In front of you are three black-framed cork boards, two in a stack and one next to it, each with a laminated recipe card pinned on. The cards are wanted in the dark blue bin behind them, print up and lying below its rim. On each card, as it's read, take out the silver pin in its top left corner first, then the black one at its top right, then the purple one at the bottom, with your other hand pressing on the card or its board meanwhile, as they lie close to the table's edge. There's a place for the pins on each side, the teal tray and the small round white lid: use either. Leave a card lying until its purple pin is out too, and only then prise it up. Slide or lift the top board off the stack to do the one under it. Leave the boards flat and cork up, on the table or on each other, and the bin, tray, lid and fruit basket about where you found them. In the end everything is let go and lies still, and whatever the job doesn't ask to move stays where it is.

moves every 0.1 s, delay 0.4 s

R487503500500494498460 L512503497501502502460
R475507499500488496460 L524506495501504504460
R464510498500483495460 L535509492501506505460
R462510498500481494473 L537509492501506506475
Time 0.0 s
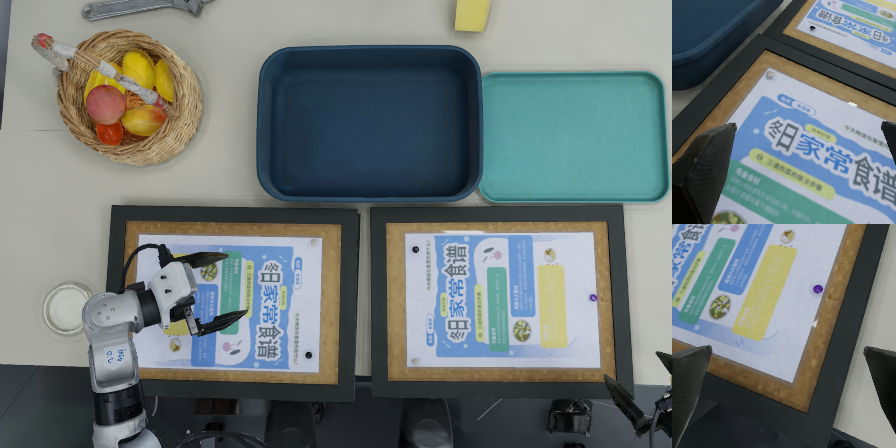C583 R593720226462566565592521533082e578689165 L458717255585544527539480410082e427700197

R461510499500481494486 L537510491501507506487e501501501
R461510498499481494495e499495495 L537510491502507506500e502501504
R460510498499481494500e500494497 L538509490502507505500
R459510498500481495500 L540508490502507505500
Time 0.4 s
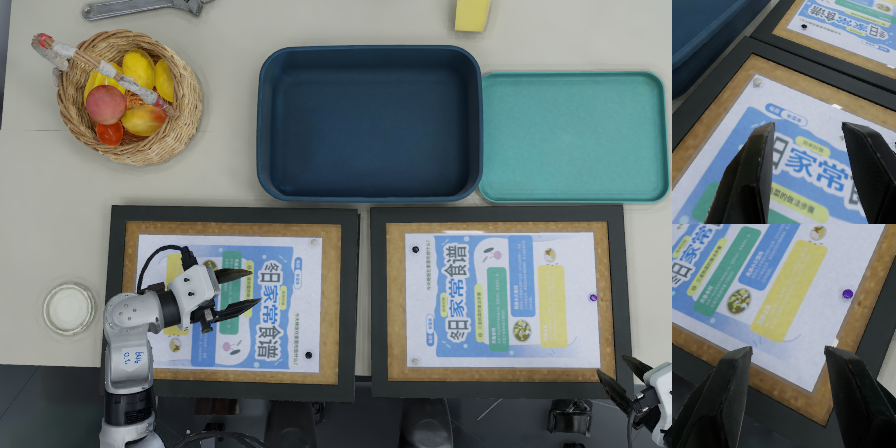C583 R583723226455568558586516548028e577689164 L467719253585548523535483408027e427701197

R458509500501481496500 L539509490501507506500
R459510498500481495500 L538510490501507506500
R460511497499481494500 L537512490501506506500
R460511497499481494500 L536512490501506506500
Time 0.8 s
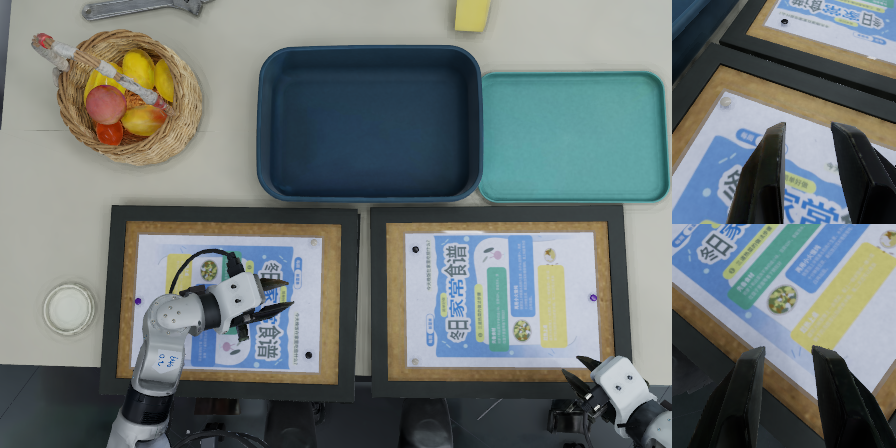C583 R568726225448572546573510568023e576688163 L482723250582554518528489405024e429703200

R461511497499481494500 L536512490501506507500
R461511497499481495500 L536512490501507507500
R461512496499482495500 L536512490502507507500
R461513495498482495500 L535513490502506507500
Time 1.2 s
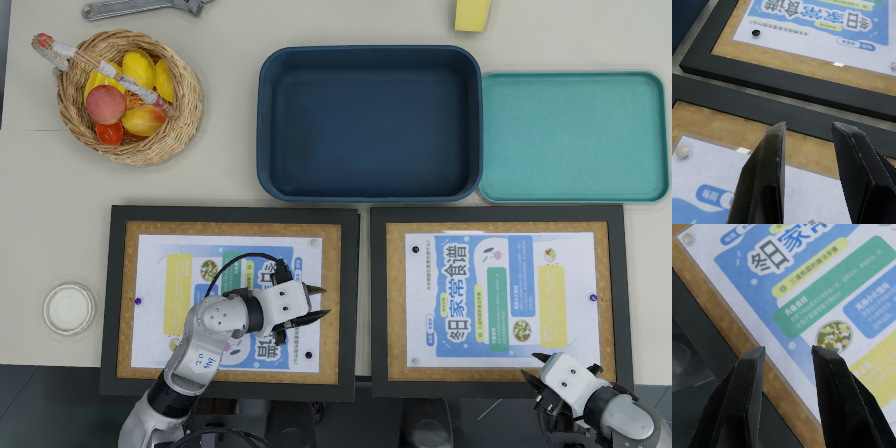C583 R557729225445576534558506581023e577688165 L493726247580558513522491403024e433705204

R461513493498481495500 L535515490502507508500
R461513493498481494500 L533517490502507508500
R474511492497488496500 L520514494501505506500
R478511490496490497500 L512519496501503505500
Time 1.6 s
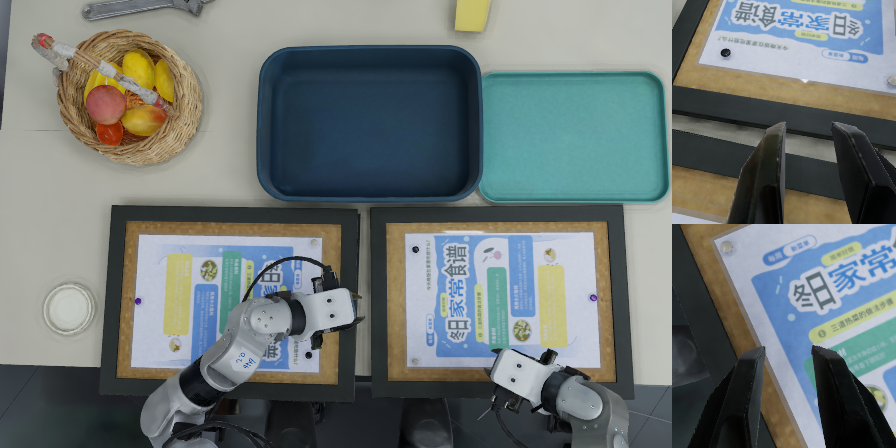C583 R544732225444580522539502592023e580687173 L506729244577563508515495401024e440708211

R479510490496491497500 L508520499501503504500
R477508494498489497500 L510520498502504503500
R485507492497493497500 L507513499502503502500
R488507492497495498500 L505505500502502501500
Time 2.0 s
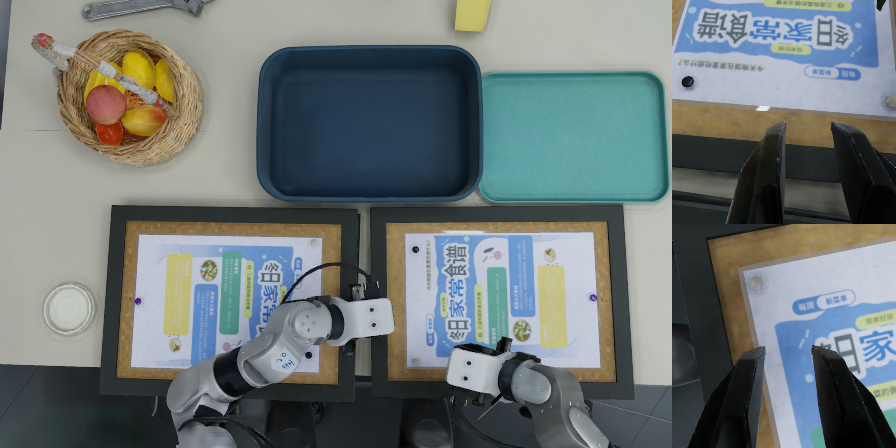C583 R532735225445583511520500598023e581688185 L514735242572569504509497400024e446709216

R489505494498495498500e497502516 L504500500
R488504497499494498500e497503517 L503498500
R489504495498495498500 L503498500
R489504494497495499500 L503498500
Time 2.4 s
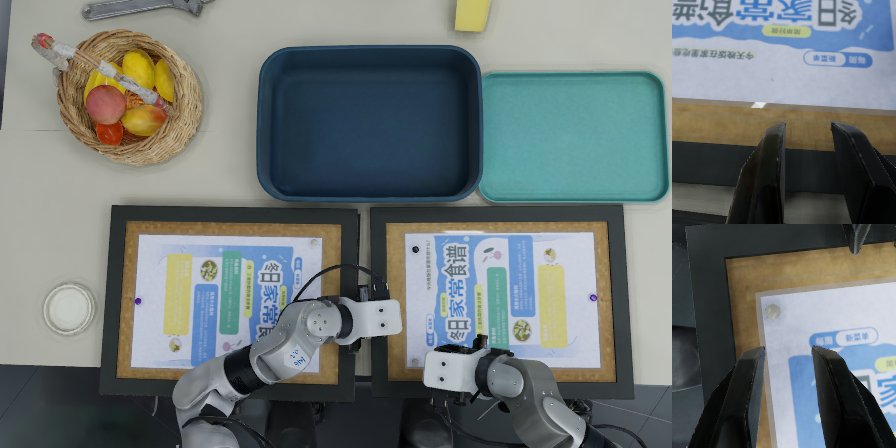C583 R527737224447585506513501599023e581690191 L516740241570571503507497400024e448710216

R491503495498495499500 L502498500
R492503496499495499500 L502499500
R492502497499496499500
R494501498500497499500
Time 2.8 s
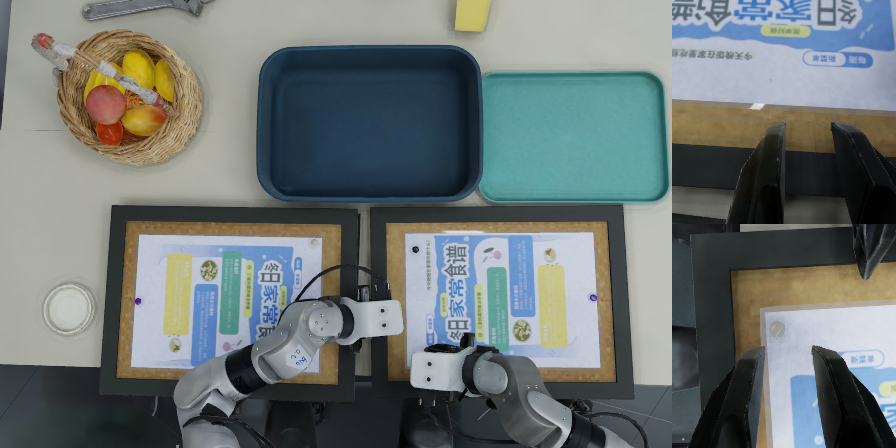C583 R523737224449586503507501600023e580692195 L516740241570571503507498400024e448710216

R497501498
R498501498
R498500500
R498499500
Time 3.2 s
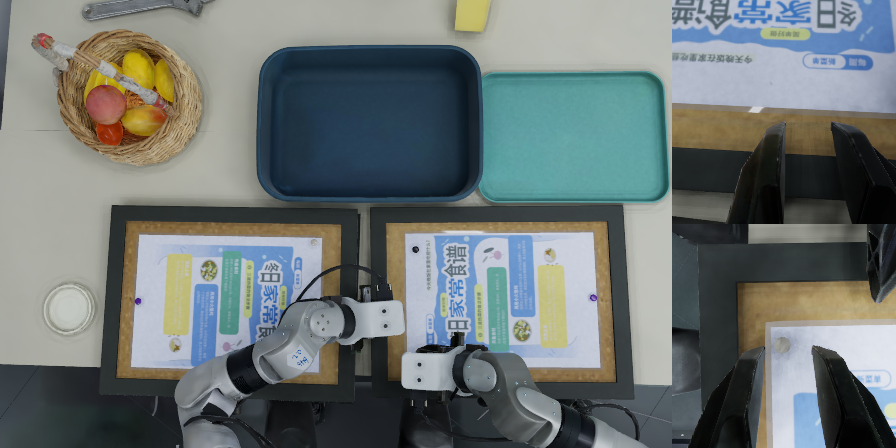C583 R521738223450586500503502600023e578693198 L516740241570571503506498400024e448710216

R498499500
R498499500
hold
hold
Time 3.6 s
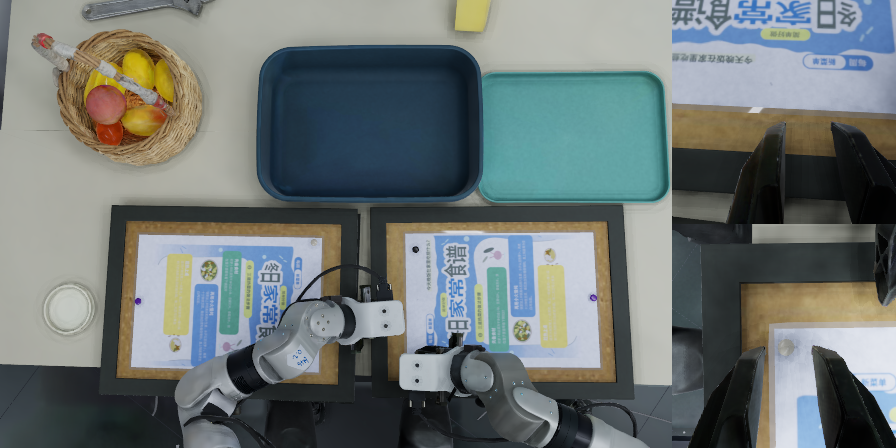C583 R521738223450587500503502600023e578694199 L517740241570571503506498400024e448710216

hold
R501506500 L501507500
R502513500 L502514501501501500500
R502515500 L499518500
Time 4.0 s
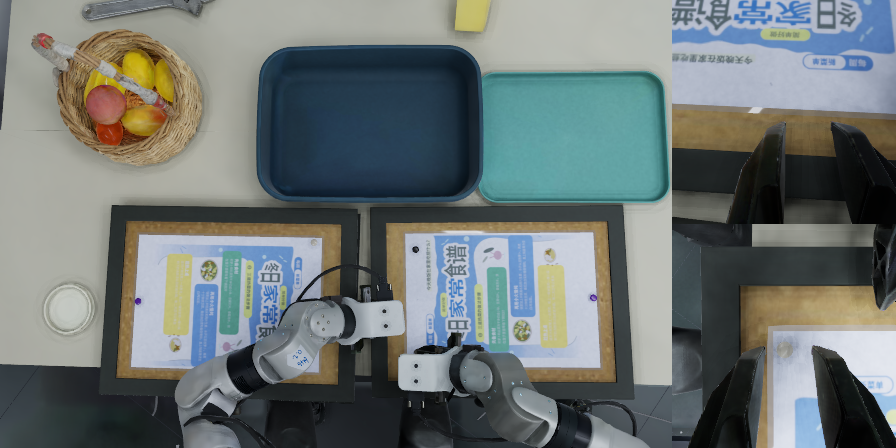C583 R521738223450587500502501600023e578694199 L517740241571571503506498400024e448710216

R501514500 L495519498
R502510499 L496512498
R503508497 L497507499
R503504497500500500477 L496507499498499502500
R503504497499500500477 L495507498498499502500
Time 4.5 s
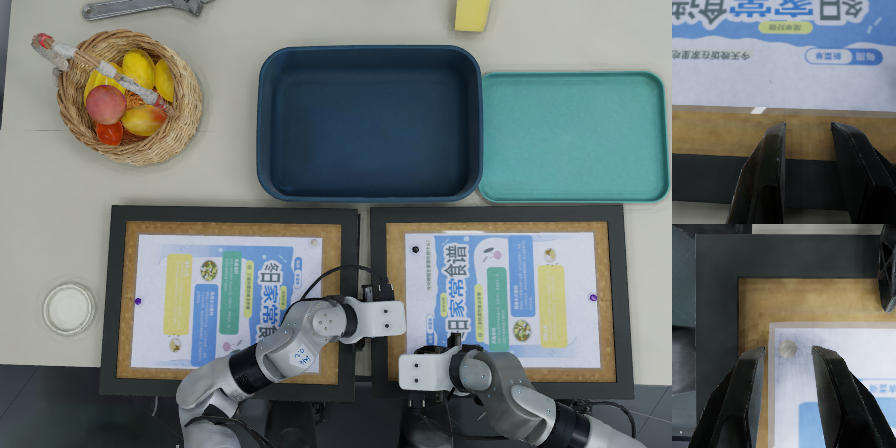C583 R521743223450587499502502600023e578695198 L517744241572570503504500400024e448711215

R504504497498501499489 L495507498498499502500
R504504497498501499492 L495507499497498502500
R504503497498501498492 L495507499497498502500
R504503497498501498492 L496507499498498502500
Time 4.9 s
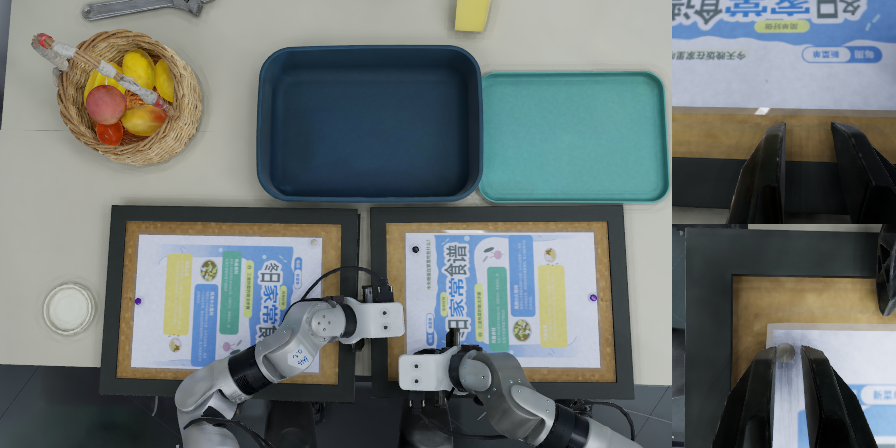C583 R521743223449586501501499600009e578695197 L517744241572569503504501400024e448711214

R503501498498501498492 L496506499498499502500
R501497499 L496506499498499502500
R501494500 L496506498498499502500
R500490501 L496506499498498502500
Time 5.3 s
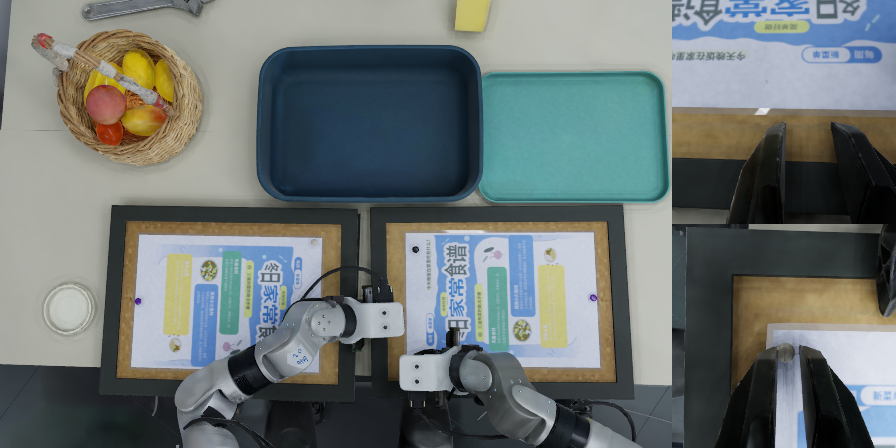C583 R521743223448586501500499600009e578695197 L517744241572569503504501400024e448711214

R499488501 L495506499498498502500
R499488501 L496506499498498502500
R497488501 L496506499498499502500
R496487502 L496506499498499502500
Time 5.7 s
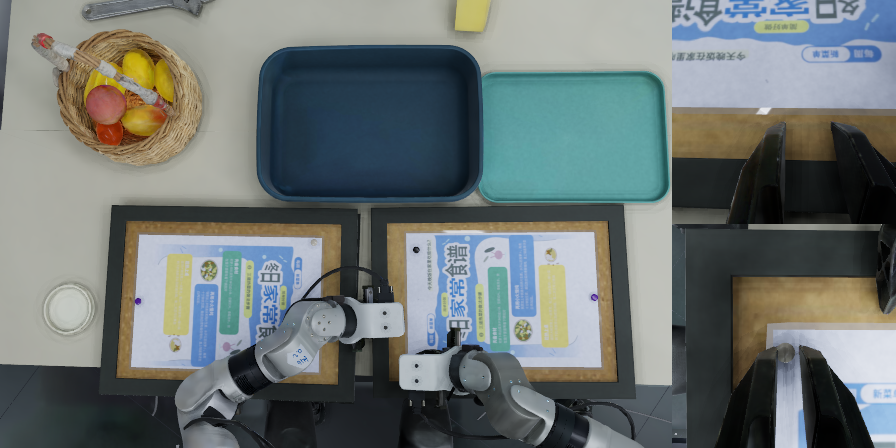C583 R522742223450587500502501600009e578695197 L518744241573569503503501400024e448711214

R496487502 L496505499498499502500
R497488502e502491504 L496505499498499502500
R497491502e502492503 L496505499
R496493502 L496505499
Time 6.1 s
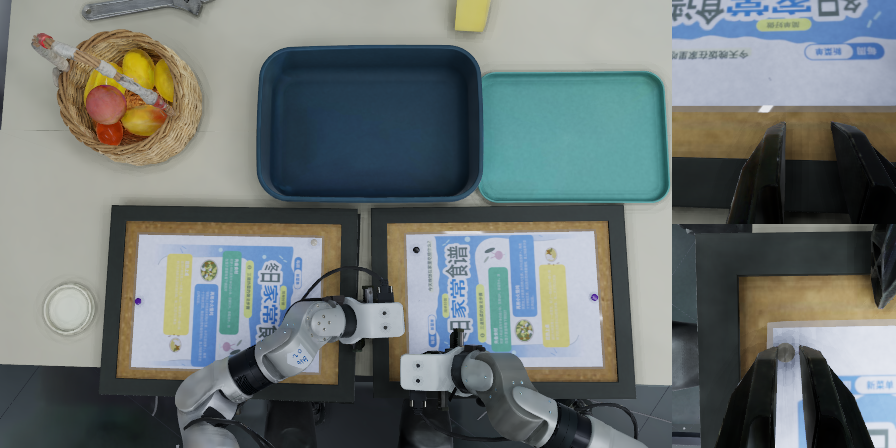C583 R522739222451587499503502600009e579693198 L518744241573568503504501400024e448712214

R494496501501499503492 L496505499
R495496502 L496505499
R496496502 L496505499
R496496501 L496505499
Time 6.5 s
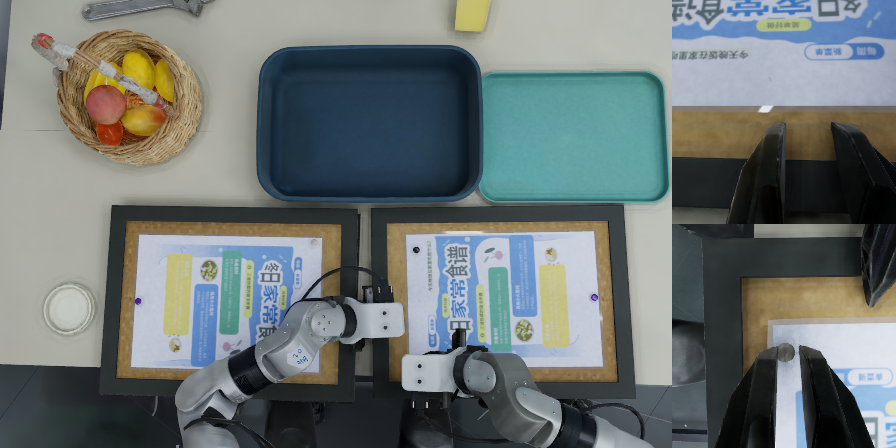C583 R523738222452588499503503600009e579692199 L518744241573568503504501400024e448712214

R497497502 L496505499
R498498501 L496505499
L496505499
L496505499
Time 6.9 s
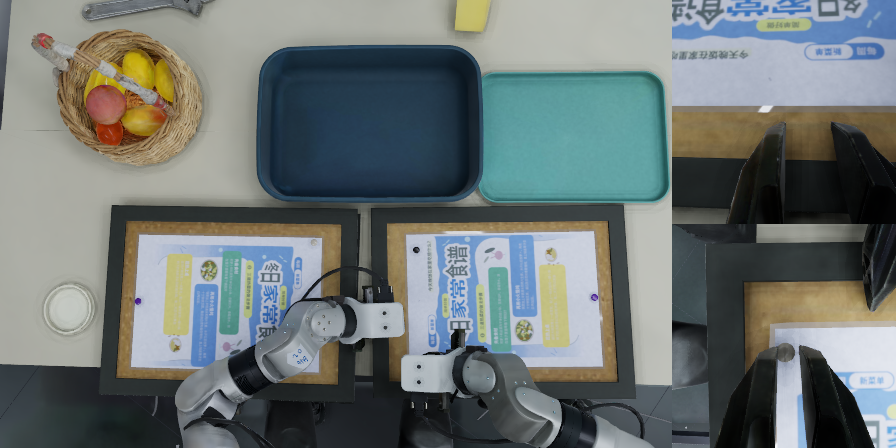C583 R522737223450587499502502600009e579691199 L518744241573568503504501400024e448712214

L496505499
L496505499
L496505499
R507500511501506502492 L497503499
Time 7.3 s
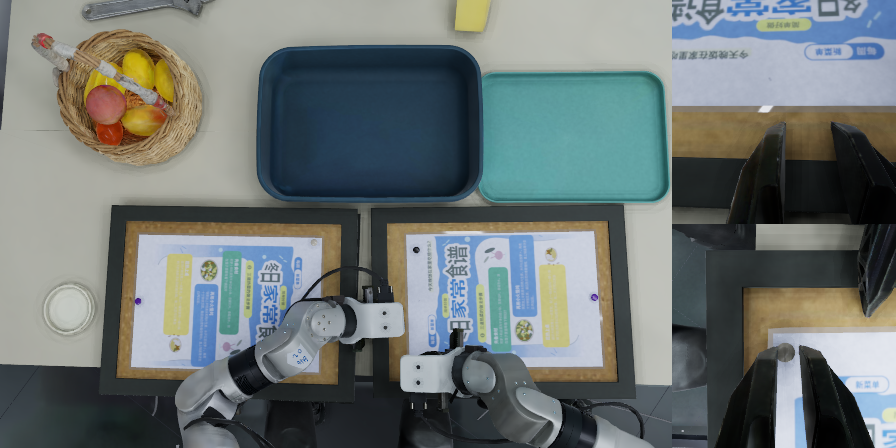C583 R521737223449586500502501600009e579691198 L518744241573568503504501400024e448712214

R515500522503513503492 L499501500
R522500532504518504492 L499502500
R523498536506519505492 L498502500
R524498538507520505492 L498502500
R524498538507520504492 L498502500
R524498538506520504492 L498502500
R524499536505520505492 L498502500
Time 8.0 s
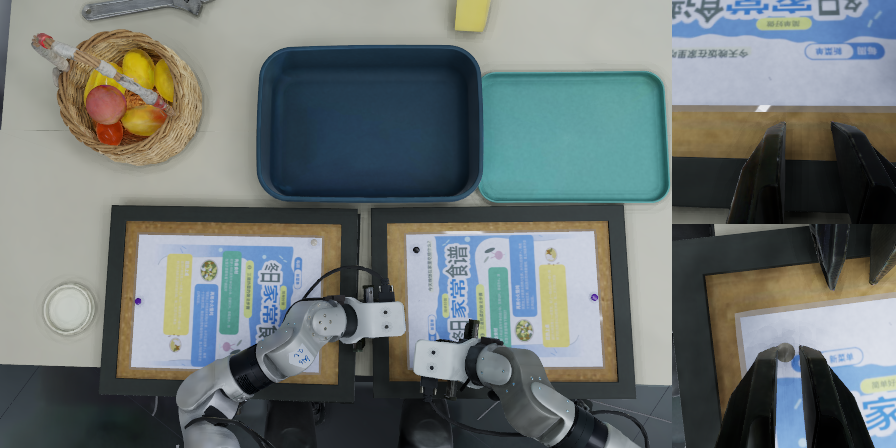C583 R528737232447584513522498598009e580691194 L518744241572569503504500400024e448711214

R526500535505521505492 L498502500
R526499535506520505492 L498502500
R527499535506520504492 L498502500
R527499535505520504492 L498502500
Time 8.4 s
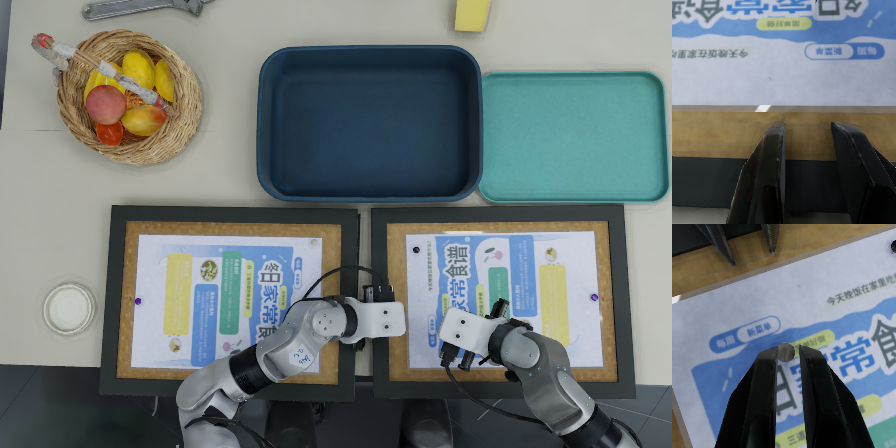C583 R535737243447580529542494591009e580693192 L518744241572569503504500400024e448711214

R527498535505521505492 L498502500
R527498535505521505492 L498502500
R528499534505521504492 L498502500
R528499535505521504492 L498502500
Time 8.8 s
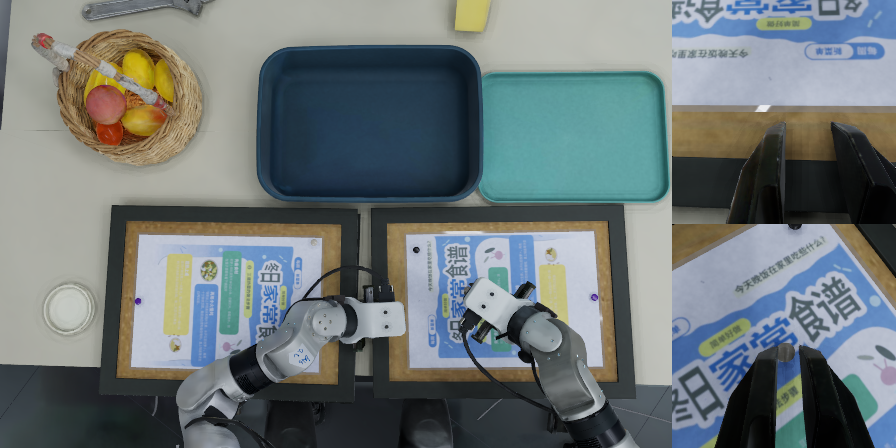C583 R543738254452575546562493578009e578696192 L518744241572569503504500400024e448711214

R528499534505521504492 L498502500
R529499534505521504492 L498502500
R529499533505520504492 L498502500
R529500533505520503492 L498502500
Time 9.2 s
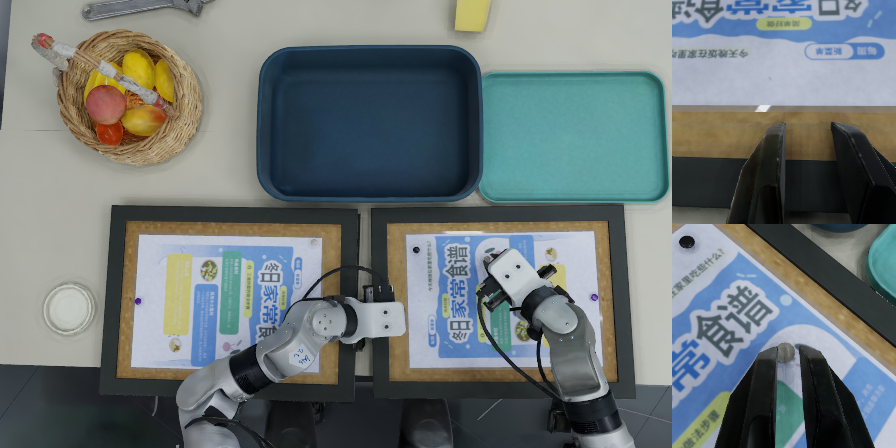C583 R552738268462568562582493557009e575701196 L518744241572569503504500400024e448711214

R530499534505520503492 L498502500
R530499533505521503492 L498502500
R530500531505521503492 L498502500
R528501530505521503492 L498502500
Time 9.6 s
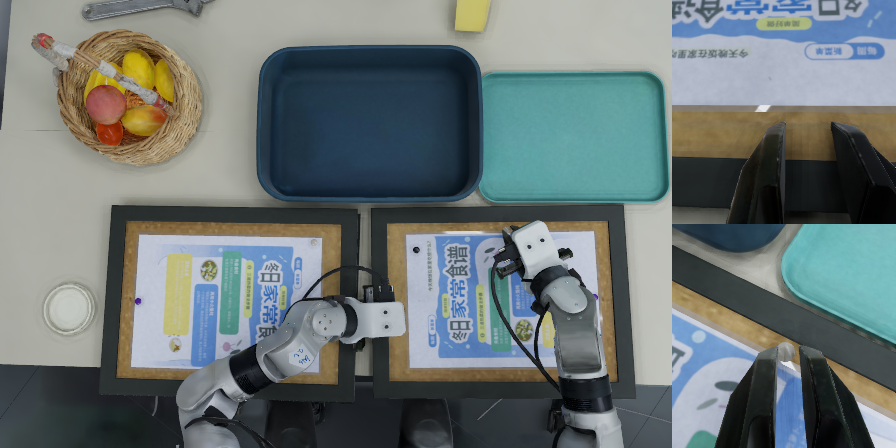C583 R560738280474563573593497536009e571704202 L518744241572569503504500400024e448711214

R526506527505519503492 L498502500
R523510525504517502492 L498502500
R517513515503511500492 L498502500
R511513508501506499492 L498502500
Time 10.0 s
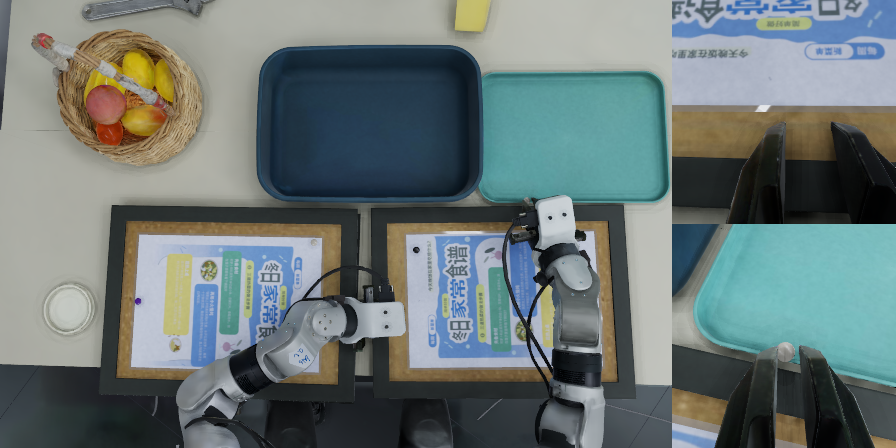C583 R567739290488558580599500515009e566705209 L518744241572569503504500400024e448711214

R505506503 L498502500
R501501503 L498502500
R499499501500499498514 L498502500
R499499501500499498515 L498502500
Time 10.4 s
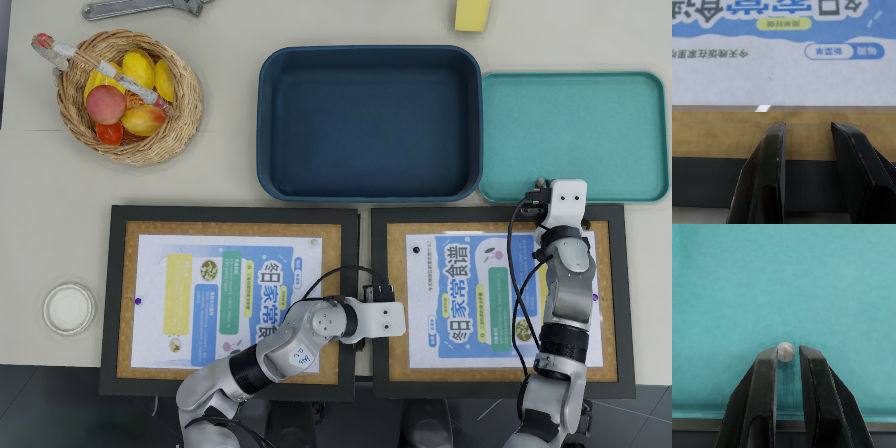C583 R573743296500555583600503499009e562704215 L518744241572569503504500400024e448711214

R499499501500499499511 L498502500
L498502500
L498502500
L498502500
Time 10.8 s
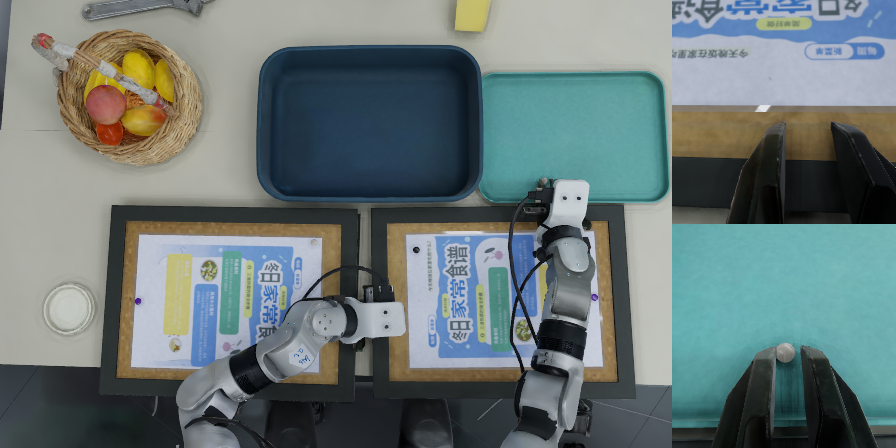C583 R574744296501555584600502498021e561704216 L518744241572569503504500400024e448711214

L498502500
R498488499500499499500 L498502500
R497476498 L498502500
R486478488497493499500 L498502500
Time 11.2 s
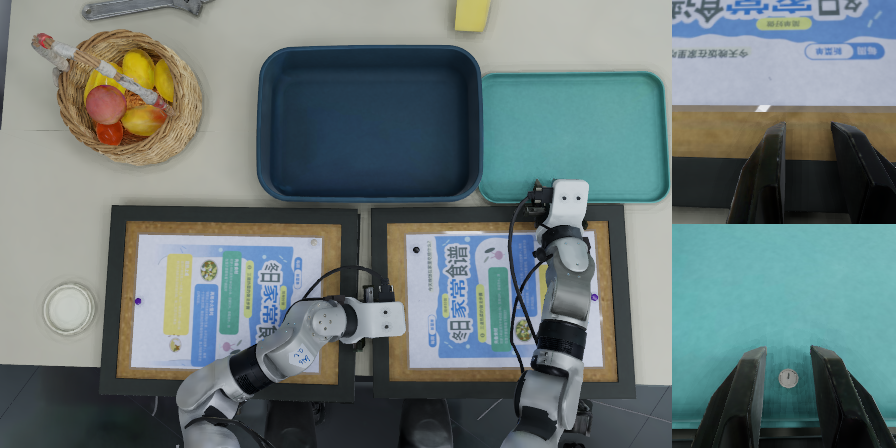C583 R574744296501555584600502498022e561704216 L518744241572569503504500400024e448711214

R475485481494488499500 L498502500
R468493475492485498500 L498502500
R465495474492484498500 L498502500
R465496473491484498500 L498502500
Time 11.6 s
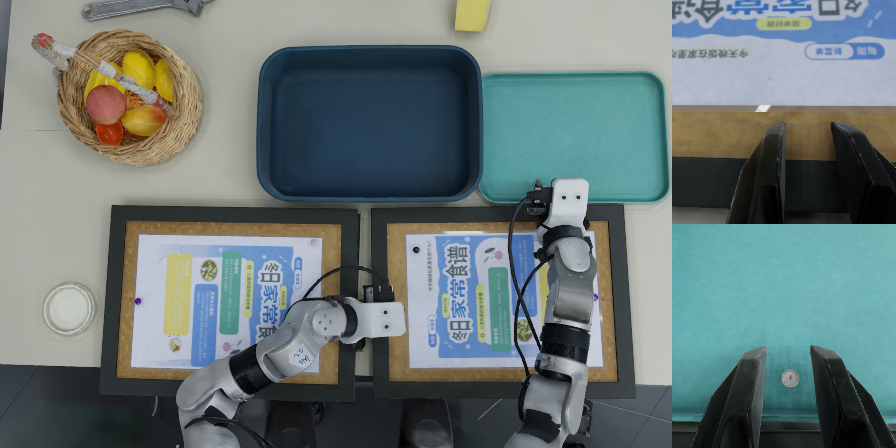C583 R572739295499556583600499501022e563704213 L518744241572569503504500400024e448711214

R466496472491484497500 L498502500
R464498473490483497500 L498502500
R464499474489482497500 L498502500
R464499478490484497500 L498502500
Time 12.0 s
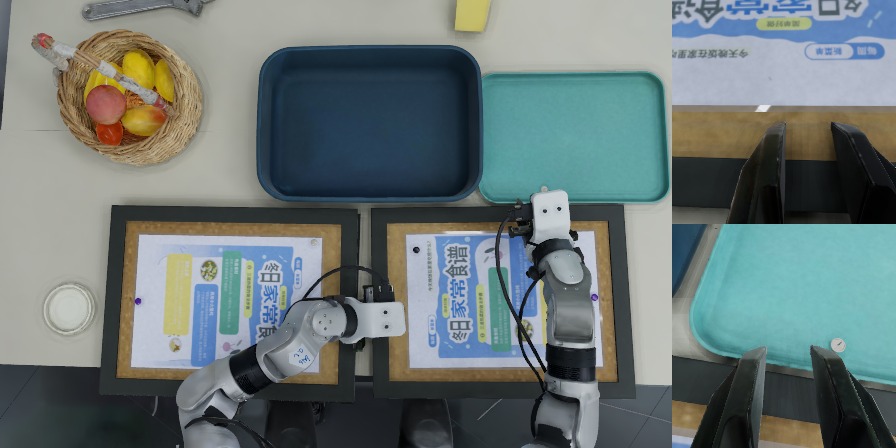C583 R562738286488565575598496519022e567705208 L518744241572569503504500400024e448711214

R461499480491486498500 L498502500
R459500485491486498500 L498502500
R458501489490485498500 L498502500
R474501494493491499500 L498502500
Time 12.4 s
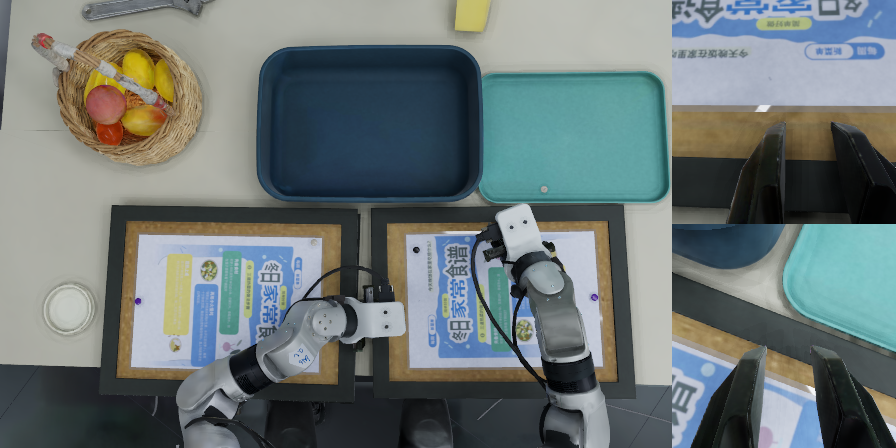C583 R550737277477575562592495540022e569703208 L518744241572569503504500400024e448711214

R477504491493492499500 L498502500
R478504491494492499500 L498502500
R475502492494491499500 L498502500
R483501494496494500500 L498502500
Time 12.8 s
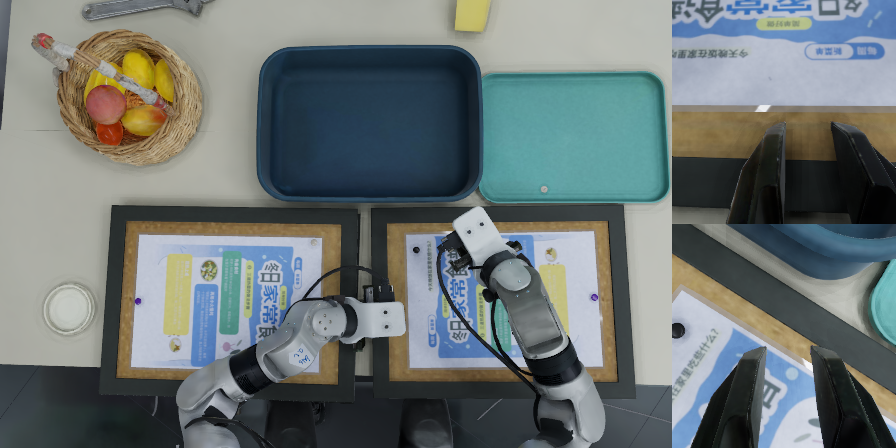C583 R536737273470581550583496556022e566701214 L518744241572569503504500400024e448711214

R487503493496496501500 L498502500
R488502493496496501500 L498502500
R487500494497496501500 L498502500
R489500495498496501500 L498502500
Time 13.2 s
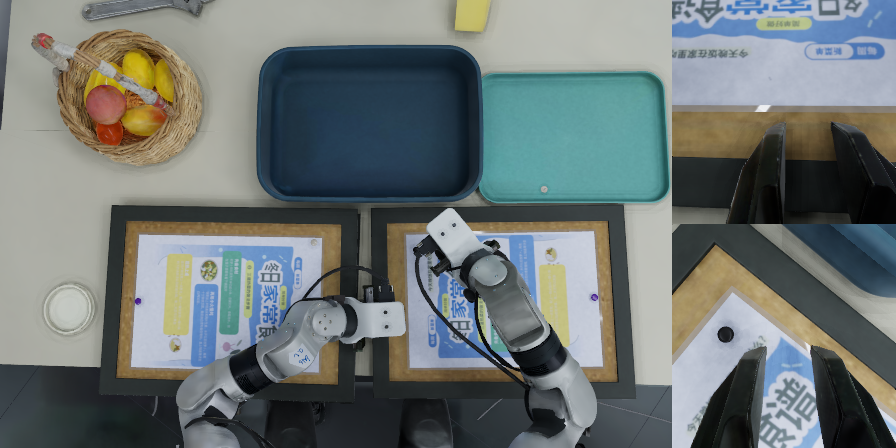C583 R530738271468585543578498563022e563700217 L518744241572569503504500400024e448711214

R490500496498497501500 L498502500
R490499497498497501500 L498502500
R490499496498497501500e500494505 L498502500
R491500496498497501500e501493504 L498502500
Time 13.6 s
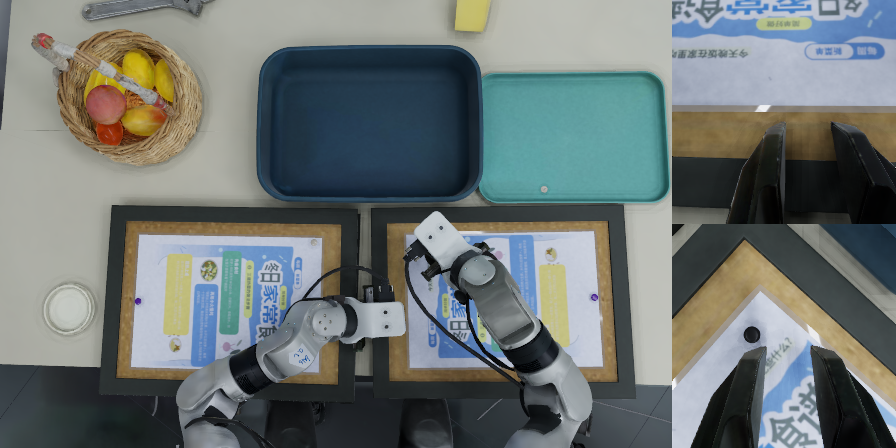C583 R526739268467587538575499567022e562700219 L518744241572569503504500400024e448711214

R491500497498498502500 L498502500
R494499499 L498502500
R497498501 L498502500
R498497501 L498502500
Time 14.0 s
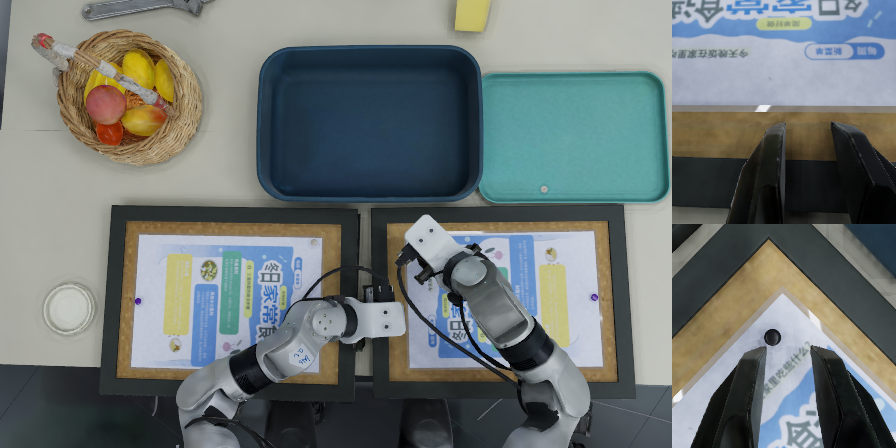C583 R524739267466588534571500570022e562699219 L518744241572569503504500400024e448711214

R498497501 L498502500
R498497501 L498502500
R498497502 L498502500
R499498502 L498502500
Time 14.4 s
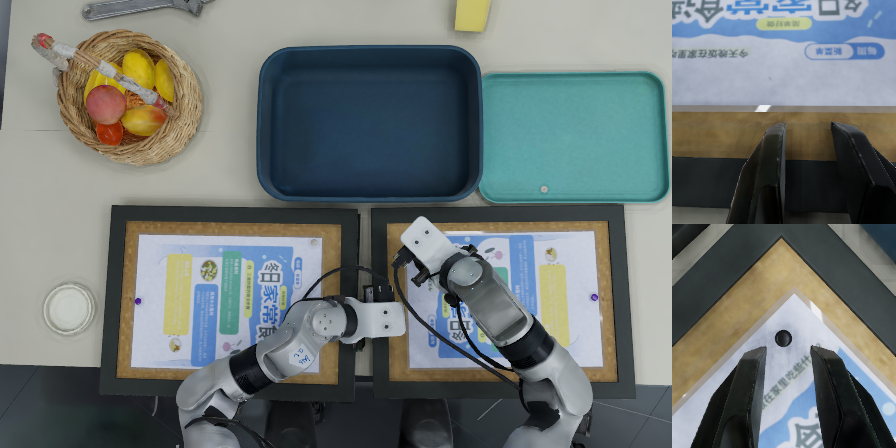C583 R523740266466588534571501570022e562698220 L518744241572569503504500400024e448711214

L498502500
L498502500
L498502500
L498502500
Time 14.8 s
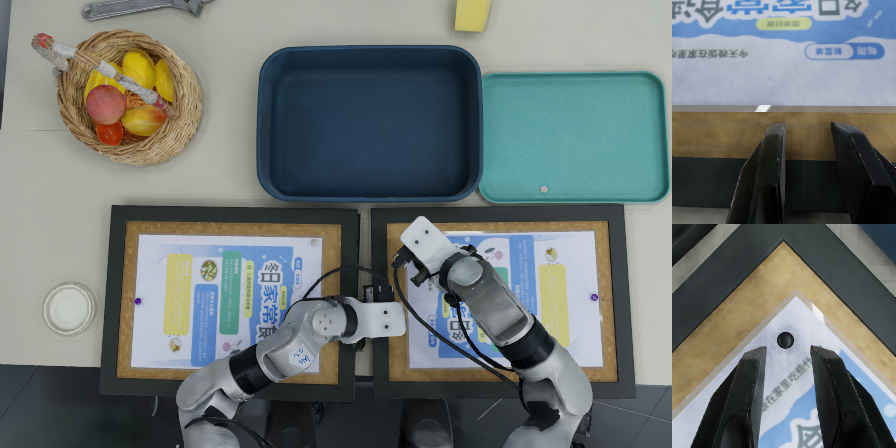C583 R523739267465587534571502570022e562698220 L518744241572569503504500400024e448711214

L498502500
L498502500
R499505501 L498502500
R498510502 L498502500
R498513501 L497503499
R501514500 L496505499
R503511498 L496505499
R503509497 L496505499
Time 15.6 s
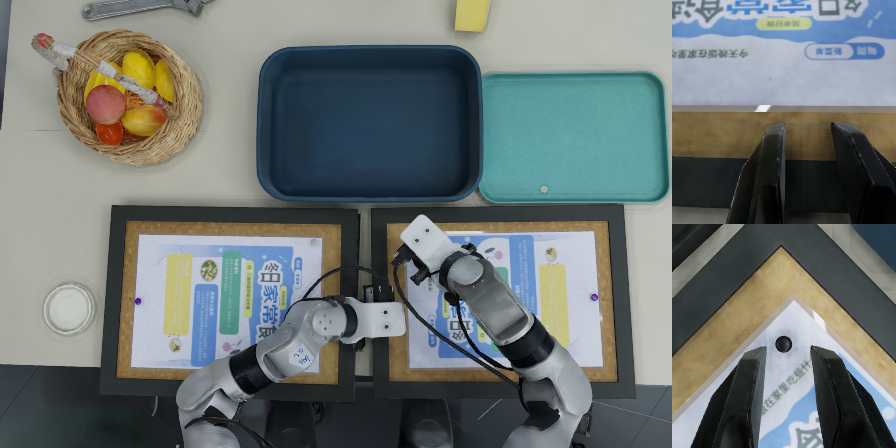C583 R522739267464587534572502570022e562699220 L518744241572569503504500400024e448711214

R503507497500500499478 L496505499
R503504498500500499478 L496505499
R502503498500500499490 L496505499
R502503498499500499492 L496505499
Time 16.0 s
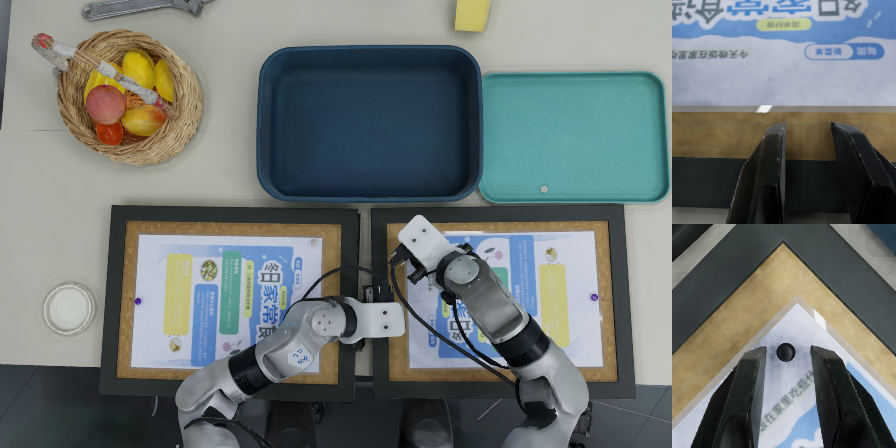C583 R522743267464587534572503570022e561700219 L518744241573569503504500400024e448712214

R502503498499500499492 L497505499
R502503497499500499492 L496505499
R502500498 L496505499
R501497500 L497505499
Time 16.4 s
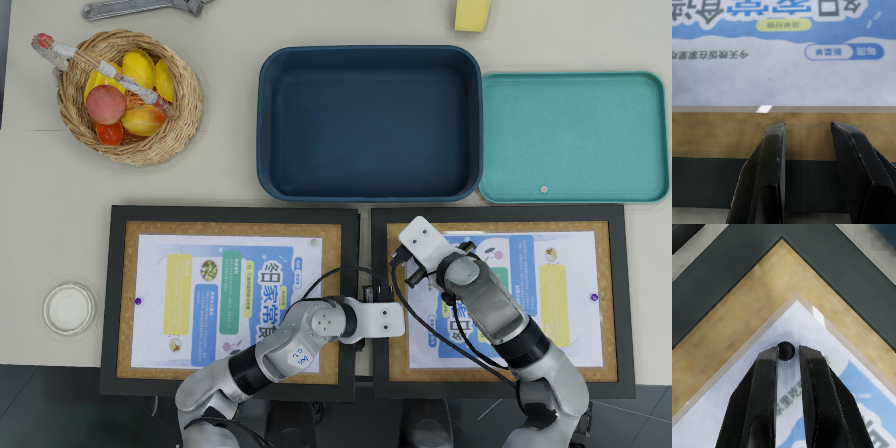C583 R522743267464587535572502570009e561700219 L518744241573569503504500400024e448712214

R501494500 L496505499
R501490500e503490505 L496505499
R501489501e504489505 L497504499
R498490499 L497503499
R498492499 L498503499
R499490500 L498503500
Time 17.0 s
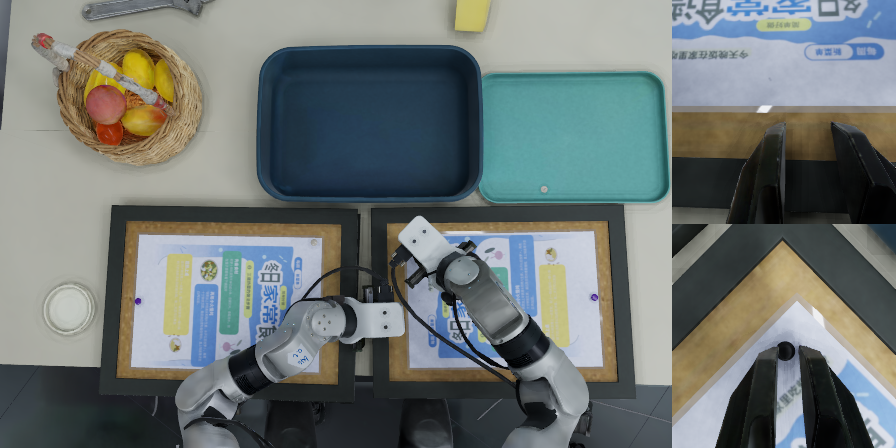C583 R522741267465587534572502570009e561699220 L518744241573569503504501400024e448712214

R499488502 L498503500
R499489502 L498502500
R499492502 L498502500
R499494502e503493502 L498502500
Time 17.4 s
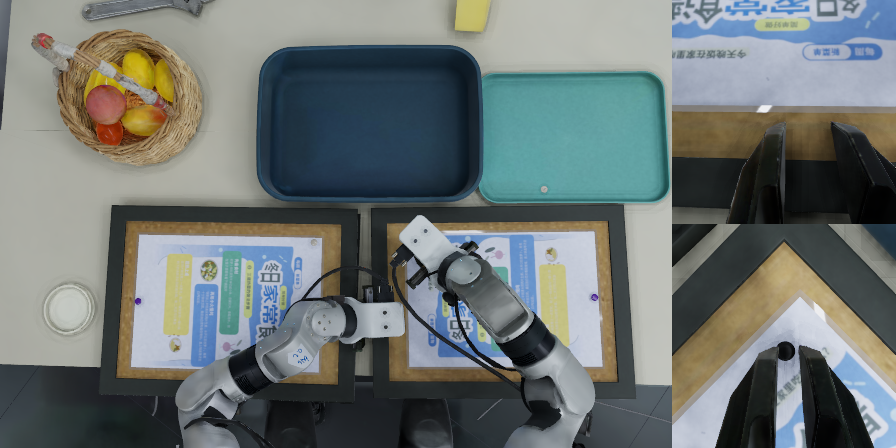C583 R522739267465588533572502570009e562697221 L518744241572569503504500400024e448712214

R499495503e503493502 L498502500
R498497502 L498502500
R498499501 L498502500
R498498501 L498502500
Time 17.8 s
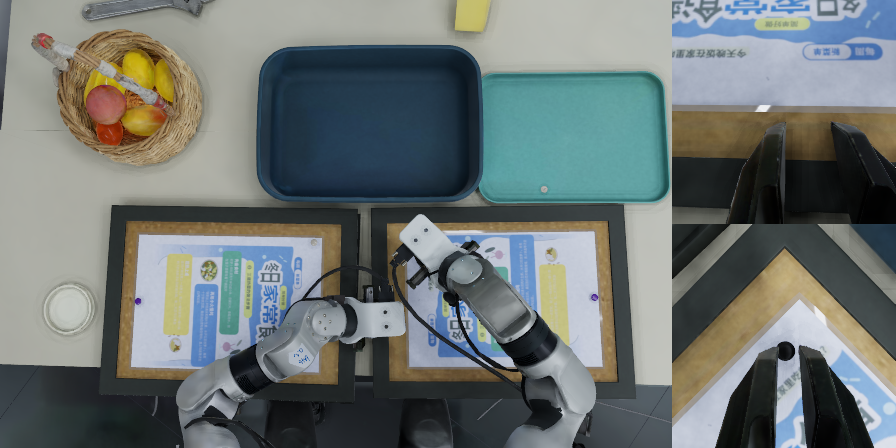C583 R522737267465588533572502570009e562696221 L518744241572569503504500400024e448711214

R499497502 L498502500
R499498501 L498502500
L498502500
L498502500
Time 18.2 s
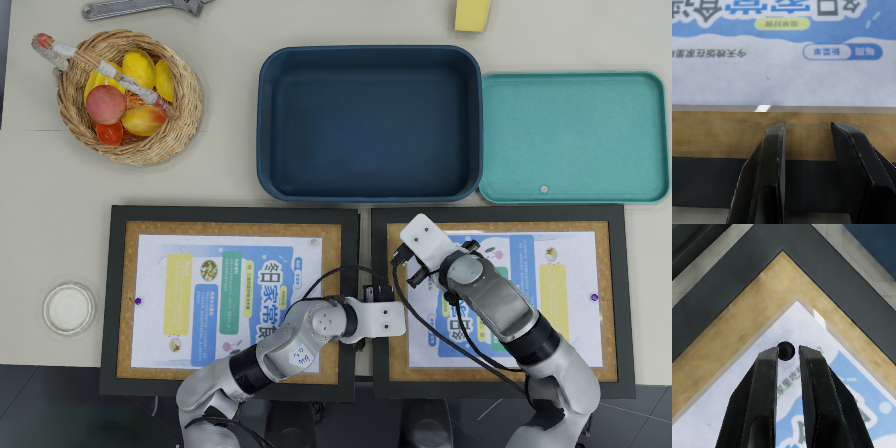C583 R522737267465587533572502570009e563695221 L518744241572569503504500400024e448711214

L498502500
L498502500
L498502500
R514500504503506501492 L498502500
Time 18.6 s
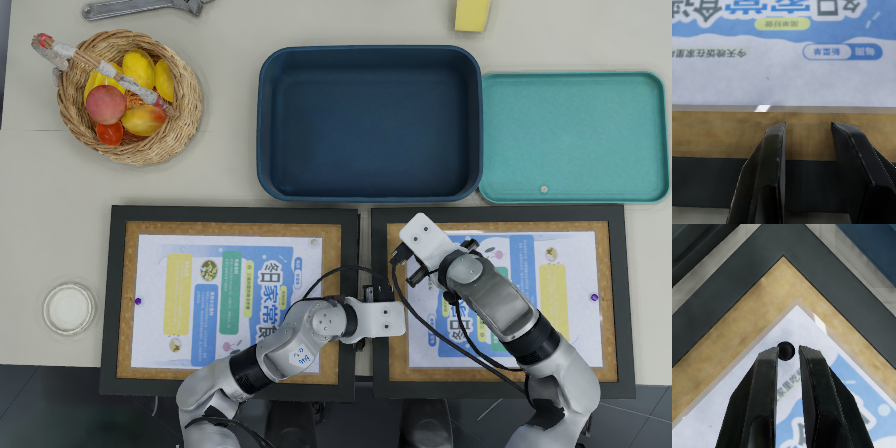C583 R522736267465587534572502570009e563695221 L518744241572569503504500400024e448711214

R528500507506511502492 L498502500
R538499509509515503492 L498502500
R537496512510516503492 L498502500
R536496513510516503492 L498502500
R537495516511516503492 L498502500
R538495518511516503492 L498502500
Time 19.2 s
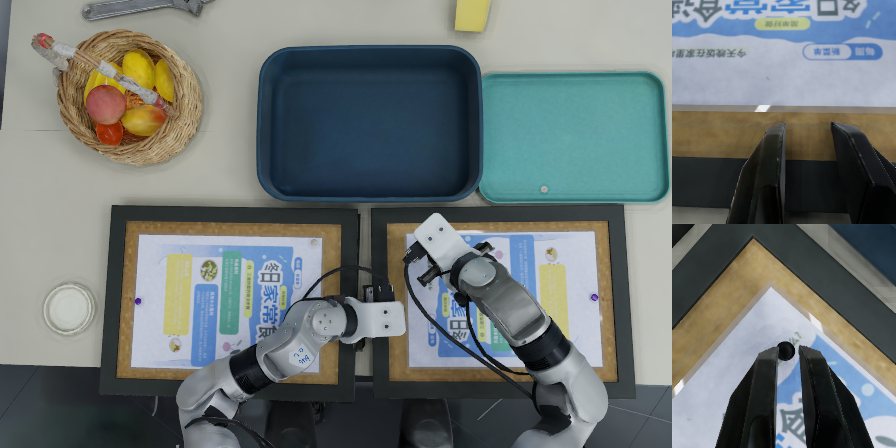C583 R531738268468585541579500561009e567696217 L518744241572569503504500400023e448711214

R539496521511517503492 L498502500
R540496524511518502492 L498502500
R541498525511519502492 L498502500
R539498527510519502492 L498502500
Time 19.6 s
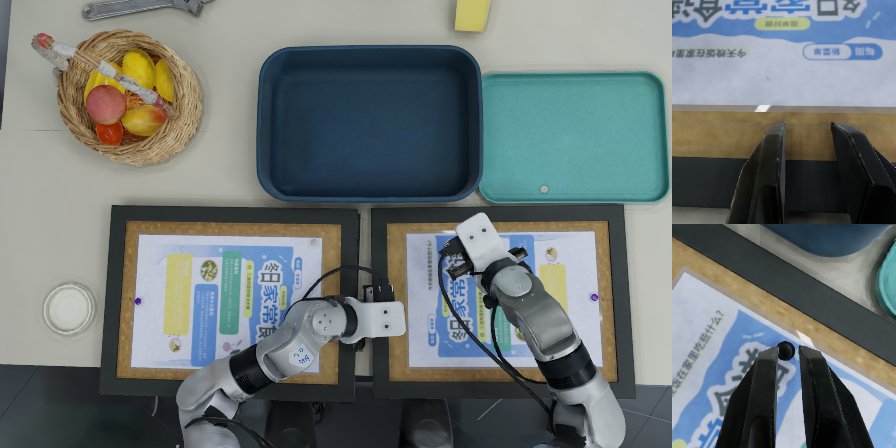C583 R544737273475578557590498543009e571698210 L518744241572569503504500400023e448711214

R537500526510519502492 L498502500
R538500527509519501492 L498502500
R537498528510518501492 L498502500
R537500528510518501492 L498502500
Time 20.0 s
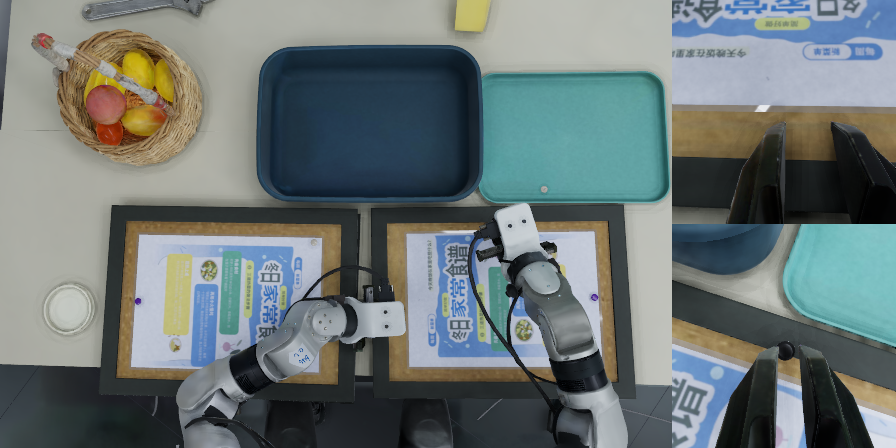C583 R557737282486570570598497522009e571700208 L518744241572569503504500400023e448711214

R537502526510519501492 L498502500
R533509522509517501492 L498502500
R531514518508516501492 L498502500
R522517510505510499492 L498502500
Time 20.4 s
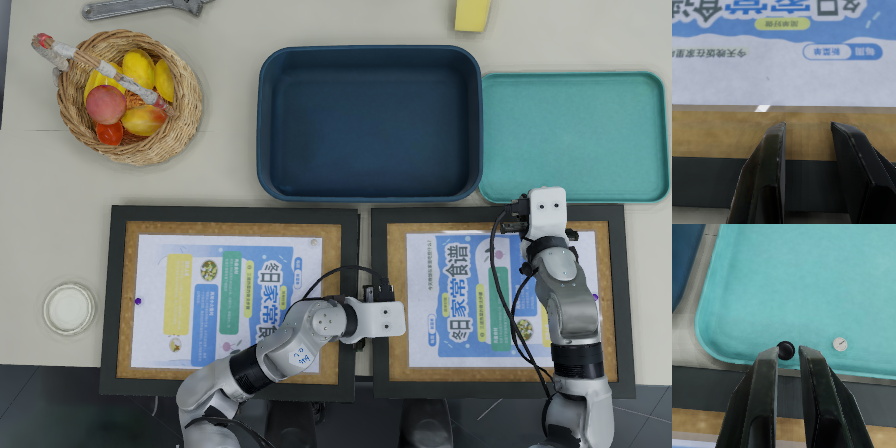C583 R568737292501562579600499500009e567701212 L518744241572569503504500400023e448711214

R513517504502505498492 L498502500
R506510501 L498502500
R501504501 L498502500
R499501500500498498515 L498502500
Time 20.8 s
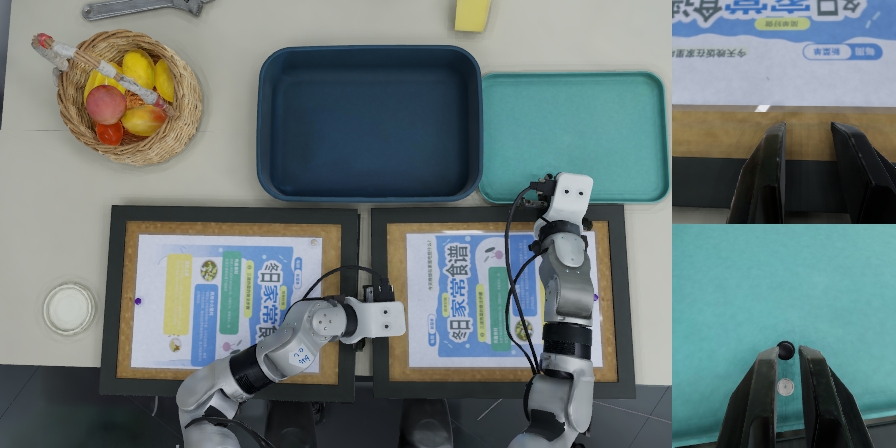C583 R577742298514555582598503482009e563702216 L518744241572569503504500400023e448711214

R497501500500498498515 L498502500
R498500501500498498511 L498502500
R498501500 L498502500
R498502500 L498502500
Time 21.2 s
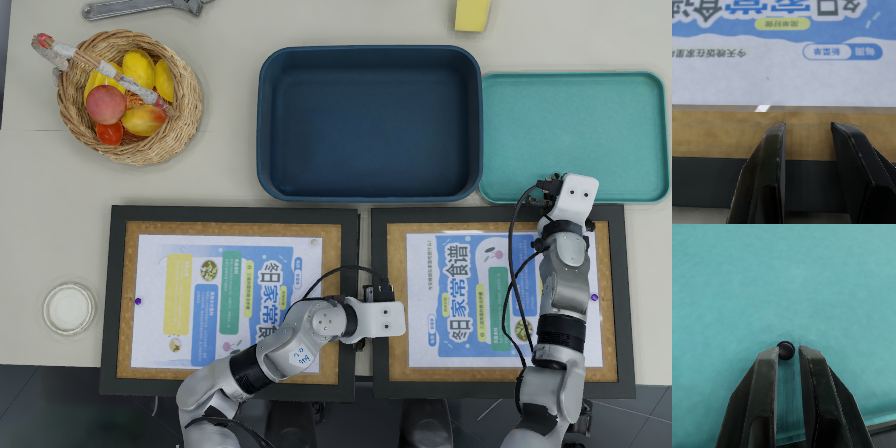C583 R579743298516555582598502480016e561702218 L518744241572569503504500400023e448711214

R498500500 L498502500
L498502500
R499489498 L498502500
R502479496 L498502500
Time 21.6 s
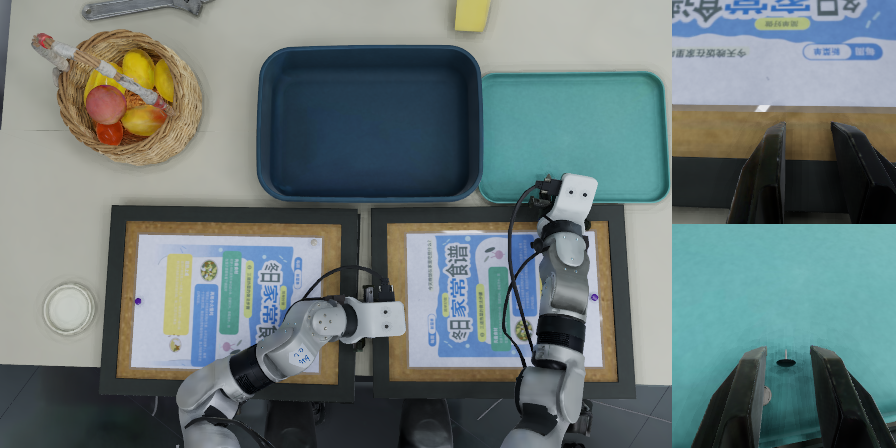C583 R578743298515554583598501481022e561702218 L518744241572569503504500400023e448711214

R505479484496501502500 L498502500
R507486473492502504500 L498502500
R506495465489502505500 L498502500
R507494464490502505500 L498502500
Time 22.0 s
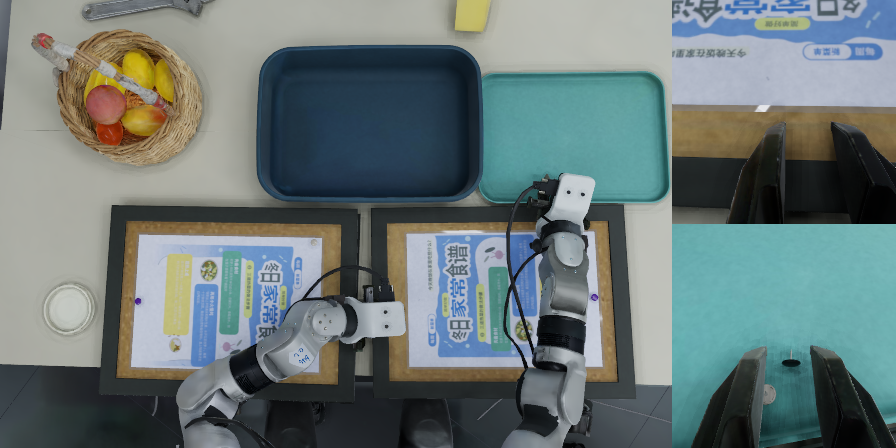C583 R578741297515555582598499483022e563702216 L518744241572569503504500400023e448711214

R508495464491503504500 L498502500
R509495464491503504500 L498502500
R509494464491503505500 L498502500
R511494463491503505500 L498502500
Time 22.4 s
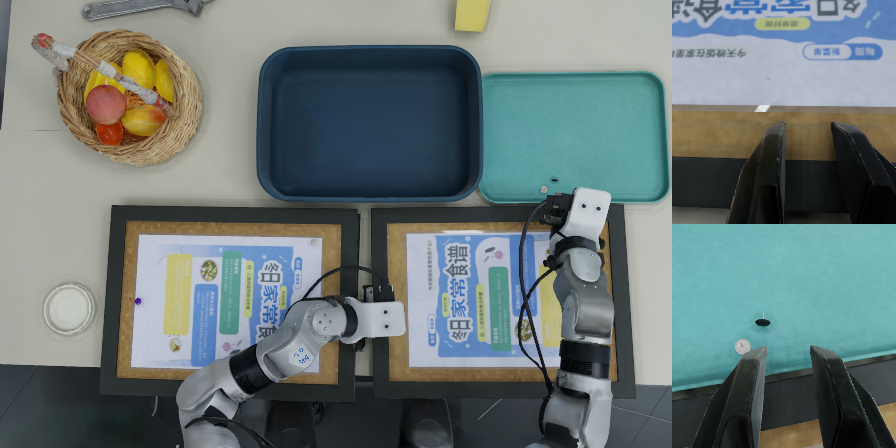C583 R581739286515565575598499480022e570701208 L518744241572569503504500400023e448711214

R511494463491503504500 L498502500
R511495463491503504500e507497481 L498502500
R507494477495502503500e504499489 L498502500
R508494479496502503500 L498502500
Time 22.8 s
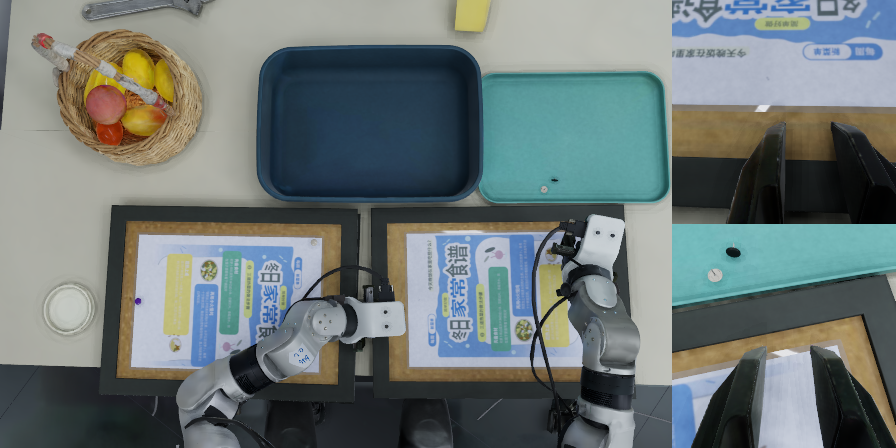C583 R585739270515576563597500477022e575700199 L518744241572569503504500400023e448711214

R509496478495502502500 L498502500
R509497476494502502500 L498502500
R506495486497502502500 L498502500
R506496488498502502500 L498502500
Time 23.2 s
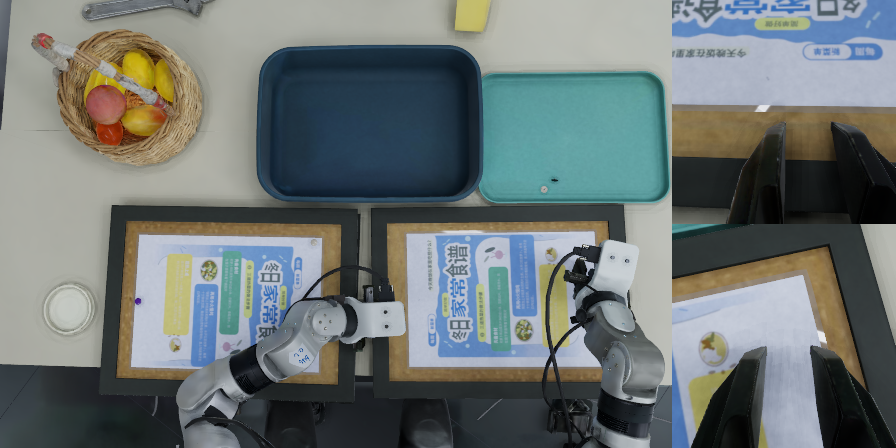C583 R587739262514581558597500476022e577699195 L518744241572569503504500400023e448711214

R506497488498502501500 L498502500
R506497487497502501500 L498502500
R505496490 L498502500
R505496491498502501500 L498502500
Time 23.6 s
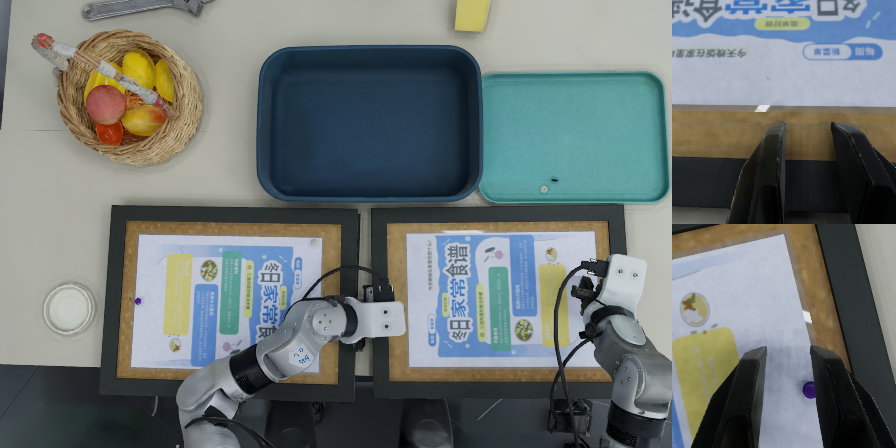C583 R589739255513585552597501475022e578697192 L518744241572569503504500400023e448711214

R505497491 L498502500
R505497491498502501500e505489493 L498502500
R506497490e505488492 L498502500
R503498494 L498502500
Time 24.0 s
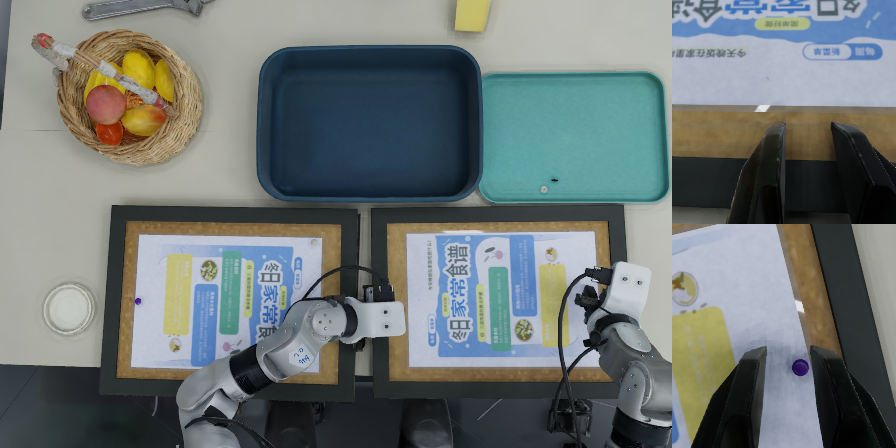C583 R590739252512586549597501474022e579696190 L518744241572569503504500400023e448711214

R502499497 L498502500
R502497500 L498502500
R503497500 L498502500
R503497499 L498502500
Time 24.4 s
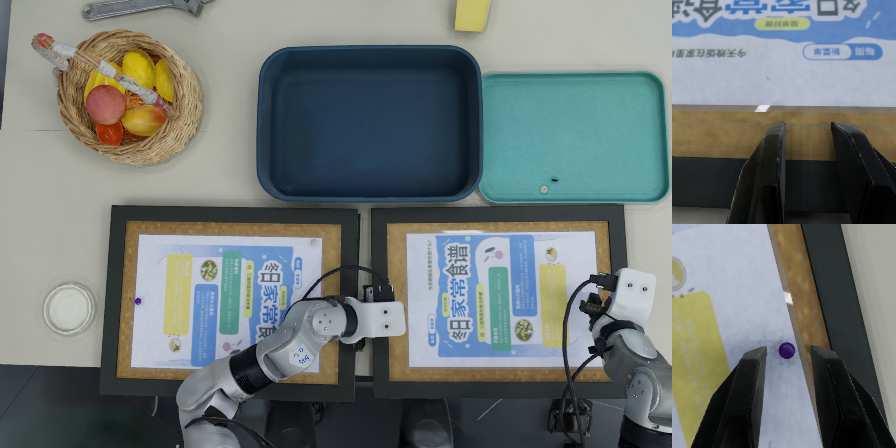C583 R591739249512588547596500474022e580694188 L518744241572569503504500400023e448711214

R503497499 L498502500
R503498499 L498502500
R502498500 L498502500
L498502500
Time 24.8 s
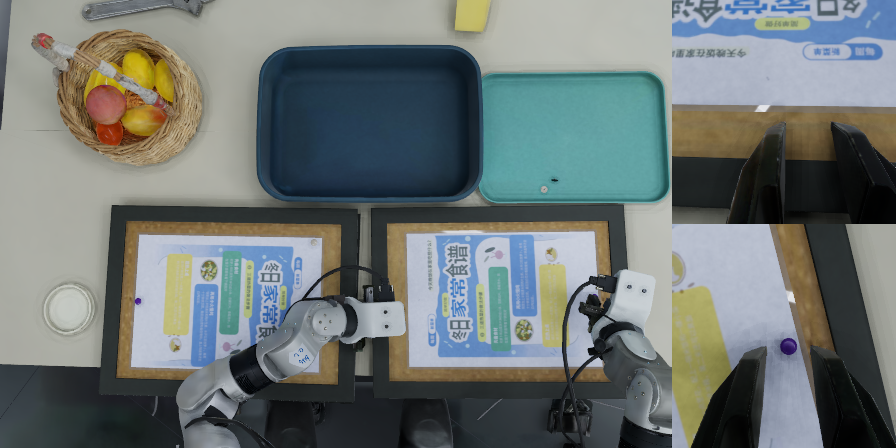C583 R590738249512587547596501474022e580694188 L518744241572569503504500400023e448711214

L498502500
L498502500
L498502500
L498502500
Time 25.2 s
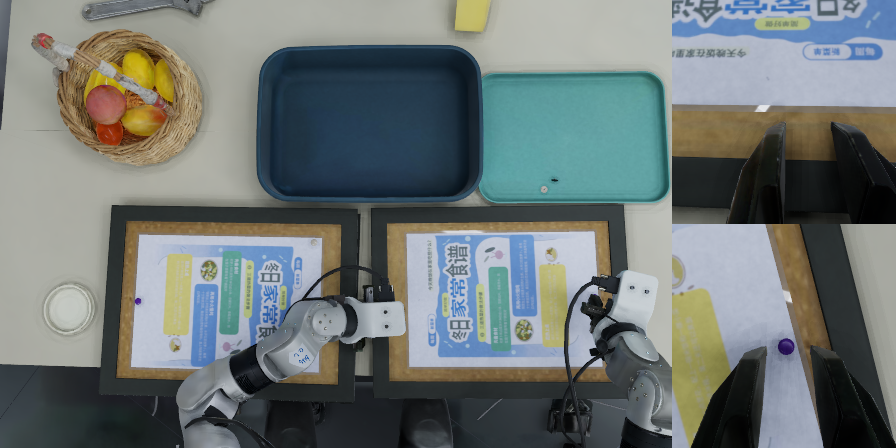C583 R591738249512587548596501473022e580694188 L518744241572569503504500400023e448711214

R500507500 L498502500
R500514500 L498502500
R501517500 L497504500
R501517499 L496506499
R500512498 L496506499
R499510496 L496505499
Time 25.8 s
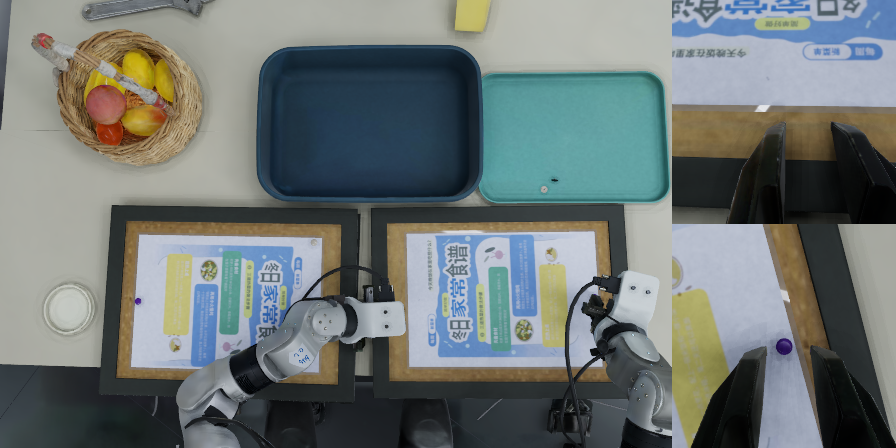C583 R591739249512587548596501472022e580694188 L518744241572569503504500400023e448711214

R499506497499500500478 L496505499
R498504498499499500478 L496505499
R499504497498500500490 L496505499
R499504497498500500492 L496505499
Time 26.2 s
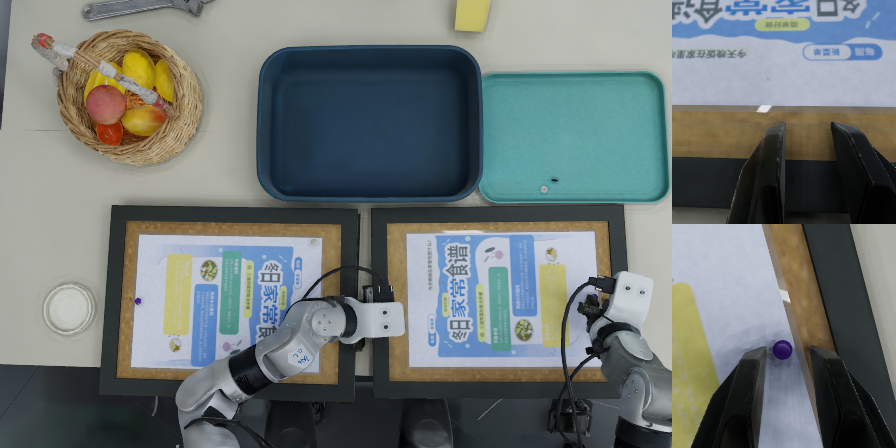C583 R591743249513587548596502472016e579696187 L518744241573569503504500400023e448712214

R499504497498500500492 L496505499
R499504497498500500492 L496505499
R499501499 L496505499
R500498500 L496505499
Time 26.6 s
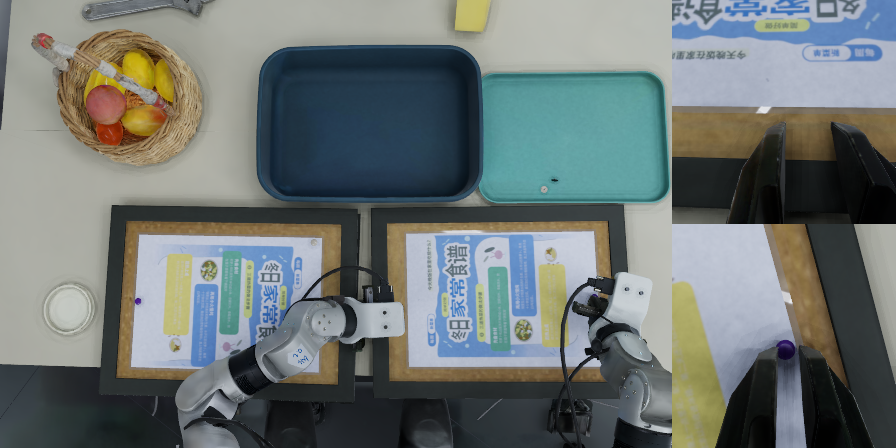C583 R591743249512587549596502472009e579696187 L518744241573569503504500400023e448712214

R500494500 L496505499
R500490501 L496505499
R500488501 L497504499
R500487502 L497504500
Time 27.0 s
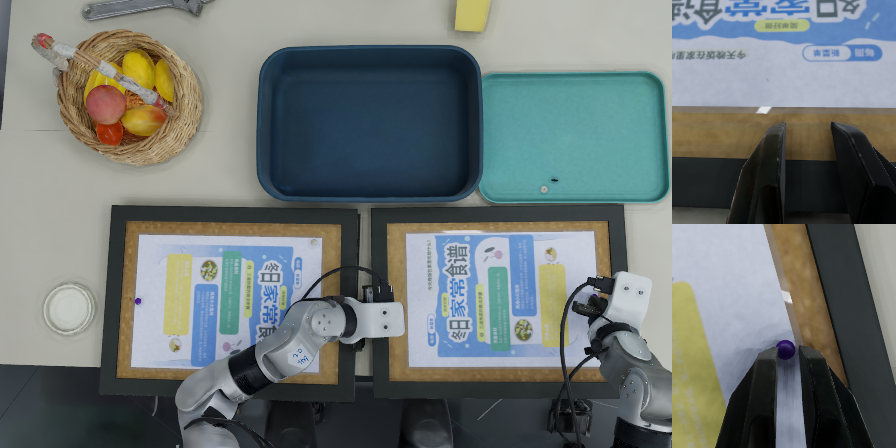C583 R591743249512587548596501472009e579696187 L518744241573569503504500400023e448712214

R500487503 L497503500
R499487504 L498503500
R499487504 L498502500
R499487505503499500492 L498502500
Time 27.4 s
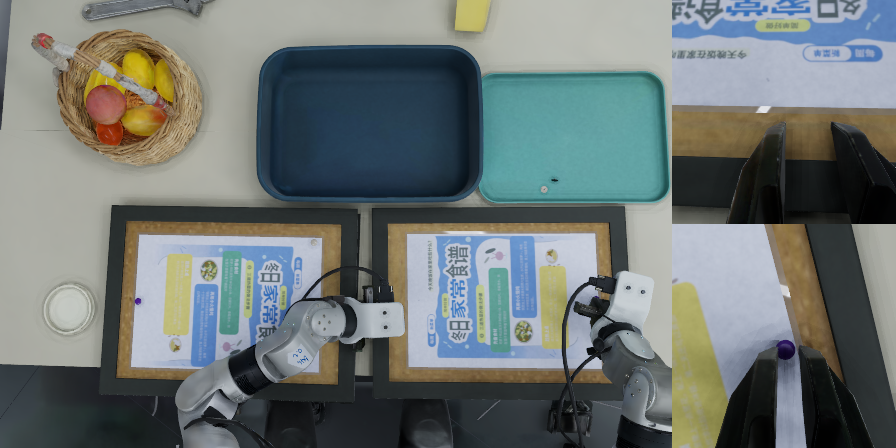C583 R591741248513588545596501472009e580695188 L518744241573569503503500400023e448712214

R499489506503499500492 L498502500
R499492505503499500492 L498502500
R499494505 L498502500
R499494505 L498502500
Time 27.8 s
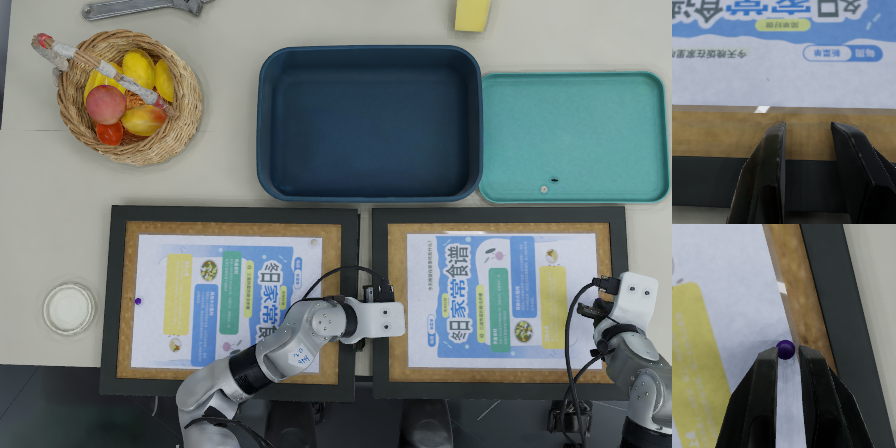C583 R591738248512588545596501472009e580694188 L518744241572569502504500400023e448712214

R500495504 L498502500
R500495504 L498502501
R500496504 L498502500
R500497503 L498502500
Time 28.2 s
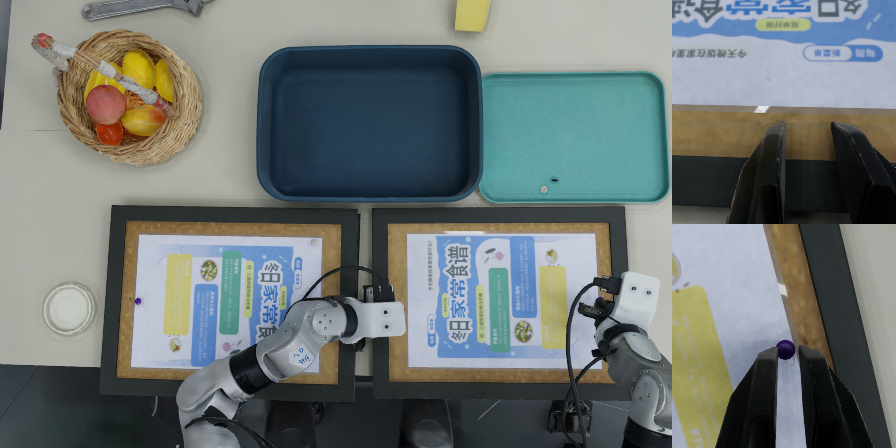C583 R591738248512588545596501473009e580693188 L518744241572569502504500400023e448711214

L498502500
L498502501
L498502501
L498502500
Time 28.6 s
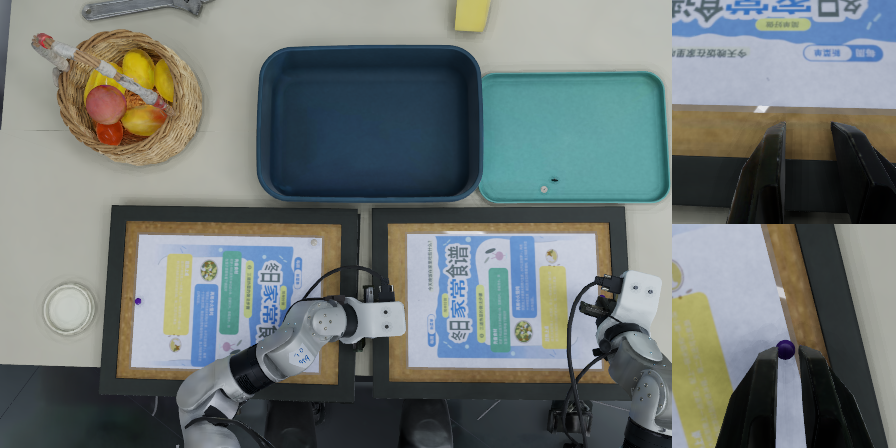C583 R591737249513587547596501473009e580693189 L518744241572569502504500400023e448711214

L498502500
L498502500
L498502501
R494501512502498500492 L498502501
R489501524505497499492 L498502500
R485503531506496499492 L498502500
R486507530505496498492 L498502500
R486506531505495498492 L498502500
R486506532506495498492 L498502501
R485507532506495498492 L498502500
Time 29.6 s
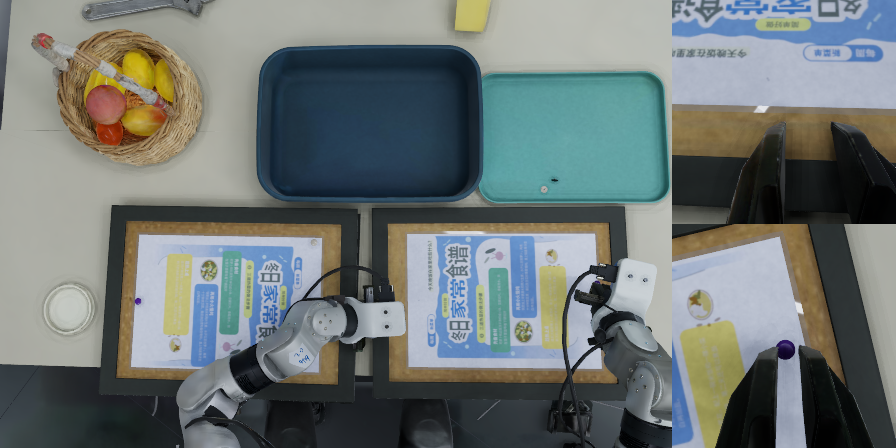C583 R587735259510583554597503477009e579694193 L518744241572569502504500400023e448711214

R485507533506495497492 L498502500
R485506534506495497492 L498502501
R485504534507495497492 L498502501
R485506533506494497492 L498502500
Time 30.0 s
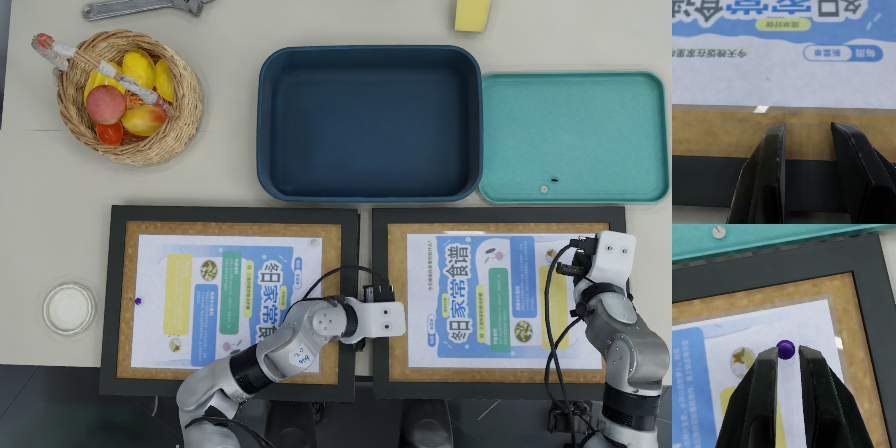C583 R581736271507578562598504483009e576697201 L518744241572569502504500400023e448711214

R484505534507494497492 L498502500
R484505535507494497492 L498502500
R484506535508494497492 L498502501
R486512531507494496492 L498502501
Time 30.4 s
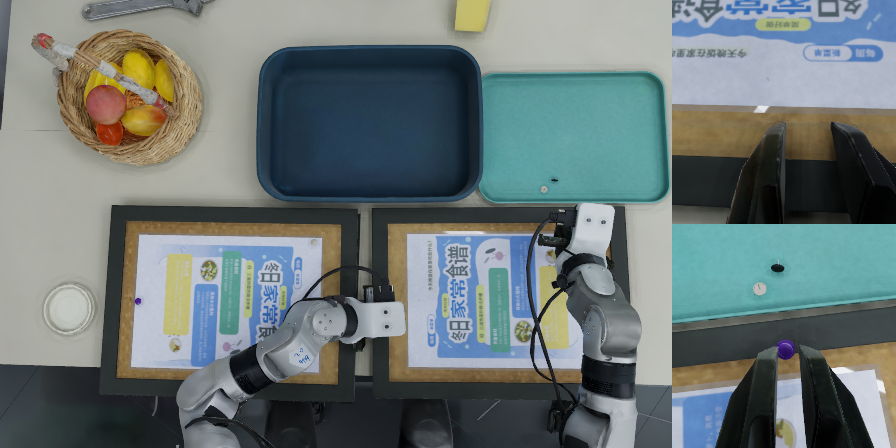C583 R576736282505573568599504488009e572698208 L518744241572569502504500400023e448711214

R487518528506494496492 L498502500
R491518517504496497492 L498502500
R494516509502497497492 L498502500
R498509503501498497492 L498502500
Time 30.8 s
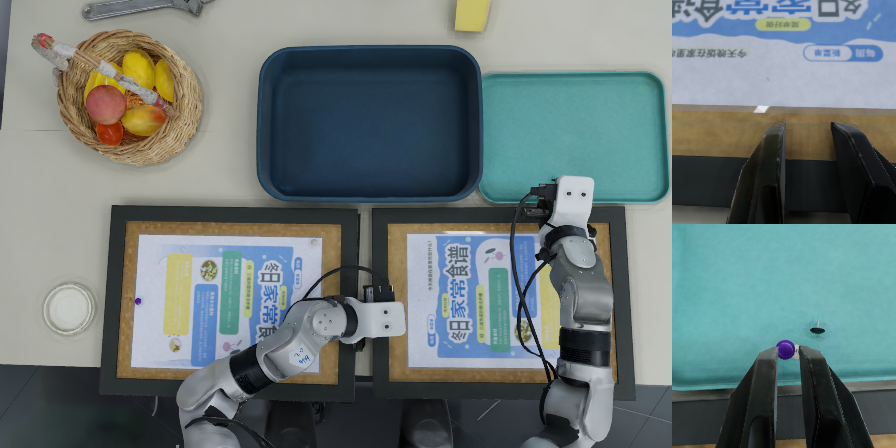C583 R570739295501565576600504495009e566698216 L518744241572569502504500400023e448711214

R495504503500497498492 L498502500
R494499503500497498515 L498502500
R493499503500497498515 L498502500
R493498503500497498511 L498502500
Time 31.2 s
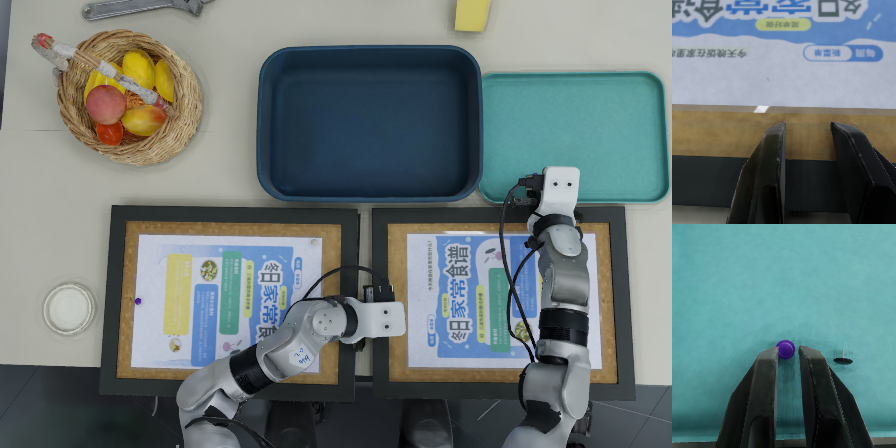C583 R570744298501563577600503496009e561699220 L518744241572569502504500400023e448711214

R493498503500497498500 L498502501
R494498503 L498502500
R496499502 L498502500
R498500501 L498502501
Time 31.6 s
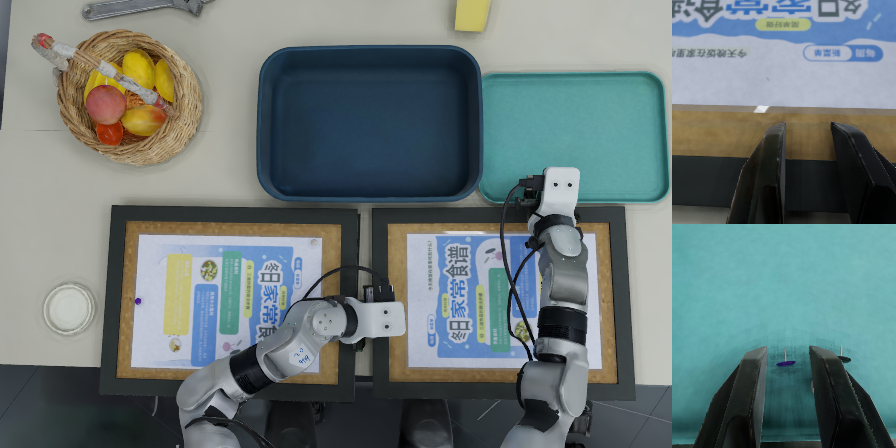C583 R570744298501563577600502497022e561699220 L518744241572569502504500400023e448711214

R500490499 L498502500
R501479498 L498503500
R499479494500495495518 L498502500
R502486490500492489518 L498502501
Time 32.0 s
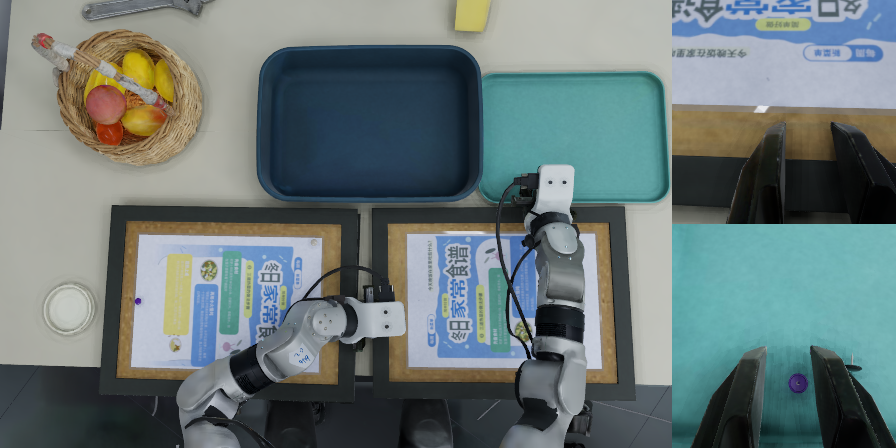C583 R569744298500563578600501499022e561698220 L518744241572569502504500400023e448711214

R502492486500488484510 L498502500
R502493485501487482500 L498502500
R504493485501486481500 L498502500
R503493485501486482500 L498502500
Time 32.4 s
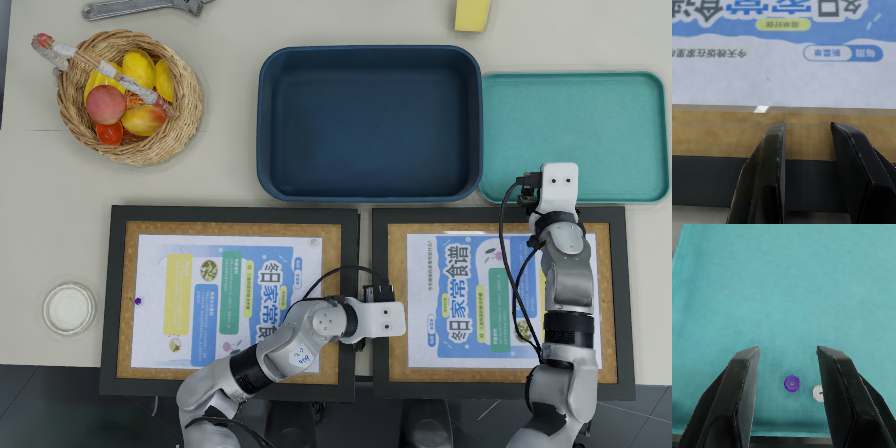C583 R570738297500563577600494504038e565698218 L518744241572569502504500400023e448711214

R504493485501486482500 L498502500
R505494485501486481500 L498502501
R505494485502486481500 L498502501
R506494484502486481500 L498502500
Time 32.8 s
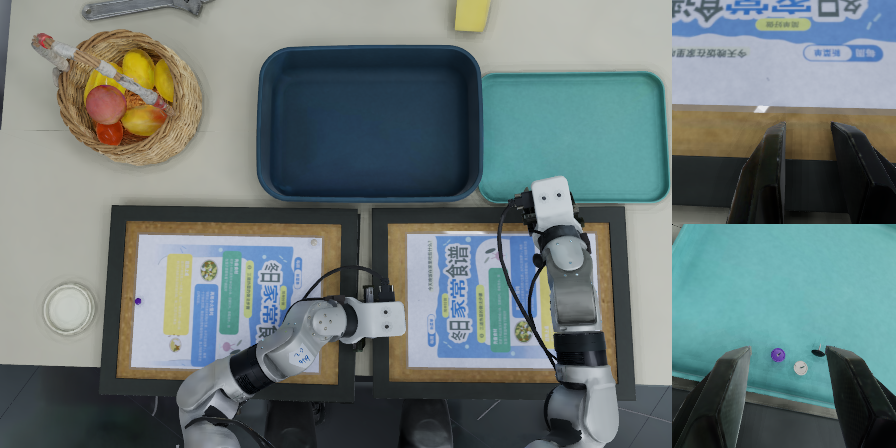C583 R571736290501563577593470523039e571696211 L518744241572569502504500400023e448711214

R507494480502488483500 L498502500
R508493476502490484500 L498502501
R509492470504492486500 L498488500
R510490467505494488500 L498474500
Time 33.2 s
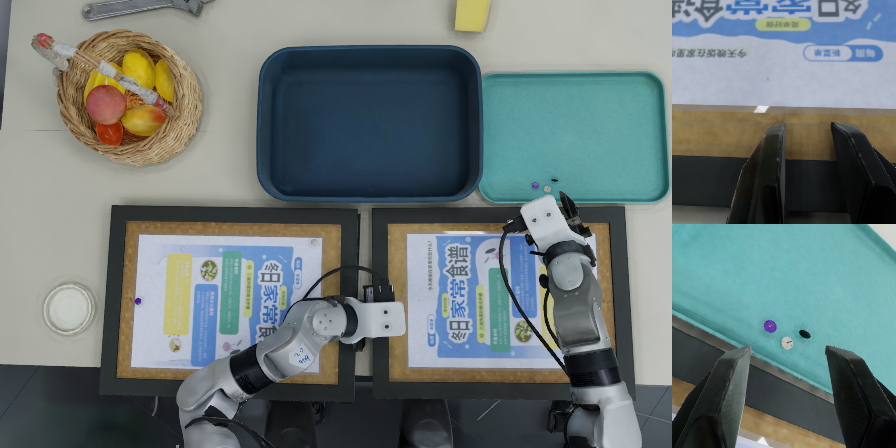C583 R572735285501563578580453536039e575694205 L518744241572569502504500400023e448711215

R510486467507494489500e511481465 L511476496501501502532
R509485469507494491500e508477468 L530479491503505500532
R509483470508494490500 L539490487504506502519
R510479473509494488500 L538494487504505503500
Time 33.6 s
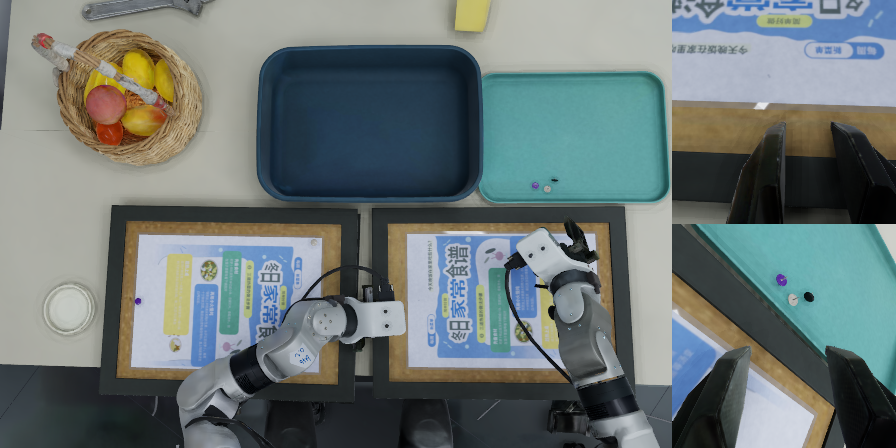C583 R576736271504563578564438546039e581687194 L516742242568573503507498400030e451711216

R508482472508494490500 L537497489504504504500
R507484472508494491500 L535497490504504505500
R507481476510494491500 L537496489505505504500
R507478479512493490500 L537497489505505504500
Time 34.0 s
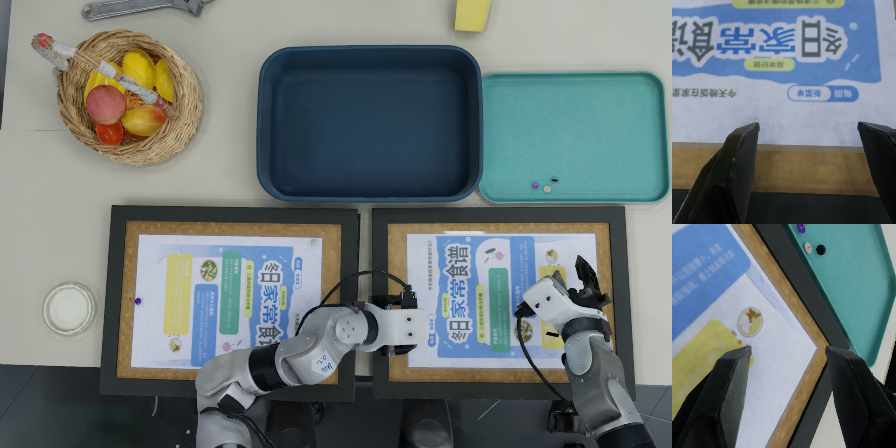C583 R580735258507560579553430548039e582679185 L527739237566575501502500400055e459710220

R509478479511492488500 L538497490504505504500
R511485471507492486500 L538496490504505504500
R511490467505492486500 L537497490504505504500
R512493466504493487500 L534498490504504503500
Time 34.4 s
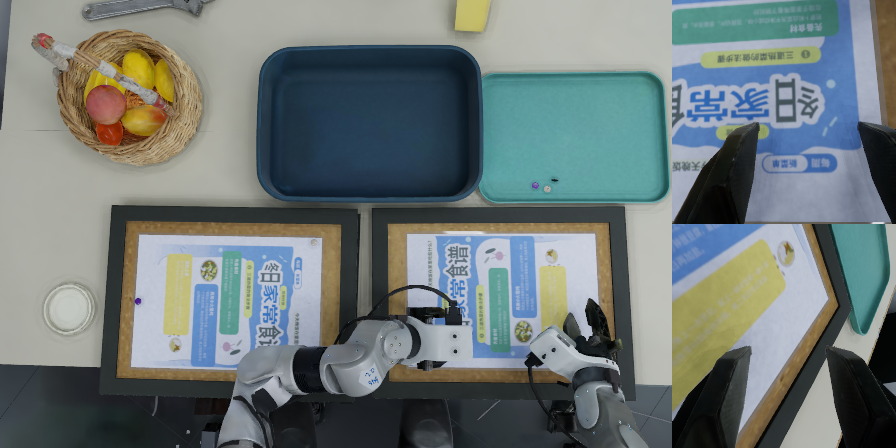C583 R583732243509555583541422547039e581669176 L540739232561580501497504400055e474708222

R510496475502495491500 L525498493503504501500
R505501478501496491500 L519500496503503500500
R501504479501497490500 L516500497503503499500
R500508477500498490500 L518498495502504498500
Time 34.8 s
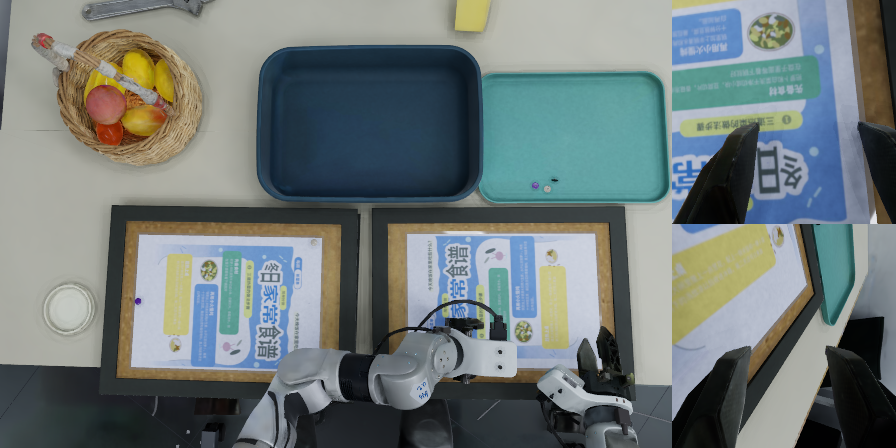C583 R585729233508549587527415545039e579669167 L551739229555583501492506400055e484705221

R500508478499498491500 L516498496502503498500
R503506483498500494500 L512496497502503498500
R504504489498501497500 L511497496502503497500
R506504491498502498500 L509499497502503497500
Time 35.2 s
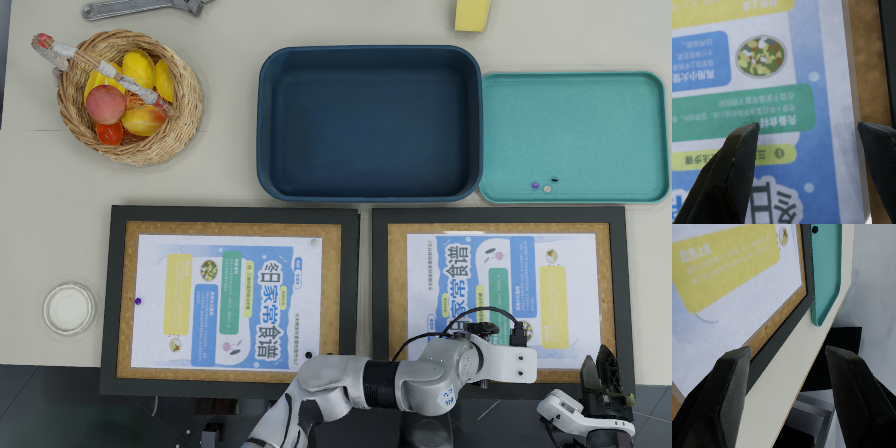C583 R584729228507544589514411543039e578668163 L555742228552585502491507401055e490703219

R506503492498502499500 L510500497502503497500
R506503492498502498500 L510500496501503497500
R507503492497502498500 L506502497501503498500
R505502494 L501504497
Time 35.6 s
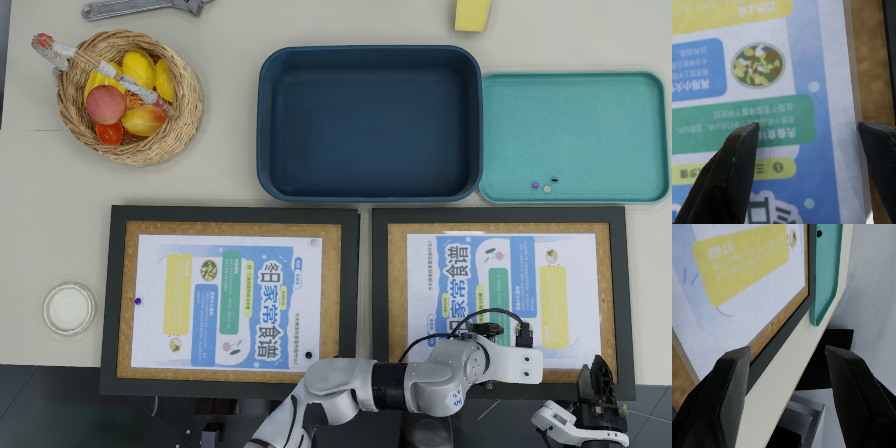C583 R584730226507543590511410542039e577668162 L556743228552585503491508401055e492702219

R503501497 L499504498
R502500499 L499503498
L499503498
L499503498
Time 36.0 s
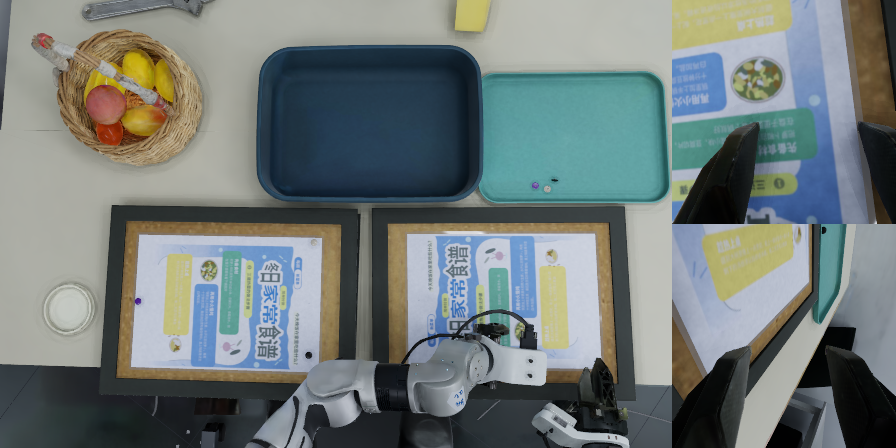C583 R585731224509545589511411544039e577668162 L558743228554584502489509401055e492703218

L499503498
L499503498
L499503498
L499503498
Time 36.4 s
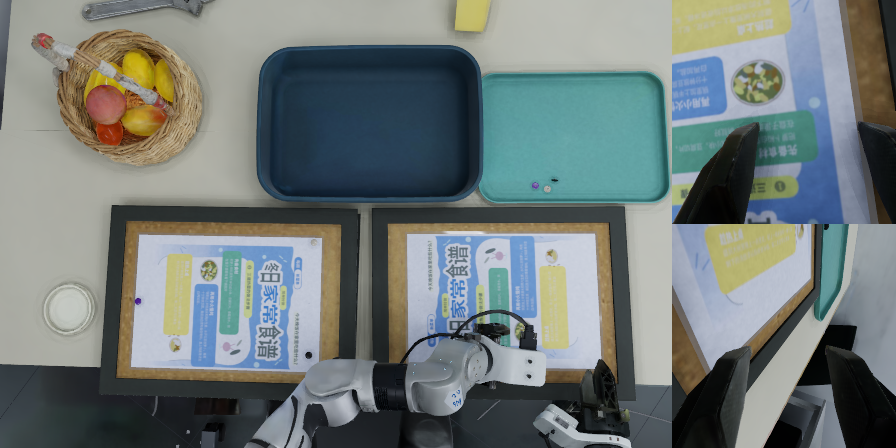C583 R585731224509545589510411544039e577668162 L558743228555583502489510401055e492703218

L499503498
L499503498
L499503498
L499503498
L499503498
L499503498
L499503495
L499503491
R494504500501493499500 L499503496
R487507500502485497500 L499503501
R484511499502481496500 L498504506
R484513498501481496500 L498503510
R490517495500488497500 L498503513501500501500
R495520493499494499500 L497503517
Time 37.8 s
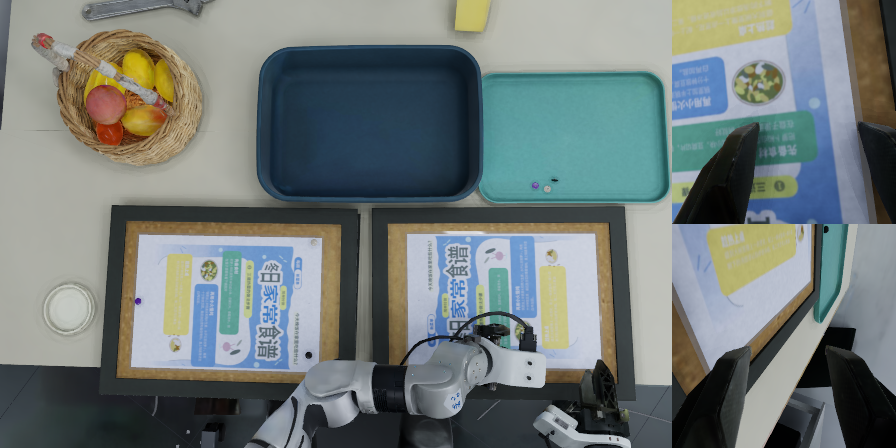C583 R584731225504544590506410544039e577669163 L558743228555583503489511401055e491703218

R498519489 L497503516502499502500
R500516487 L496503514502498502500
R499509490 L496503511502498502500
R499504495 L496503510502498501500
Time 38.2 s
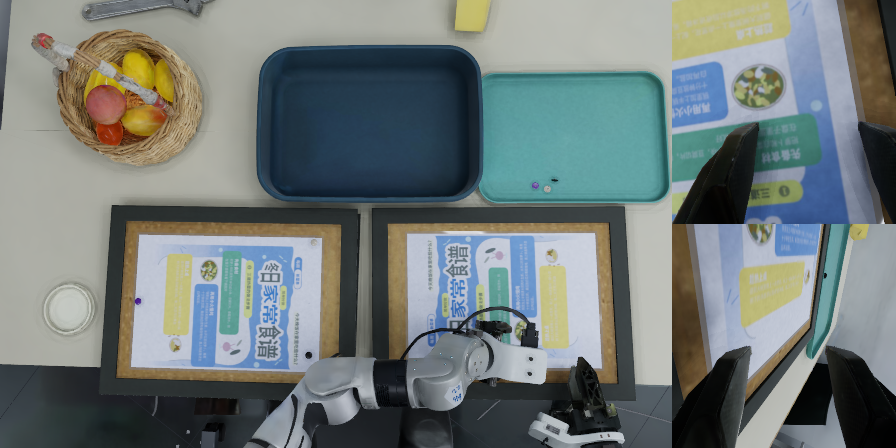C583 R580736225491542590496409542039e579673165 L559743230556583500486509401055e492702219

R499503497 L497502510502498501500
R499503497 L498500510502498501500
R499503497 L499496509502498502500
R499503497 L500492507502498502500
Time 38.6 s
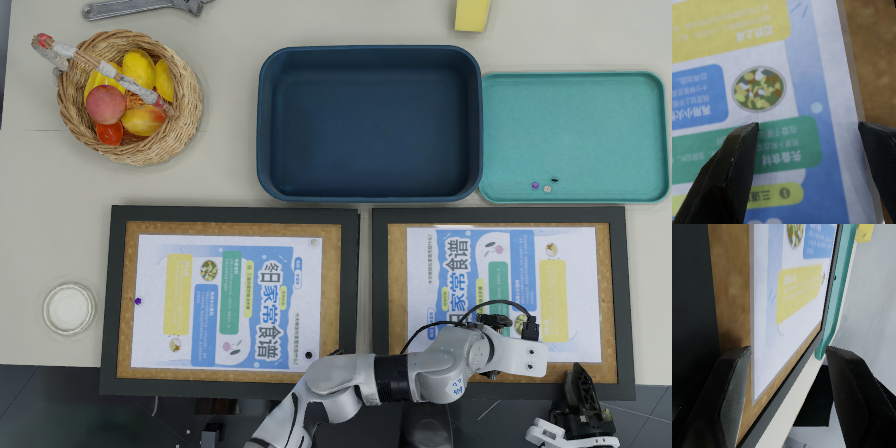C583 R580739223491542590496409541039e579675165 L559743231555583499485509402055e492701220

R499503497 L500488506
R500503498 L502483506
R500496504 L504481505502501497500
R499490509 L505482505502501497500
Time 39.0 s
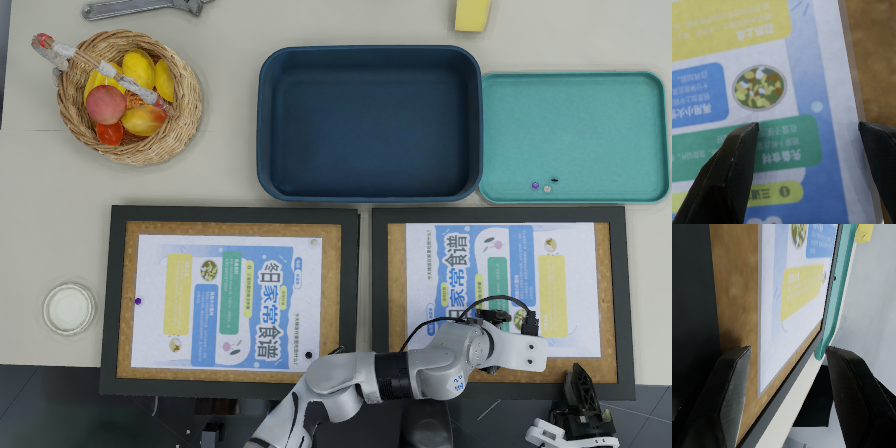C583 R580739222490541591496409541039e579675165 L557743233552585501488509401055e492699221

R500490516 L505485505502501497500
R501491523 L505488505502501497500
R502492527504501500500 L506491503501501497500
R502494526503501500500 L506491502501502497500
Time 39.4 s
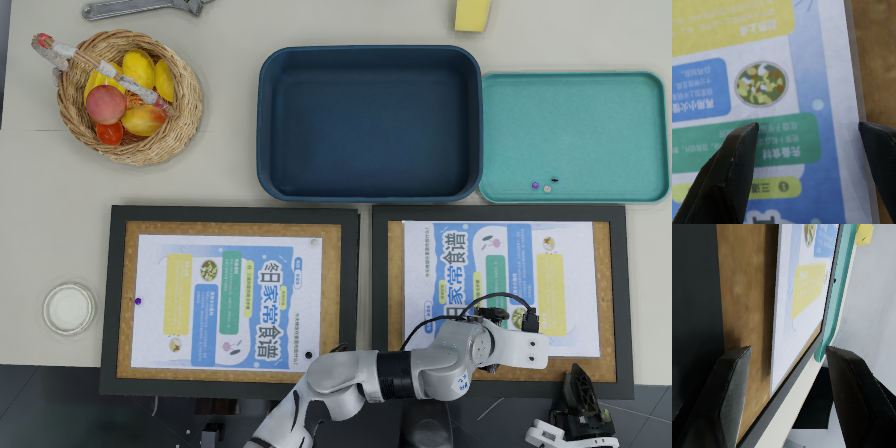C583 R579739222489545589495411544039e579674165 L557740234551586501488509401055e493698221

R502495525503501500500 L506491502502502497500
R502496524 L506492501502502497500
R502496516502502500469 L506492501502502497500
R502497509502501501469 L506492501502502497500
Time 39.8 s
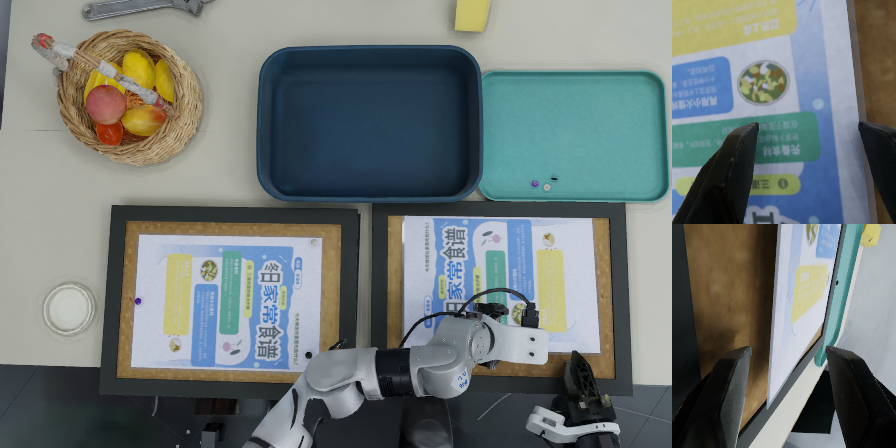C583 R580737229490545589495411545039e580674168 L556739235551586502489509401055e493697222

R501494506503501501481 L506492500502502497500
R500494506503500501500 L506494499501502497500
R500493507503500500500 L505495499
R500493507503500500500 L504497499
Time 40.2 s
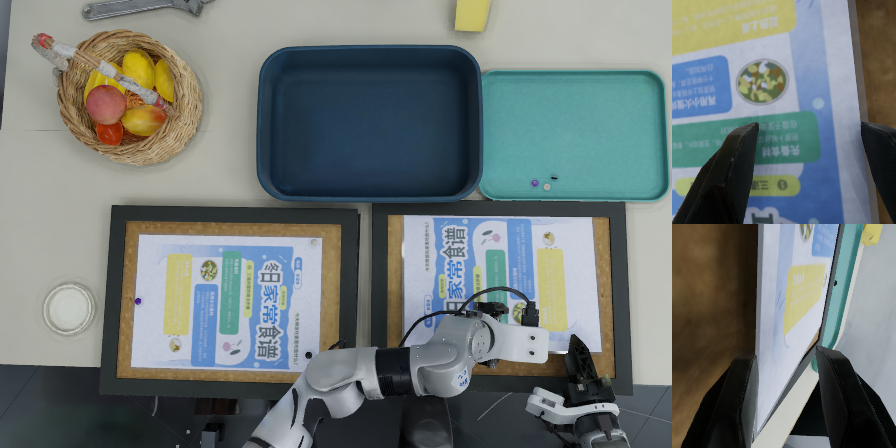C583 R580738233491546588495411546011e581675170 L557738236551586502489509401055e493697222

R500494506503500500500 L501499499
R499495503 L500499493
R499496500 L500498487
R499496498 L489490487
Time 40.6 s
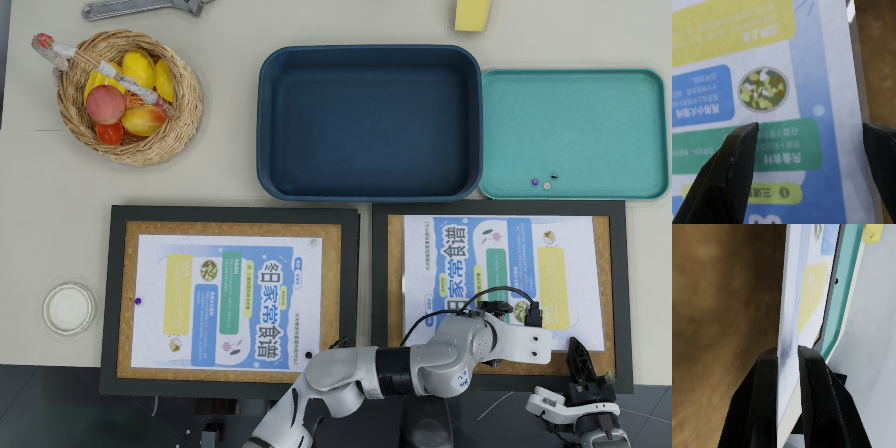C583 R580738234491545589495411545008e581675170 L558737236554584503488511401055e493696222

R500497496 L479483489
R501498496 L471480492498500495500
R500499498 L469481490496501490500
Re499502496 L467482491496502484500
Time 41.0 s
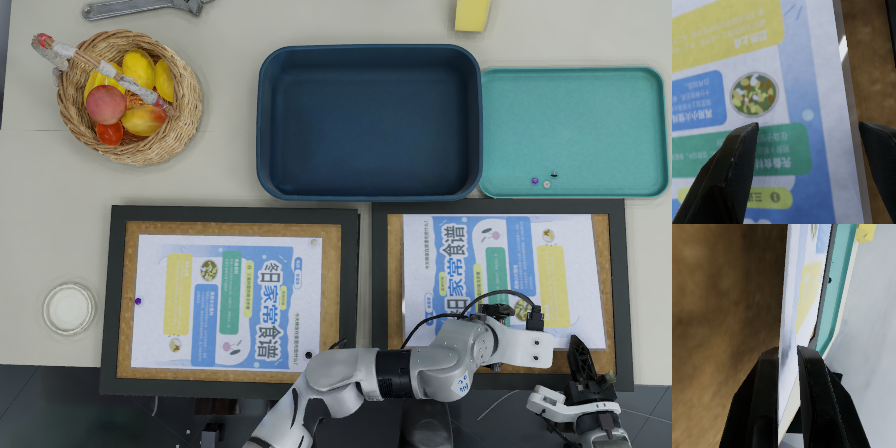C583 R580736234491543590495410543007e581675170 L556734234554584504488512401055e489698223

L468481491496503481500
L467483492496502481500
L470482492497503481500
R500495499503500500494 L468486494497501488500
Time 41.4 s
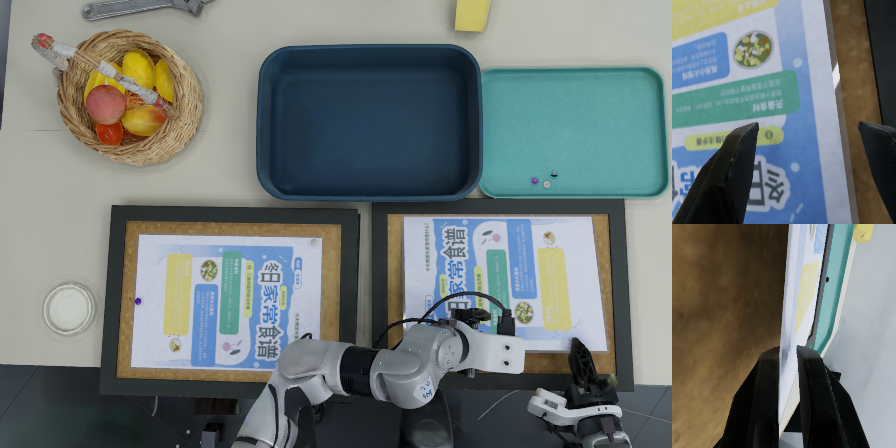C583 R580736233491543590496410543007e581674170 L544729233563578502491510401055e477703225

R500489498506500501494 L467489495497500494500
R499483497511500501500 L466492496496499497500
R499480496514500502500 L464497497495498499500
R499486497510500501500 L477498497497499499500
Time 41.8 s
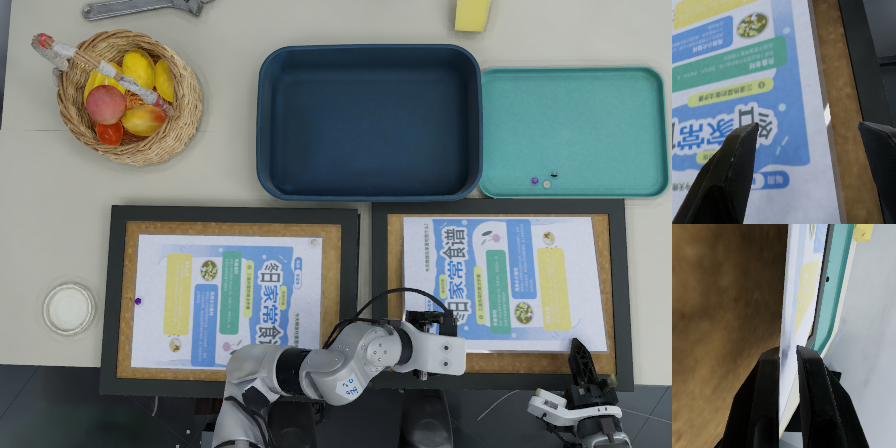C583 R580734234491540591496409540005e580675168 L531725232575566499492508401055e461709222

R499487498510500501500 L481497496498500498500
R499484499512500501500 L480498497497500499500
R499483498513500501500 L477500498497498500500e475494490
R500489499509500501500 L486499498
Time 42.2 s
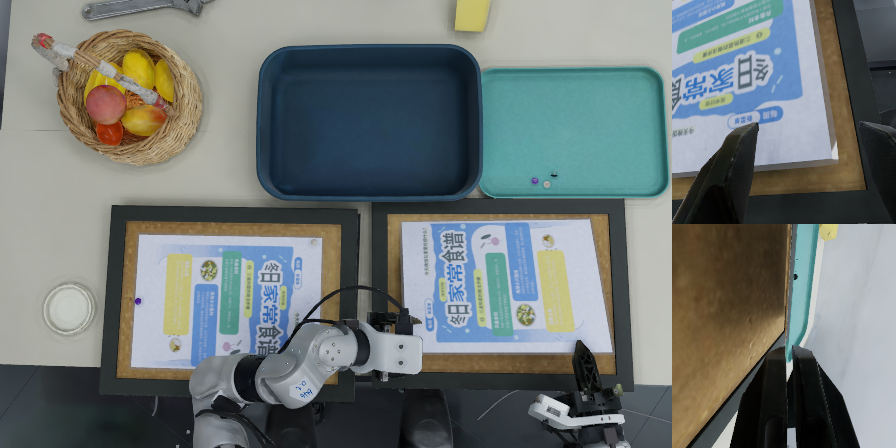C583 R580729233490529595498404529001e579675166 L521724232576565499495504400055e451709219

R500490499508500501500 L489500497497500499500
R500491499507500501500 L490500497497500499500
R499492498506500501500 L488501498
R500493499506500501500 L490501498
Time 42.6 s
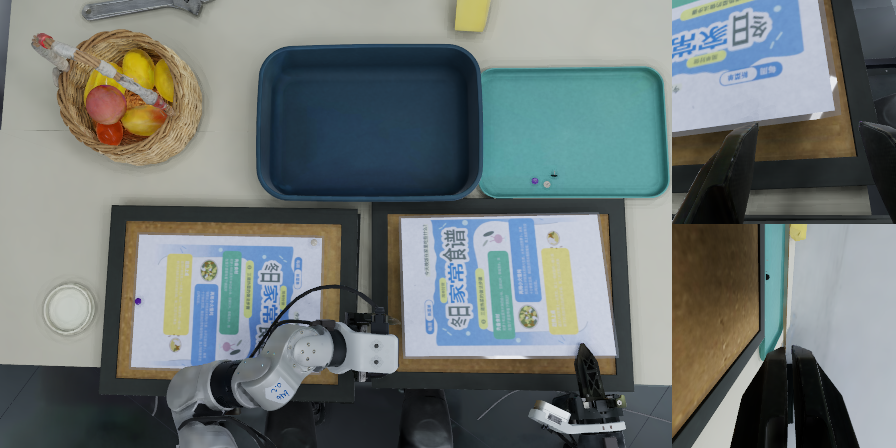C583 R579724233490515598498401515001e579676164 L514724232576565498496503400055e444708216

R500494499505501501500 L491501498498499500500
R500495498505501501500 L492501498
R500495498505501501500 L491501499
R499495498505500501500 L491501499498499500500
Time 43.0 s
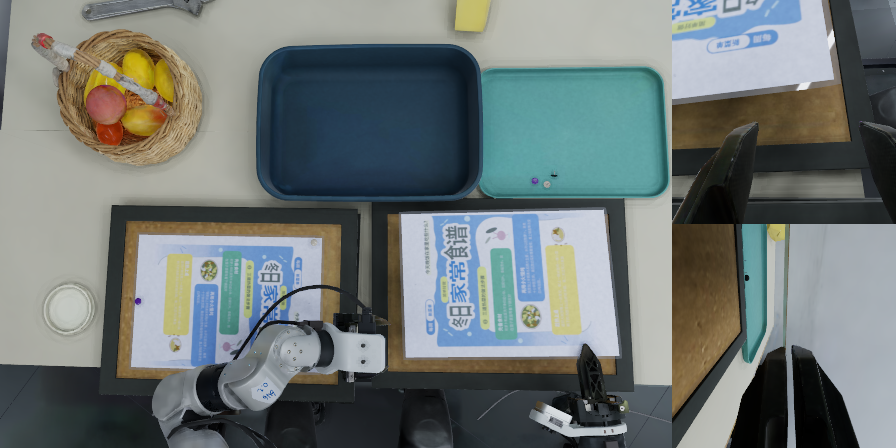C583 R579721233489507599499400507001e578677163 L511723231576565498496502400055e441707214

R500497498 L494501498
L497501498
L499502498
L498502498
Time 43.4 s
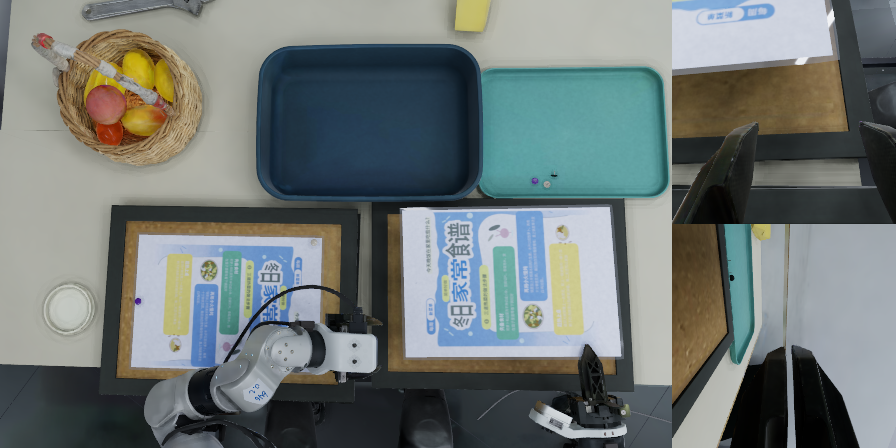C583 R579719233489501599500400501001e578678162 L508723232576565498497501400055e439706212

L498502498
L498502498
L499502499
hold
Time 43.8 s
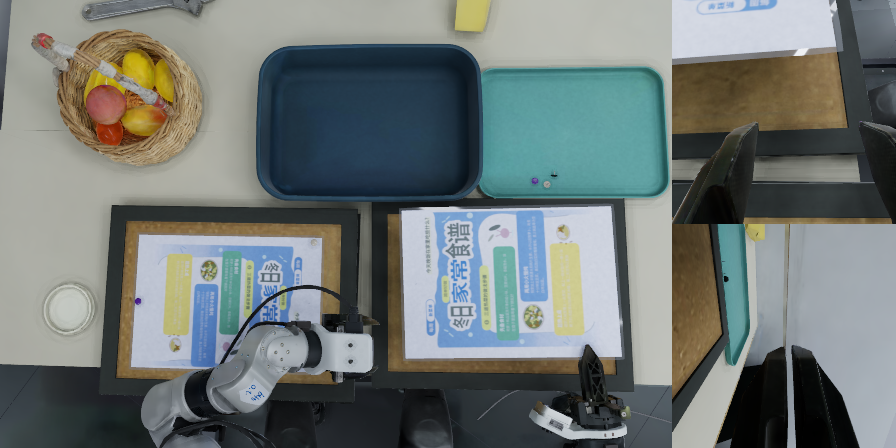C583 R579719233489501599500400501001e578678162 L508723232577564499497501400055e438706212

hold
hold
R492500511 L487501495
R483499522 L475501490
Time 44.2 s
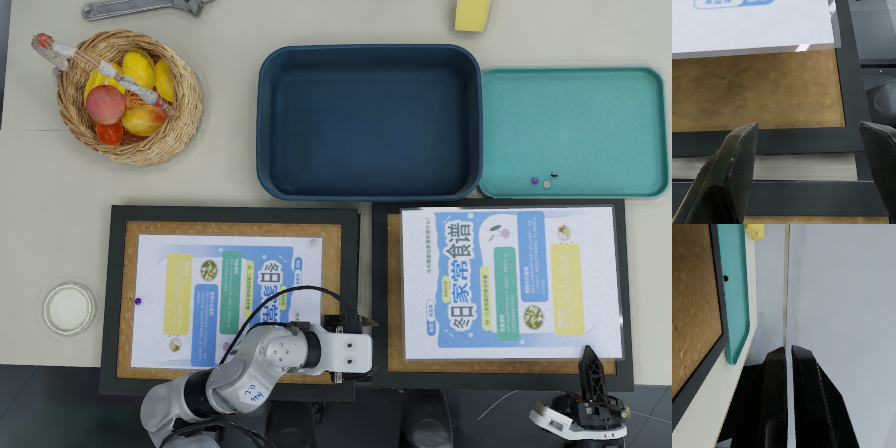C583 R579719233489501599500400501001e578678162 L508723231577564498497500400055e438706211

R476498530 L481497492
R476498531 L494494497502502498500
R476499531 L502495500502502498500
R476499531 L501498500
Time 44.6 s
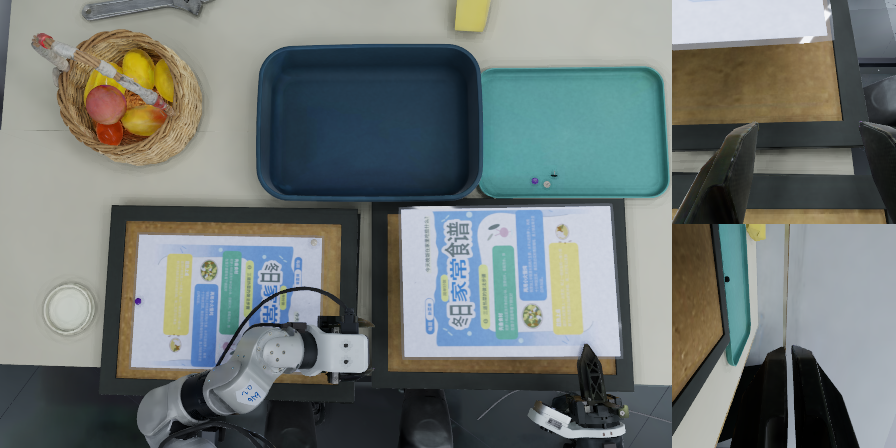C583 R576719236489501599500400501001e578680163 L503725229575566497499497400055e436706209

R475499531499502500500
R474500530
R473500530
R473500530
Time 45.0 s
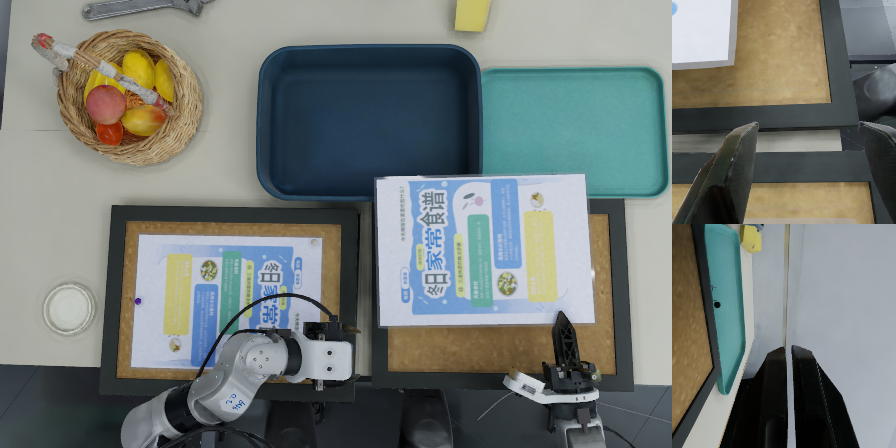C583 R567718249490500599500400500001e578688168 L501724228577564497497499400055e433704205

R473501530 Le496494501
R472501529 Le496494501
R473501529
R474501530 L502499498
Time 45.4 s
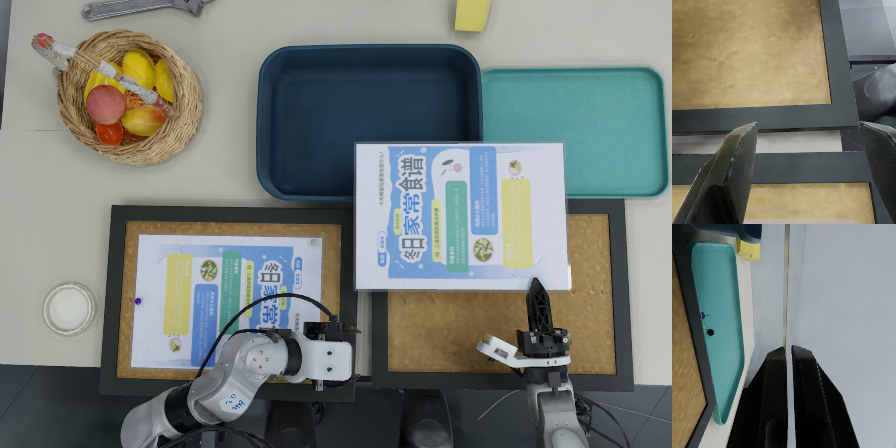C583 R559718259491500600501400501001e577696174 L501724228577564497497499400055e432704205

R474501530500501498500
R474501530
R474500530
R475498531
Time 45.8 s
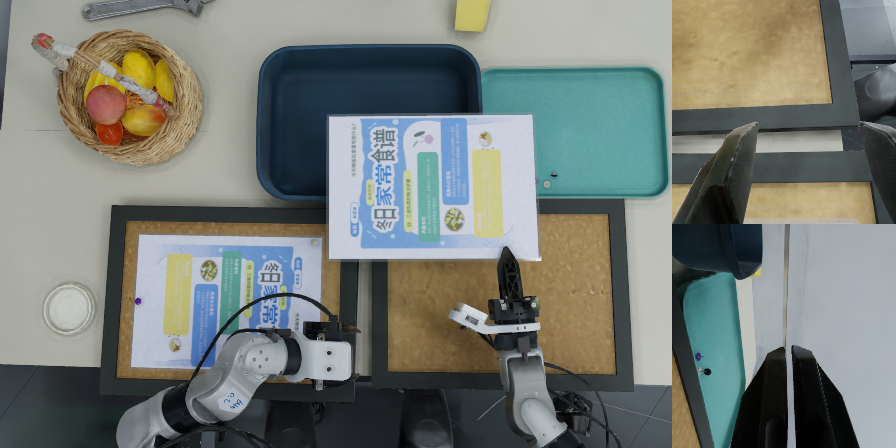C583 R550719270490501600502400502001e573705185 L501724229577564497497500400055e432703206

R474498532
R474498532
R476498531 Le496494501
R478499530 Le496494501
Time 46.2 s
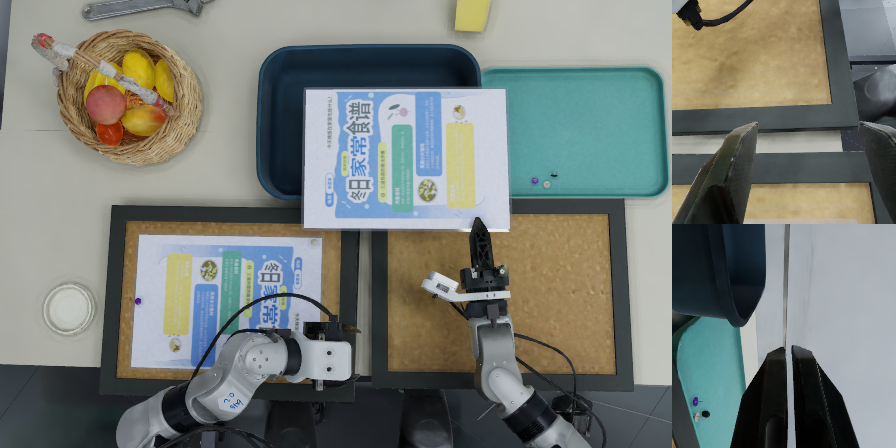C583 R540720281491502600502400503001e567711196 L501723229577564497497499400055e432703206

R485501523495500499500
R492501516489500499500
R496502511484500500500
R496502511483500501500
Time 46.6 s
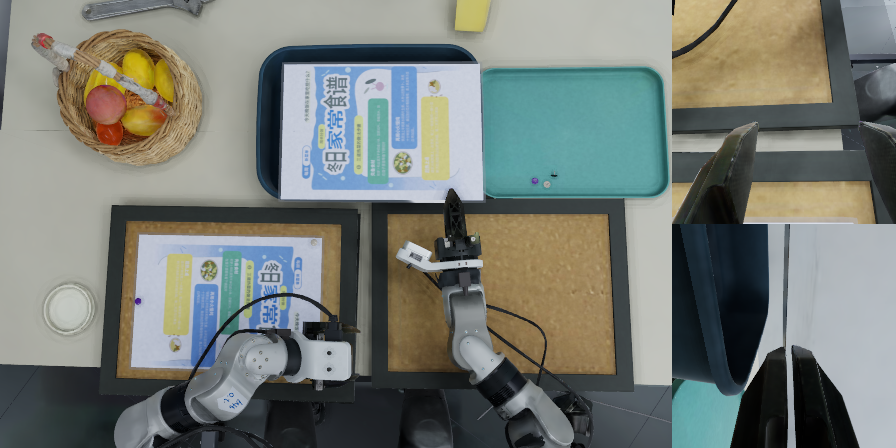C583 R532722291492504600501400504001e559713206 L501723228576565497496500400055e431702206

R497501511484499501500
R497502511484499501500
R498499508490499500516
R497496505495499501516
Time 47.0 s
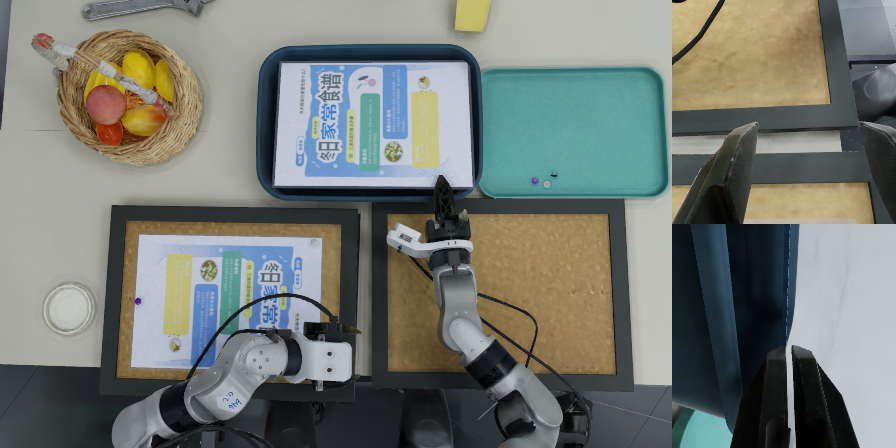C583 R531727295492525597501403525001e556711212 L501723229577564497497500400055e431702206

R498495502499499501511
R498499500
R498499500
R498499500
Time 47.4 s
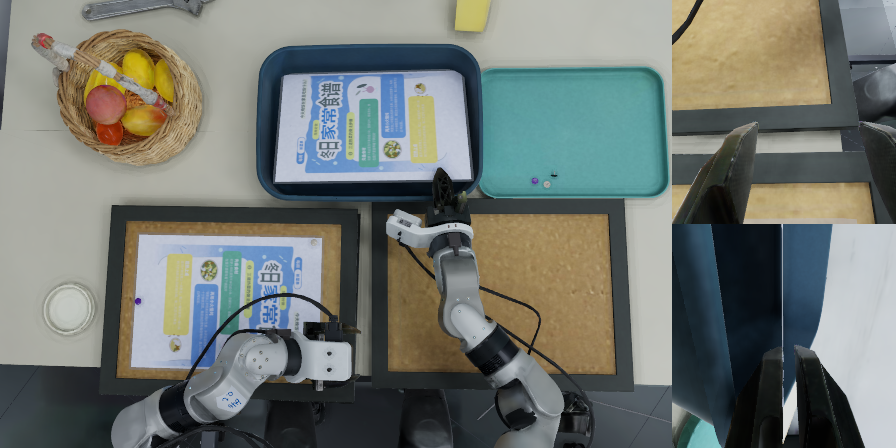C583 R530726298492533594501406533013e556708215 L501723228577564497497499400055e431701206

R498499500
R498500501493500500500
R499500501487500500500
R500501500483500500500 Le497494501
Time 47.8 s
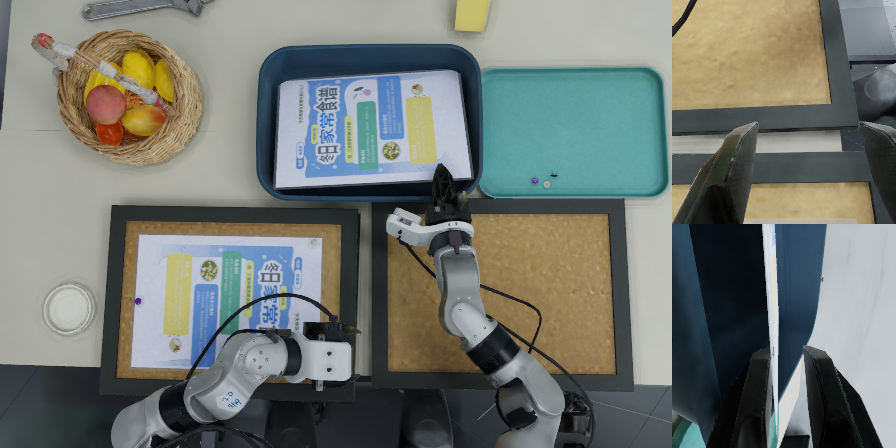C583 R530726298492534594501406534014e556708216 L501723228576564497497499400055e431701206

R501501500482500500500 Le497494501
R501501499483500500500
R501501497483501500500
R501498494487501500508
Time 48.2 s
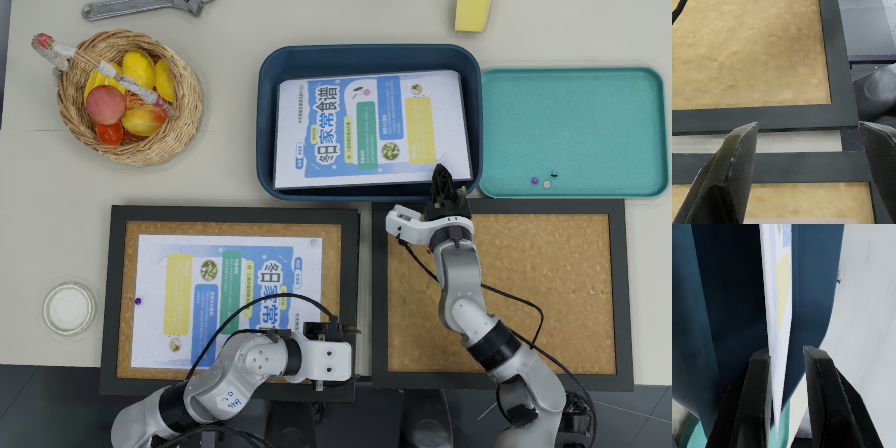C583 R530728297491547588501412548014e556705218 L501723229576565497497500400055e431701206

R501496492490501500508
R501491489495500500505
R500488487
R500483485
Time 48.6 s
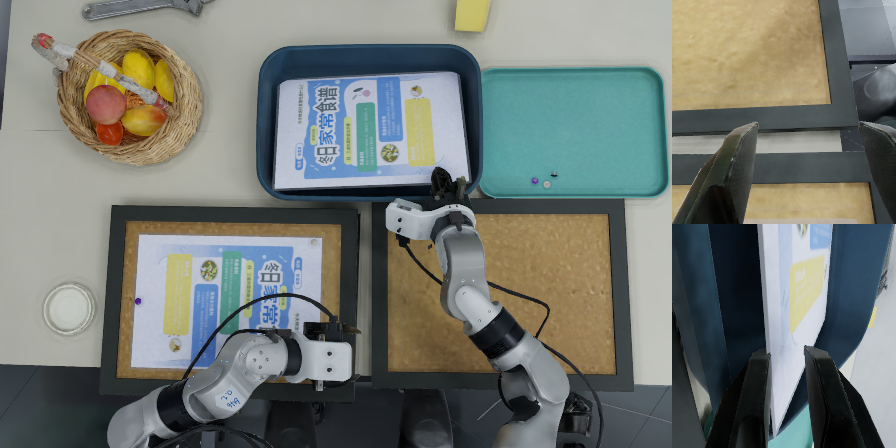C583 R530729295491565576502424565017e556701221 L501723228577564497497499400055e430700206

R499481485
R500482490 Le497494501
R501481494504501499500 Le497493501
R502480497505501499500
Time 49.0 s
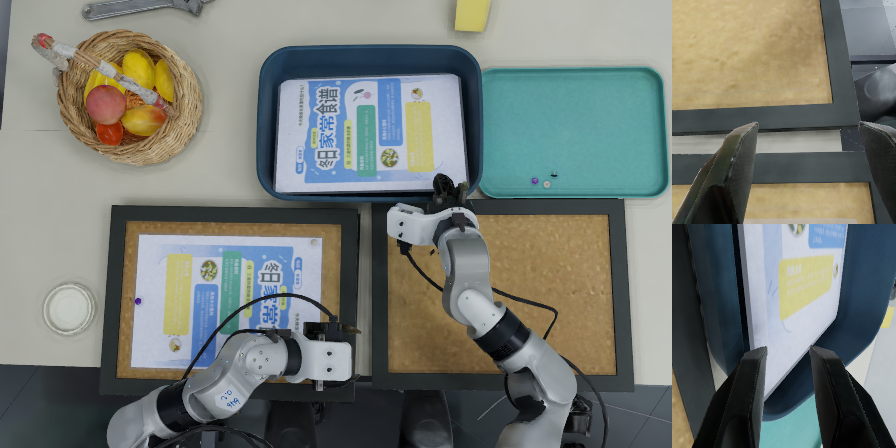C583 R530726289490571570502430571021e559700221 L501723228577564497497499400055e430699206

R502480498505501499500
R501481499506501500500
R501482500506501500500
R502481501506501500500
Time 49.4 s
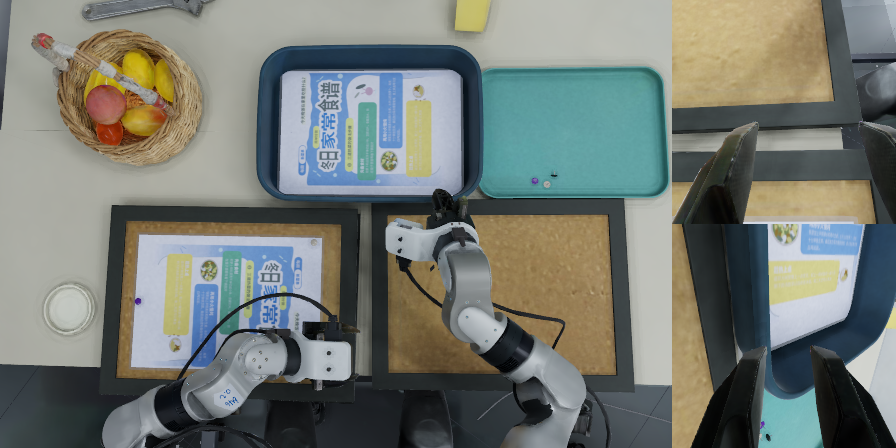C583 R529724284490573568502432573022e561699220 L501723228576564497497499400055e429698207

R503483501506501499500
R503483502506501499500
R501485504506501499500
R502487505506501500500
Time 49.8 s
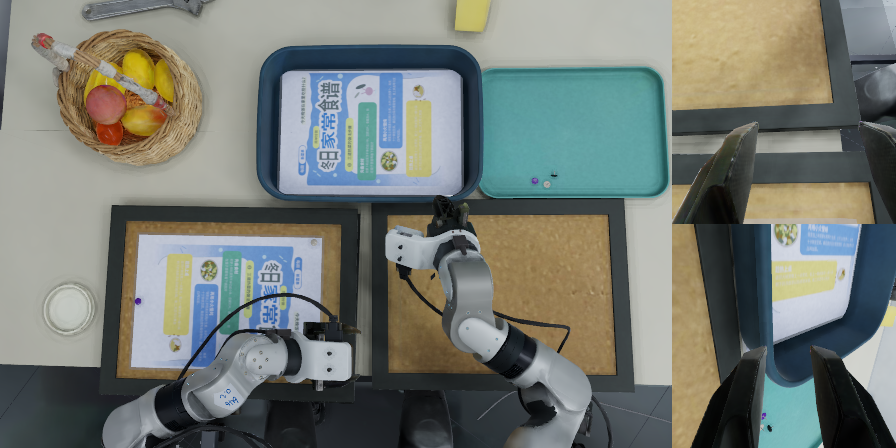C583 R529722282489573568502432573022e562698220 L501723228577564497497499400055e429698207

R502487507506501500500
R501487507506501500500
R503488507506501500500
R503488507506501500500
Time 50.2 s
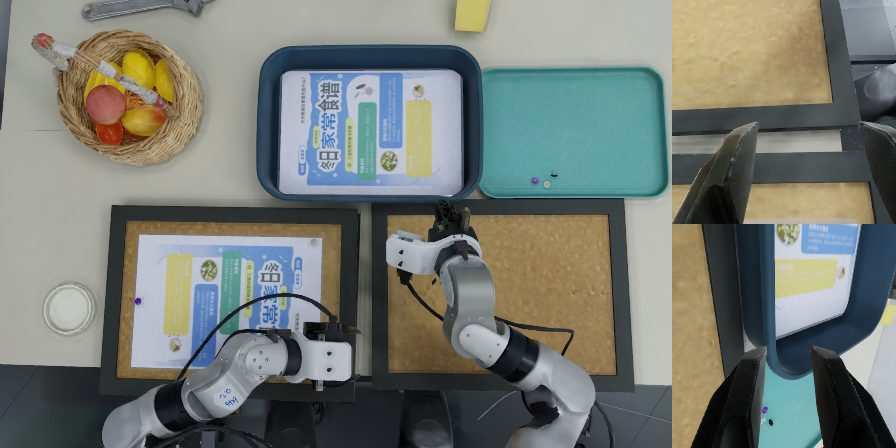C583 R529721281490573568502432573022e562698220 L501723228576564497497499400055e429698207

R502489506505501500500
R501494504
R500496502
hold
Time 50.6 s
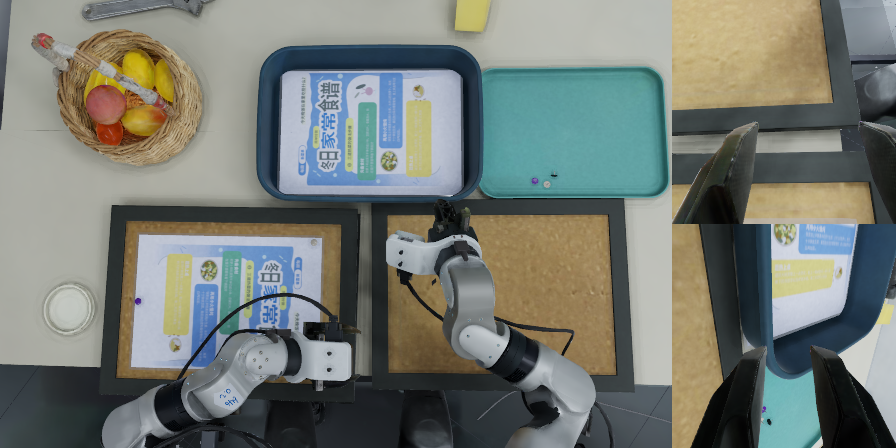C583 R530719282490571570502430571022e562698220 L501723228576564497497499400055e429698207

hold
hold
hold
hold
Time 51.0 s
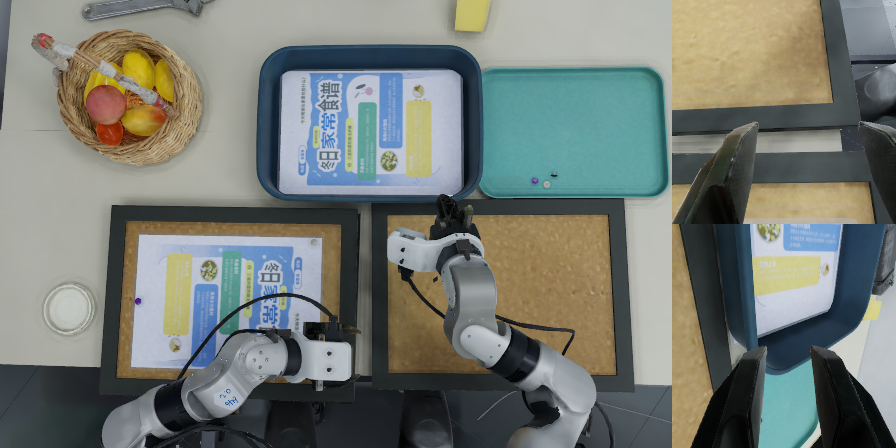C583 R530718282490569572502428570022e563696220 L501723228576564497497499400055e429698207

Re505486504
Re509472507
R500504498e511462508
R499513494495500500500e507462506
R502510496496501499500e505459506
R506506497498502499500e502455504
R510504498499503498500e502463502
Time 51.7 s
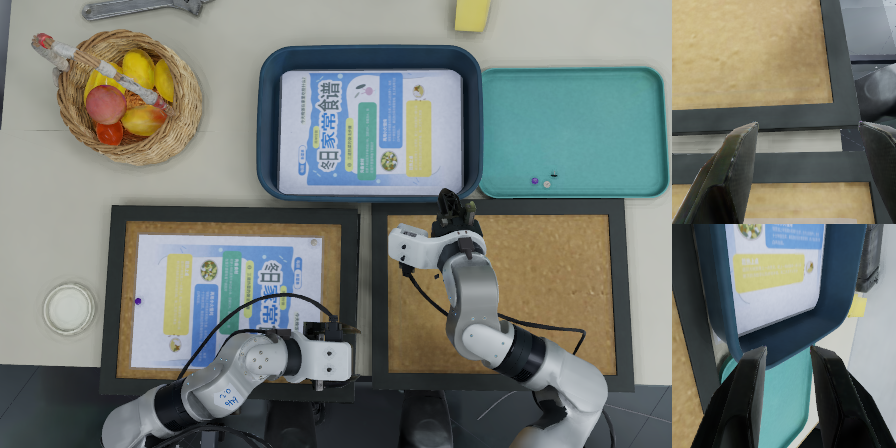C583 R529715284490567574502426567022e564689222 L501723228576564497497499400055e429698207

R513502499499505499500
R510498501501504499500
R507491504503503500500
R505492504503502500500
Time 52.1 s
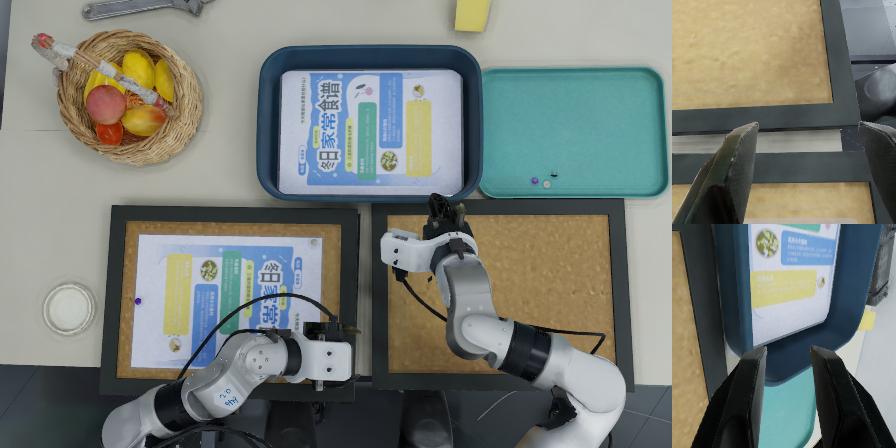C583 R527718282488570571499429570022e565680224 L501723228576564497497499400055e429698207

R502495502
hold
hold
hold
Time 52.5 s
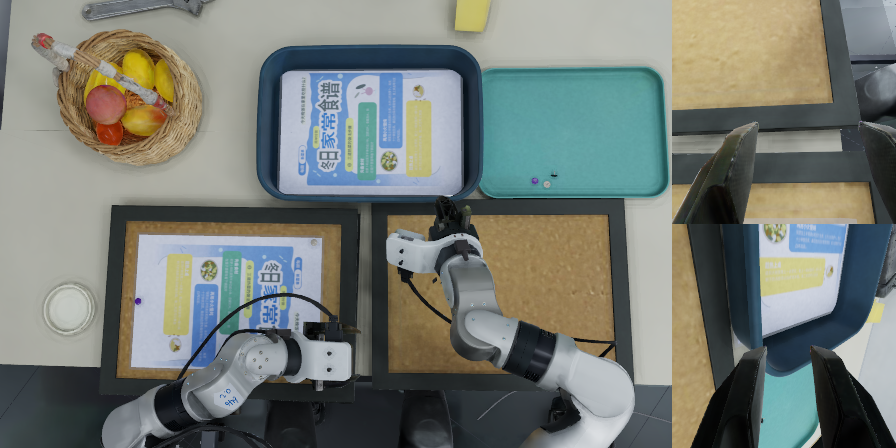C583 R530718282491570571500428570022e566676224 L501723228576564497497499400055e429698207

hold
hold
R490504494495499505500 L495504512500499503468
R479510486490497509500 L490507524500499505468
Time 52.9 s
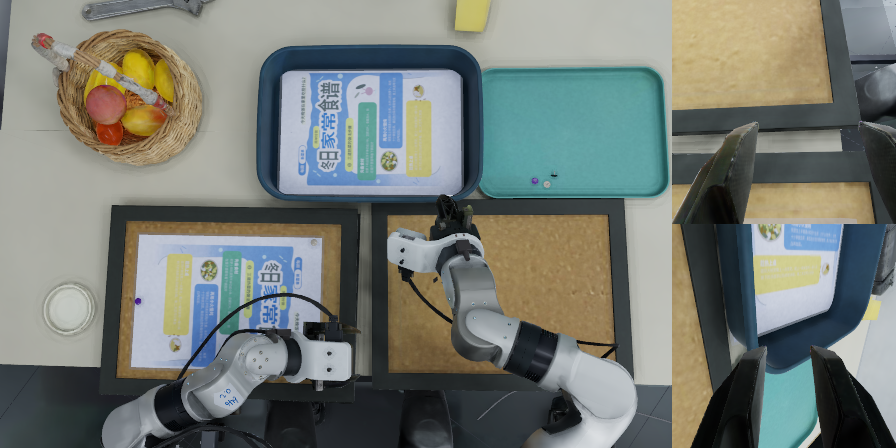C583 R530718282491569571501428570022e566675224 L501723228576564497497499400055e429698207

R470514480485496513500 L486510533500499508481
R468516478484495514500 L484511535500499509500
R467515478483495515500 L483512535500499509500
R468515478483495515500 L484512534500499508500
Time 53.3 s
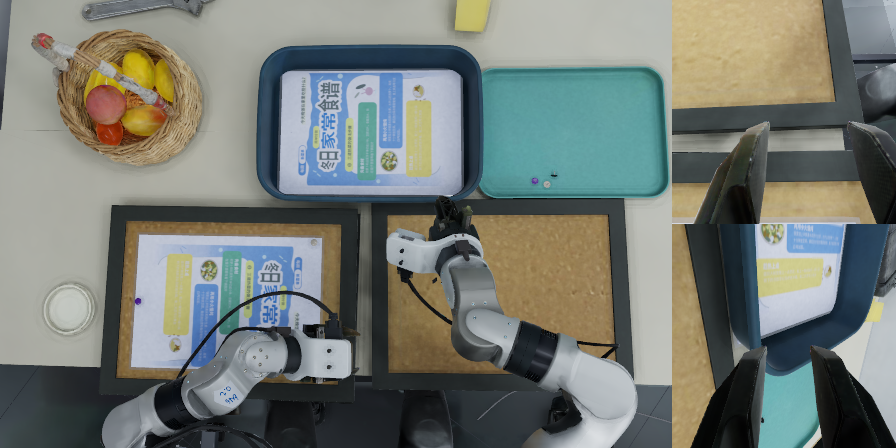C583 R526719280485573567504433574022e565676225 L500724233574567497497499400025e430697209

R467514477483495516500 L484512535500498508500
R467514477484495516500 L484511535500498509500
R467513477484495515500 L483511536500499509500
R466513477484495515500 L482511536500499510500
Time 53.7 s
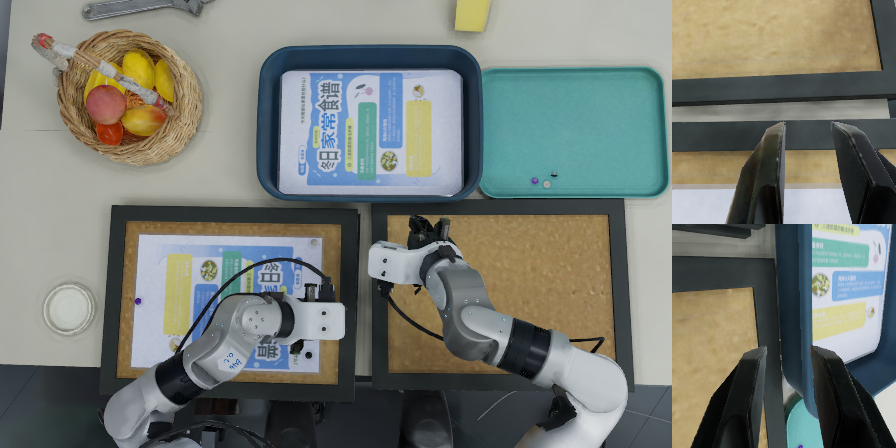C583 R516724273471580552509448585022e564678225 L495727244568573497498499400024e432695214

R467512478483495515500 L482511536500499509500
R469511478483495515500 L482509536501499509500
R479506486489496511500 L487506524501499506500
R480505486490497510500 L488505522501499506500
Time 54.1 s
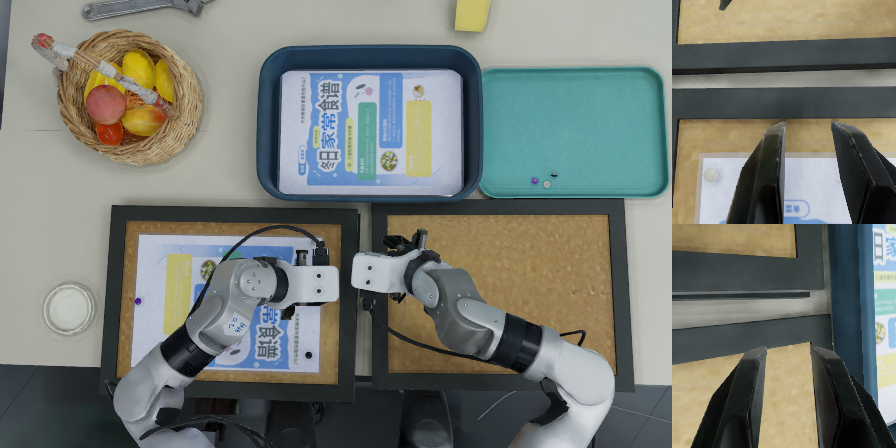C583 R506729266455582535512466593022e562683226 L490731256561579498499498400024e436693220

R480504486491497509500 L490503521501499505500
R478505484490497509500 L491502523501500505500
R486502489493498506500 L492501515501499504500
R487501490494498506500 L495500508
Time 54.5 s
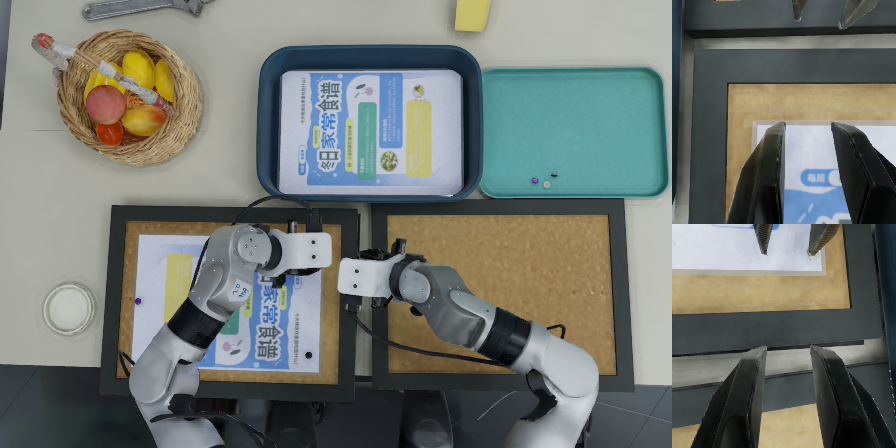C583 R497733260442579520512483598022e559688227 L486734266554584498500498400024e441691225

R488501490494498505500 L498498503
R486501489494497506500 L500497503
R488501490494498505500 L500497503
R490501490495498505500 L500497503
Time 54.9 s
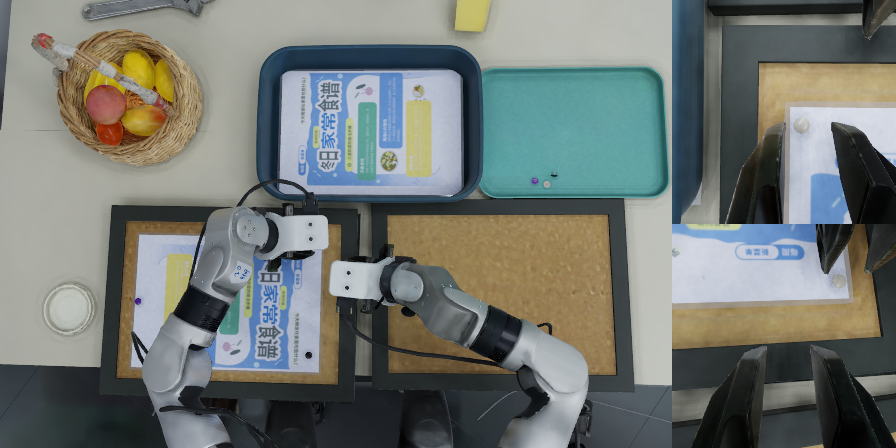C583 R493734257437576514511491599022e558690227 L483735270551586499501498400024e444691227

R490500491495498505500 L501497502
R490500491495498505500 L501498501
R490500491495498504500
R493500492496499503500 Le499495502
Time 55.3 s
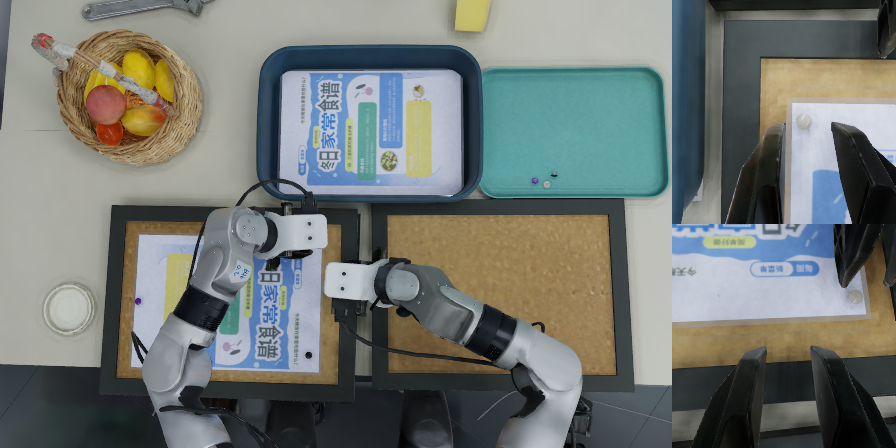C583 R490734255434574510510496599022e557691227 L483735270550586499501498400024e444691227

R494499494497499502500 Le499495501
R496499495498499502500
R497499496
R497499496
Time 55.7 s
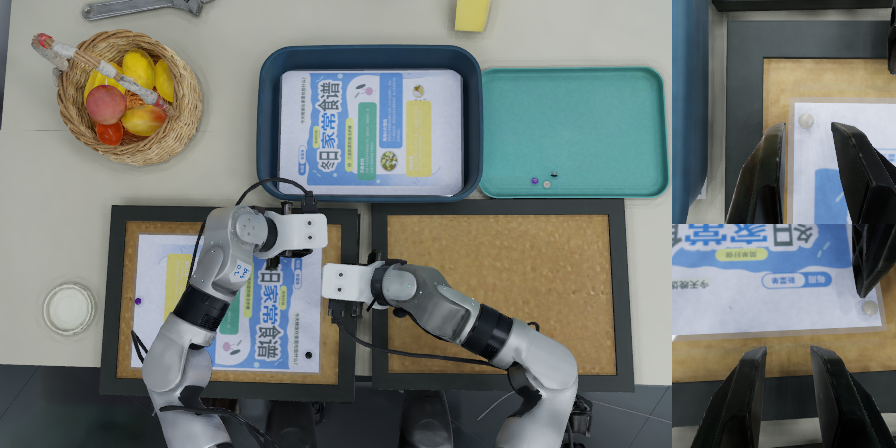C583 R488735254431572507509500600022e556692227 L483734271550587500501499400024e444690228

R497499496
R497499496
R498499497
R498500498
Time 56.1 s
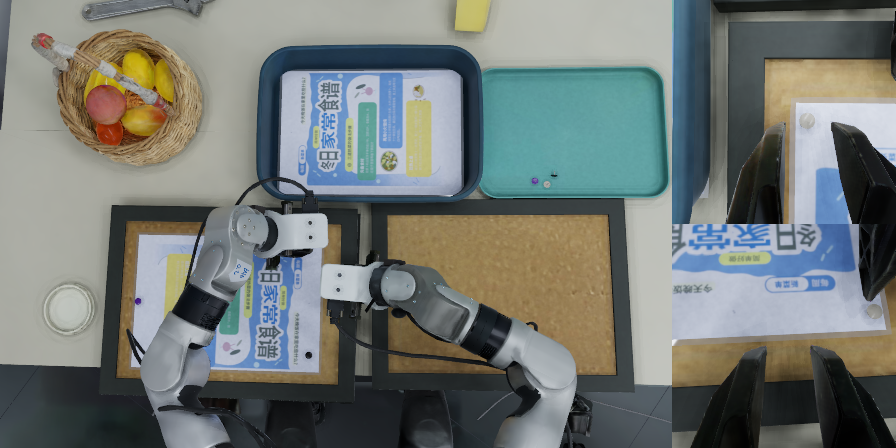C583 R488735254431572506509500600022e556692227 L483734271550587500501499400024e444689228

hold
hold
hold
hold
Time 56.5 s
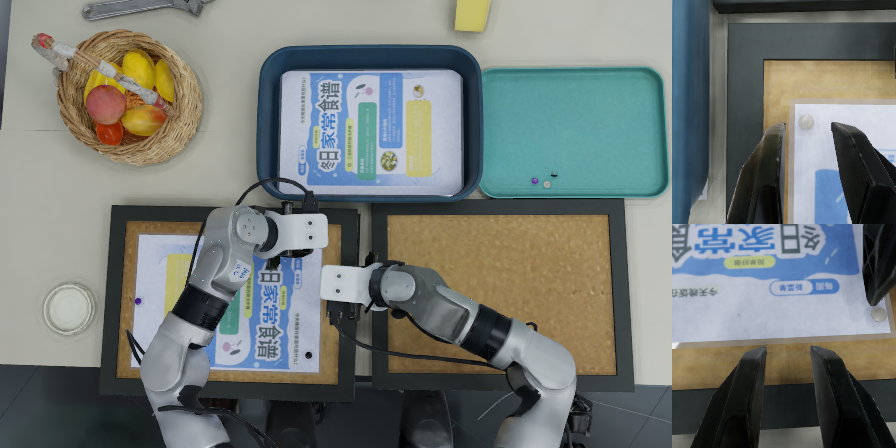C583 R487734253430571505508501600022e555693227 L483735271550586499501499400024e444689228

R500508498 L499506501
R500515497 L499512502
R502518497 L498515501
R505518498 L498514501
R504512500 L497510500
R503506501 L497508499
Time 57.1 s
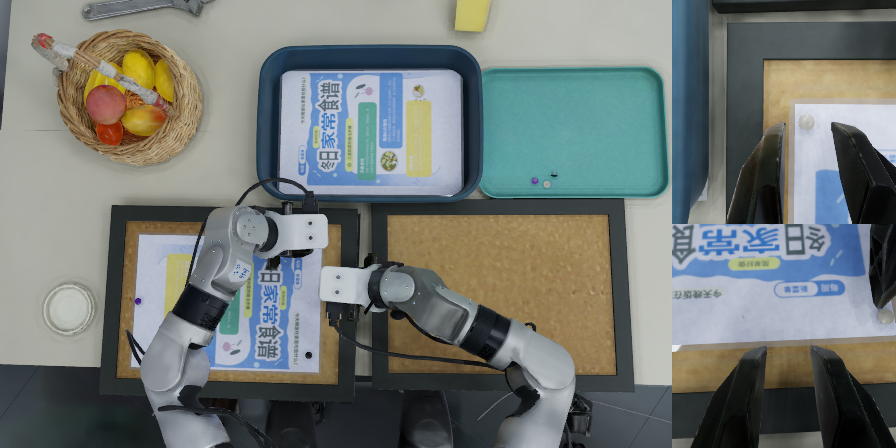C583 R487737251429570503508503600022e555694226 L484736271551586499501499400024e444690228

R504506500 L497506498500501501476
R505506500 L498503499500501501476
R505506500 L498503499500500501490
R504506500 L498503499499500502492
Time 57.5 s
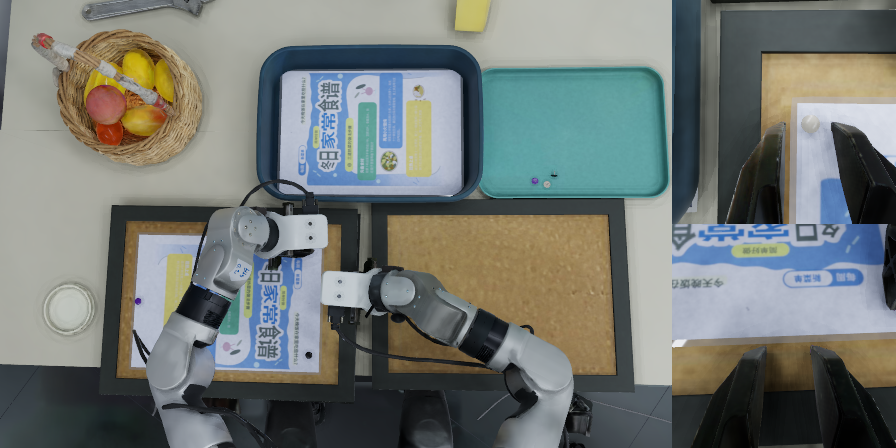C583 R486739251428569504507502600022e556696225 L483739271551586499501499400024e445691228

R504506500 L498502499499500502492
R504505500 L498503499499500502492
R503504500 L498499499
R503504500 L499496500
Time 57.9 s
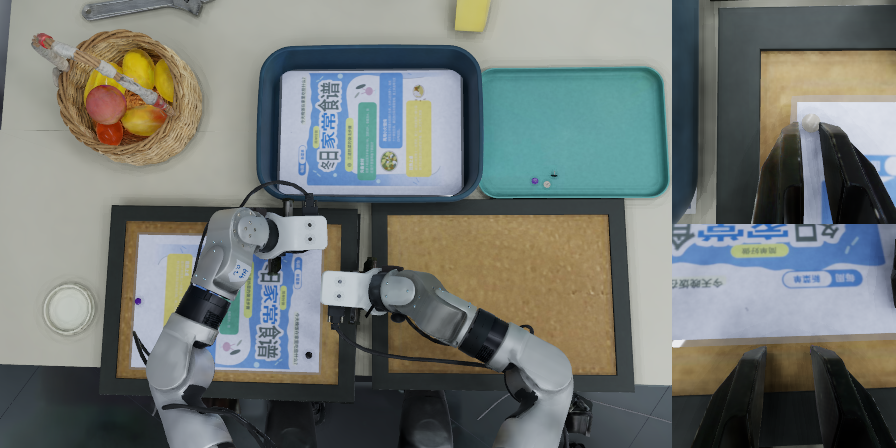C583 R486739251428569504507502600022e556696225 L483740271551586500500500400009e445692228

R503504500 L499492501
R503504500 L500489501
R503504500 L500488501
R503504500 L501489501
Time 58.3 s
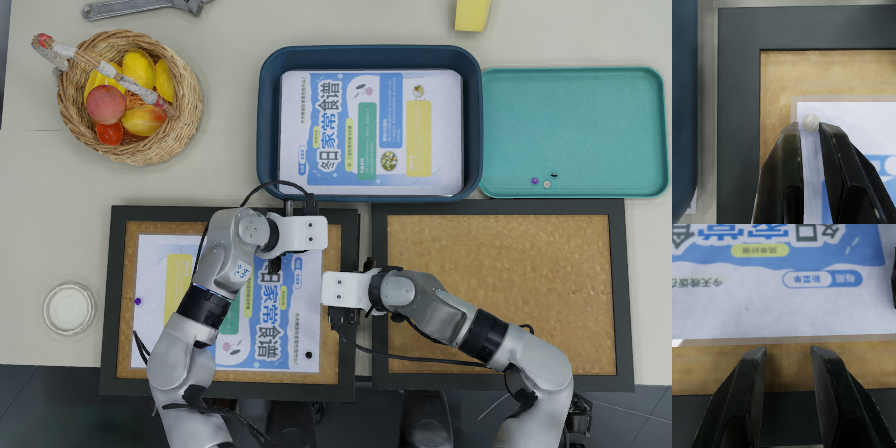C583 R486739251428569504507501600022e556696225 L483740271550586500500500400009e445691228

R503504500 L502488502
R503504500 L502488502
R503504500 L503488502
R503504500 L503488502
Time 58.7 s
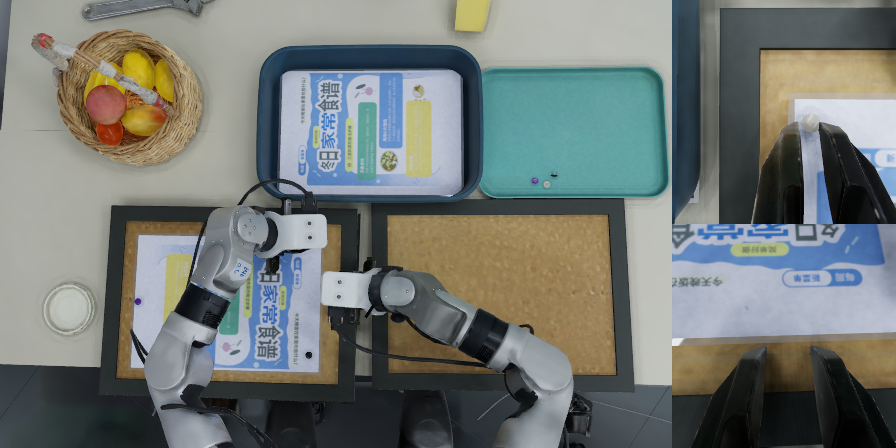C583 R486739251428569504507501600022e556696225 L482737270549587498500498400009e445690228

R503504500 L504490502
R503504500 L503493503
R503504500 L503494503
R503504500 L503495503
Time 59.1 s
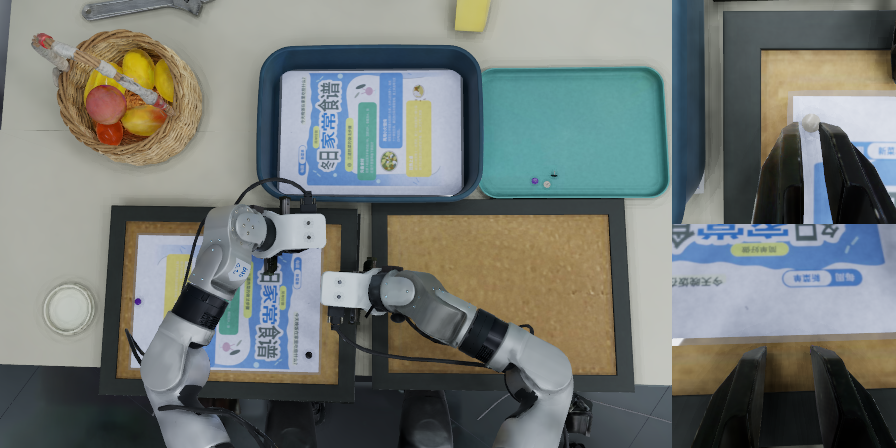C583 R486739251428569504507501600022e556696225 L482735270548588498500498400009e444689228

R503504500 L503495503
R503504500 L503495502
R503504500 L503496502
R503504500 L502497501
R503504500 L501498501
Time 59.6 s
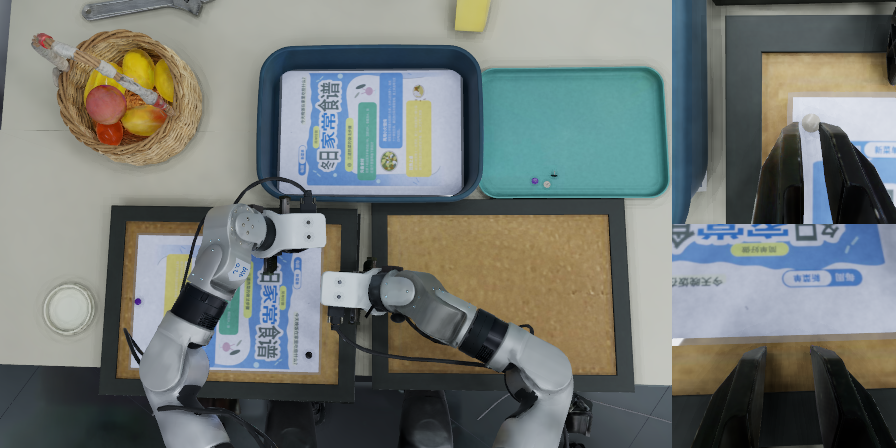C583 R486739251428569504507501600022e556696225 L482734271549587498500498400009e444688228

R503504500
R503504500
R503504500
R503504500
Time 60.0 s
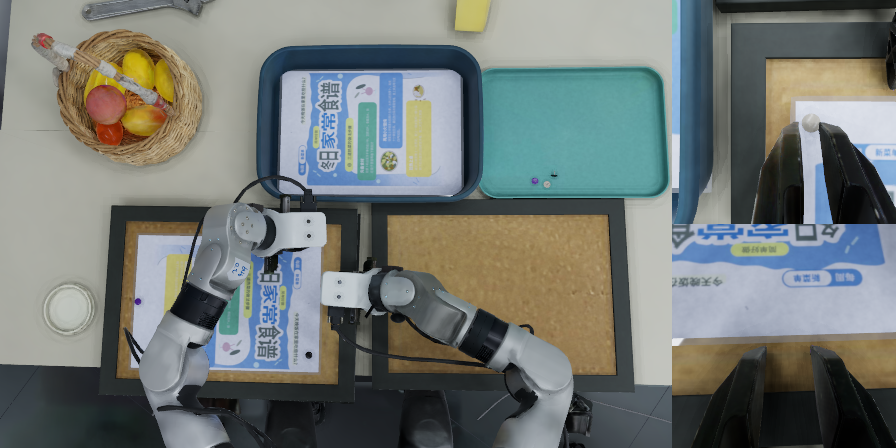C583 R486739251428569504507501600022e556696225 L483733271550587499500499400009e443688227

R502503500 L487500496501493499492
R501502500 L475501493502485498492
R501502499 L464501489502479498492
R501502499 L466500487503479498492
R501502499 L465498488504478497492
R501502500 L466497489504478497492
R501502500 L466496490504478497492
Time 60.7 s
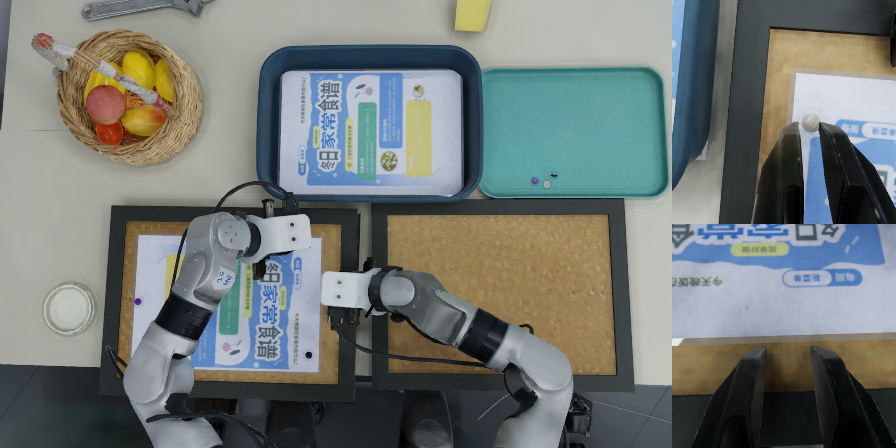C583 R486739251428570504507501600022e555696225 L474733269550586508515501401009e437688222

R501502499 L465496491504478497492
R501502499 L463497490504478497492
R501502499 L463496491505478497492
R501502499 L463495492505478497492
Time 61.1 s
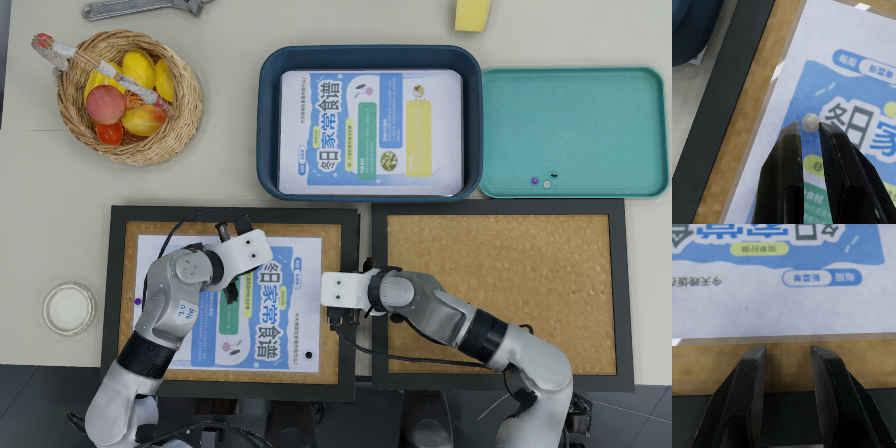C583 R486739251429570505507501600022e555696226 L459734264546585527544504410009e426686209

R502502500 L464494493506478497492
R501502500 L463494494506478497492
R501502500 L462493495506478497492
R501502499 L462492496507477497492e498487480
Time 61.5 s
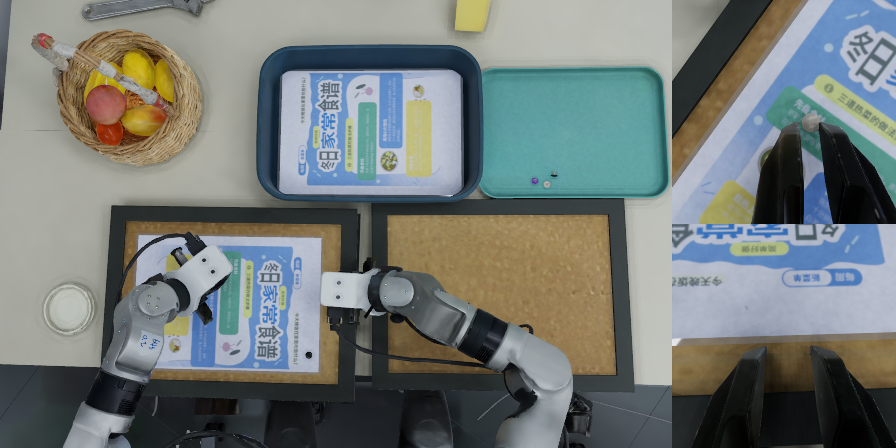C583 R486739251429570505507501600022e555696226 L447734260539583539564505424009e422682199

R501502499 L459492496507476498492e499492480
R501502499 L459490498508477499492
R501502500 L458488500508477500492
R501502500 L456492496507477499492
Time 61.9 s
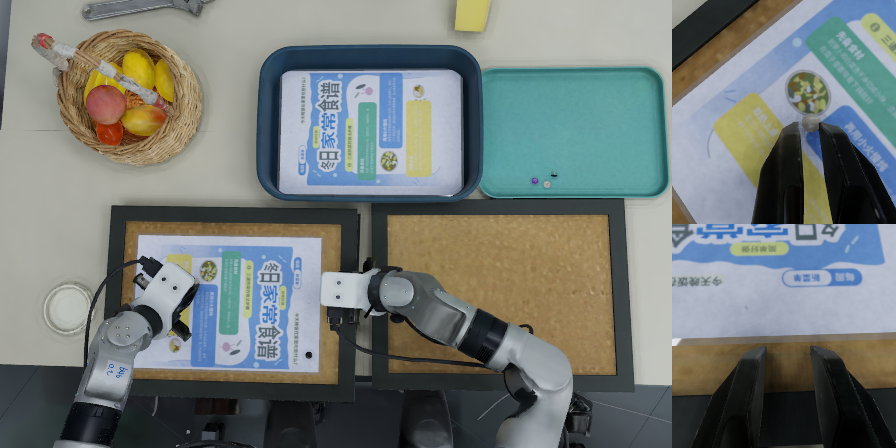C583 R486739251429570505507501600022e555696226 L432735254528581552584505447009e420676190

R501502500 L455496491505477499492
R501502499 L453499488503476499492
R501502499 L454500486502476499492
R501502499 L454502484501476499492
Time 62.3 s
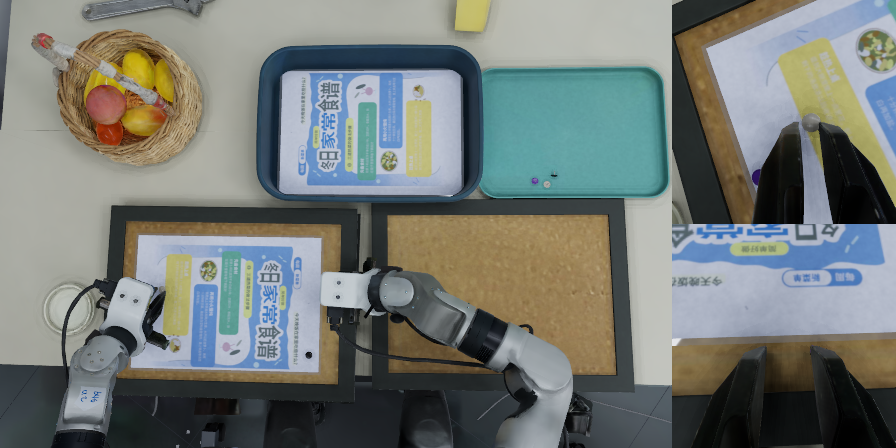C583 R486739251429570505507501600022e555696226 L420733253516576563595506469009e420676184

R501502499 L453503482501476499492
R501502500 L453504481501476499492
R501502500 L453504480500475499492
R501502499 L456505481500475499492
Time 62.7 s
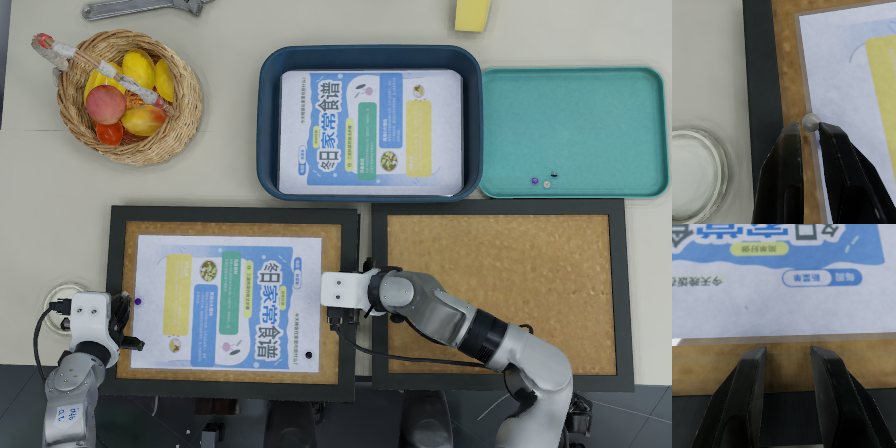C583 R486739251429570505507501600022e555696226 L406732250500572569600505496009e420678180

R501502499 L459508481500476499492
R501502499 L466518482500477498492
R501502500 L472526482499480498492
R501502500 L480527483497485499492
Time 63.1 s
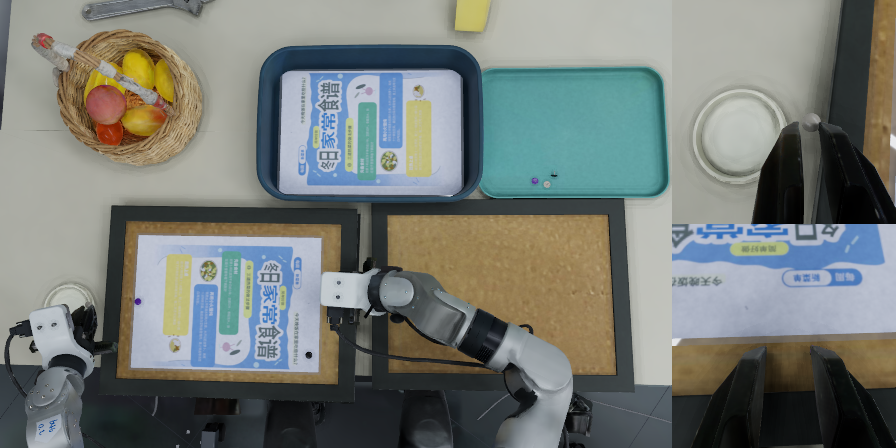C583 R486739251429570505507501600022e555696226 L391732247482570569597502524009e421682178

R501502500 L486523484496491501492
R501502499 L491521487496495501492
R501502499 L493514489496497502492
R501502499 L494510489496498502492
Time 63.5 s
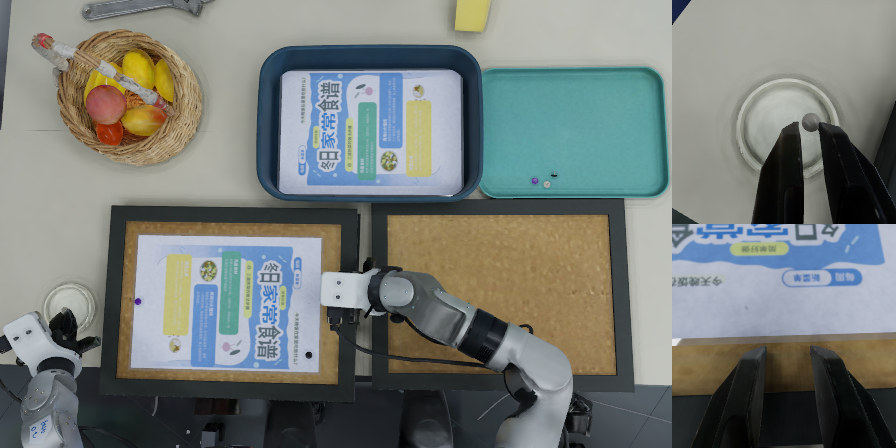C583 R486739251429570505507501600022e555696226 L382737245468568566589497545009e421686179

R501502500 L495506489496499502515
R501502500 L495505490496499502515
R501502500 L496504490496500502512
R501502499 L496504490496500502500
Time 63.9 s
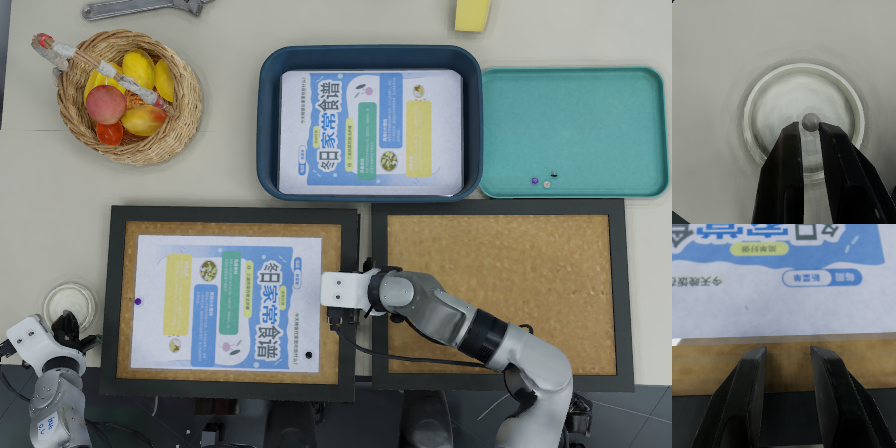C583 R486739251429570505507501600022e555696226 L381741244466568565587497549009e422690180

R501502499 L497503493
R501502499 L498501497
R501502499 L499501498
R501502500 L499495499
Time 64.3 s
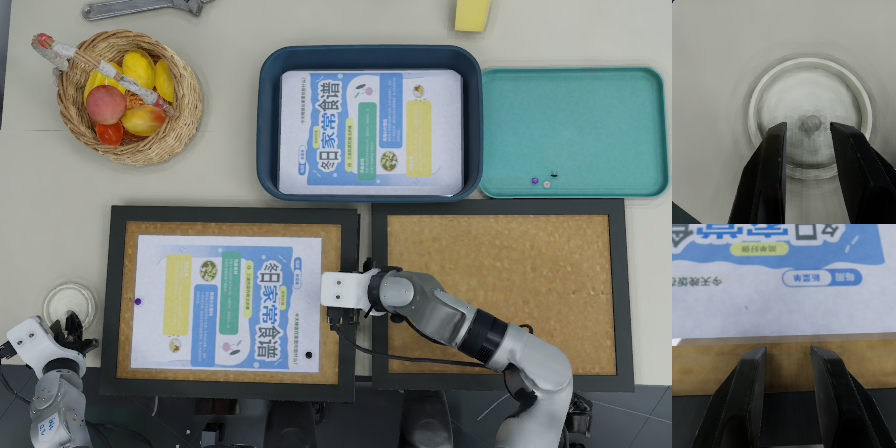C583 R486739251429570505507501600022e555696226 L380742242465569563587499550023e422690180

R501502499 L499491499
R501502499 L500489500
R501502499 L503489503
R501502499 L502490503
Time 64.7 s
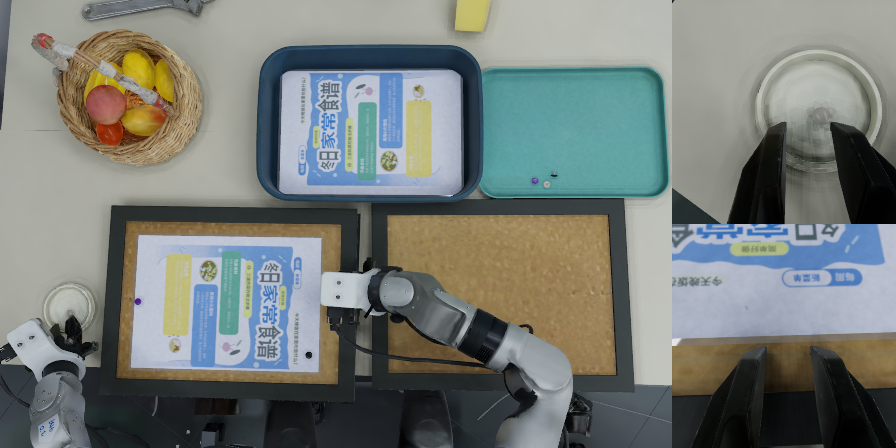C583 R486739251429570505507501600022e555696226 L379742241464570562587501550023e422688179

R501502499 L502490503
R501502500 L501490503
R501502500 L502492502
R501502500 L502495502
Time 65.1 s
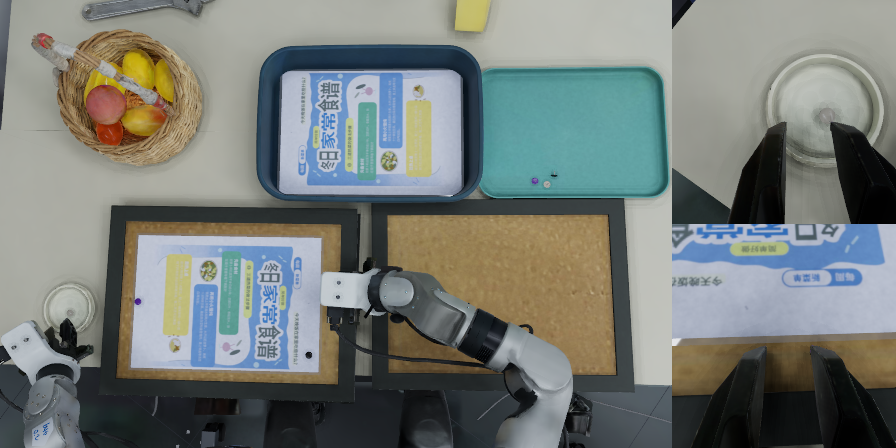C583 R486739251429570505507501600022e555696226 L379739240464570561587502549023e421687179

R501502499 L502498502
R501502499 L501498502
R501502499 L501499502
R501502499 L501499502e501505499
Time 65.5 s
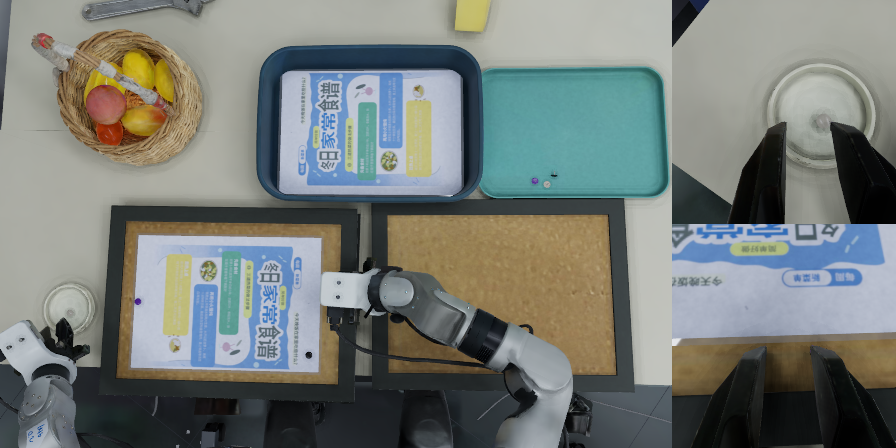C583 R486739251429570505507501600022e555696226 L379736241464570562587501549023e421685178

R501502500
R501502499
R501502500
R501502499
R502502499
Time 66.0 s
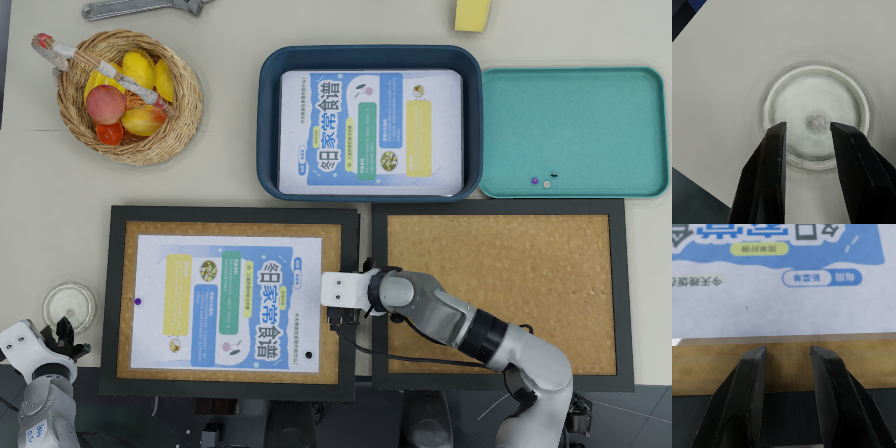C583 R486739251429570505507501600022e555696226 L380736241464570562587500550023e421686178

R501502499
R501502500
R501502500
R502502500 L514495499499507500500
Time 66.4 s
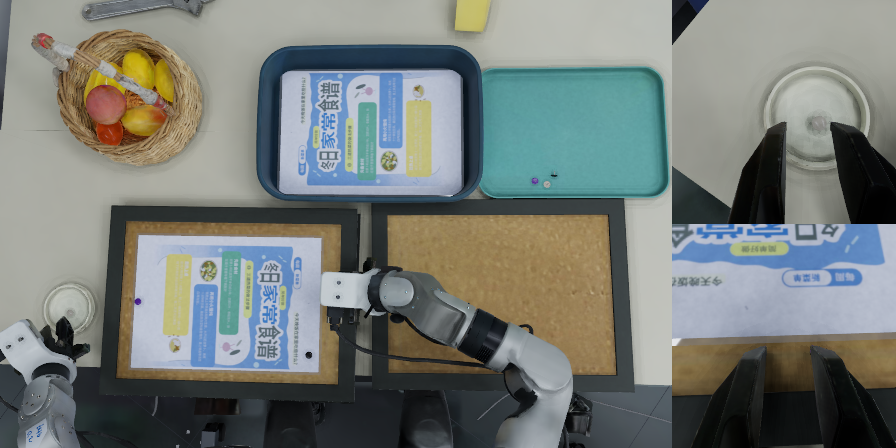C583 R486739251429570505507501600022e555696226 L380736241464570562587500550023e421686178

R501502499 L527489497498514500500
R501502499 L537486497498520501500
R501502499 L541483503500522501500
R501502499 L542486504500523502500
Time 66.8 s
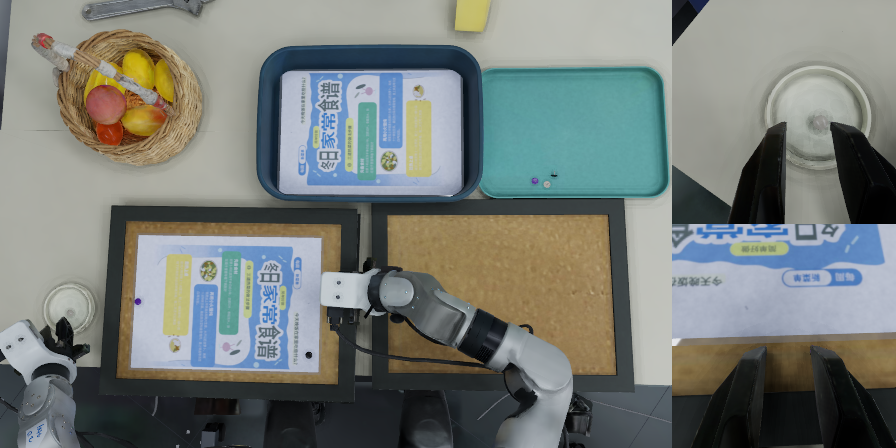C583 R486739251429570505507501600022e555696226 L380736241465570562587501548023e421685177

R501502500 L542491501499522502500
R501502500 L542494500499522502500
R502502499 L542497498498521501500
R501502499 L542497498498521501500
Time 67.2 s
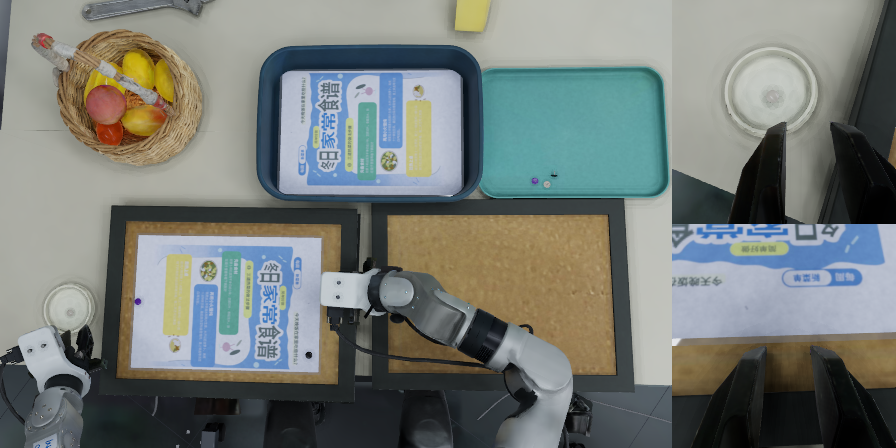C583 R486739251429570505507501600022e555696226 L394733239480573566597503525023e422680171

R501502499 L542498497498521501500
R501502499 L542498496498521502500
R501502500 L542499495498521502500
R501502500 L542499495497522501500
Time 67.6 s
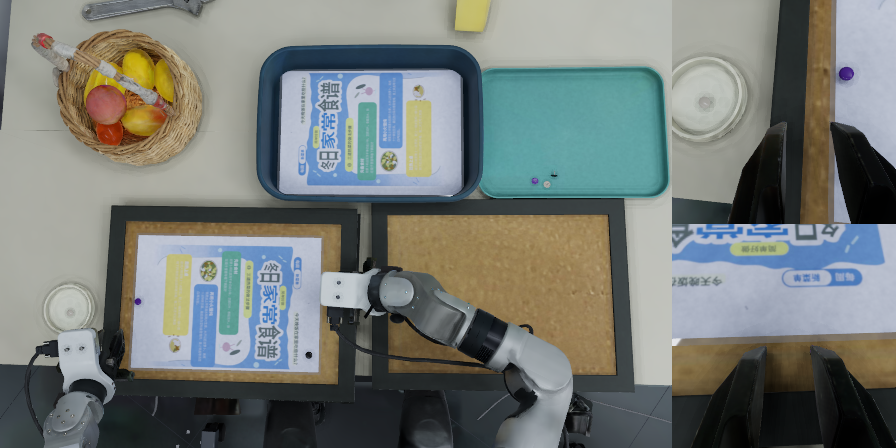C583 R486739251429570505507501600022e555696226 L409732238497575566600505499023e423677168

R502502500 L542499495497522501500
R501502499 L541500494497521501500
R501502499 L542500493497521501500
R501502499 L542500493497521501500
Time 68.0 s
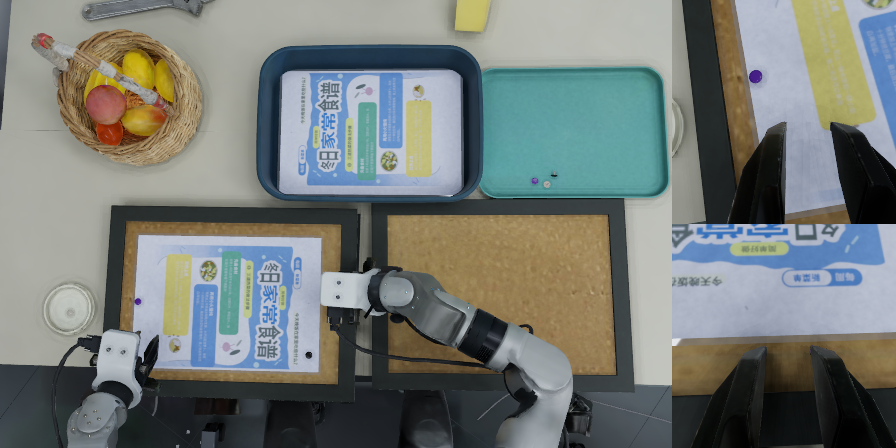C583 R486739251429570505507501600022e555696226 L426731236514578561595507470023e423674168

R501502499 L542501493496521501500e497500509
R501502500 L541502492496520501500e496500512
R501502499 L540503490495520501500
R501502499 L541504488494520501500
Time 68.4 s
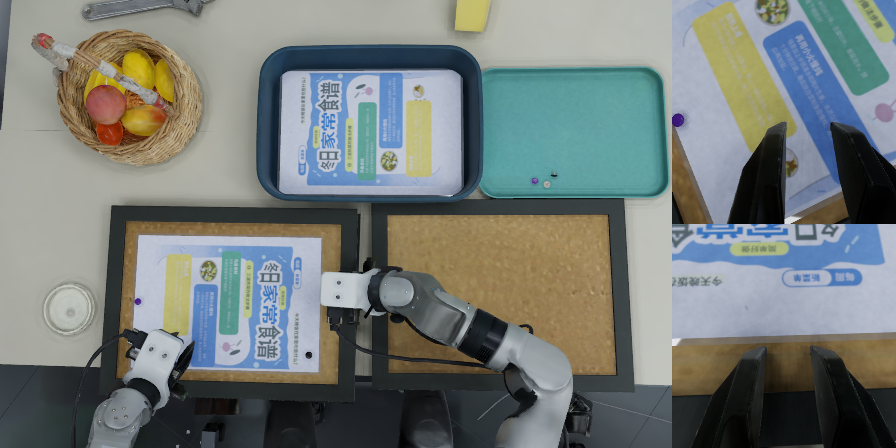C583 R486739251429570505507501600022e555696226 L439731235526580554585507448023e423672170

R501502499 L540502490495520501500
R501502499 L541502491495520501500
R501502500 L540503490495519500500
R502502500 L525503492496511499500
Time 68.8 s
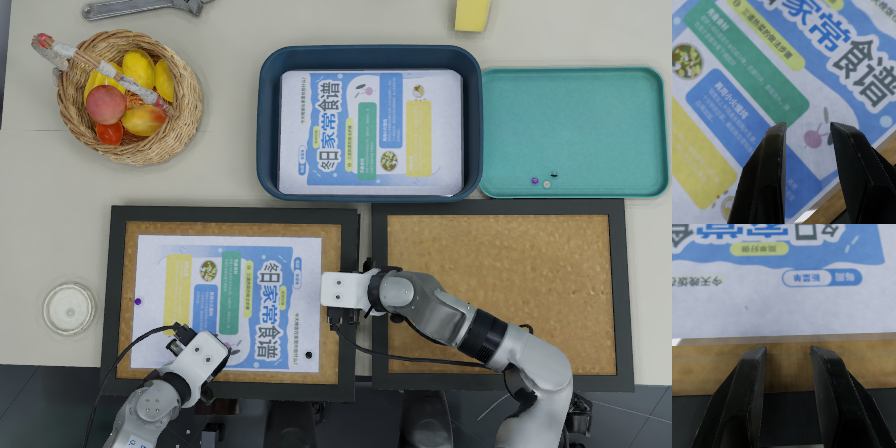C583 R486739251429570505507501600022e555696226 L455731232538583540565507425023e421670178

R501502500 L523503492496509498500
R501502499 L522503494497508499500
R501502499 L525503494496510499500
R501502499 L515502496497504498500
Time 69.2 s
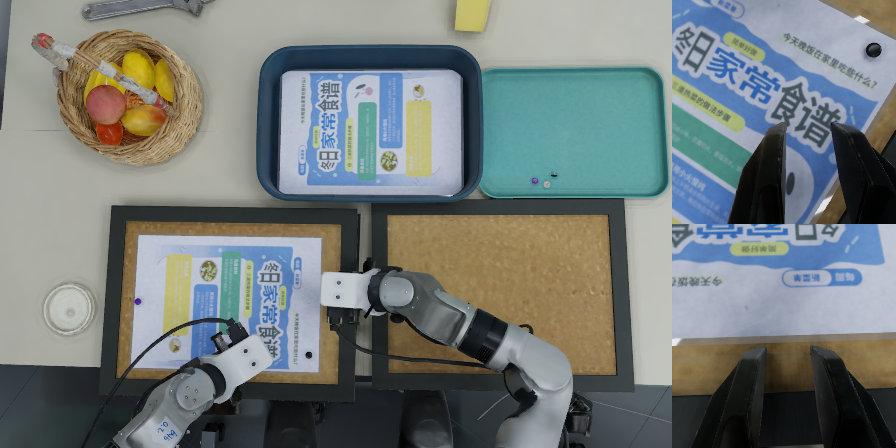C583 R486739251429570505507501600022e555696226 L467732230544586528546505412023e422666189

R501502499 L512502498498503498500
R501502500 L510503498498503499500
R501502499 L511503497498504500500
R501502499 L508502499498502500500
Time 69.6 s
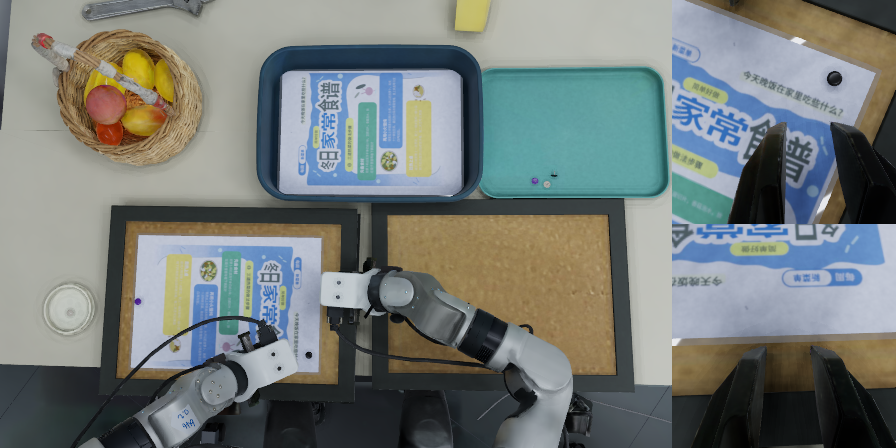C583 R486739251429570505507501600022e555696226 L475732228547586520535502406023e424663198

R501502499 L507502500498501499500
R501502500 L507502500498501499500
R501502500 L507502500499502499500
R501502499 L507501500
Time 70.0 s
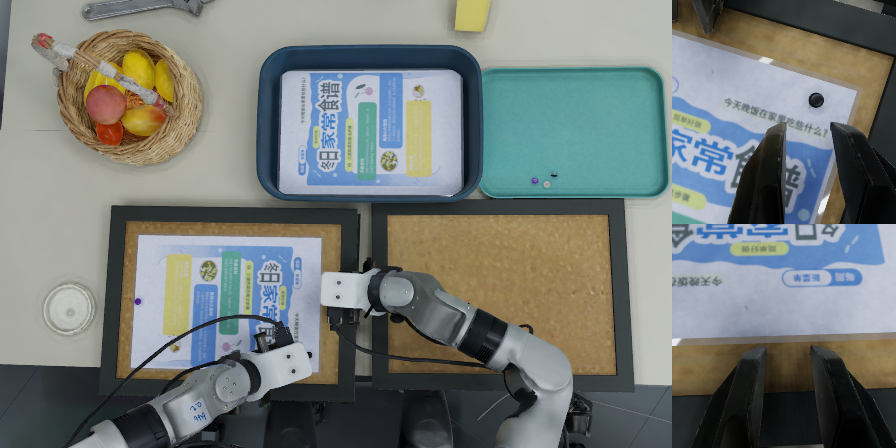C583 R486739251429570505507501600022e555696226 L478733227547587515529501404023e427662202

R501502499 L503501501
R501502499
R501502500
R501502500
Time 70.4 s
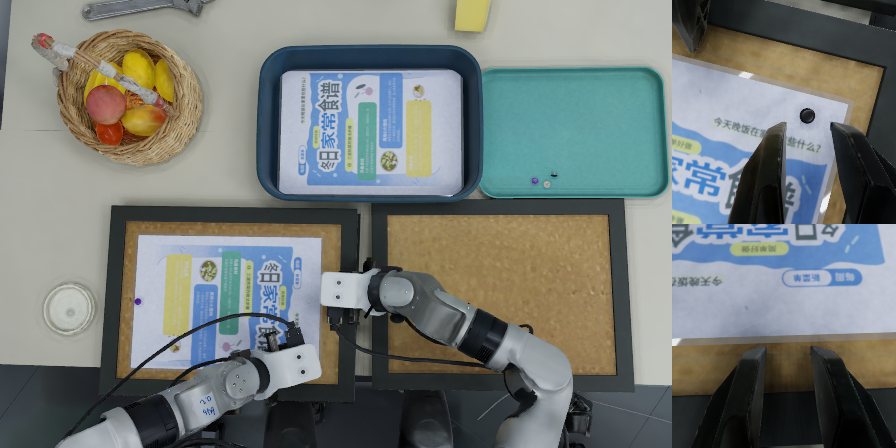C583 R486739251429570505507501600022e555696226 L481734227548587512524500403023e429661206

R501502499
R501502499
R501502499
R501502500
R501502500
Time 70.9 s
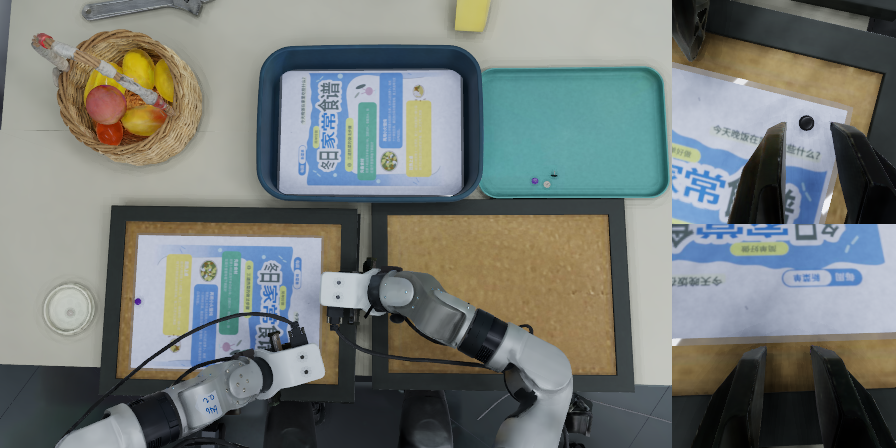C583 R486739251429570505507501600022e555696226 L482734227549586513525500403023e429661207

R501502499
R501502499
R501502499
R501502499
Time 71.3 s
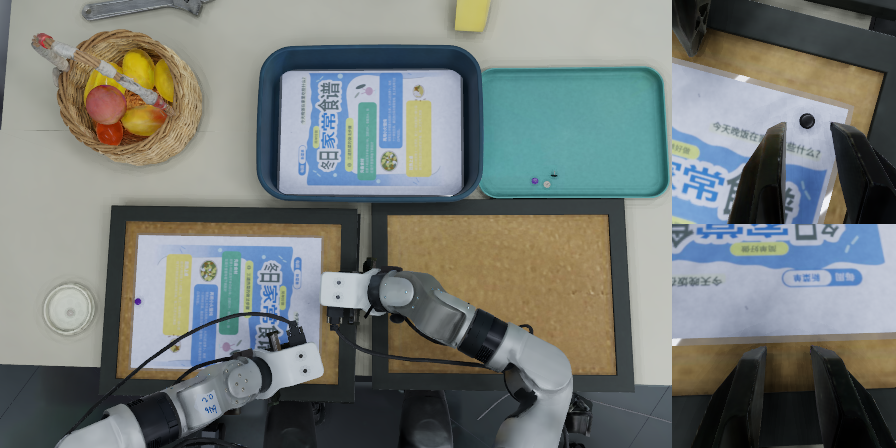C583 R486739251429570505507501600022e555696226 L481734227549586513526499403023e429662207

R501502499 L500506500500501500500
R502502500 L500513500
R503504499 L499516500
R504505499 L500513502
R503505498 L500507503503502500500
R503505499 L499504502503502500500
R503505499 L496503500501501501477
R503505499 L496503499500501501477
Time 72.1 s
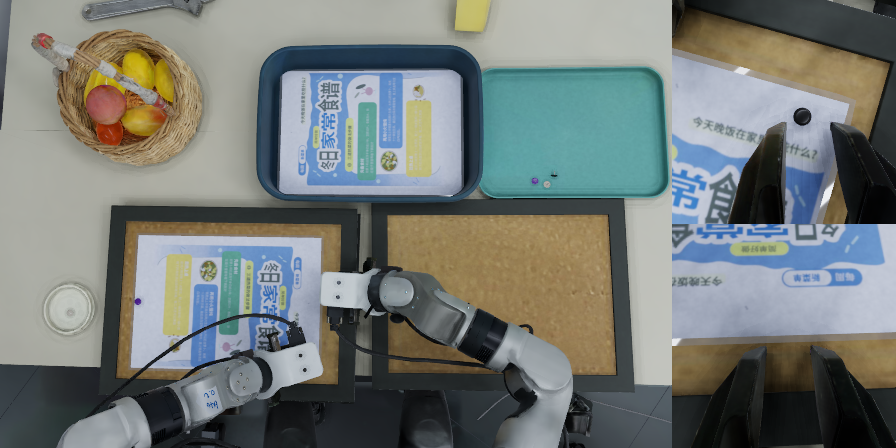C583 R486739251428570505507501600022e555696226 L480739226548587511527497404023e430664209

R503505498 L497503498499501502490
R503505498 L497503497499501502493
R503505499 L497503497499501502493
R503505499 L497503497499500502493
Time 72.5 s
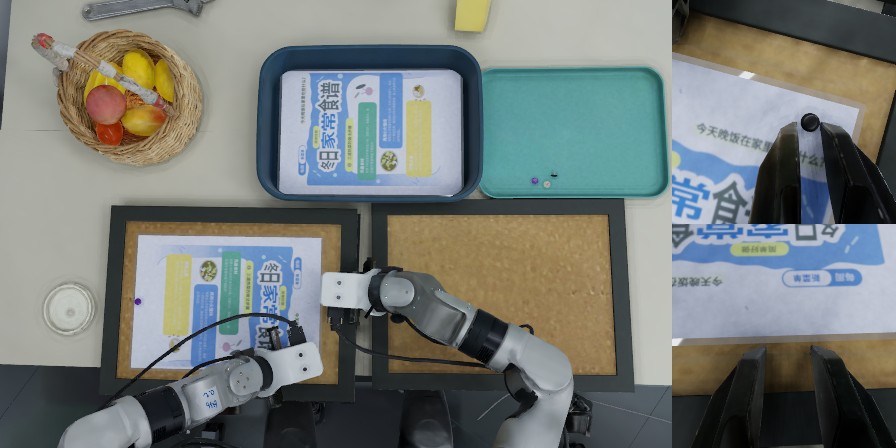C583 R486739251428569505507500600022e556696225 L481740227550586513526499403009e429665209

R503505499 L498500499
R503505498 L499497500
R503505498 L500493501e496501495
R503505498 L502490501e495501493
R504505499 L503488501
R503504499 L504487501
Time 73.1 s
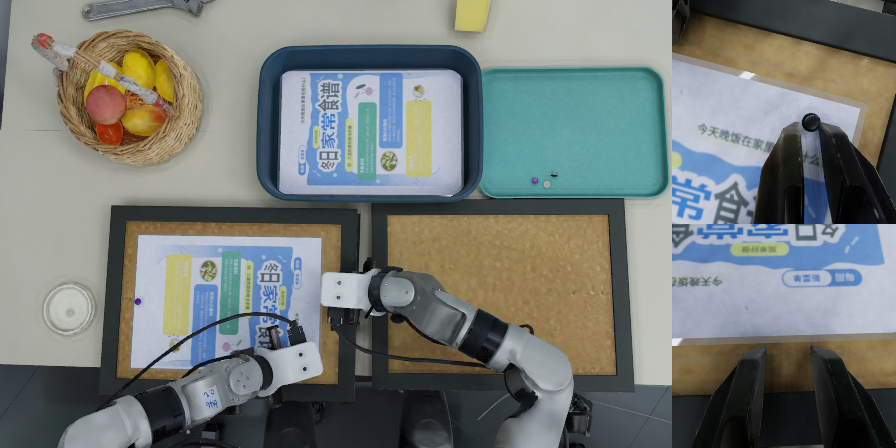C583 R486739251428569505507500600022e556696225 L481739227549586512525500403009e429665208

R503503499 L505488501
R502502500 L505488501
R502501500 L505488501
L505489501
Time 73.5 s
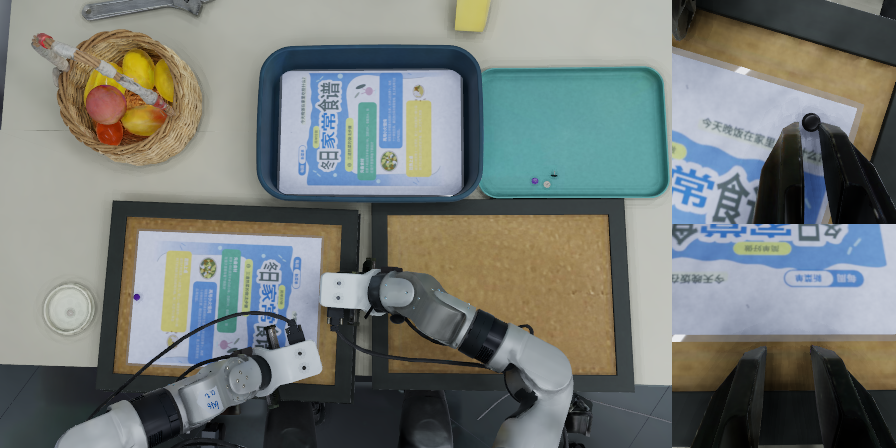C583 R486739251428569505507500600022e556696225 L480737227546588512526499404009e428665206

L505492501
L505494501
L505495501
L505495501501501497493
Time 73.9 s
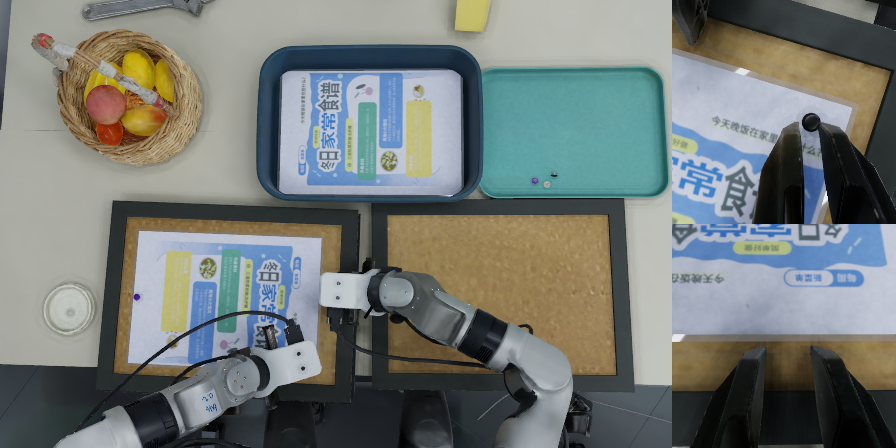C583 R486739251428570505507500600022e555696225 L480734227546588512526499404009e427664205

L504496501502501497493
L505496502502501498493
L504497502
L502498501
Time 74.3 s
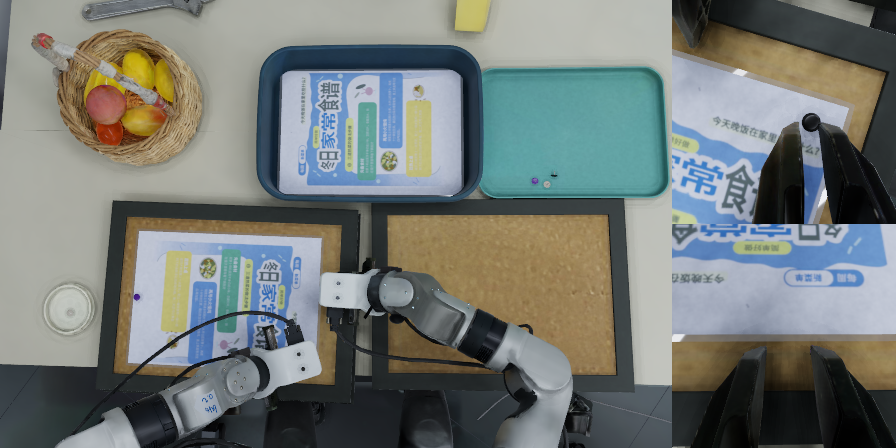C583 R486739251428570505507500600022e555696225 L480734227546588511526498404009e427664205

hold
hold
hold
R502501500
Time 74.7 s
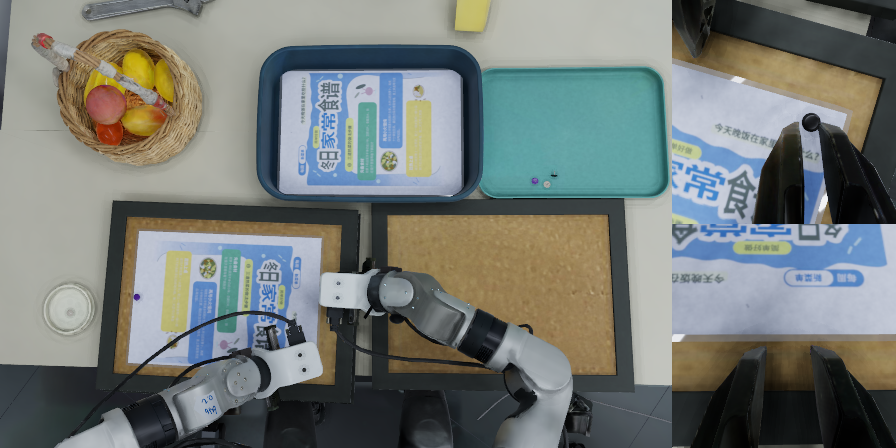C583 R486739251428570505507500600022e555696226 L481733227548587512525500403009e427664204

hold
L487500503501493499493
L474500505502485499493
L464501506503480499493
R502501500 L462503505503480500493
L460503506503480500493
L460503506503480500493
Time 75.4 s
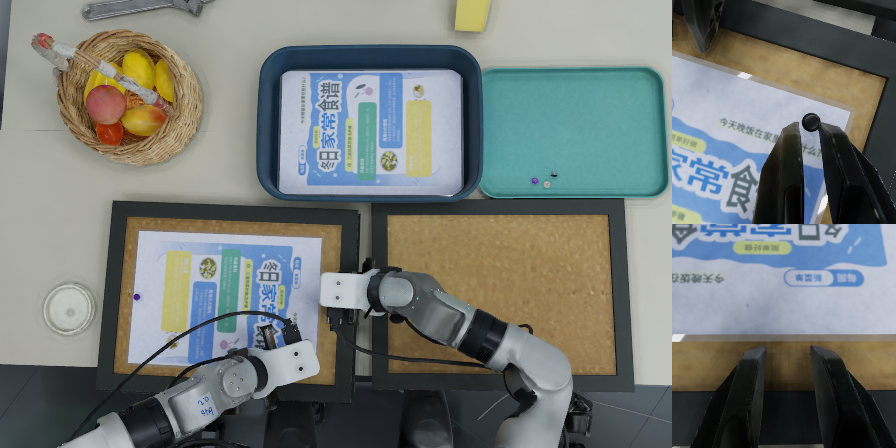C583 R486739251428570504506500600022e555696226 L477732229548586518535501406009e425664200

L459503507503479500493
L459503506503479500493
R502501500 L458503506503478500493
L458502506503478500493
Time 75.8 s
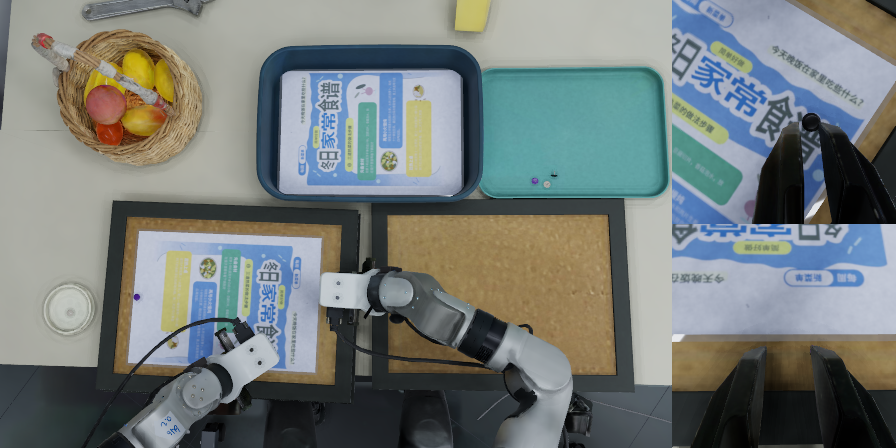C583 R486739251428570504506500600022e555696226 L463732232542584534558504419009e422665187

L457502506502478499493
L457502506502477499493
L456503506502477499493
L457502507503477499493
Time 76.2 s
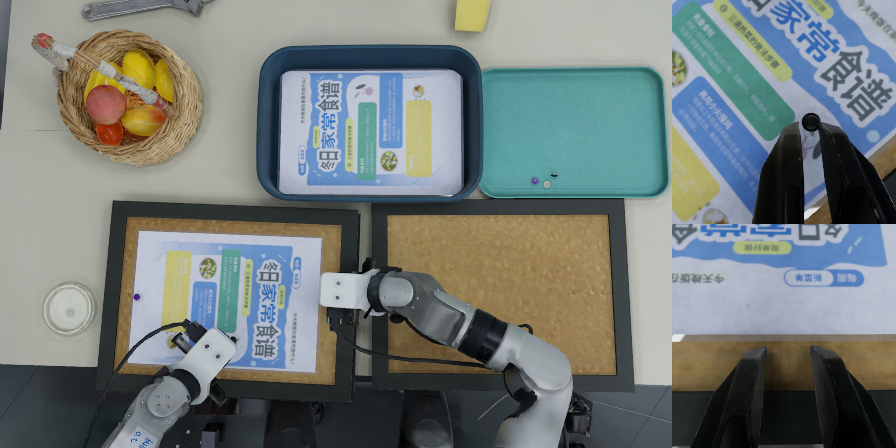C583 R486739251428570504507500600022e555696226 L449732235532582548577507437009e422666178

L457502507503477499493e500509492
L456502506503476499493e500510494
L455504503501476499493
L454506501500476499493
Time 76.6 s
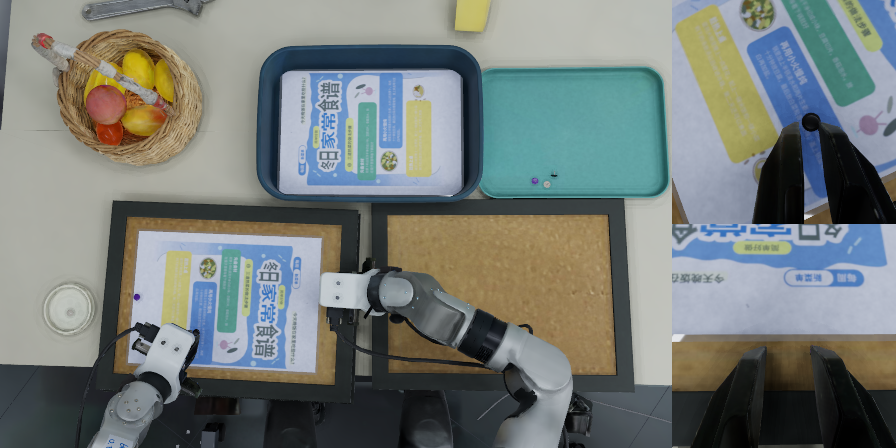C583 R486739251428570504507500600022e555696226 L434732238519580557591508460009e422667174

L454503503502476500493
L454502504502476500493
R502501500 L455502505502476500493
L454502505502476499493
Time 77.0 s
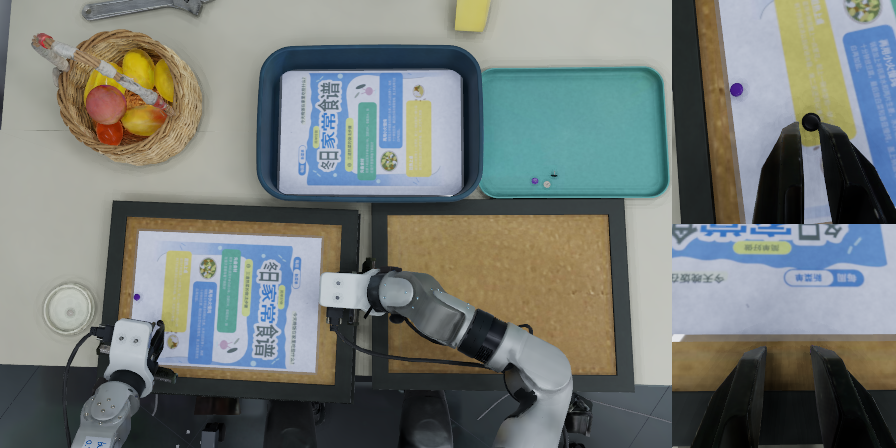C583 R486739251428570504507500600022e555696226 L420732241503577564599507487009e422670173

L454502503502476499493
R502501500 L453502502502475500493
L453502502502475500493e498514511
L453503502502475500493e498518511
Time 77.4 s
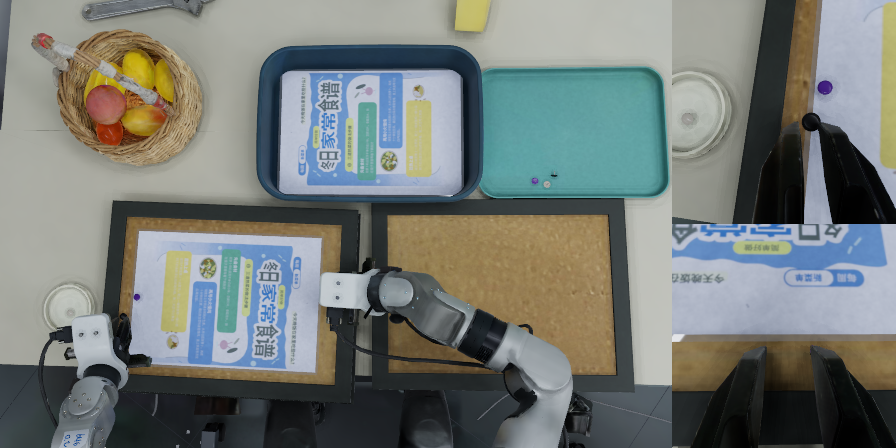C583 R486739251428570504507500600022e555696226 L405732244486574566599506515009e421672176

L456509496500476499493
L458514492498476500493
L464522492498477500493
L468527494499478500493
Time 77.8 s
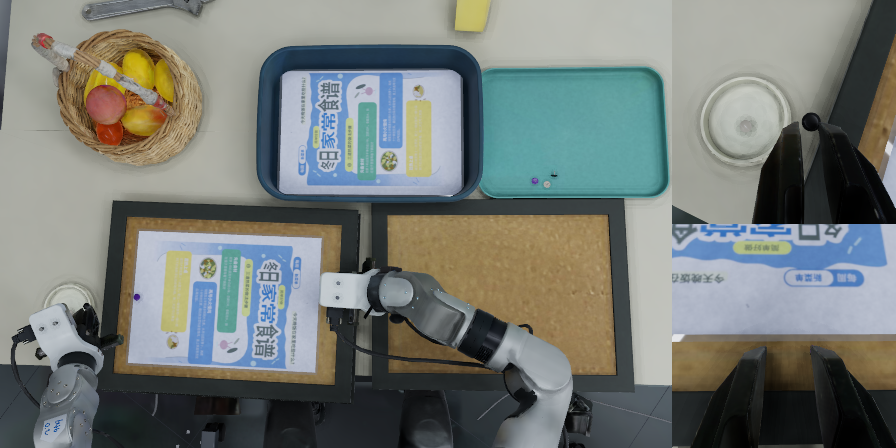C583 R486739251428570504507500600022e555696226 L389731248467569564589501545009e420677181

L478530489496485501493e505531510
L484523487495491503493e505523505
L489510490496497504493
R502501500 L490497496498499505493
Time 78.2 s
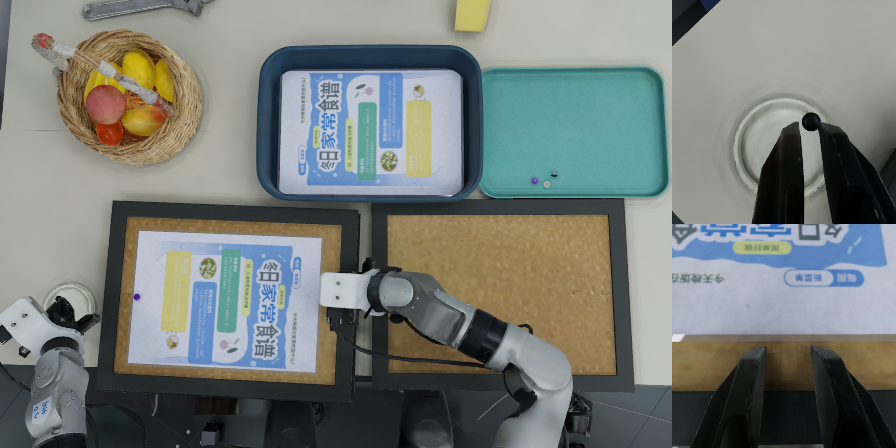C583 R486739251428570504507500600022e555696226 L380736250456569557576495565009e420684185

L493495498499500504516
L494495499499500503516
L494495499499500503512
L494495499
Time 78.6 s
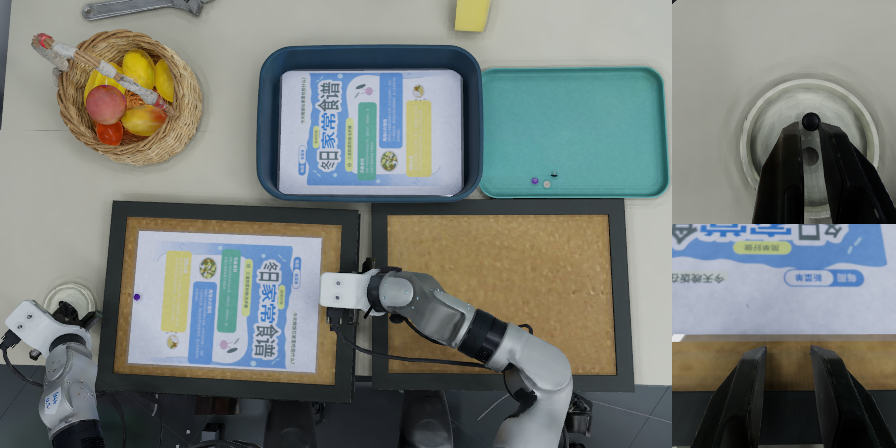C583 R486739251428570504507500600022e555696226 L377743247451571551571498571010e422691187

R502501500 L496496499
R502501500 L497497499
L498498499
L499487500
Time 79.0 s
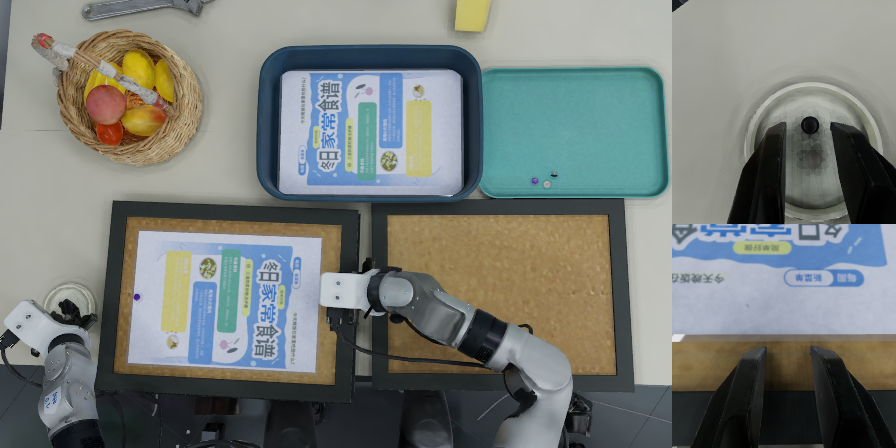C583 R486739251428570504507500600022e555696226 L377743247450570551571499570023e422691187

L501477500
L514474504499508498500
R502501500 L526479508497515495500
L534484509496520494500
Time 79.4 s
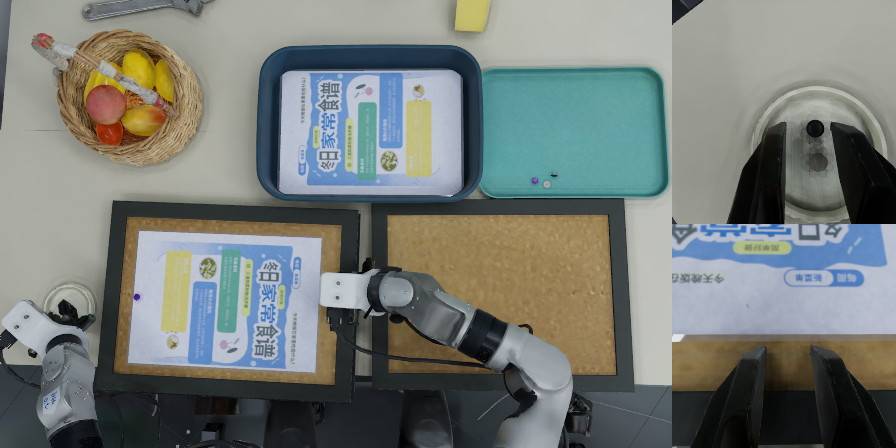C583 R486739251428570504507500600022e555696226 L375740246448569549571502571023e421688186

R502501500 L538488509495521494500e499489494
L538493507495522494500e500494495
L536494507494522496500
L534498504493522497500
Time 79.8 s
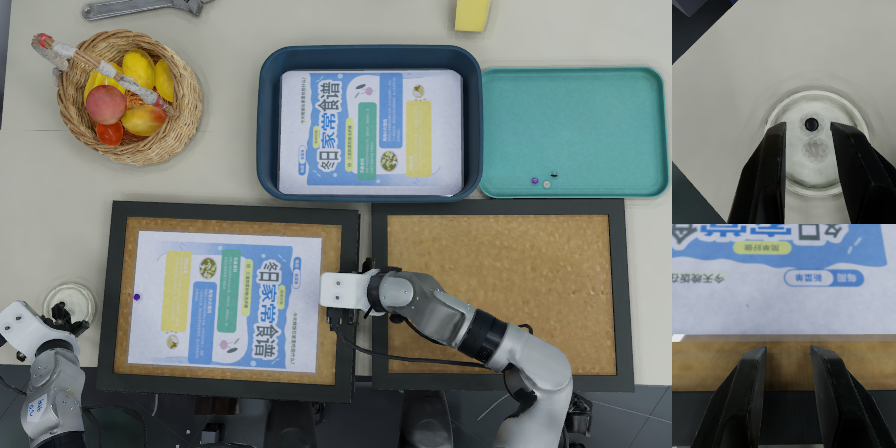C583 R486739251428570504507500600022e555696226 L382733246458574553581504558023e420682184

R502501500 L536499505493522496500
L533502504494520496500
L529504502494517497500
L524506500495513497500
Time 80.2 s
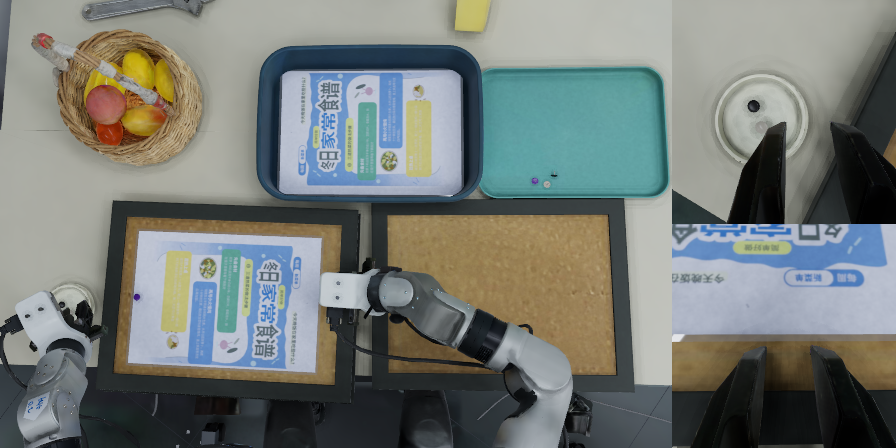C583 R486739251428570504507500600022e555696226 L393732248474579555593504537023e420678184

L516505499497508498500
L513504500498507498500
R502501500 L512503501498507498500
L512504500497506498500
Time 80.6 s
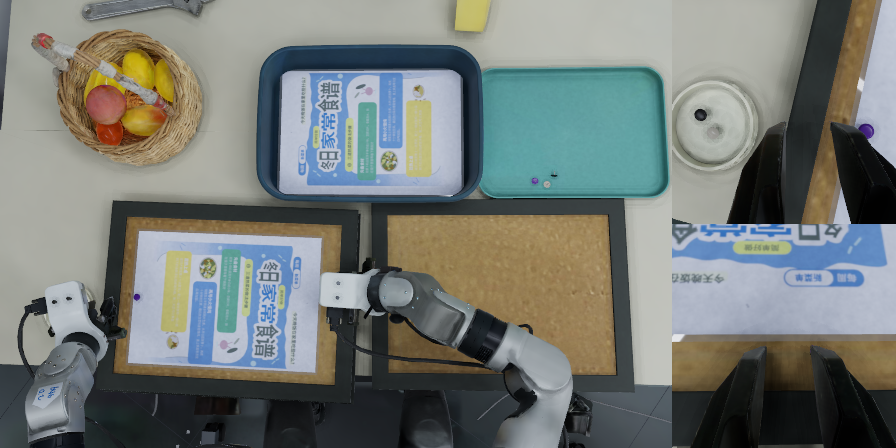C583 R486739251428570504507500600022e555696226 L403732250489584554599503516023e420675186

L511504500498506499500
L510504500498505498500
L510503500498506498500
L509502501498506499500
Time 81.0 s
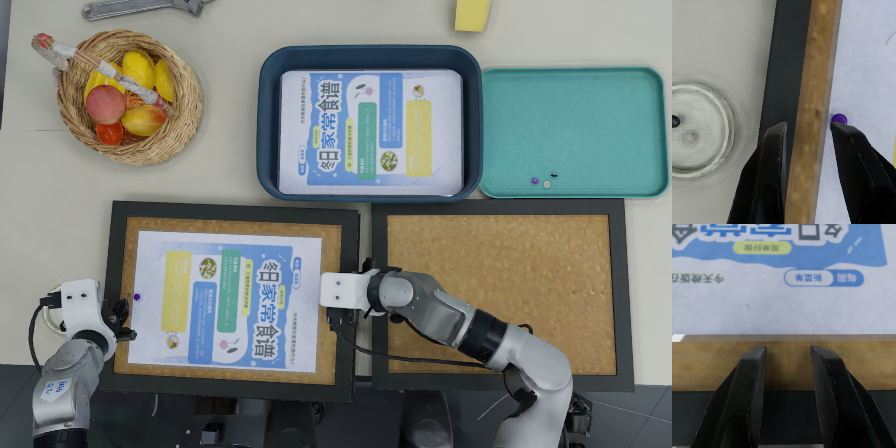C583 R486739251428570504507500600022e555696226 L407733250494585552600502508023e420674187

L506503499499504499500
L504502500
L502501500
L502501500
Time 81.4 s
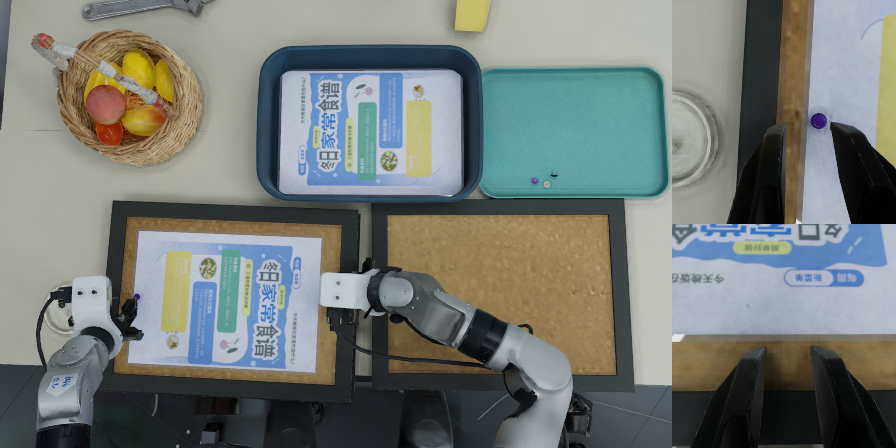C583 R486739251428570504507500600022e555696226 L410734250499587550600501501023e420674188

L502501500
L502501500
hold
hold
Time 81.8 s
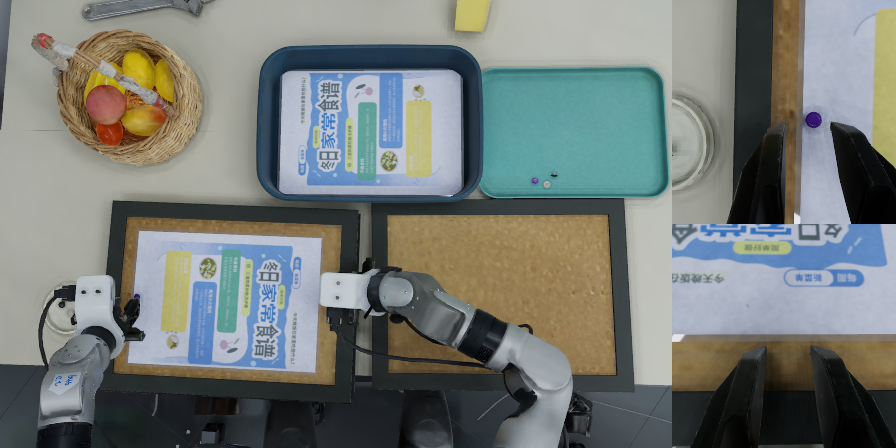C583 R486739251428570504507500600022e555696226 L411734250500587550600501500023e420674188

hold
R502501500
R502501500
R501501500
R502501500
R502501500
R502501500 L501507500
L502513499
R503503499 L501517498
R504505498 L499516496
R504504499 L497512494
R504504499 L496509492
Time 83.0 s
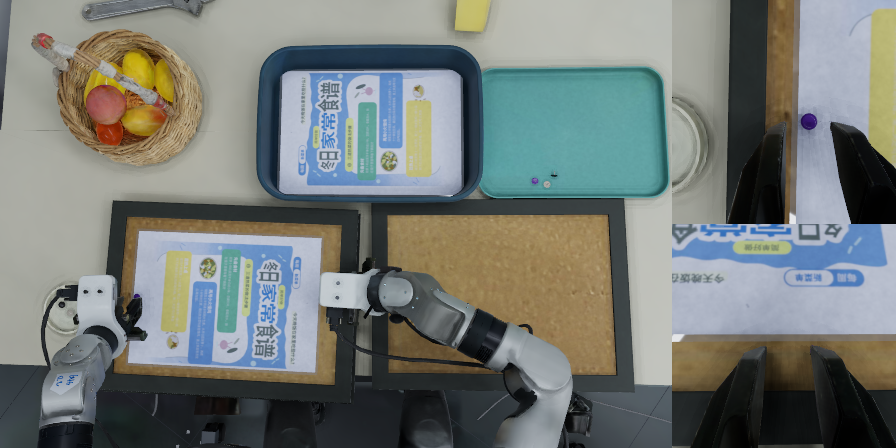C583 R486739251428570504507500600022e555696226 L412736251501586551600499499023e420675188

R504504499 L496505494498499501477
R503504499 L497505494497499501477
R504504499 L500505493497499500490
R504504499 L501505494497500500492
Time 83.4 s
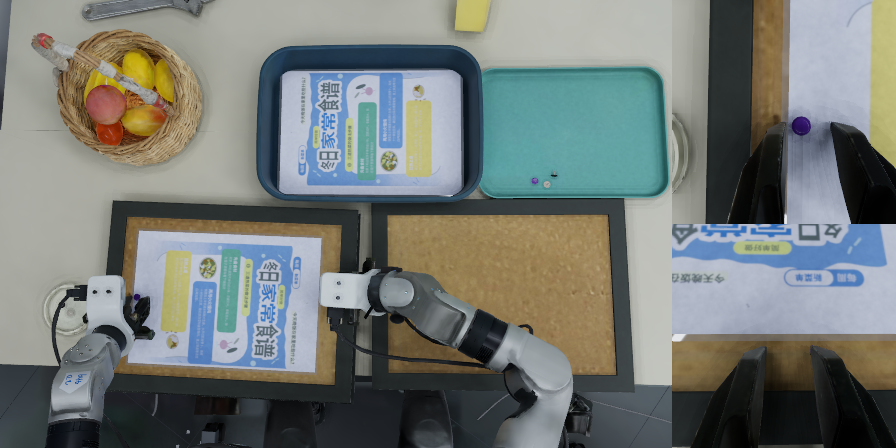C583 R486739251428569505507500600022e556696225 L413739251502585552600499499023e420677188

R503504499 L500505494497500500492
R504504499 L500505493497500499492
R503504499 L500502495
R504504499 L500498497
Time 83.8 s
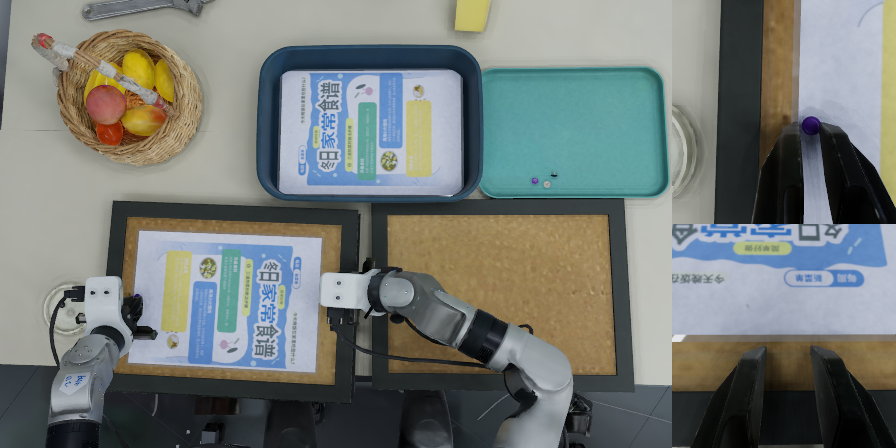C583 R486739251428569505507500600022e556696225 L411739251500585552600501500009e420677188

R504504499 L500495499
R503504499 L500491500
R502504499 L500489502
R502503499 L500487505
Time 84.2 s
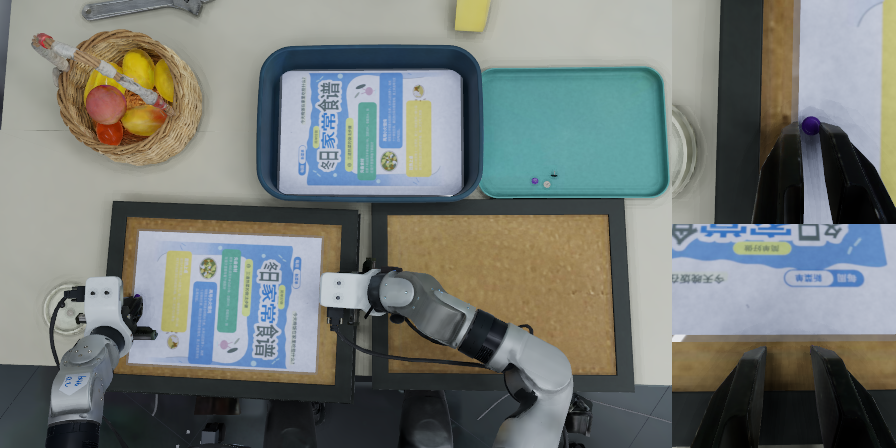C583 R486739251428569505507500600022e556696225 L412739250500586551600500499009e420676188

R502502499 L500485507
R501502499 L499485508503500501492
R501501499 L500484509503500501492
L500485509504500501492
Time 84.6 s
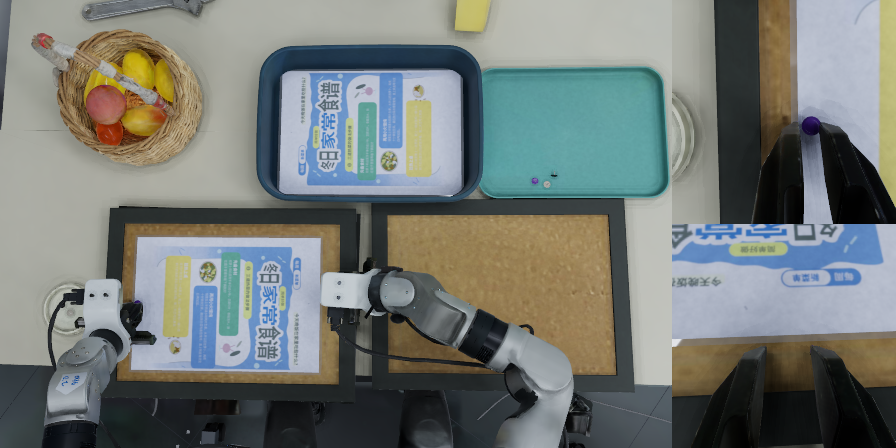C583 R486739251428569505507500600022e556696225 L412738248501588547600499500009e420675188

L500489508503500501492
L501490509504501501492
L500493508503500501492
L500494507503500501492
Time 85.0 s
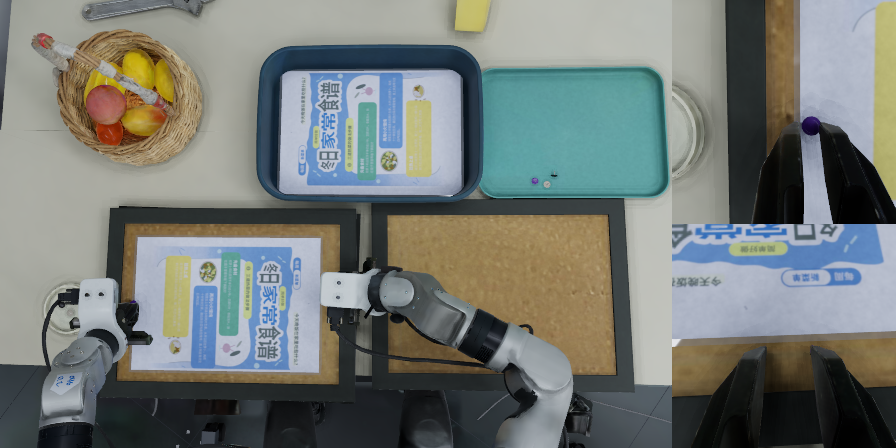C583 R486739251428570505507500600022e555696225 L411735248500588547600499500009e420673188

L500495507503500501492
L500495506503501500492
L500495506503501500492
L500496504
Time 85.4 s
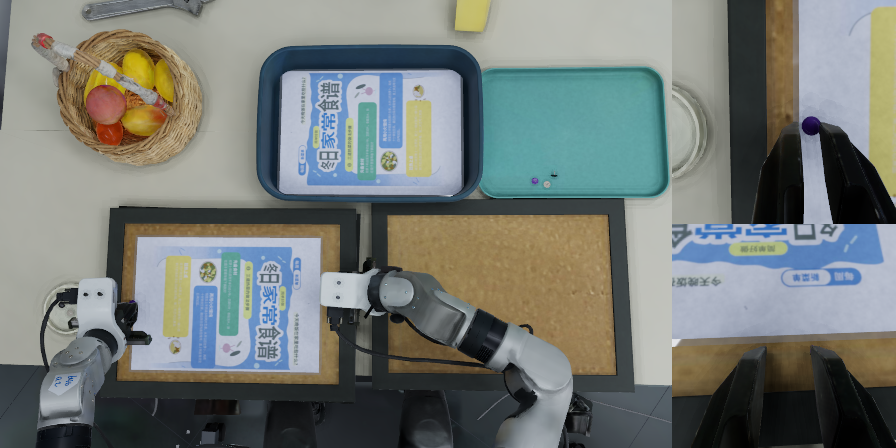C583 R486739251428570505507500600022e555696226 L411734248500588547600500500009e420673188

L499498502
hold
hold
hold
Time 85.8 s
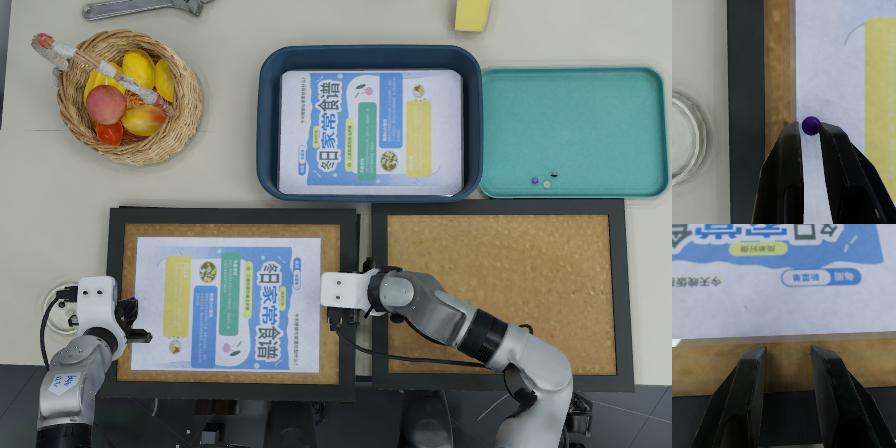C583 R486739251428570505507500600022e555696226 L412733250501587549600499500009e420673188

hold
R501494500 L487500498501497501492
R501487500 L475500497503494501492
R501480499 L464500496505491501492
R498474500 L462500496505491501492
R483476494502497502533 L461501494504491501492
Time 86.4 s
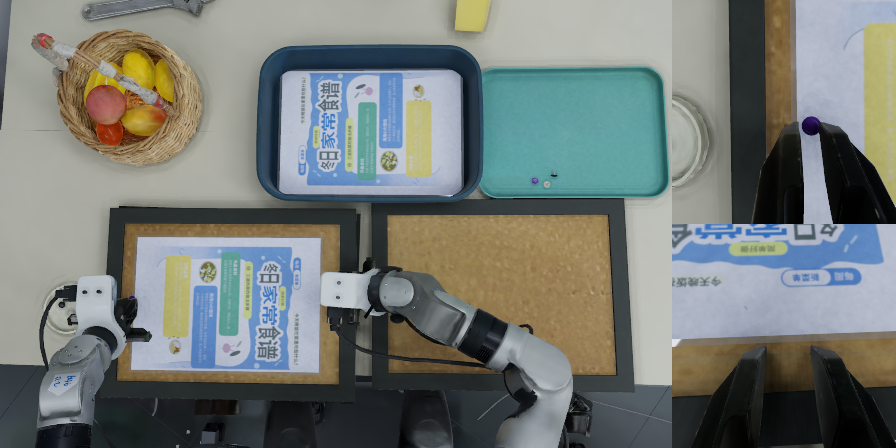C583 R486739251429570505507500600022e556695226 L411733250501587549600499500009e420673188

R469480487504495502533 L461502494504491501492
R462486481504495501520 L461508491503490501492
R461488480503495500500 L462513490503490501492
R462489480503495499500 L469522489502490501492
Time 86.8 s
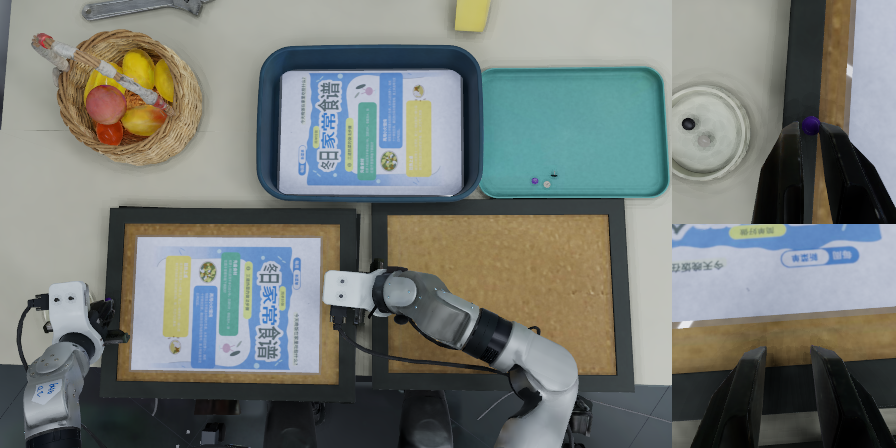C583 R487736250434575504509502600042e554694227 L398732249494583556599500511009e420676188

R463489480503495499500 L475528489501491501492
R464490481503496499500 L485525492499495501492
R464491482503496499500 L491518495499498502492
R465491483503496499500 L495511494498499502492
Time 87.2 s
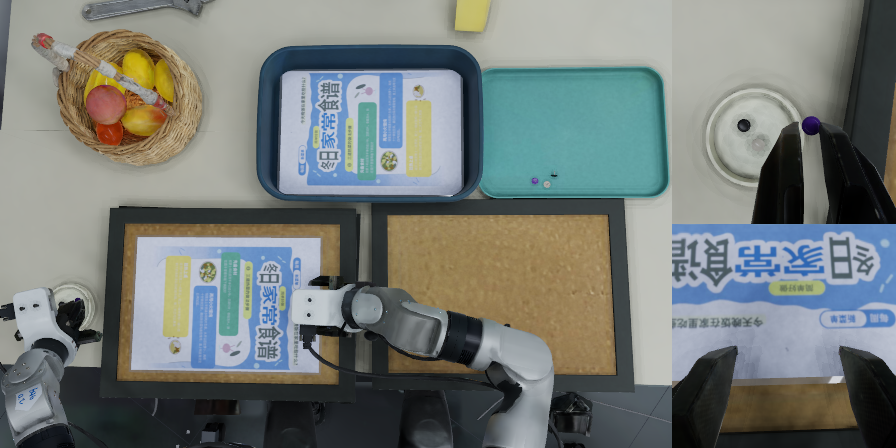C583 R477735243436577503503499600054e546694230 L387735249488579560598499521009e420680189

R464491481503496499500 L498506496
R464491480503496499500 L499501498499500501515
R463491480502496499500 L499502498498500500515
R465493482502496499500 L500491498499500500512
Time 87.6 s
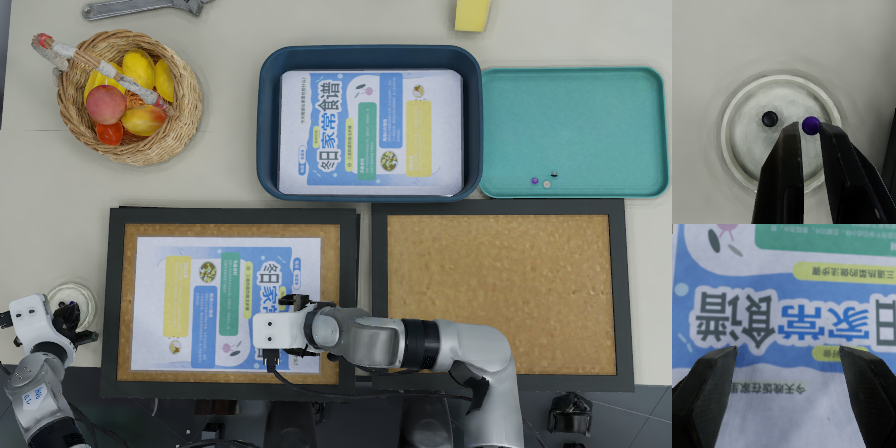C583 R465735236441581503498495600054e532694230 L384742247485578560597499526009e421686190

R467495483501496499500 L501480498
R472500486502497500500 L504478498501505505518
R475503488502497500500 L508481504504510508517
R481506492 L509485506506515512509
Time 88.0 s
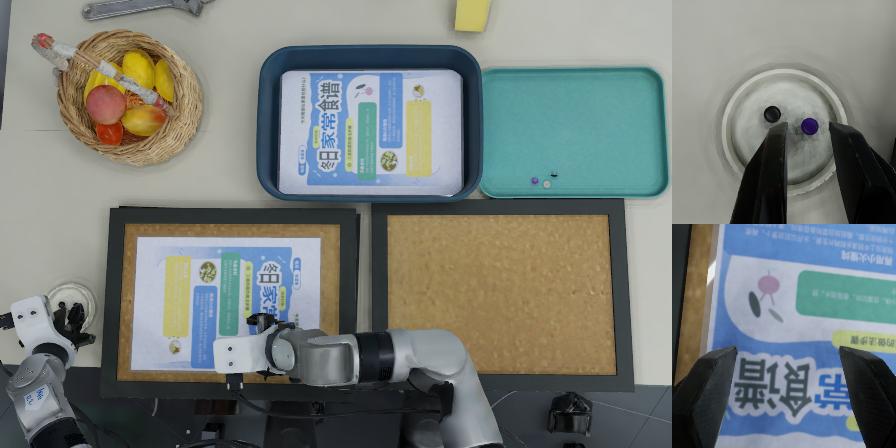C583 R454735229446584502493493599054e520693228 L383741246483579558597501526023e420684189

R486507496501498502500 L509484509507517514500
R492505497501498504500 L508484508507517516500
R495503496500498504500 L508484506507517517500
R497501495500498503500 L509484506507518516500
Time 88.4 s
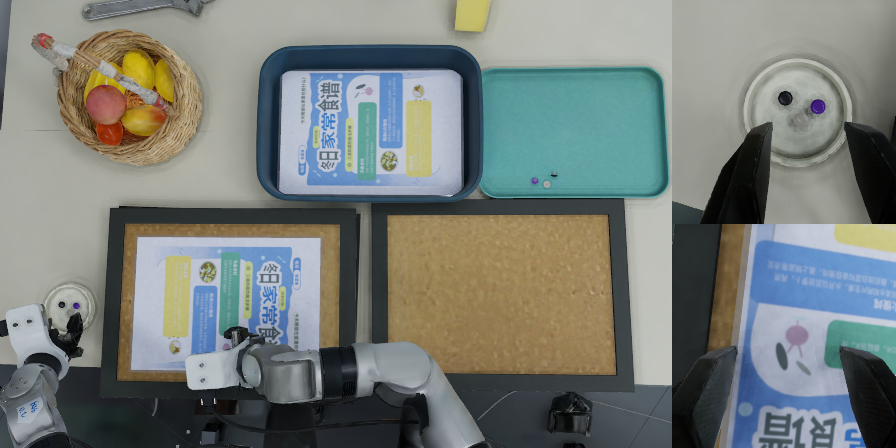C583 R448738226449586503491491599054e513692225 L384736243482578560598511515039e420679185

R498500496 L509485505507518516500
R498500496 L508488503507516515500
R498500496 L507490501506514514500
R497500496 L506492500504512511500
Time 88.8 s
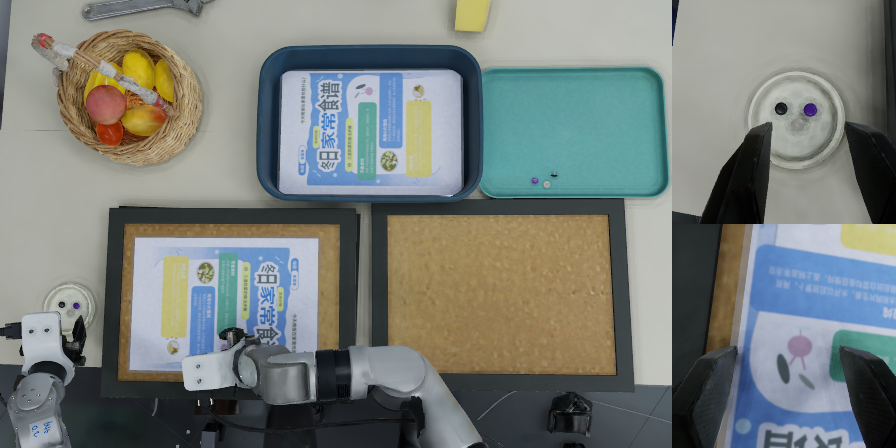C583 R447739226447585503490491599054e512692224 L386733243481572567596528498039e420677181

R498500496 L506493499503510510500
R498500496 L506494497503510510500
R498500496 L506495497504510510500e502504489
R498500496 L504496498503507507500e502504491
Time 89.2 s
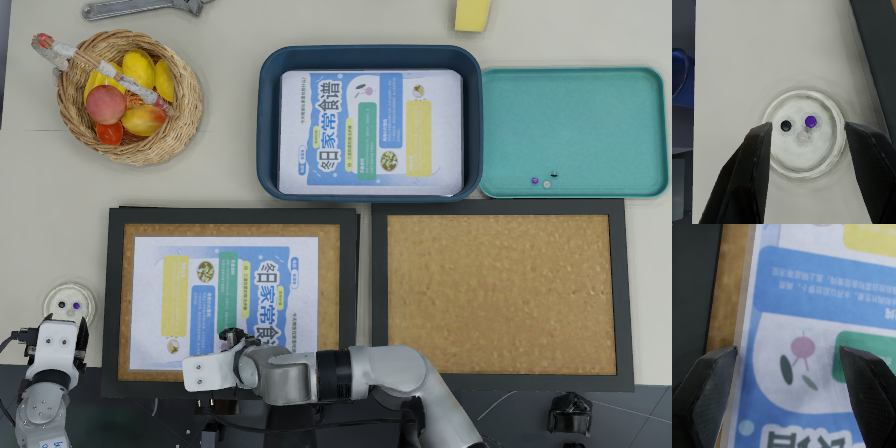C583 R447739226447585503490490599054e512692225 L389729244482564575588545482039e421676177

R497500497 L502498498501503504500
R498500496
R498500496
R498500497
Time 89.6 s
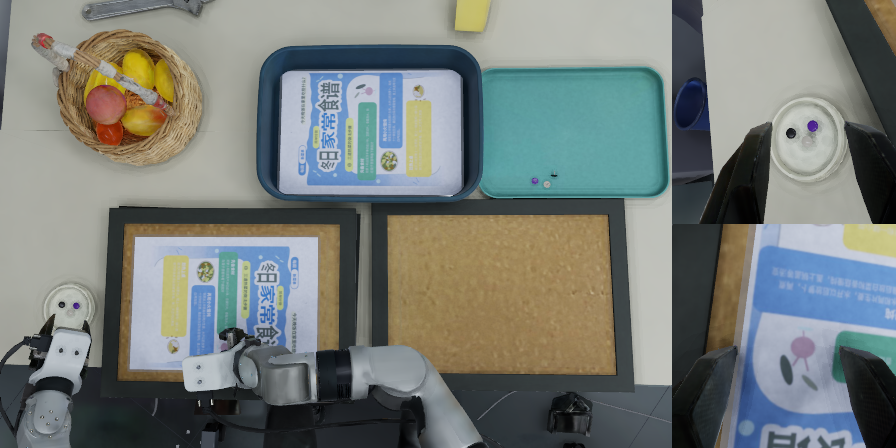C583 R447739226447585503490490599054e512693225 L390728242483560578581554476039e421675175

R498500496 L499501498
R498500496 L499501499
R498500496
R497500496
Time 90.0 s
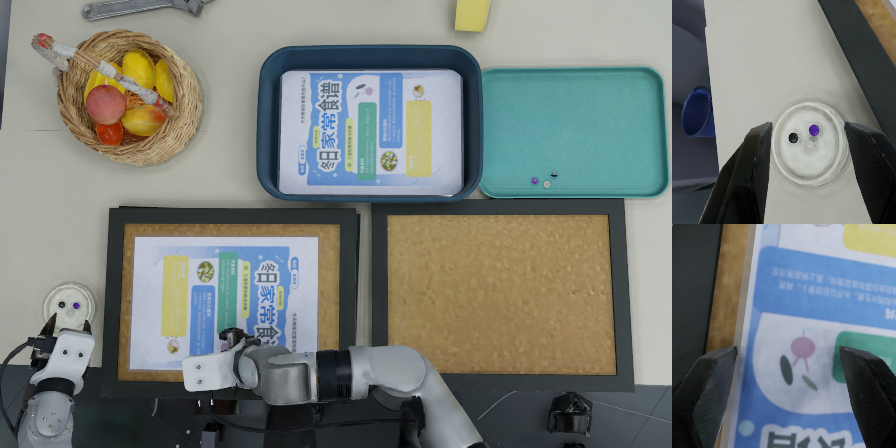C583 R447739226447585503490490599054e512693225 L391728243483560579580555475039e421676174

R498500496
R498500497
R498500496
R498500496
R498500496
R498500496
R498500496 L502499497501505506500
R497500496 L505498495502510512500
R497500496 L509497495503515517500
R498500496 L511496496503516518500
R498500496 L513497494503516518500
R498500496 L515497493503516518500
R498500496 L521496490504517517500
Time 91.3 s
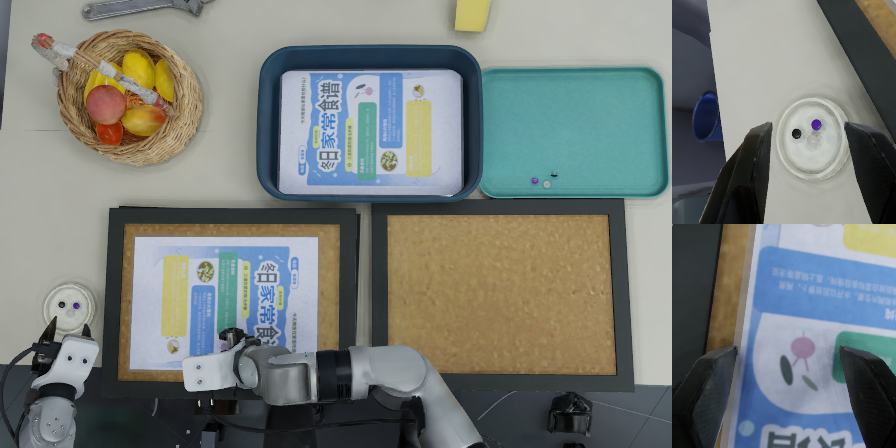C583 R447739226447585503490490599054e512693225 L392727241484555582568566469039e422676172

R498500496 L526494488504518516500
R498500496 L531494483504518514500
R498500496 L535494482504519514500
R497500496 L537495481504518513500
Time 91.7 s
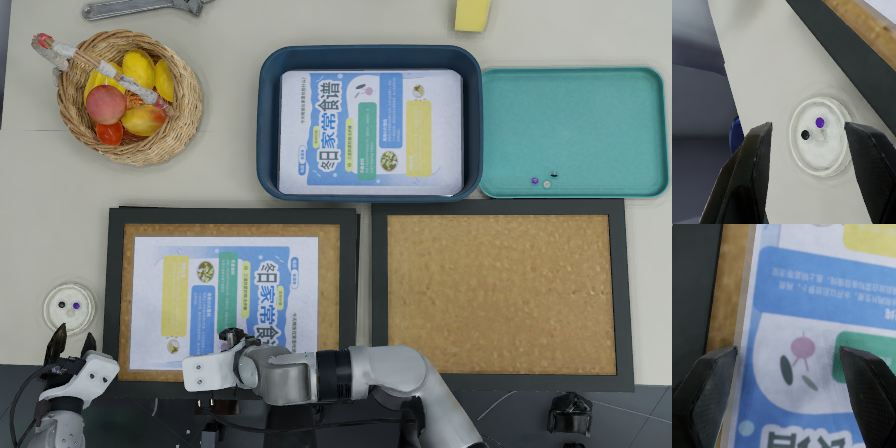C583 R447739226447585503490490599054e512693224 L396727238486550585549578461039e423675169

R497500496 L538495481504519513500
R497500501 L539501485503518513500
R497501506 L539506488503518514500e511505482
R497501510501499501500 L537513493502517513500e508512487
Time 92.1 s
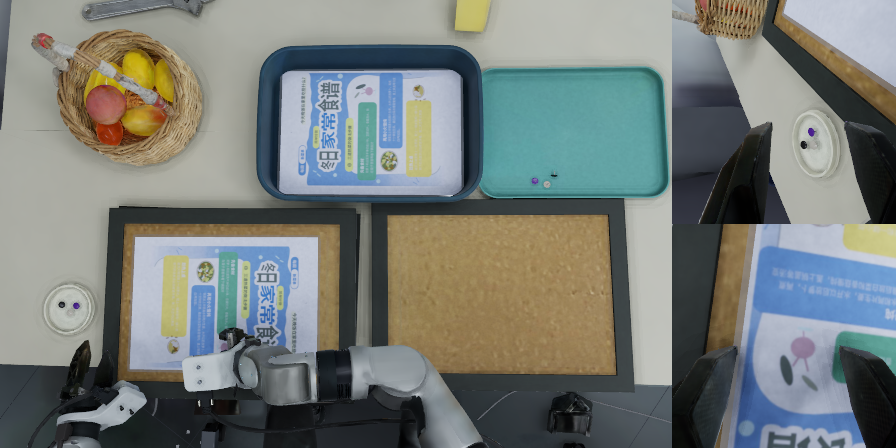C583 R447739226447585503490490599054e512692225 L408726229497545589524587457039e426672162

R497501513503500501500 L533519495501515511500
R497501515504500501500 L522522496500510507500
R498501518504501501500 L512523494500505503500
R499501517504501500500 L505520491
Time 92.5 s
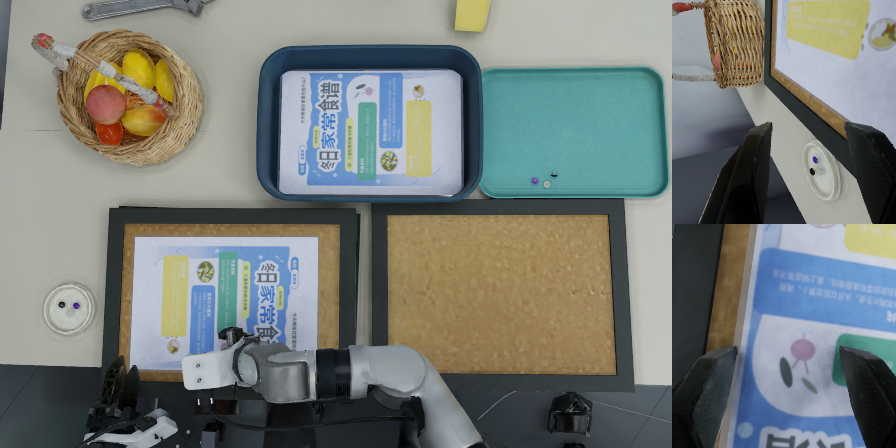C583 R446739226446584500489493599054e512692225 L418727226507542591504591458039e428673158

R500501514504501500500 L502517489
R501501512504501499500 L502510491
R502501511504501499500 L502505494
R501499511504502499500 L502505495497500499500
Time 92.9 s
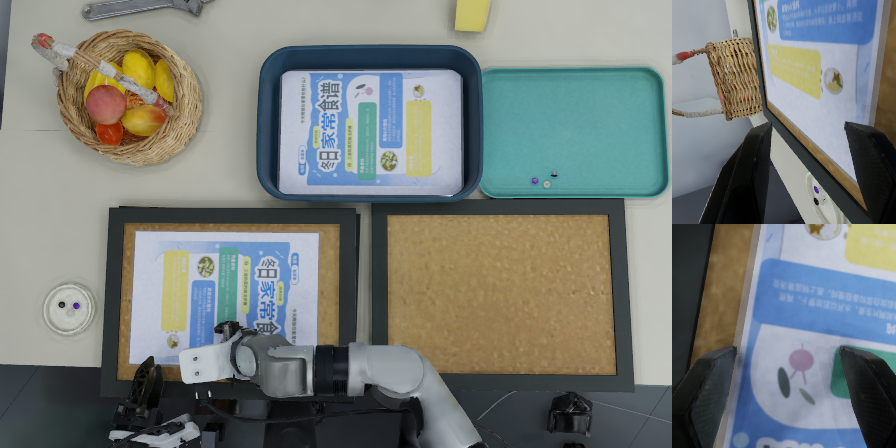C583 R445739229445583500488492599055e512691225 L424733225512541591494591460039e429678156

R500498510503502499500 L502505495497500499500
R499494510503502499500 L502505495497500499500
R498490509503501500500 L502505495497500499500
R498486507 L502505496
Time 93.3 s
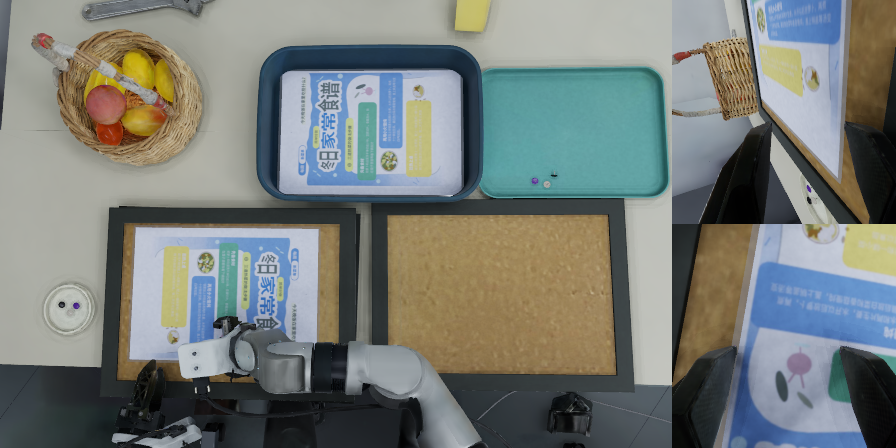C583 R445739230445583500487492599055e511690225 L423734224512540591494592461039e429679156

R496482505 L502504496
R495480505502500503500 L502498500
R495481506502500503500 L501491505
R495485507502500503500 L501491513
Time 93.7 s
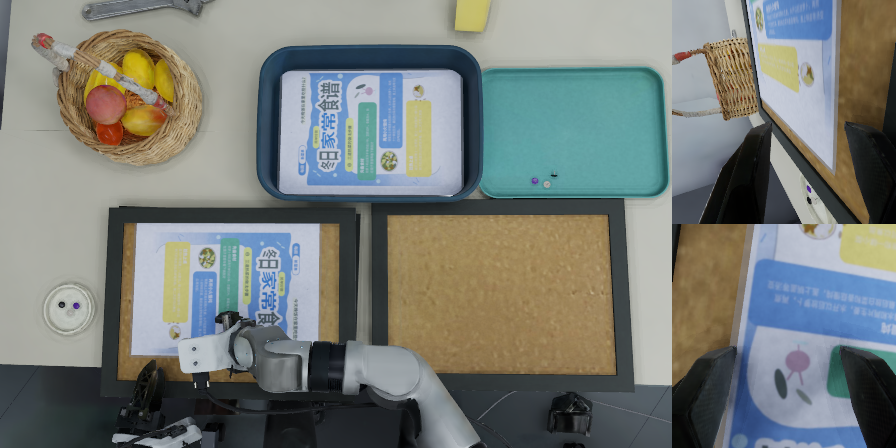C583 R446739232448585502489491599055e510689225 L424734224512539591494592461039e429679156

R494488507501500503500 L499492521
R493490505501500504500 L498493526504499500500
R493490503501499504500 L498493527504499500500
R493490502501499504500 L498493526504499500500
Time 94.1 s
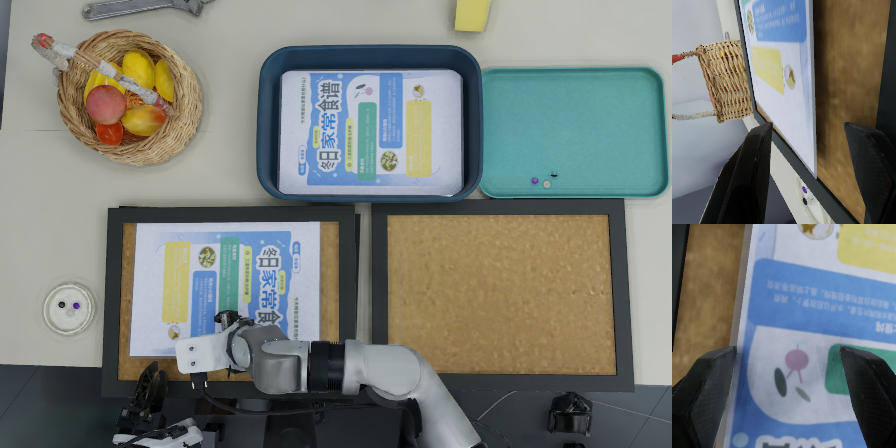C583 R447735233449586503489490599055e510687226 L425734224513545588495589455039e429678157

R493491502501499504500 L498493526503500500500
R493491501501499504500 L499493519503500500469
R493491501502499504500 L498493512504499500469
R493491501502499504500 L498492507505499500482
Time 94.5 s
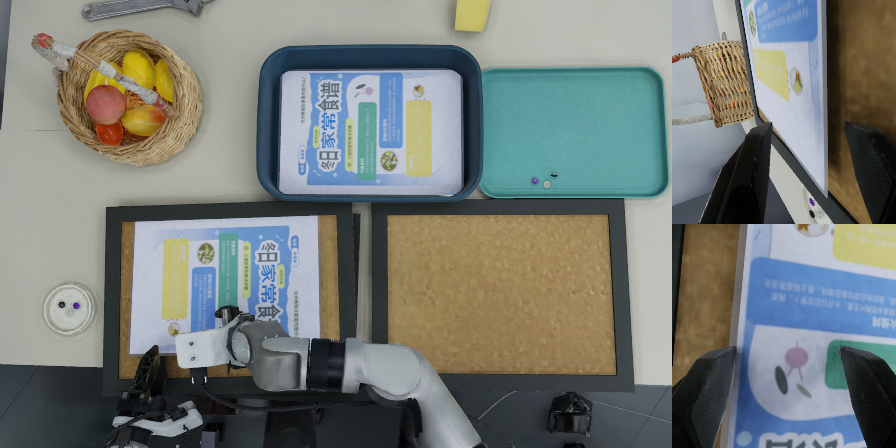C583 R447734234449586503490491599055e510686226 L424734232513545588494589455039e427680160

R494494500501499503500 L499490508505499500500
R495495499 L499491508505500500500
R497497499 L500492507504500500500
R498499499 L500493506504500499500
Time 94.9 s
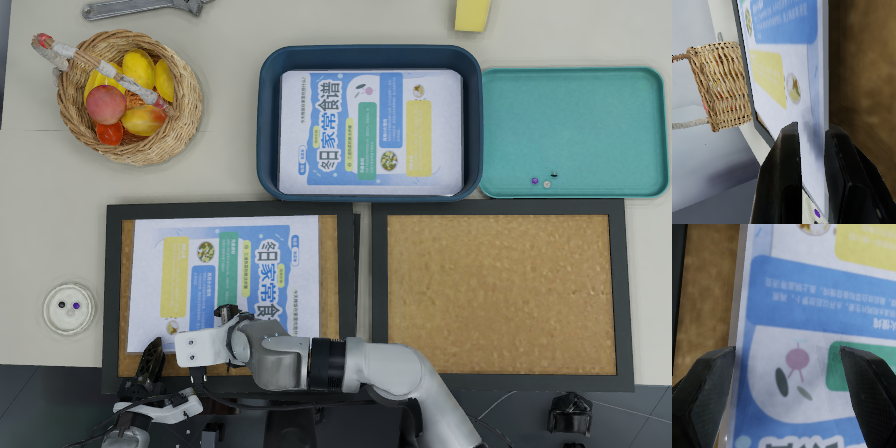C583 R446733235448585504490489599055e510685226 L424735234512546588494589454009e426681161

R500499493 L500494503503500500500
R500498487 L500495500
R510490485 L500495498
R521484487 L500496496
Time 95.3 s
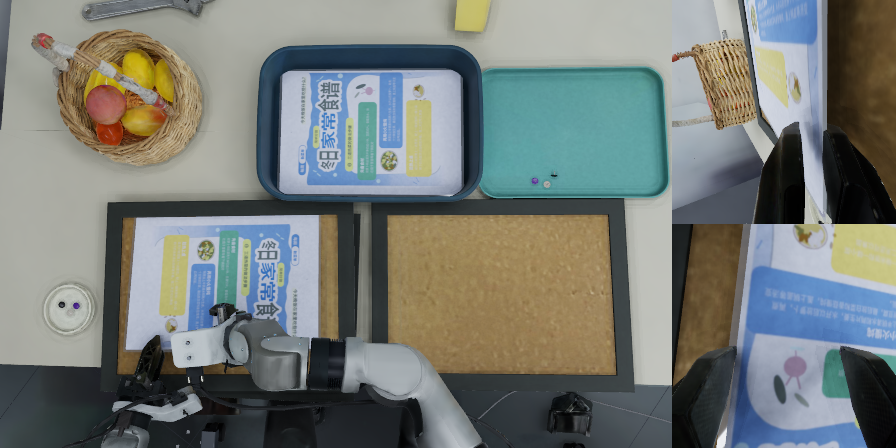C583 R445732235446584505490488599055e511685226 L424734235512544589495590457008e426681161

R530483490497498505500 L500497497
R532486487496496511500
R534489489495496516500
R532489487496495518500
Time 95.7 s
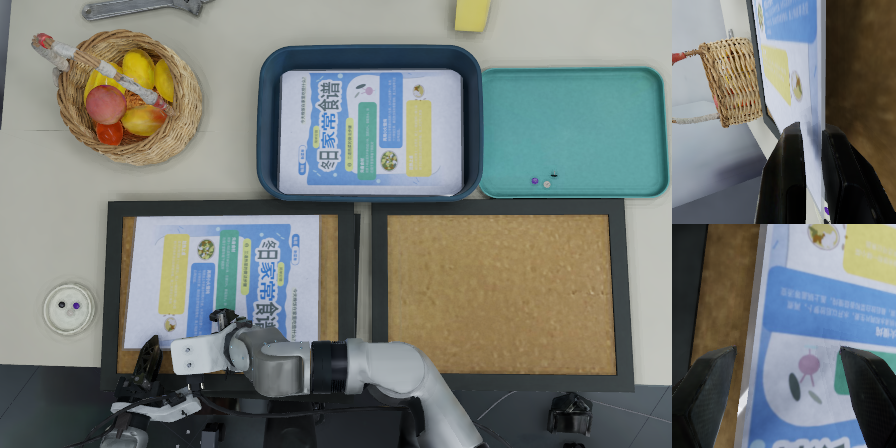C583 R448729233446584506491487599055e515687228 L424732234512543590495590458007e426680161

R531490488496496518500
R531490489496496517500
R531491490496497511500
R531492493498499506500
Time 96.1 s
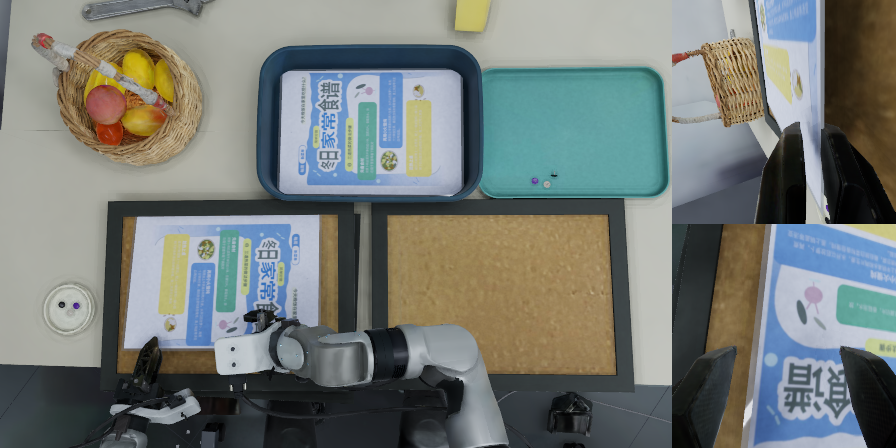C583 R463726232433574502493491599055e534693230 L424732234512542590495591458007e427680161

R532494493497500503500 L501495499503500499493
R534497494496501502500 L501489498506500499493
R534497494495501502500 L501485497511500499500
R531497494496501502500 L501484497513501499500
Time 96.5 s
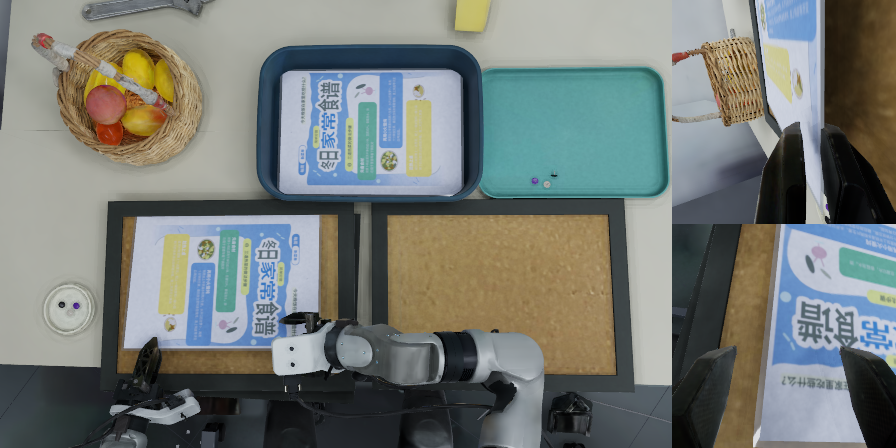C583 R474724231425566500493493600055e550696227 L424732234512542590495591458007e427680160

R521497494497500501500 L501489498510501499500
R516497494497499501500 L500490499509501499500
R515498495497500501500 L501489500510500499500
R517501496497501501500 L501489500510500499500
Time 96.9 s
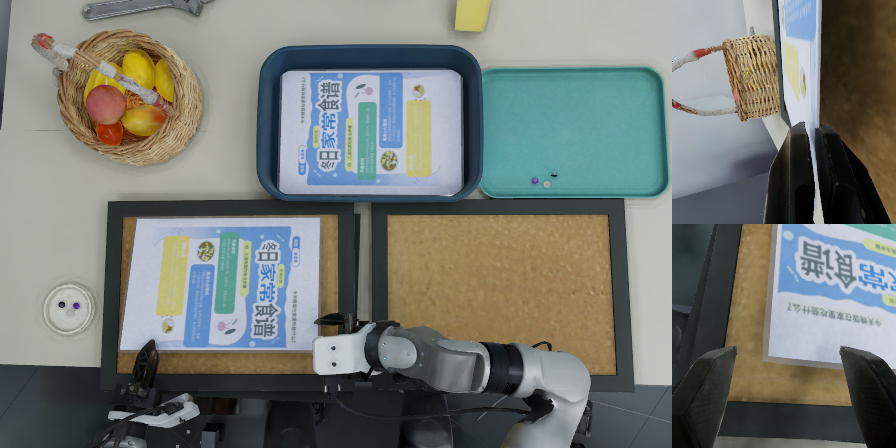C583 R487724231425566500497497600055e562694222 L424726234512530595497595470001e428680158

R513499496 L501492500509500499500
R509499497 L501495500506500499500
R505500499 L500495499506500499500
R501501498 L501494499507500499500
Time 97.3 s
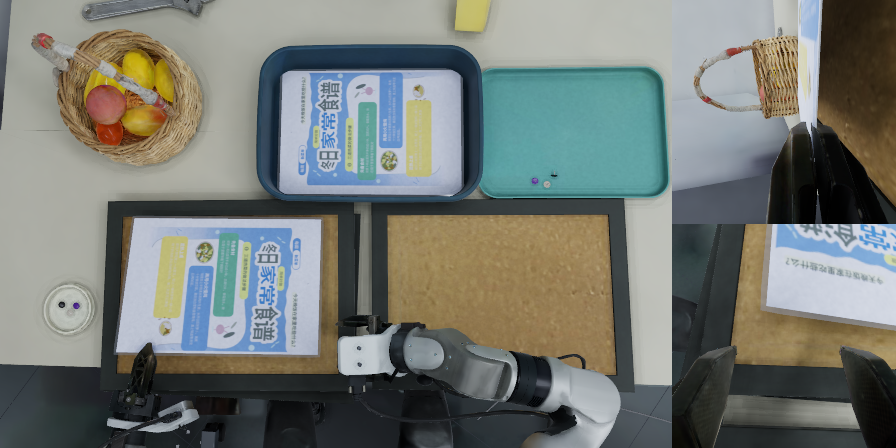C583 R493723230424565499498500600055e568692217 L424722233513519597498598481001e429682157

R501502498 L501493500508500499500
R501502498 L501493500507500499500
R501502498 L501493499507500499500
L501495499506500499500
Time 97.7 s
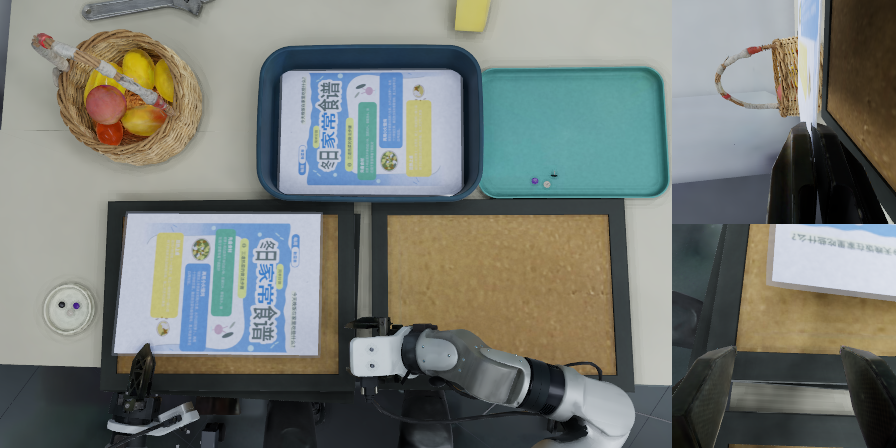C583 R495723230423564498498500600055e571691215 L425720233513509599499600491001e430683156

L500498500503500499500
hold
hold
hold
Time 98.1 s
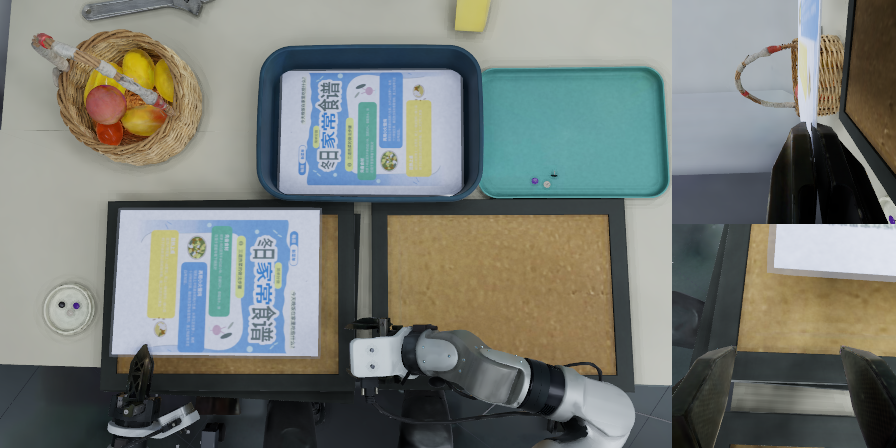C583 R495723229423564498498500600055e571691215 L425717233513501599500600499001e431685156

hold
hold
hold
hold
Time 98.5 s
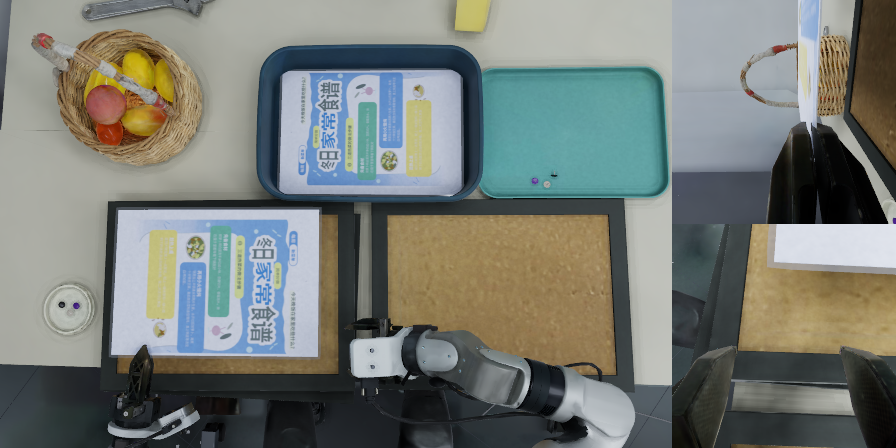C583 R495723229423564498498501600055e572691214 L425717233514501599500600499001e431686156

hold
R513500495 L511499508
R525500490 L522498516
R532498487 L532497521
R528494485501498502500 L534498523
R517494491 L535499522
R504494497502498503500 L536499522
R496496499501498503500 L535499522
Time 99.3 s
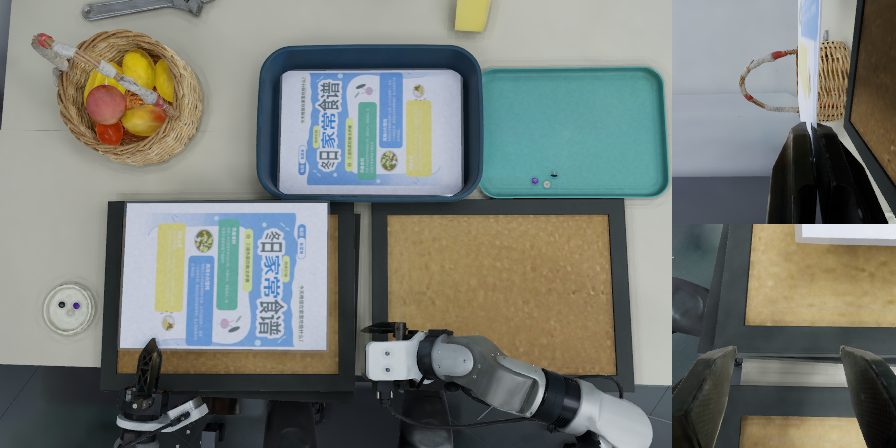C583 R504725226425566498500502600055e576687208 L430717237513500599501600500001e432688156

L535498523
L535499523
L535499524
L533500525
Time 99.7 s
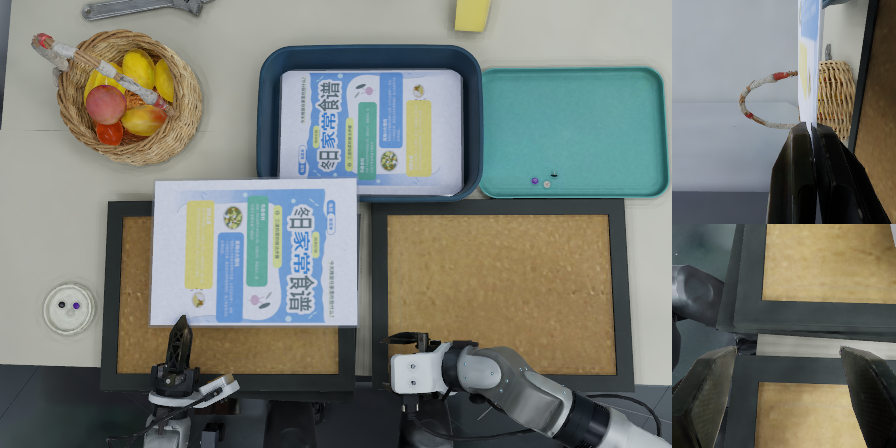C583 R508723224424565498498501600055e580683202 L443716247513500599502600500001e434697159

L532500525
L531500526
L531500527
L528502529
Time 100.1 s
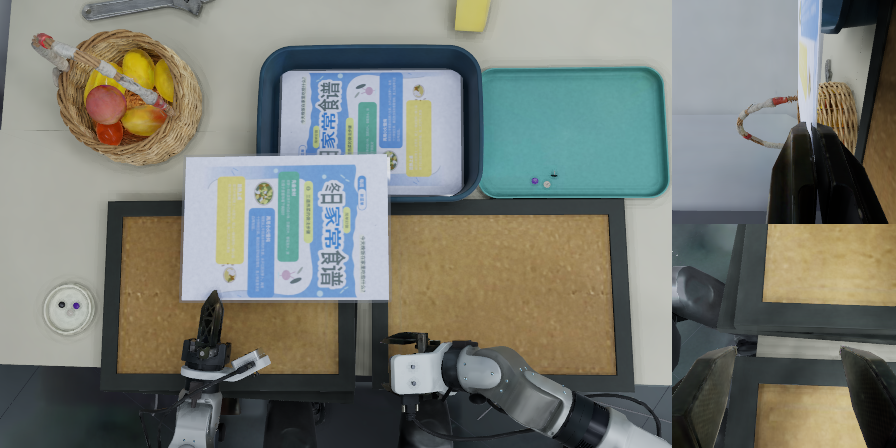C583 R508723224424564498498501600055e580683202 L453716255513500599502600499001e436705165

L527502529
L525502531
L525502532
L523502533
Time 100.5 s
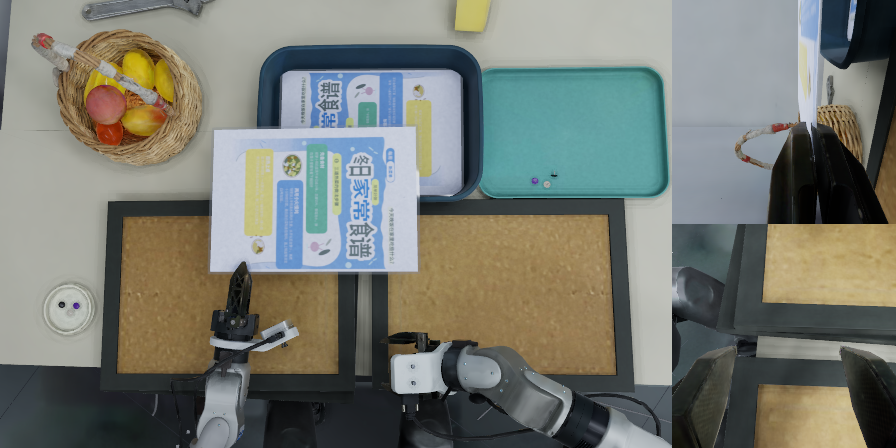C583 R508723224423564498498501600055e580683202 L463716265513501599502600499001e441715175

L523502533
L522501533
L523500533
L522501532
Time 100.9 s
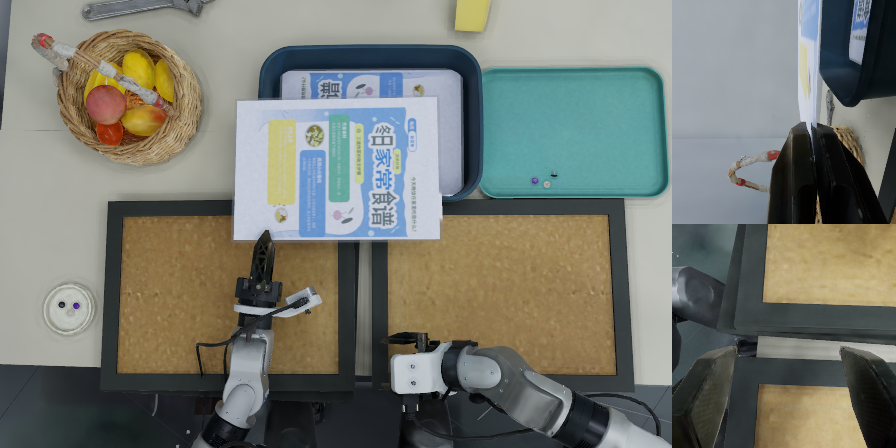C583 R508723224423564498498501600055e580683202 L470717277513502599502600498001e446720188

L521502531
Re500495501 L515503523495501502500
Re500494501 L511504515489502501500
L508504510485502501500
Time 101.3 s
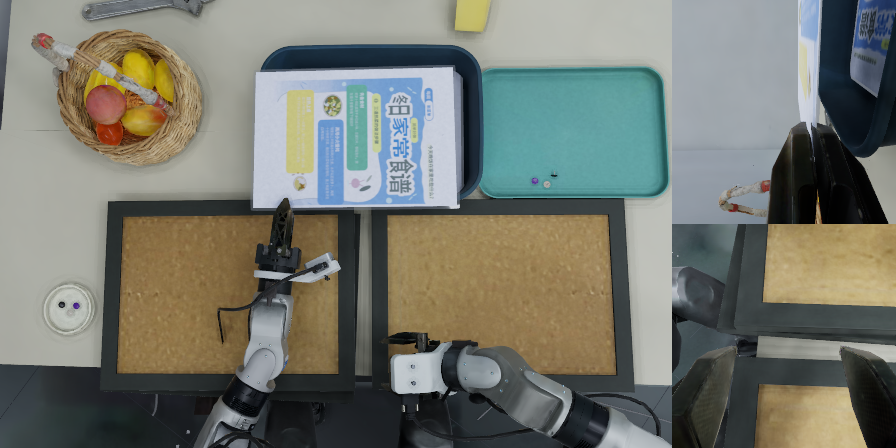C583 R508723224423564498498501600055e580682202 L477720290512503599502600497001e453720200

L507503509484501500500
L505503509484501500500
L505503509484501500500
L505499507490501500516
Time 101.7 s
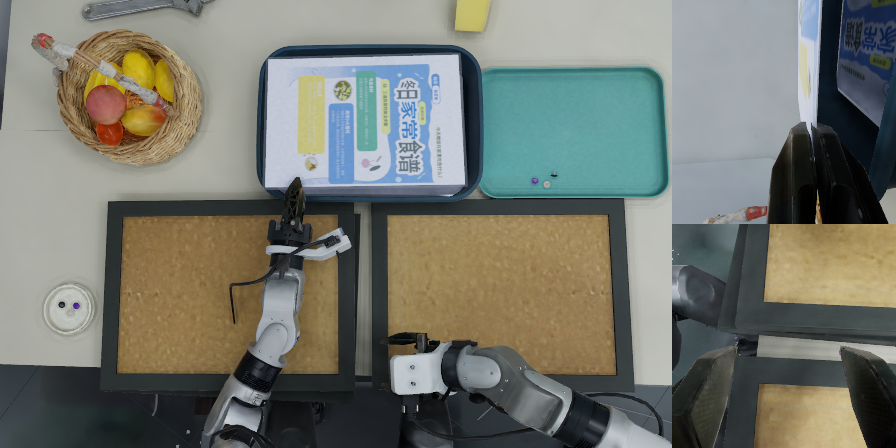C583 R508723224424564497497501600055e580682202 L479724295513516598500599484001e456719207

L505495504497501500516
L504493502501501500512
L504495501
L504496501
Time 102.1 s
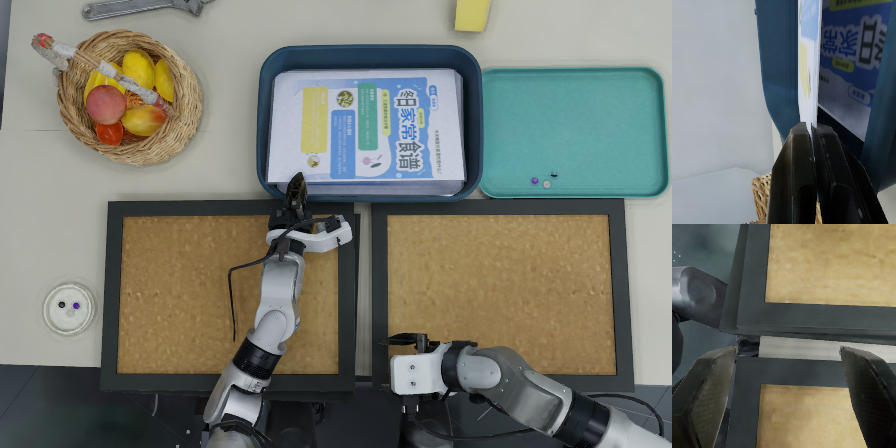C583 R508723224423564497497502600055e580682202 L480727297512535593500593464004e456717211

L504496501
L504496500
L504497502494501501500
L503498503488501501500
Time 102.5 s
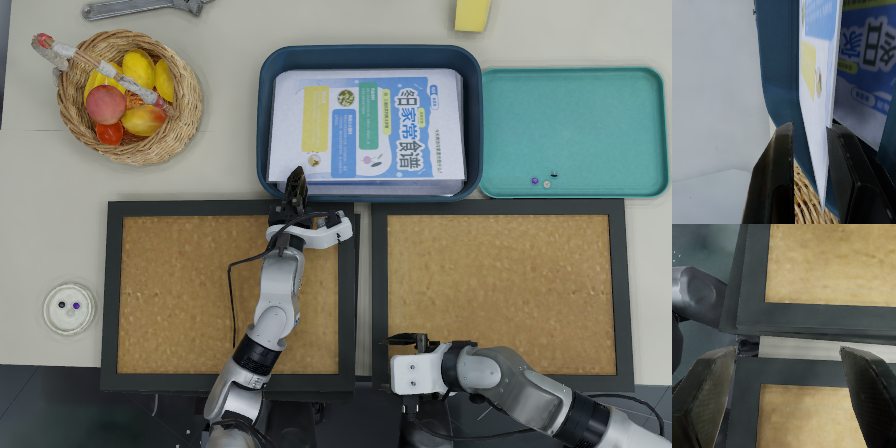C583 R508723224423564497497501600055e580681202 L480726298513535593500594465015e456716212

L501499504484501500500
L499500504483500500500
L497501501482499500500
L498502498482499500500
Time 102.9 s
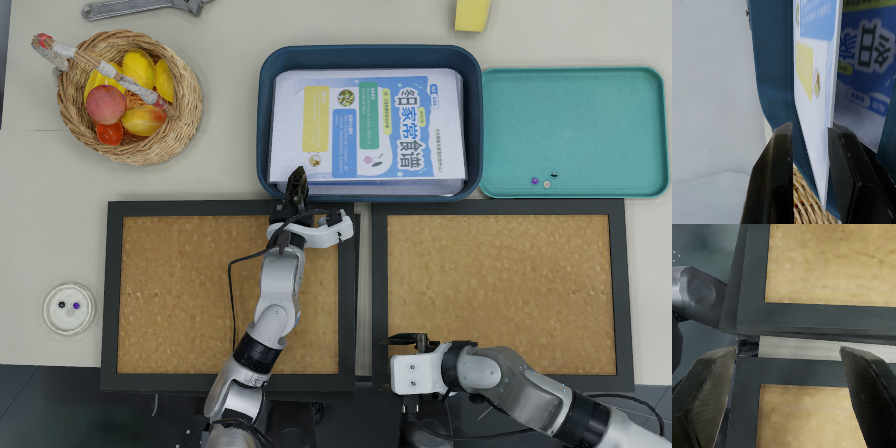C583 R508723224423564497497501600055e580681202 L481726298513542590499591458016e456715215

L497500494486499499507
L498496492490499499507
L498489490496499499500
L500486488
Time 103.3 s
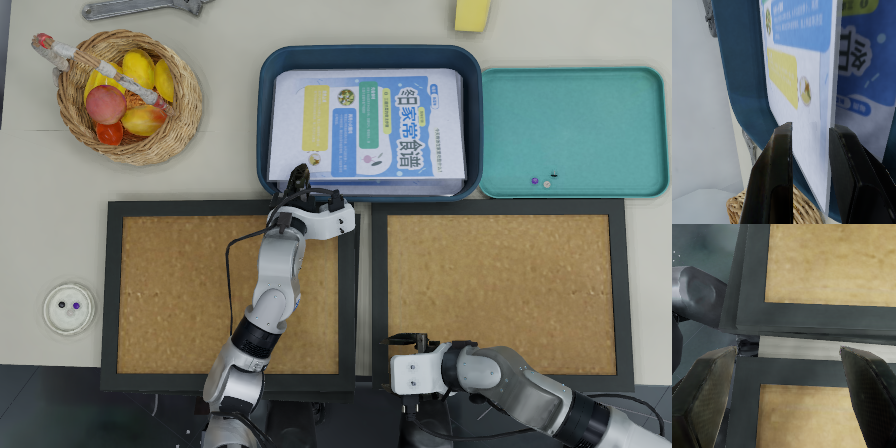C583 R508723224423564497497501600055e580681202 L481728297513564576498577436018e457710220

L500481485
L499479485e490498498
L498481490e491497500
L500484492
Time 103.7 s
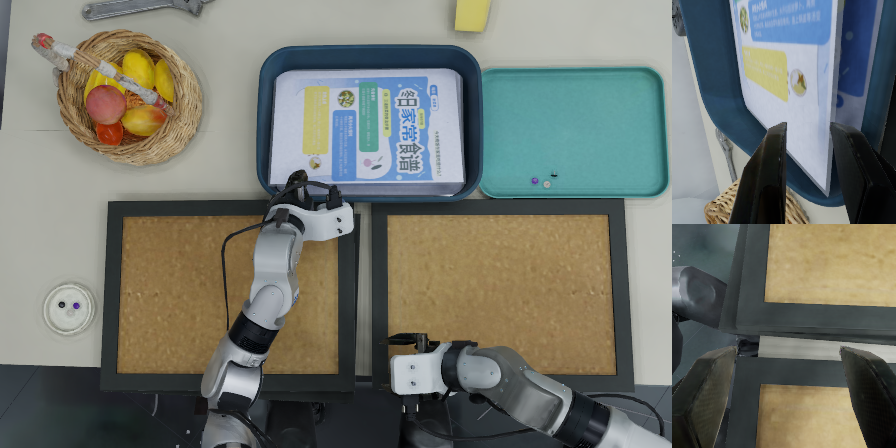C583 R508723224423564497497501600055e580681202 L481727293514570570499571430023e456709221

L503486492
L500487493
L498488495
L497489497
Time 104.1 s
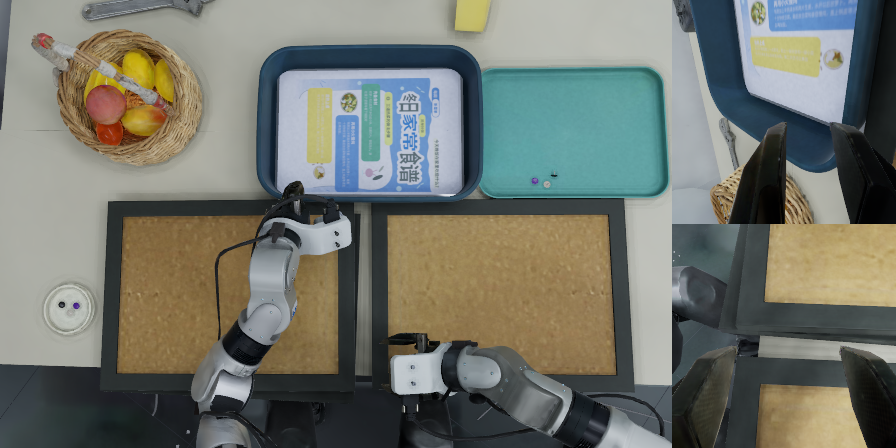C583 R508723224423564497497501600055e580681202 L481722288514569571499571430023e453709220

L497489497
L497489497
L498489497e493494503
L497492499e493493503
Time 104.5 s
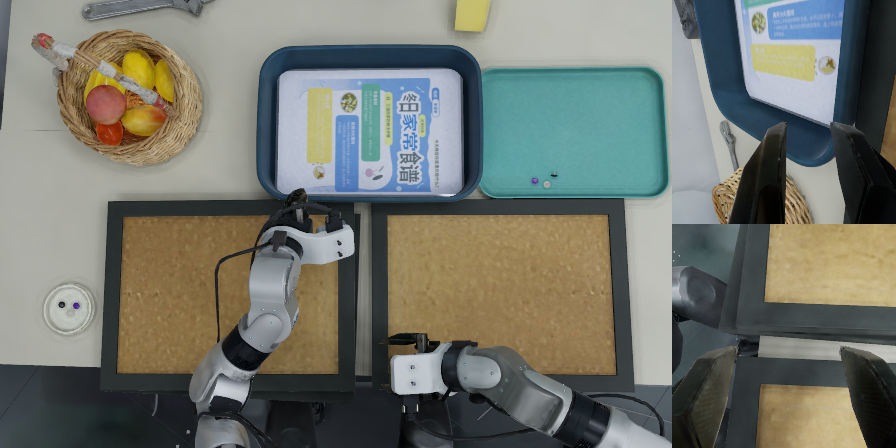C583 R508723224423564497497501600055e580681202 L481719285514570571499571430023e453709220

L499494500
L502495502
L500494503
L499493504
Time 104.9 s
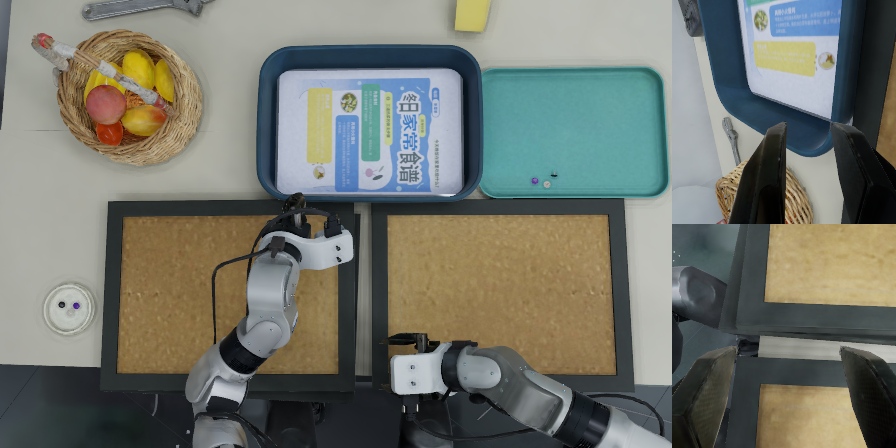C583 R508723224423564497497501600055e580681202 L480718284512570571499571430023e451708220

L499493504
L499495503
L499497502
L499498501
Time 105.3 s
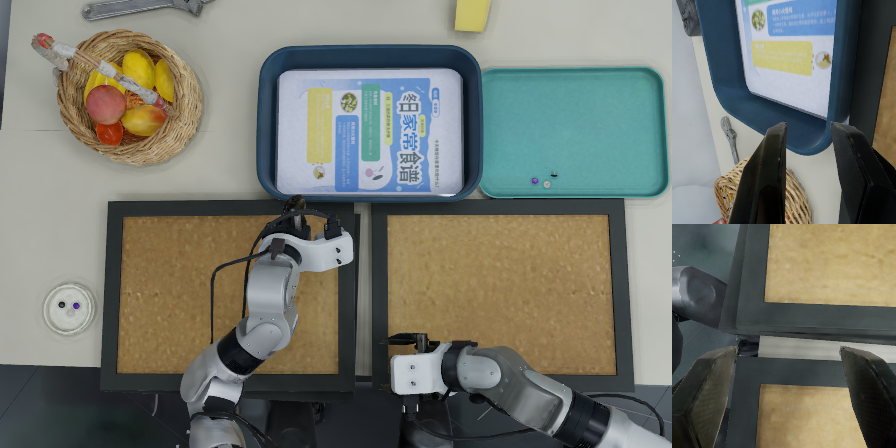C583 R508723224423564497497501600055e580681202 L480717284513569571499572430023e451708220

hold
hold
hold
R494504511500507496491 L490502492496496494500
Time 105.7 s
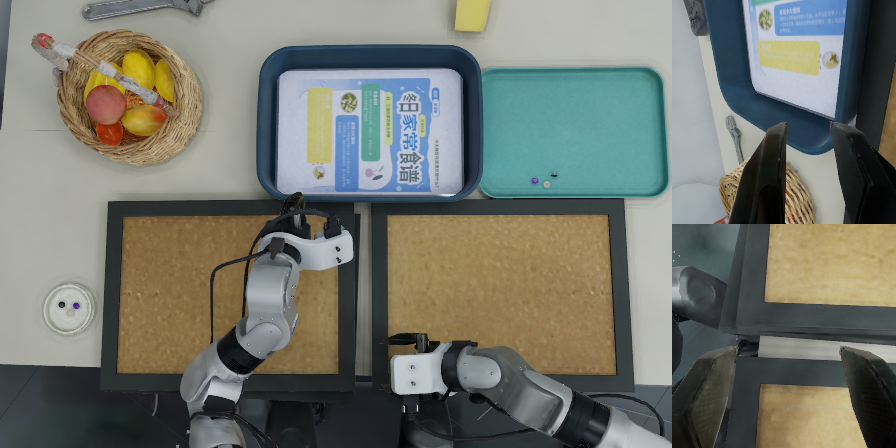C583 R507723225424565498498501600053e578683205 L480716284513568572500573431023e449708219

R488507523501514492491 L479504484492492488500
R484512528500519488494 L472506478490489484500
R487516528499520486500 L471505476490489483500
R488518529498521486500 L471505476490489482500e476498482
R489517530499521486500 L471505476489488482500e474495481
R490516531499521485500 L474507475488489481500
R489515531500521485500 L475507475489489480500
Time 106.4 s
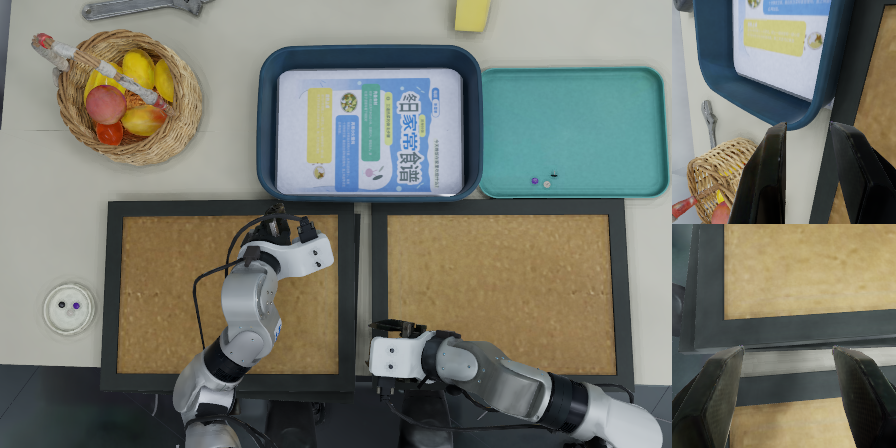C583 R501725234430571513515497599046e573687213 L472718278516573567518565426023e446709216

R491514530500521486500 L472506476489488481500
R491513526500521487500 L470504477490488482500e482496476
R492512524500516490500 L469505476490488482500e481494475
R491511520500511493500 L471505476490489482500
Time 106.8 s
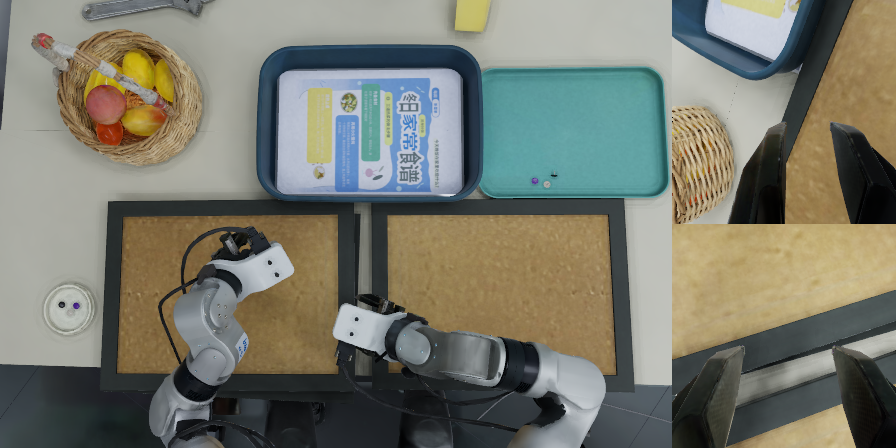C583 R495730245447580528538493592046e560692224 L461720270522577560541548423023e438708209

R495507514501506496500 L483503485493493487500
R498508507502503498500 L482503486493493489500
R501509503 L481505485493493490500
R499511501 L480507484492492489500e489492482
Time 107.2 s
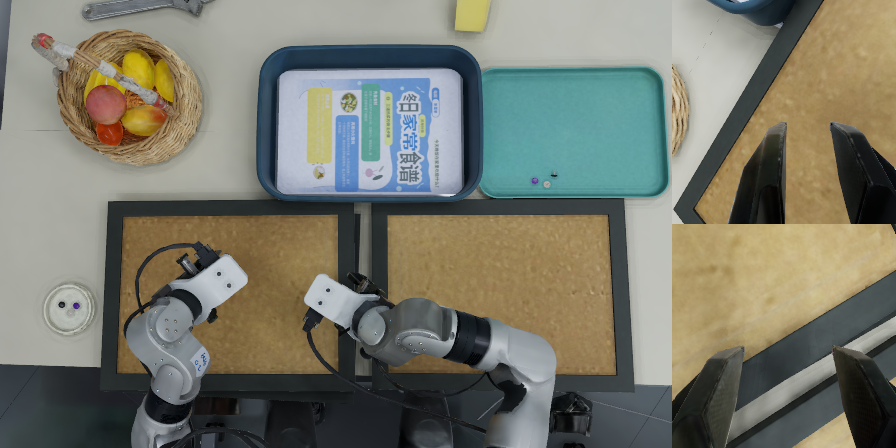C583 R492734253464586536555488583046e549693229 L451721262531578555560529426023e433708201

R498507500 L486504489495495493500e488489486
R497501501 L490504490495496493500
R498501499e497507498 L492504491496496493500
R499501499e497507498 L489505491495496494500
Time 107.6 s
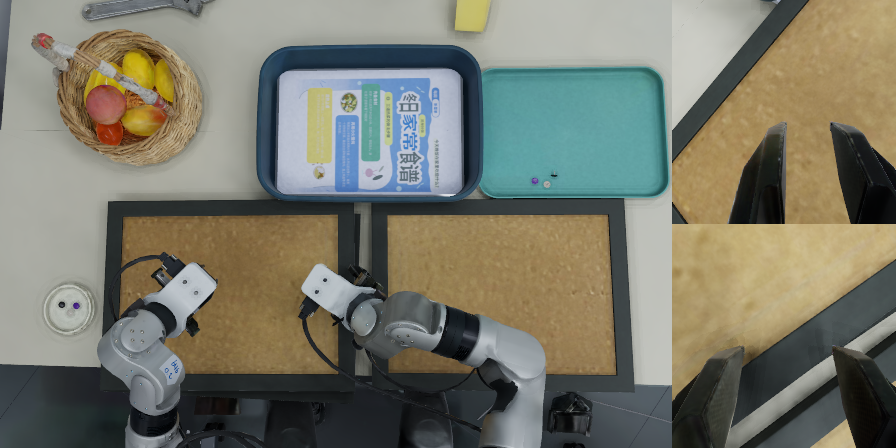C583 R492739254468587538557486581046e547694229 L445722258535577553569516430023e431707197

L490504491495497495500e493491490
L491504492496497496500e492489489
L493504492496497496500
L494504493497497495500
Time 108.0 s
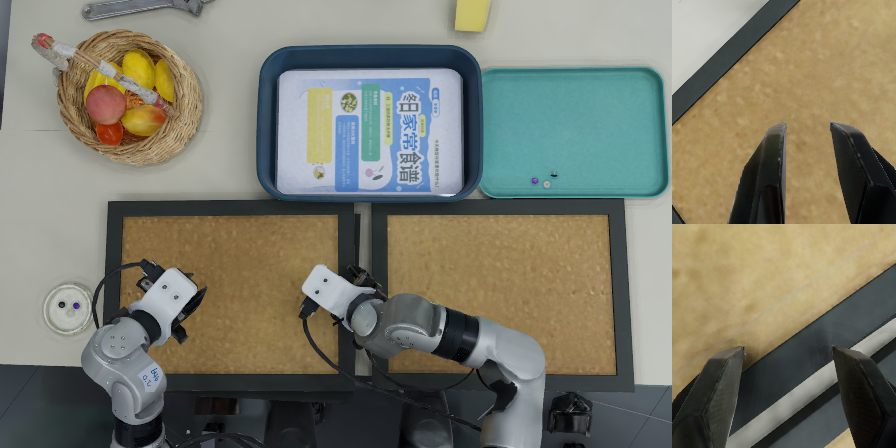C583 R492739255467586539558486581046e547696229 L441722255539577551574507433023e429704193

L492504493497497496500
L493503494497498497500e495493493
L496503496498499498500e495493495
L498503497
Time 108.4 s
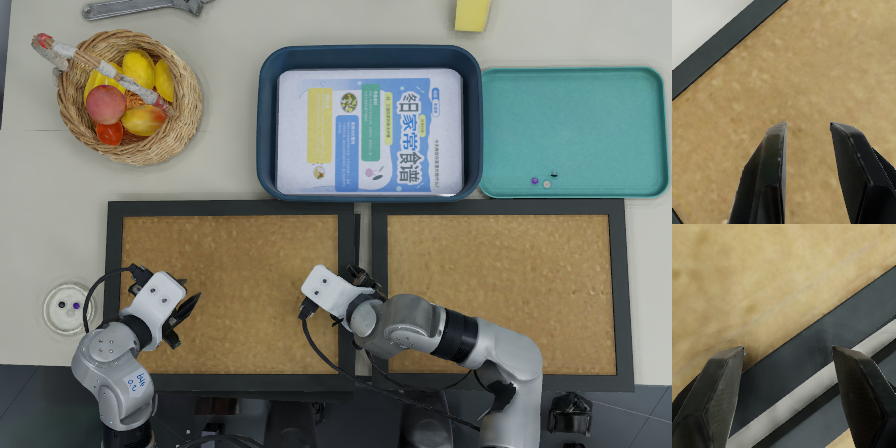C583 R492739255467586539557485581046e547696229 L440723254541576550575503434023e427703191

L499503497
L498503497
L497503497
L498502498
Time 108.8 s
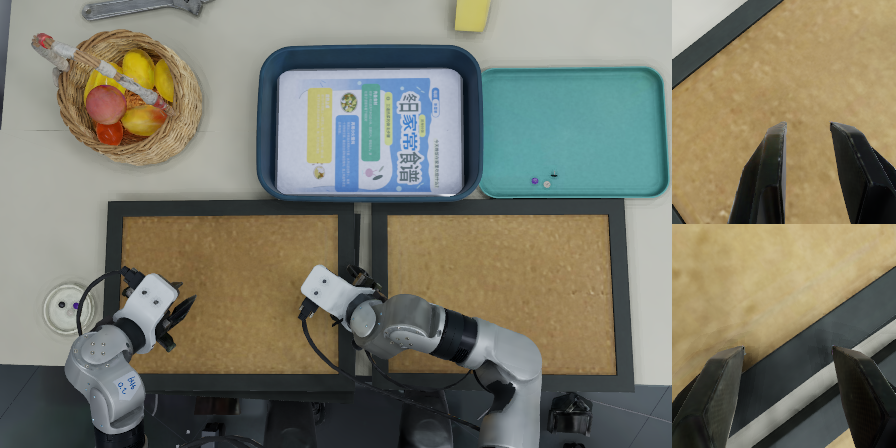C583 R492739255467586539557485581046e546697229 L439723253542576550576500435023e426701190

L499501499
hold
hold
R503500500
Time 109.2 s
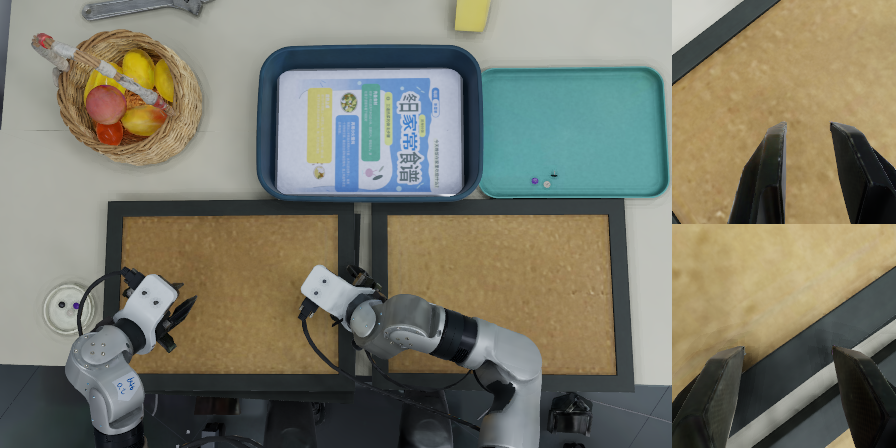C583 R492739255467586539557485581046e547697229 L438723252542576549576499436023e426701189

R506499500
R509499500499501500500
R512499500500502500500
R515499498500503500500
R518499496500503499500
R522500494500504499500
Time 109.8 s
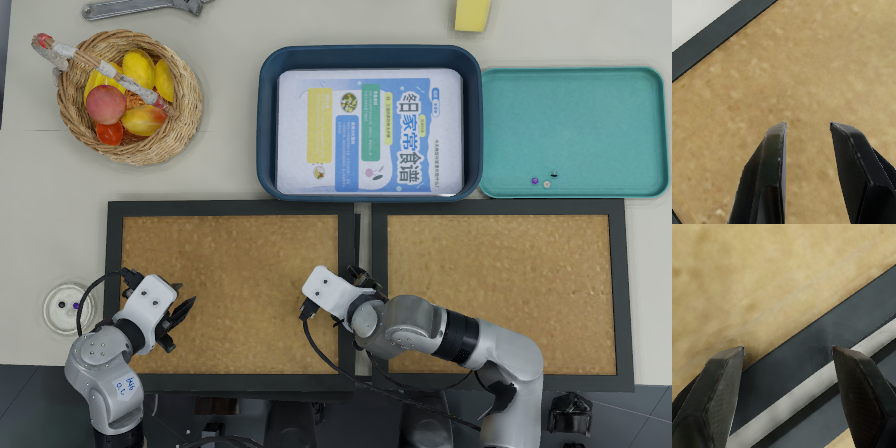C583 R493739254466586539557486581046e548697228 L438723252542576549577499436023e426701189

R523500493500504499500
R523500491500504499500
R525500492500504499500
R526500493500504499500
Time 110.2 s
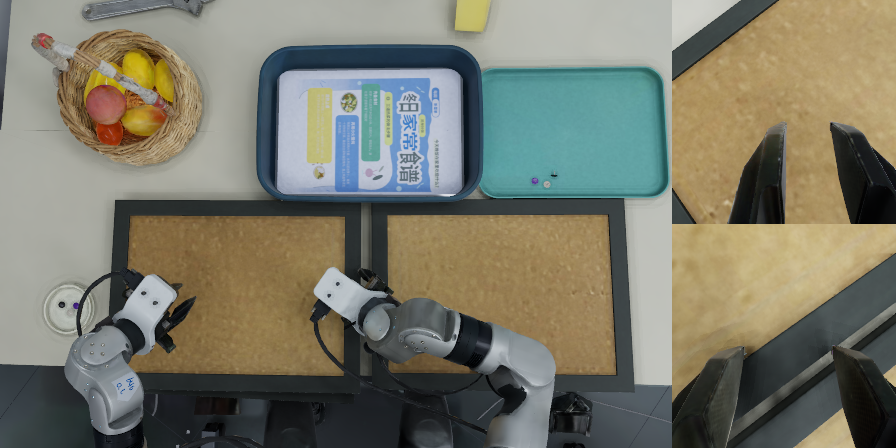C583 R498739252467586540561487578046e553698225 L438723252542576549577499436023e426701189

R526500495500504499500
R526500497500503498500
R526501499500504499500
R526500500501504498500
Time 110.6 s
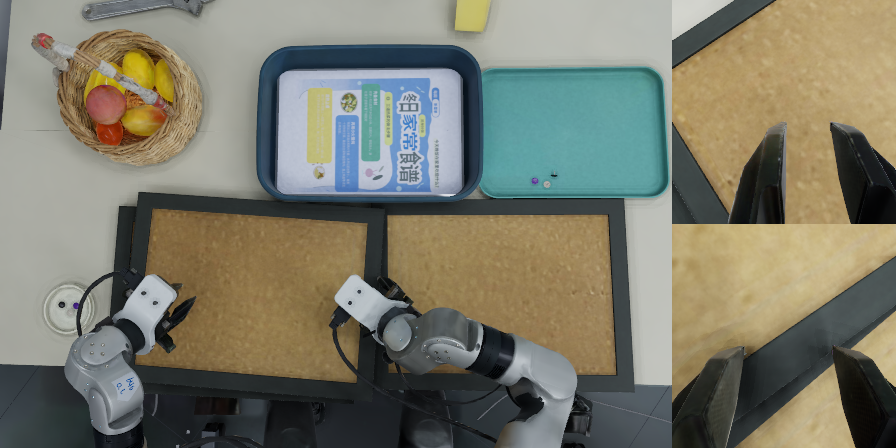C583 R505739250469586541564487576046e559698222 L438723252542576549577499436023e426701189

R526500502502504498500
R528500502501504498500
R528500503501505498500
R529500502501505497500
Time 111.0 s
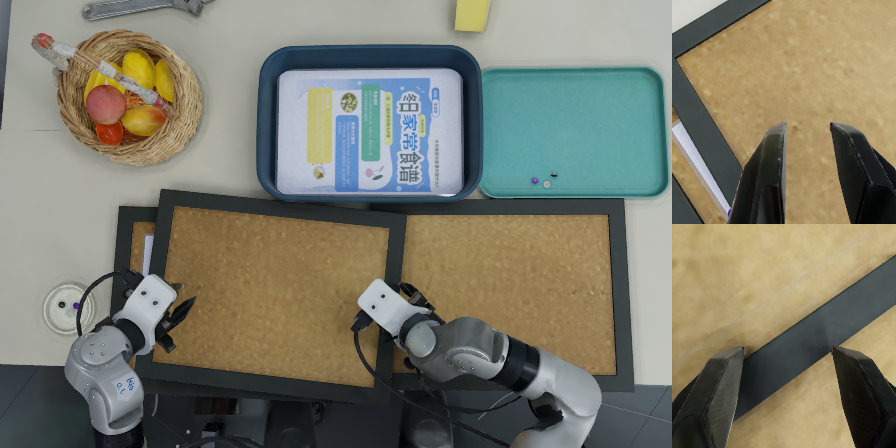C583 R512739248470586541567488573046e565697217 L438723252542576549577499436023e426701189

R528500502502505497500
R529500502502505497500
R528500502501505497500
R530500502501505497500
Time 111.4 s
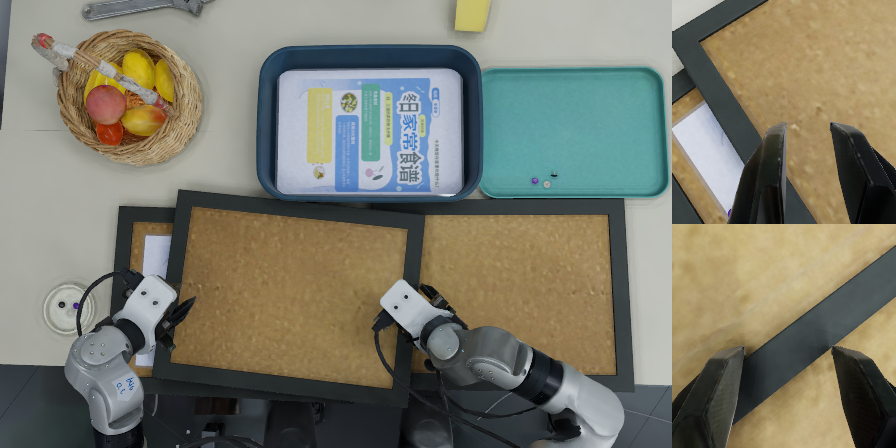C583 R520739248471586542570489570046e571695213 L438723252542576549577499436023e426701189

R529500502501505497500
R530500502501505497500
R529499503501505497500
R530499503501505497500
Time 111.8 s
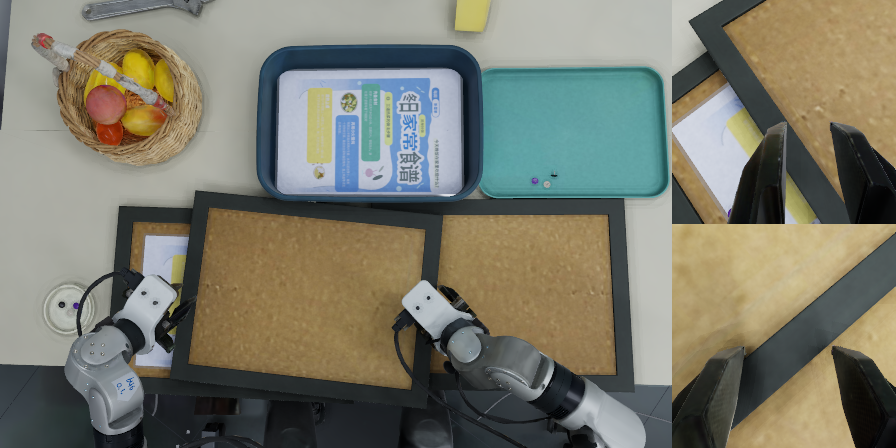C583 R527739248473586544574489567046e575692207 L438723252542576549577499436023e426701189

R530499503502505497500
R530499503502505497500
R530499504502505496500
R529498504501505497500
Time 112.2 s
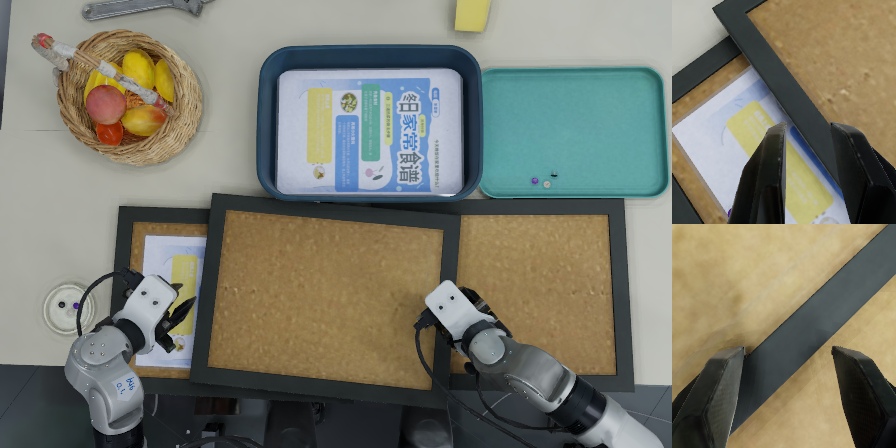C583 R535739247475586545577489563046e579688202 L438723252542576549577499436023e426701189

R531498504501505497500
R532498504501506496500
R530497504502506497500
R530498504501506497500
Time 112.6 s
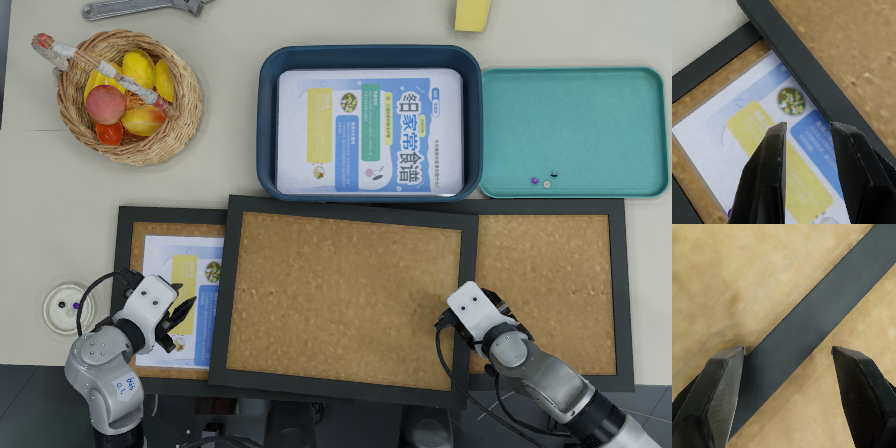C583 R543739247477586546580490560046e581682197 L438723252542576549577499436023e426701189

R532498504501505496500
R531497504502505497500
R532497503502505496500
R531497504502505497500
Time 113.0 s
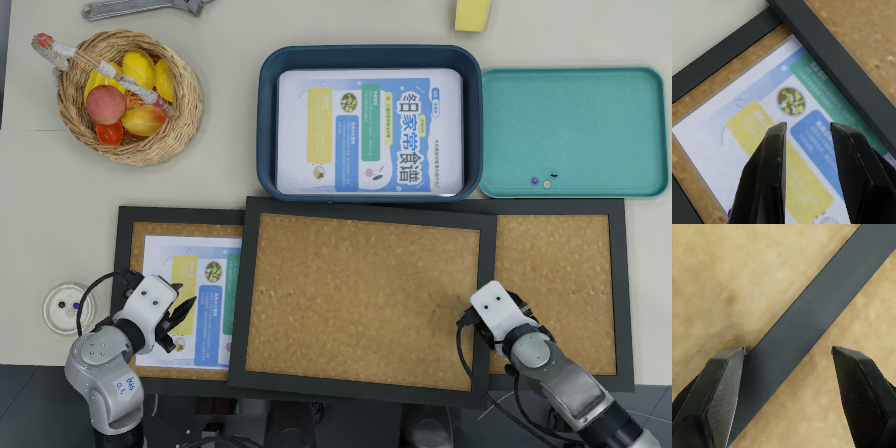C583 R550739247479586547582490556046e582678194 L438723252542576549577499436023e426701189

R529497504501505497500
R531497504501506496500
R532498503501506496500
R532498502501506497500
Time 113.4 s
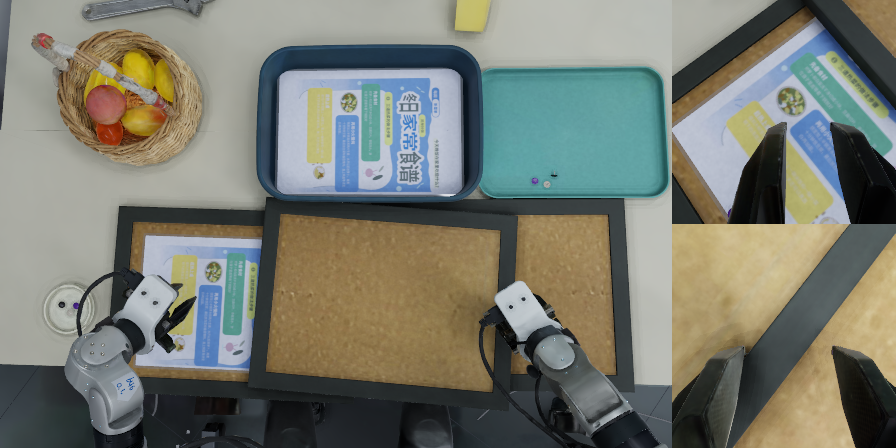C583 R558739247481586548585490552046e582673192 L438723252542576549577499436023e426701189

R532498502501506497500
R532498502501506497500
R531498501501506497500
R531498501501505497500
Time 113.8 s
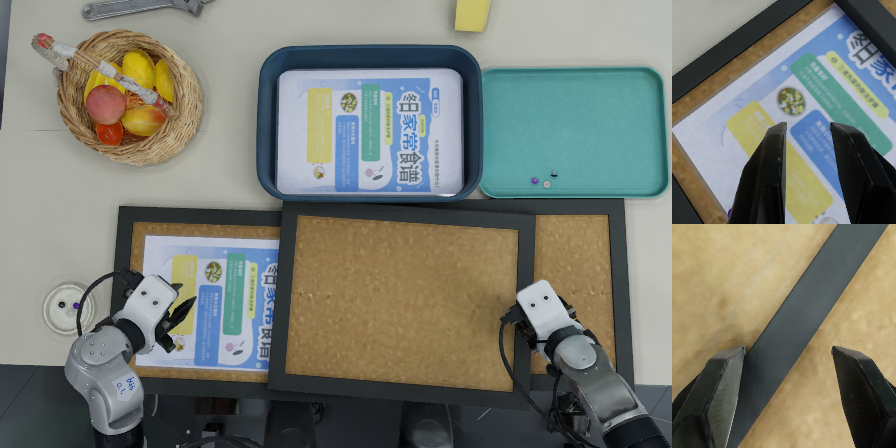C583 R567739247485586549587489547046e582670191 L438723252542576549577499436023e426701189

R532498500500505497500
R532498501500504497500
R533498500500503496500
R533498500501502496500
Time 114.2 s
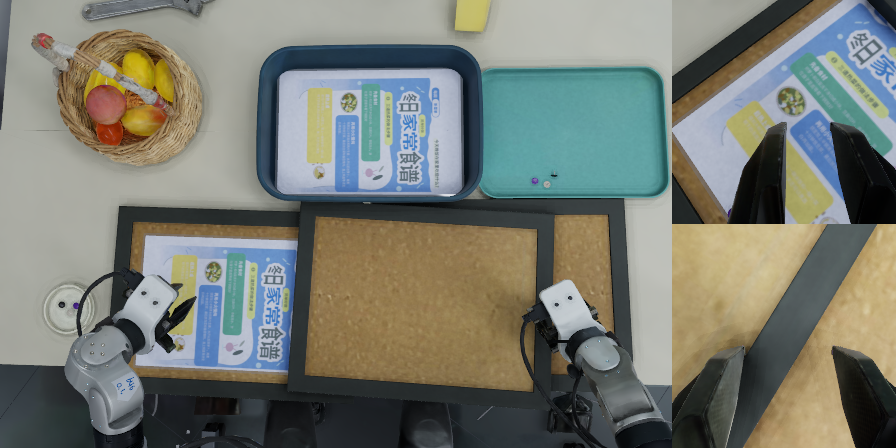C583 R574739247487586550589489543046e582668191 L438723252542576549577499436023e426701189

R532498500501501497500
R531498501500501497500
R532498500500501496500
R532498500500502496500
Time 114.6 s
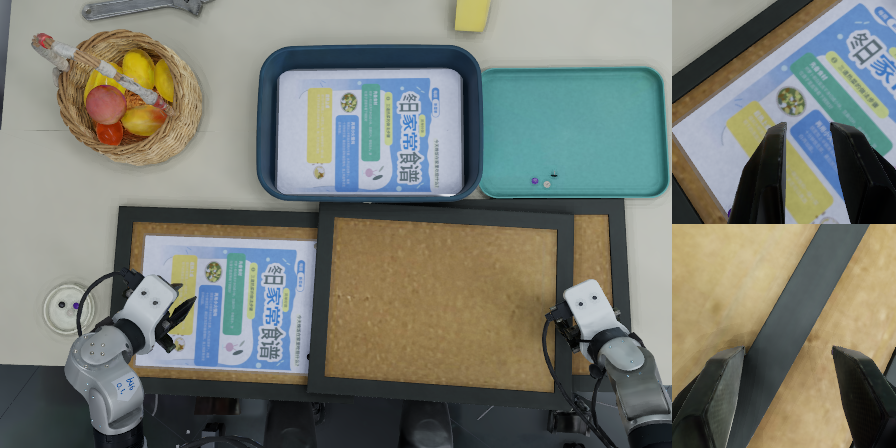C583 R582739247487586550590489542046e582669191 L438723252542576549577499436023e426701189

R531498499500502495500
R527498499499502496500
R525498498499502495500
R522498498499502496500
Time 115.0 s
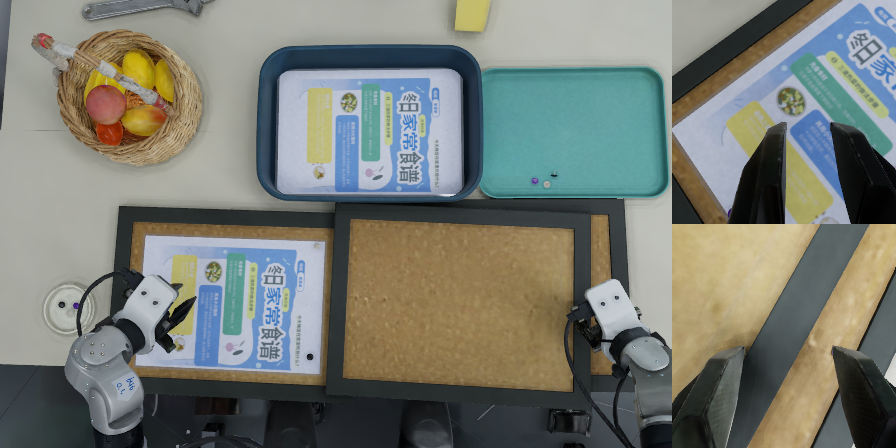C583 R589739248486585550590490542046e582672190 L438723252542576549577499436023e426701189

R521498498500502495500
R519498498500502496500
R517498498500502496500
R517499498500503496500
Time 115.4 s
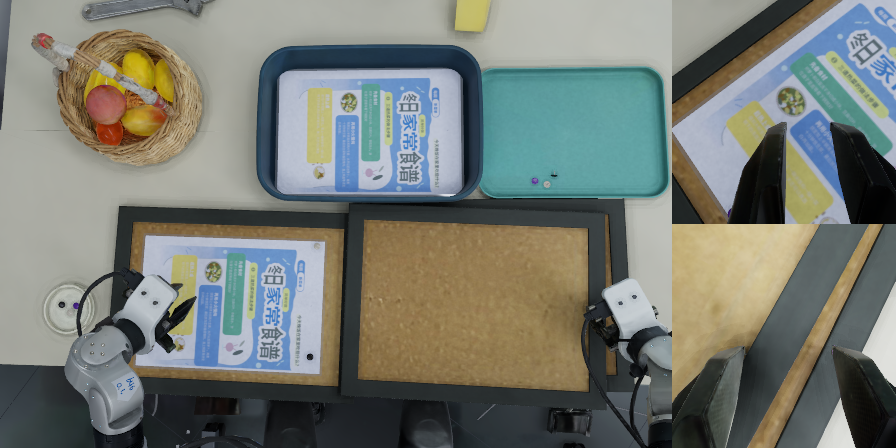C583 R593739248486586550590489543046e582674191 L438723252542576549577499436023e426701189

R517498498500502496500
R517498498500503496500
R516498498499503495500
R513498498499503496500
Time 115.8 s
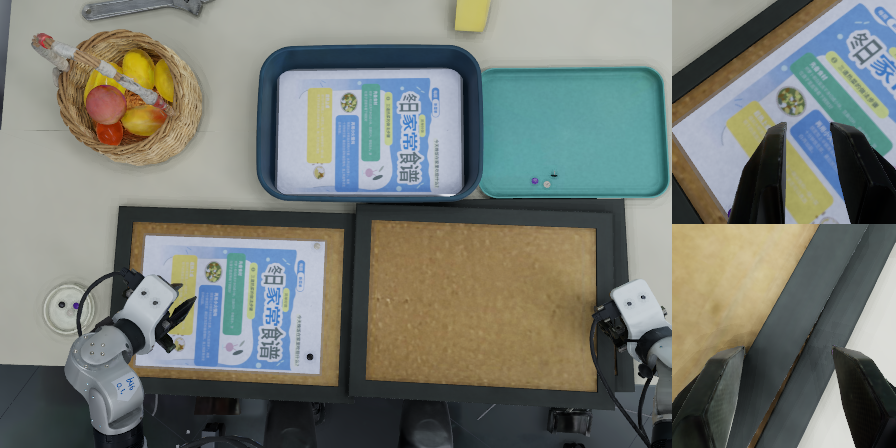C583 R595739248485585550590490543046e582675191 L438723252542576549577499436023e426701189

R511499498499502496500
R511498498500502496500
R511498498500502496500
R509499498500502497500
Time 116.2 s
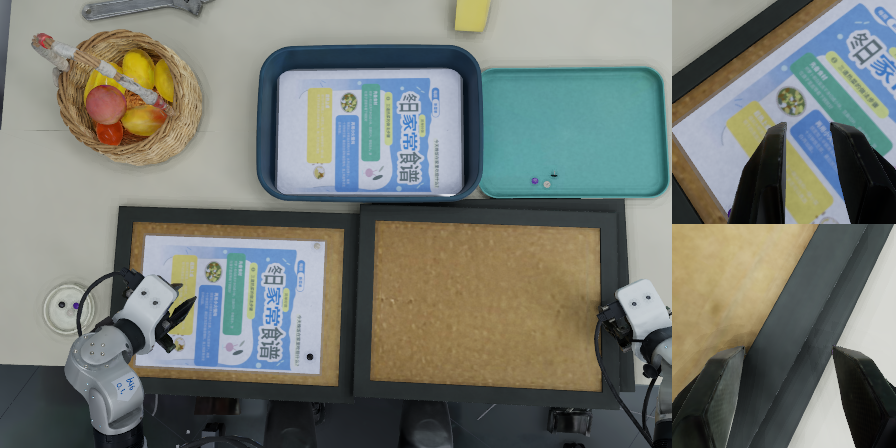C583 R597739248486585550590489543046e582676191 L438723252542576549577499436023e426701189

R506499498
R503499499
R502499499
R502499499
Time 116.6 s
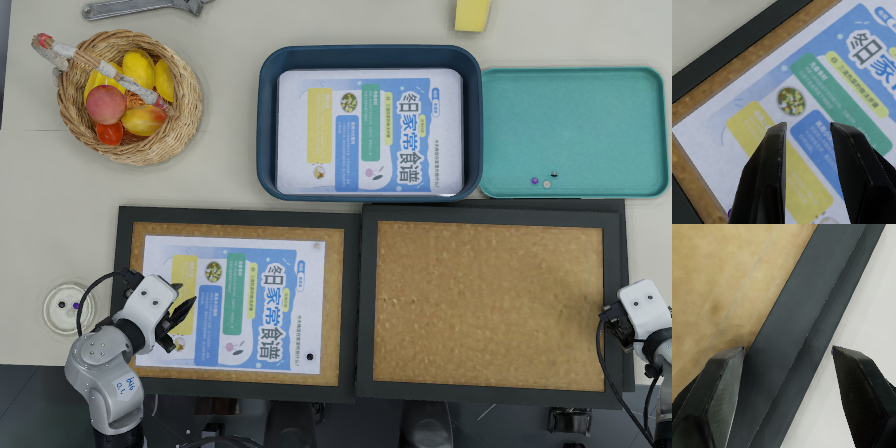C583 R598739248489585551590487541046e582676191 L438723252542576549577499436023e426701189

hold
hold
hold
hold
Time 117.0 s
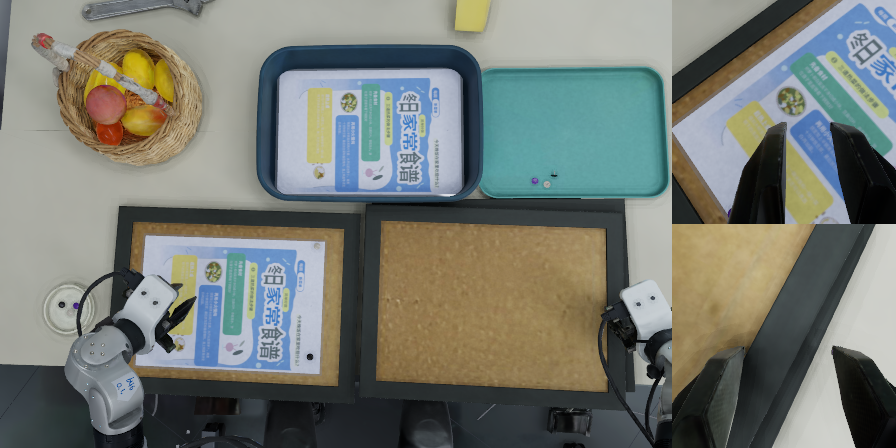C583 R599739247490586551590486541046e582676191 L438723252542576549577499436023e426701189

hold
R494500500 L512505505499507502500
R488500501 L525509510498514503500
R484492501 L535513513498519504500
R482485502500499503500 L537517512497520504500
R471482506502495505500 L537518512497520504500e503494525
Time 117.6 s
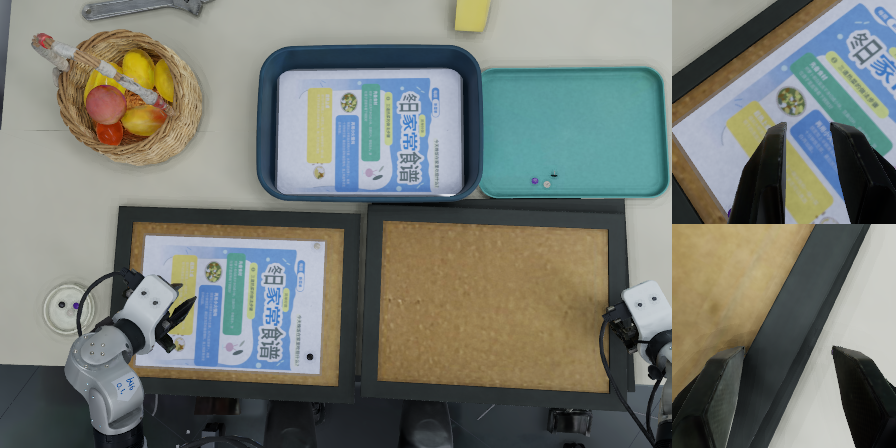C583 R600739247491586550590486541046e582674191 L439724253543576548575499434023e426701191

R462483511504491505500 L536518512497520505500e505494527
R453489510504489506500 L538518511496521504500
R451491509504488507500 L539518511496521503500
R451494507503488507500 L537519511496521504500
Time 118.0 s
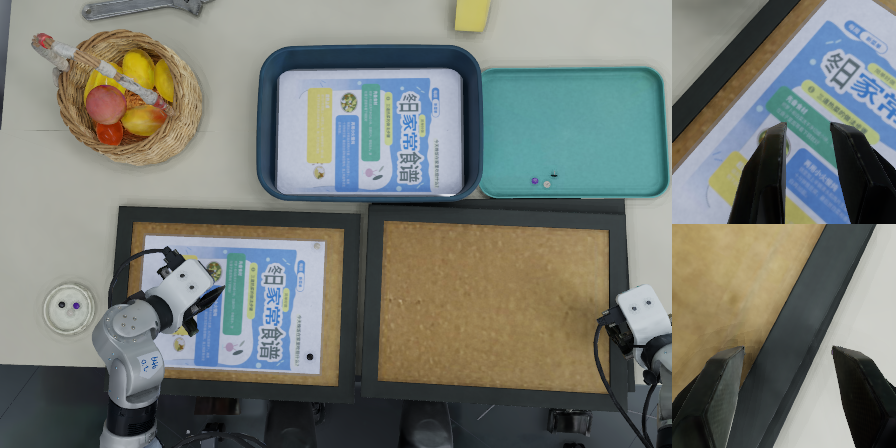C583 R597736245493588547590485541046e582669191 L451727258549579537558502419023e428700199

R452496505502488506500 L535518512497521505500
R452496506502488506477 L535517512497521506500
R452495507503487505477 L535517513497520506500
R452495507503487505487 L535516513498520505500
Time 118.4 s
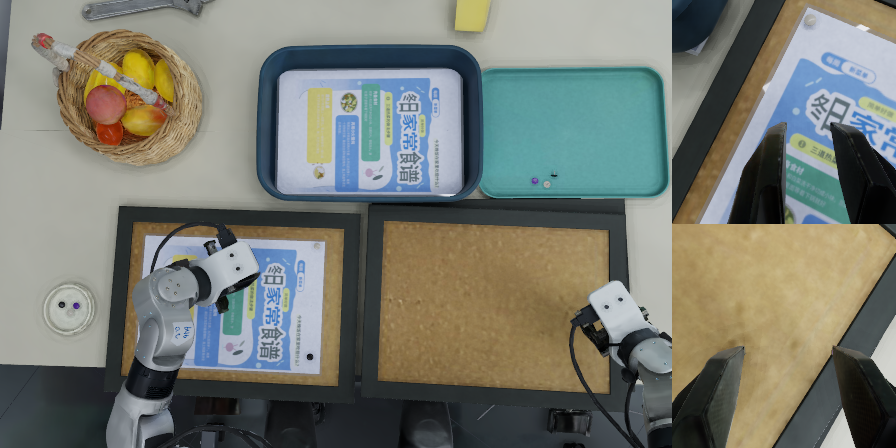C583 R581733246482587547584489553046e580664191 L467733263554582520533501406023e433699211

R452496506502487505500 L533514513498520505500e531488531
R452496506502487505500 L521508508499514504500e520488521
R453496505502487504500 L509505502499507502500
R454496504502487504500 L503502499
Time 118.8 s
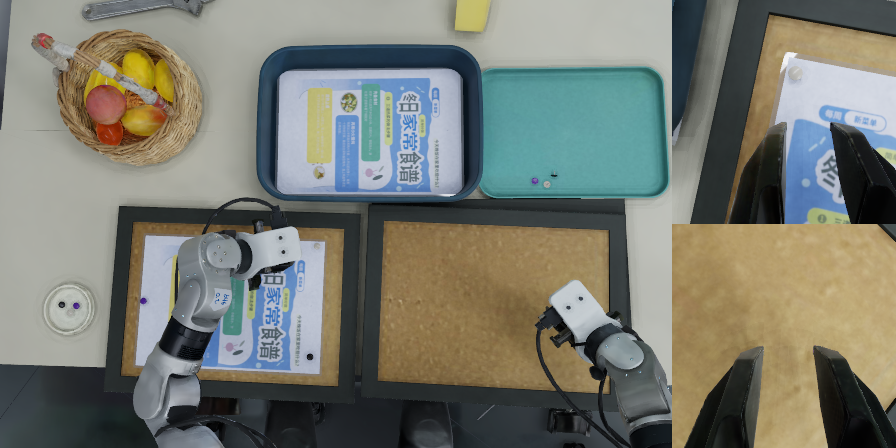C583 R569733247473585544578493562024e580665191 L479737268553585506512500401023e440699220

R455495503502487504500 L504498502
R455496502502487504500 L504497502
R455496502502487504500 L504497502
R454498501502487504500 L504496501
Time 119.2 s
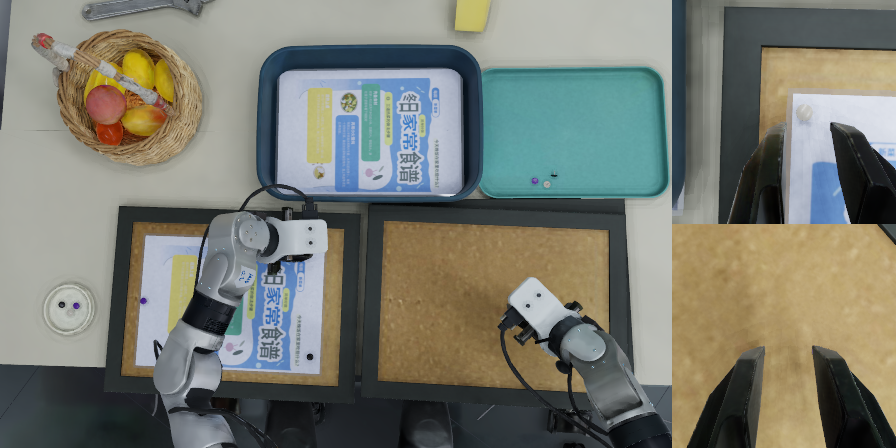C583 R552733249462583540569497572024e582673193 L483740269550587499501499400023e446697226

R455497501502487503500 L503497501e498493503
R455497500502487503500 L502498501e498493502
R455497500501487504500
R455497500501487504500
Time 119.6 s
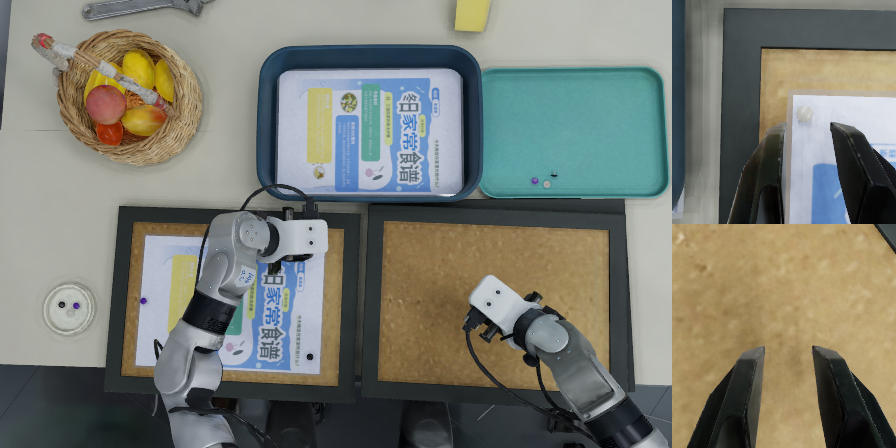C583 R540733249454581536560499580024e581680198 L483740269550587499501499400023e446696226

R455496501502487504500
R457496502502487504500
R455495502503487505500
R454494502503487505500
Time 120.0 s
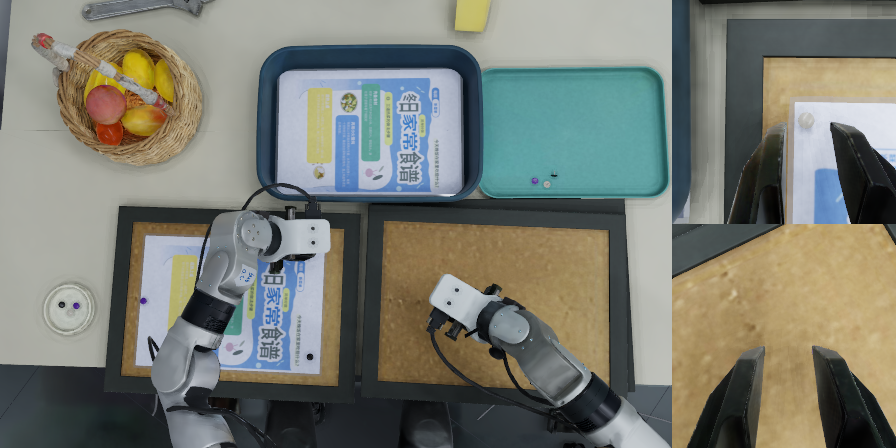C583 R523733249446580528548501588024e577687206 L484739269550586499500499400023e445695226

R454494501503487504500
R455494502503487504500
R455494501503487505500
R469494501502491504500 Le498494502
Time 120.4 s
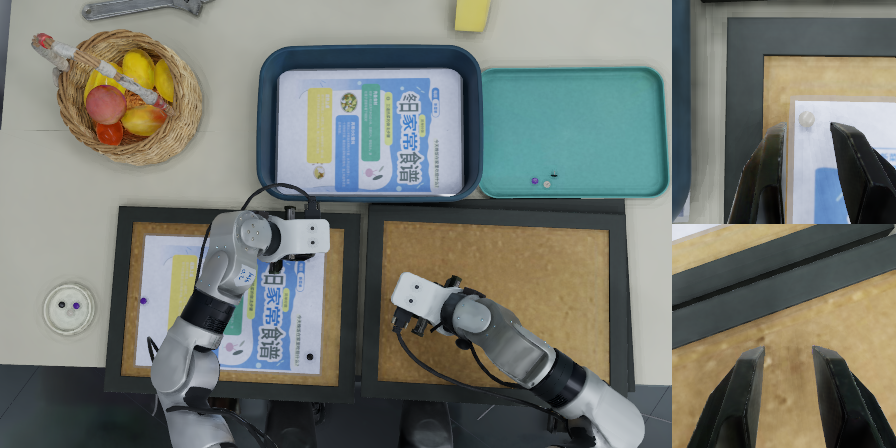C583 R512733250441578522538502593024e571692214 L484739269550586499500499400023e445695226

R470494501503490505500 Le498494502
R470494501503490505500
R466493501504489506500 L502501499
R475492501504492504500
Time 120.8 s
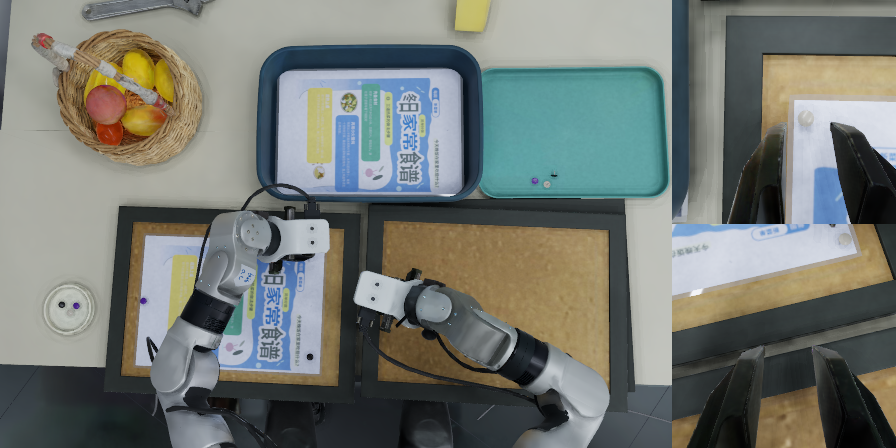C583 R499735250437576515527504596024e563695221 L483739270550586500500500400023e445695226

R481495500504492504500
R483497500504492504500
R483497500504493505500
R484497499503493505500
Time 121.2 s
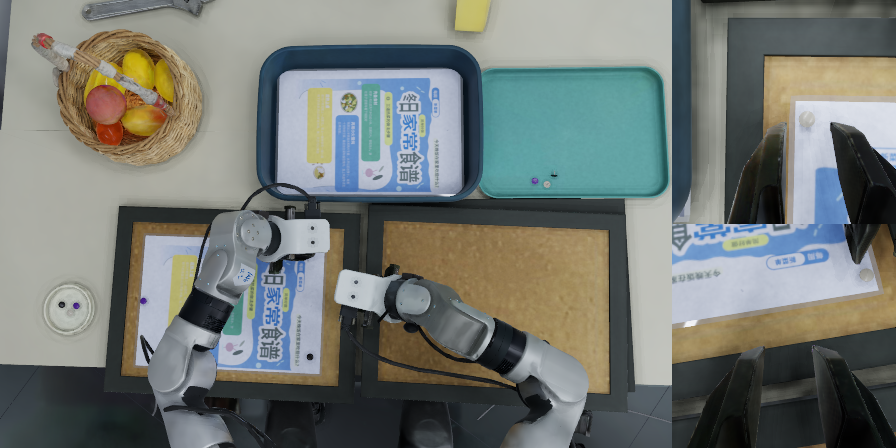C583 R493736251435575510520504598024e559696223 L484739270550586499500499400023e445694227

R485496499503494505500
R485497498503494504500
R485496498503494504500
R485495498503494504500
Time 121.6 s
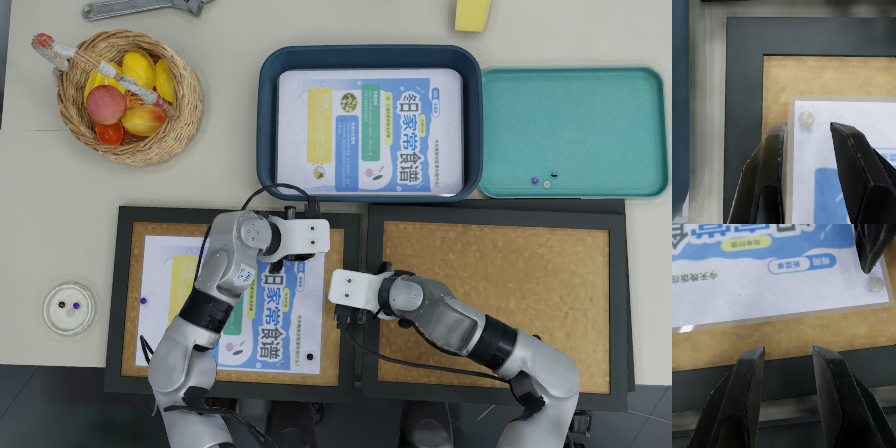C583 R491739251433574508516504599024e557697224 L484740269550586499500499400023e445694227

R486493499503495504500
R487491498503495504500
R488489498503495504500
R488488498502495504500
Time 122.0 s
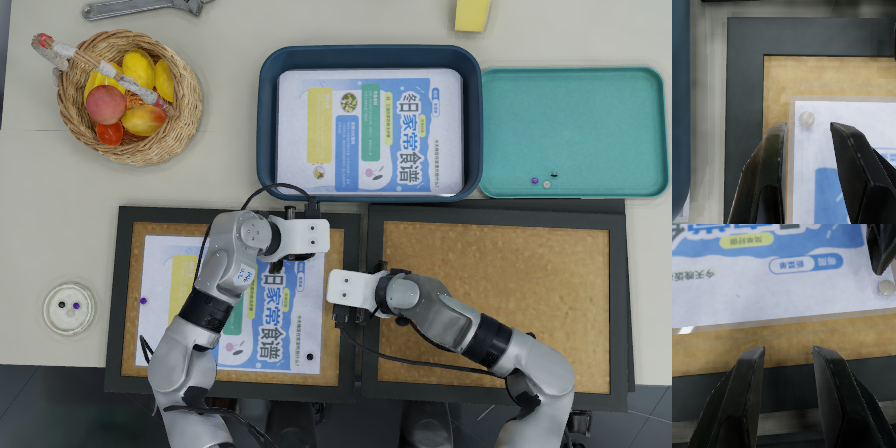C583 R490741251433574507514503599024e556698224 L484739270550586499500499400023e445694227

R488489498502496504500
R488489498503496504500
R490489499503497503500
R494492500502498502500
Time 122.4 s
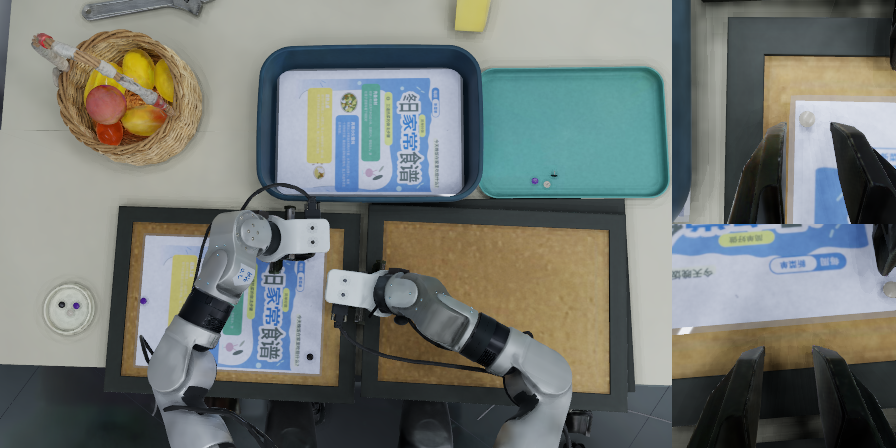C583 R490742251433574506513504599024e556698224 L484739270550586499500499400023e445694227

R497495501
R498498500
hold
hold
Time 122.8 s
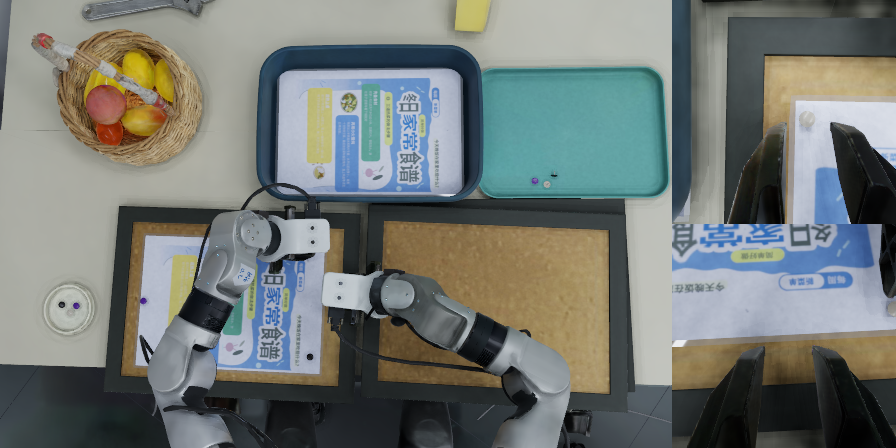C583 R487739251431572506510502599024e555698224 L484739270550586499500499400023e445694227

hold
hold
R501507500 L500505500
R502514500 L500511500
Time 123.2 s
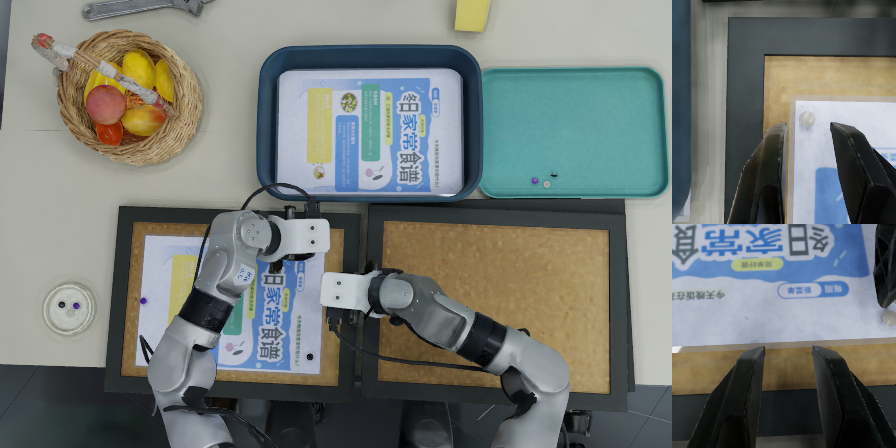C583 R487739251430572506510502599024e555698224 L484739270550586499500499400023e445694227

R504518499 L500513500
R506520497 L500514498
R505513497 L498512497
R503508498 L498510496
R504507498 L498507497499500501477
R504507498 L499504498499500501477
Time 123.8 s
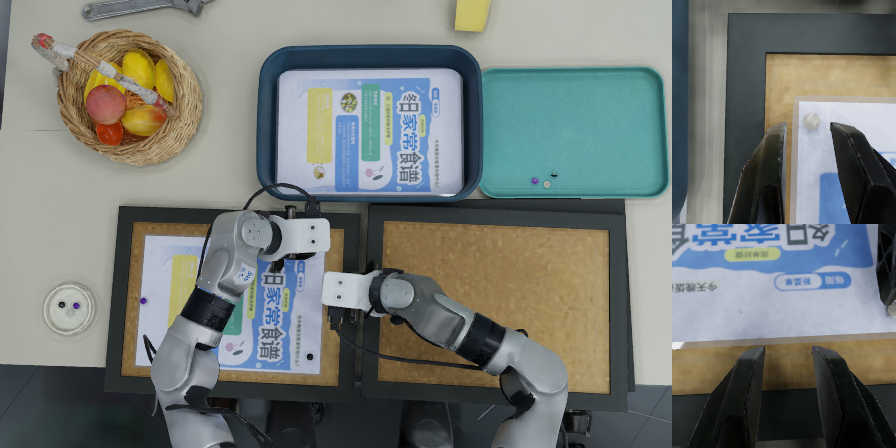C583 R487743251430571506510501599024e555699224 L484742270551586500501499400023e445695227

R504507498 L499504498499500501490
R504507498 L499503498499500501493
R504506498 L499503498499500501493
R504506498 L499503498499500501492
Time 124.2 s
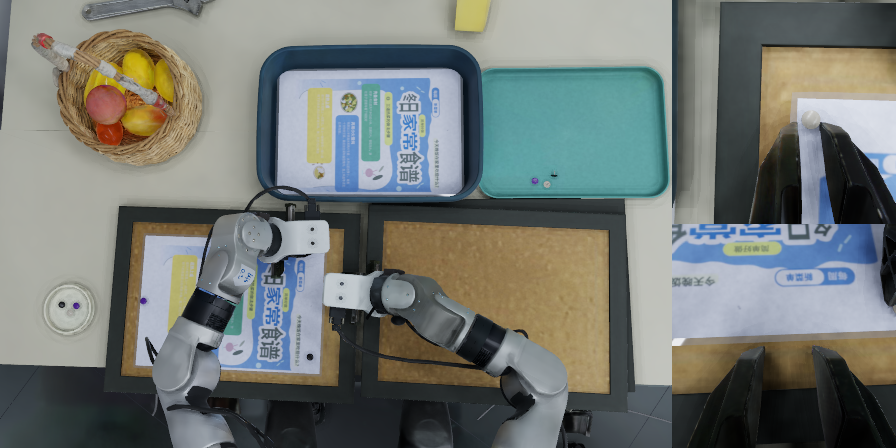C583 R487743251429570506510501600024e555700223 L484744270551586500501500400009e446695226

R504506498 L500500499
R503505498 L500497500
R503505498 L500493500
R503504498 L501490500
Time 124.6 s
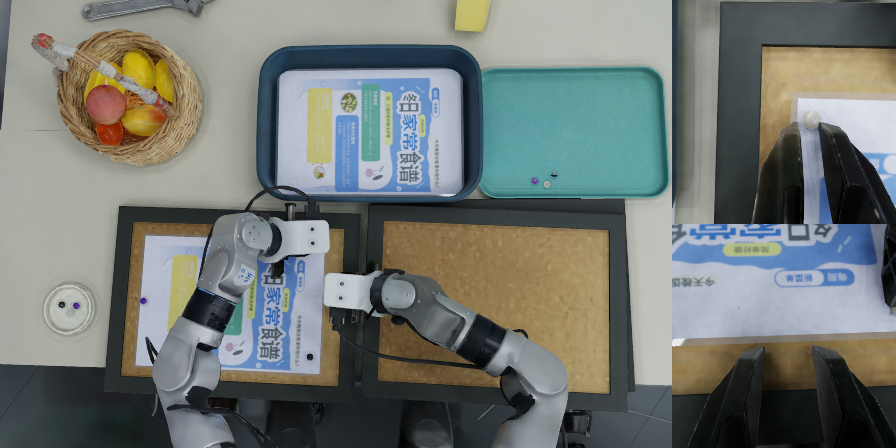C583 R487743251429570506509500600024e555700223 L484744270551586500501500400009e446695226

R503504498 L501487500
R503504498 L501487500
R503505498 L501488501
R503504498 L502487502
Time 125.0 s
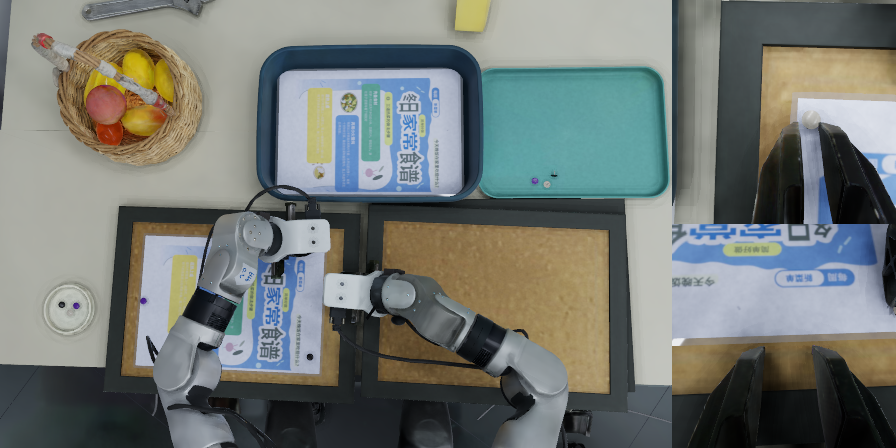C583 R487743251429570506509500600024e555700223 L484743270550587500502499400009e446695227

R503504498 L502486503
R503504498 L503487503
R503504498 L503490502
R503504498 L503493502
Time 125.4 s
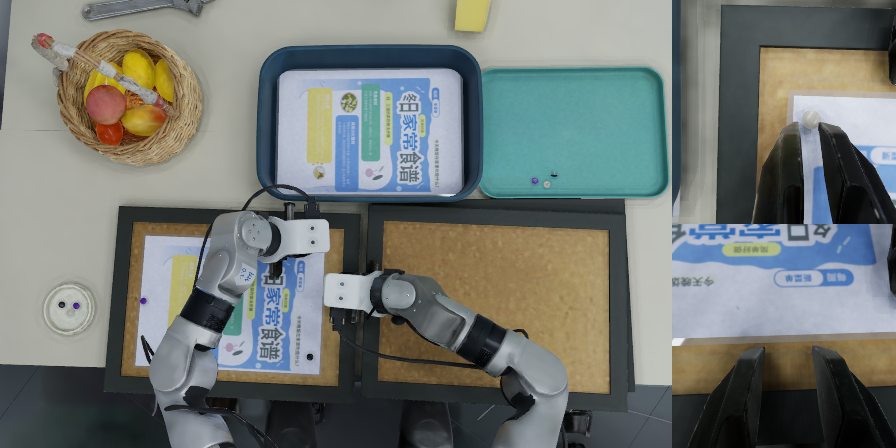C583 R487743251429570506509500600024e555700223 L483740269549587498501498400009e445694227

R503505498 L503494502
R503504498 L503494502
R503504498 L503494502
R503505498 L502495501
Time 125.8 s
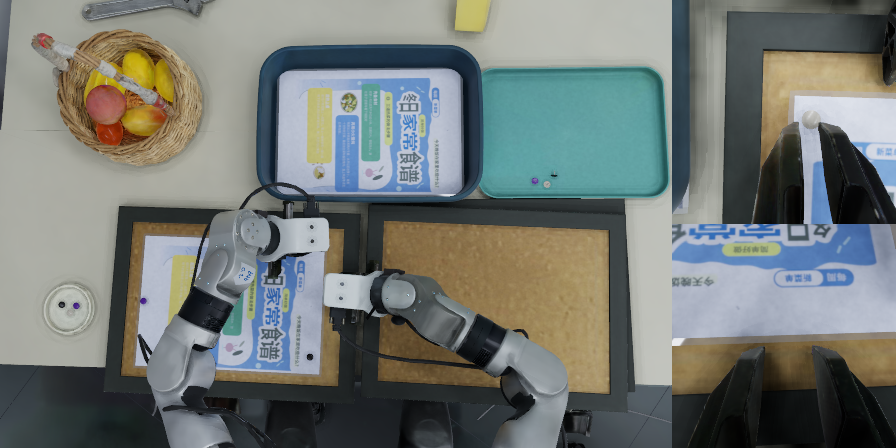C583 R487743251429570506509500600024e555700223 L483739269549587498501498400009e445693227

R503504498 L501497501
R503504498
R503505498
R503504498
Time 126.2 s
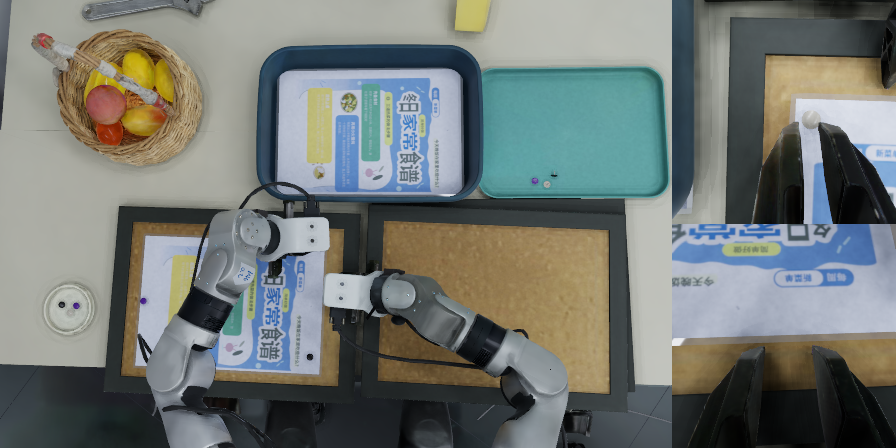C583 R487743251429570506509500600024e555700223 L484738270550587499501498400009e445693227

R503504498
R503504498
R503504498
R502503499 L487500497500493500492
R501502500 L474500493500486500492
R501502500 L466501489500480500492
R501502499 L465499489500478499492
R501502499 L464498490501478499493
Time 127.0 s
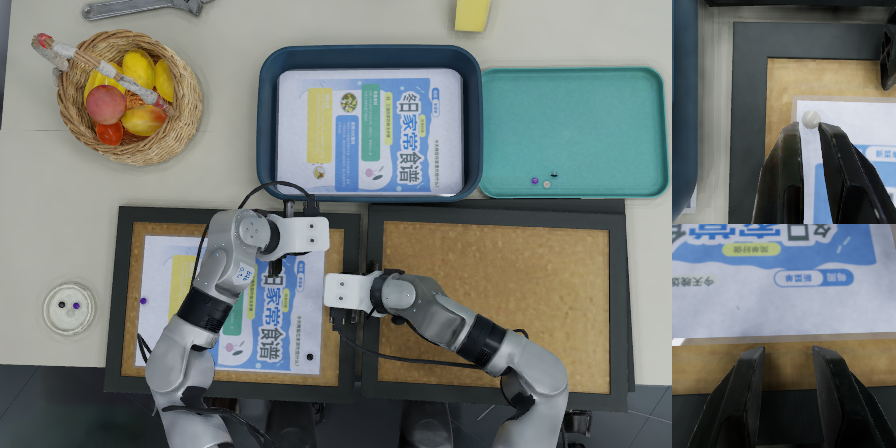C583 R487743251429570506509500600024e555700223 L480737269550587502506499400009e441692224

R501502499 L464498491501478499492
R501502499 L463498491501478500492
R501502499 L462497491501477500492
R501502499 L461497491501477500492
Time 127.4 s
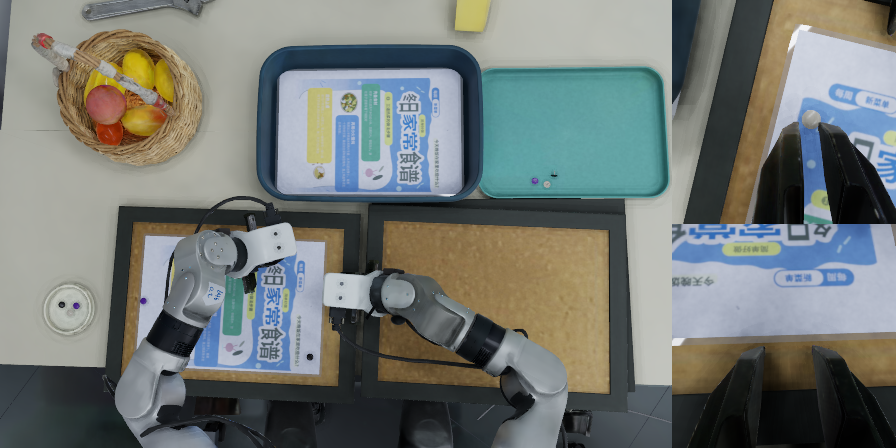C583 R487743251429570506509500600024e555700223 L466738266547587514532499405009e432692216

R501502499 L461497492501477499492
R501502499 L461497492501477499492
R501502499 L460497492501476500492
R501502499 L459497492501477500492
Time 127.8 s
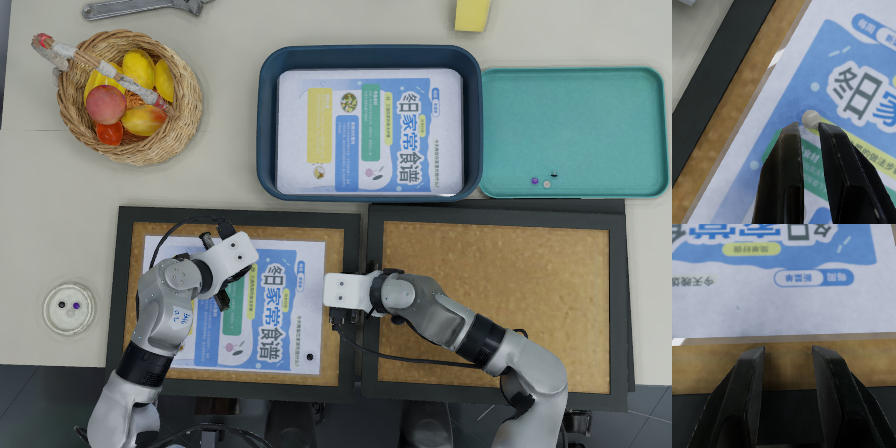C583 R487743251429570506509500600024e555700223 L454738262542587525553499416009e427691208

R501502499 L458497492501477500492
R501502499 L457497492501476500493
R501502499 L455497491501476501492
R501502499 L455497491501476501492
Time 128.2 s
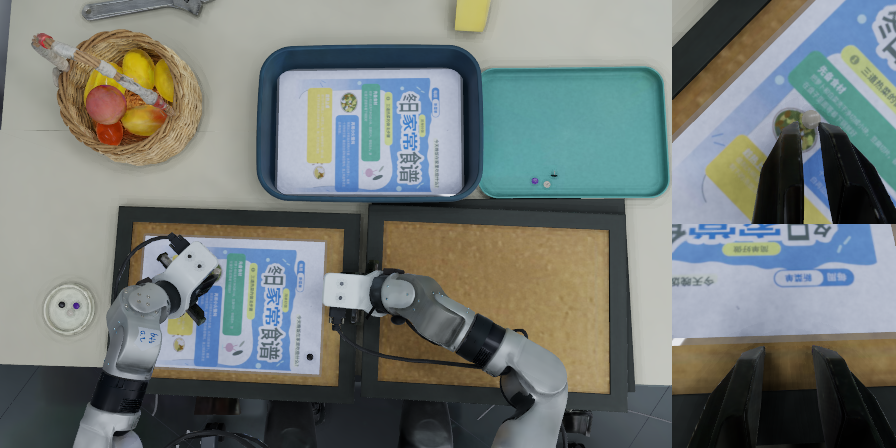C583 R487743251429570506509500600024e555700223 L441738259534587536575498433009e423689199

R501502499 L454497491501476502492
R501502499 L454498490500476501492
R501502499 L454500488500476501492
R501502499 L454501487499475501492
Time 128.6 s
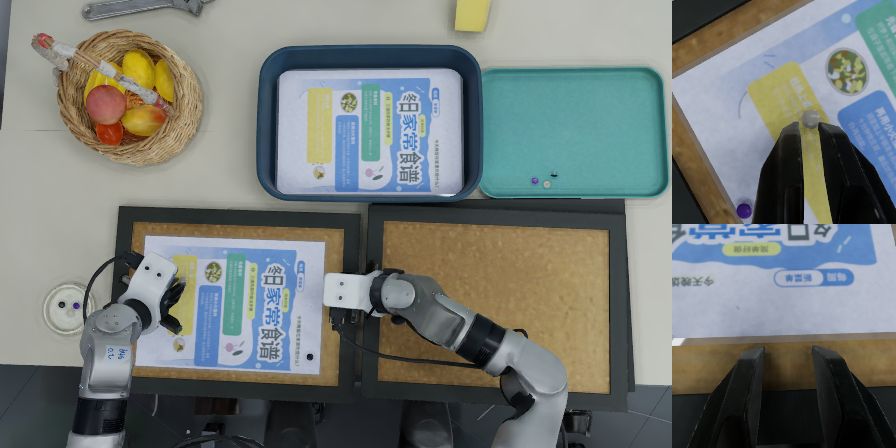C583 R487743251429570506509500600024e555700223 L425738256521587545591499459009e421688193

R501502499 L454501485499475501492
R501502499 L454501484498475501492
R501502499 L454502483498476501492
R501502499 L454503483498476501492
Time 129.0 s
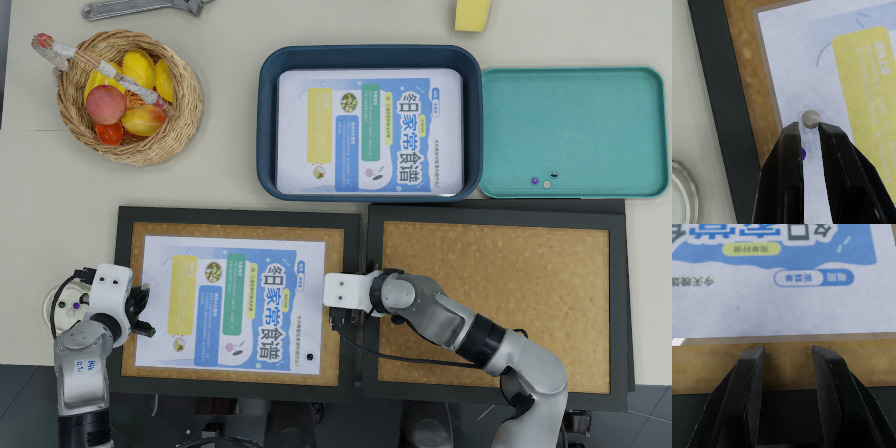C583 R487743251429570506509500600024e555700223 L412737253510586550599499483009e421688190

R501502499 L454503482498476501492
R501502499 L454504481497475501492
R502502499 L454505480496475501492
R501502499 L458510480496477502492
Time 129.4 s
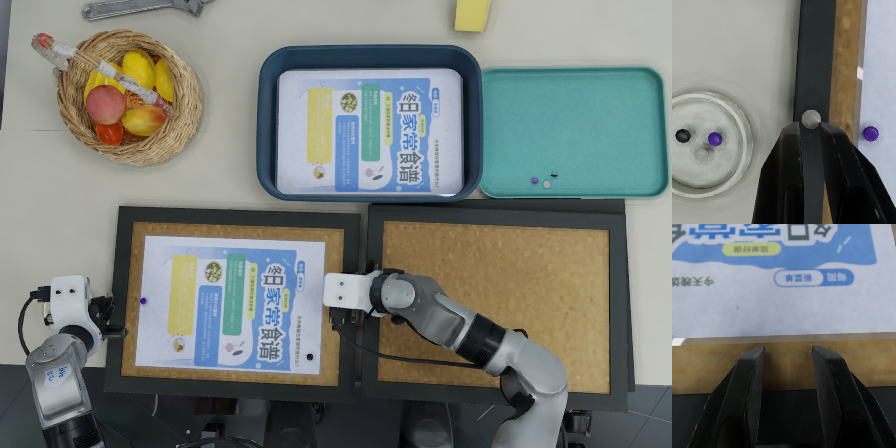C583 R487743251429570506509500600024e555700223 L398737250496586551599498511009e421688191

R501502499 L462515477494481502492
R502502499 L472513480494487503492
R501502499 L481515481494492502493
R501502499 L488518483494496502492
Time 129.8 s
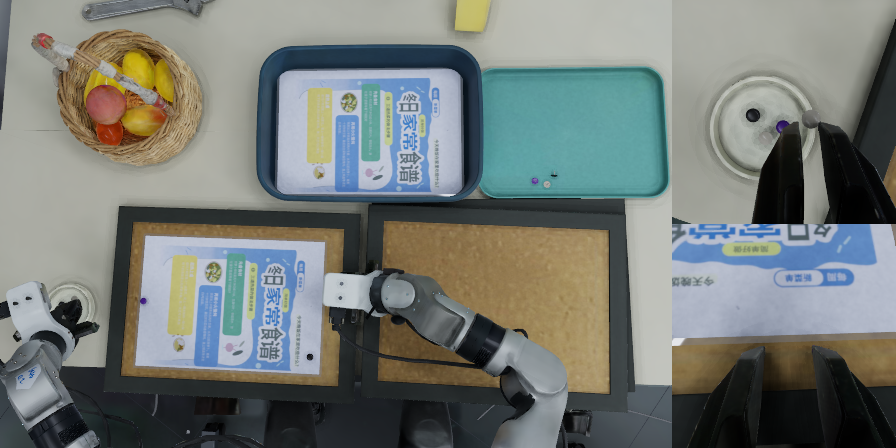C583 R487743251429570506509500600024e555700223 L384737248483585550592495538009e422688195

R501502499 L492513487495498502492
R501502499 L493508489495499503492
R501502499 L494503490495500503515
R502502499 L495503490495500503515
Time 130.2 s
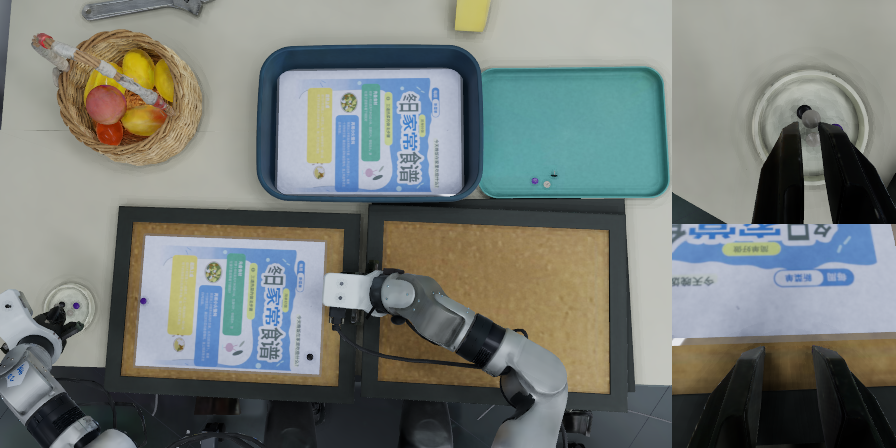C583 R487743251429570506509500600024e555700223 L378741246478585547587495549009e423689199

R501502499 L496503490495500502512
R501502499 L496502491496500502500
R501502499 L497502493497500502500
R501502499 L497501495
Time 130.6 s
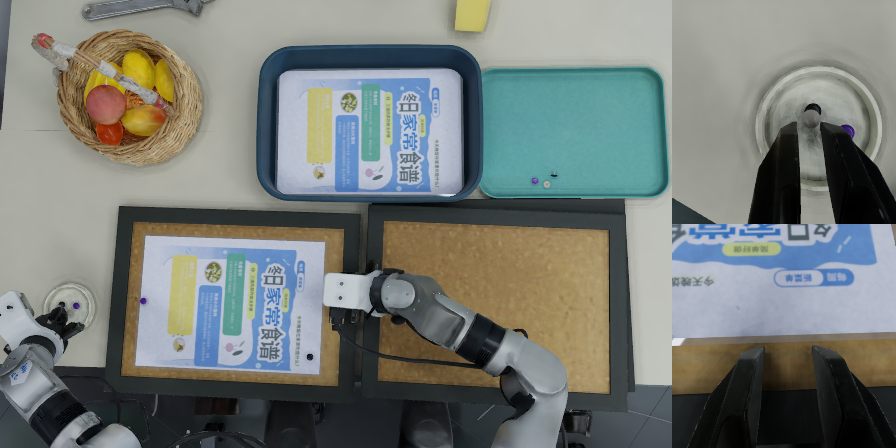C583 R487743251429570506509500600024e555700223 L378742245477586546586496550021e423689200

R502502499 L498499498
R501502499 L499494500
R501502499 L499491500
R502502499 L500489500
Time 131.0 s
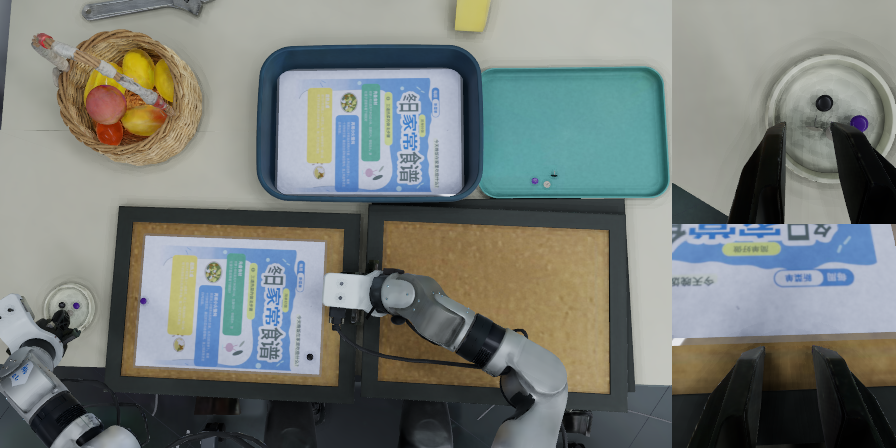C583 R487743251429570506509500600024e555700223 L377743243475587543587500550023e423689200

R501502499 L501491501
R501502499 L502492501
R501502499 L501492501
R501502499 L501491501
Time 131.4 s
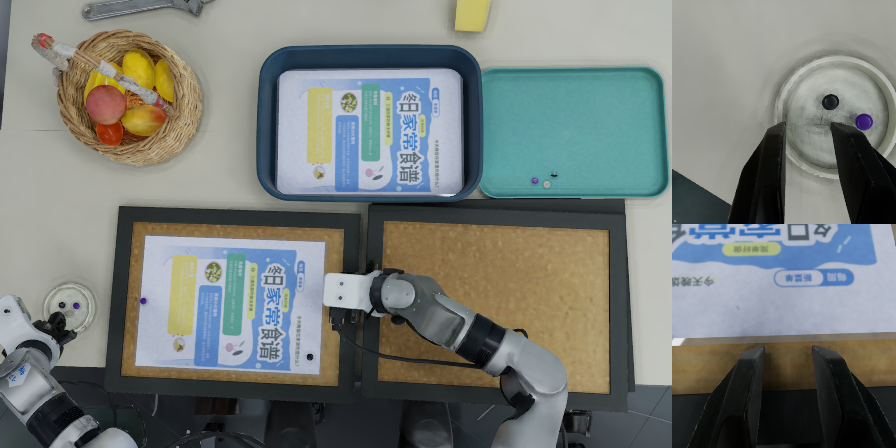C583 R487743251429570506509500600024e555700223 L376740243474587543587501550023e423688199

R502502499 L501493501
R502502499 L501496501
R502502499
R501502499
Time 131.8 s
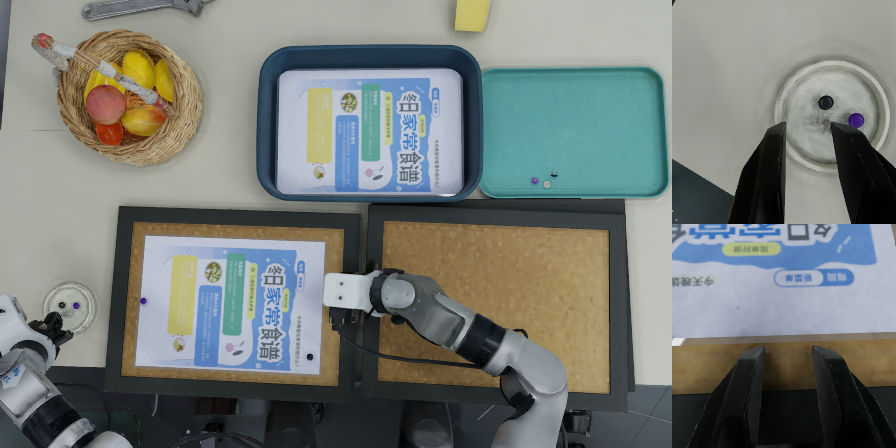C583 R487743251429570506509500600024e555700223 L376737243475587543587501550023e422687198

R501502499
R502502499
R502502499
R502502499
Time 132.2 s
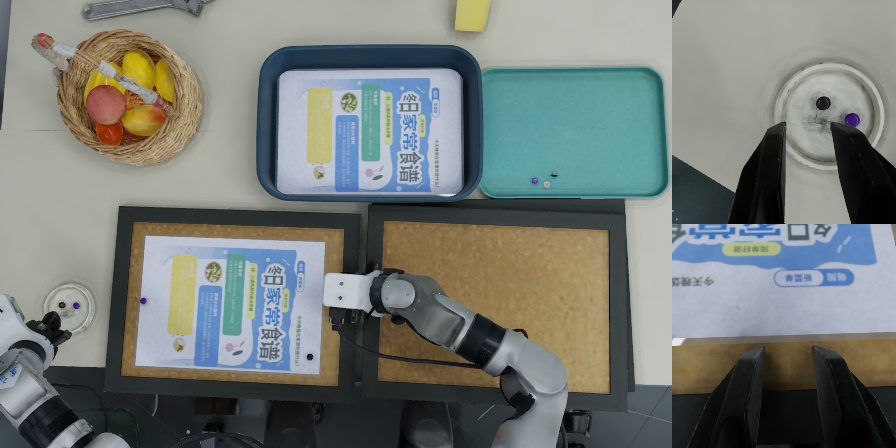C583 R487743251429570506509500600024e555700223 L376737243475587543587501550023e422687198

R501502499
R501502499
R501502499
R502502499
R502502499
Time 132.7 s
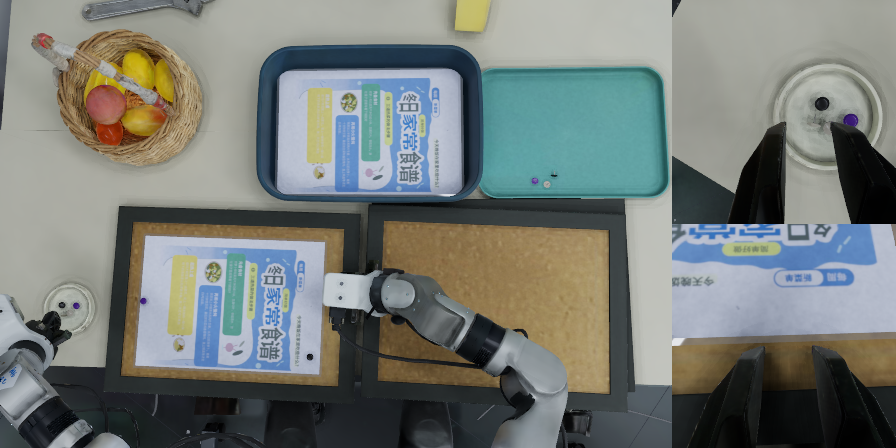C583 R487743251429570506509500600024e555700223 L376736243475587543587500550023e422687196

R502502499
R502502499 L513500498500506500500
R501502499 L526500496500511500500
R501502499 L539497501502516499500
R501502499 L544493508505518498500
R502502499 L544492506505518498500
R502502499 L542492504504518499500
R501502499 L542493502504517499500
R502502499 L541494501503517499500
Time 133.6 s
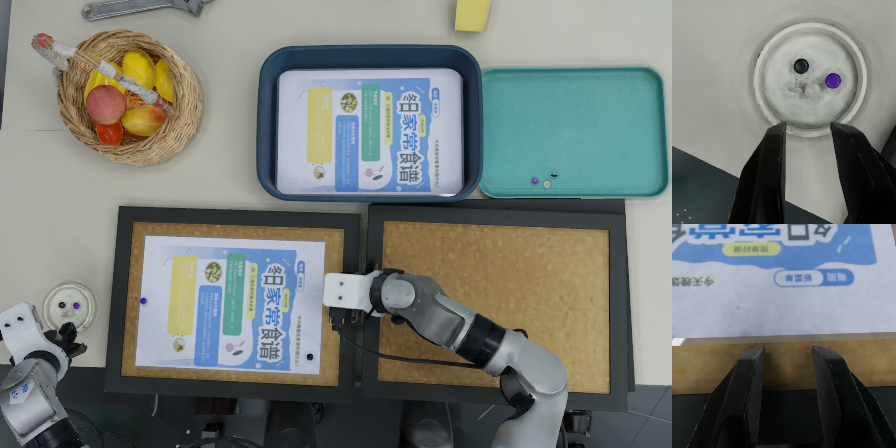C583 R487743251429570506509500600024e555700223 L386738239481588543593502536023e421688187

R501502499 L540496498502517499500
R501502499 L540496498503517500500
R502502499 L540497497502517499500
R502502499 L540497497502516499500
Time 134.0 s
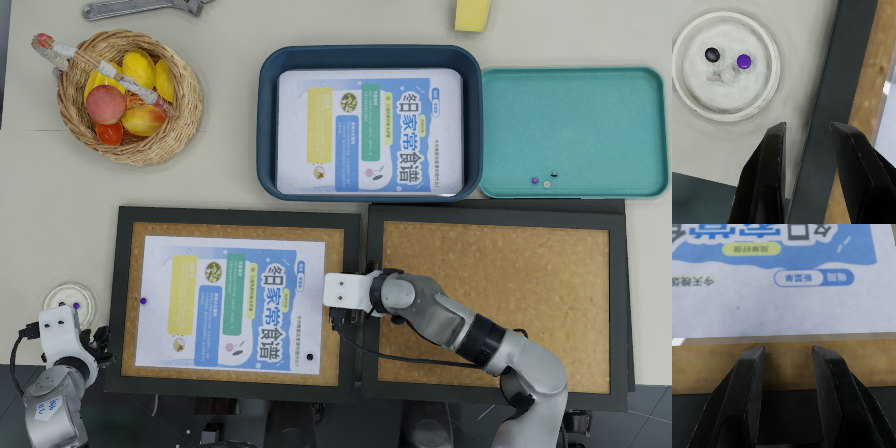C583 R487743251429570506509500600024e555700223 L402737238494588547599501512023e422689178

R501502499 L539497497502516499500
R501502499 L540498495502516499500
R502502499 L540497495502517500500
R501502499 L540497495502517499500
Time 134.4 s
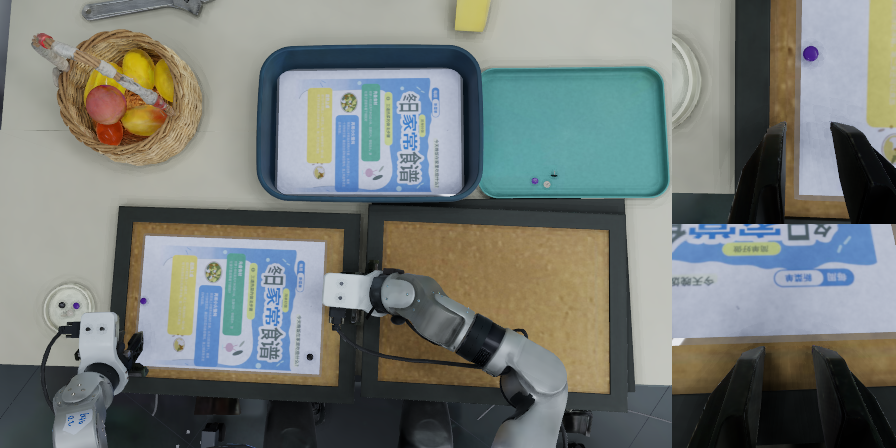C583 R487743251429570506509500600024e555700223 L415737237503588548600500494023e423689174

R501502499 L540498495501516499500
R501502499 L540500494500516499500
R501502499 L540501492500516499500
R501502499 L540501492500516499500
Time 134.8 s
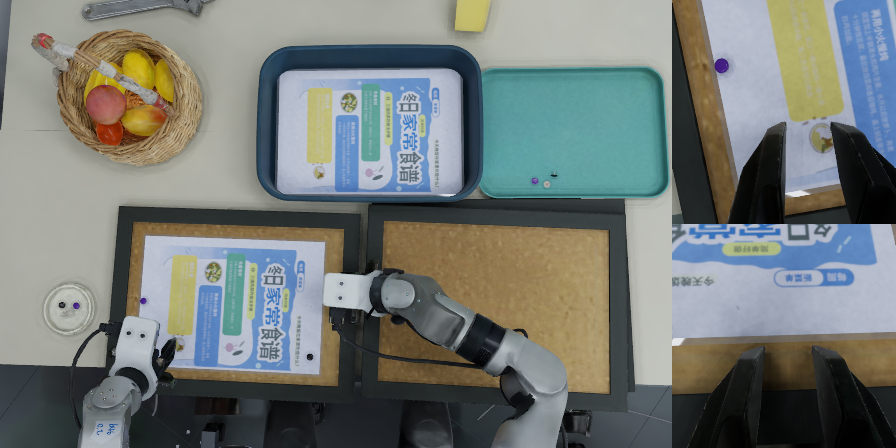C583 R487743251429570506509500600024e555700223 L431736235514587547595501470023e423689172

R501502498 L540501493500516499500
R501502498 L540501493500516499500
R501502499 L540502491499516499500e496497513
R502502499 L540502491499516499500e496496517
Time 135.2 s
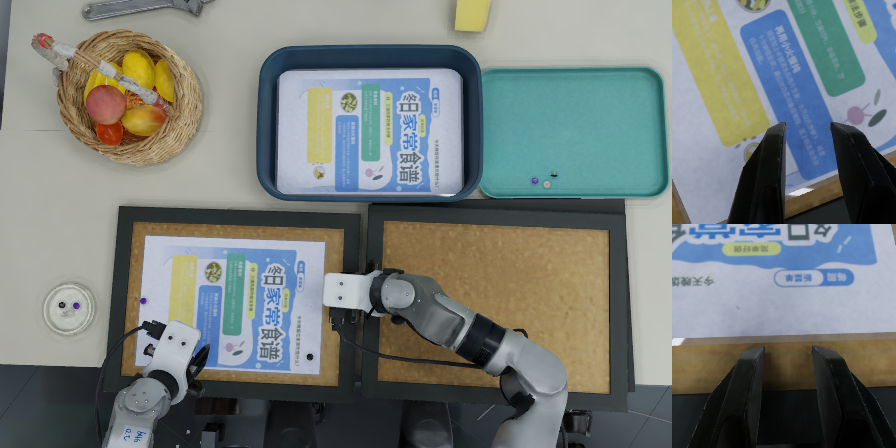C583 R487743251429570506509500600024e555700223 L445736233524587544587501451023e423690173

R502502499 L542502490499517498500
R501502499 L543502490499517497500
R501502499 L528503491498511498500
R501502499 L524505490497509499500
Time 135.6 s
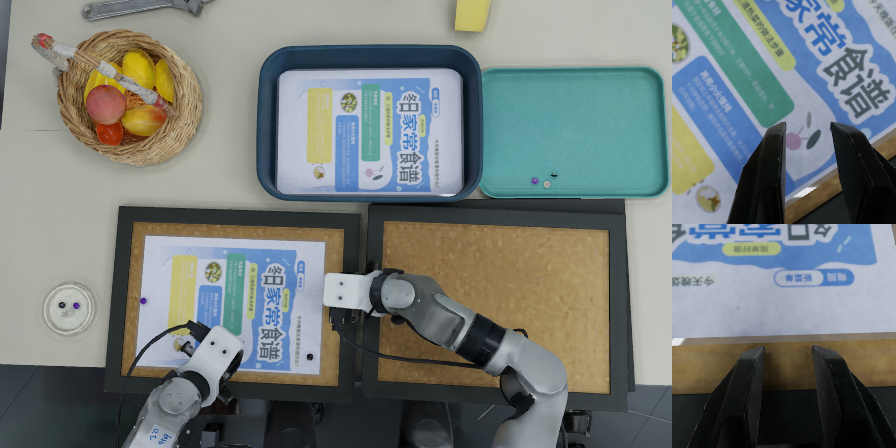C583 R487743251429570506509500600024e555700223 L456736231530587539577502436023e422690178

R501502498 L523506491497508499500
R501502499 L526505492498509499500e501503522
R501502499 L517506491496506499500e501499514
R501502499 L515506491496505498500
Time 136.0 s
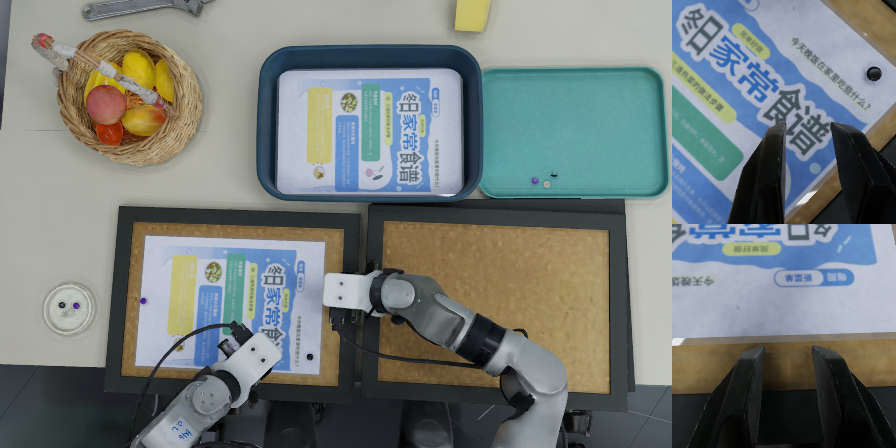C583 R487743251429570506509500600024e555700223 L469735230537586534564502423023e421690186

R501502498 L515504495498504497500
R501502498 L514503497499504498500
R501502498 L511504496498504499500
R502502499 L511504496498504499500
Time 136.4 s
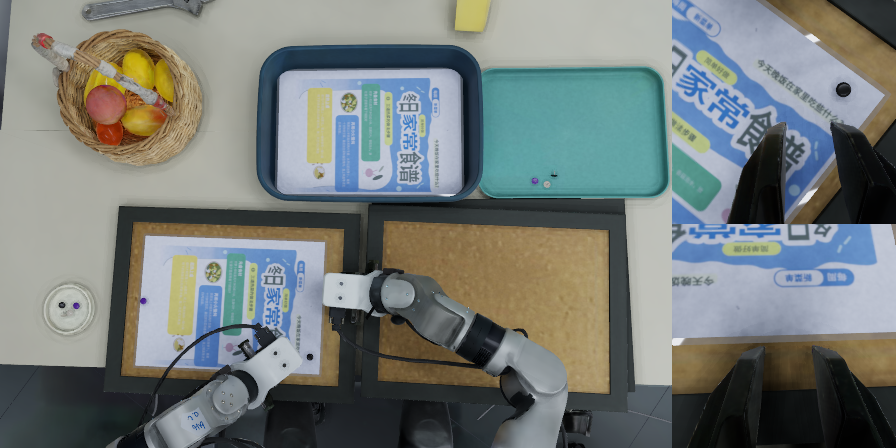C583 R487743251429570506509500600024e555700223 L474736228539587529557501418023e422691191

R501502499 L511503496498503499500e502501510
R501502499 L511503497499503499500e502500510
R502502499 L510503496498503498500
R501502498 L508502498498502498500
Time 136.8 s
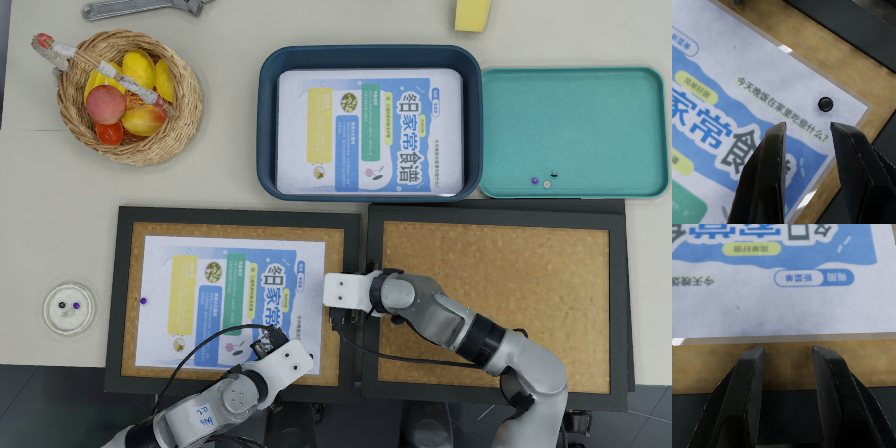C583 R487743251429570506509500600024e555700223 L478737227542587527553501415023e423692195

R501502499 L505501500
R501502499 L503500501
R502502499 L503500500
R501502498 L503500500
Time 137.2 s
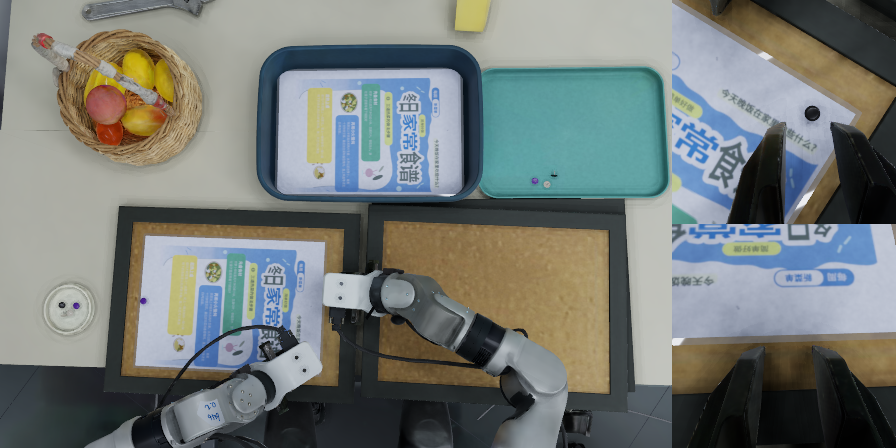C583 R487743251429570506509500600024e555700223 L480738226542587524550500413023e423692197

R501502498 L503500500
R501502499 L502500501
R501502499
R502502499
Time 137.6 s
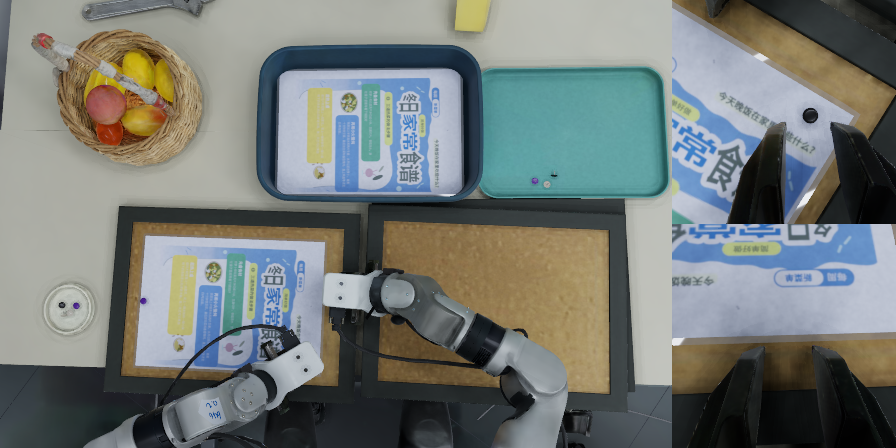C583 R487743251429570506509500600024e555700223 L480738226543587524550500413023e424693198

R501502498
R501502498
R502502499
R501502499
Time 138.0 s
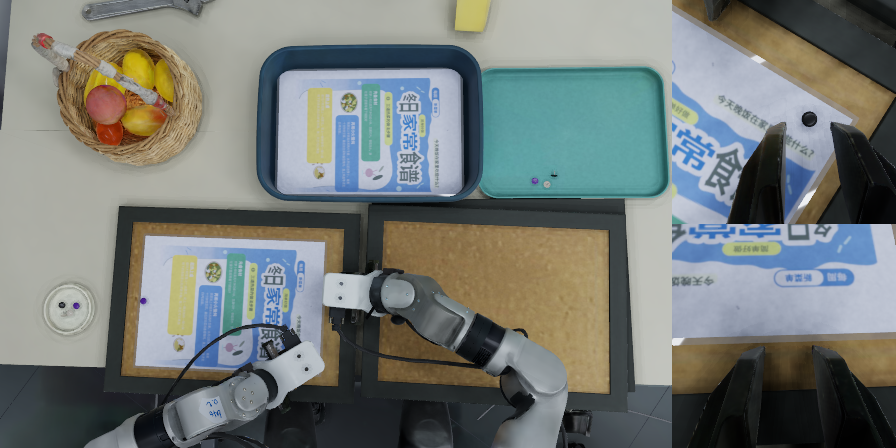C583 R487743251429570506509500600024e555700223 L481738226543587524550499413023e424694198

R502502499 L500507499
R501502499 L500514499
R502503498 L500517500
R504505498 L499515501
R503505497 L498510499
R503505498 L496507497
R503505498 L497504497501500500477
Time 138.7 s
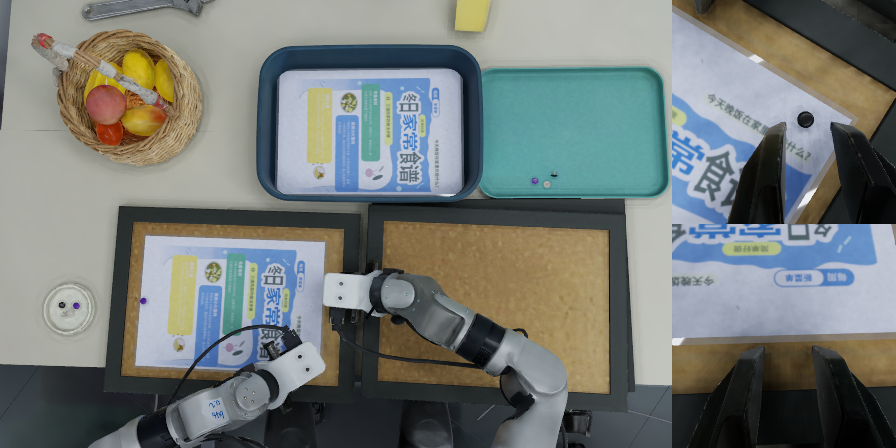C583 R487743251429570506509500600024e555700223 L481742226543587523550498413023e424695196

R503505497 L497504497500500501477
R503505497 L496504496499500502490
R503505497 L496504495499500502493e498495500
R503505497 L496504495499500502492
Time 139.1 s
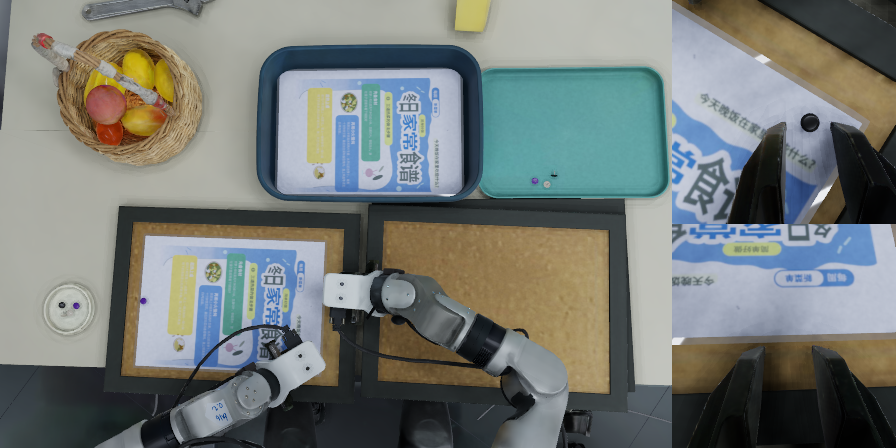C583 R487743251429570506509500600024e555700223 L481744226545586525550499413010e424695195

R503505497 L497504495498500502492
R503505497 L498500497
R503505497 L499498499
R503505497 L499494499
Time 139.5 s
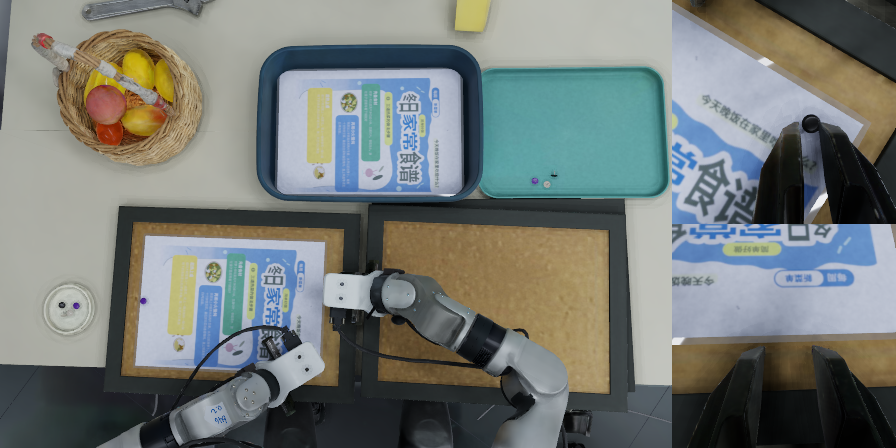C583 R487743251429570506509500600024e555700223 L481744226545585526550500413009e424695195

R504505498 L500491500
R503504498 L500489500
R503504498 L500489500
R503503499 L501489501
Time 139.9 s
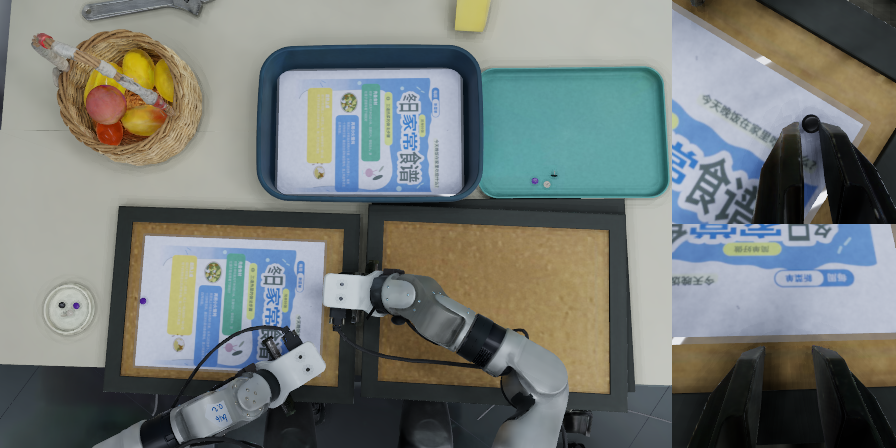C583 R487743251428569506508500600024e555700223 L481743226544586525550500413009e424694196

R502503499 L503488502
R502502499 L503488502
R502502499 L503489502e497488504
R502502499 L503492502e498490503
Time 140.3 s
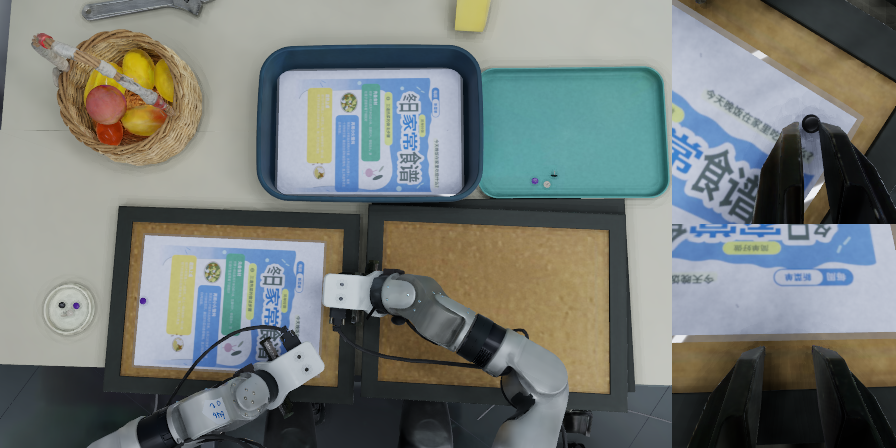C583 R487743251428569506508500600024e555700223 L480741225542588523550499414009e424693197

R502502499 L504494501
R502502499 L505496500
R502502499 L504496502
R502502499 L503497502
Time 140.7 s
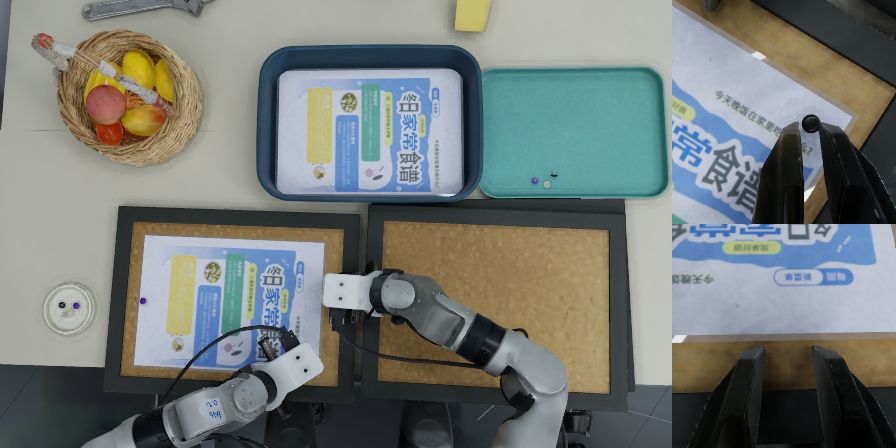C583 R487743251429570506508500600024e555700223 L480738226541588524550500413009e423691198

R502502499 L503497502
R502502499 L502497502
R502502499 L501498501
R502502499
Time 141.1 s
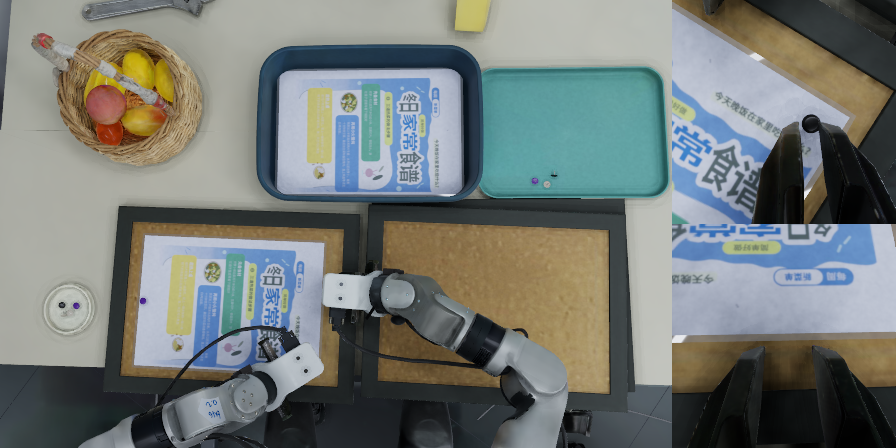C583 R487743251429570506508500600024e555700223 L480738226542587524550499413009e423690198

R502502499
R502502499
R502502499
R502502499
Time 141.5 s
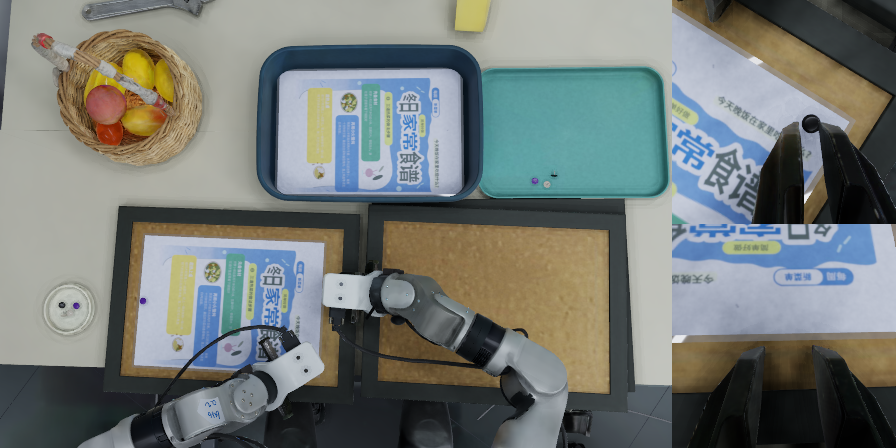C583 R487743251429570506508500600024e555700223 L481737226543587524550499414009e422688197

R502502499 L487500502500493500493
R502502499 L474500505500486500493
R502502499 L464499510502481500493
R502502499 L465495518506480499493
R502502499 L463493522507479500493
R502502499 L463491524508479500493
R502502499 L460492523507479501493
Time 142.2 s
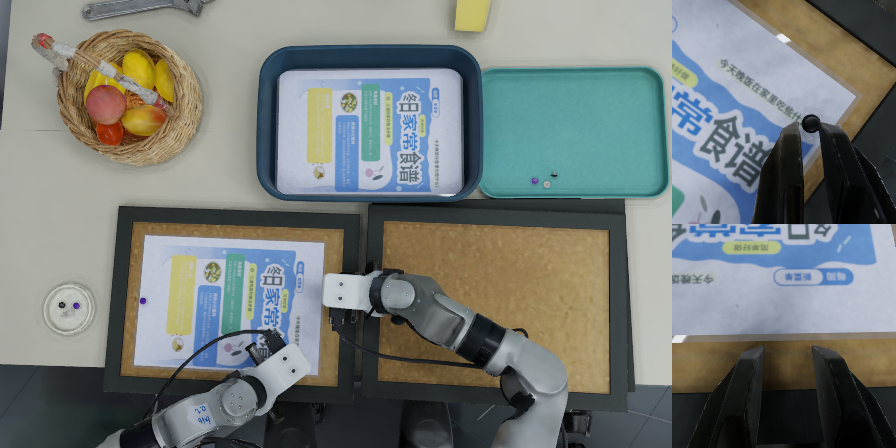C583 R487743251429570506508500600024e555700223 L473739224539589525562495421009e421684191

R502502499 L457494519505478502493
R502502499 L454497515503478503493
R502502499 L454498512502478502493
R502502499 L455500509501478502492
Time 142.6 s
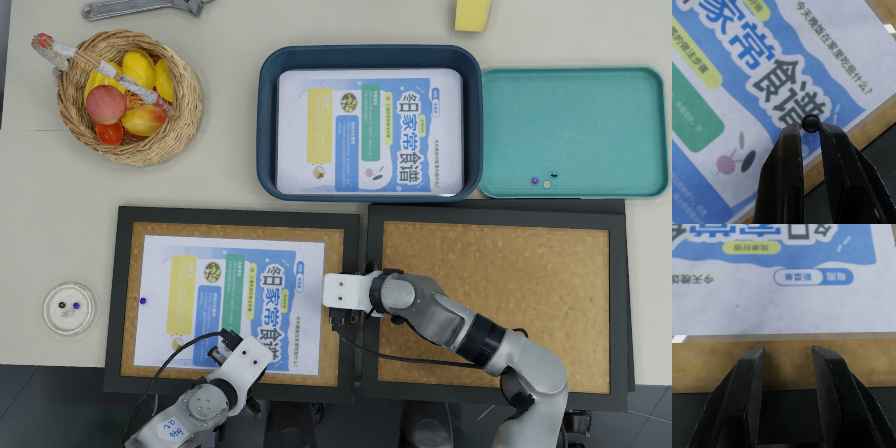C583 R487743251429570506508500600024e555700223 L459738229531587539582497442009e420679180

R502502499 L454500508500478502493
R502502499 L455501506499477501492e501499494
R502502499 L454501505499477501493
R502502499 L455500506500477500493
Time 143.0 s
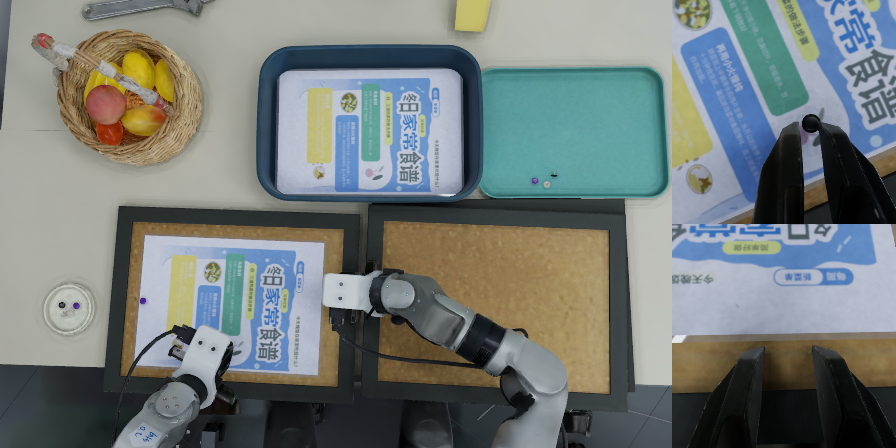C583 R487743251429570506508500600024e555700223 L446737233520586547592500462009e421680174

R502502499 L455500507500477500493
R502502499 L455500506500476500493
R502502499 L455501505499476501493
R502502499 L455501504499476501493
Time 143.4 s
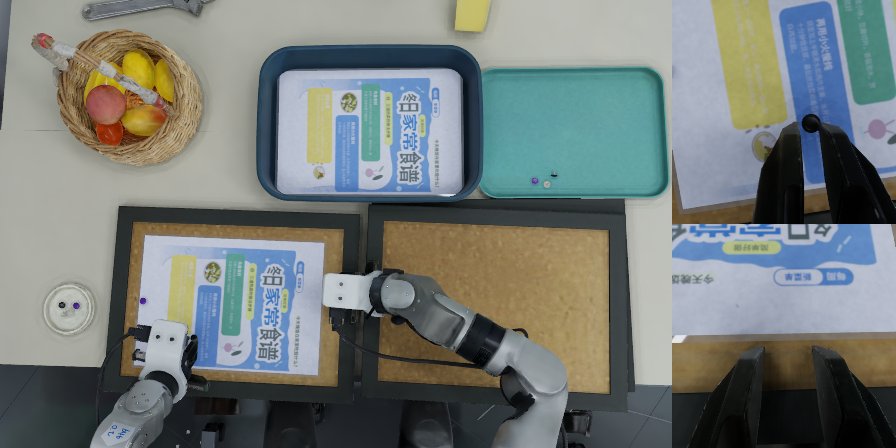C583 R487743251429570506508500600024e555700223 L432737235507587549599500486009e422681172

R502502499 L455502503498477500493
R502502499 L455502501498477500493
R502502499 L455502502499476500493
R502502499 L455503501499476500493
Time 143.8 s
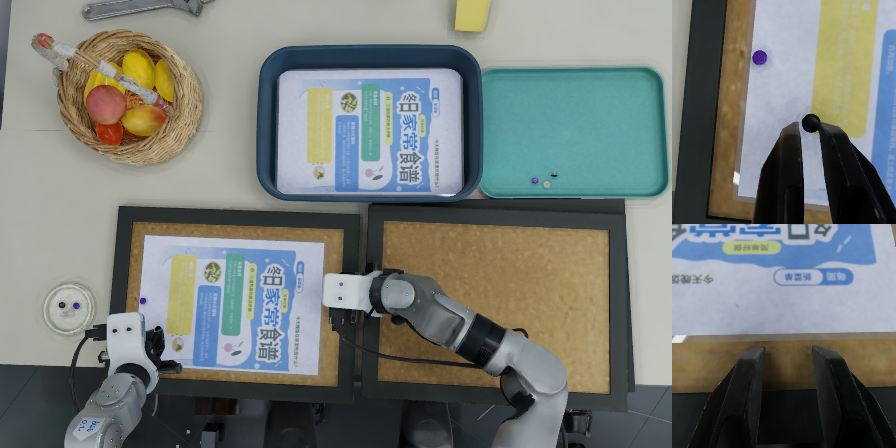C583 R487743251429570506508500600024e555700223 L417737239493586551599500513009e421682174

R502502499 L455502501498476500493
R502502499 L455503500498476500493e499511519
R502502499 L457504499498476500493e501514521
R502502499 L461512494496478500493
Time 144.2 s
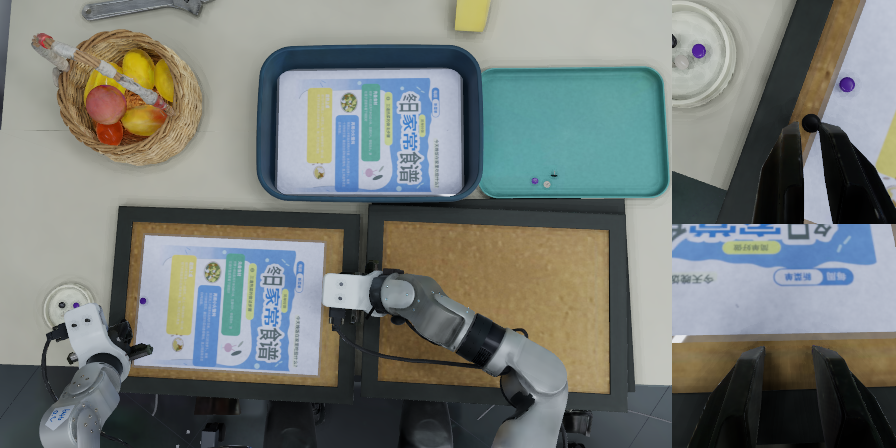C583 R487743251429570506508500600024e555700223 L404737241481586548592499538009e421683179

R502502499 L461515491494480502493
R502502499 L473518490495487501492
R502502499 L482519490496492502493
R502502499 L491513490496497502492
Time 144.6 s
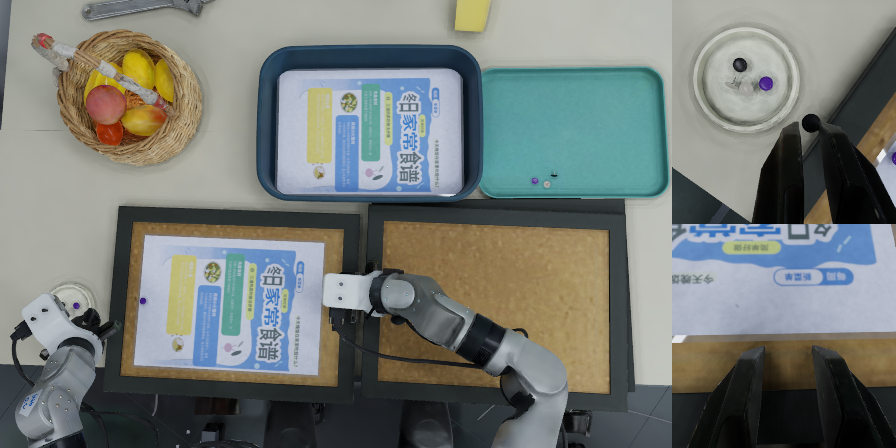C583 R487743251429570506508500600024e555700223 L390736245471585543579496561009e421686186

R502502499 L494506495498498502493
R502502499 L495500496498499501516
R502502499 L496499497499499501516
R502502499 L496500496499500501512
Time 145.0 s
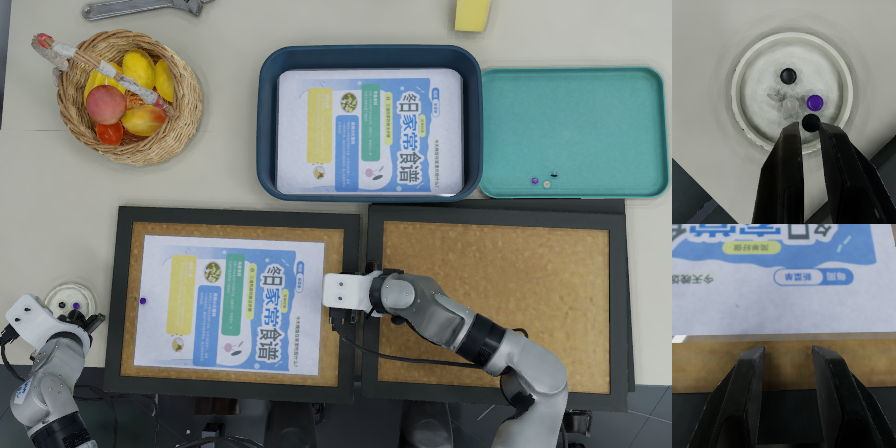C583 R487743251429570506508500600024e555700223 L384742243466587536571498570009e421689191

R502502499 L496499497
R502502499 L497498499
R502502499 L498498499
R502502499 L498499499
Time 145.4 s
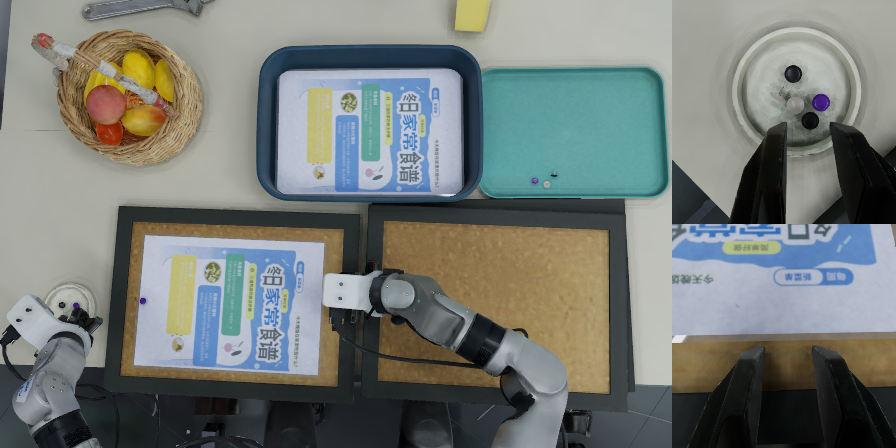C583 R487743251429570506508500600024e555700223 L384743243466587535571499571023e421689191

R502502499 L501488500
R502502499 L503478500
R502502499 L520481505500509499500
R502502499 L534488510501516498500
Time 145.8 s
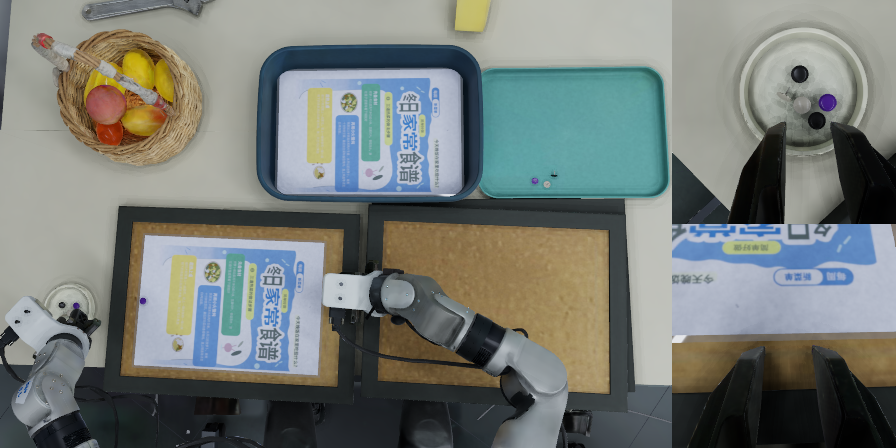C583 R487743251429570506508500600024e555700223 L383742242465587535571500571023e421688190

R502502499 L543495512501522498500e501508488
R502502499 L544496513502522499500e502510491
R502502499 L528498507501515500500
R502502499 L524498506501513501500
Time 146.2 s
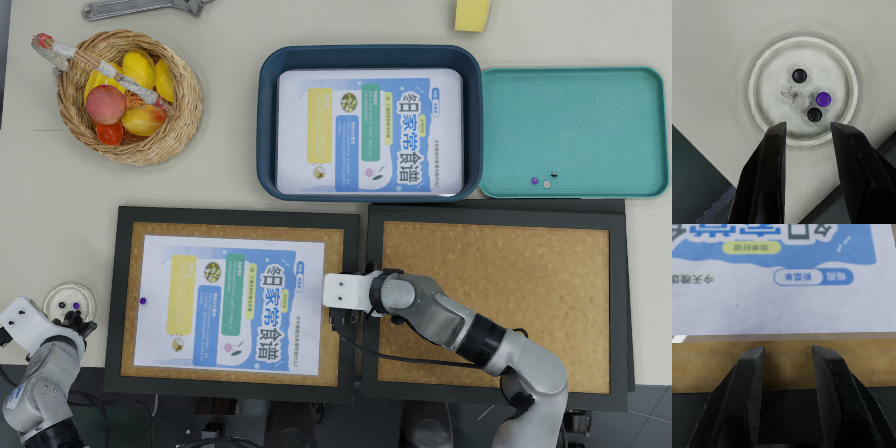C583 R487743251429570506508500600024e555700223 L387737242467587536576502565023e421687188

R502502499 L524501506501512499500
R502502499 L525502506501513499500
R502502499 L521503504500511499500
R502502499 L518506502499509499500
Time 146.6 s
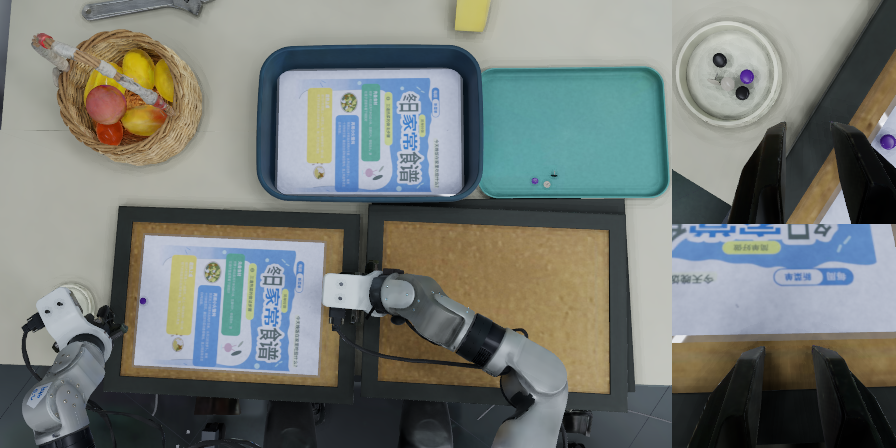C583 R487743251429570506508500600024e555700223 L399736245476587543588501548023e421688185

R502502499 L515506501500507499500
R502502499 L513505501500505499500
R502502499 L511504502500505499500
R502502499 L510504502500504499500
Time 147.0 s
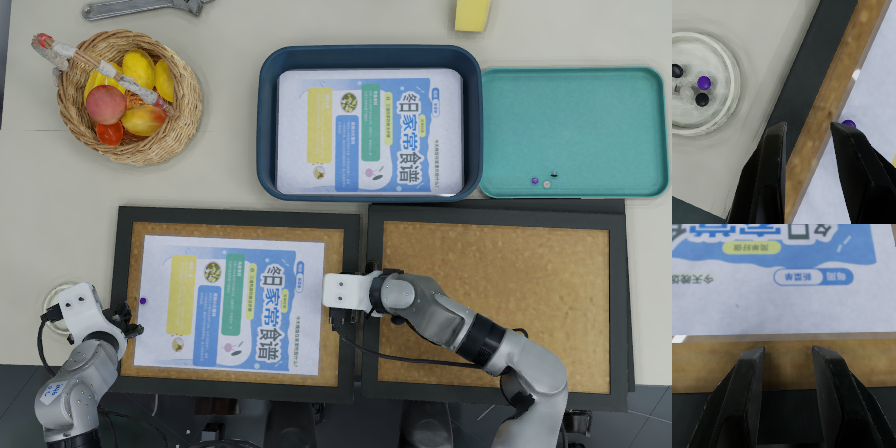C583 R487743251429570506508500600024e555700223 L406737247482587547594500535023e421688185

R502502499 L510504502500504499500
R502502499 L510502502501504499500
R502502499 L507502501501503499500
R502502499 L505501501
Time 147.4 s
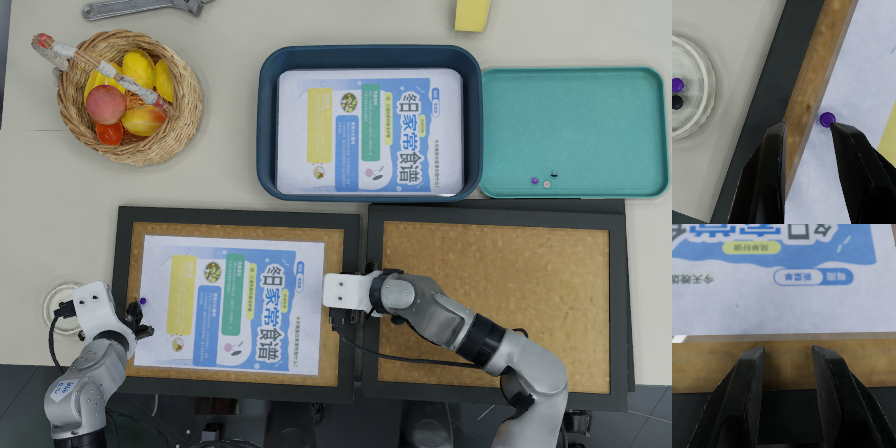C583 R487743251429570506508500600024e555700223 L409738247485587547596501530023e421689185

R502502499 L502501500
R502502499 L502501500
R502502499 L502501500
R502502499 L502502500
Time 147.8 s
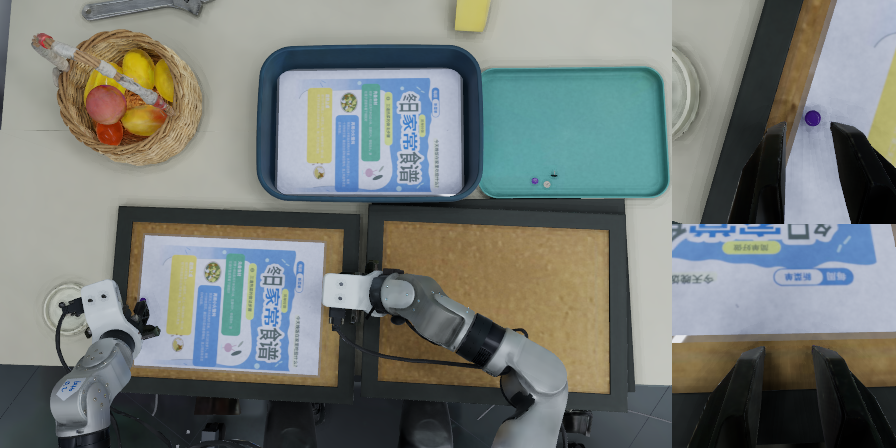C583 R487743251429570506508500600024e555700223 L411738248487587548597500526023e421689184

R502502499
R502502499
R502502499
R502502499
R502502499
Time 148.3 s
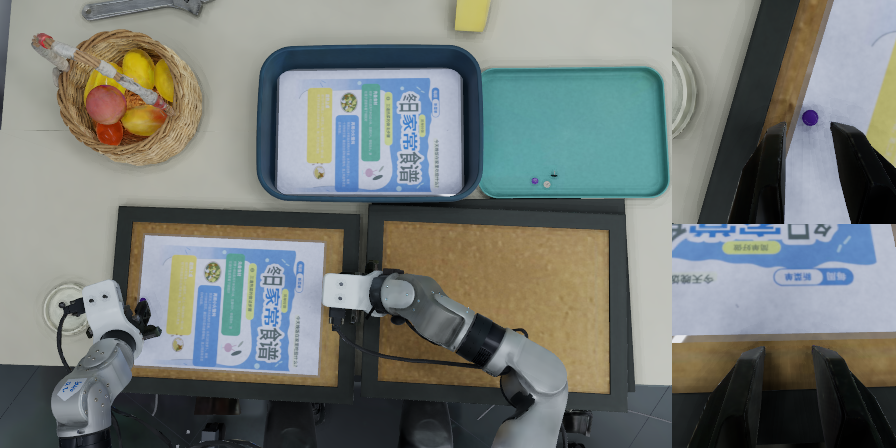C583 R487743251429570506508500600024e555700223 L412739248487587548597500526023e421690184

R502502499
R502502499
R502502499 L500506501
R502502499 L500512502
R503504498 L500515501
R504506498 L498513500
R504505498 L499510497
R504505498 L499507495
R504505498 L499504496499500501477
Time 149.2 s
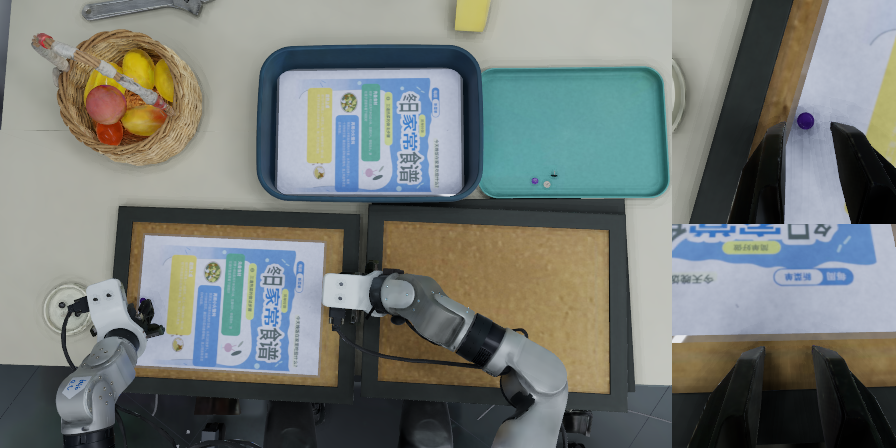C583 R487743251429570506509500600024e555700223 L412742249488586549597499526023e422691185

R504505498 L499504495498500501477
R504505498 L500504495498500500490
R504505498 L501504495498500500493
R504505498 L500504496498500500493
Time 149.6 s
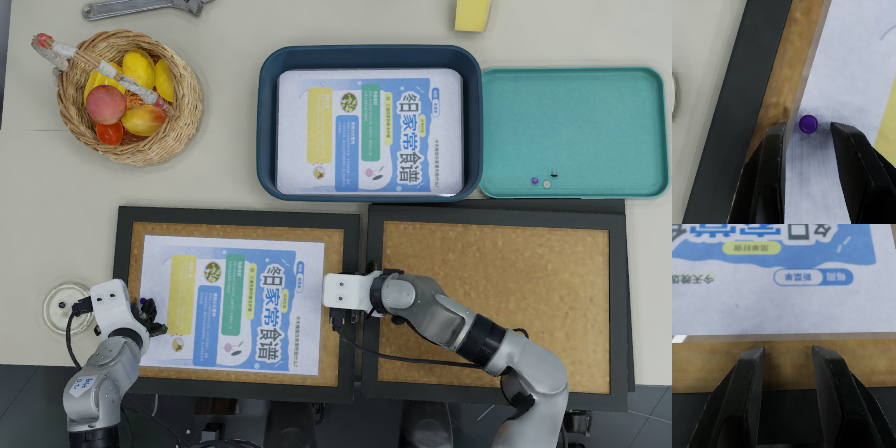C583 R487743251428570506508500600024e555700223 L412744249487586550597500526011e422692184

R504505498 L501504495498500499493
R504505498 L500501497
R504505498 L500498498
R504505498 L500494499
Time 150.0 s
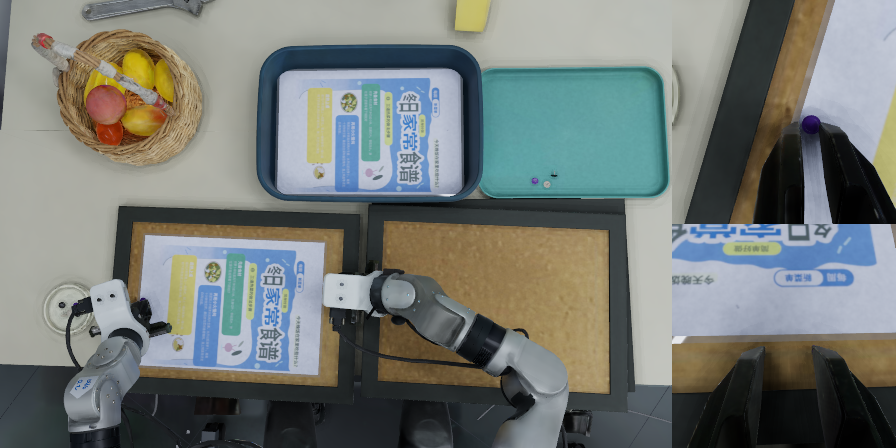C583 R487743251428570506508500600024e555700223 L412744249486586550597500526009e422692184

R504505498 L500490500
R503504498 L500488502
R503504499 L500487503
R502503499 L499488503
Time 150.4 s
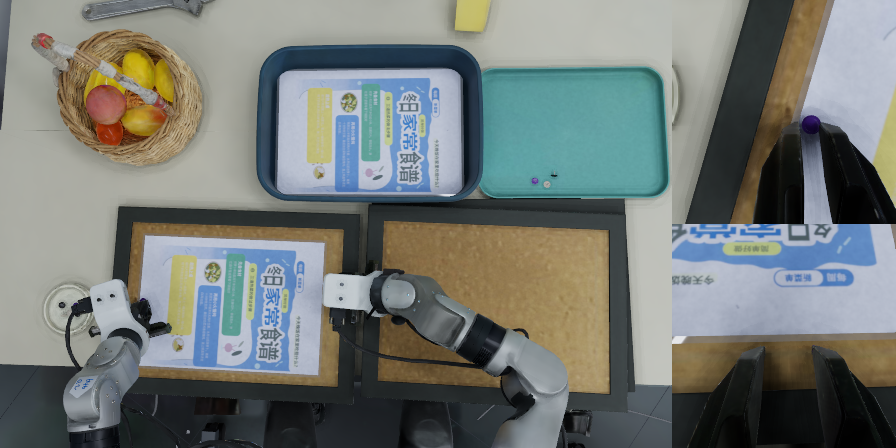C583 R487743251428569506508500600024e555700223 L412743248487587548597500526009e422692184

R502503499 L500487504
R502502499 L500486505
R502502500 L500487505
R502502500 L499490505
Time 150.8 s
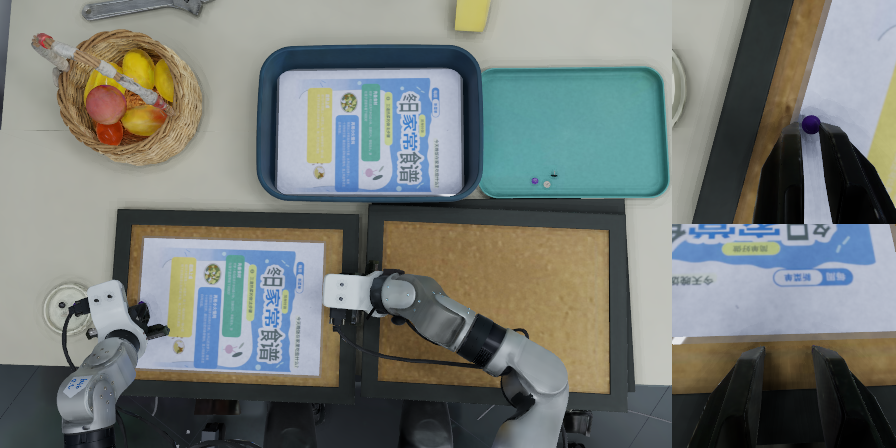C583 R487743251428570506508500600024e555700223 L412741247487588547597500526009e422690185

R502502500 L499493504
R502502499 L500494504
R502502499 L500494504
R502502499 L500495504
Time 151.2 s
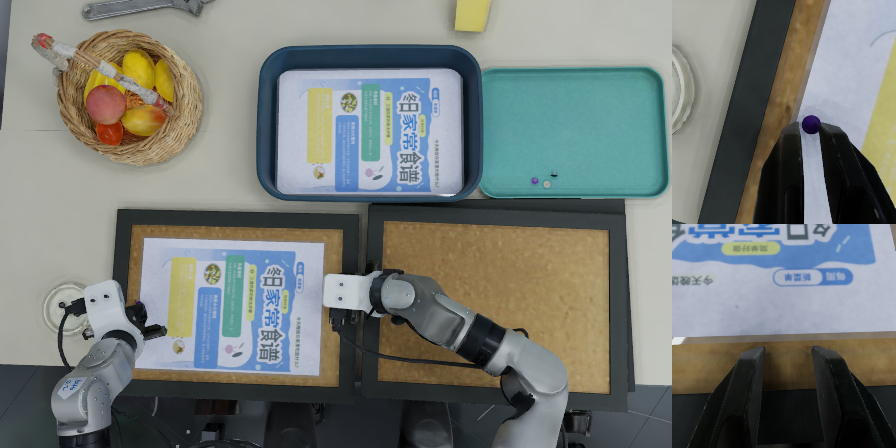C583 R487743251429570506508500600023e555700223 L412739248487587547597500526009e421689185

R502502500 L499495505
R502502500 L499496504
R502502500 L500497503
R502502499 L500498502
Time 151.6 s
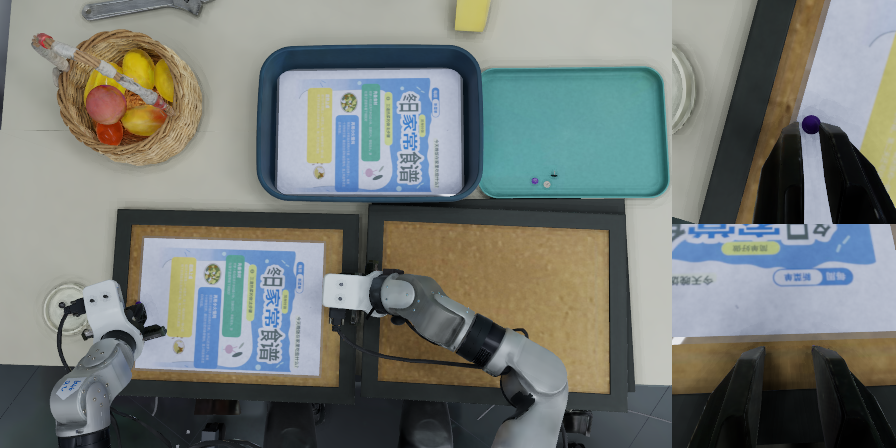C583 R487743251429570506508500600023e555700223 L412738248487587547597500526009e421689185

R501502499
R502502499
R502502500
R502502499
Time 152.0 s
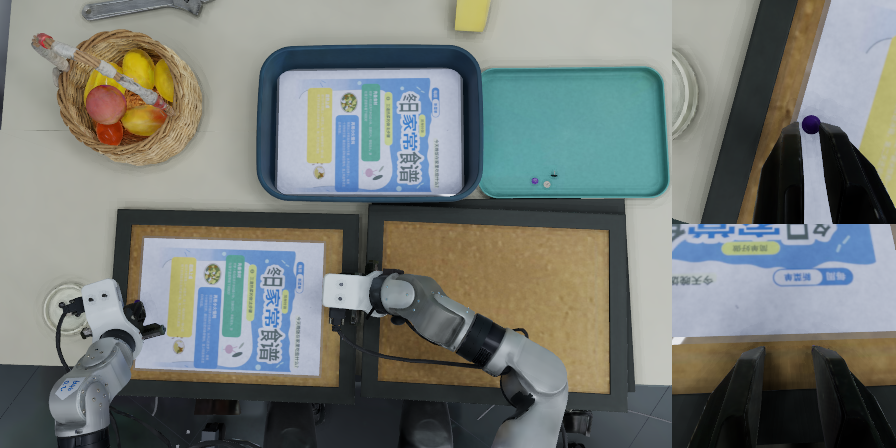C583 R487743251429570506508500600023e555699224 L412737248487587548597500526009e421689185

R502488499 L486500500500494500493
R502473499 L473500500500488500493
R490475493500499499531 L463501500499484501493
R472478488503497501531 L461503498498483501493
R463486482504496500519 L460504496498482501493
R463490481504496499500 L459505494498482500493
R464492481503496498500 L459505494498481500493
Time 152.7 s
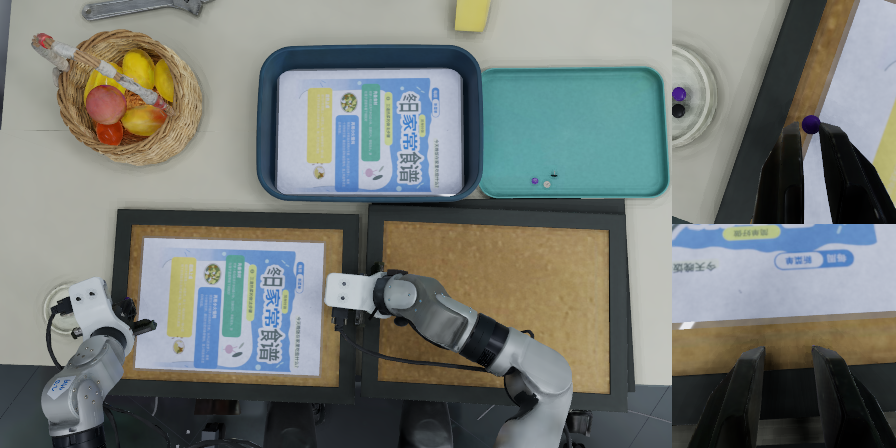C583 R488740249433574505510502599043e554698225 L404736250481586547592499538009e421688187

R465493481503495497500 L459506493497480501493
R466493482503496497500 L462512492496482501493
R466494482503496497500 L465516490495485501493
R468495483503497497500 L476520488495490501493
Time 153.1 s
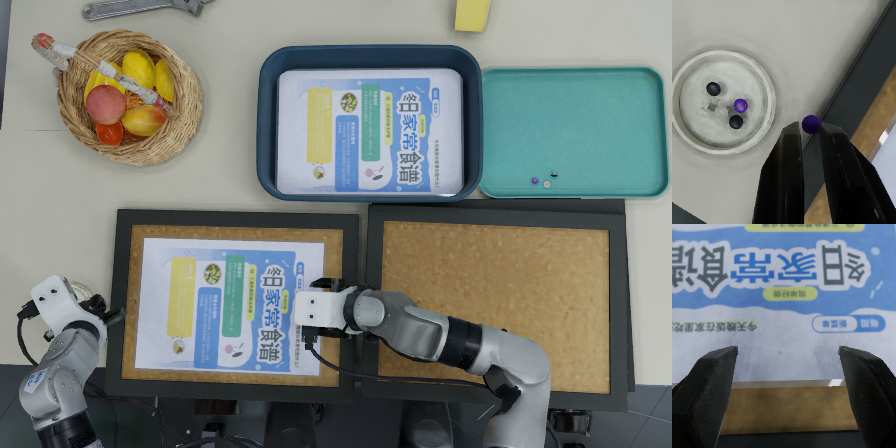C583 R477739243435576504506499600054e546698227 L392736251474586544583498555009e421688192

R466494481503496497500 L486523486494495502493
R467495481503496497500 L494516490495499502493
R467495481502496497500 L497507496497500501493
R470498485502498496500 L499503497498500501516
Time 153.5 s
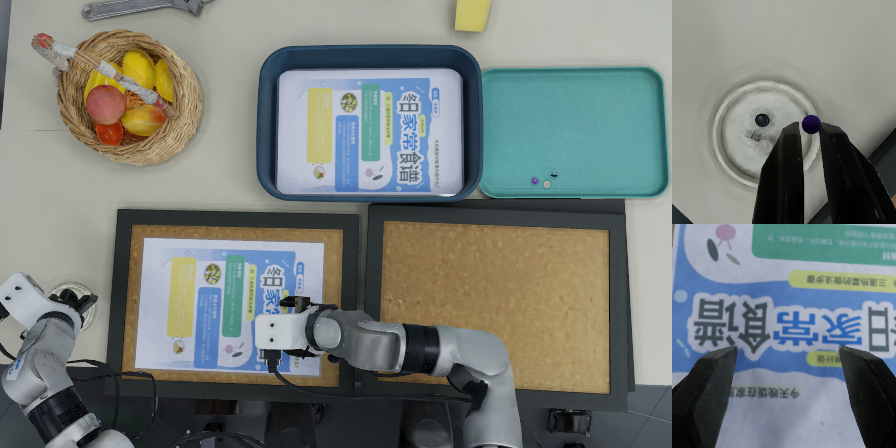C583 R464738235440580504500495600054e532699228 L381739250466586538571497570009e423688200

R469498483502497497500 L499503497498501501516
R474502486502497498500 L501492497498501501512
R478505489502498499500 L502481498
R483508494 L504480498498506504517
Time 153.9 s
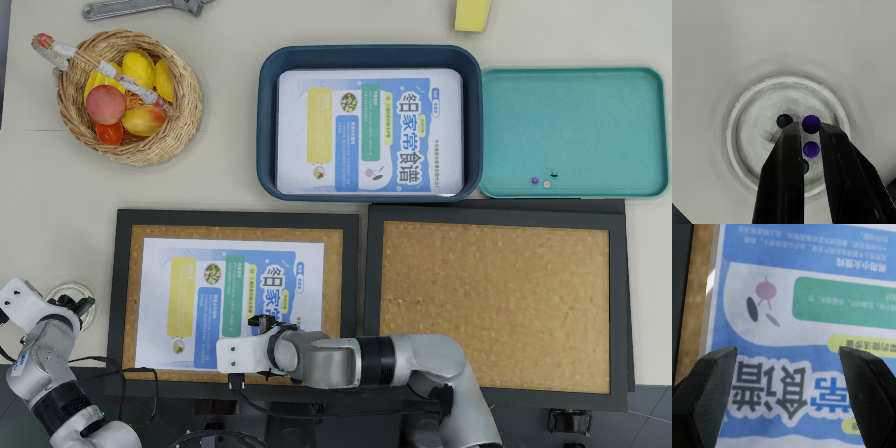C583 R453738228445583503495493600054e520697226 L380742249465587536570499571017e423688201

R487509495502498501500 L505486499499511508517
R493507499 L507493500499516512509
R497504498 L507491504501518514500
R499502498 L507489506501519515500
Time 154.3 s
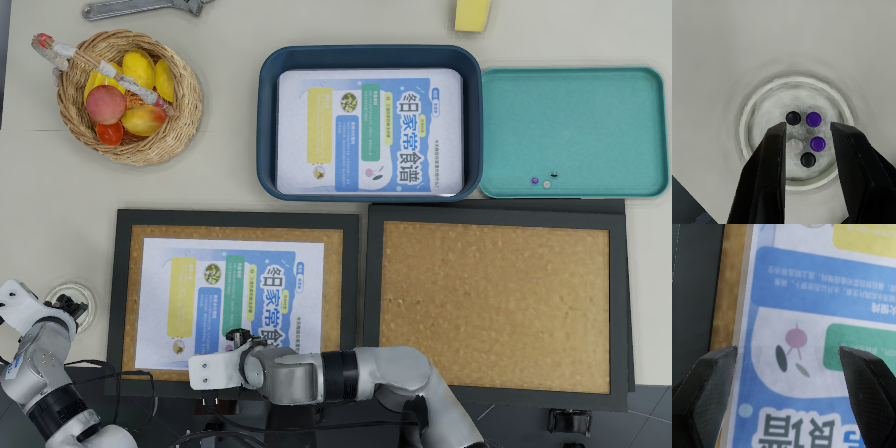C583 R448742225448586503493492599054e513696223 L380737247463586534572504569035e422687198

R500502498 L507488506501519515500
R500501498 L507489505501519515500
R500501498 L505490503501519515500
R500501498 L506489503501519515500
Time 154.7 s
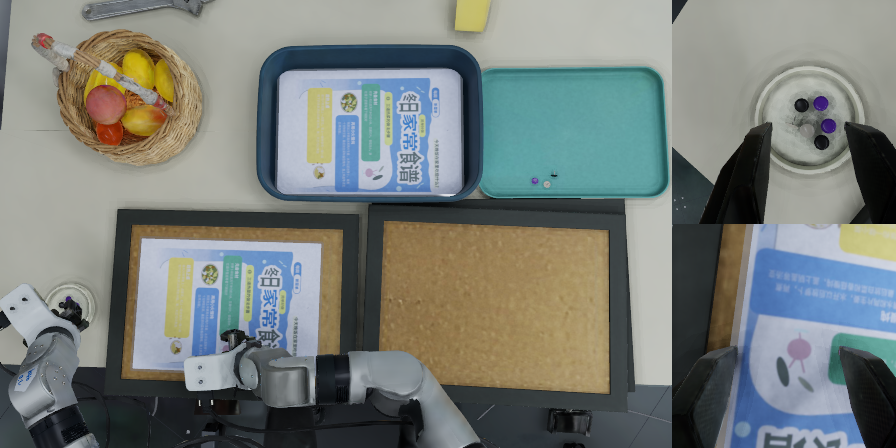C583 R446743225446584504492491599054e512696222 L381737245458582539582516555039e421686191

R500501498 L505489503501518516500
R500501498 L506489502501518516500
R500501498 L507490501501518516500
R500501498 L508491500501519516500
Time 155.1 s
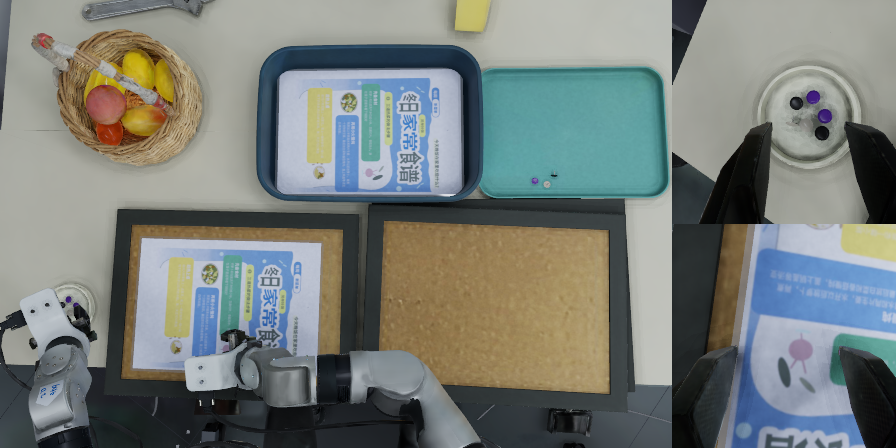C583 R447743225446584504492491599054e512696222 L384735244455575548589532533039e420683183

R500501498 L508492500501519516500
R500501498 L510493496501518515500
R500501498 L512493495501516513500
R500501498 L510493496501512510500
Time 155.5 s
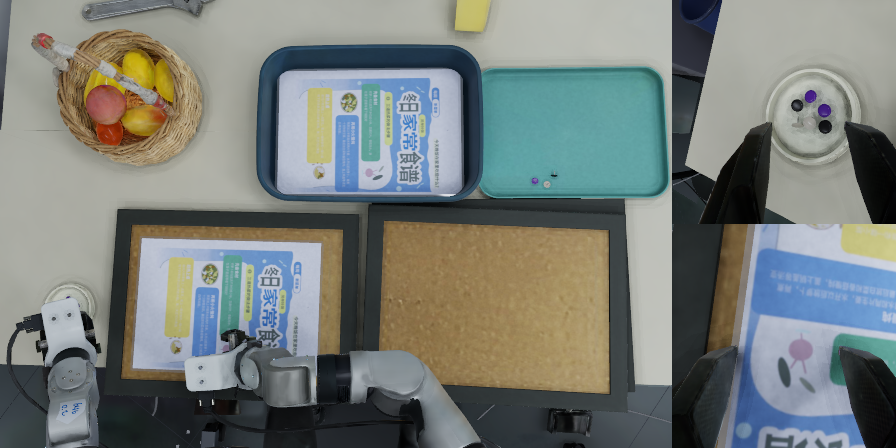C583 R447743225446584504492491599054e512696222 L386733244453568556587546516039e421681178

R500501498 L508493497502510508500
R500501498 L506495496501507507500
R500501498 L505496495501506506500
R500501498 L505497495500505506500
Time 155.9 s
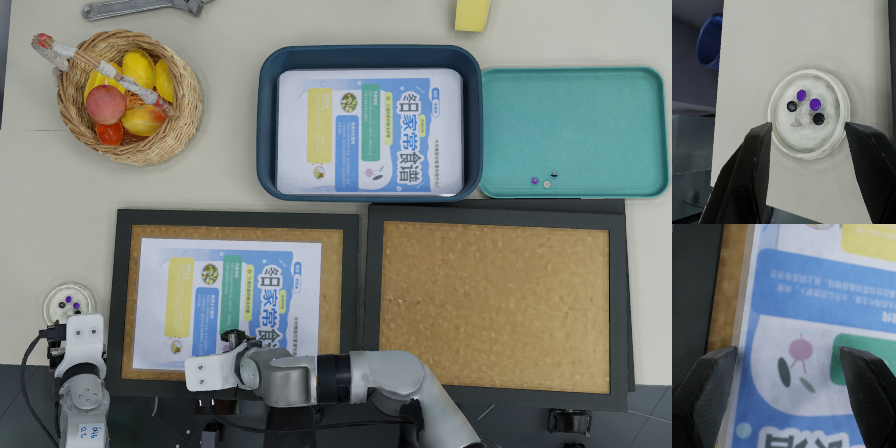C583 R447743225446584504492491599054e512696222 L390732242456562565581559499039e421680173

R500501498 L504497494501505505500
R500501498 L504498493500505505500
R500501498 L502498495500504504500
R500501498 L500498496500502503500
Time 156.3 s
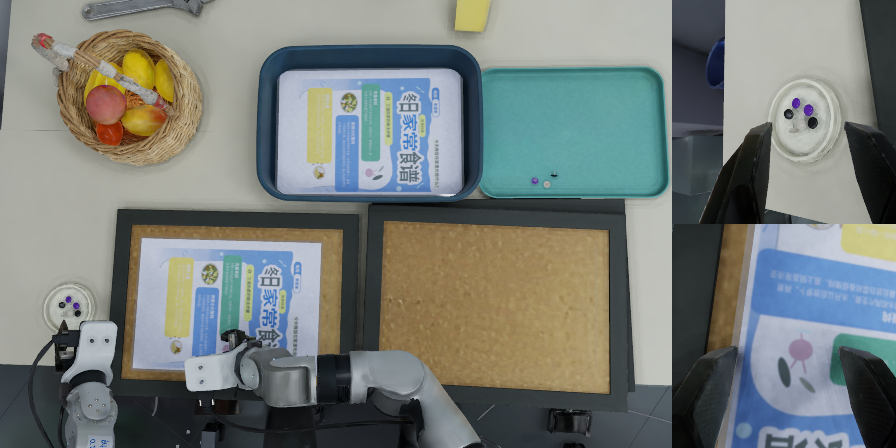C583 R447743225446584504492491599054e512696222 L393731241458558570576564492039e422679170

R500501498 L498499497
R500501498 L498499496
R500501498 L497500496
R500501498 L497500496
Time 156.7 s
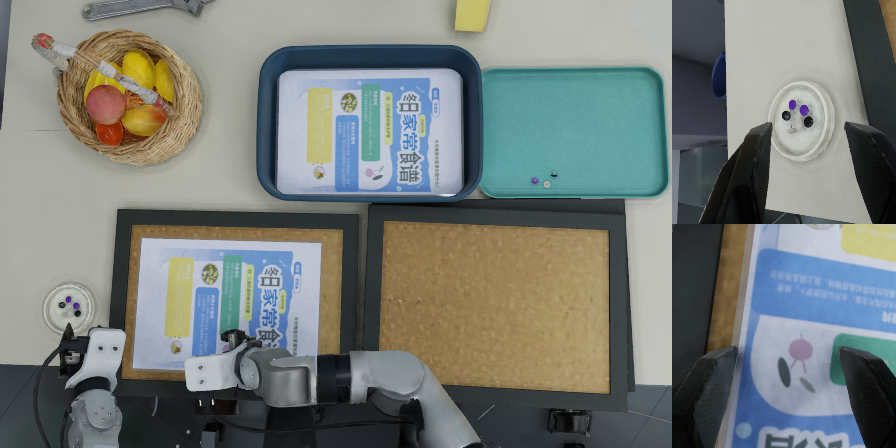C583 R447743225446584504492491599054e512696222 L395730240460557572574566489039e423678169

R500501498 L497500497
R500501498 L498500498
R500501498
R500501498
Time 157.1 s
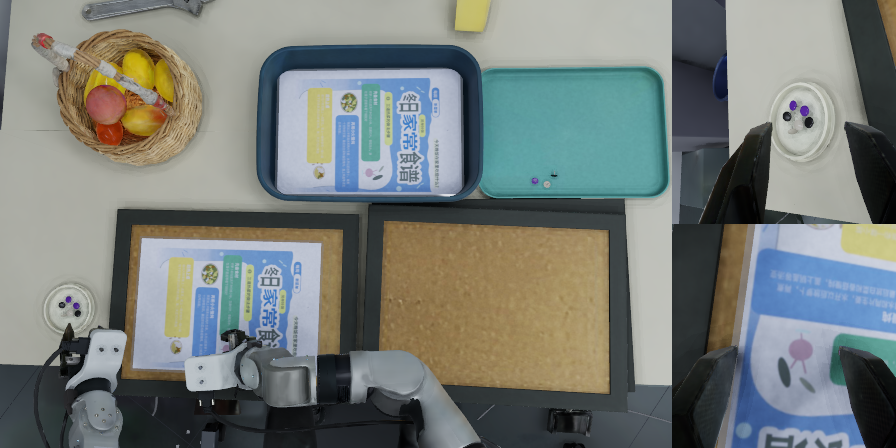C583 R447743225446584504492491599054e512696222 L395730240460556572574567489039e423678168

R500501498
R500501498
R500501498
R500501498
R500501498 L502500498499506506500
R500501498 L505500496499512512500
R500501498 L509500495499517515500
R500501498 L512500495498518515500
R500501498 L515500493498518515500
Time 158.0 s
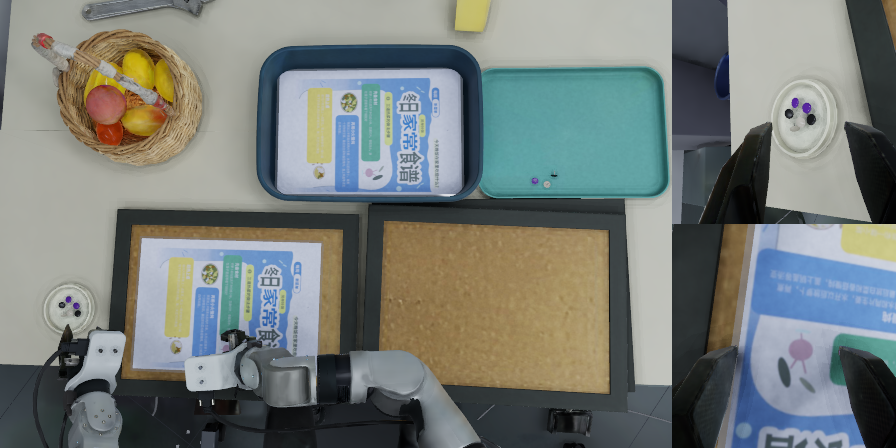C583 R447743225446584504492491599054e512696222 L395730239459555573570570487039e423677168

R500501498 L517500491499518515500
R500501498 L521500489500520513500
R500501498 L525500487501522510500
R500501495 L527500484501523508500
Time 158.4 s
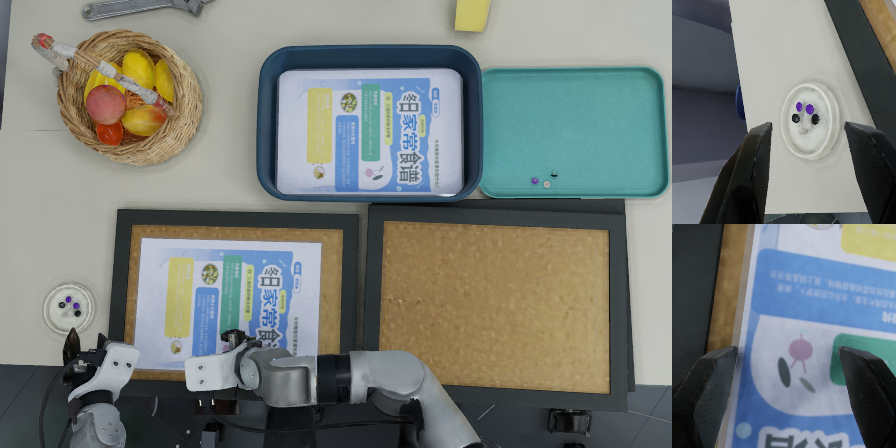C583 R447743225446584504492491599054e512696222 L397730237464550579554580474039e424676166

R500501491 L528500482500523508500
R500501496 L530502482500523508500
R499501501 L529503483500523508500
R499502506 L530508486500522508500
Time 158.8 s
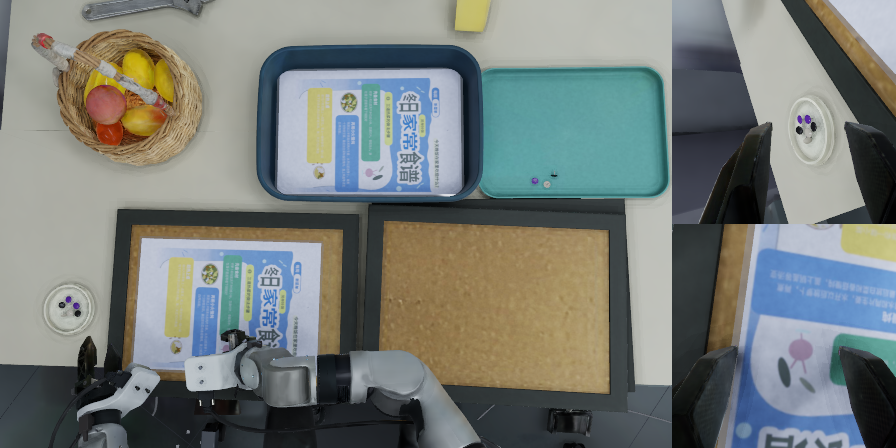C583 R447743225446584504492491599054e512696222 L404729233477544587534587465039e425673163

R499502510 L531513487500522508500e502507496
R499502512 L531518490499521508500e500512498
R499501516 L529521492499520507500
R500501518504501500500 L519524492498513504500
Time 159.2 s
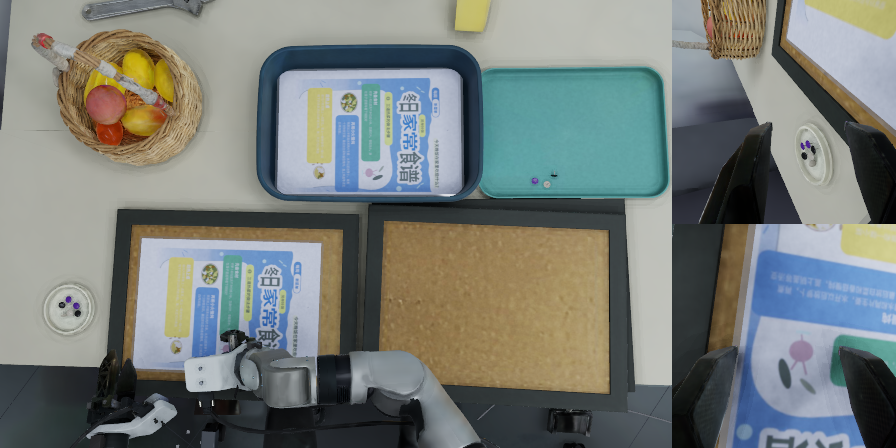C583 R446743225446584502492492599054e512696222 L414729228497541591512591459039e426672161

R500501518504501500500 L509525492498506502500
R500501514503501500500 L503522488
R501501513503502499500 L502518486497499499500
R502501511503501499500 L502511489
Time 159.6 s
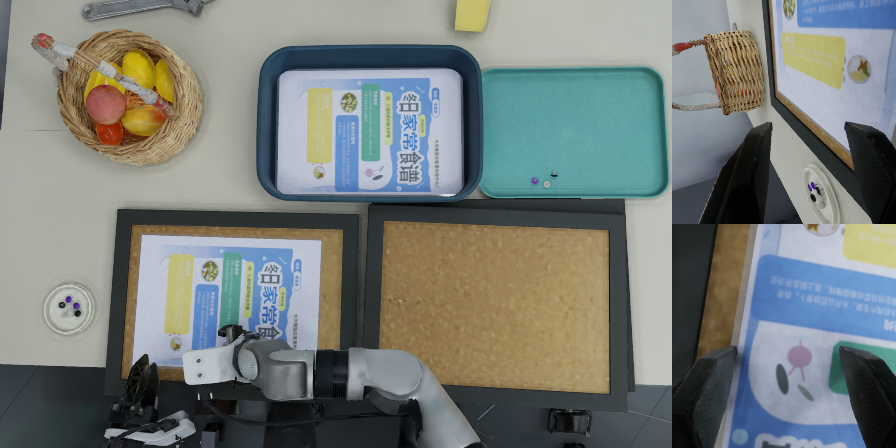C583 R445743228445584500490493599054e511694223 L423734226515540591494592461039e426676161

R502501510503501499500 L502507494
R501500510503501499500 L502507494497500499500
R500498510503502499500 L502506494497500499500
R500494509504502499500 L502506494497500499500
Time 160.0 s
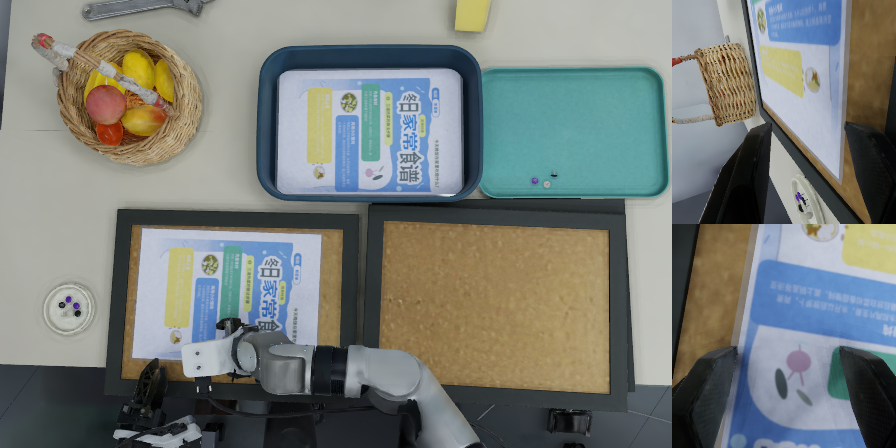C583 R445743229445583500490493599054e511693223 L423738224514540591493592461039e426679161

R499490507503501499500 L502506494497499498500
R499485506 L502506495497499499500
R497482506 L501506495497499499500
R496482506 L501498501
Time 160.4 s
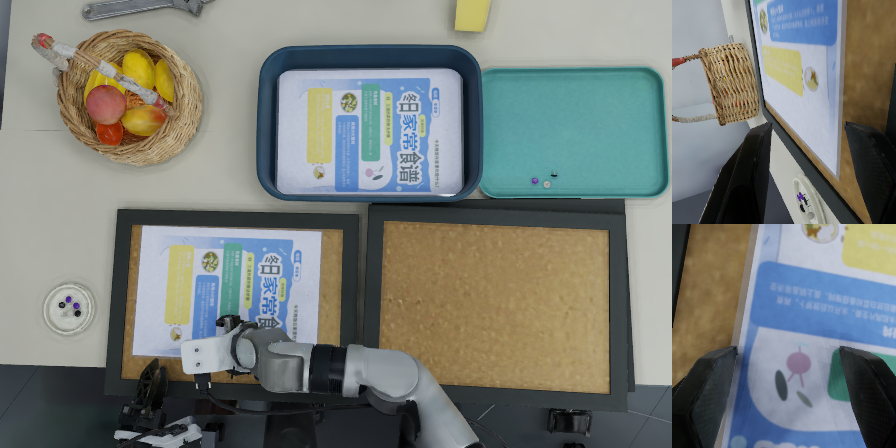C583 R445743231446584502491492599054e510693223 L423738224515539591493592462039e426680161

R497483507502501502500 L501492506
R497486508502501503500 L501493512
R496489508502501503500 L500493520
R496492506 L499494525
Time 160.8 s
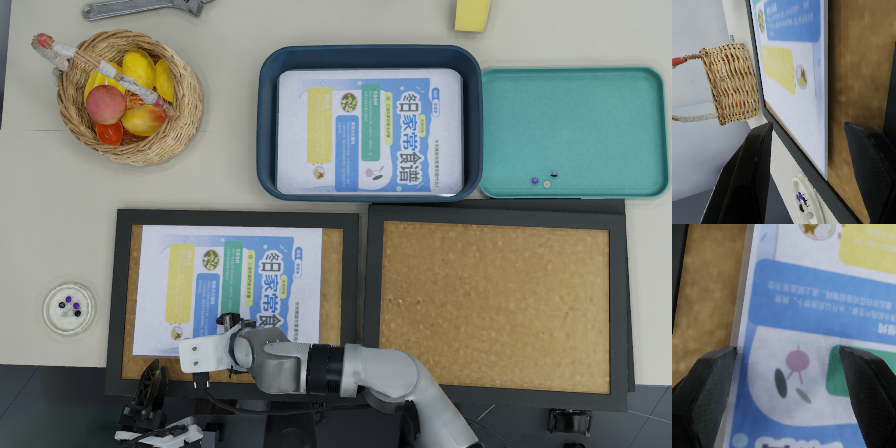C583 R445740231448585501490493599054e510691224 L423738224514539591493592462039e426679161

R495492503 L498494526503500500500
R495492502 L499494525503500499500
R495492502 L498494524
R495493502 L498494517503499500469
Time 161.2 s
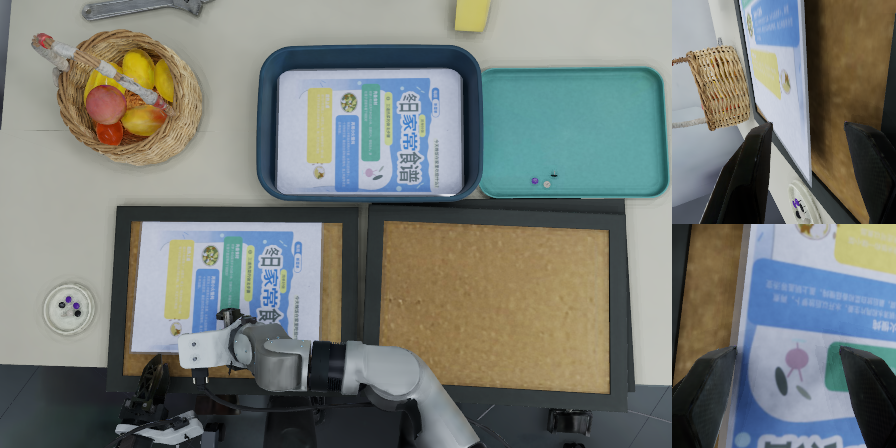C583 R446738233448585503492491599054e510689224 L424738229515545588493590456039e425679163

R495493502 L498494511503499500469
R495493501 L499493507503499500482
R494493501 L500492507504499499500
R495494500 L500492507504499500500
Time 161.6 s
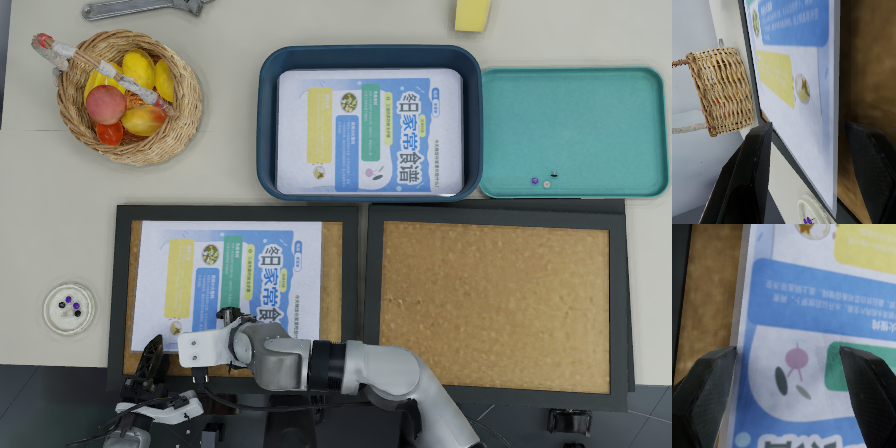C583 R446738233448585503492491599054e510689225 L424739234515545588493589456027e424680166

R496496500 L500493506504500500500
R498498499 L500494505503500500500
R499498493 L500494502
R499497487 L500495500
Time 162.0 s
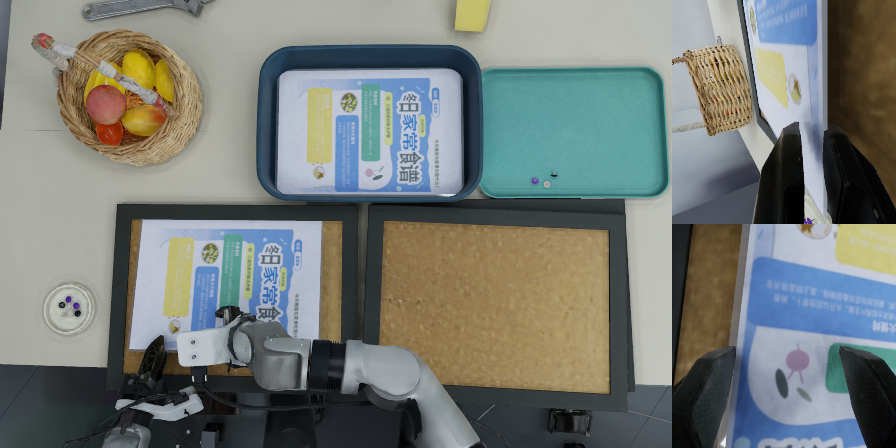C583 R445737234447585504492490599054e510689225 L424739234514545588493589456008e424681166

R510490486 L500496498
R521484488 L500497496
R530480489498498505500 L500498497
R532481489497498510500 L500498499
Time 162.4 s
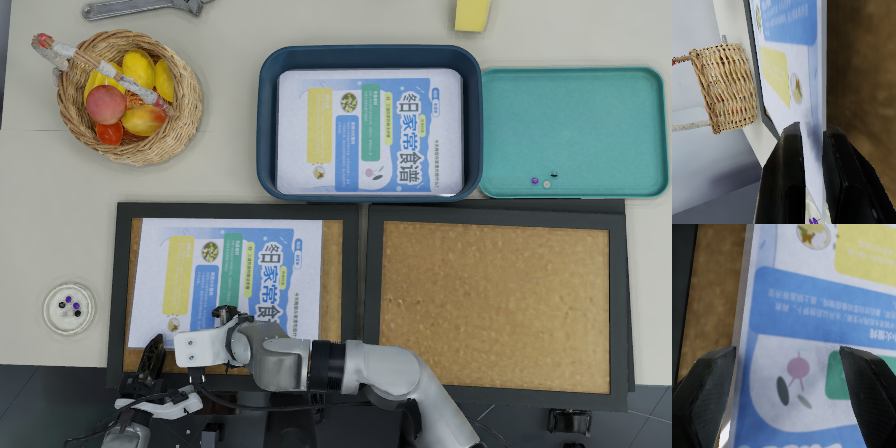C583 R445735233446584506493489599054e512689226 L424737235514543589494590457007e424680166

R531482486496496516500
R530482487497495518500
R531483489497496518500
R530484488497496518500
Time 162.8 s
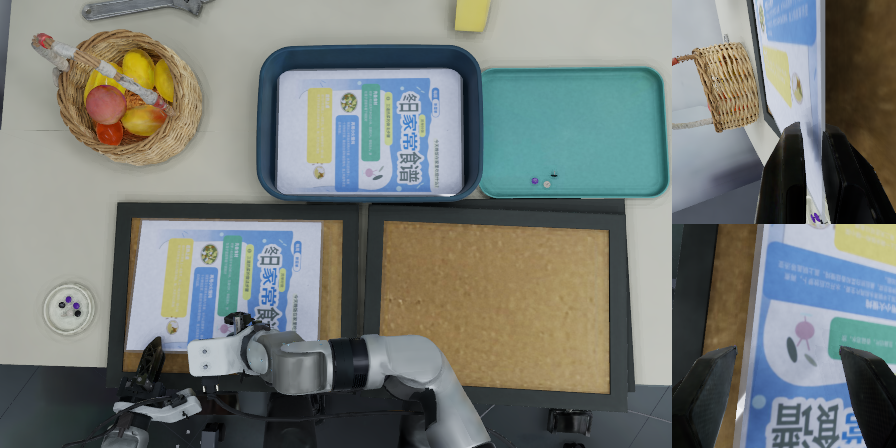C583 R456730232440580505495490599054e523693229 L423736234514543589493590458007e424679165

R532488489497497514500 L500494498504500499493
R530488489497498512500 L501489497507500499493
R532492493497500509500 L501484496510500499500
R533494494496501508500 L501481496512501499500
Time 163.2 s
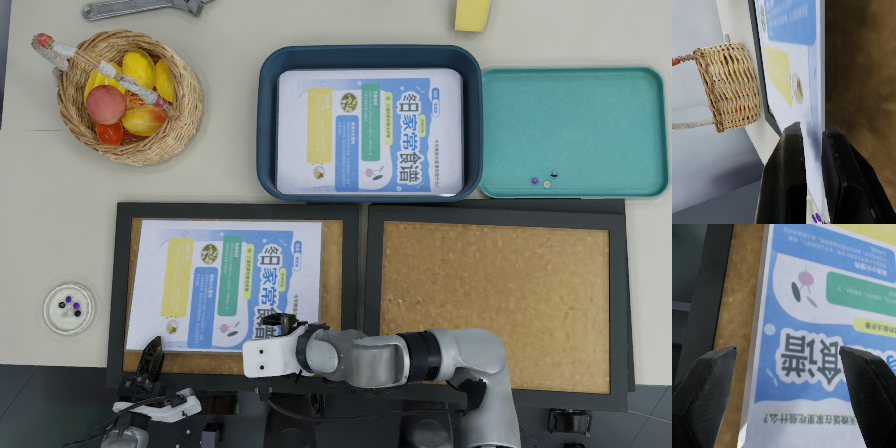C583 R467726231428569502495492600054e540698228 L423736234514543589493590458007e424679165

R520495495498500505500 L501486497509501500500
R517495496499500505500 L501485498510501499500
R517497496498500505500 L500482499512500499500
R522499498498501504500 L501481499513500499500
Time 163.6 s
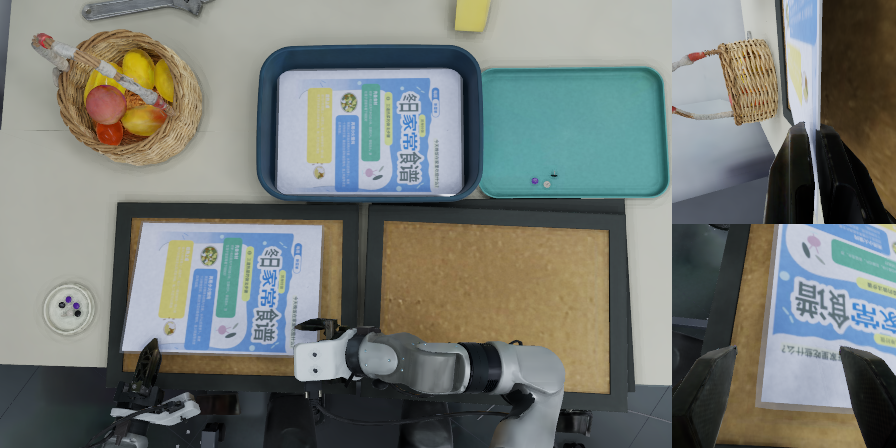C583 R481724229421561500498497600054e558699222 L424729234515529595497596471001e425679163

R512497498499500503500 L500488499508500500500
R509498498499500503500 L501491499507501500500
R510499498 L501490499507501499500
R512501499 L500491498507500499500
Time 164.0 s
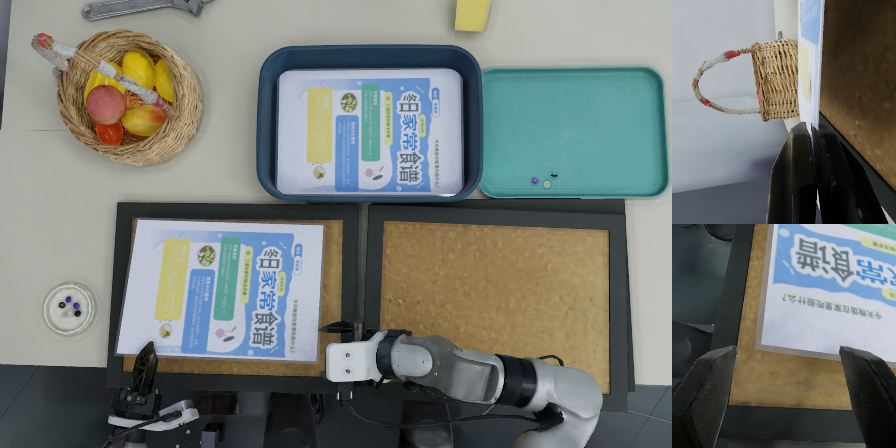C583 R488723228418557500499499600054e566697216 L424724233515516598499599484001e426680161

R509500498499500502500 L500492499505500500500
R508501498 L500493500505500500500
R508501498 L501493500505500500500
R508501499499500501500 L501493499505500500500
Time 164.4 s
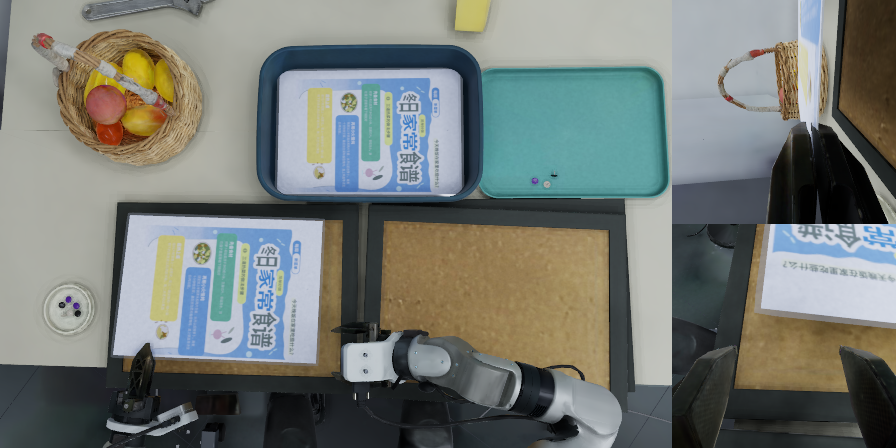C583 R491723228417555500500500600054e570696213 L424720233516508598500600492001e427680160

R508501498 L501494499504501500500
R506501499 L501495500503501500500
R503502499
R501502499
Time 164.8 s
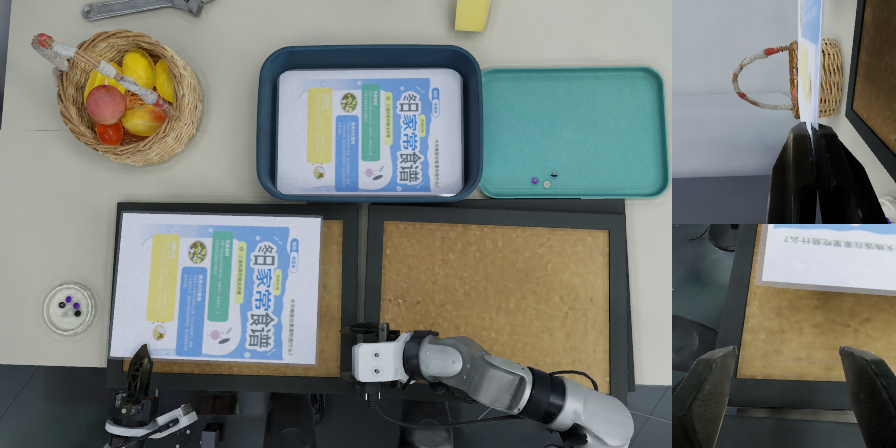C583 R494722228416554500500501600054e573695210 L424718233515502599500600498001e427681160

R502503499
R502503499
R502503499
R501502499
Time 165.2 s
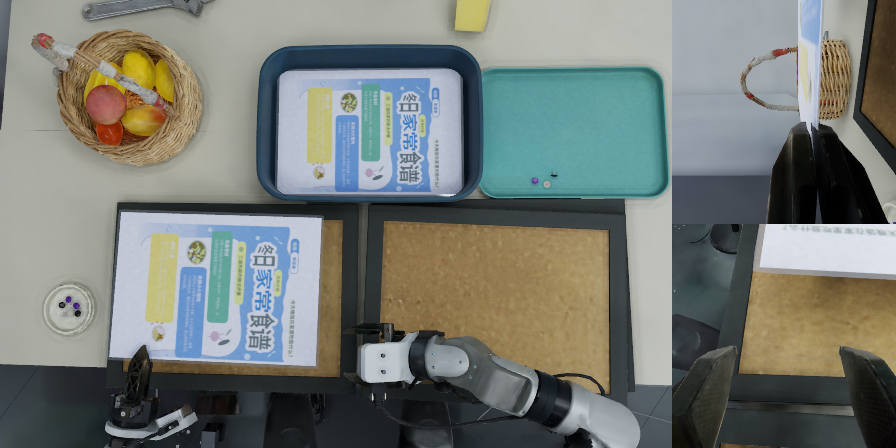C583 R494722228415553500500500600054e574694209 L425717233516500599501600500001e427681159

hold
hold
hold
R513501495 L511500508
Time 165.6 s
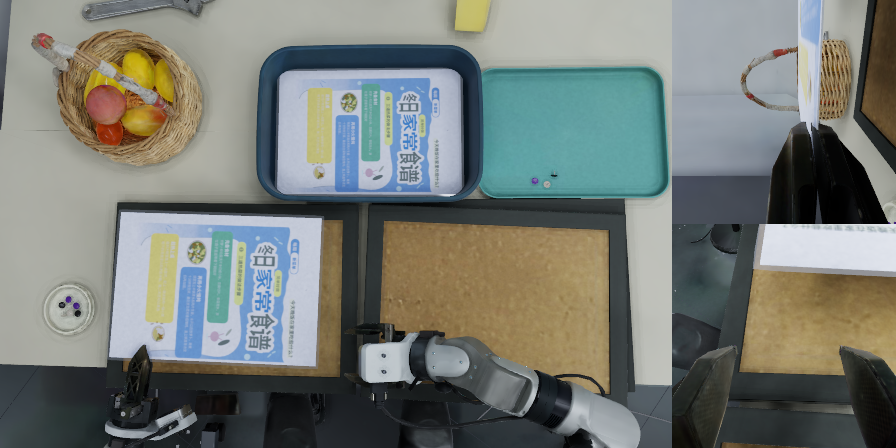C583 R494723228415553499500501600054e574694208 L425717233516500599500600500001e428681159

R525500490 L523499516
R532498486 L532498523
R529494485502499503500 L535499524
R517493491502498503500 L535499523
R503492497502498504500 L536500522
R497494501502498503500 L536500523
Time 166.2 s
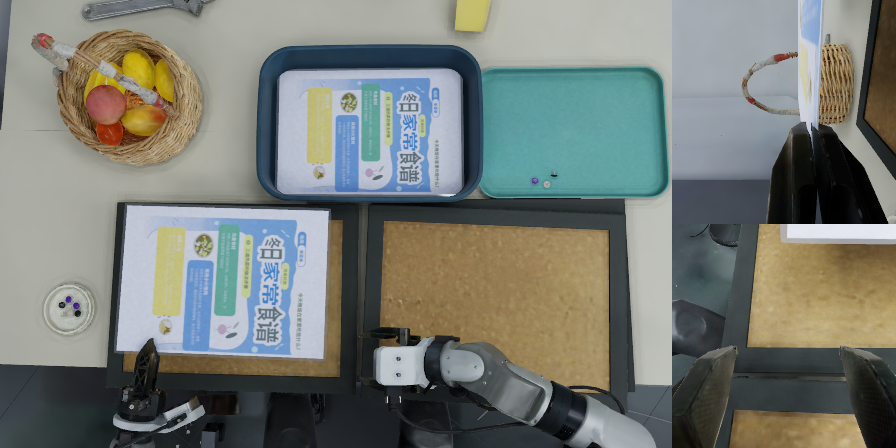C583 R503724225417555500502503600054e578690202 L430716237516499599500600501001e428684159

R499498500 L536500523
L536501523
L535501523
L534501525
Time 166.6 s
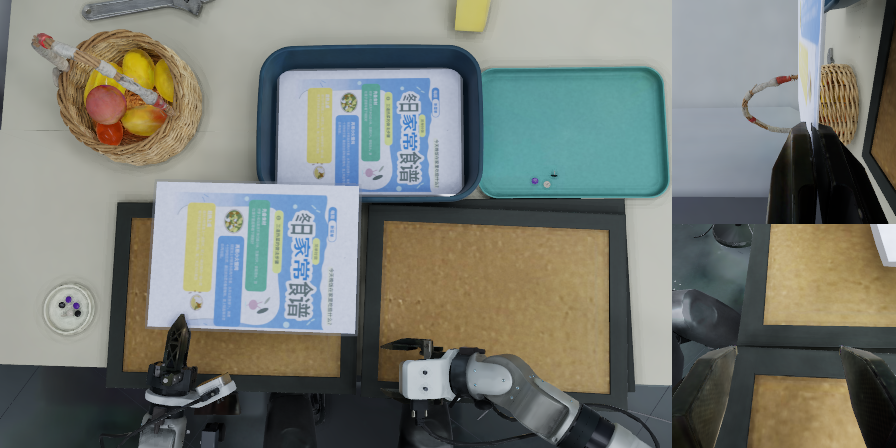C583 R507723223415553500501502600054e581684196 L442716246516499599500600501001e429691161

L533501525
L532502526
L532503527
L529504528
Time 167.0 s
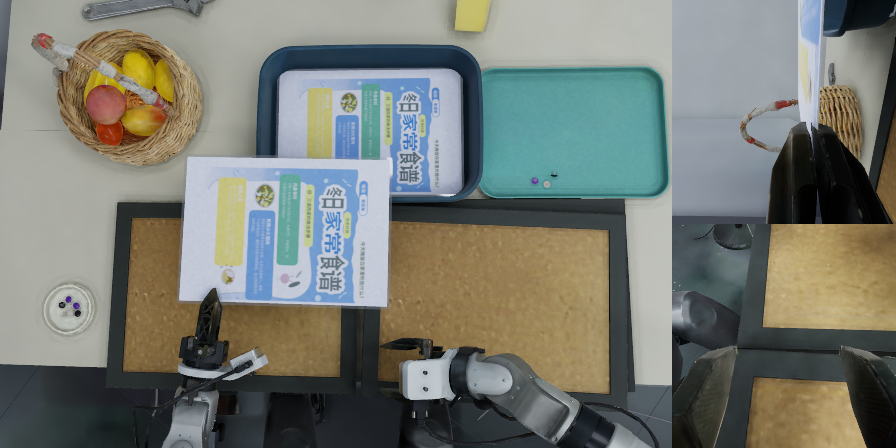C583 R507723223415553500500501600054e581684196 L452716256515500599501600500001e431701168

L528505529
L526504530
L525503532
L523503533
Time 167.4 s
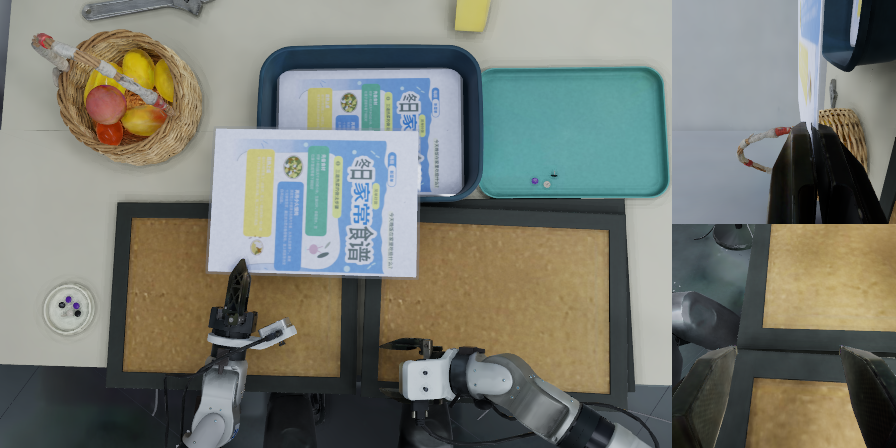C583 R507723223415553500500501600054e581684196 L464716268515500599501600500001e436712180

L523503533500500501500
L523502533
L523501534
L521502533
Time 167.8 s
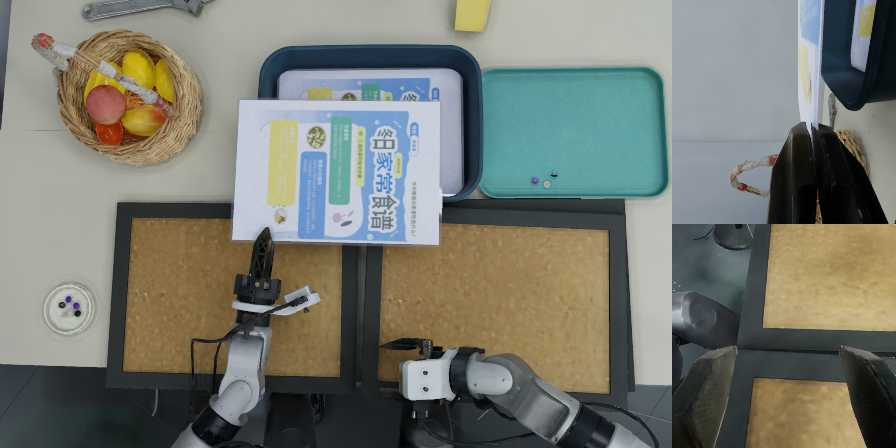C583 R507723223415553500500501600054e581684196 L470717278515501599501600499001e442717191

L521503532
L517505523494502501500
L511506516487502501500
L508505510483502501500
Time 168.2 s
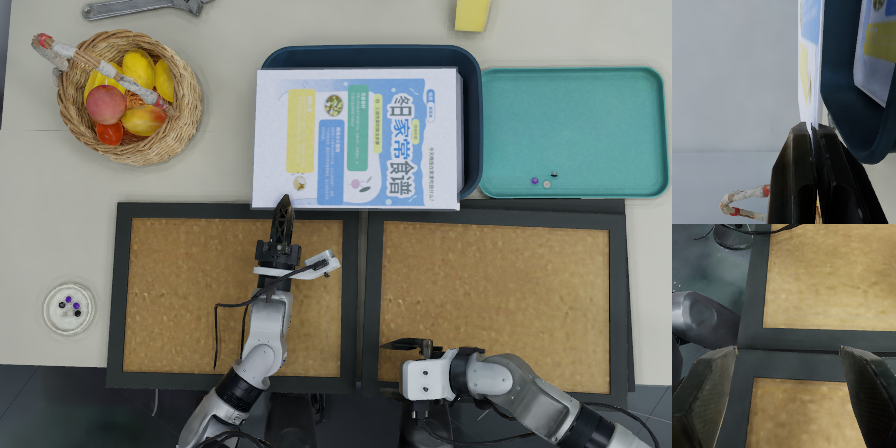C583 R507723223415553500500501600054e581684196 L477718290513501599501600498001e448718202

L507505509483502501500
L506505508483501500500
L505505509483501500500
L504500506489501500516
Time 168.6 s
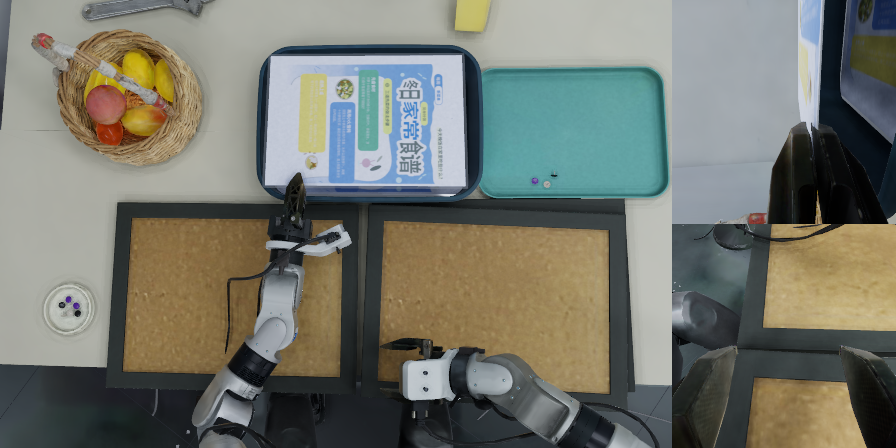C583 R507723223415553500500501600054e581684196 L480723297514515598500599485001e452716210

L504496504496501500516
L504493502501501500511
L505494501
L505495501
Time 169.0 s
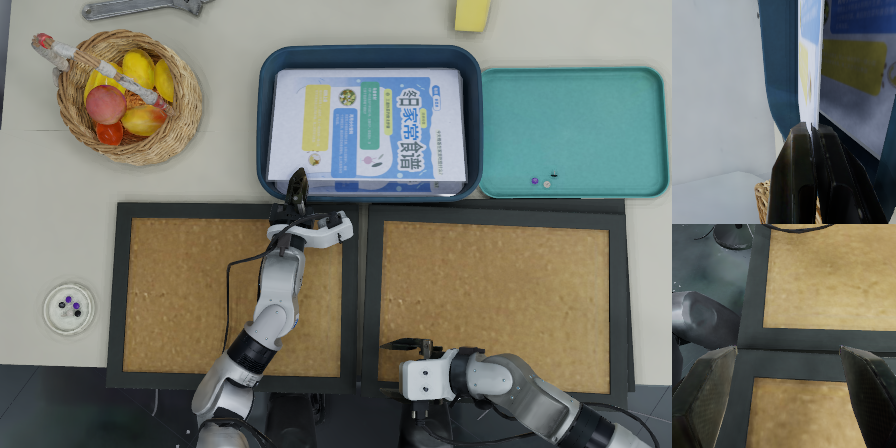C583 R507723222415553500500501600054e581684196 L480727299513535593499593464004e453714214

L505495501
L504496502494501500500
L504496502488502500500
L502498502484501500500
Re500495503 L499501501482500500500
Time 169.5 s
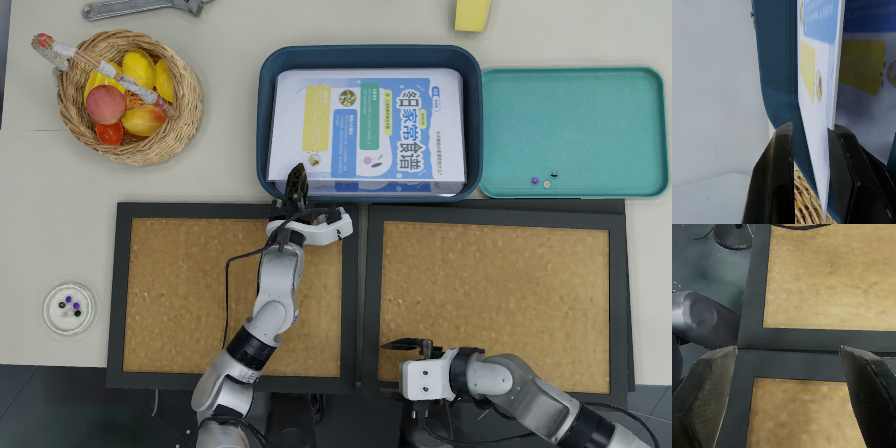C583 R507723222415553500500501600054e581684196 L480726299513536593499593464015e453712216

Re500495503 L498502498482499500500
L497503496482499500500
L498500492486500500508
L498497491489500500508
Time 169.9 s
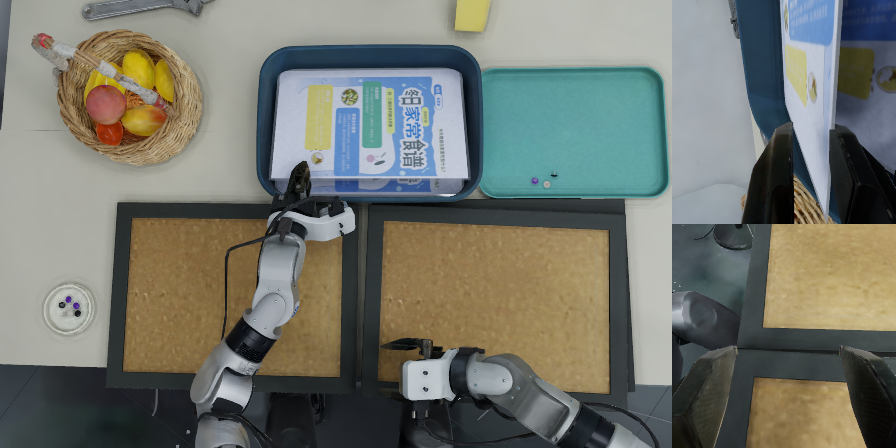C583 R507723222415553499500501600054e581684196 L481727299515554583498584446015e454709220

L499490488495500500500
L501484487
L500479484
L499477482
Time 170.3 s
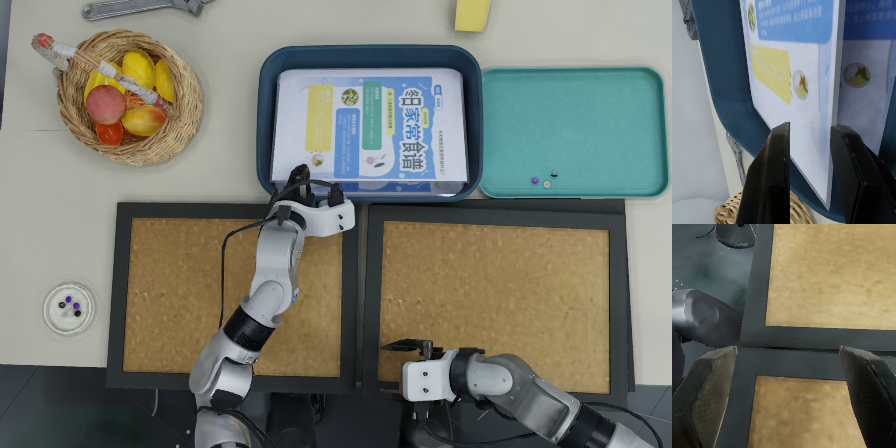C583 R507723222415553499500501600054e581683197 L480728296514568573498573432022e453706223

L497473477502500500537
L497472473502500500537
L497480482502499500523
L494485482502499500505e486495496
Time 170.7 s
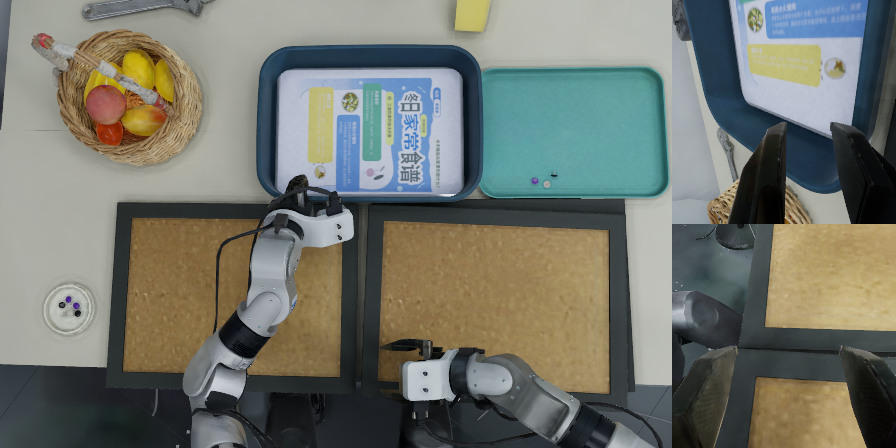C583 R507723222415553499500501600054e581683197 L481723289515570570498571430030e451706222

L491491481e483494493
L490492479
L498495485
L496495489
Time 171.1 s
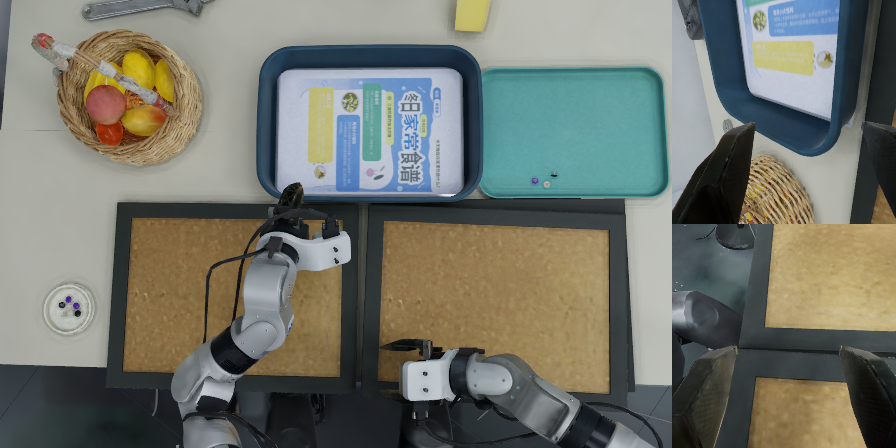C583 R507723222415553499500501600054e581683197 L479717283514569571498571430059e447706220

L494495491
L492495491e487492496
L493493493e488490497
L496496493
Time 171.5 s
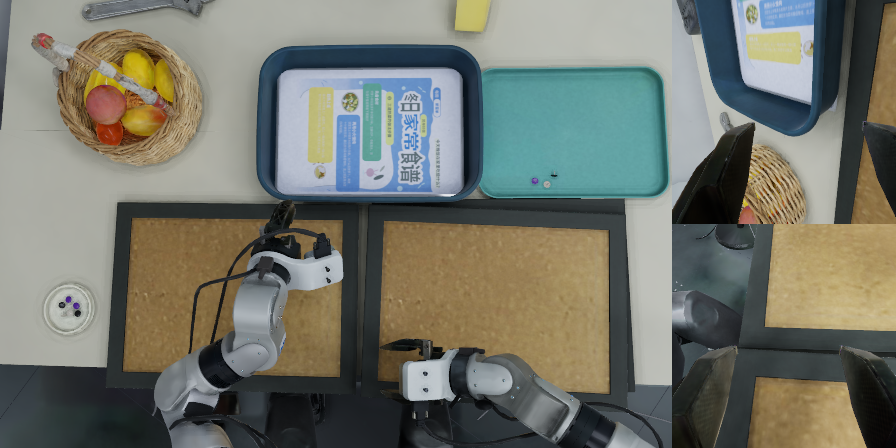C583 R507723222415553499500501600054e581683197 L478716277515570570498571430060e442704218

L499497494
L496497494
L495497494
L495496497e491491499
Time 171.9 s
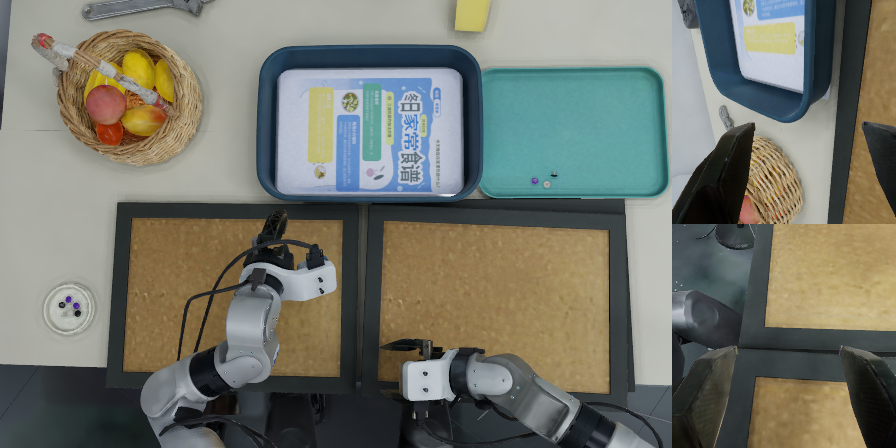C583 R507723222415553499500501600054e581683197 L475715273514569571498571430060e439703216

L496495500e493491500
L498498500
hold
L499497502
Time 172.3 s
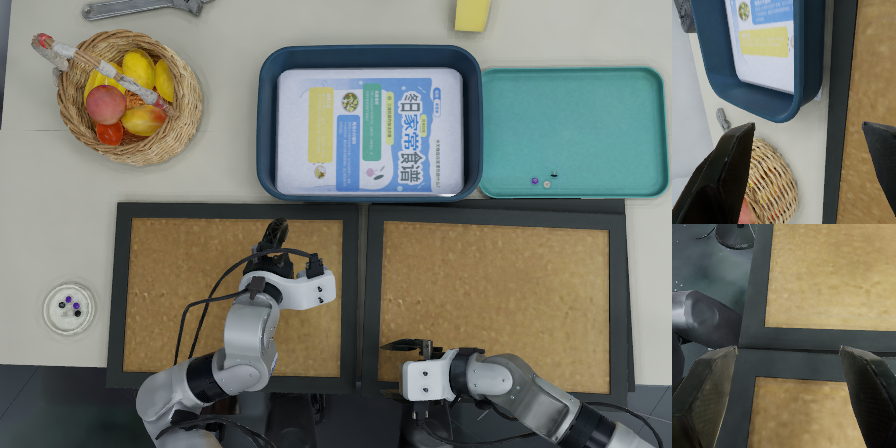C583 R507723222415553499500501600054e581683197 L474714271514569571498572430060e437702216

L499497502
L499497502
L499497502
L499498501
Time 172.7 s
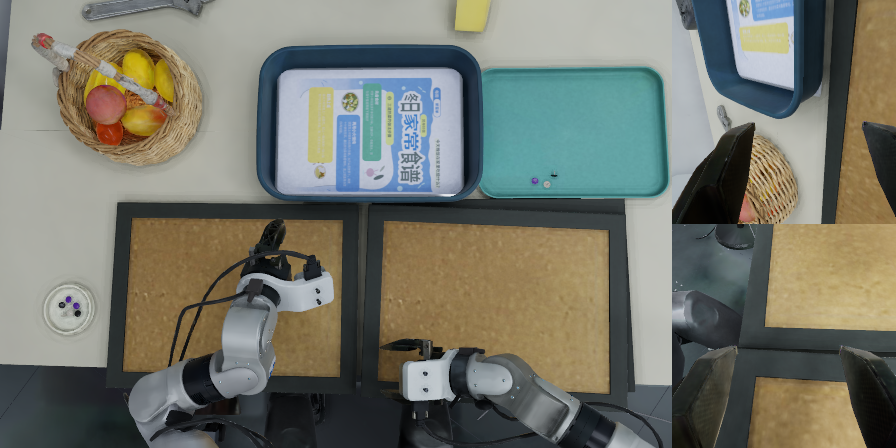C583 R507723222415553499500501600054e581683197 L474715271514569571498571430060e436700216

L499499501
hold
hold
hold
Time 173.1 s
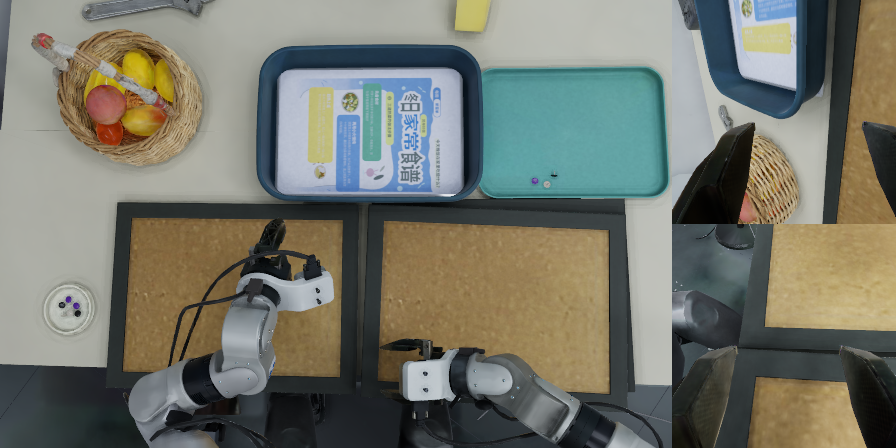C583 R507723222415553499500501600054e581683197 L474714271514569571498572430060e437700216

hold
hold
hold
hold
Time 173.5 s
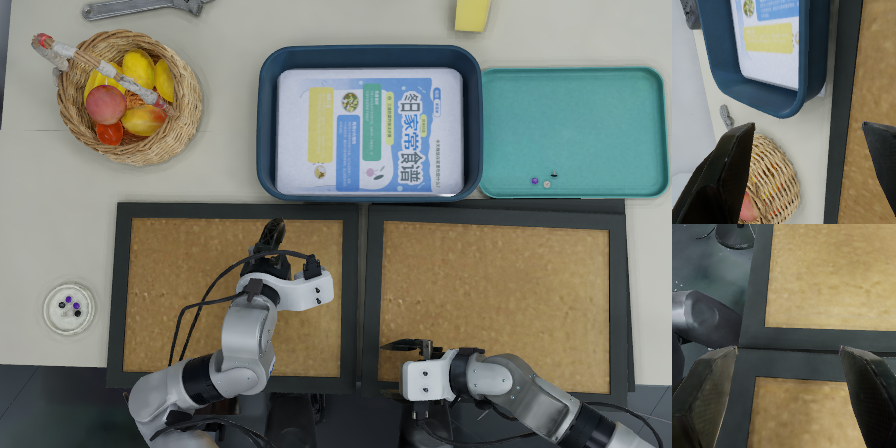C583 R507723222415553499500501600054e581683197 L474714271514569571498572431060e437700216

hold
hold
hold
hold
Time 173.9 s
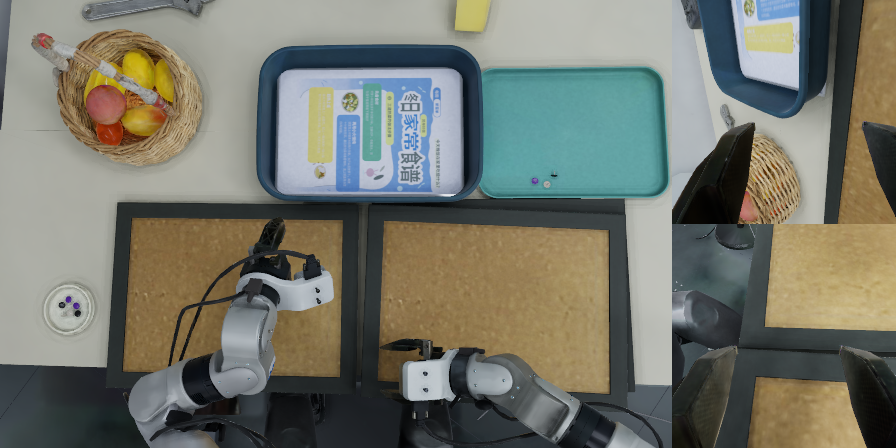C583 R507723222415553499500501600054e581683197 L474714271514569571498572431060e437700216

hold
hold
hold
hold
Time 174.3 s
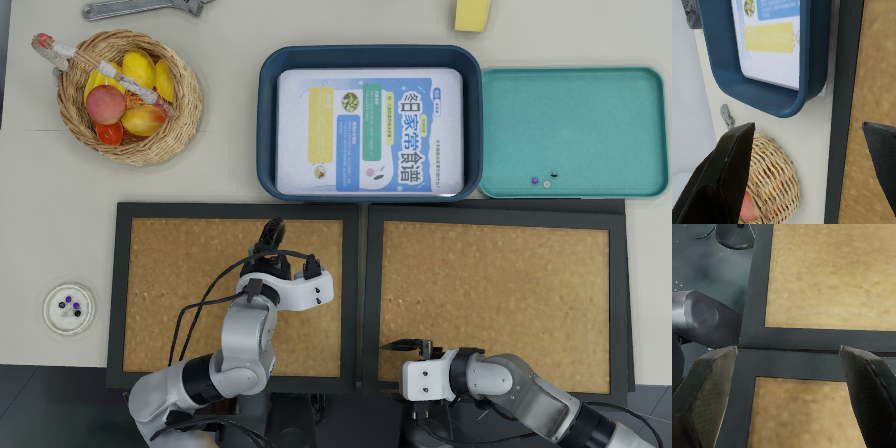C583 R507723222415553499500501600054e581683197 L474714271514569571498572431060e437700216

done
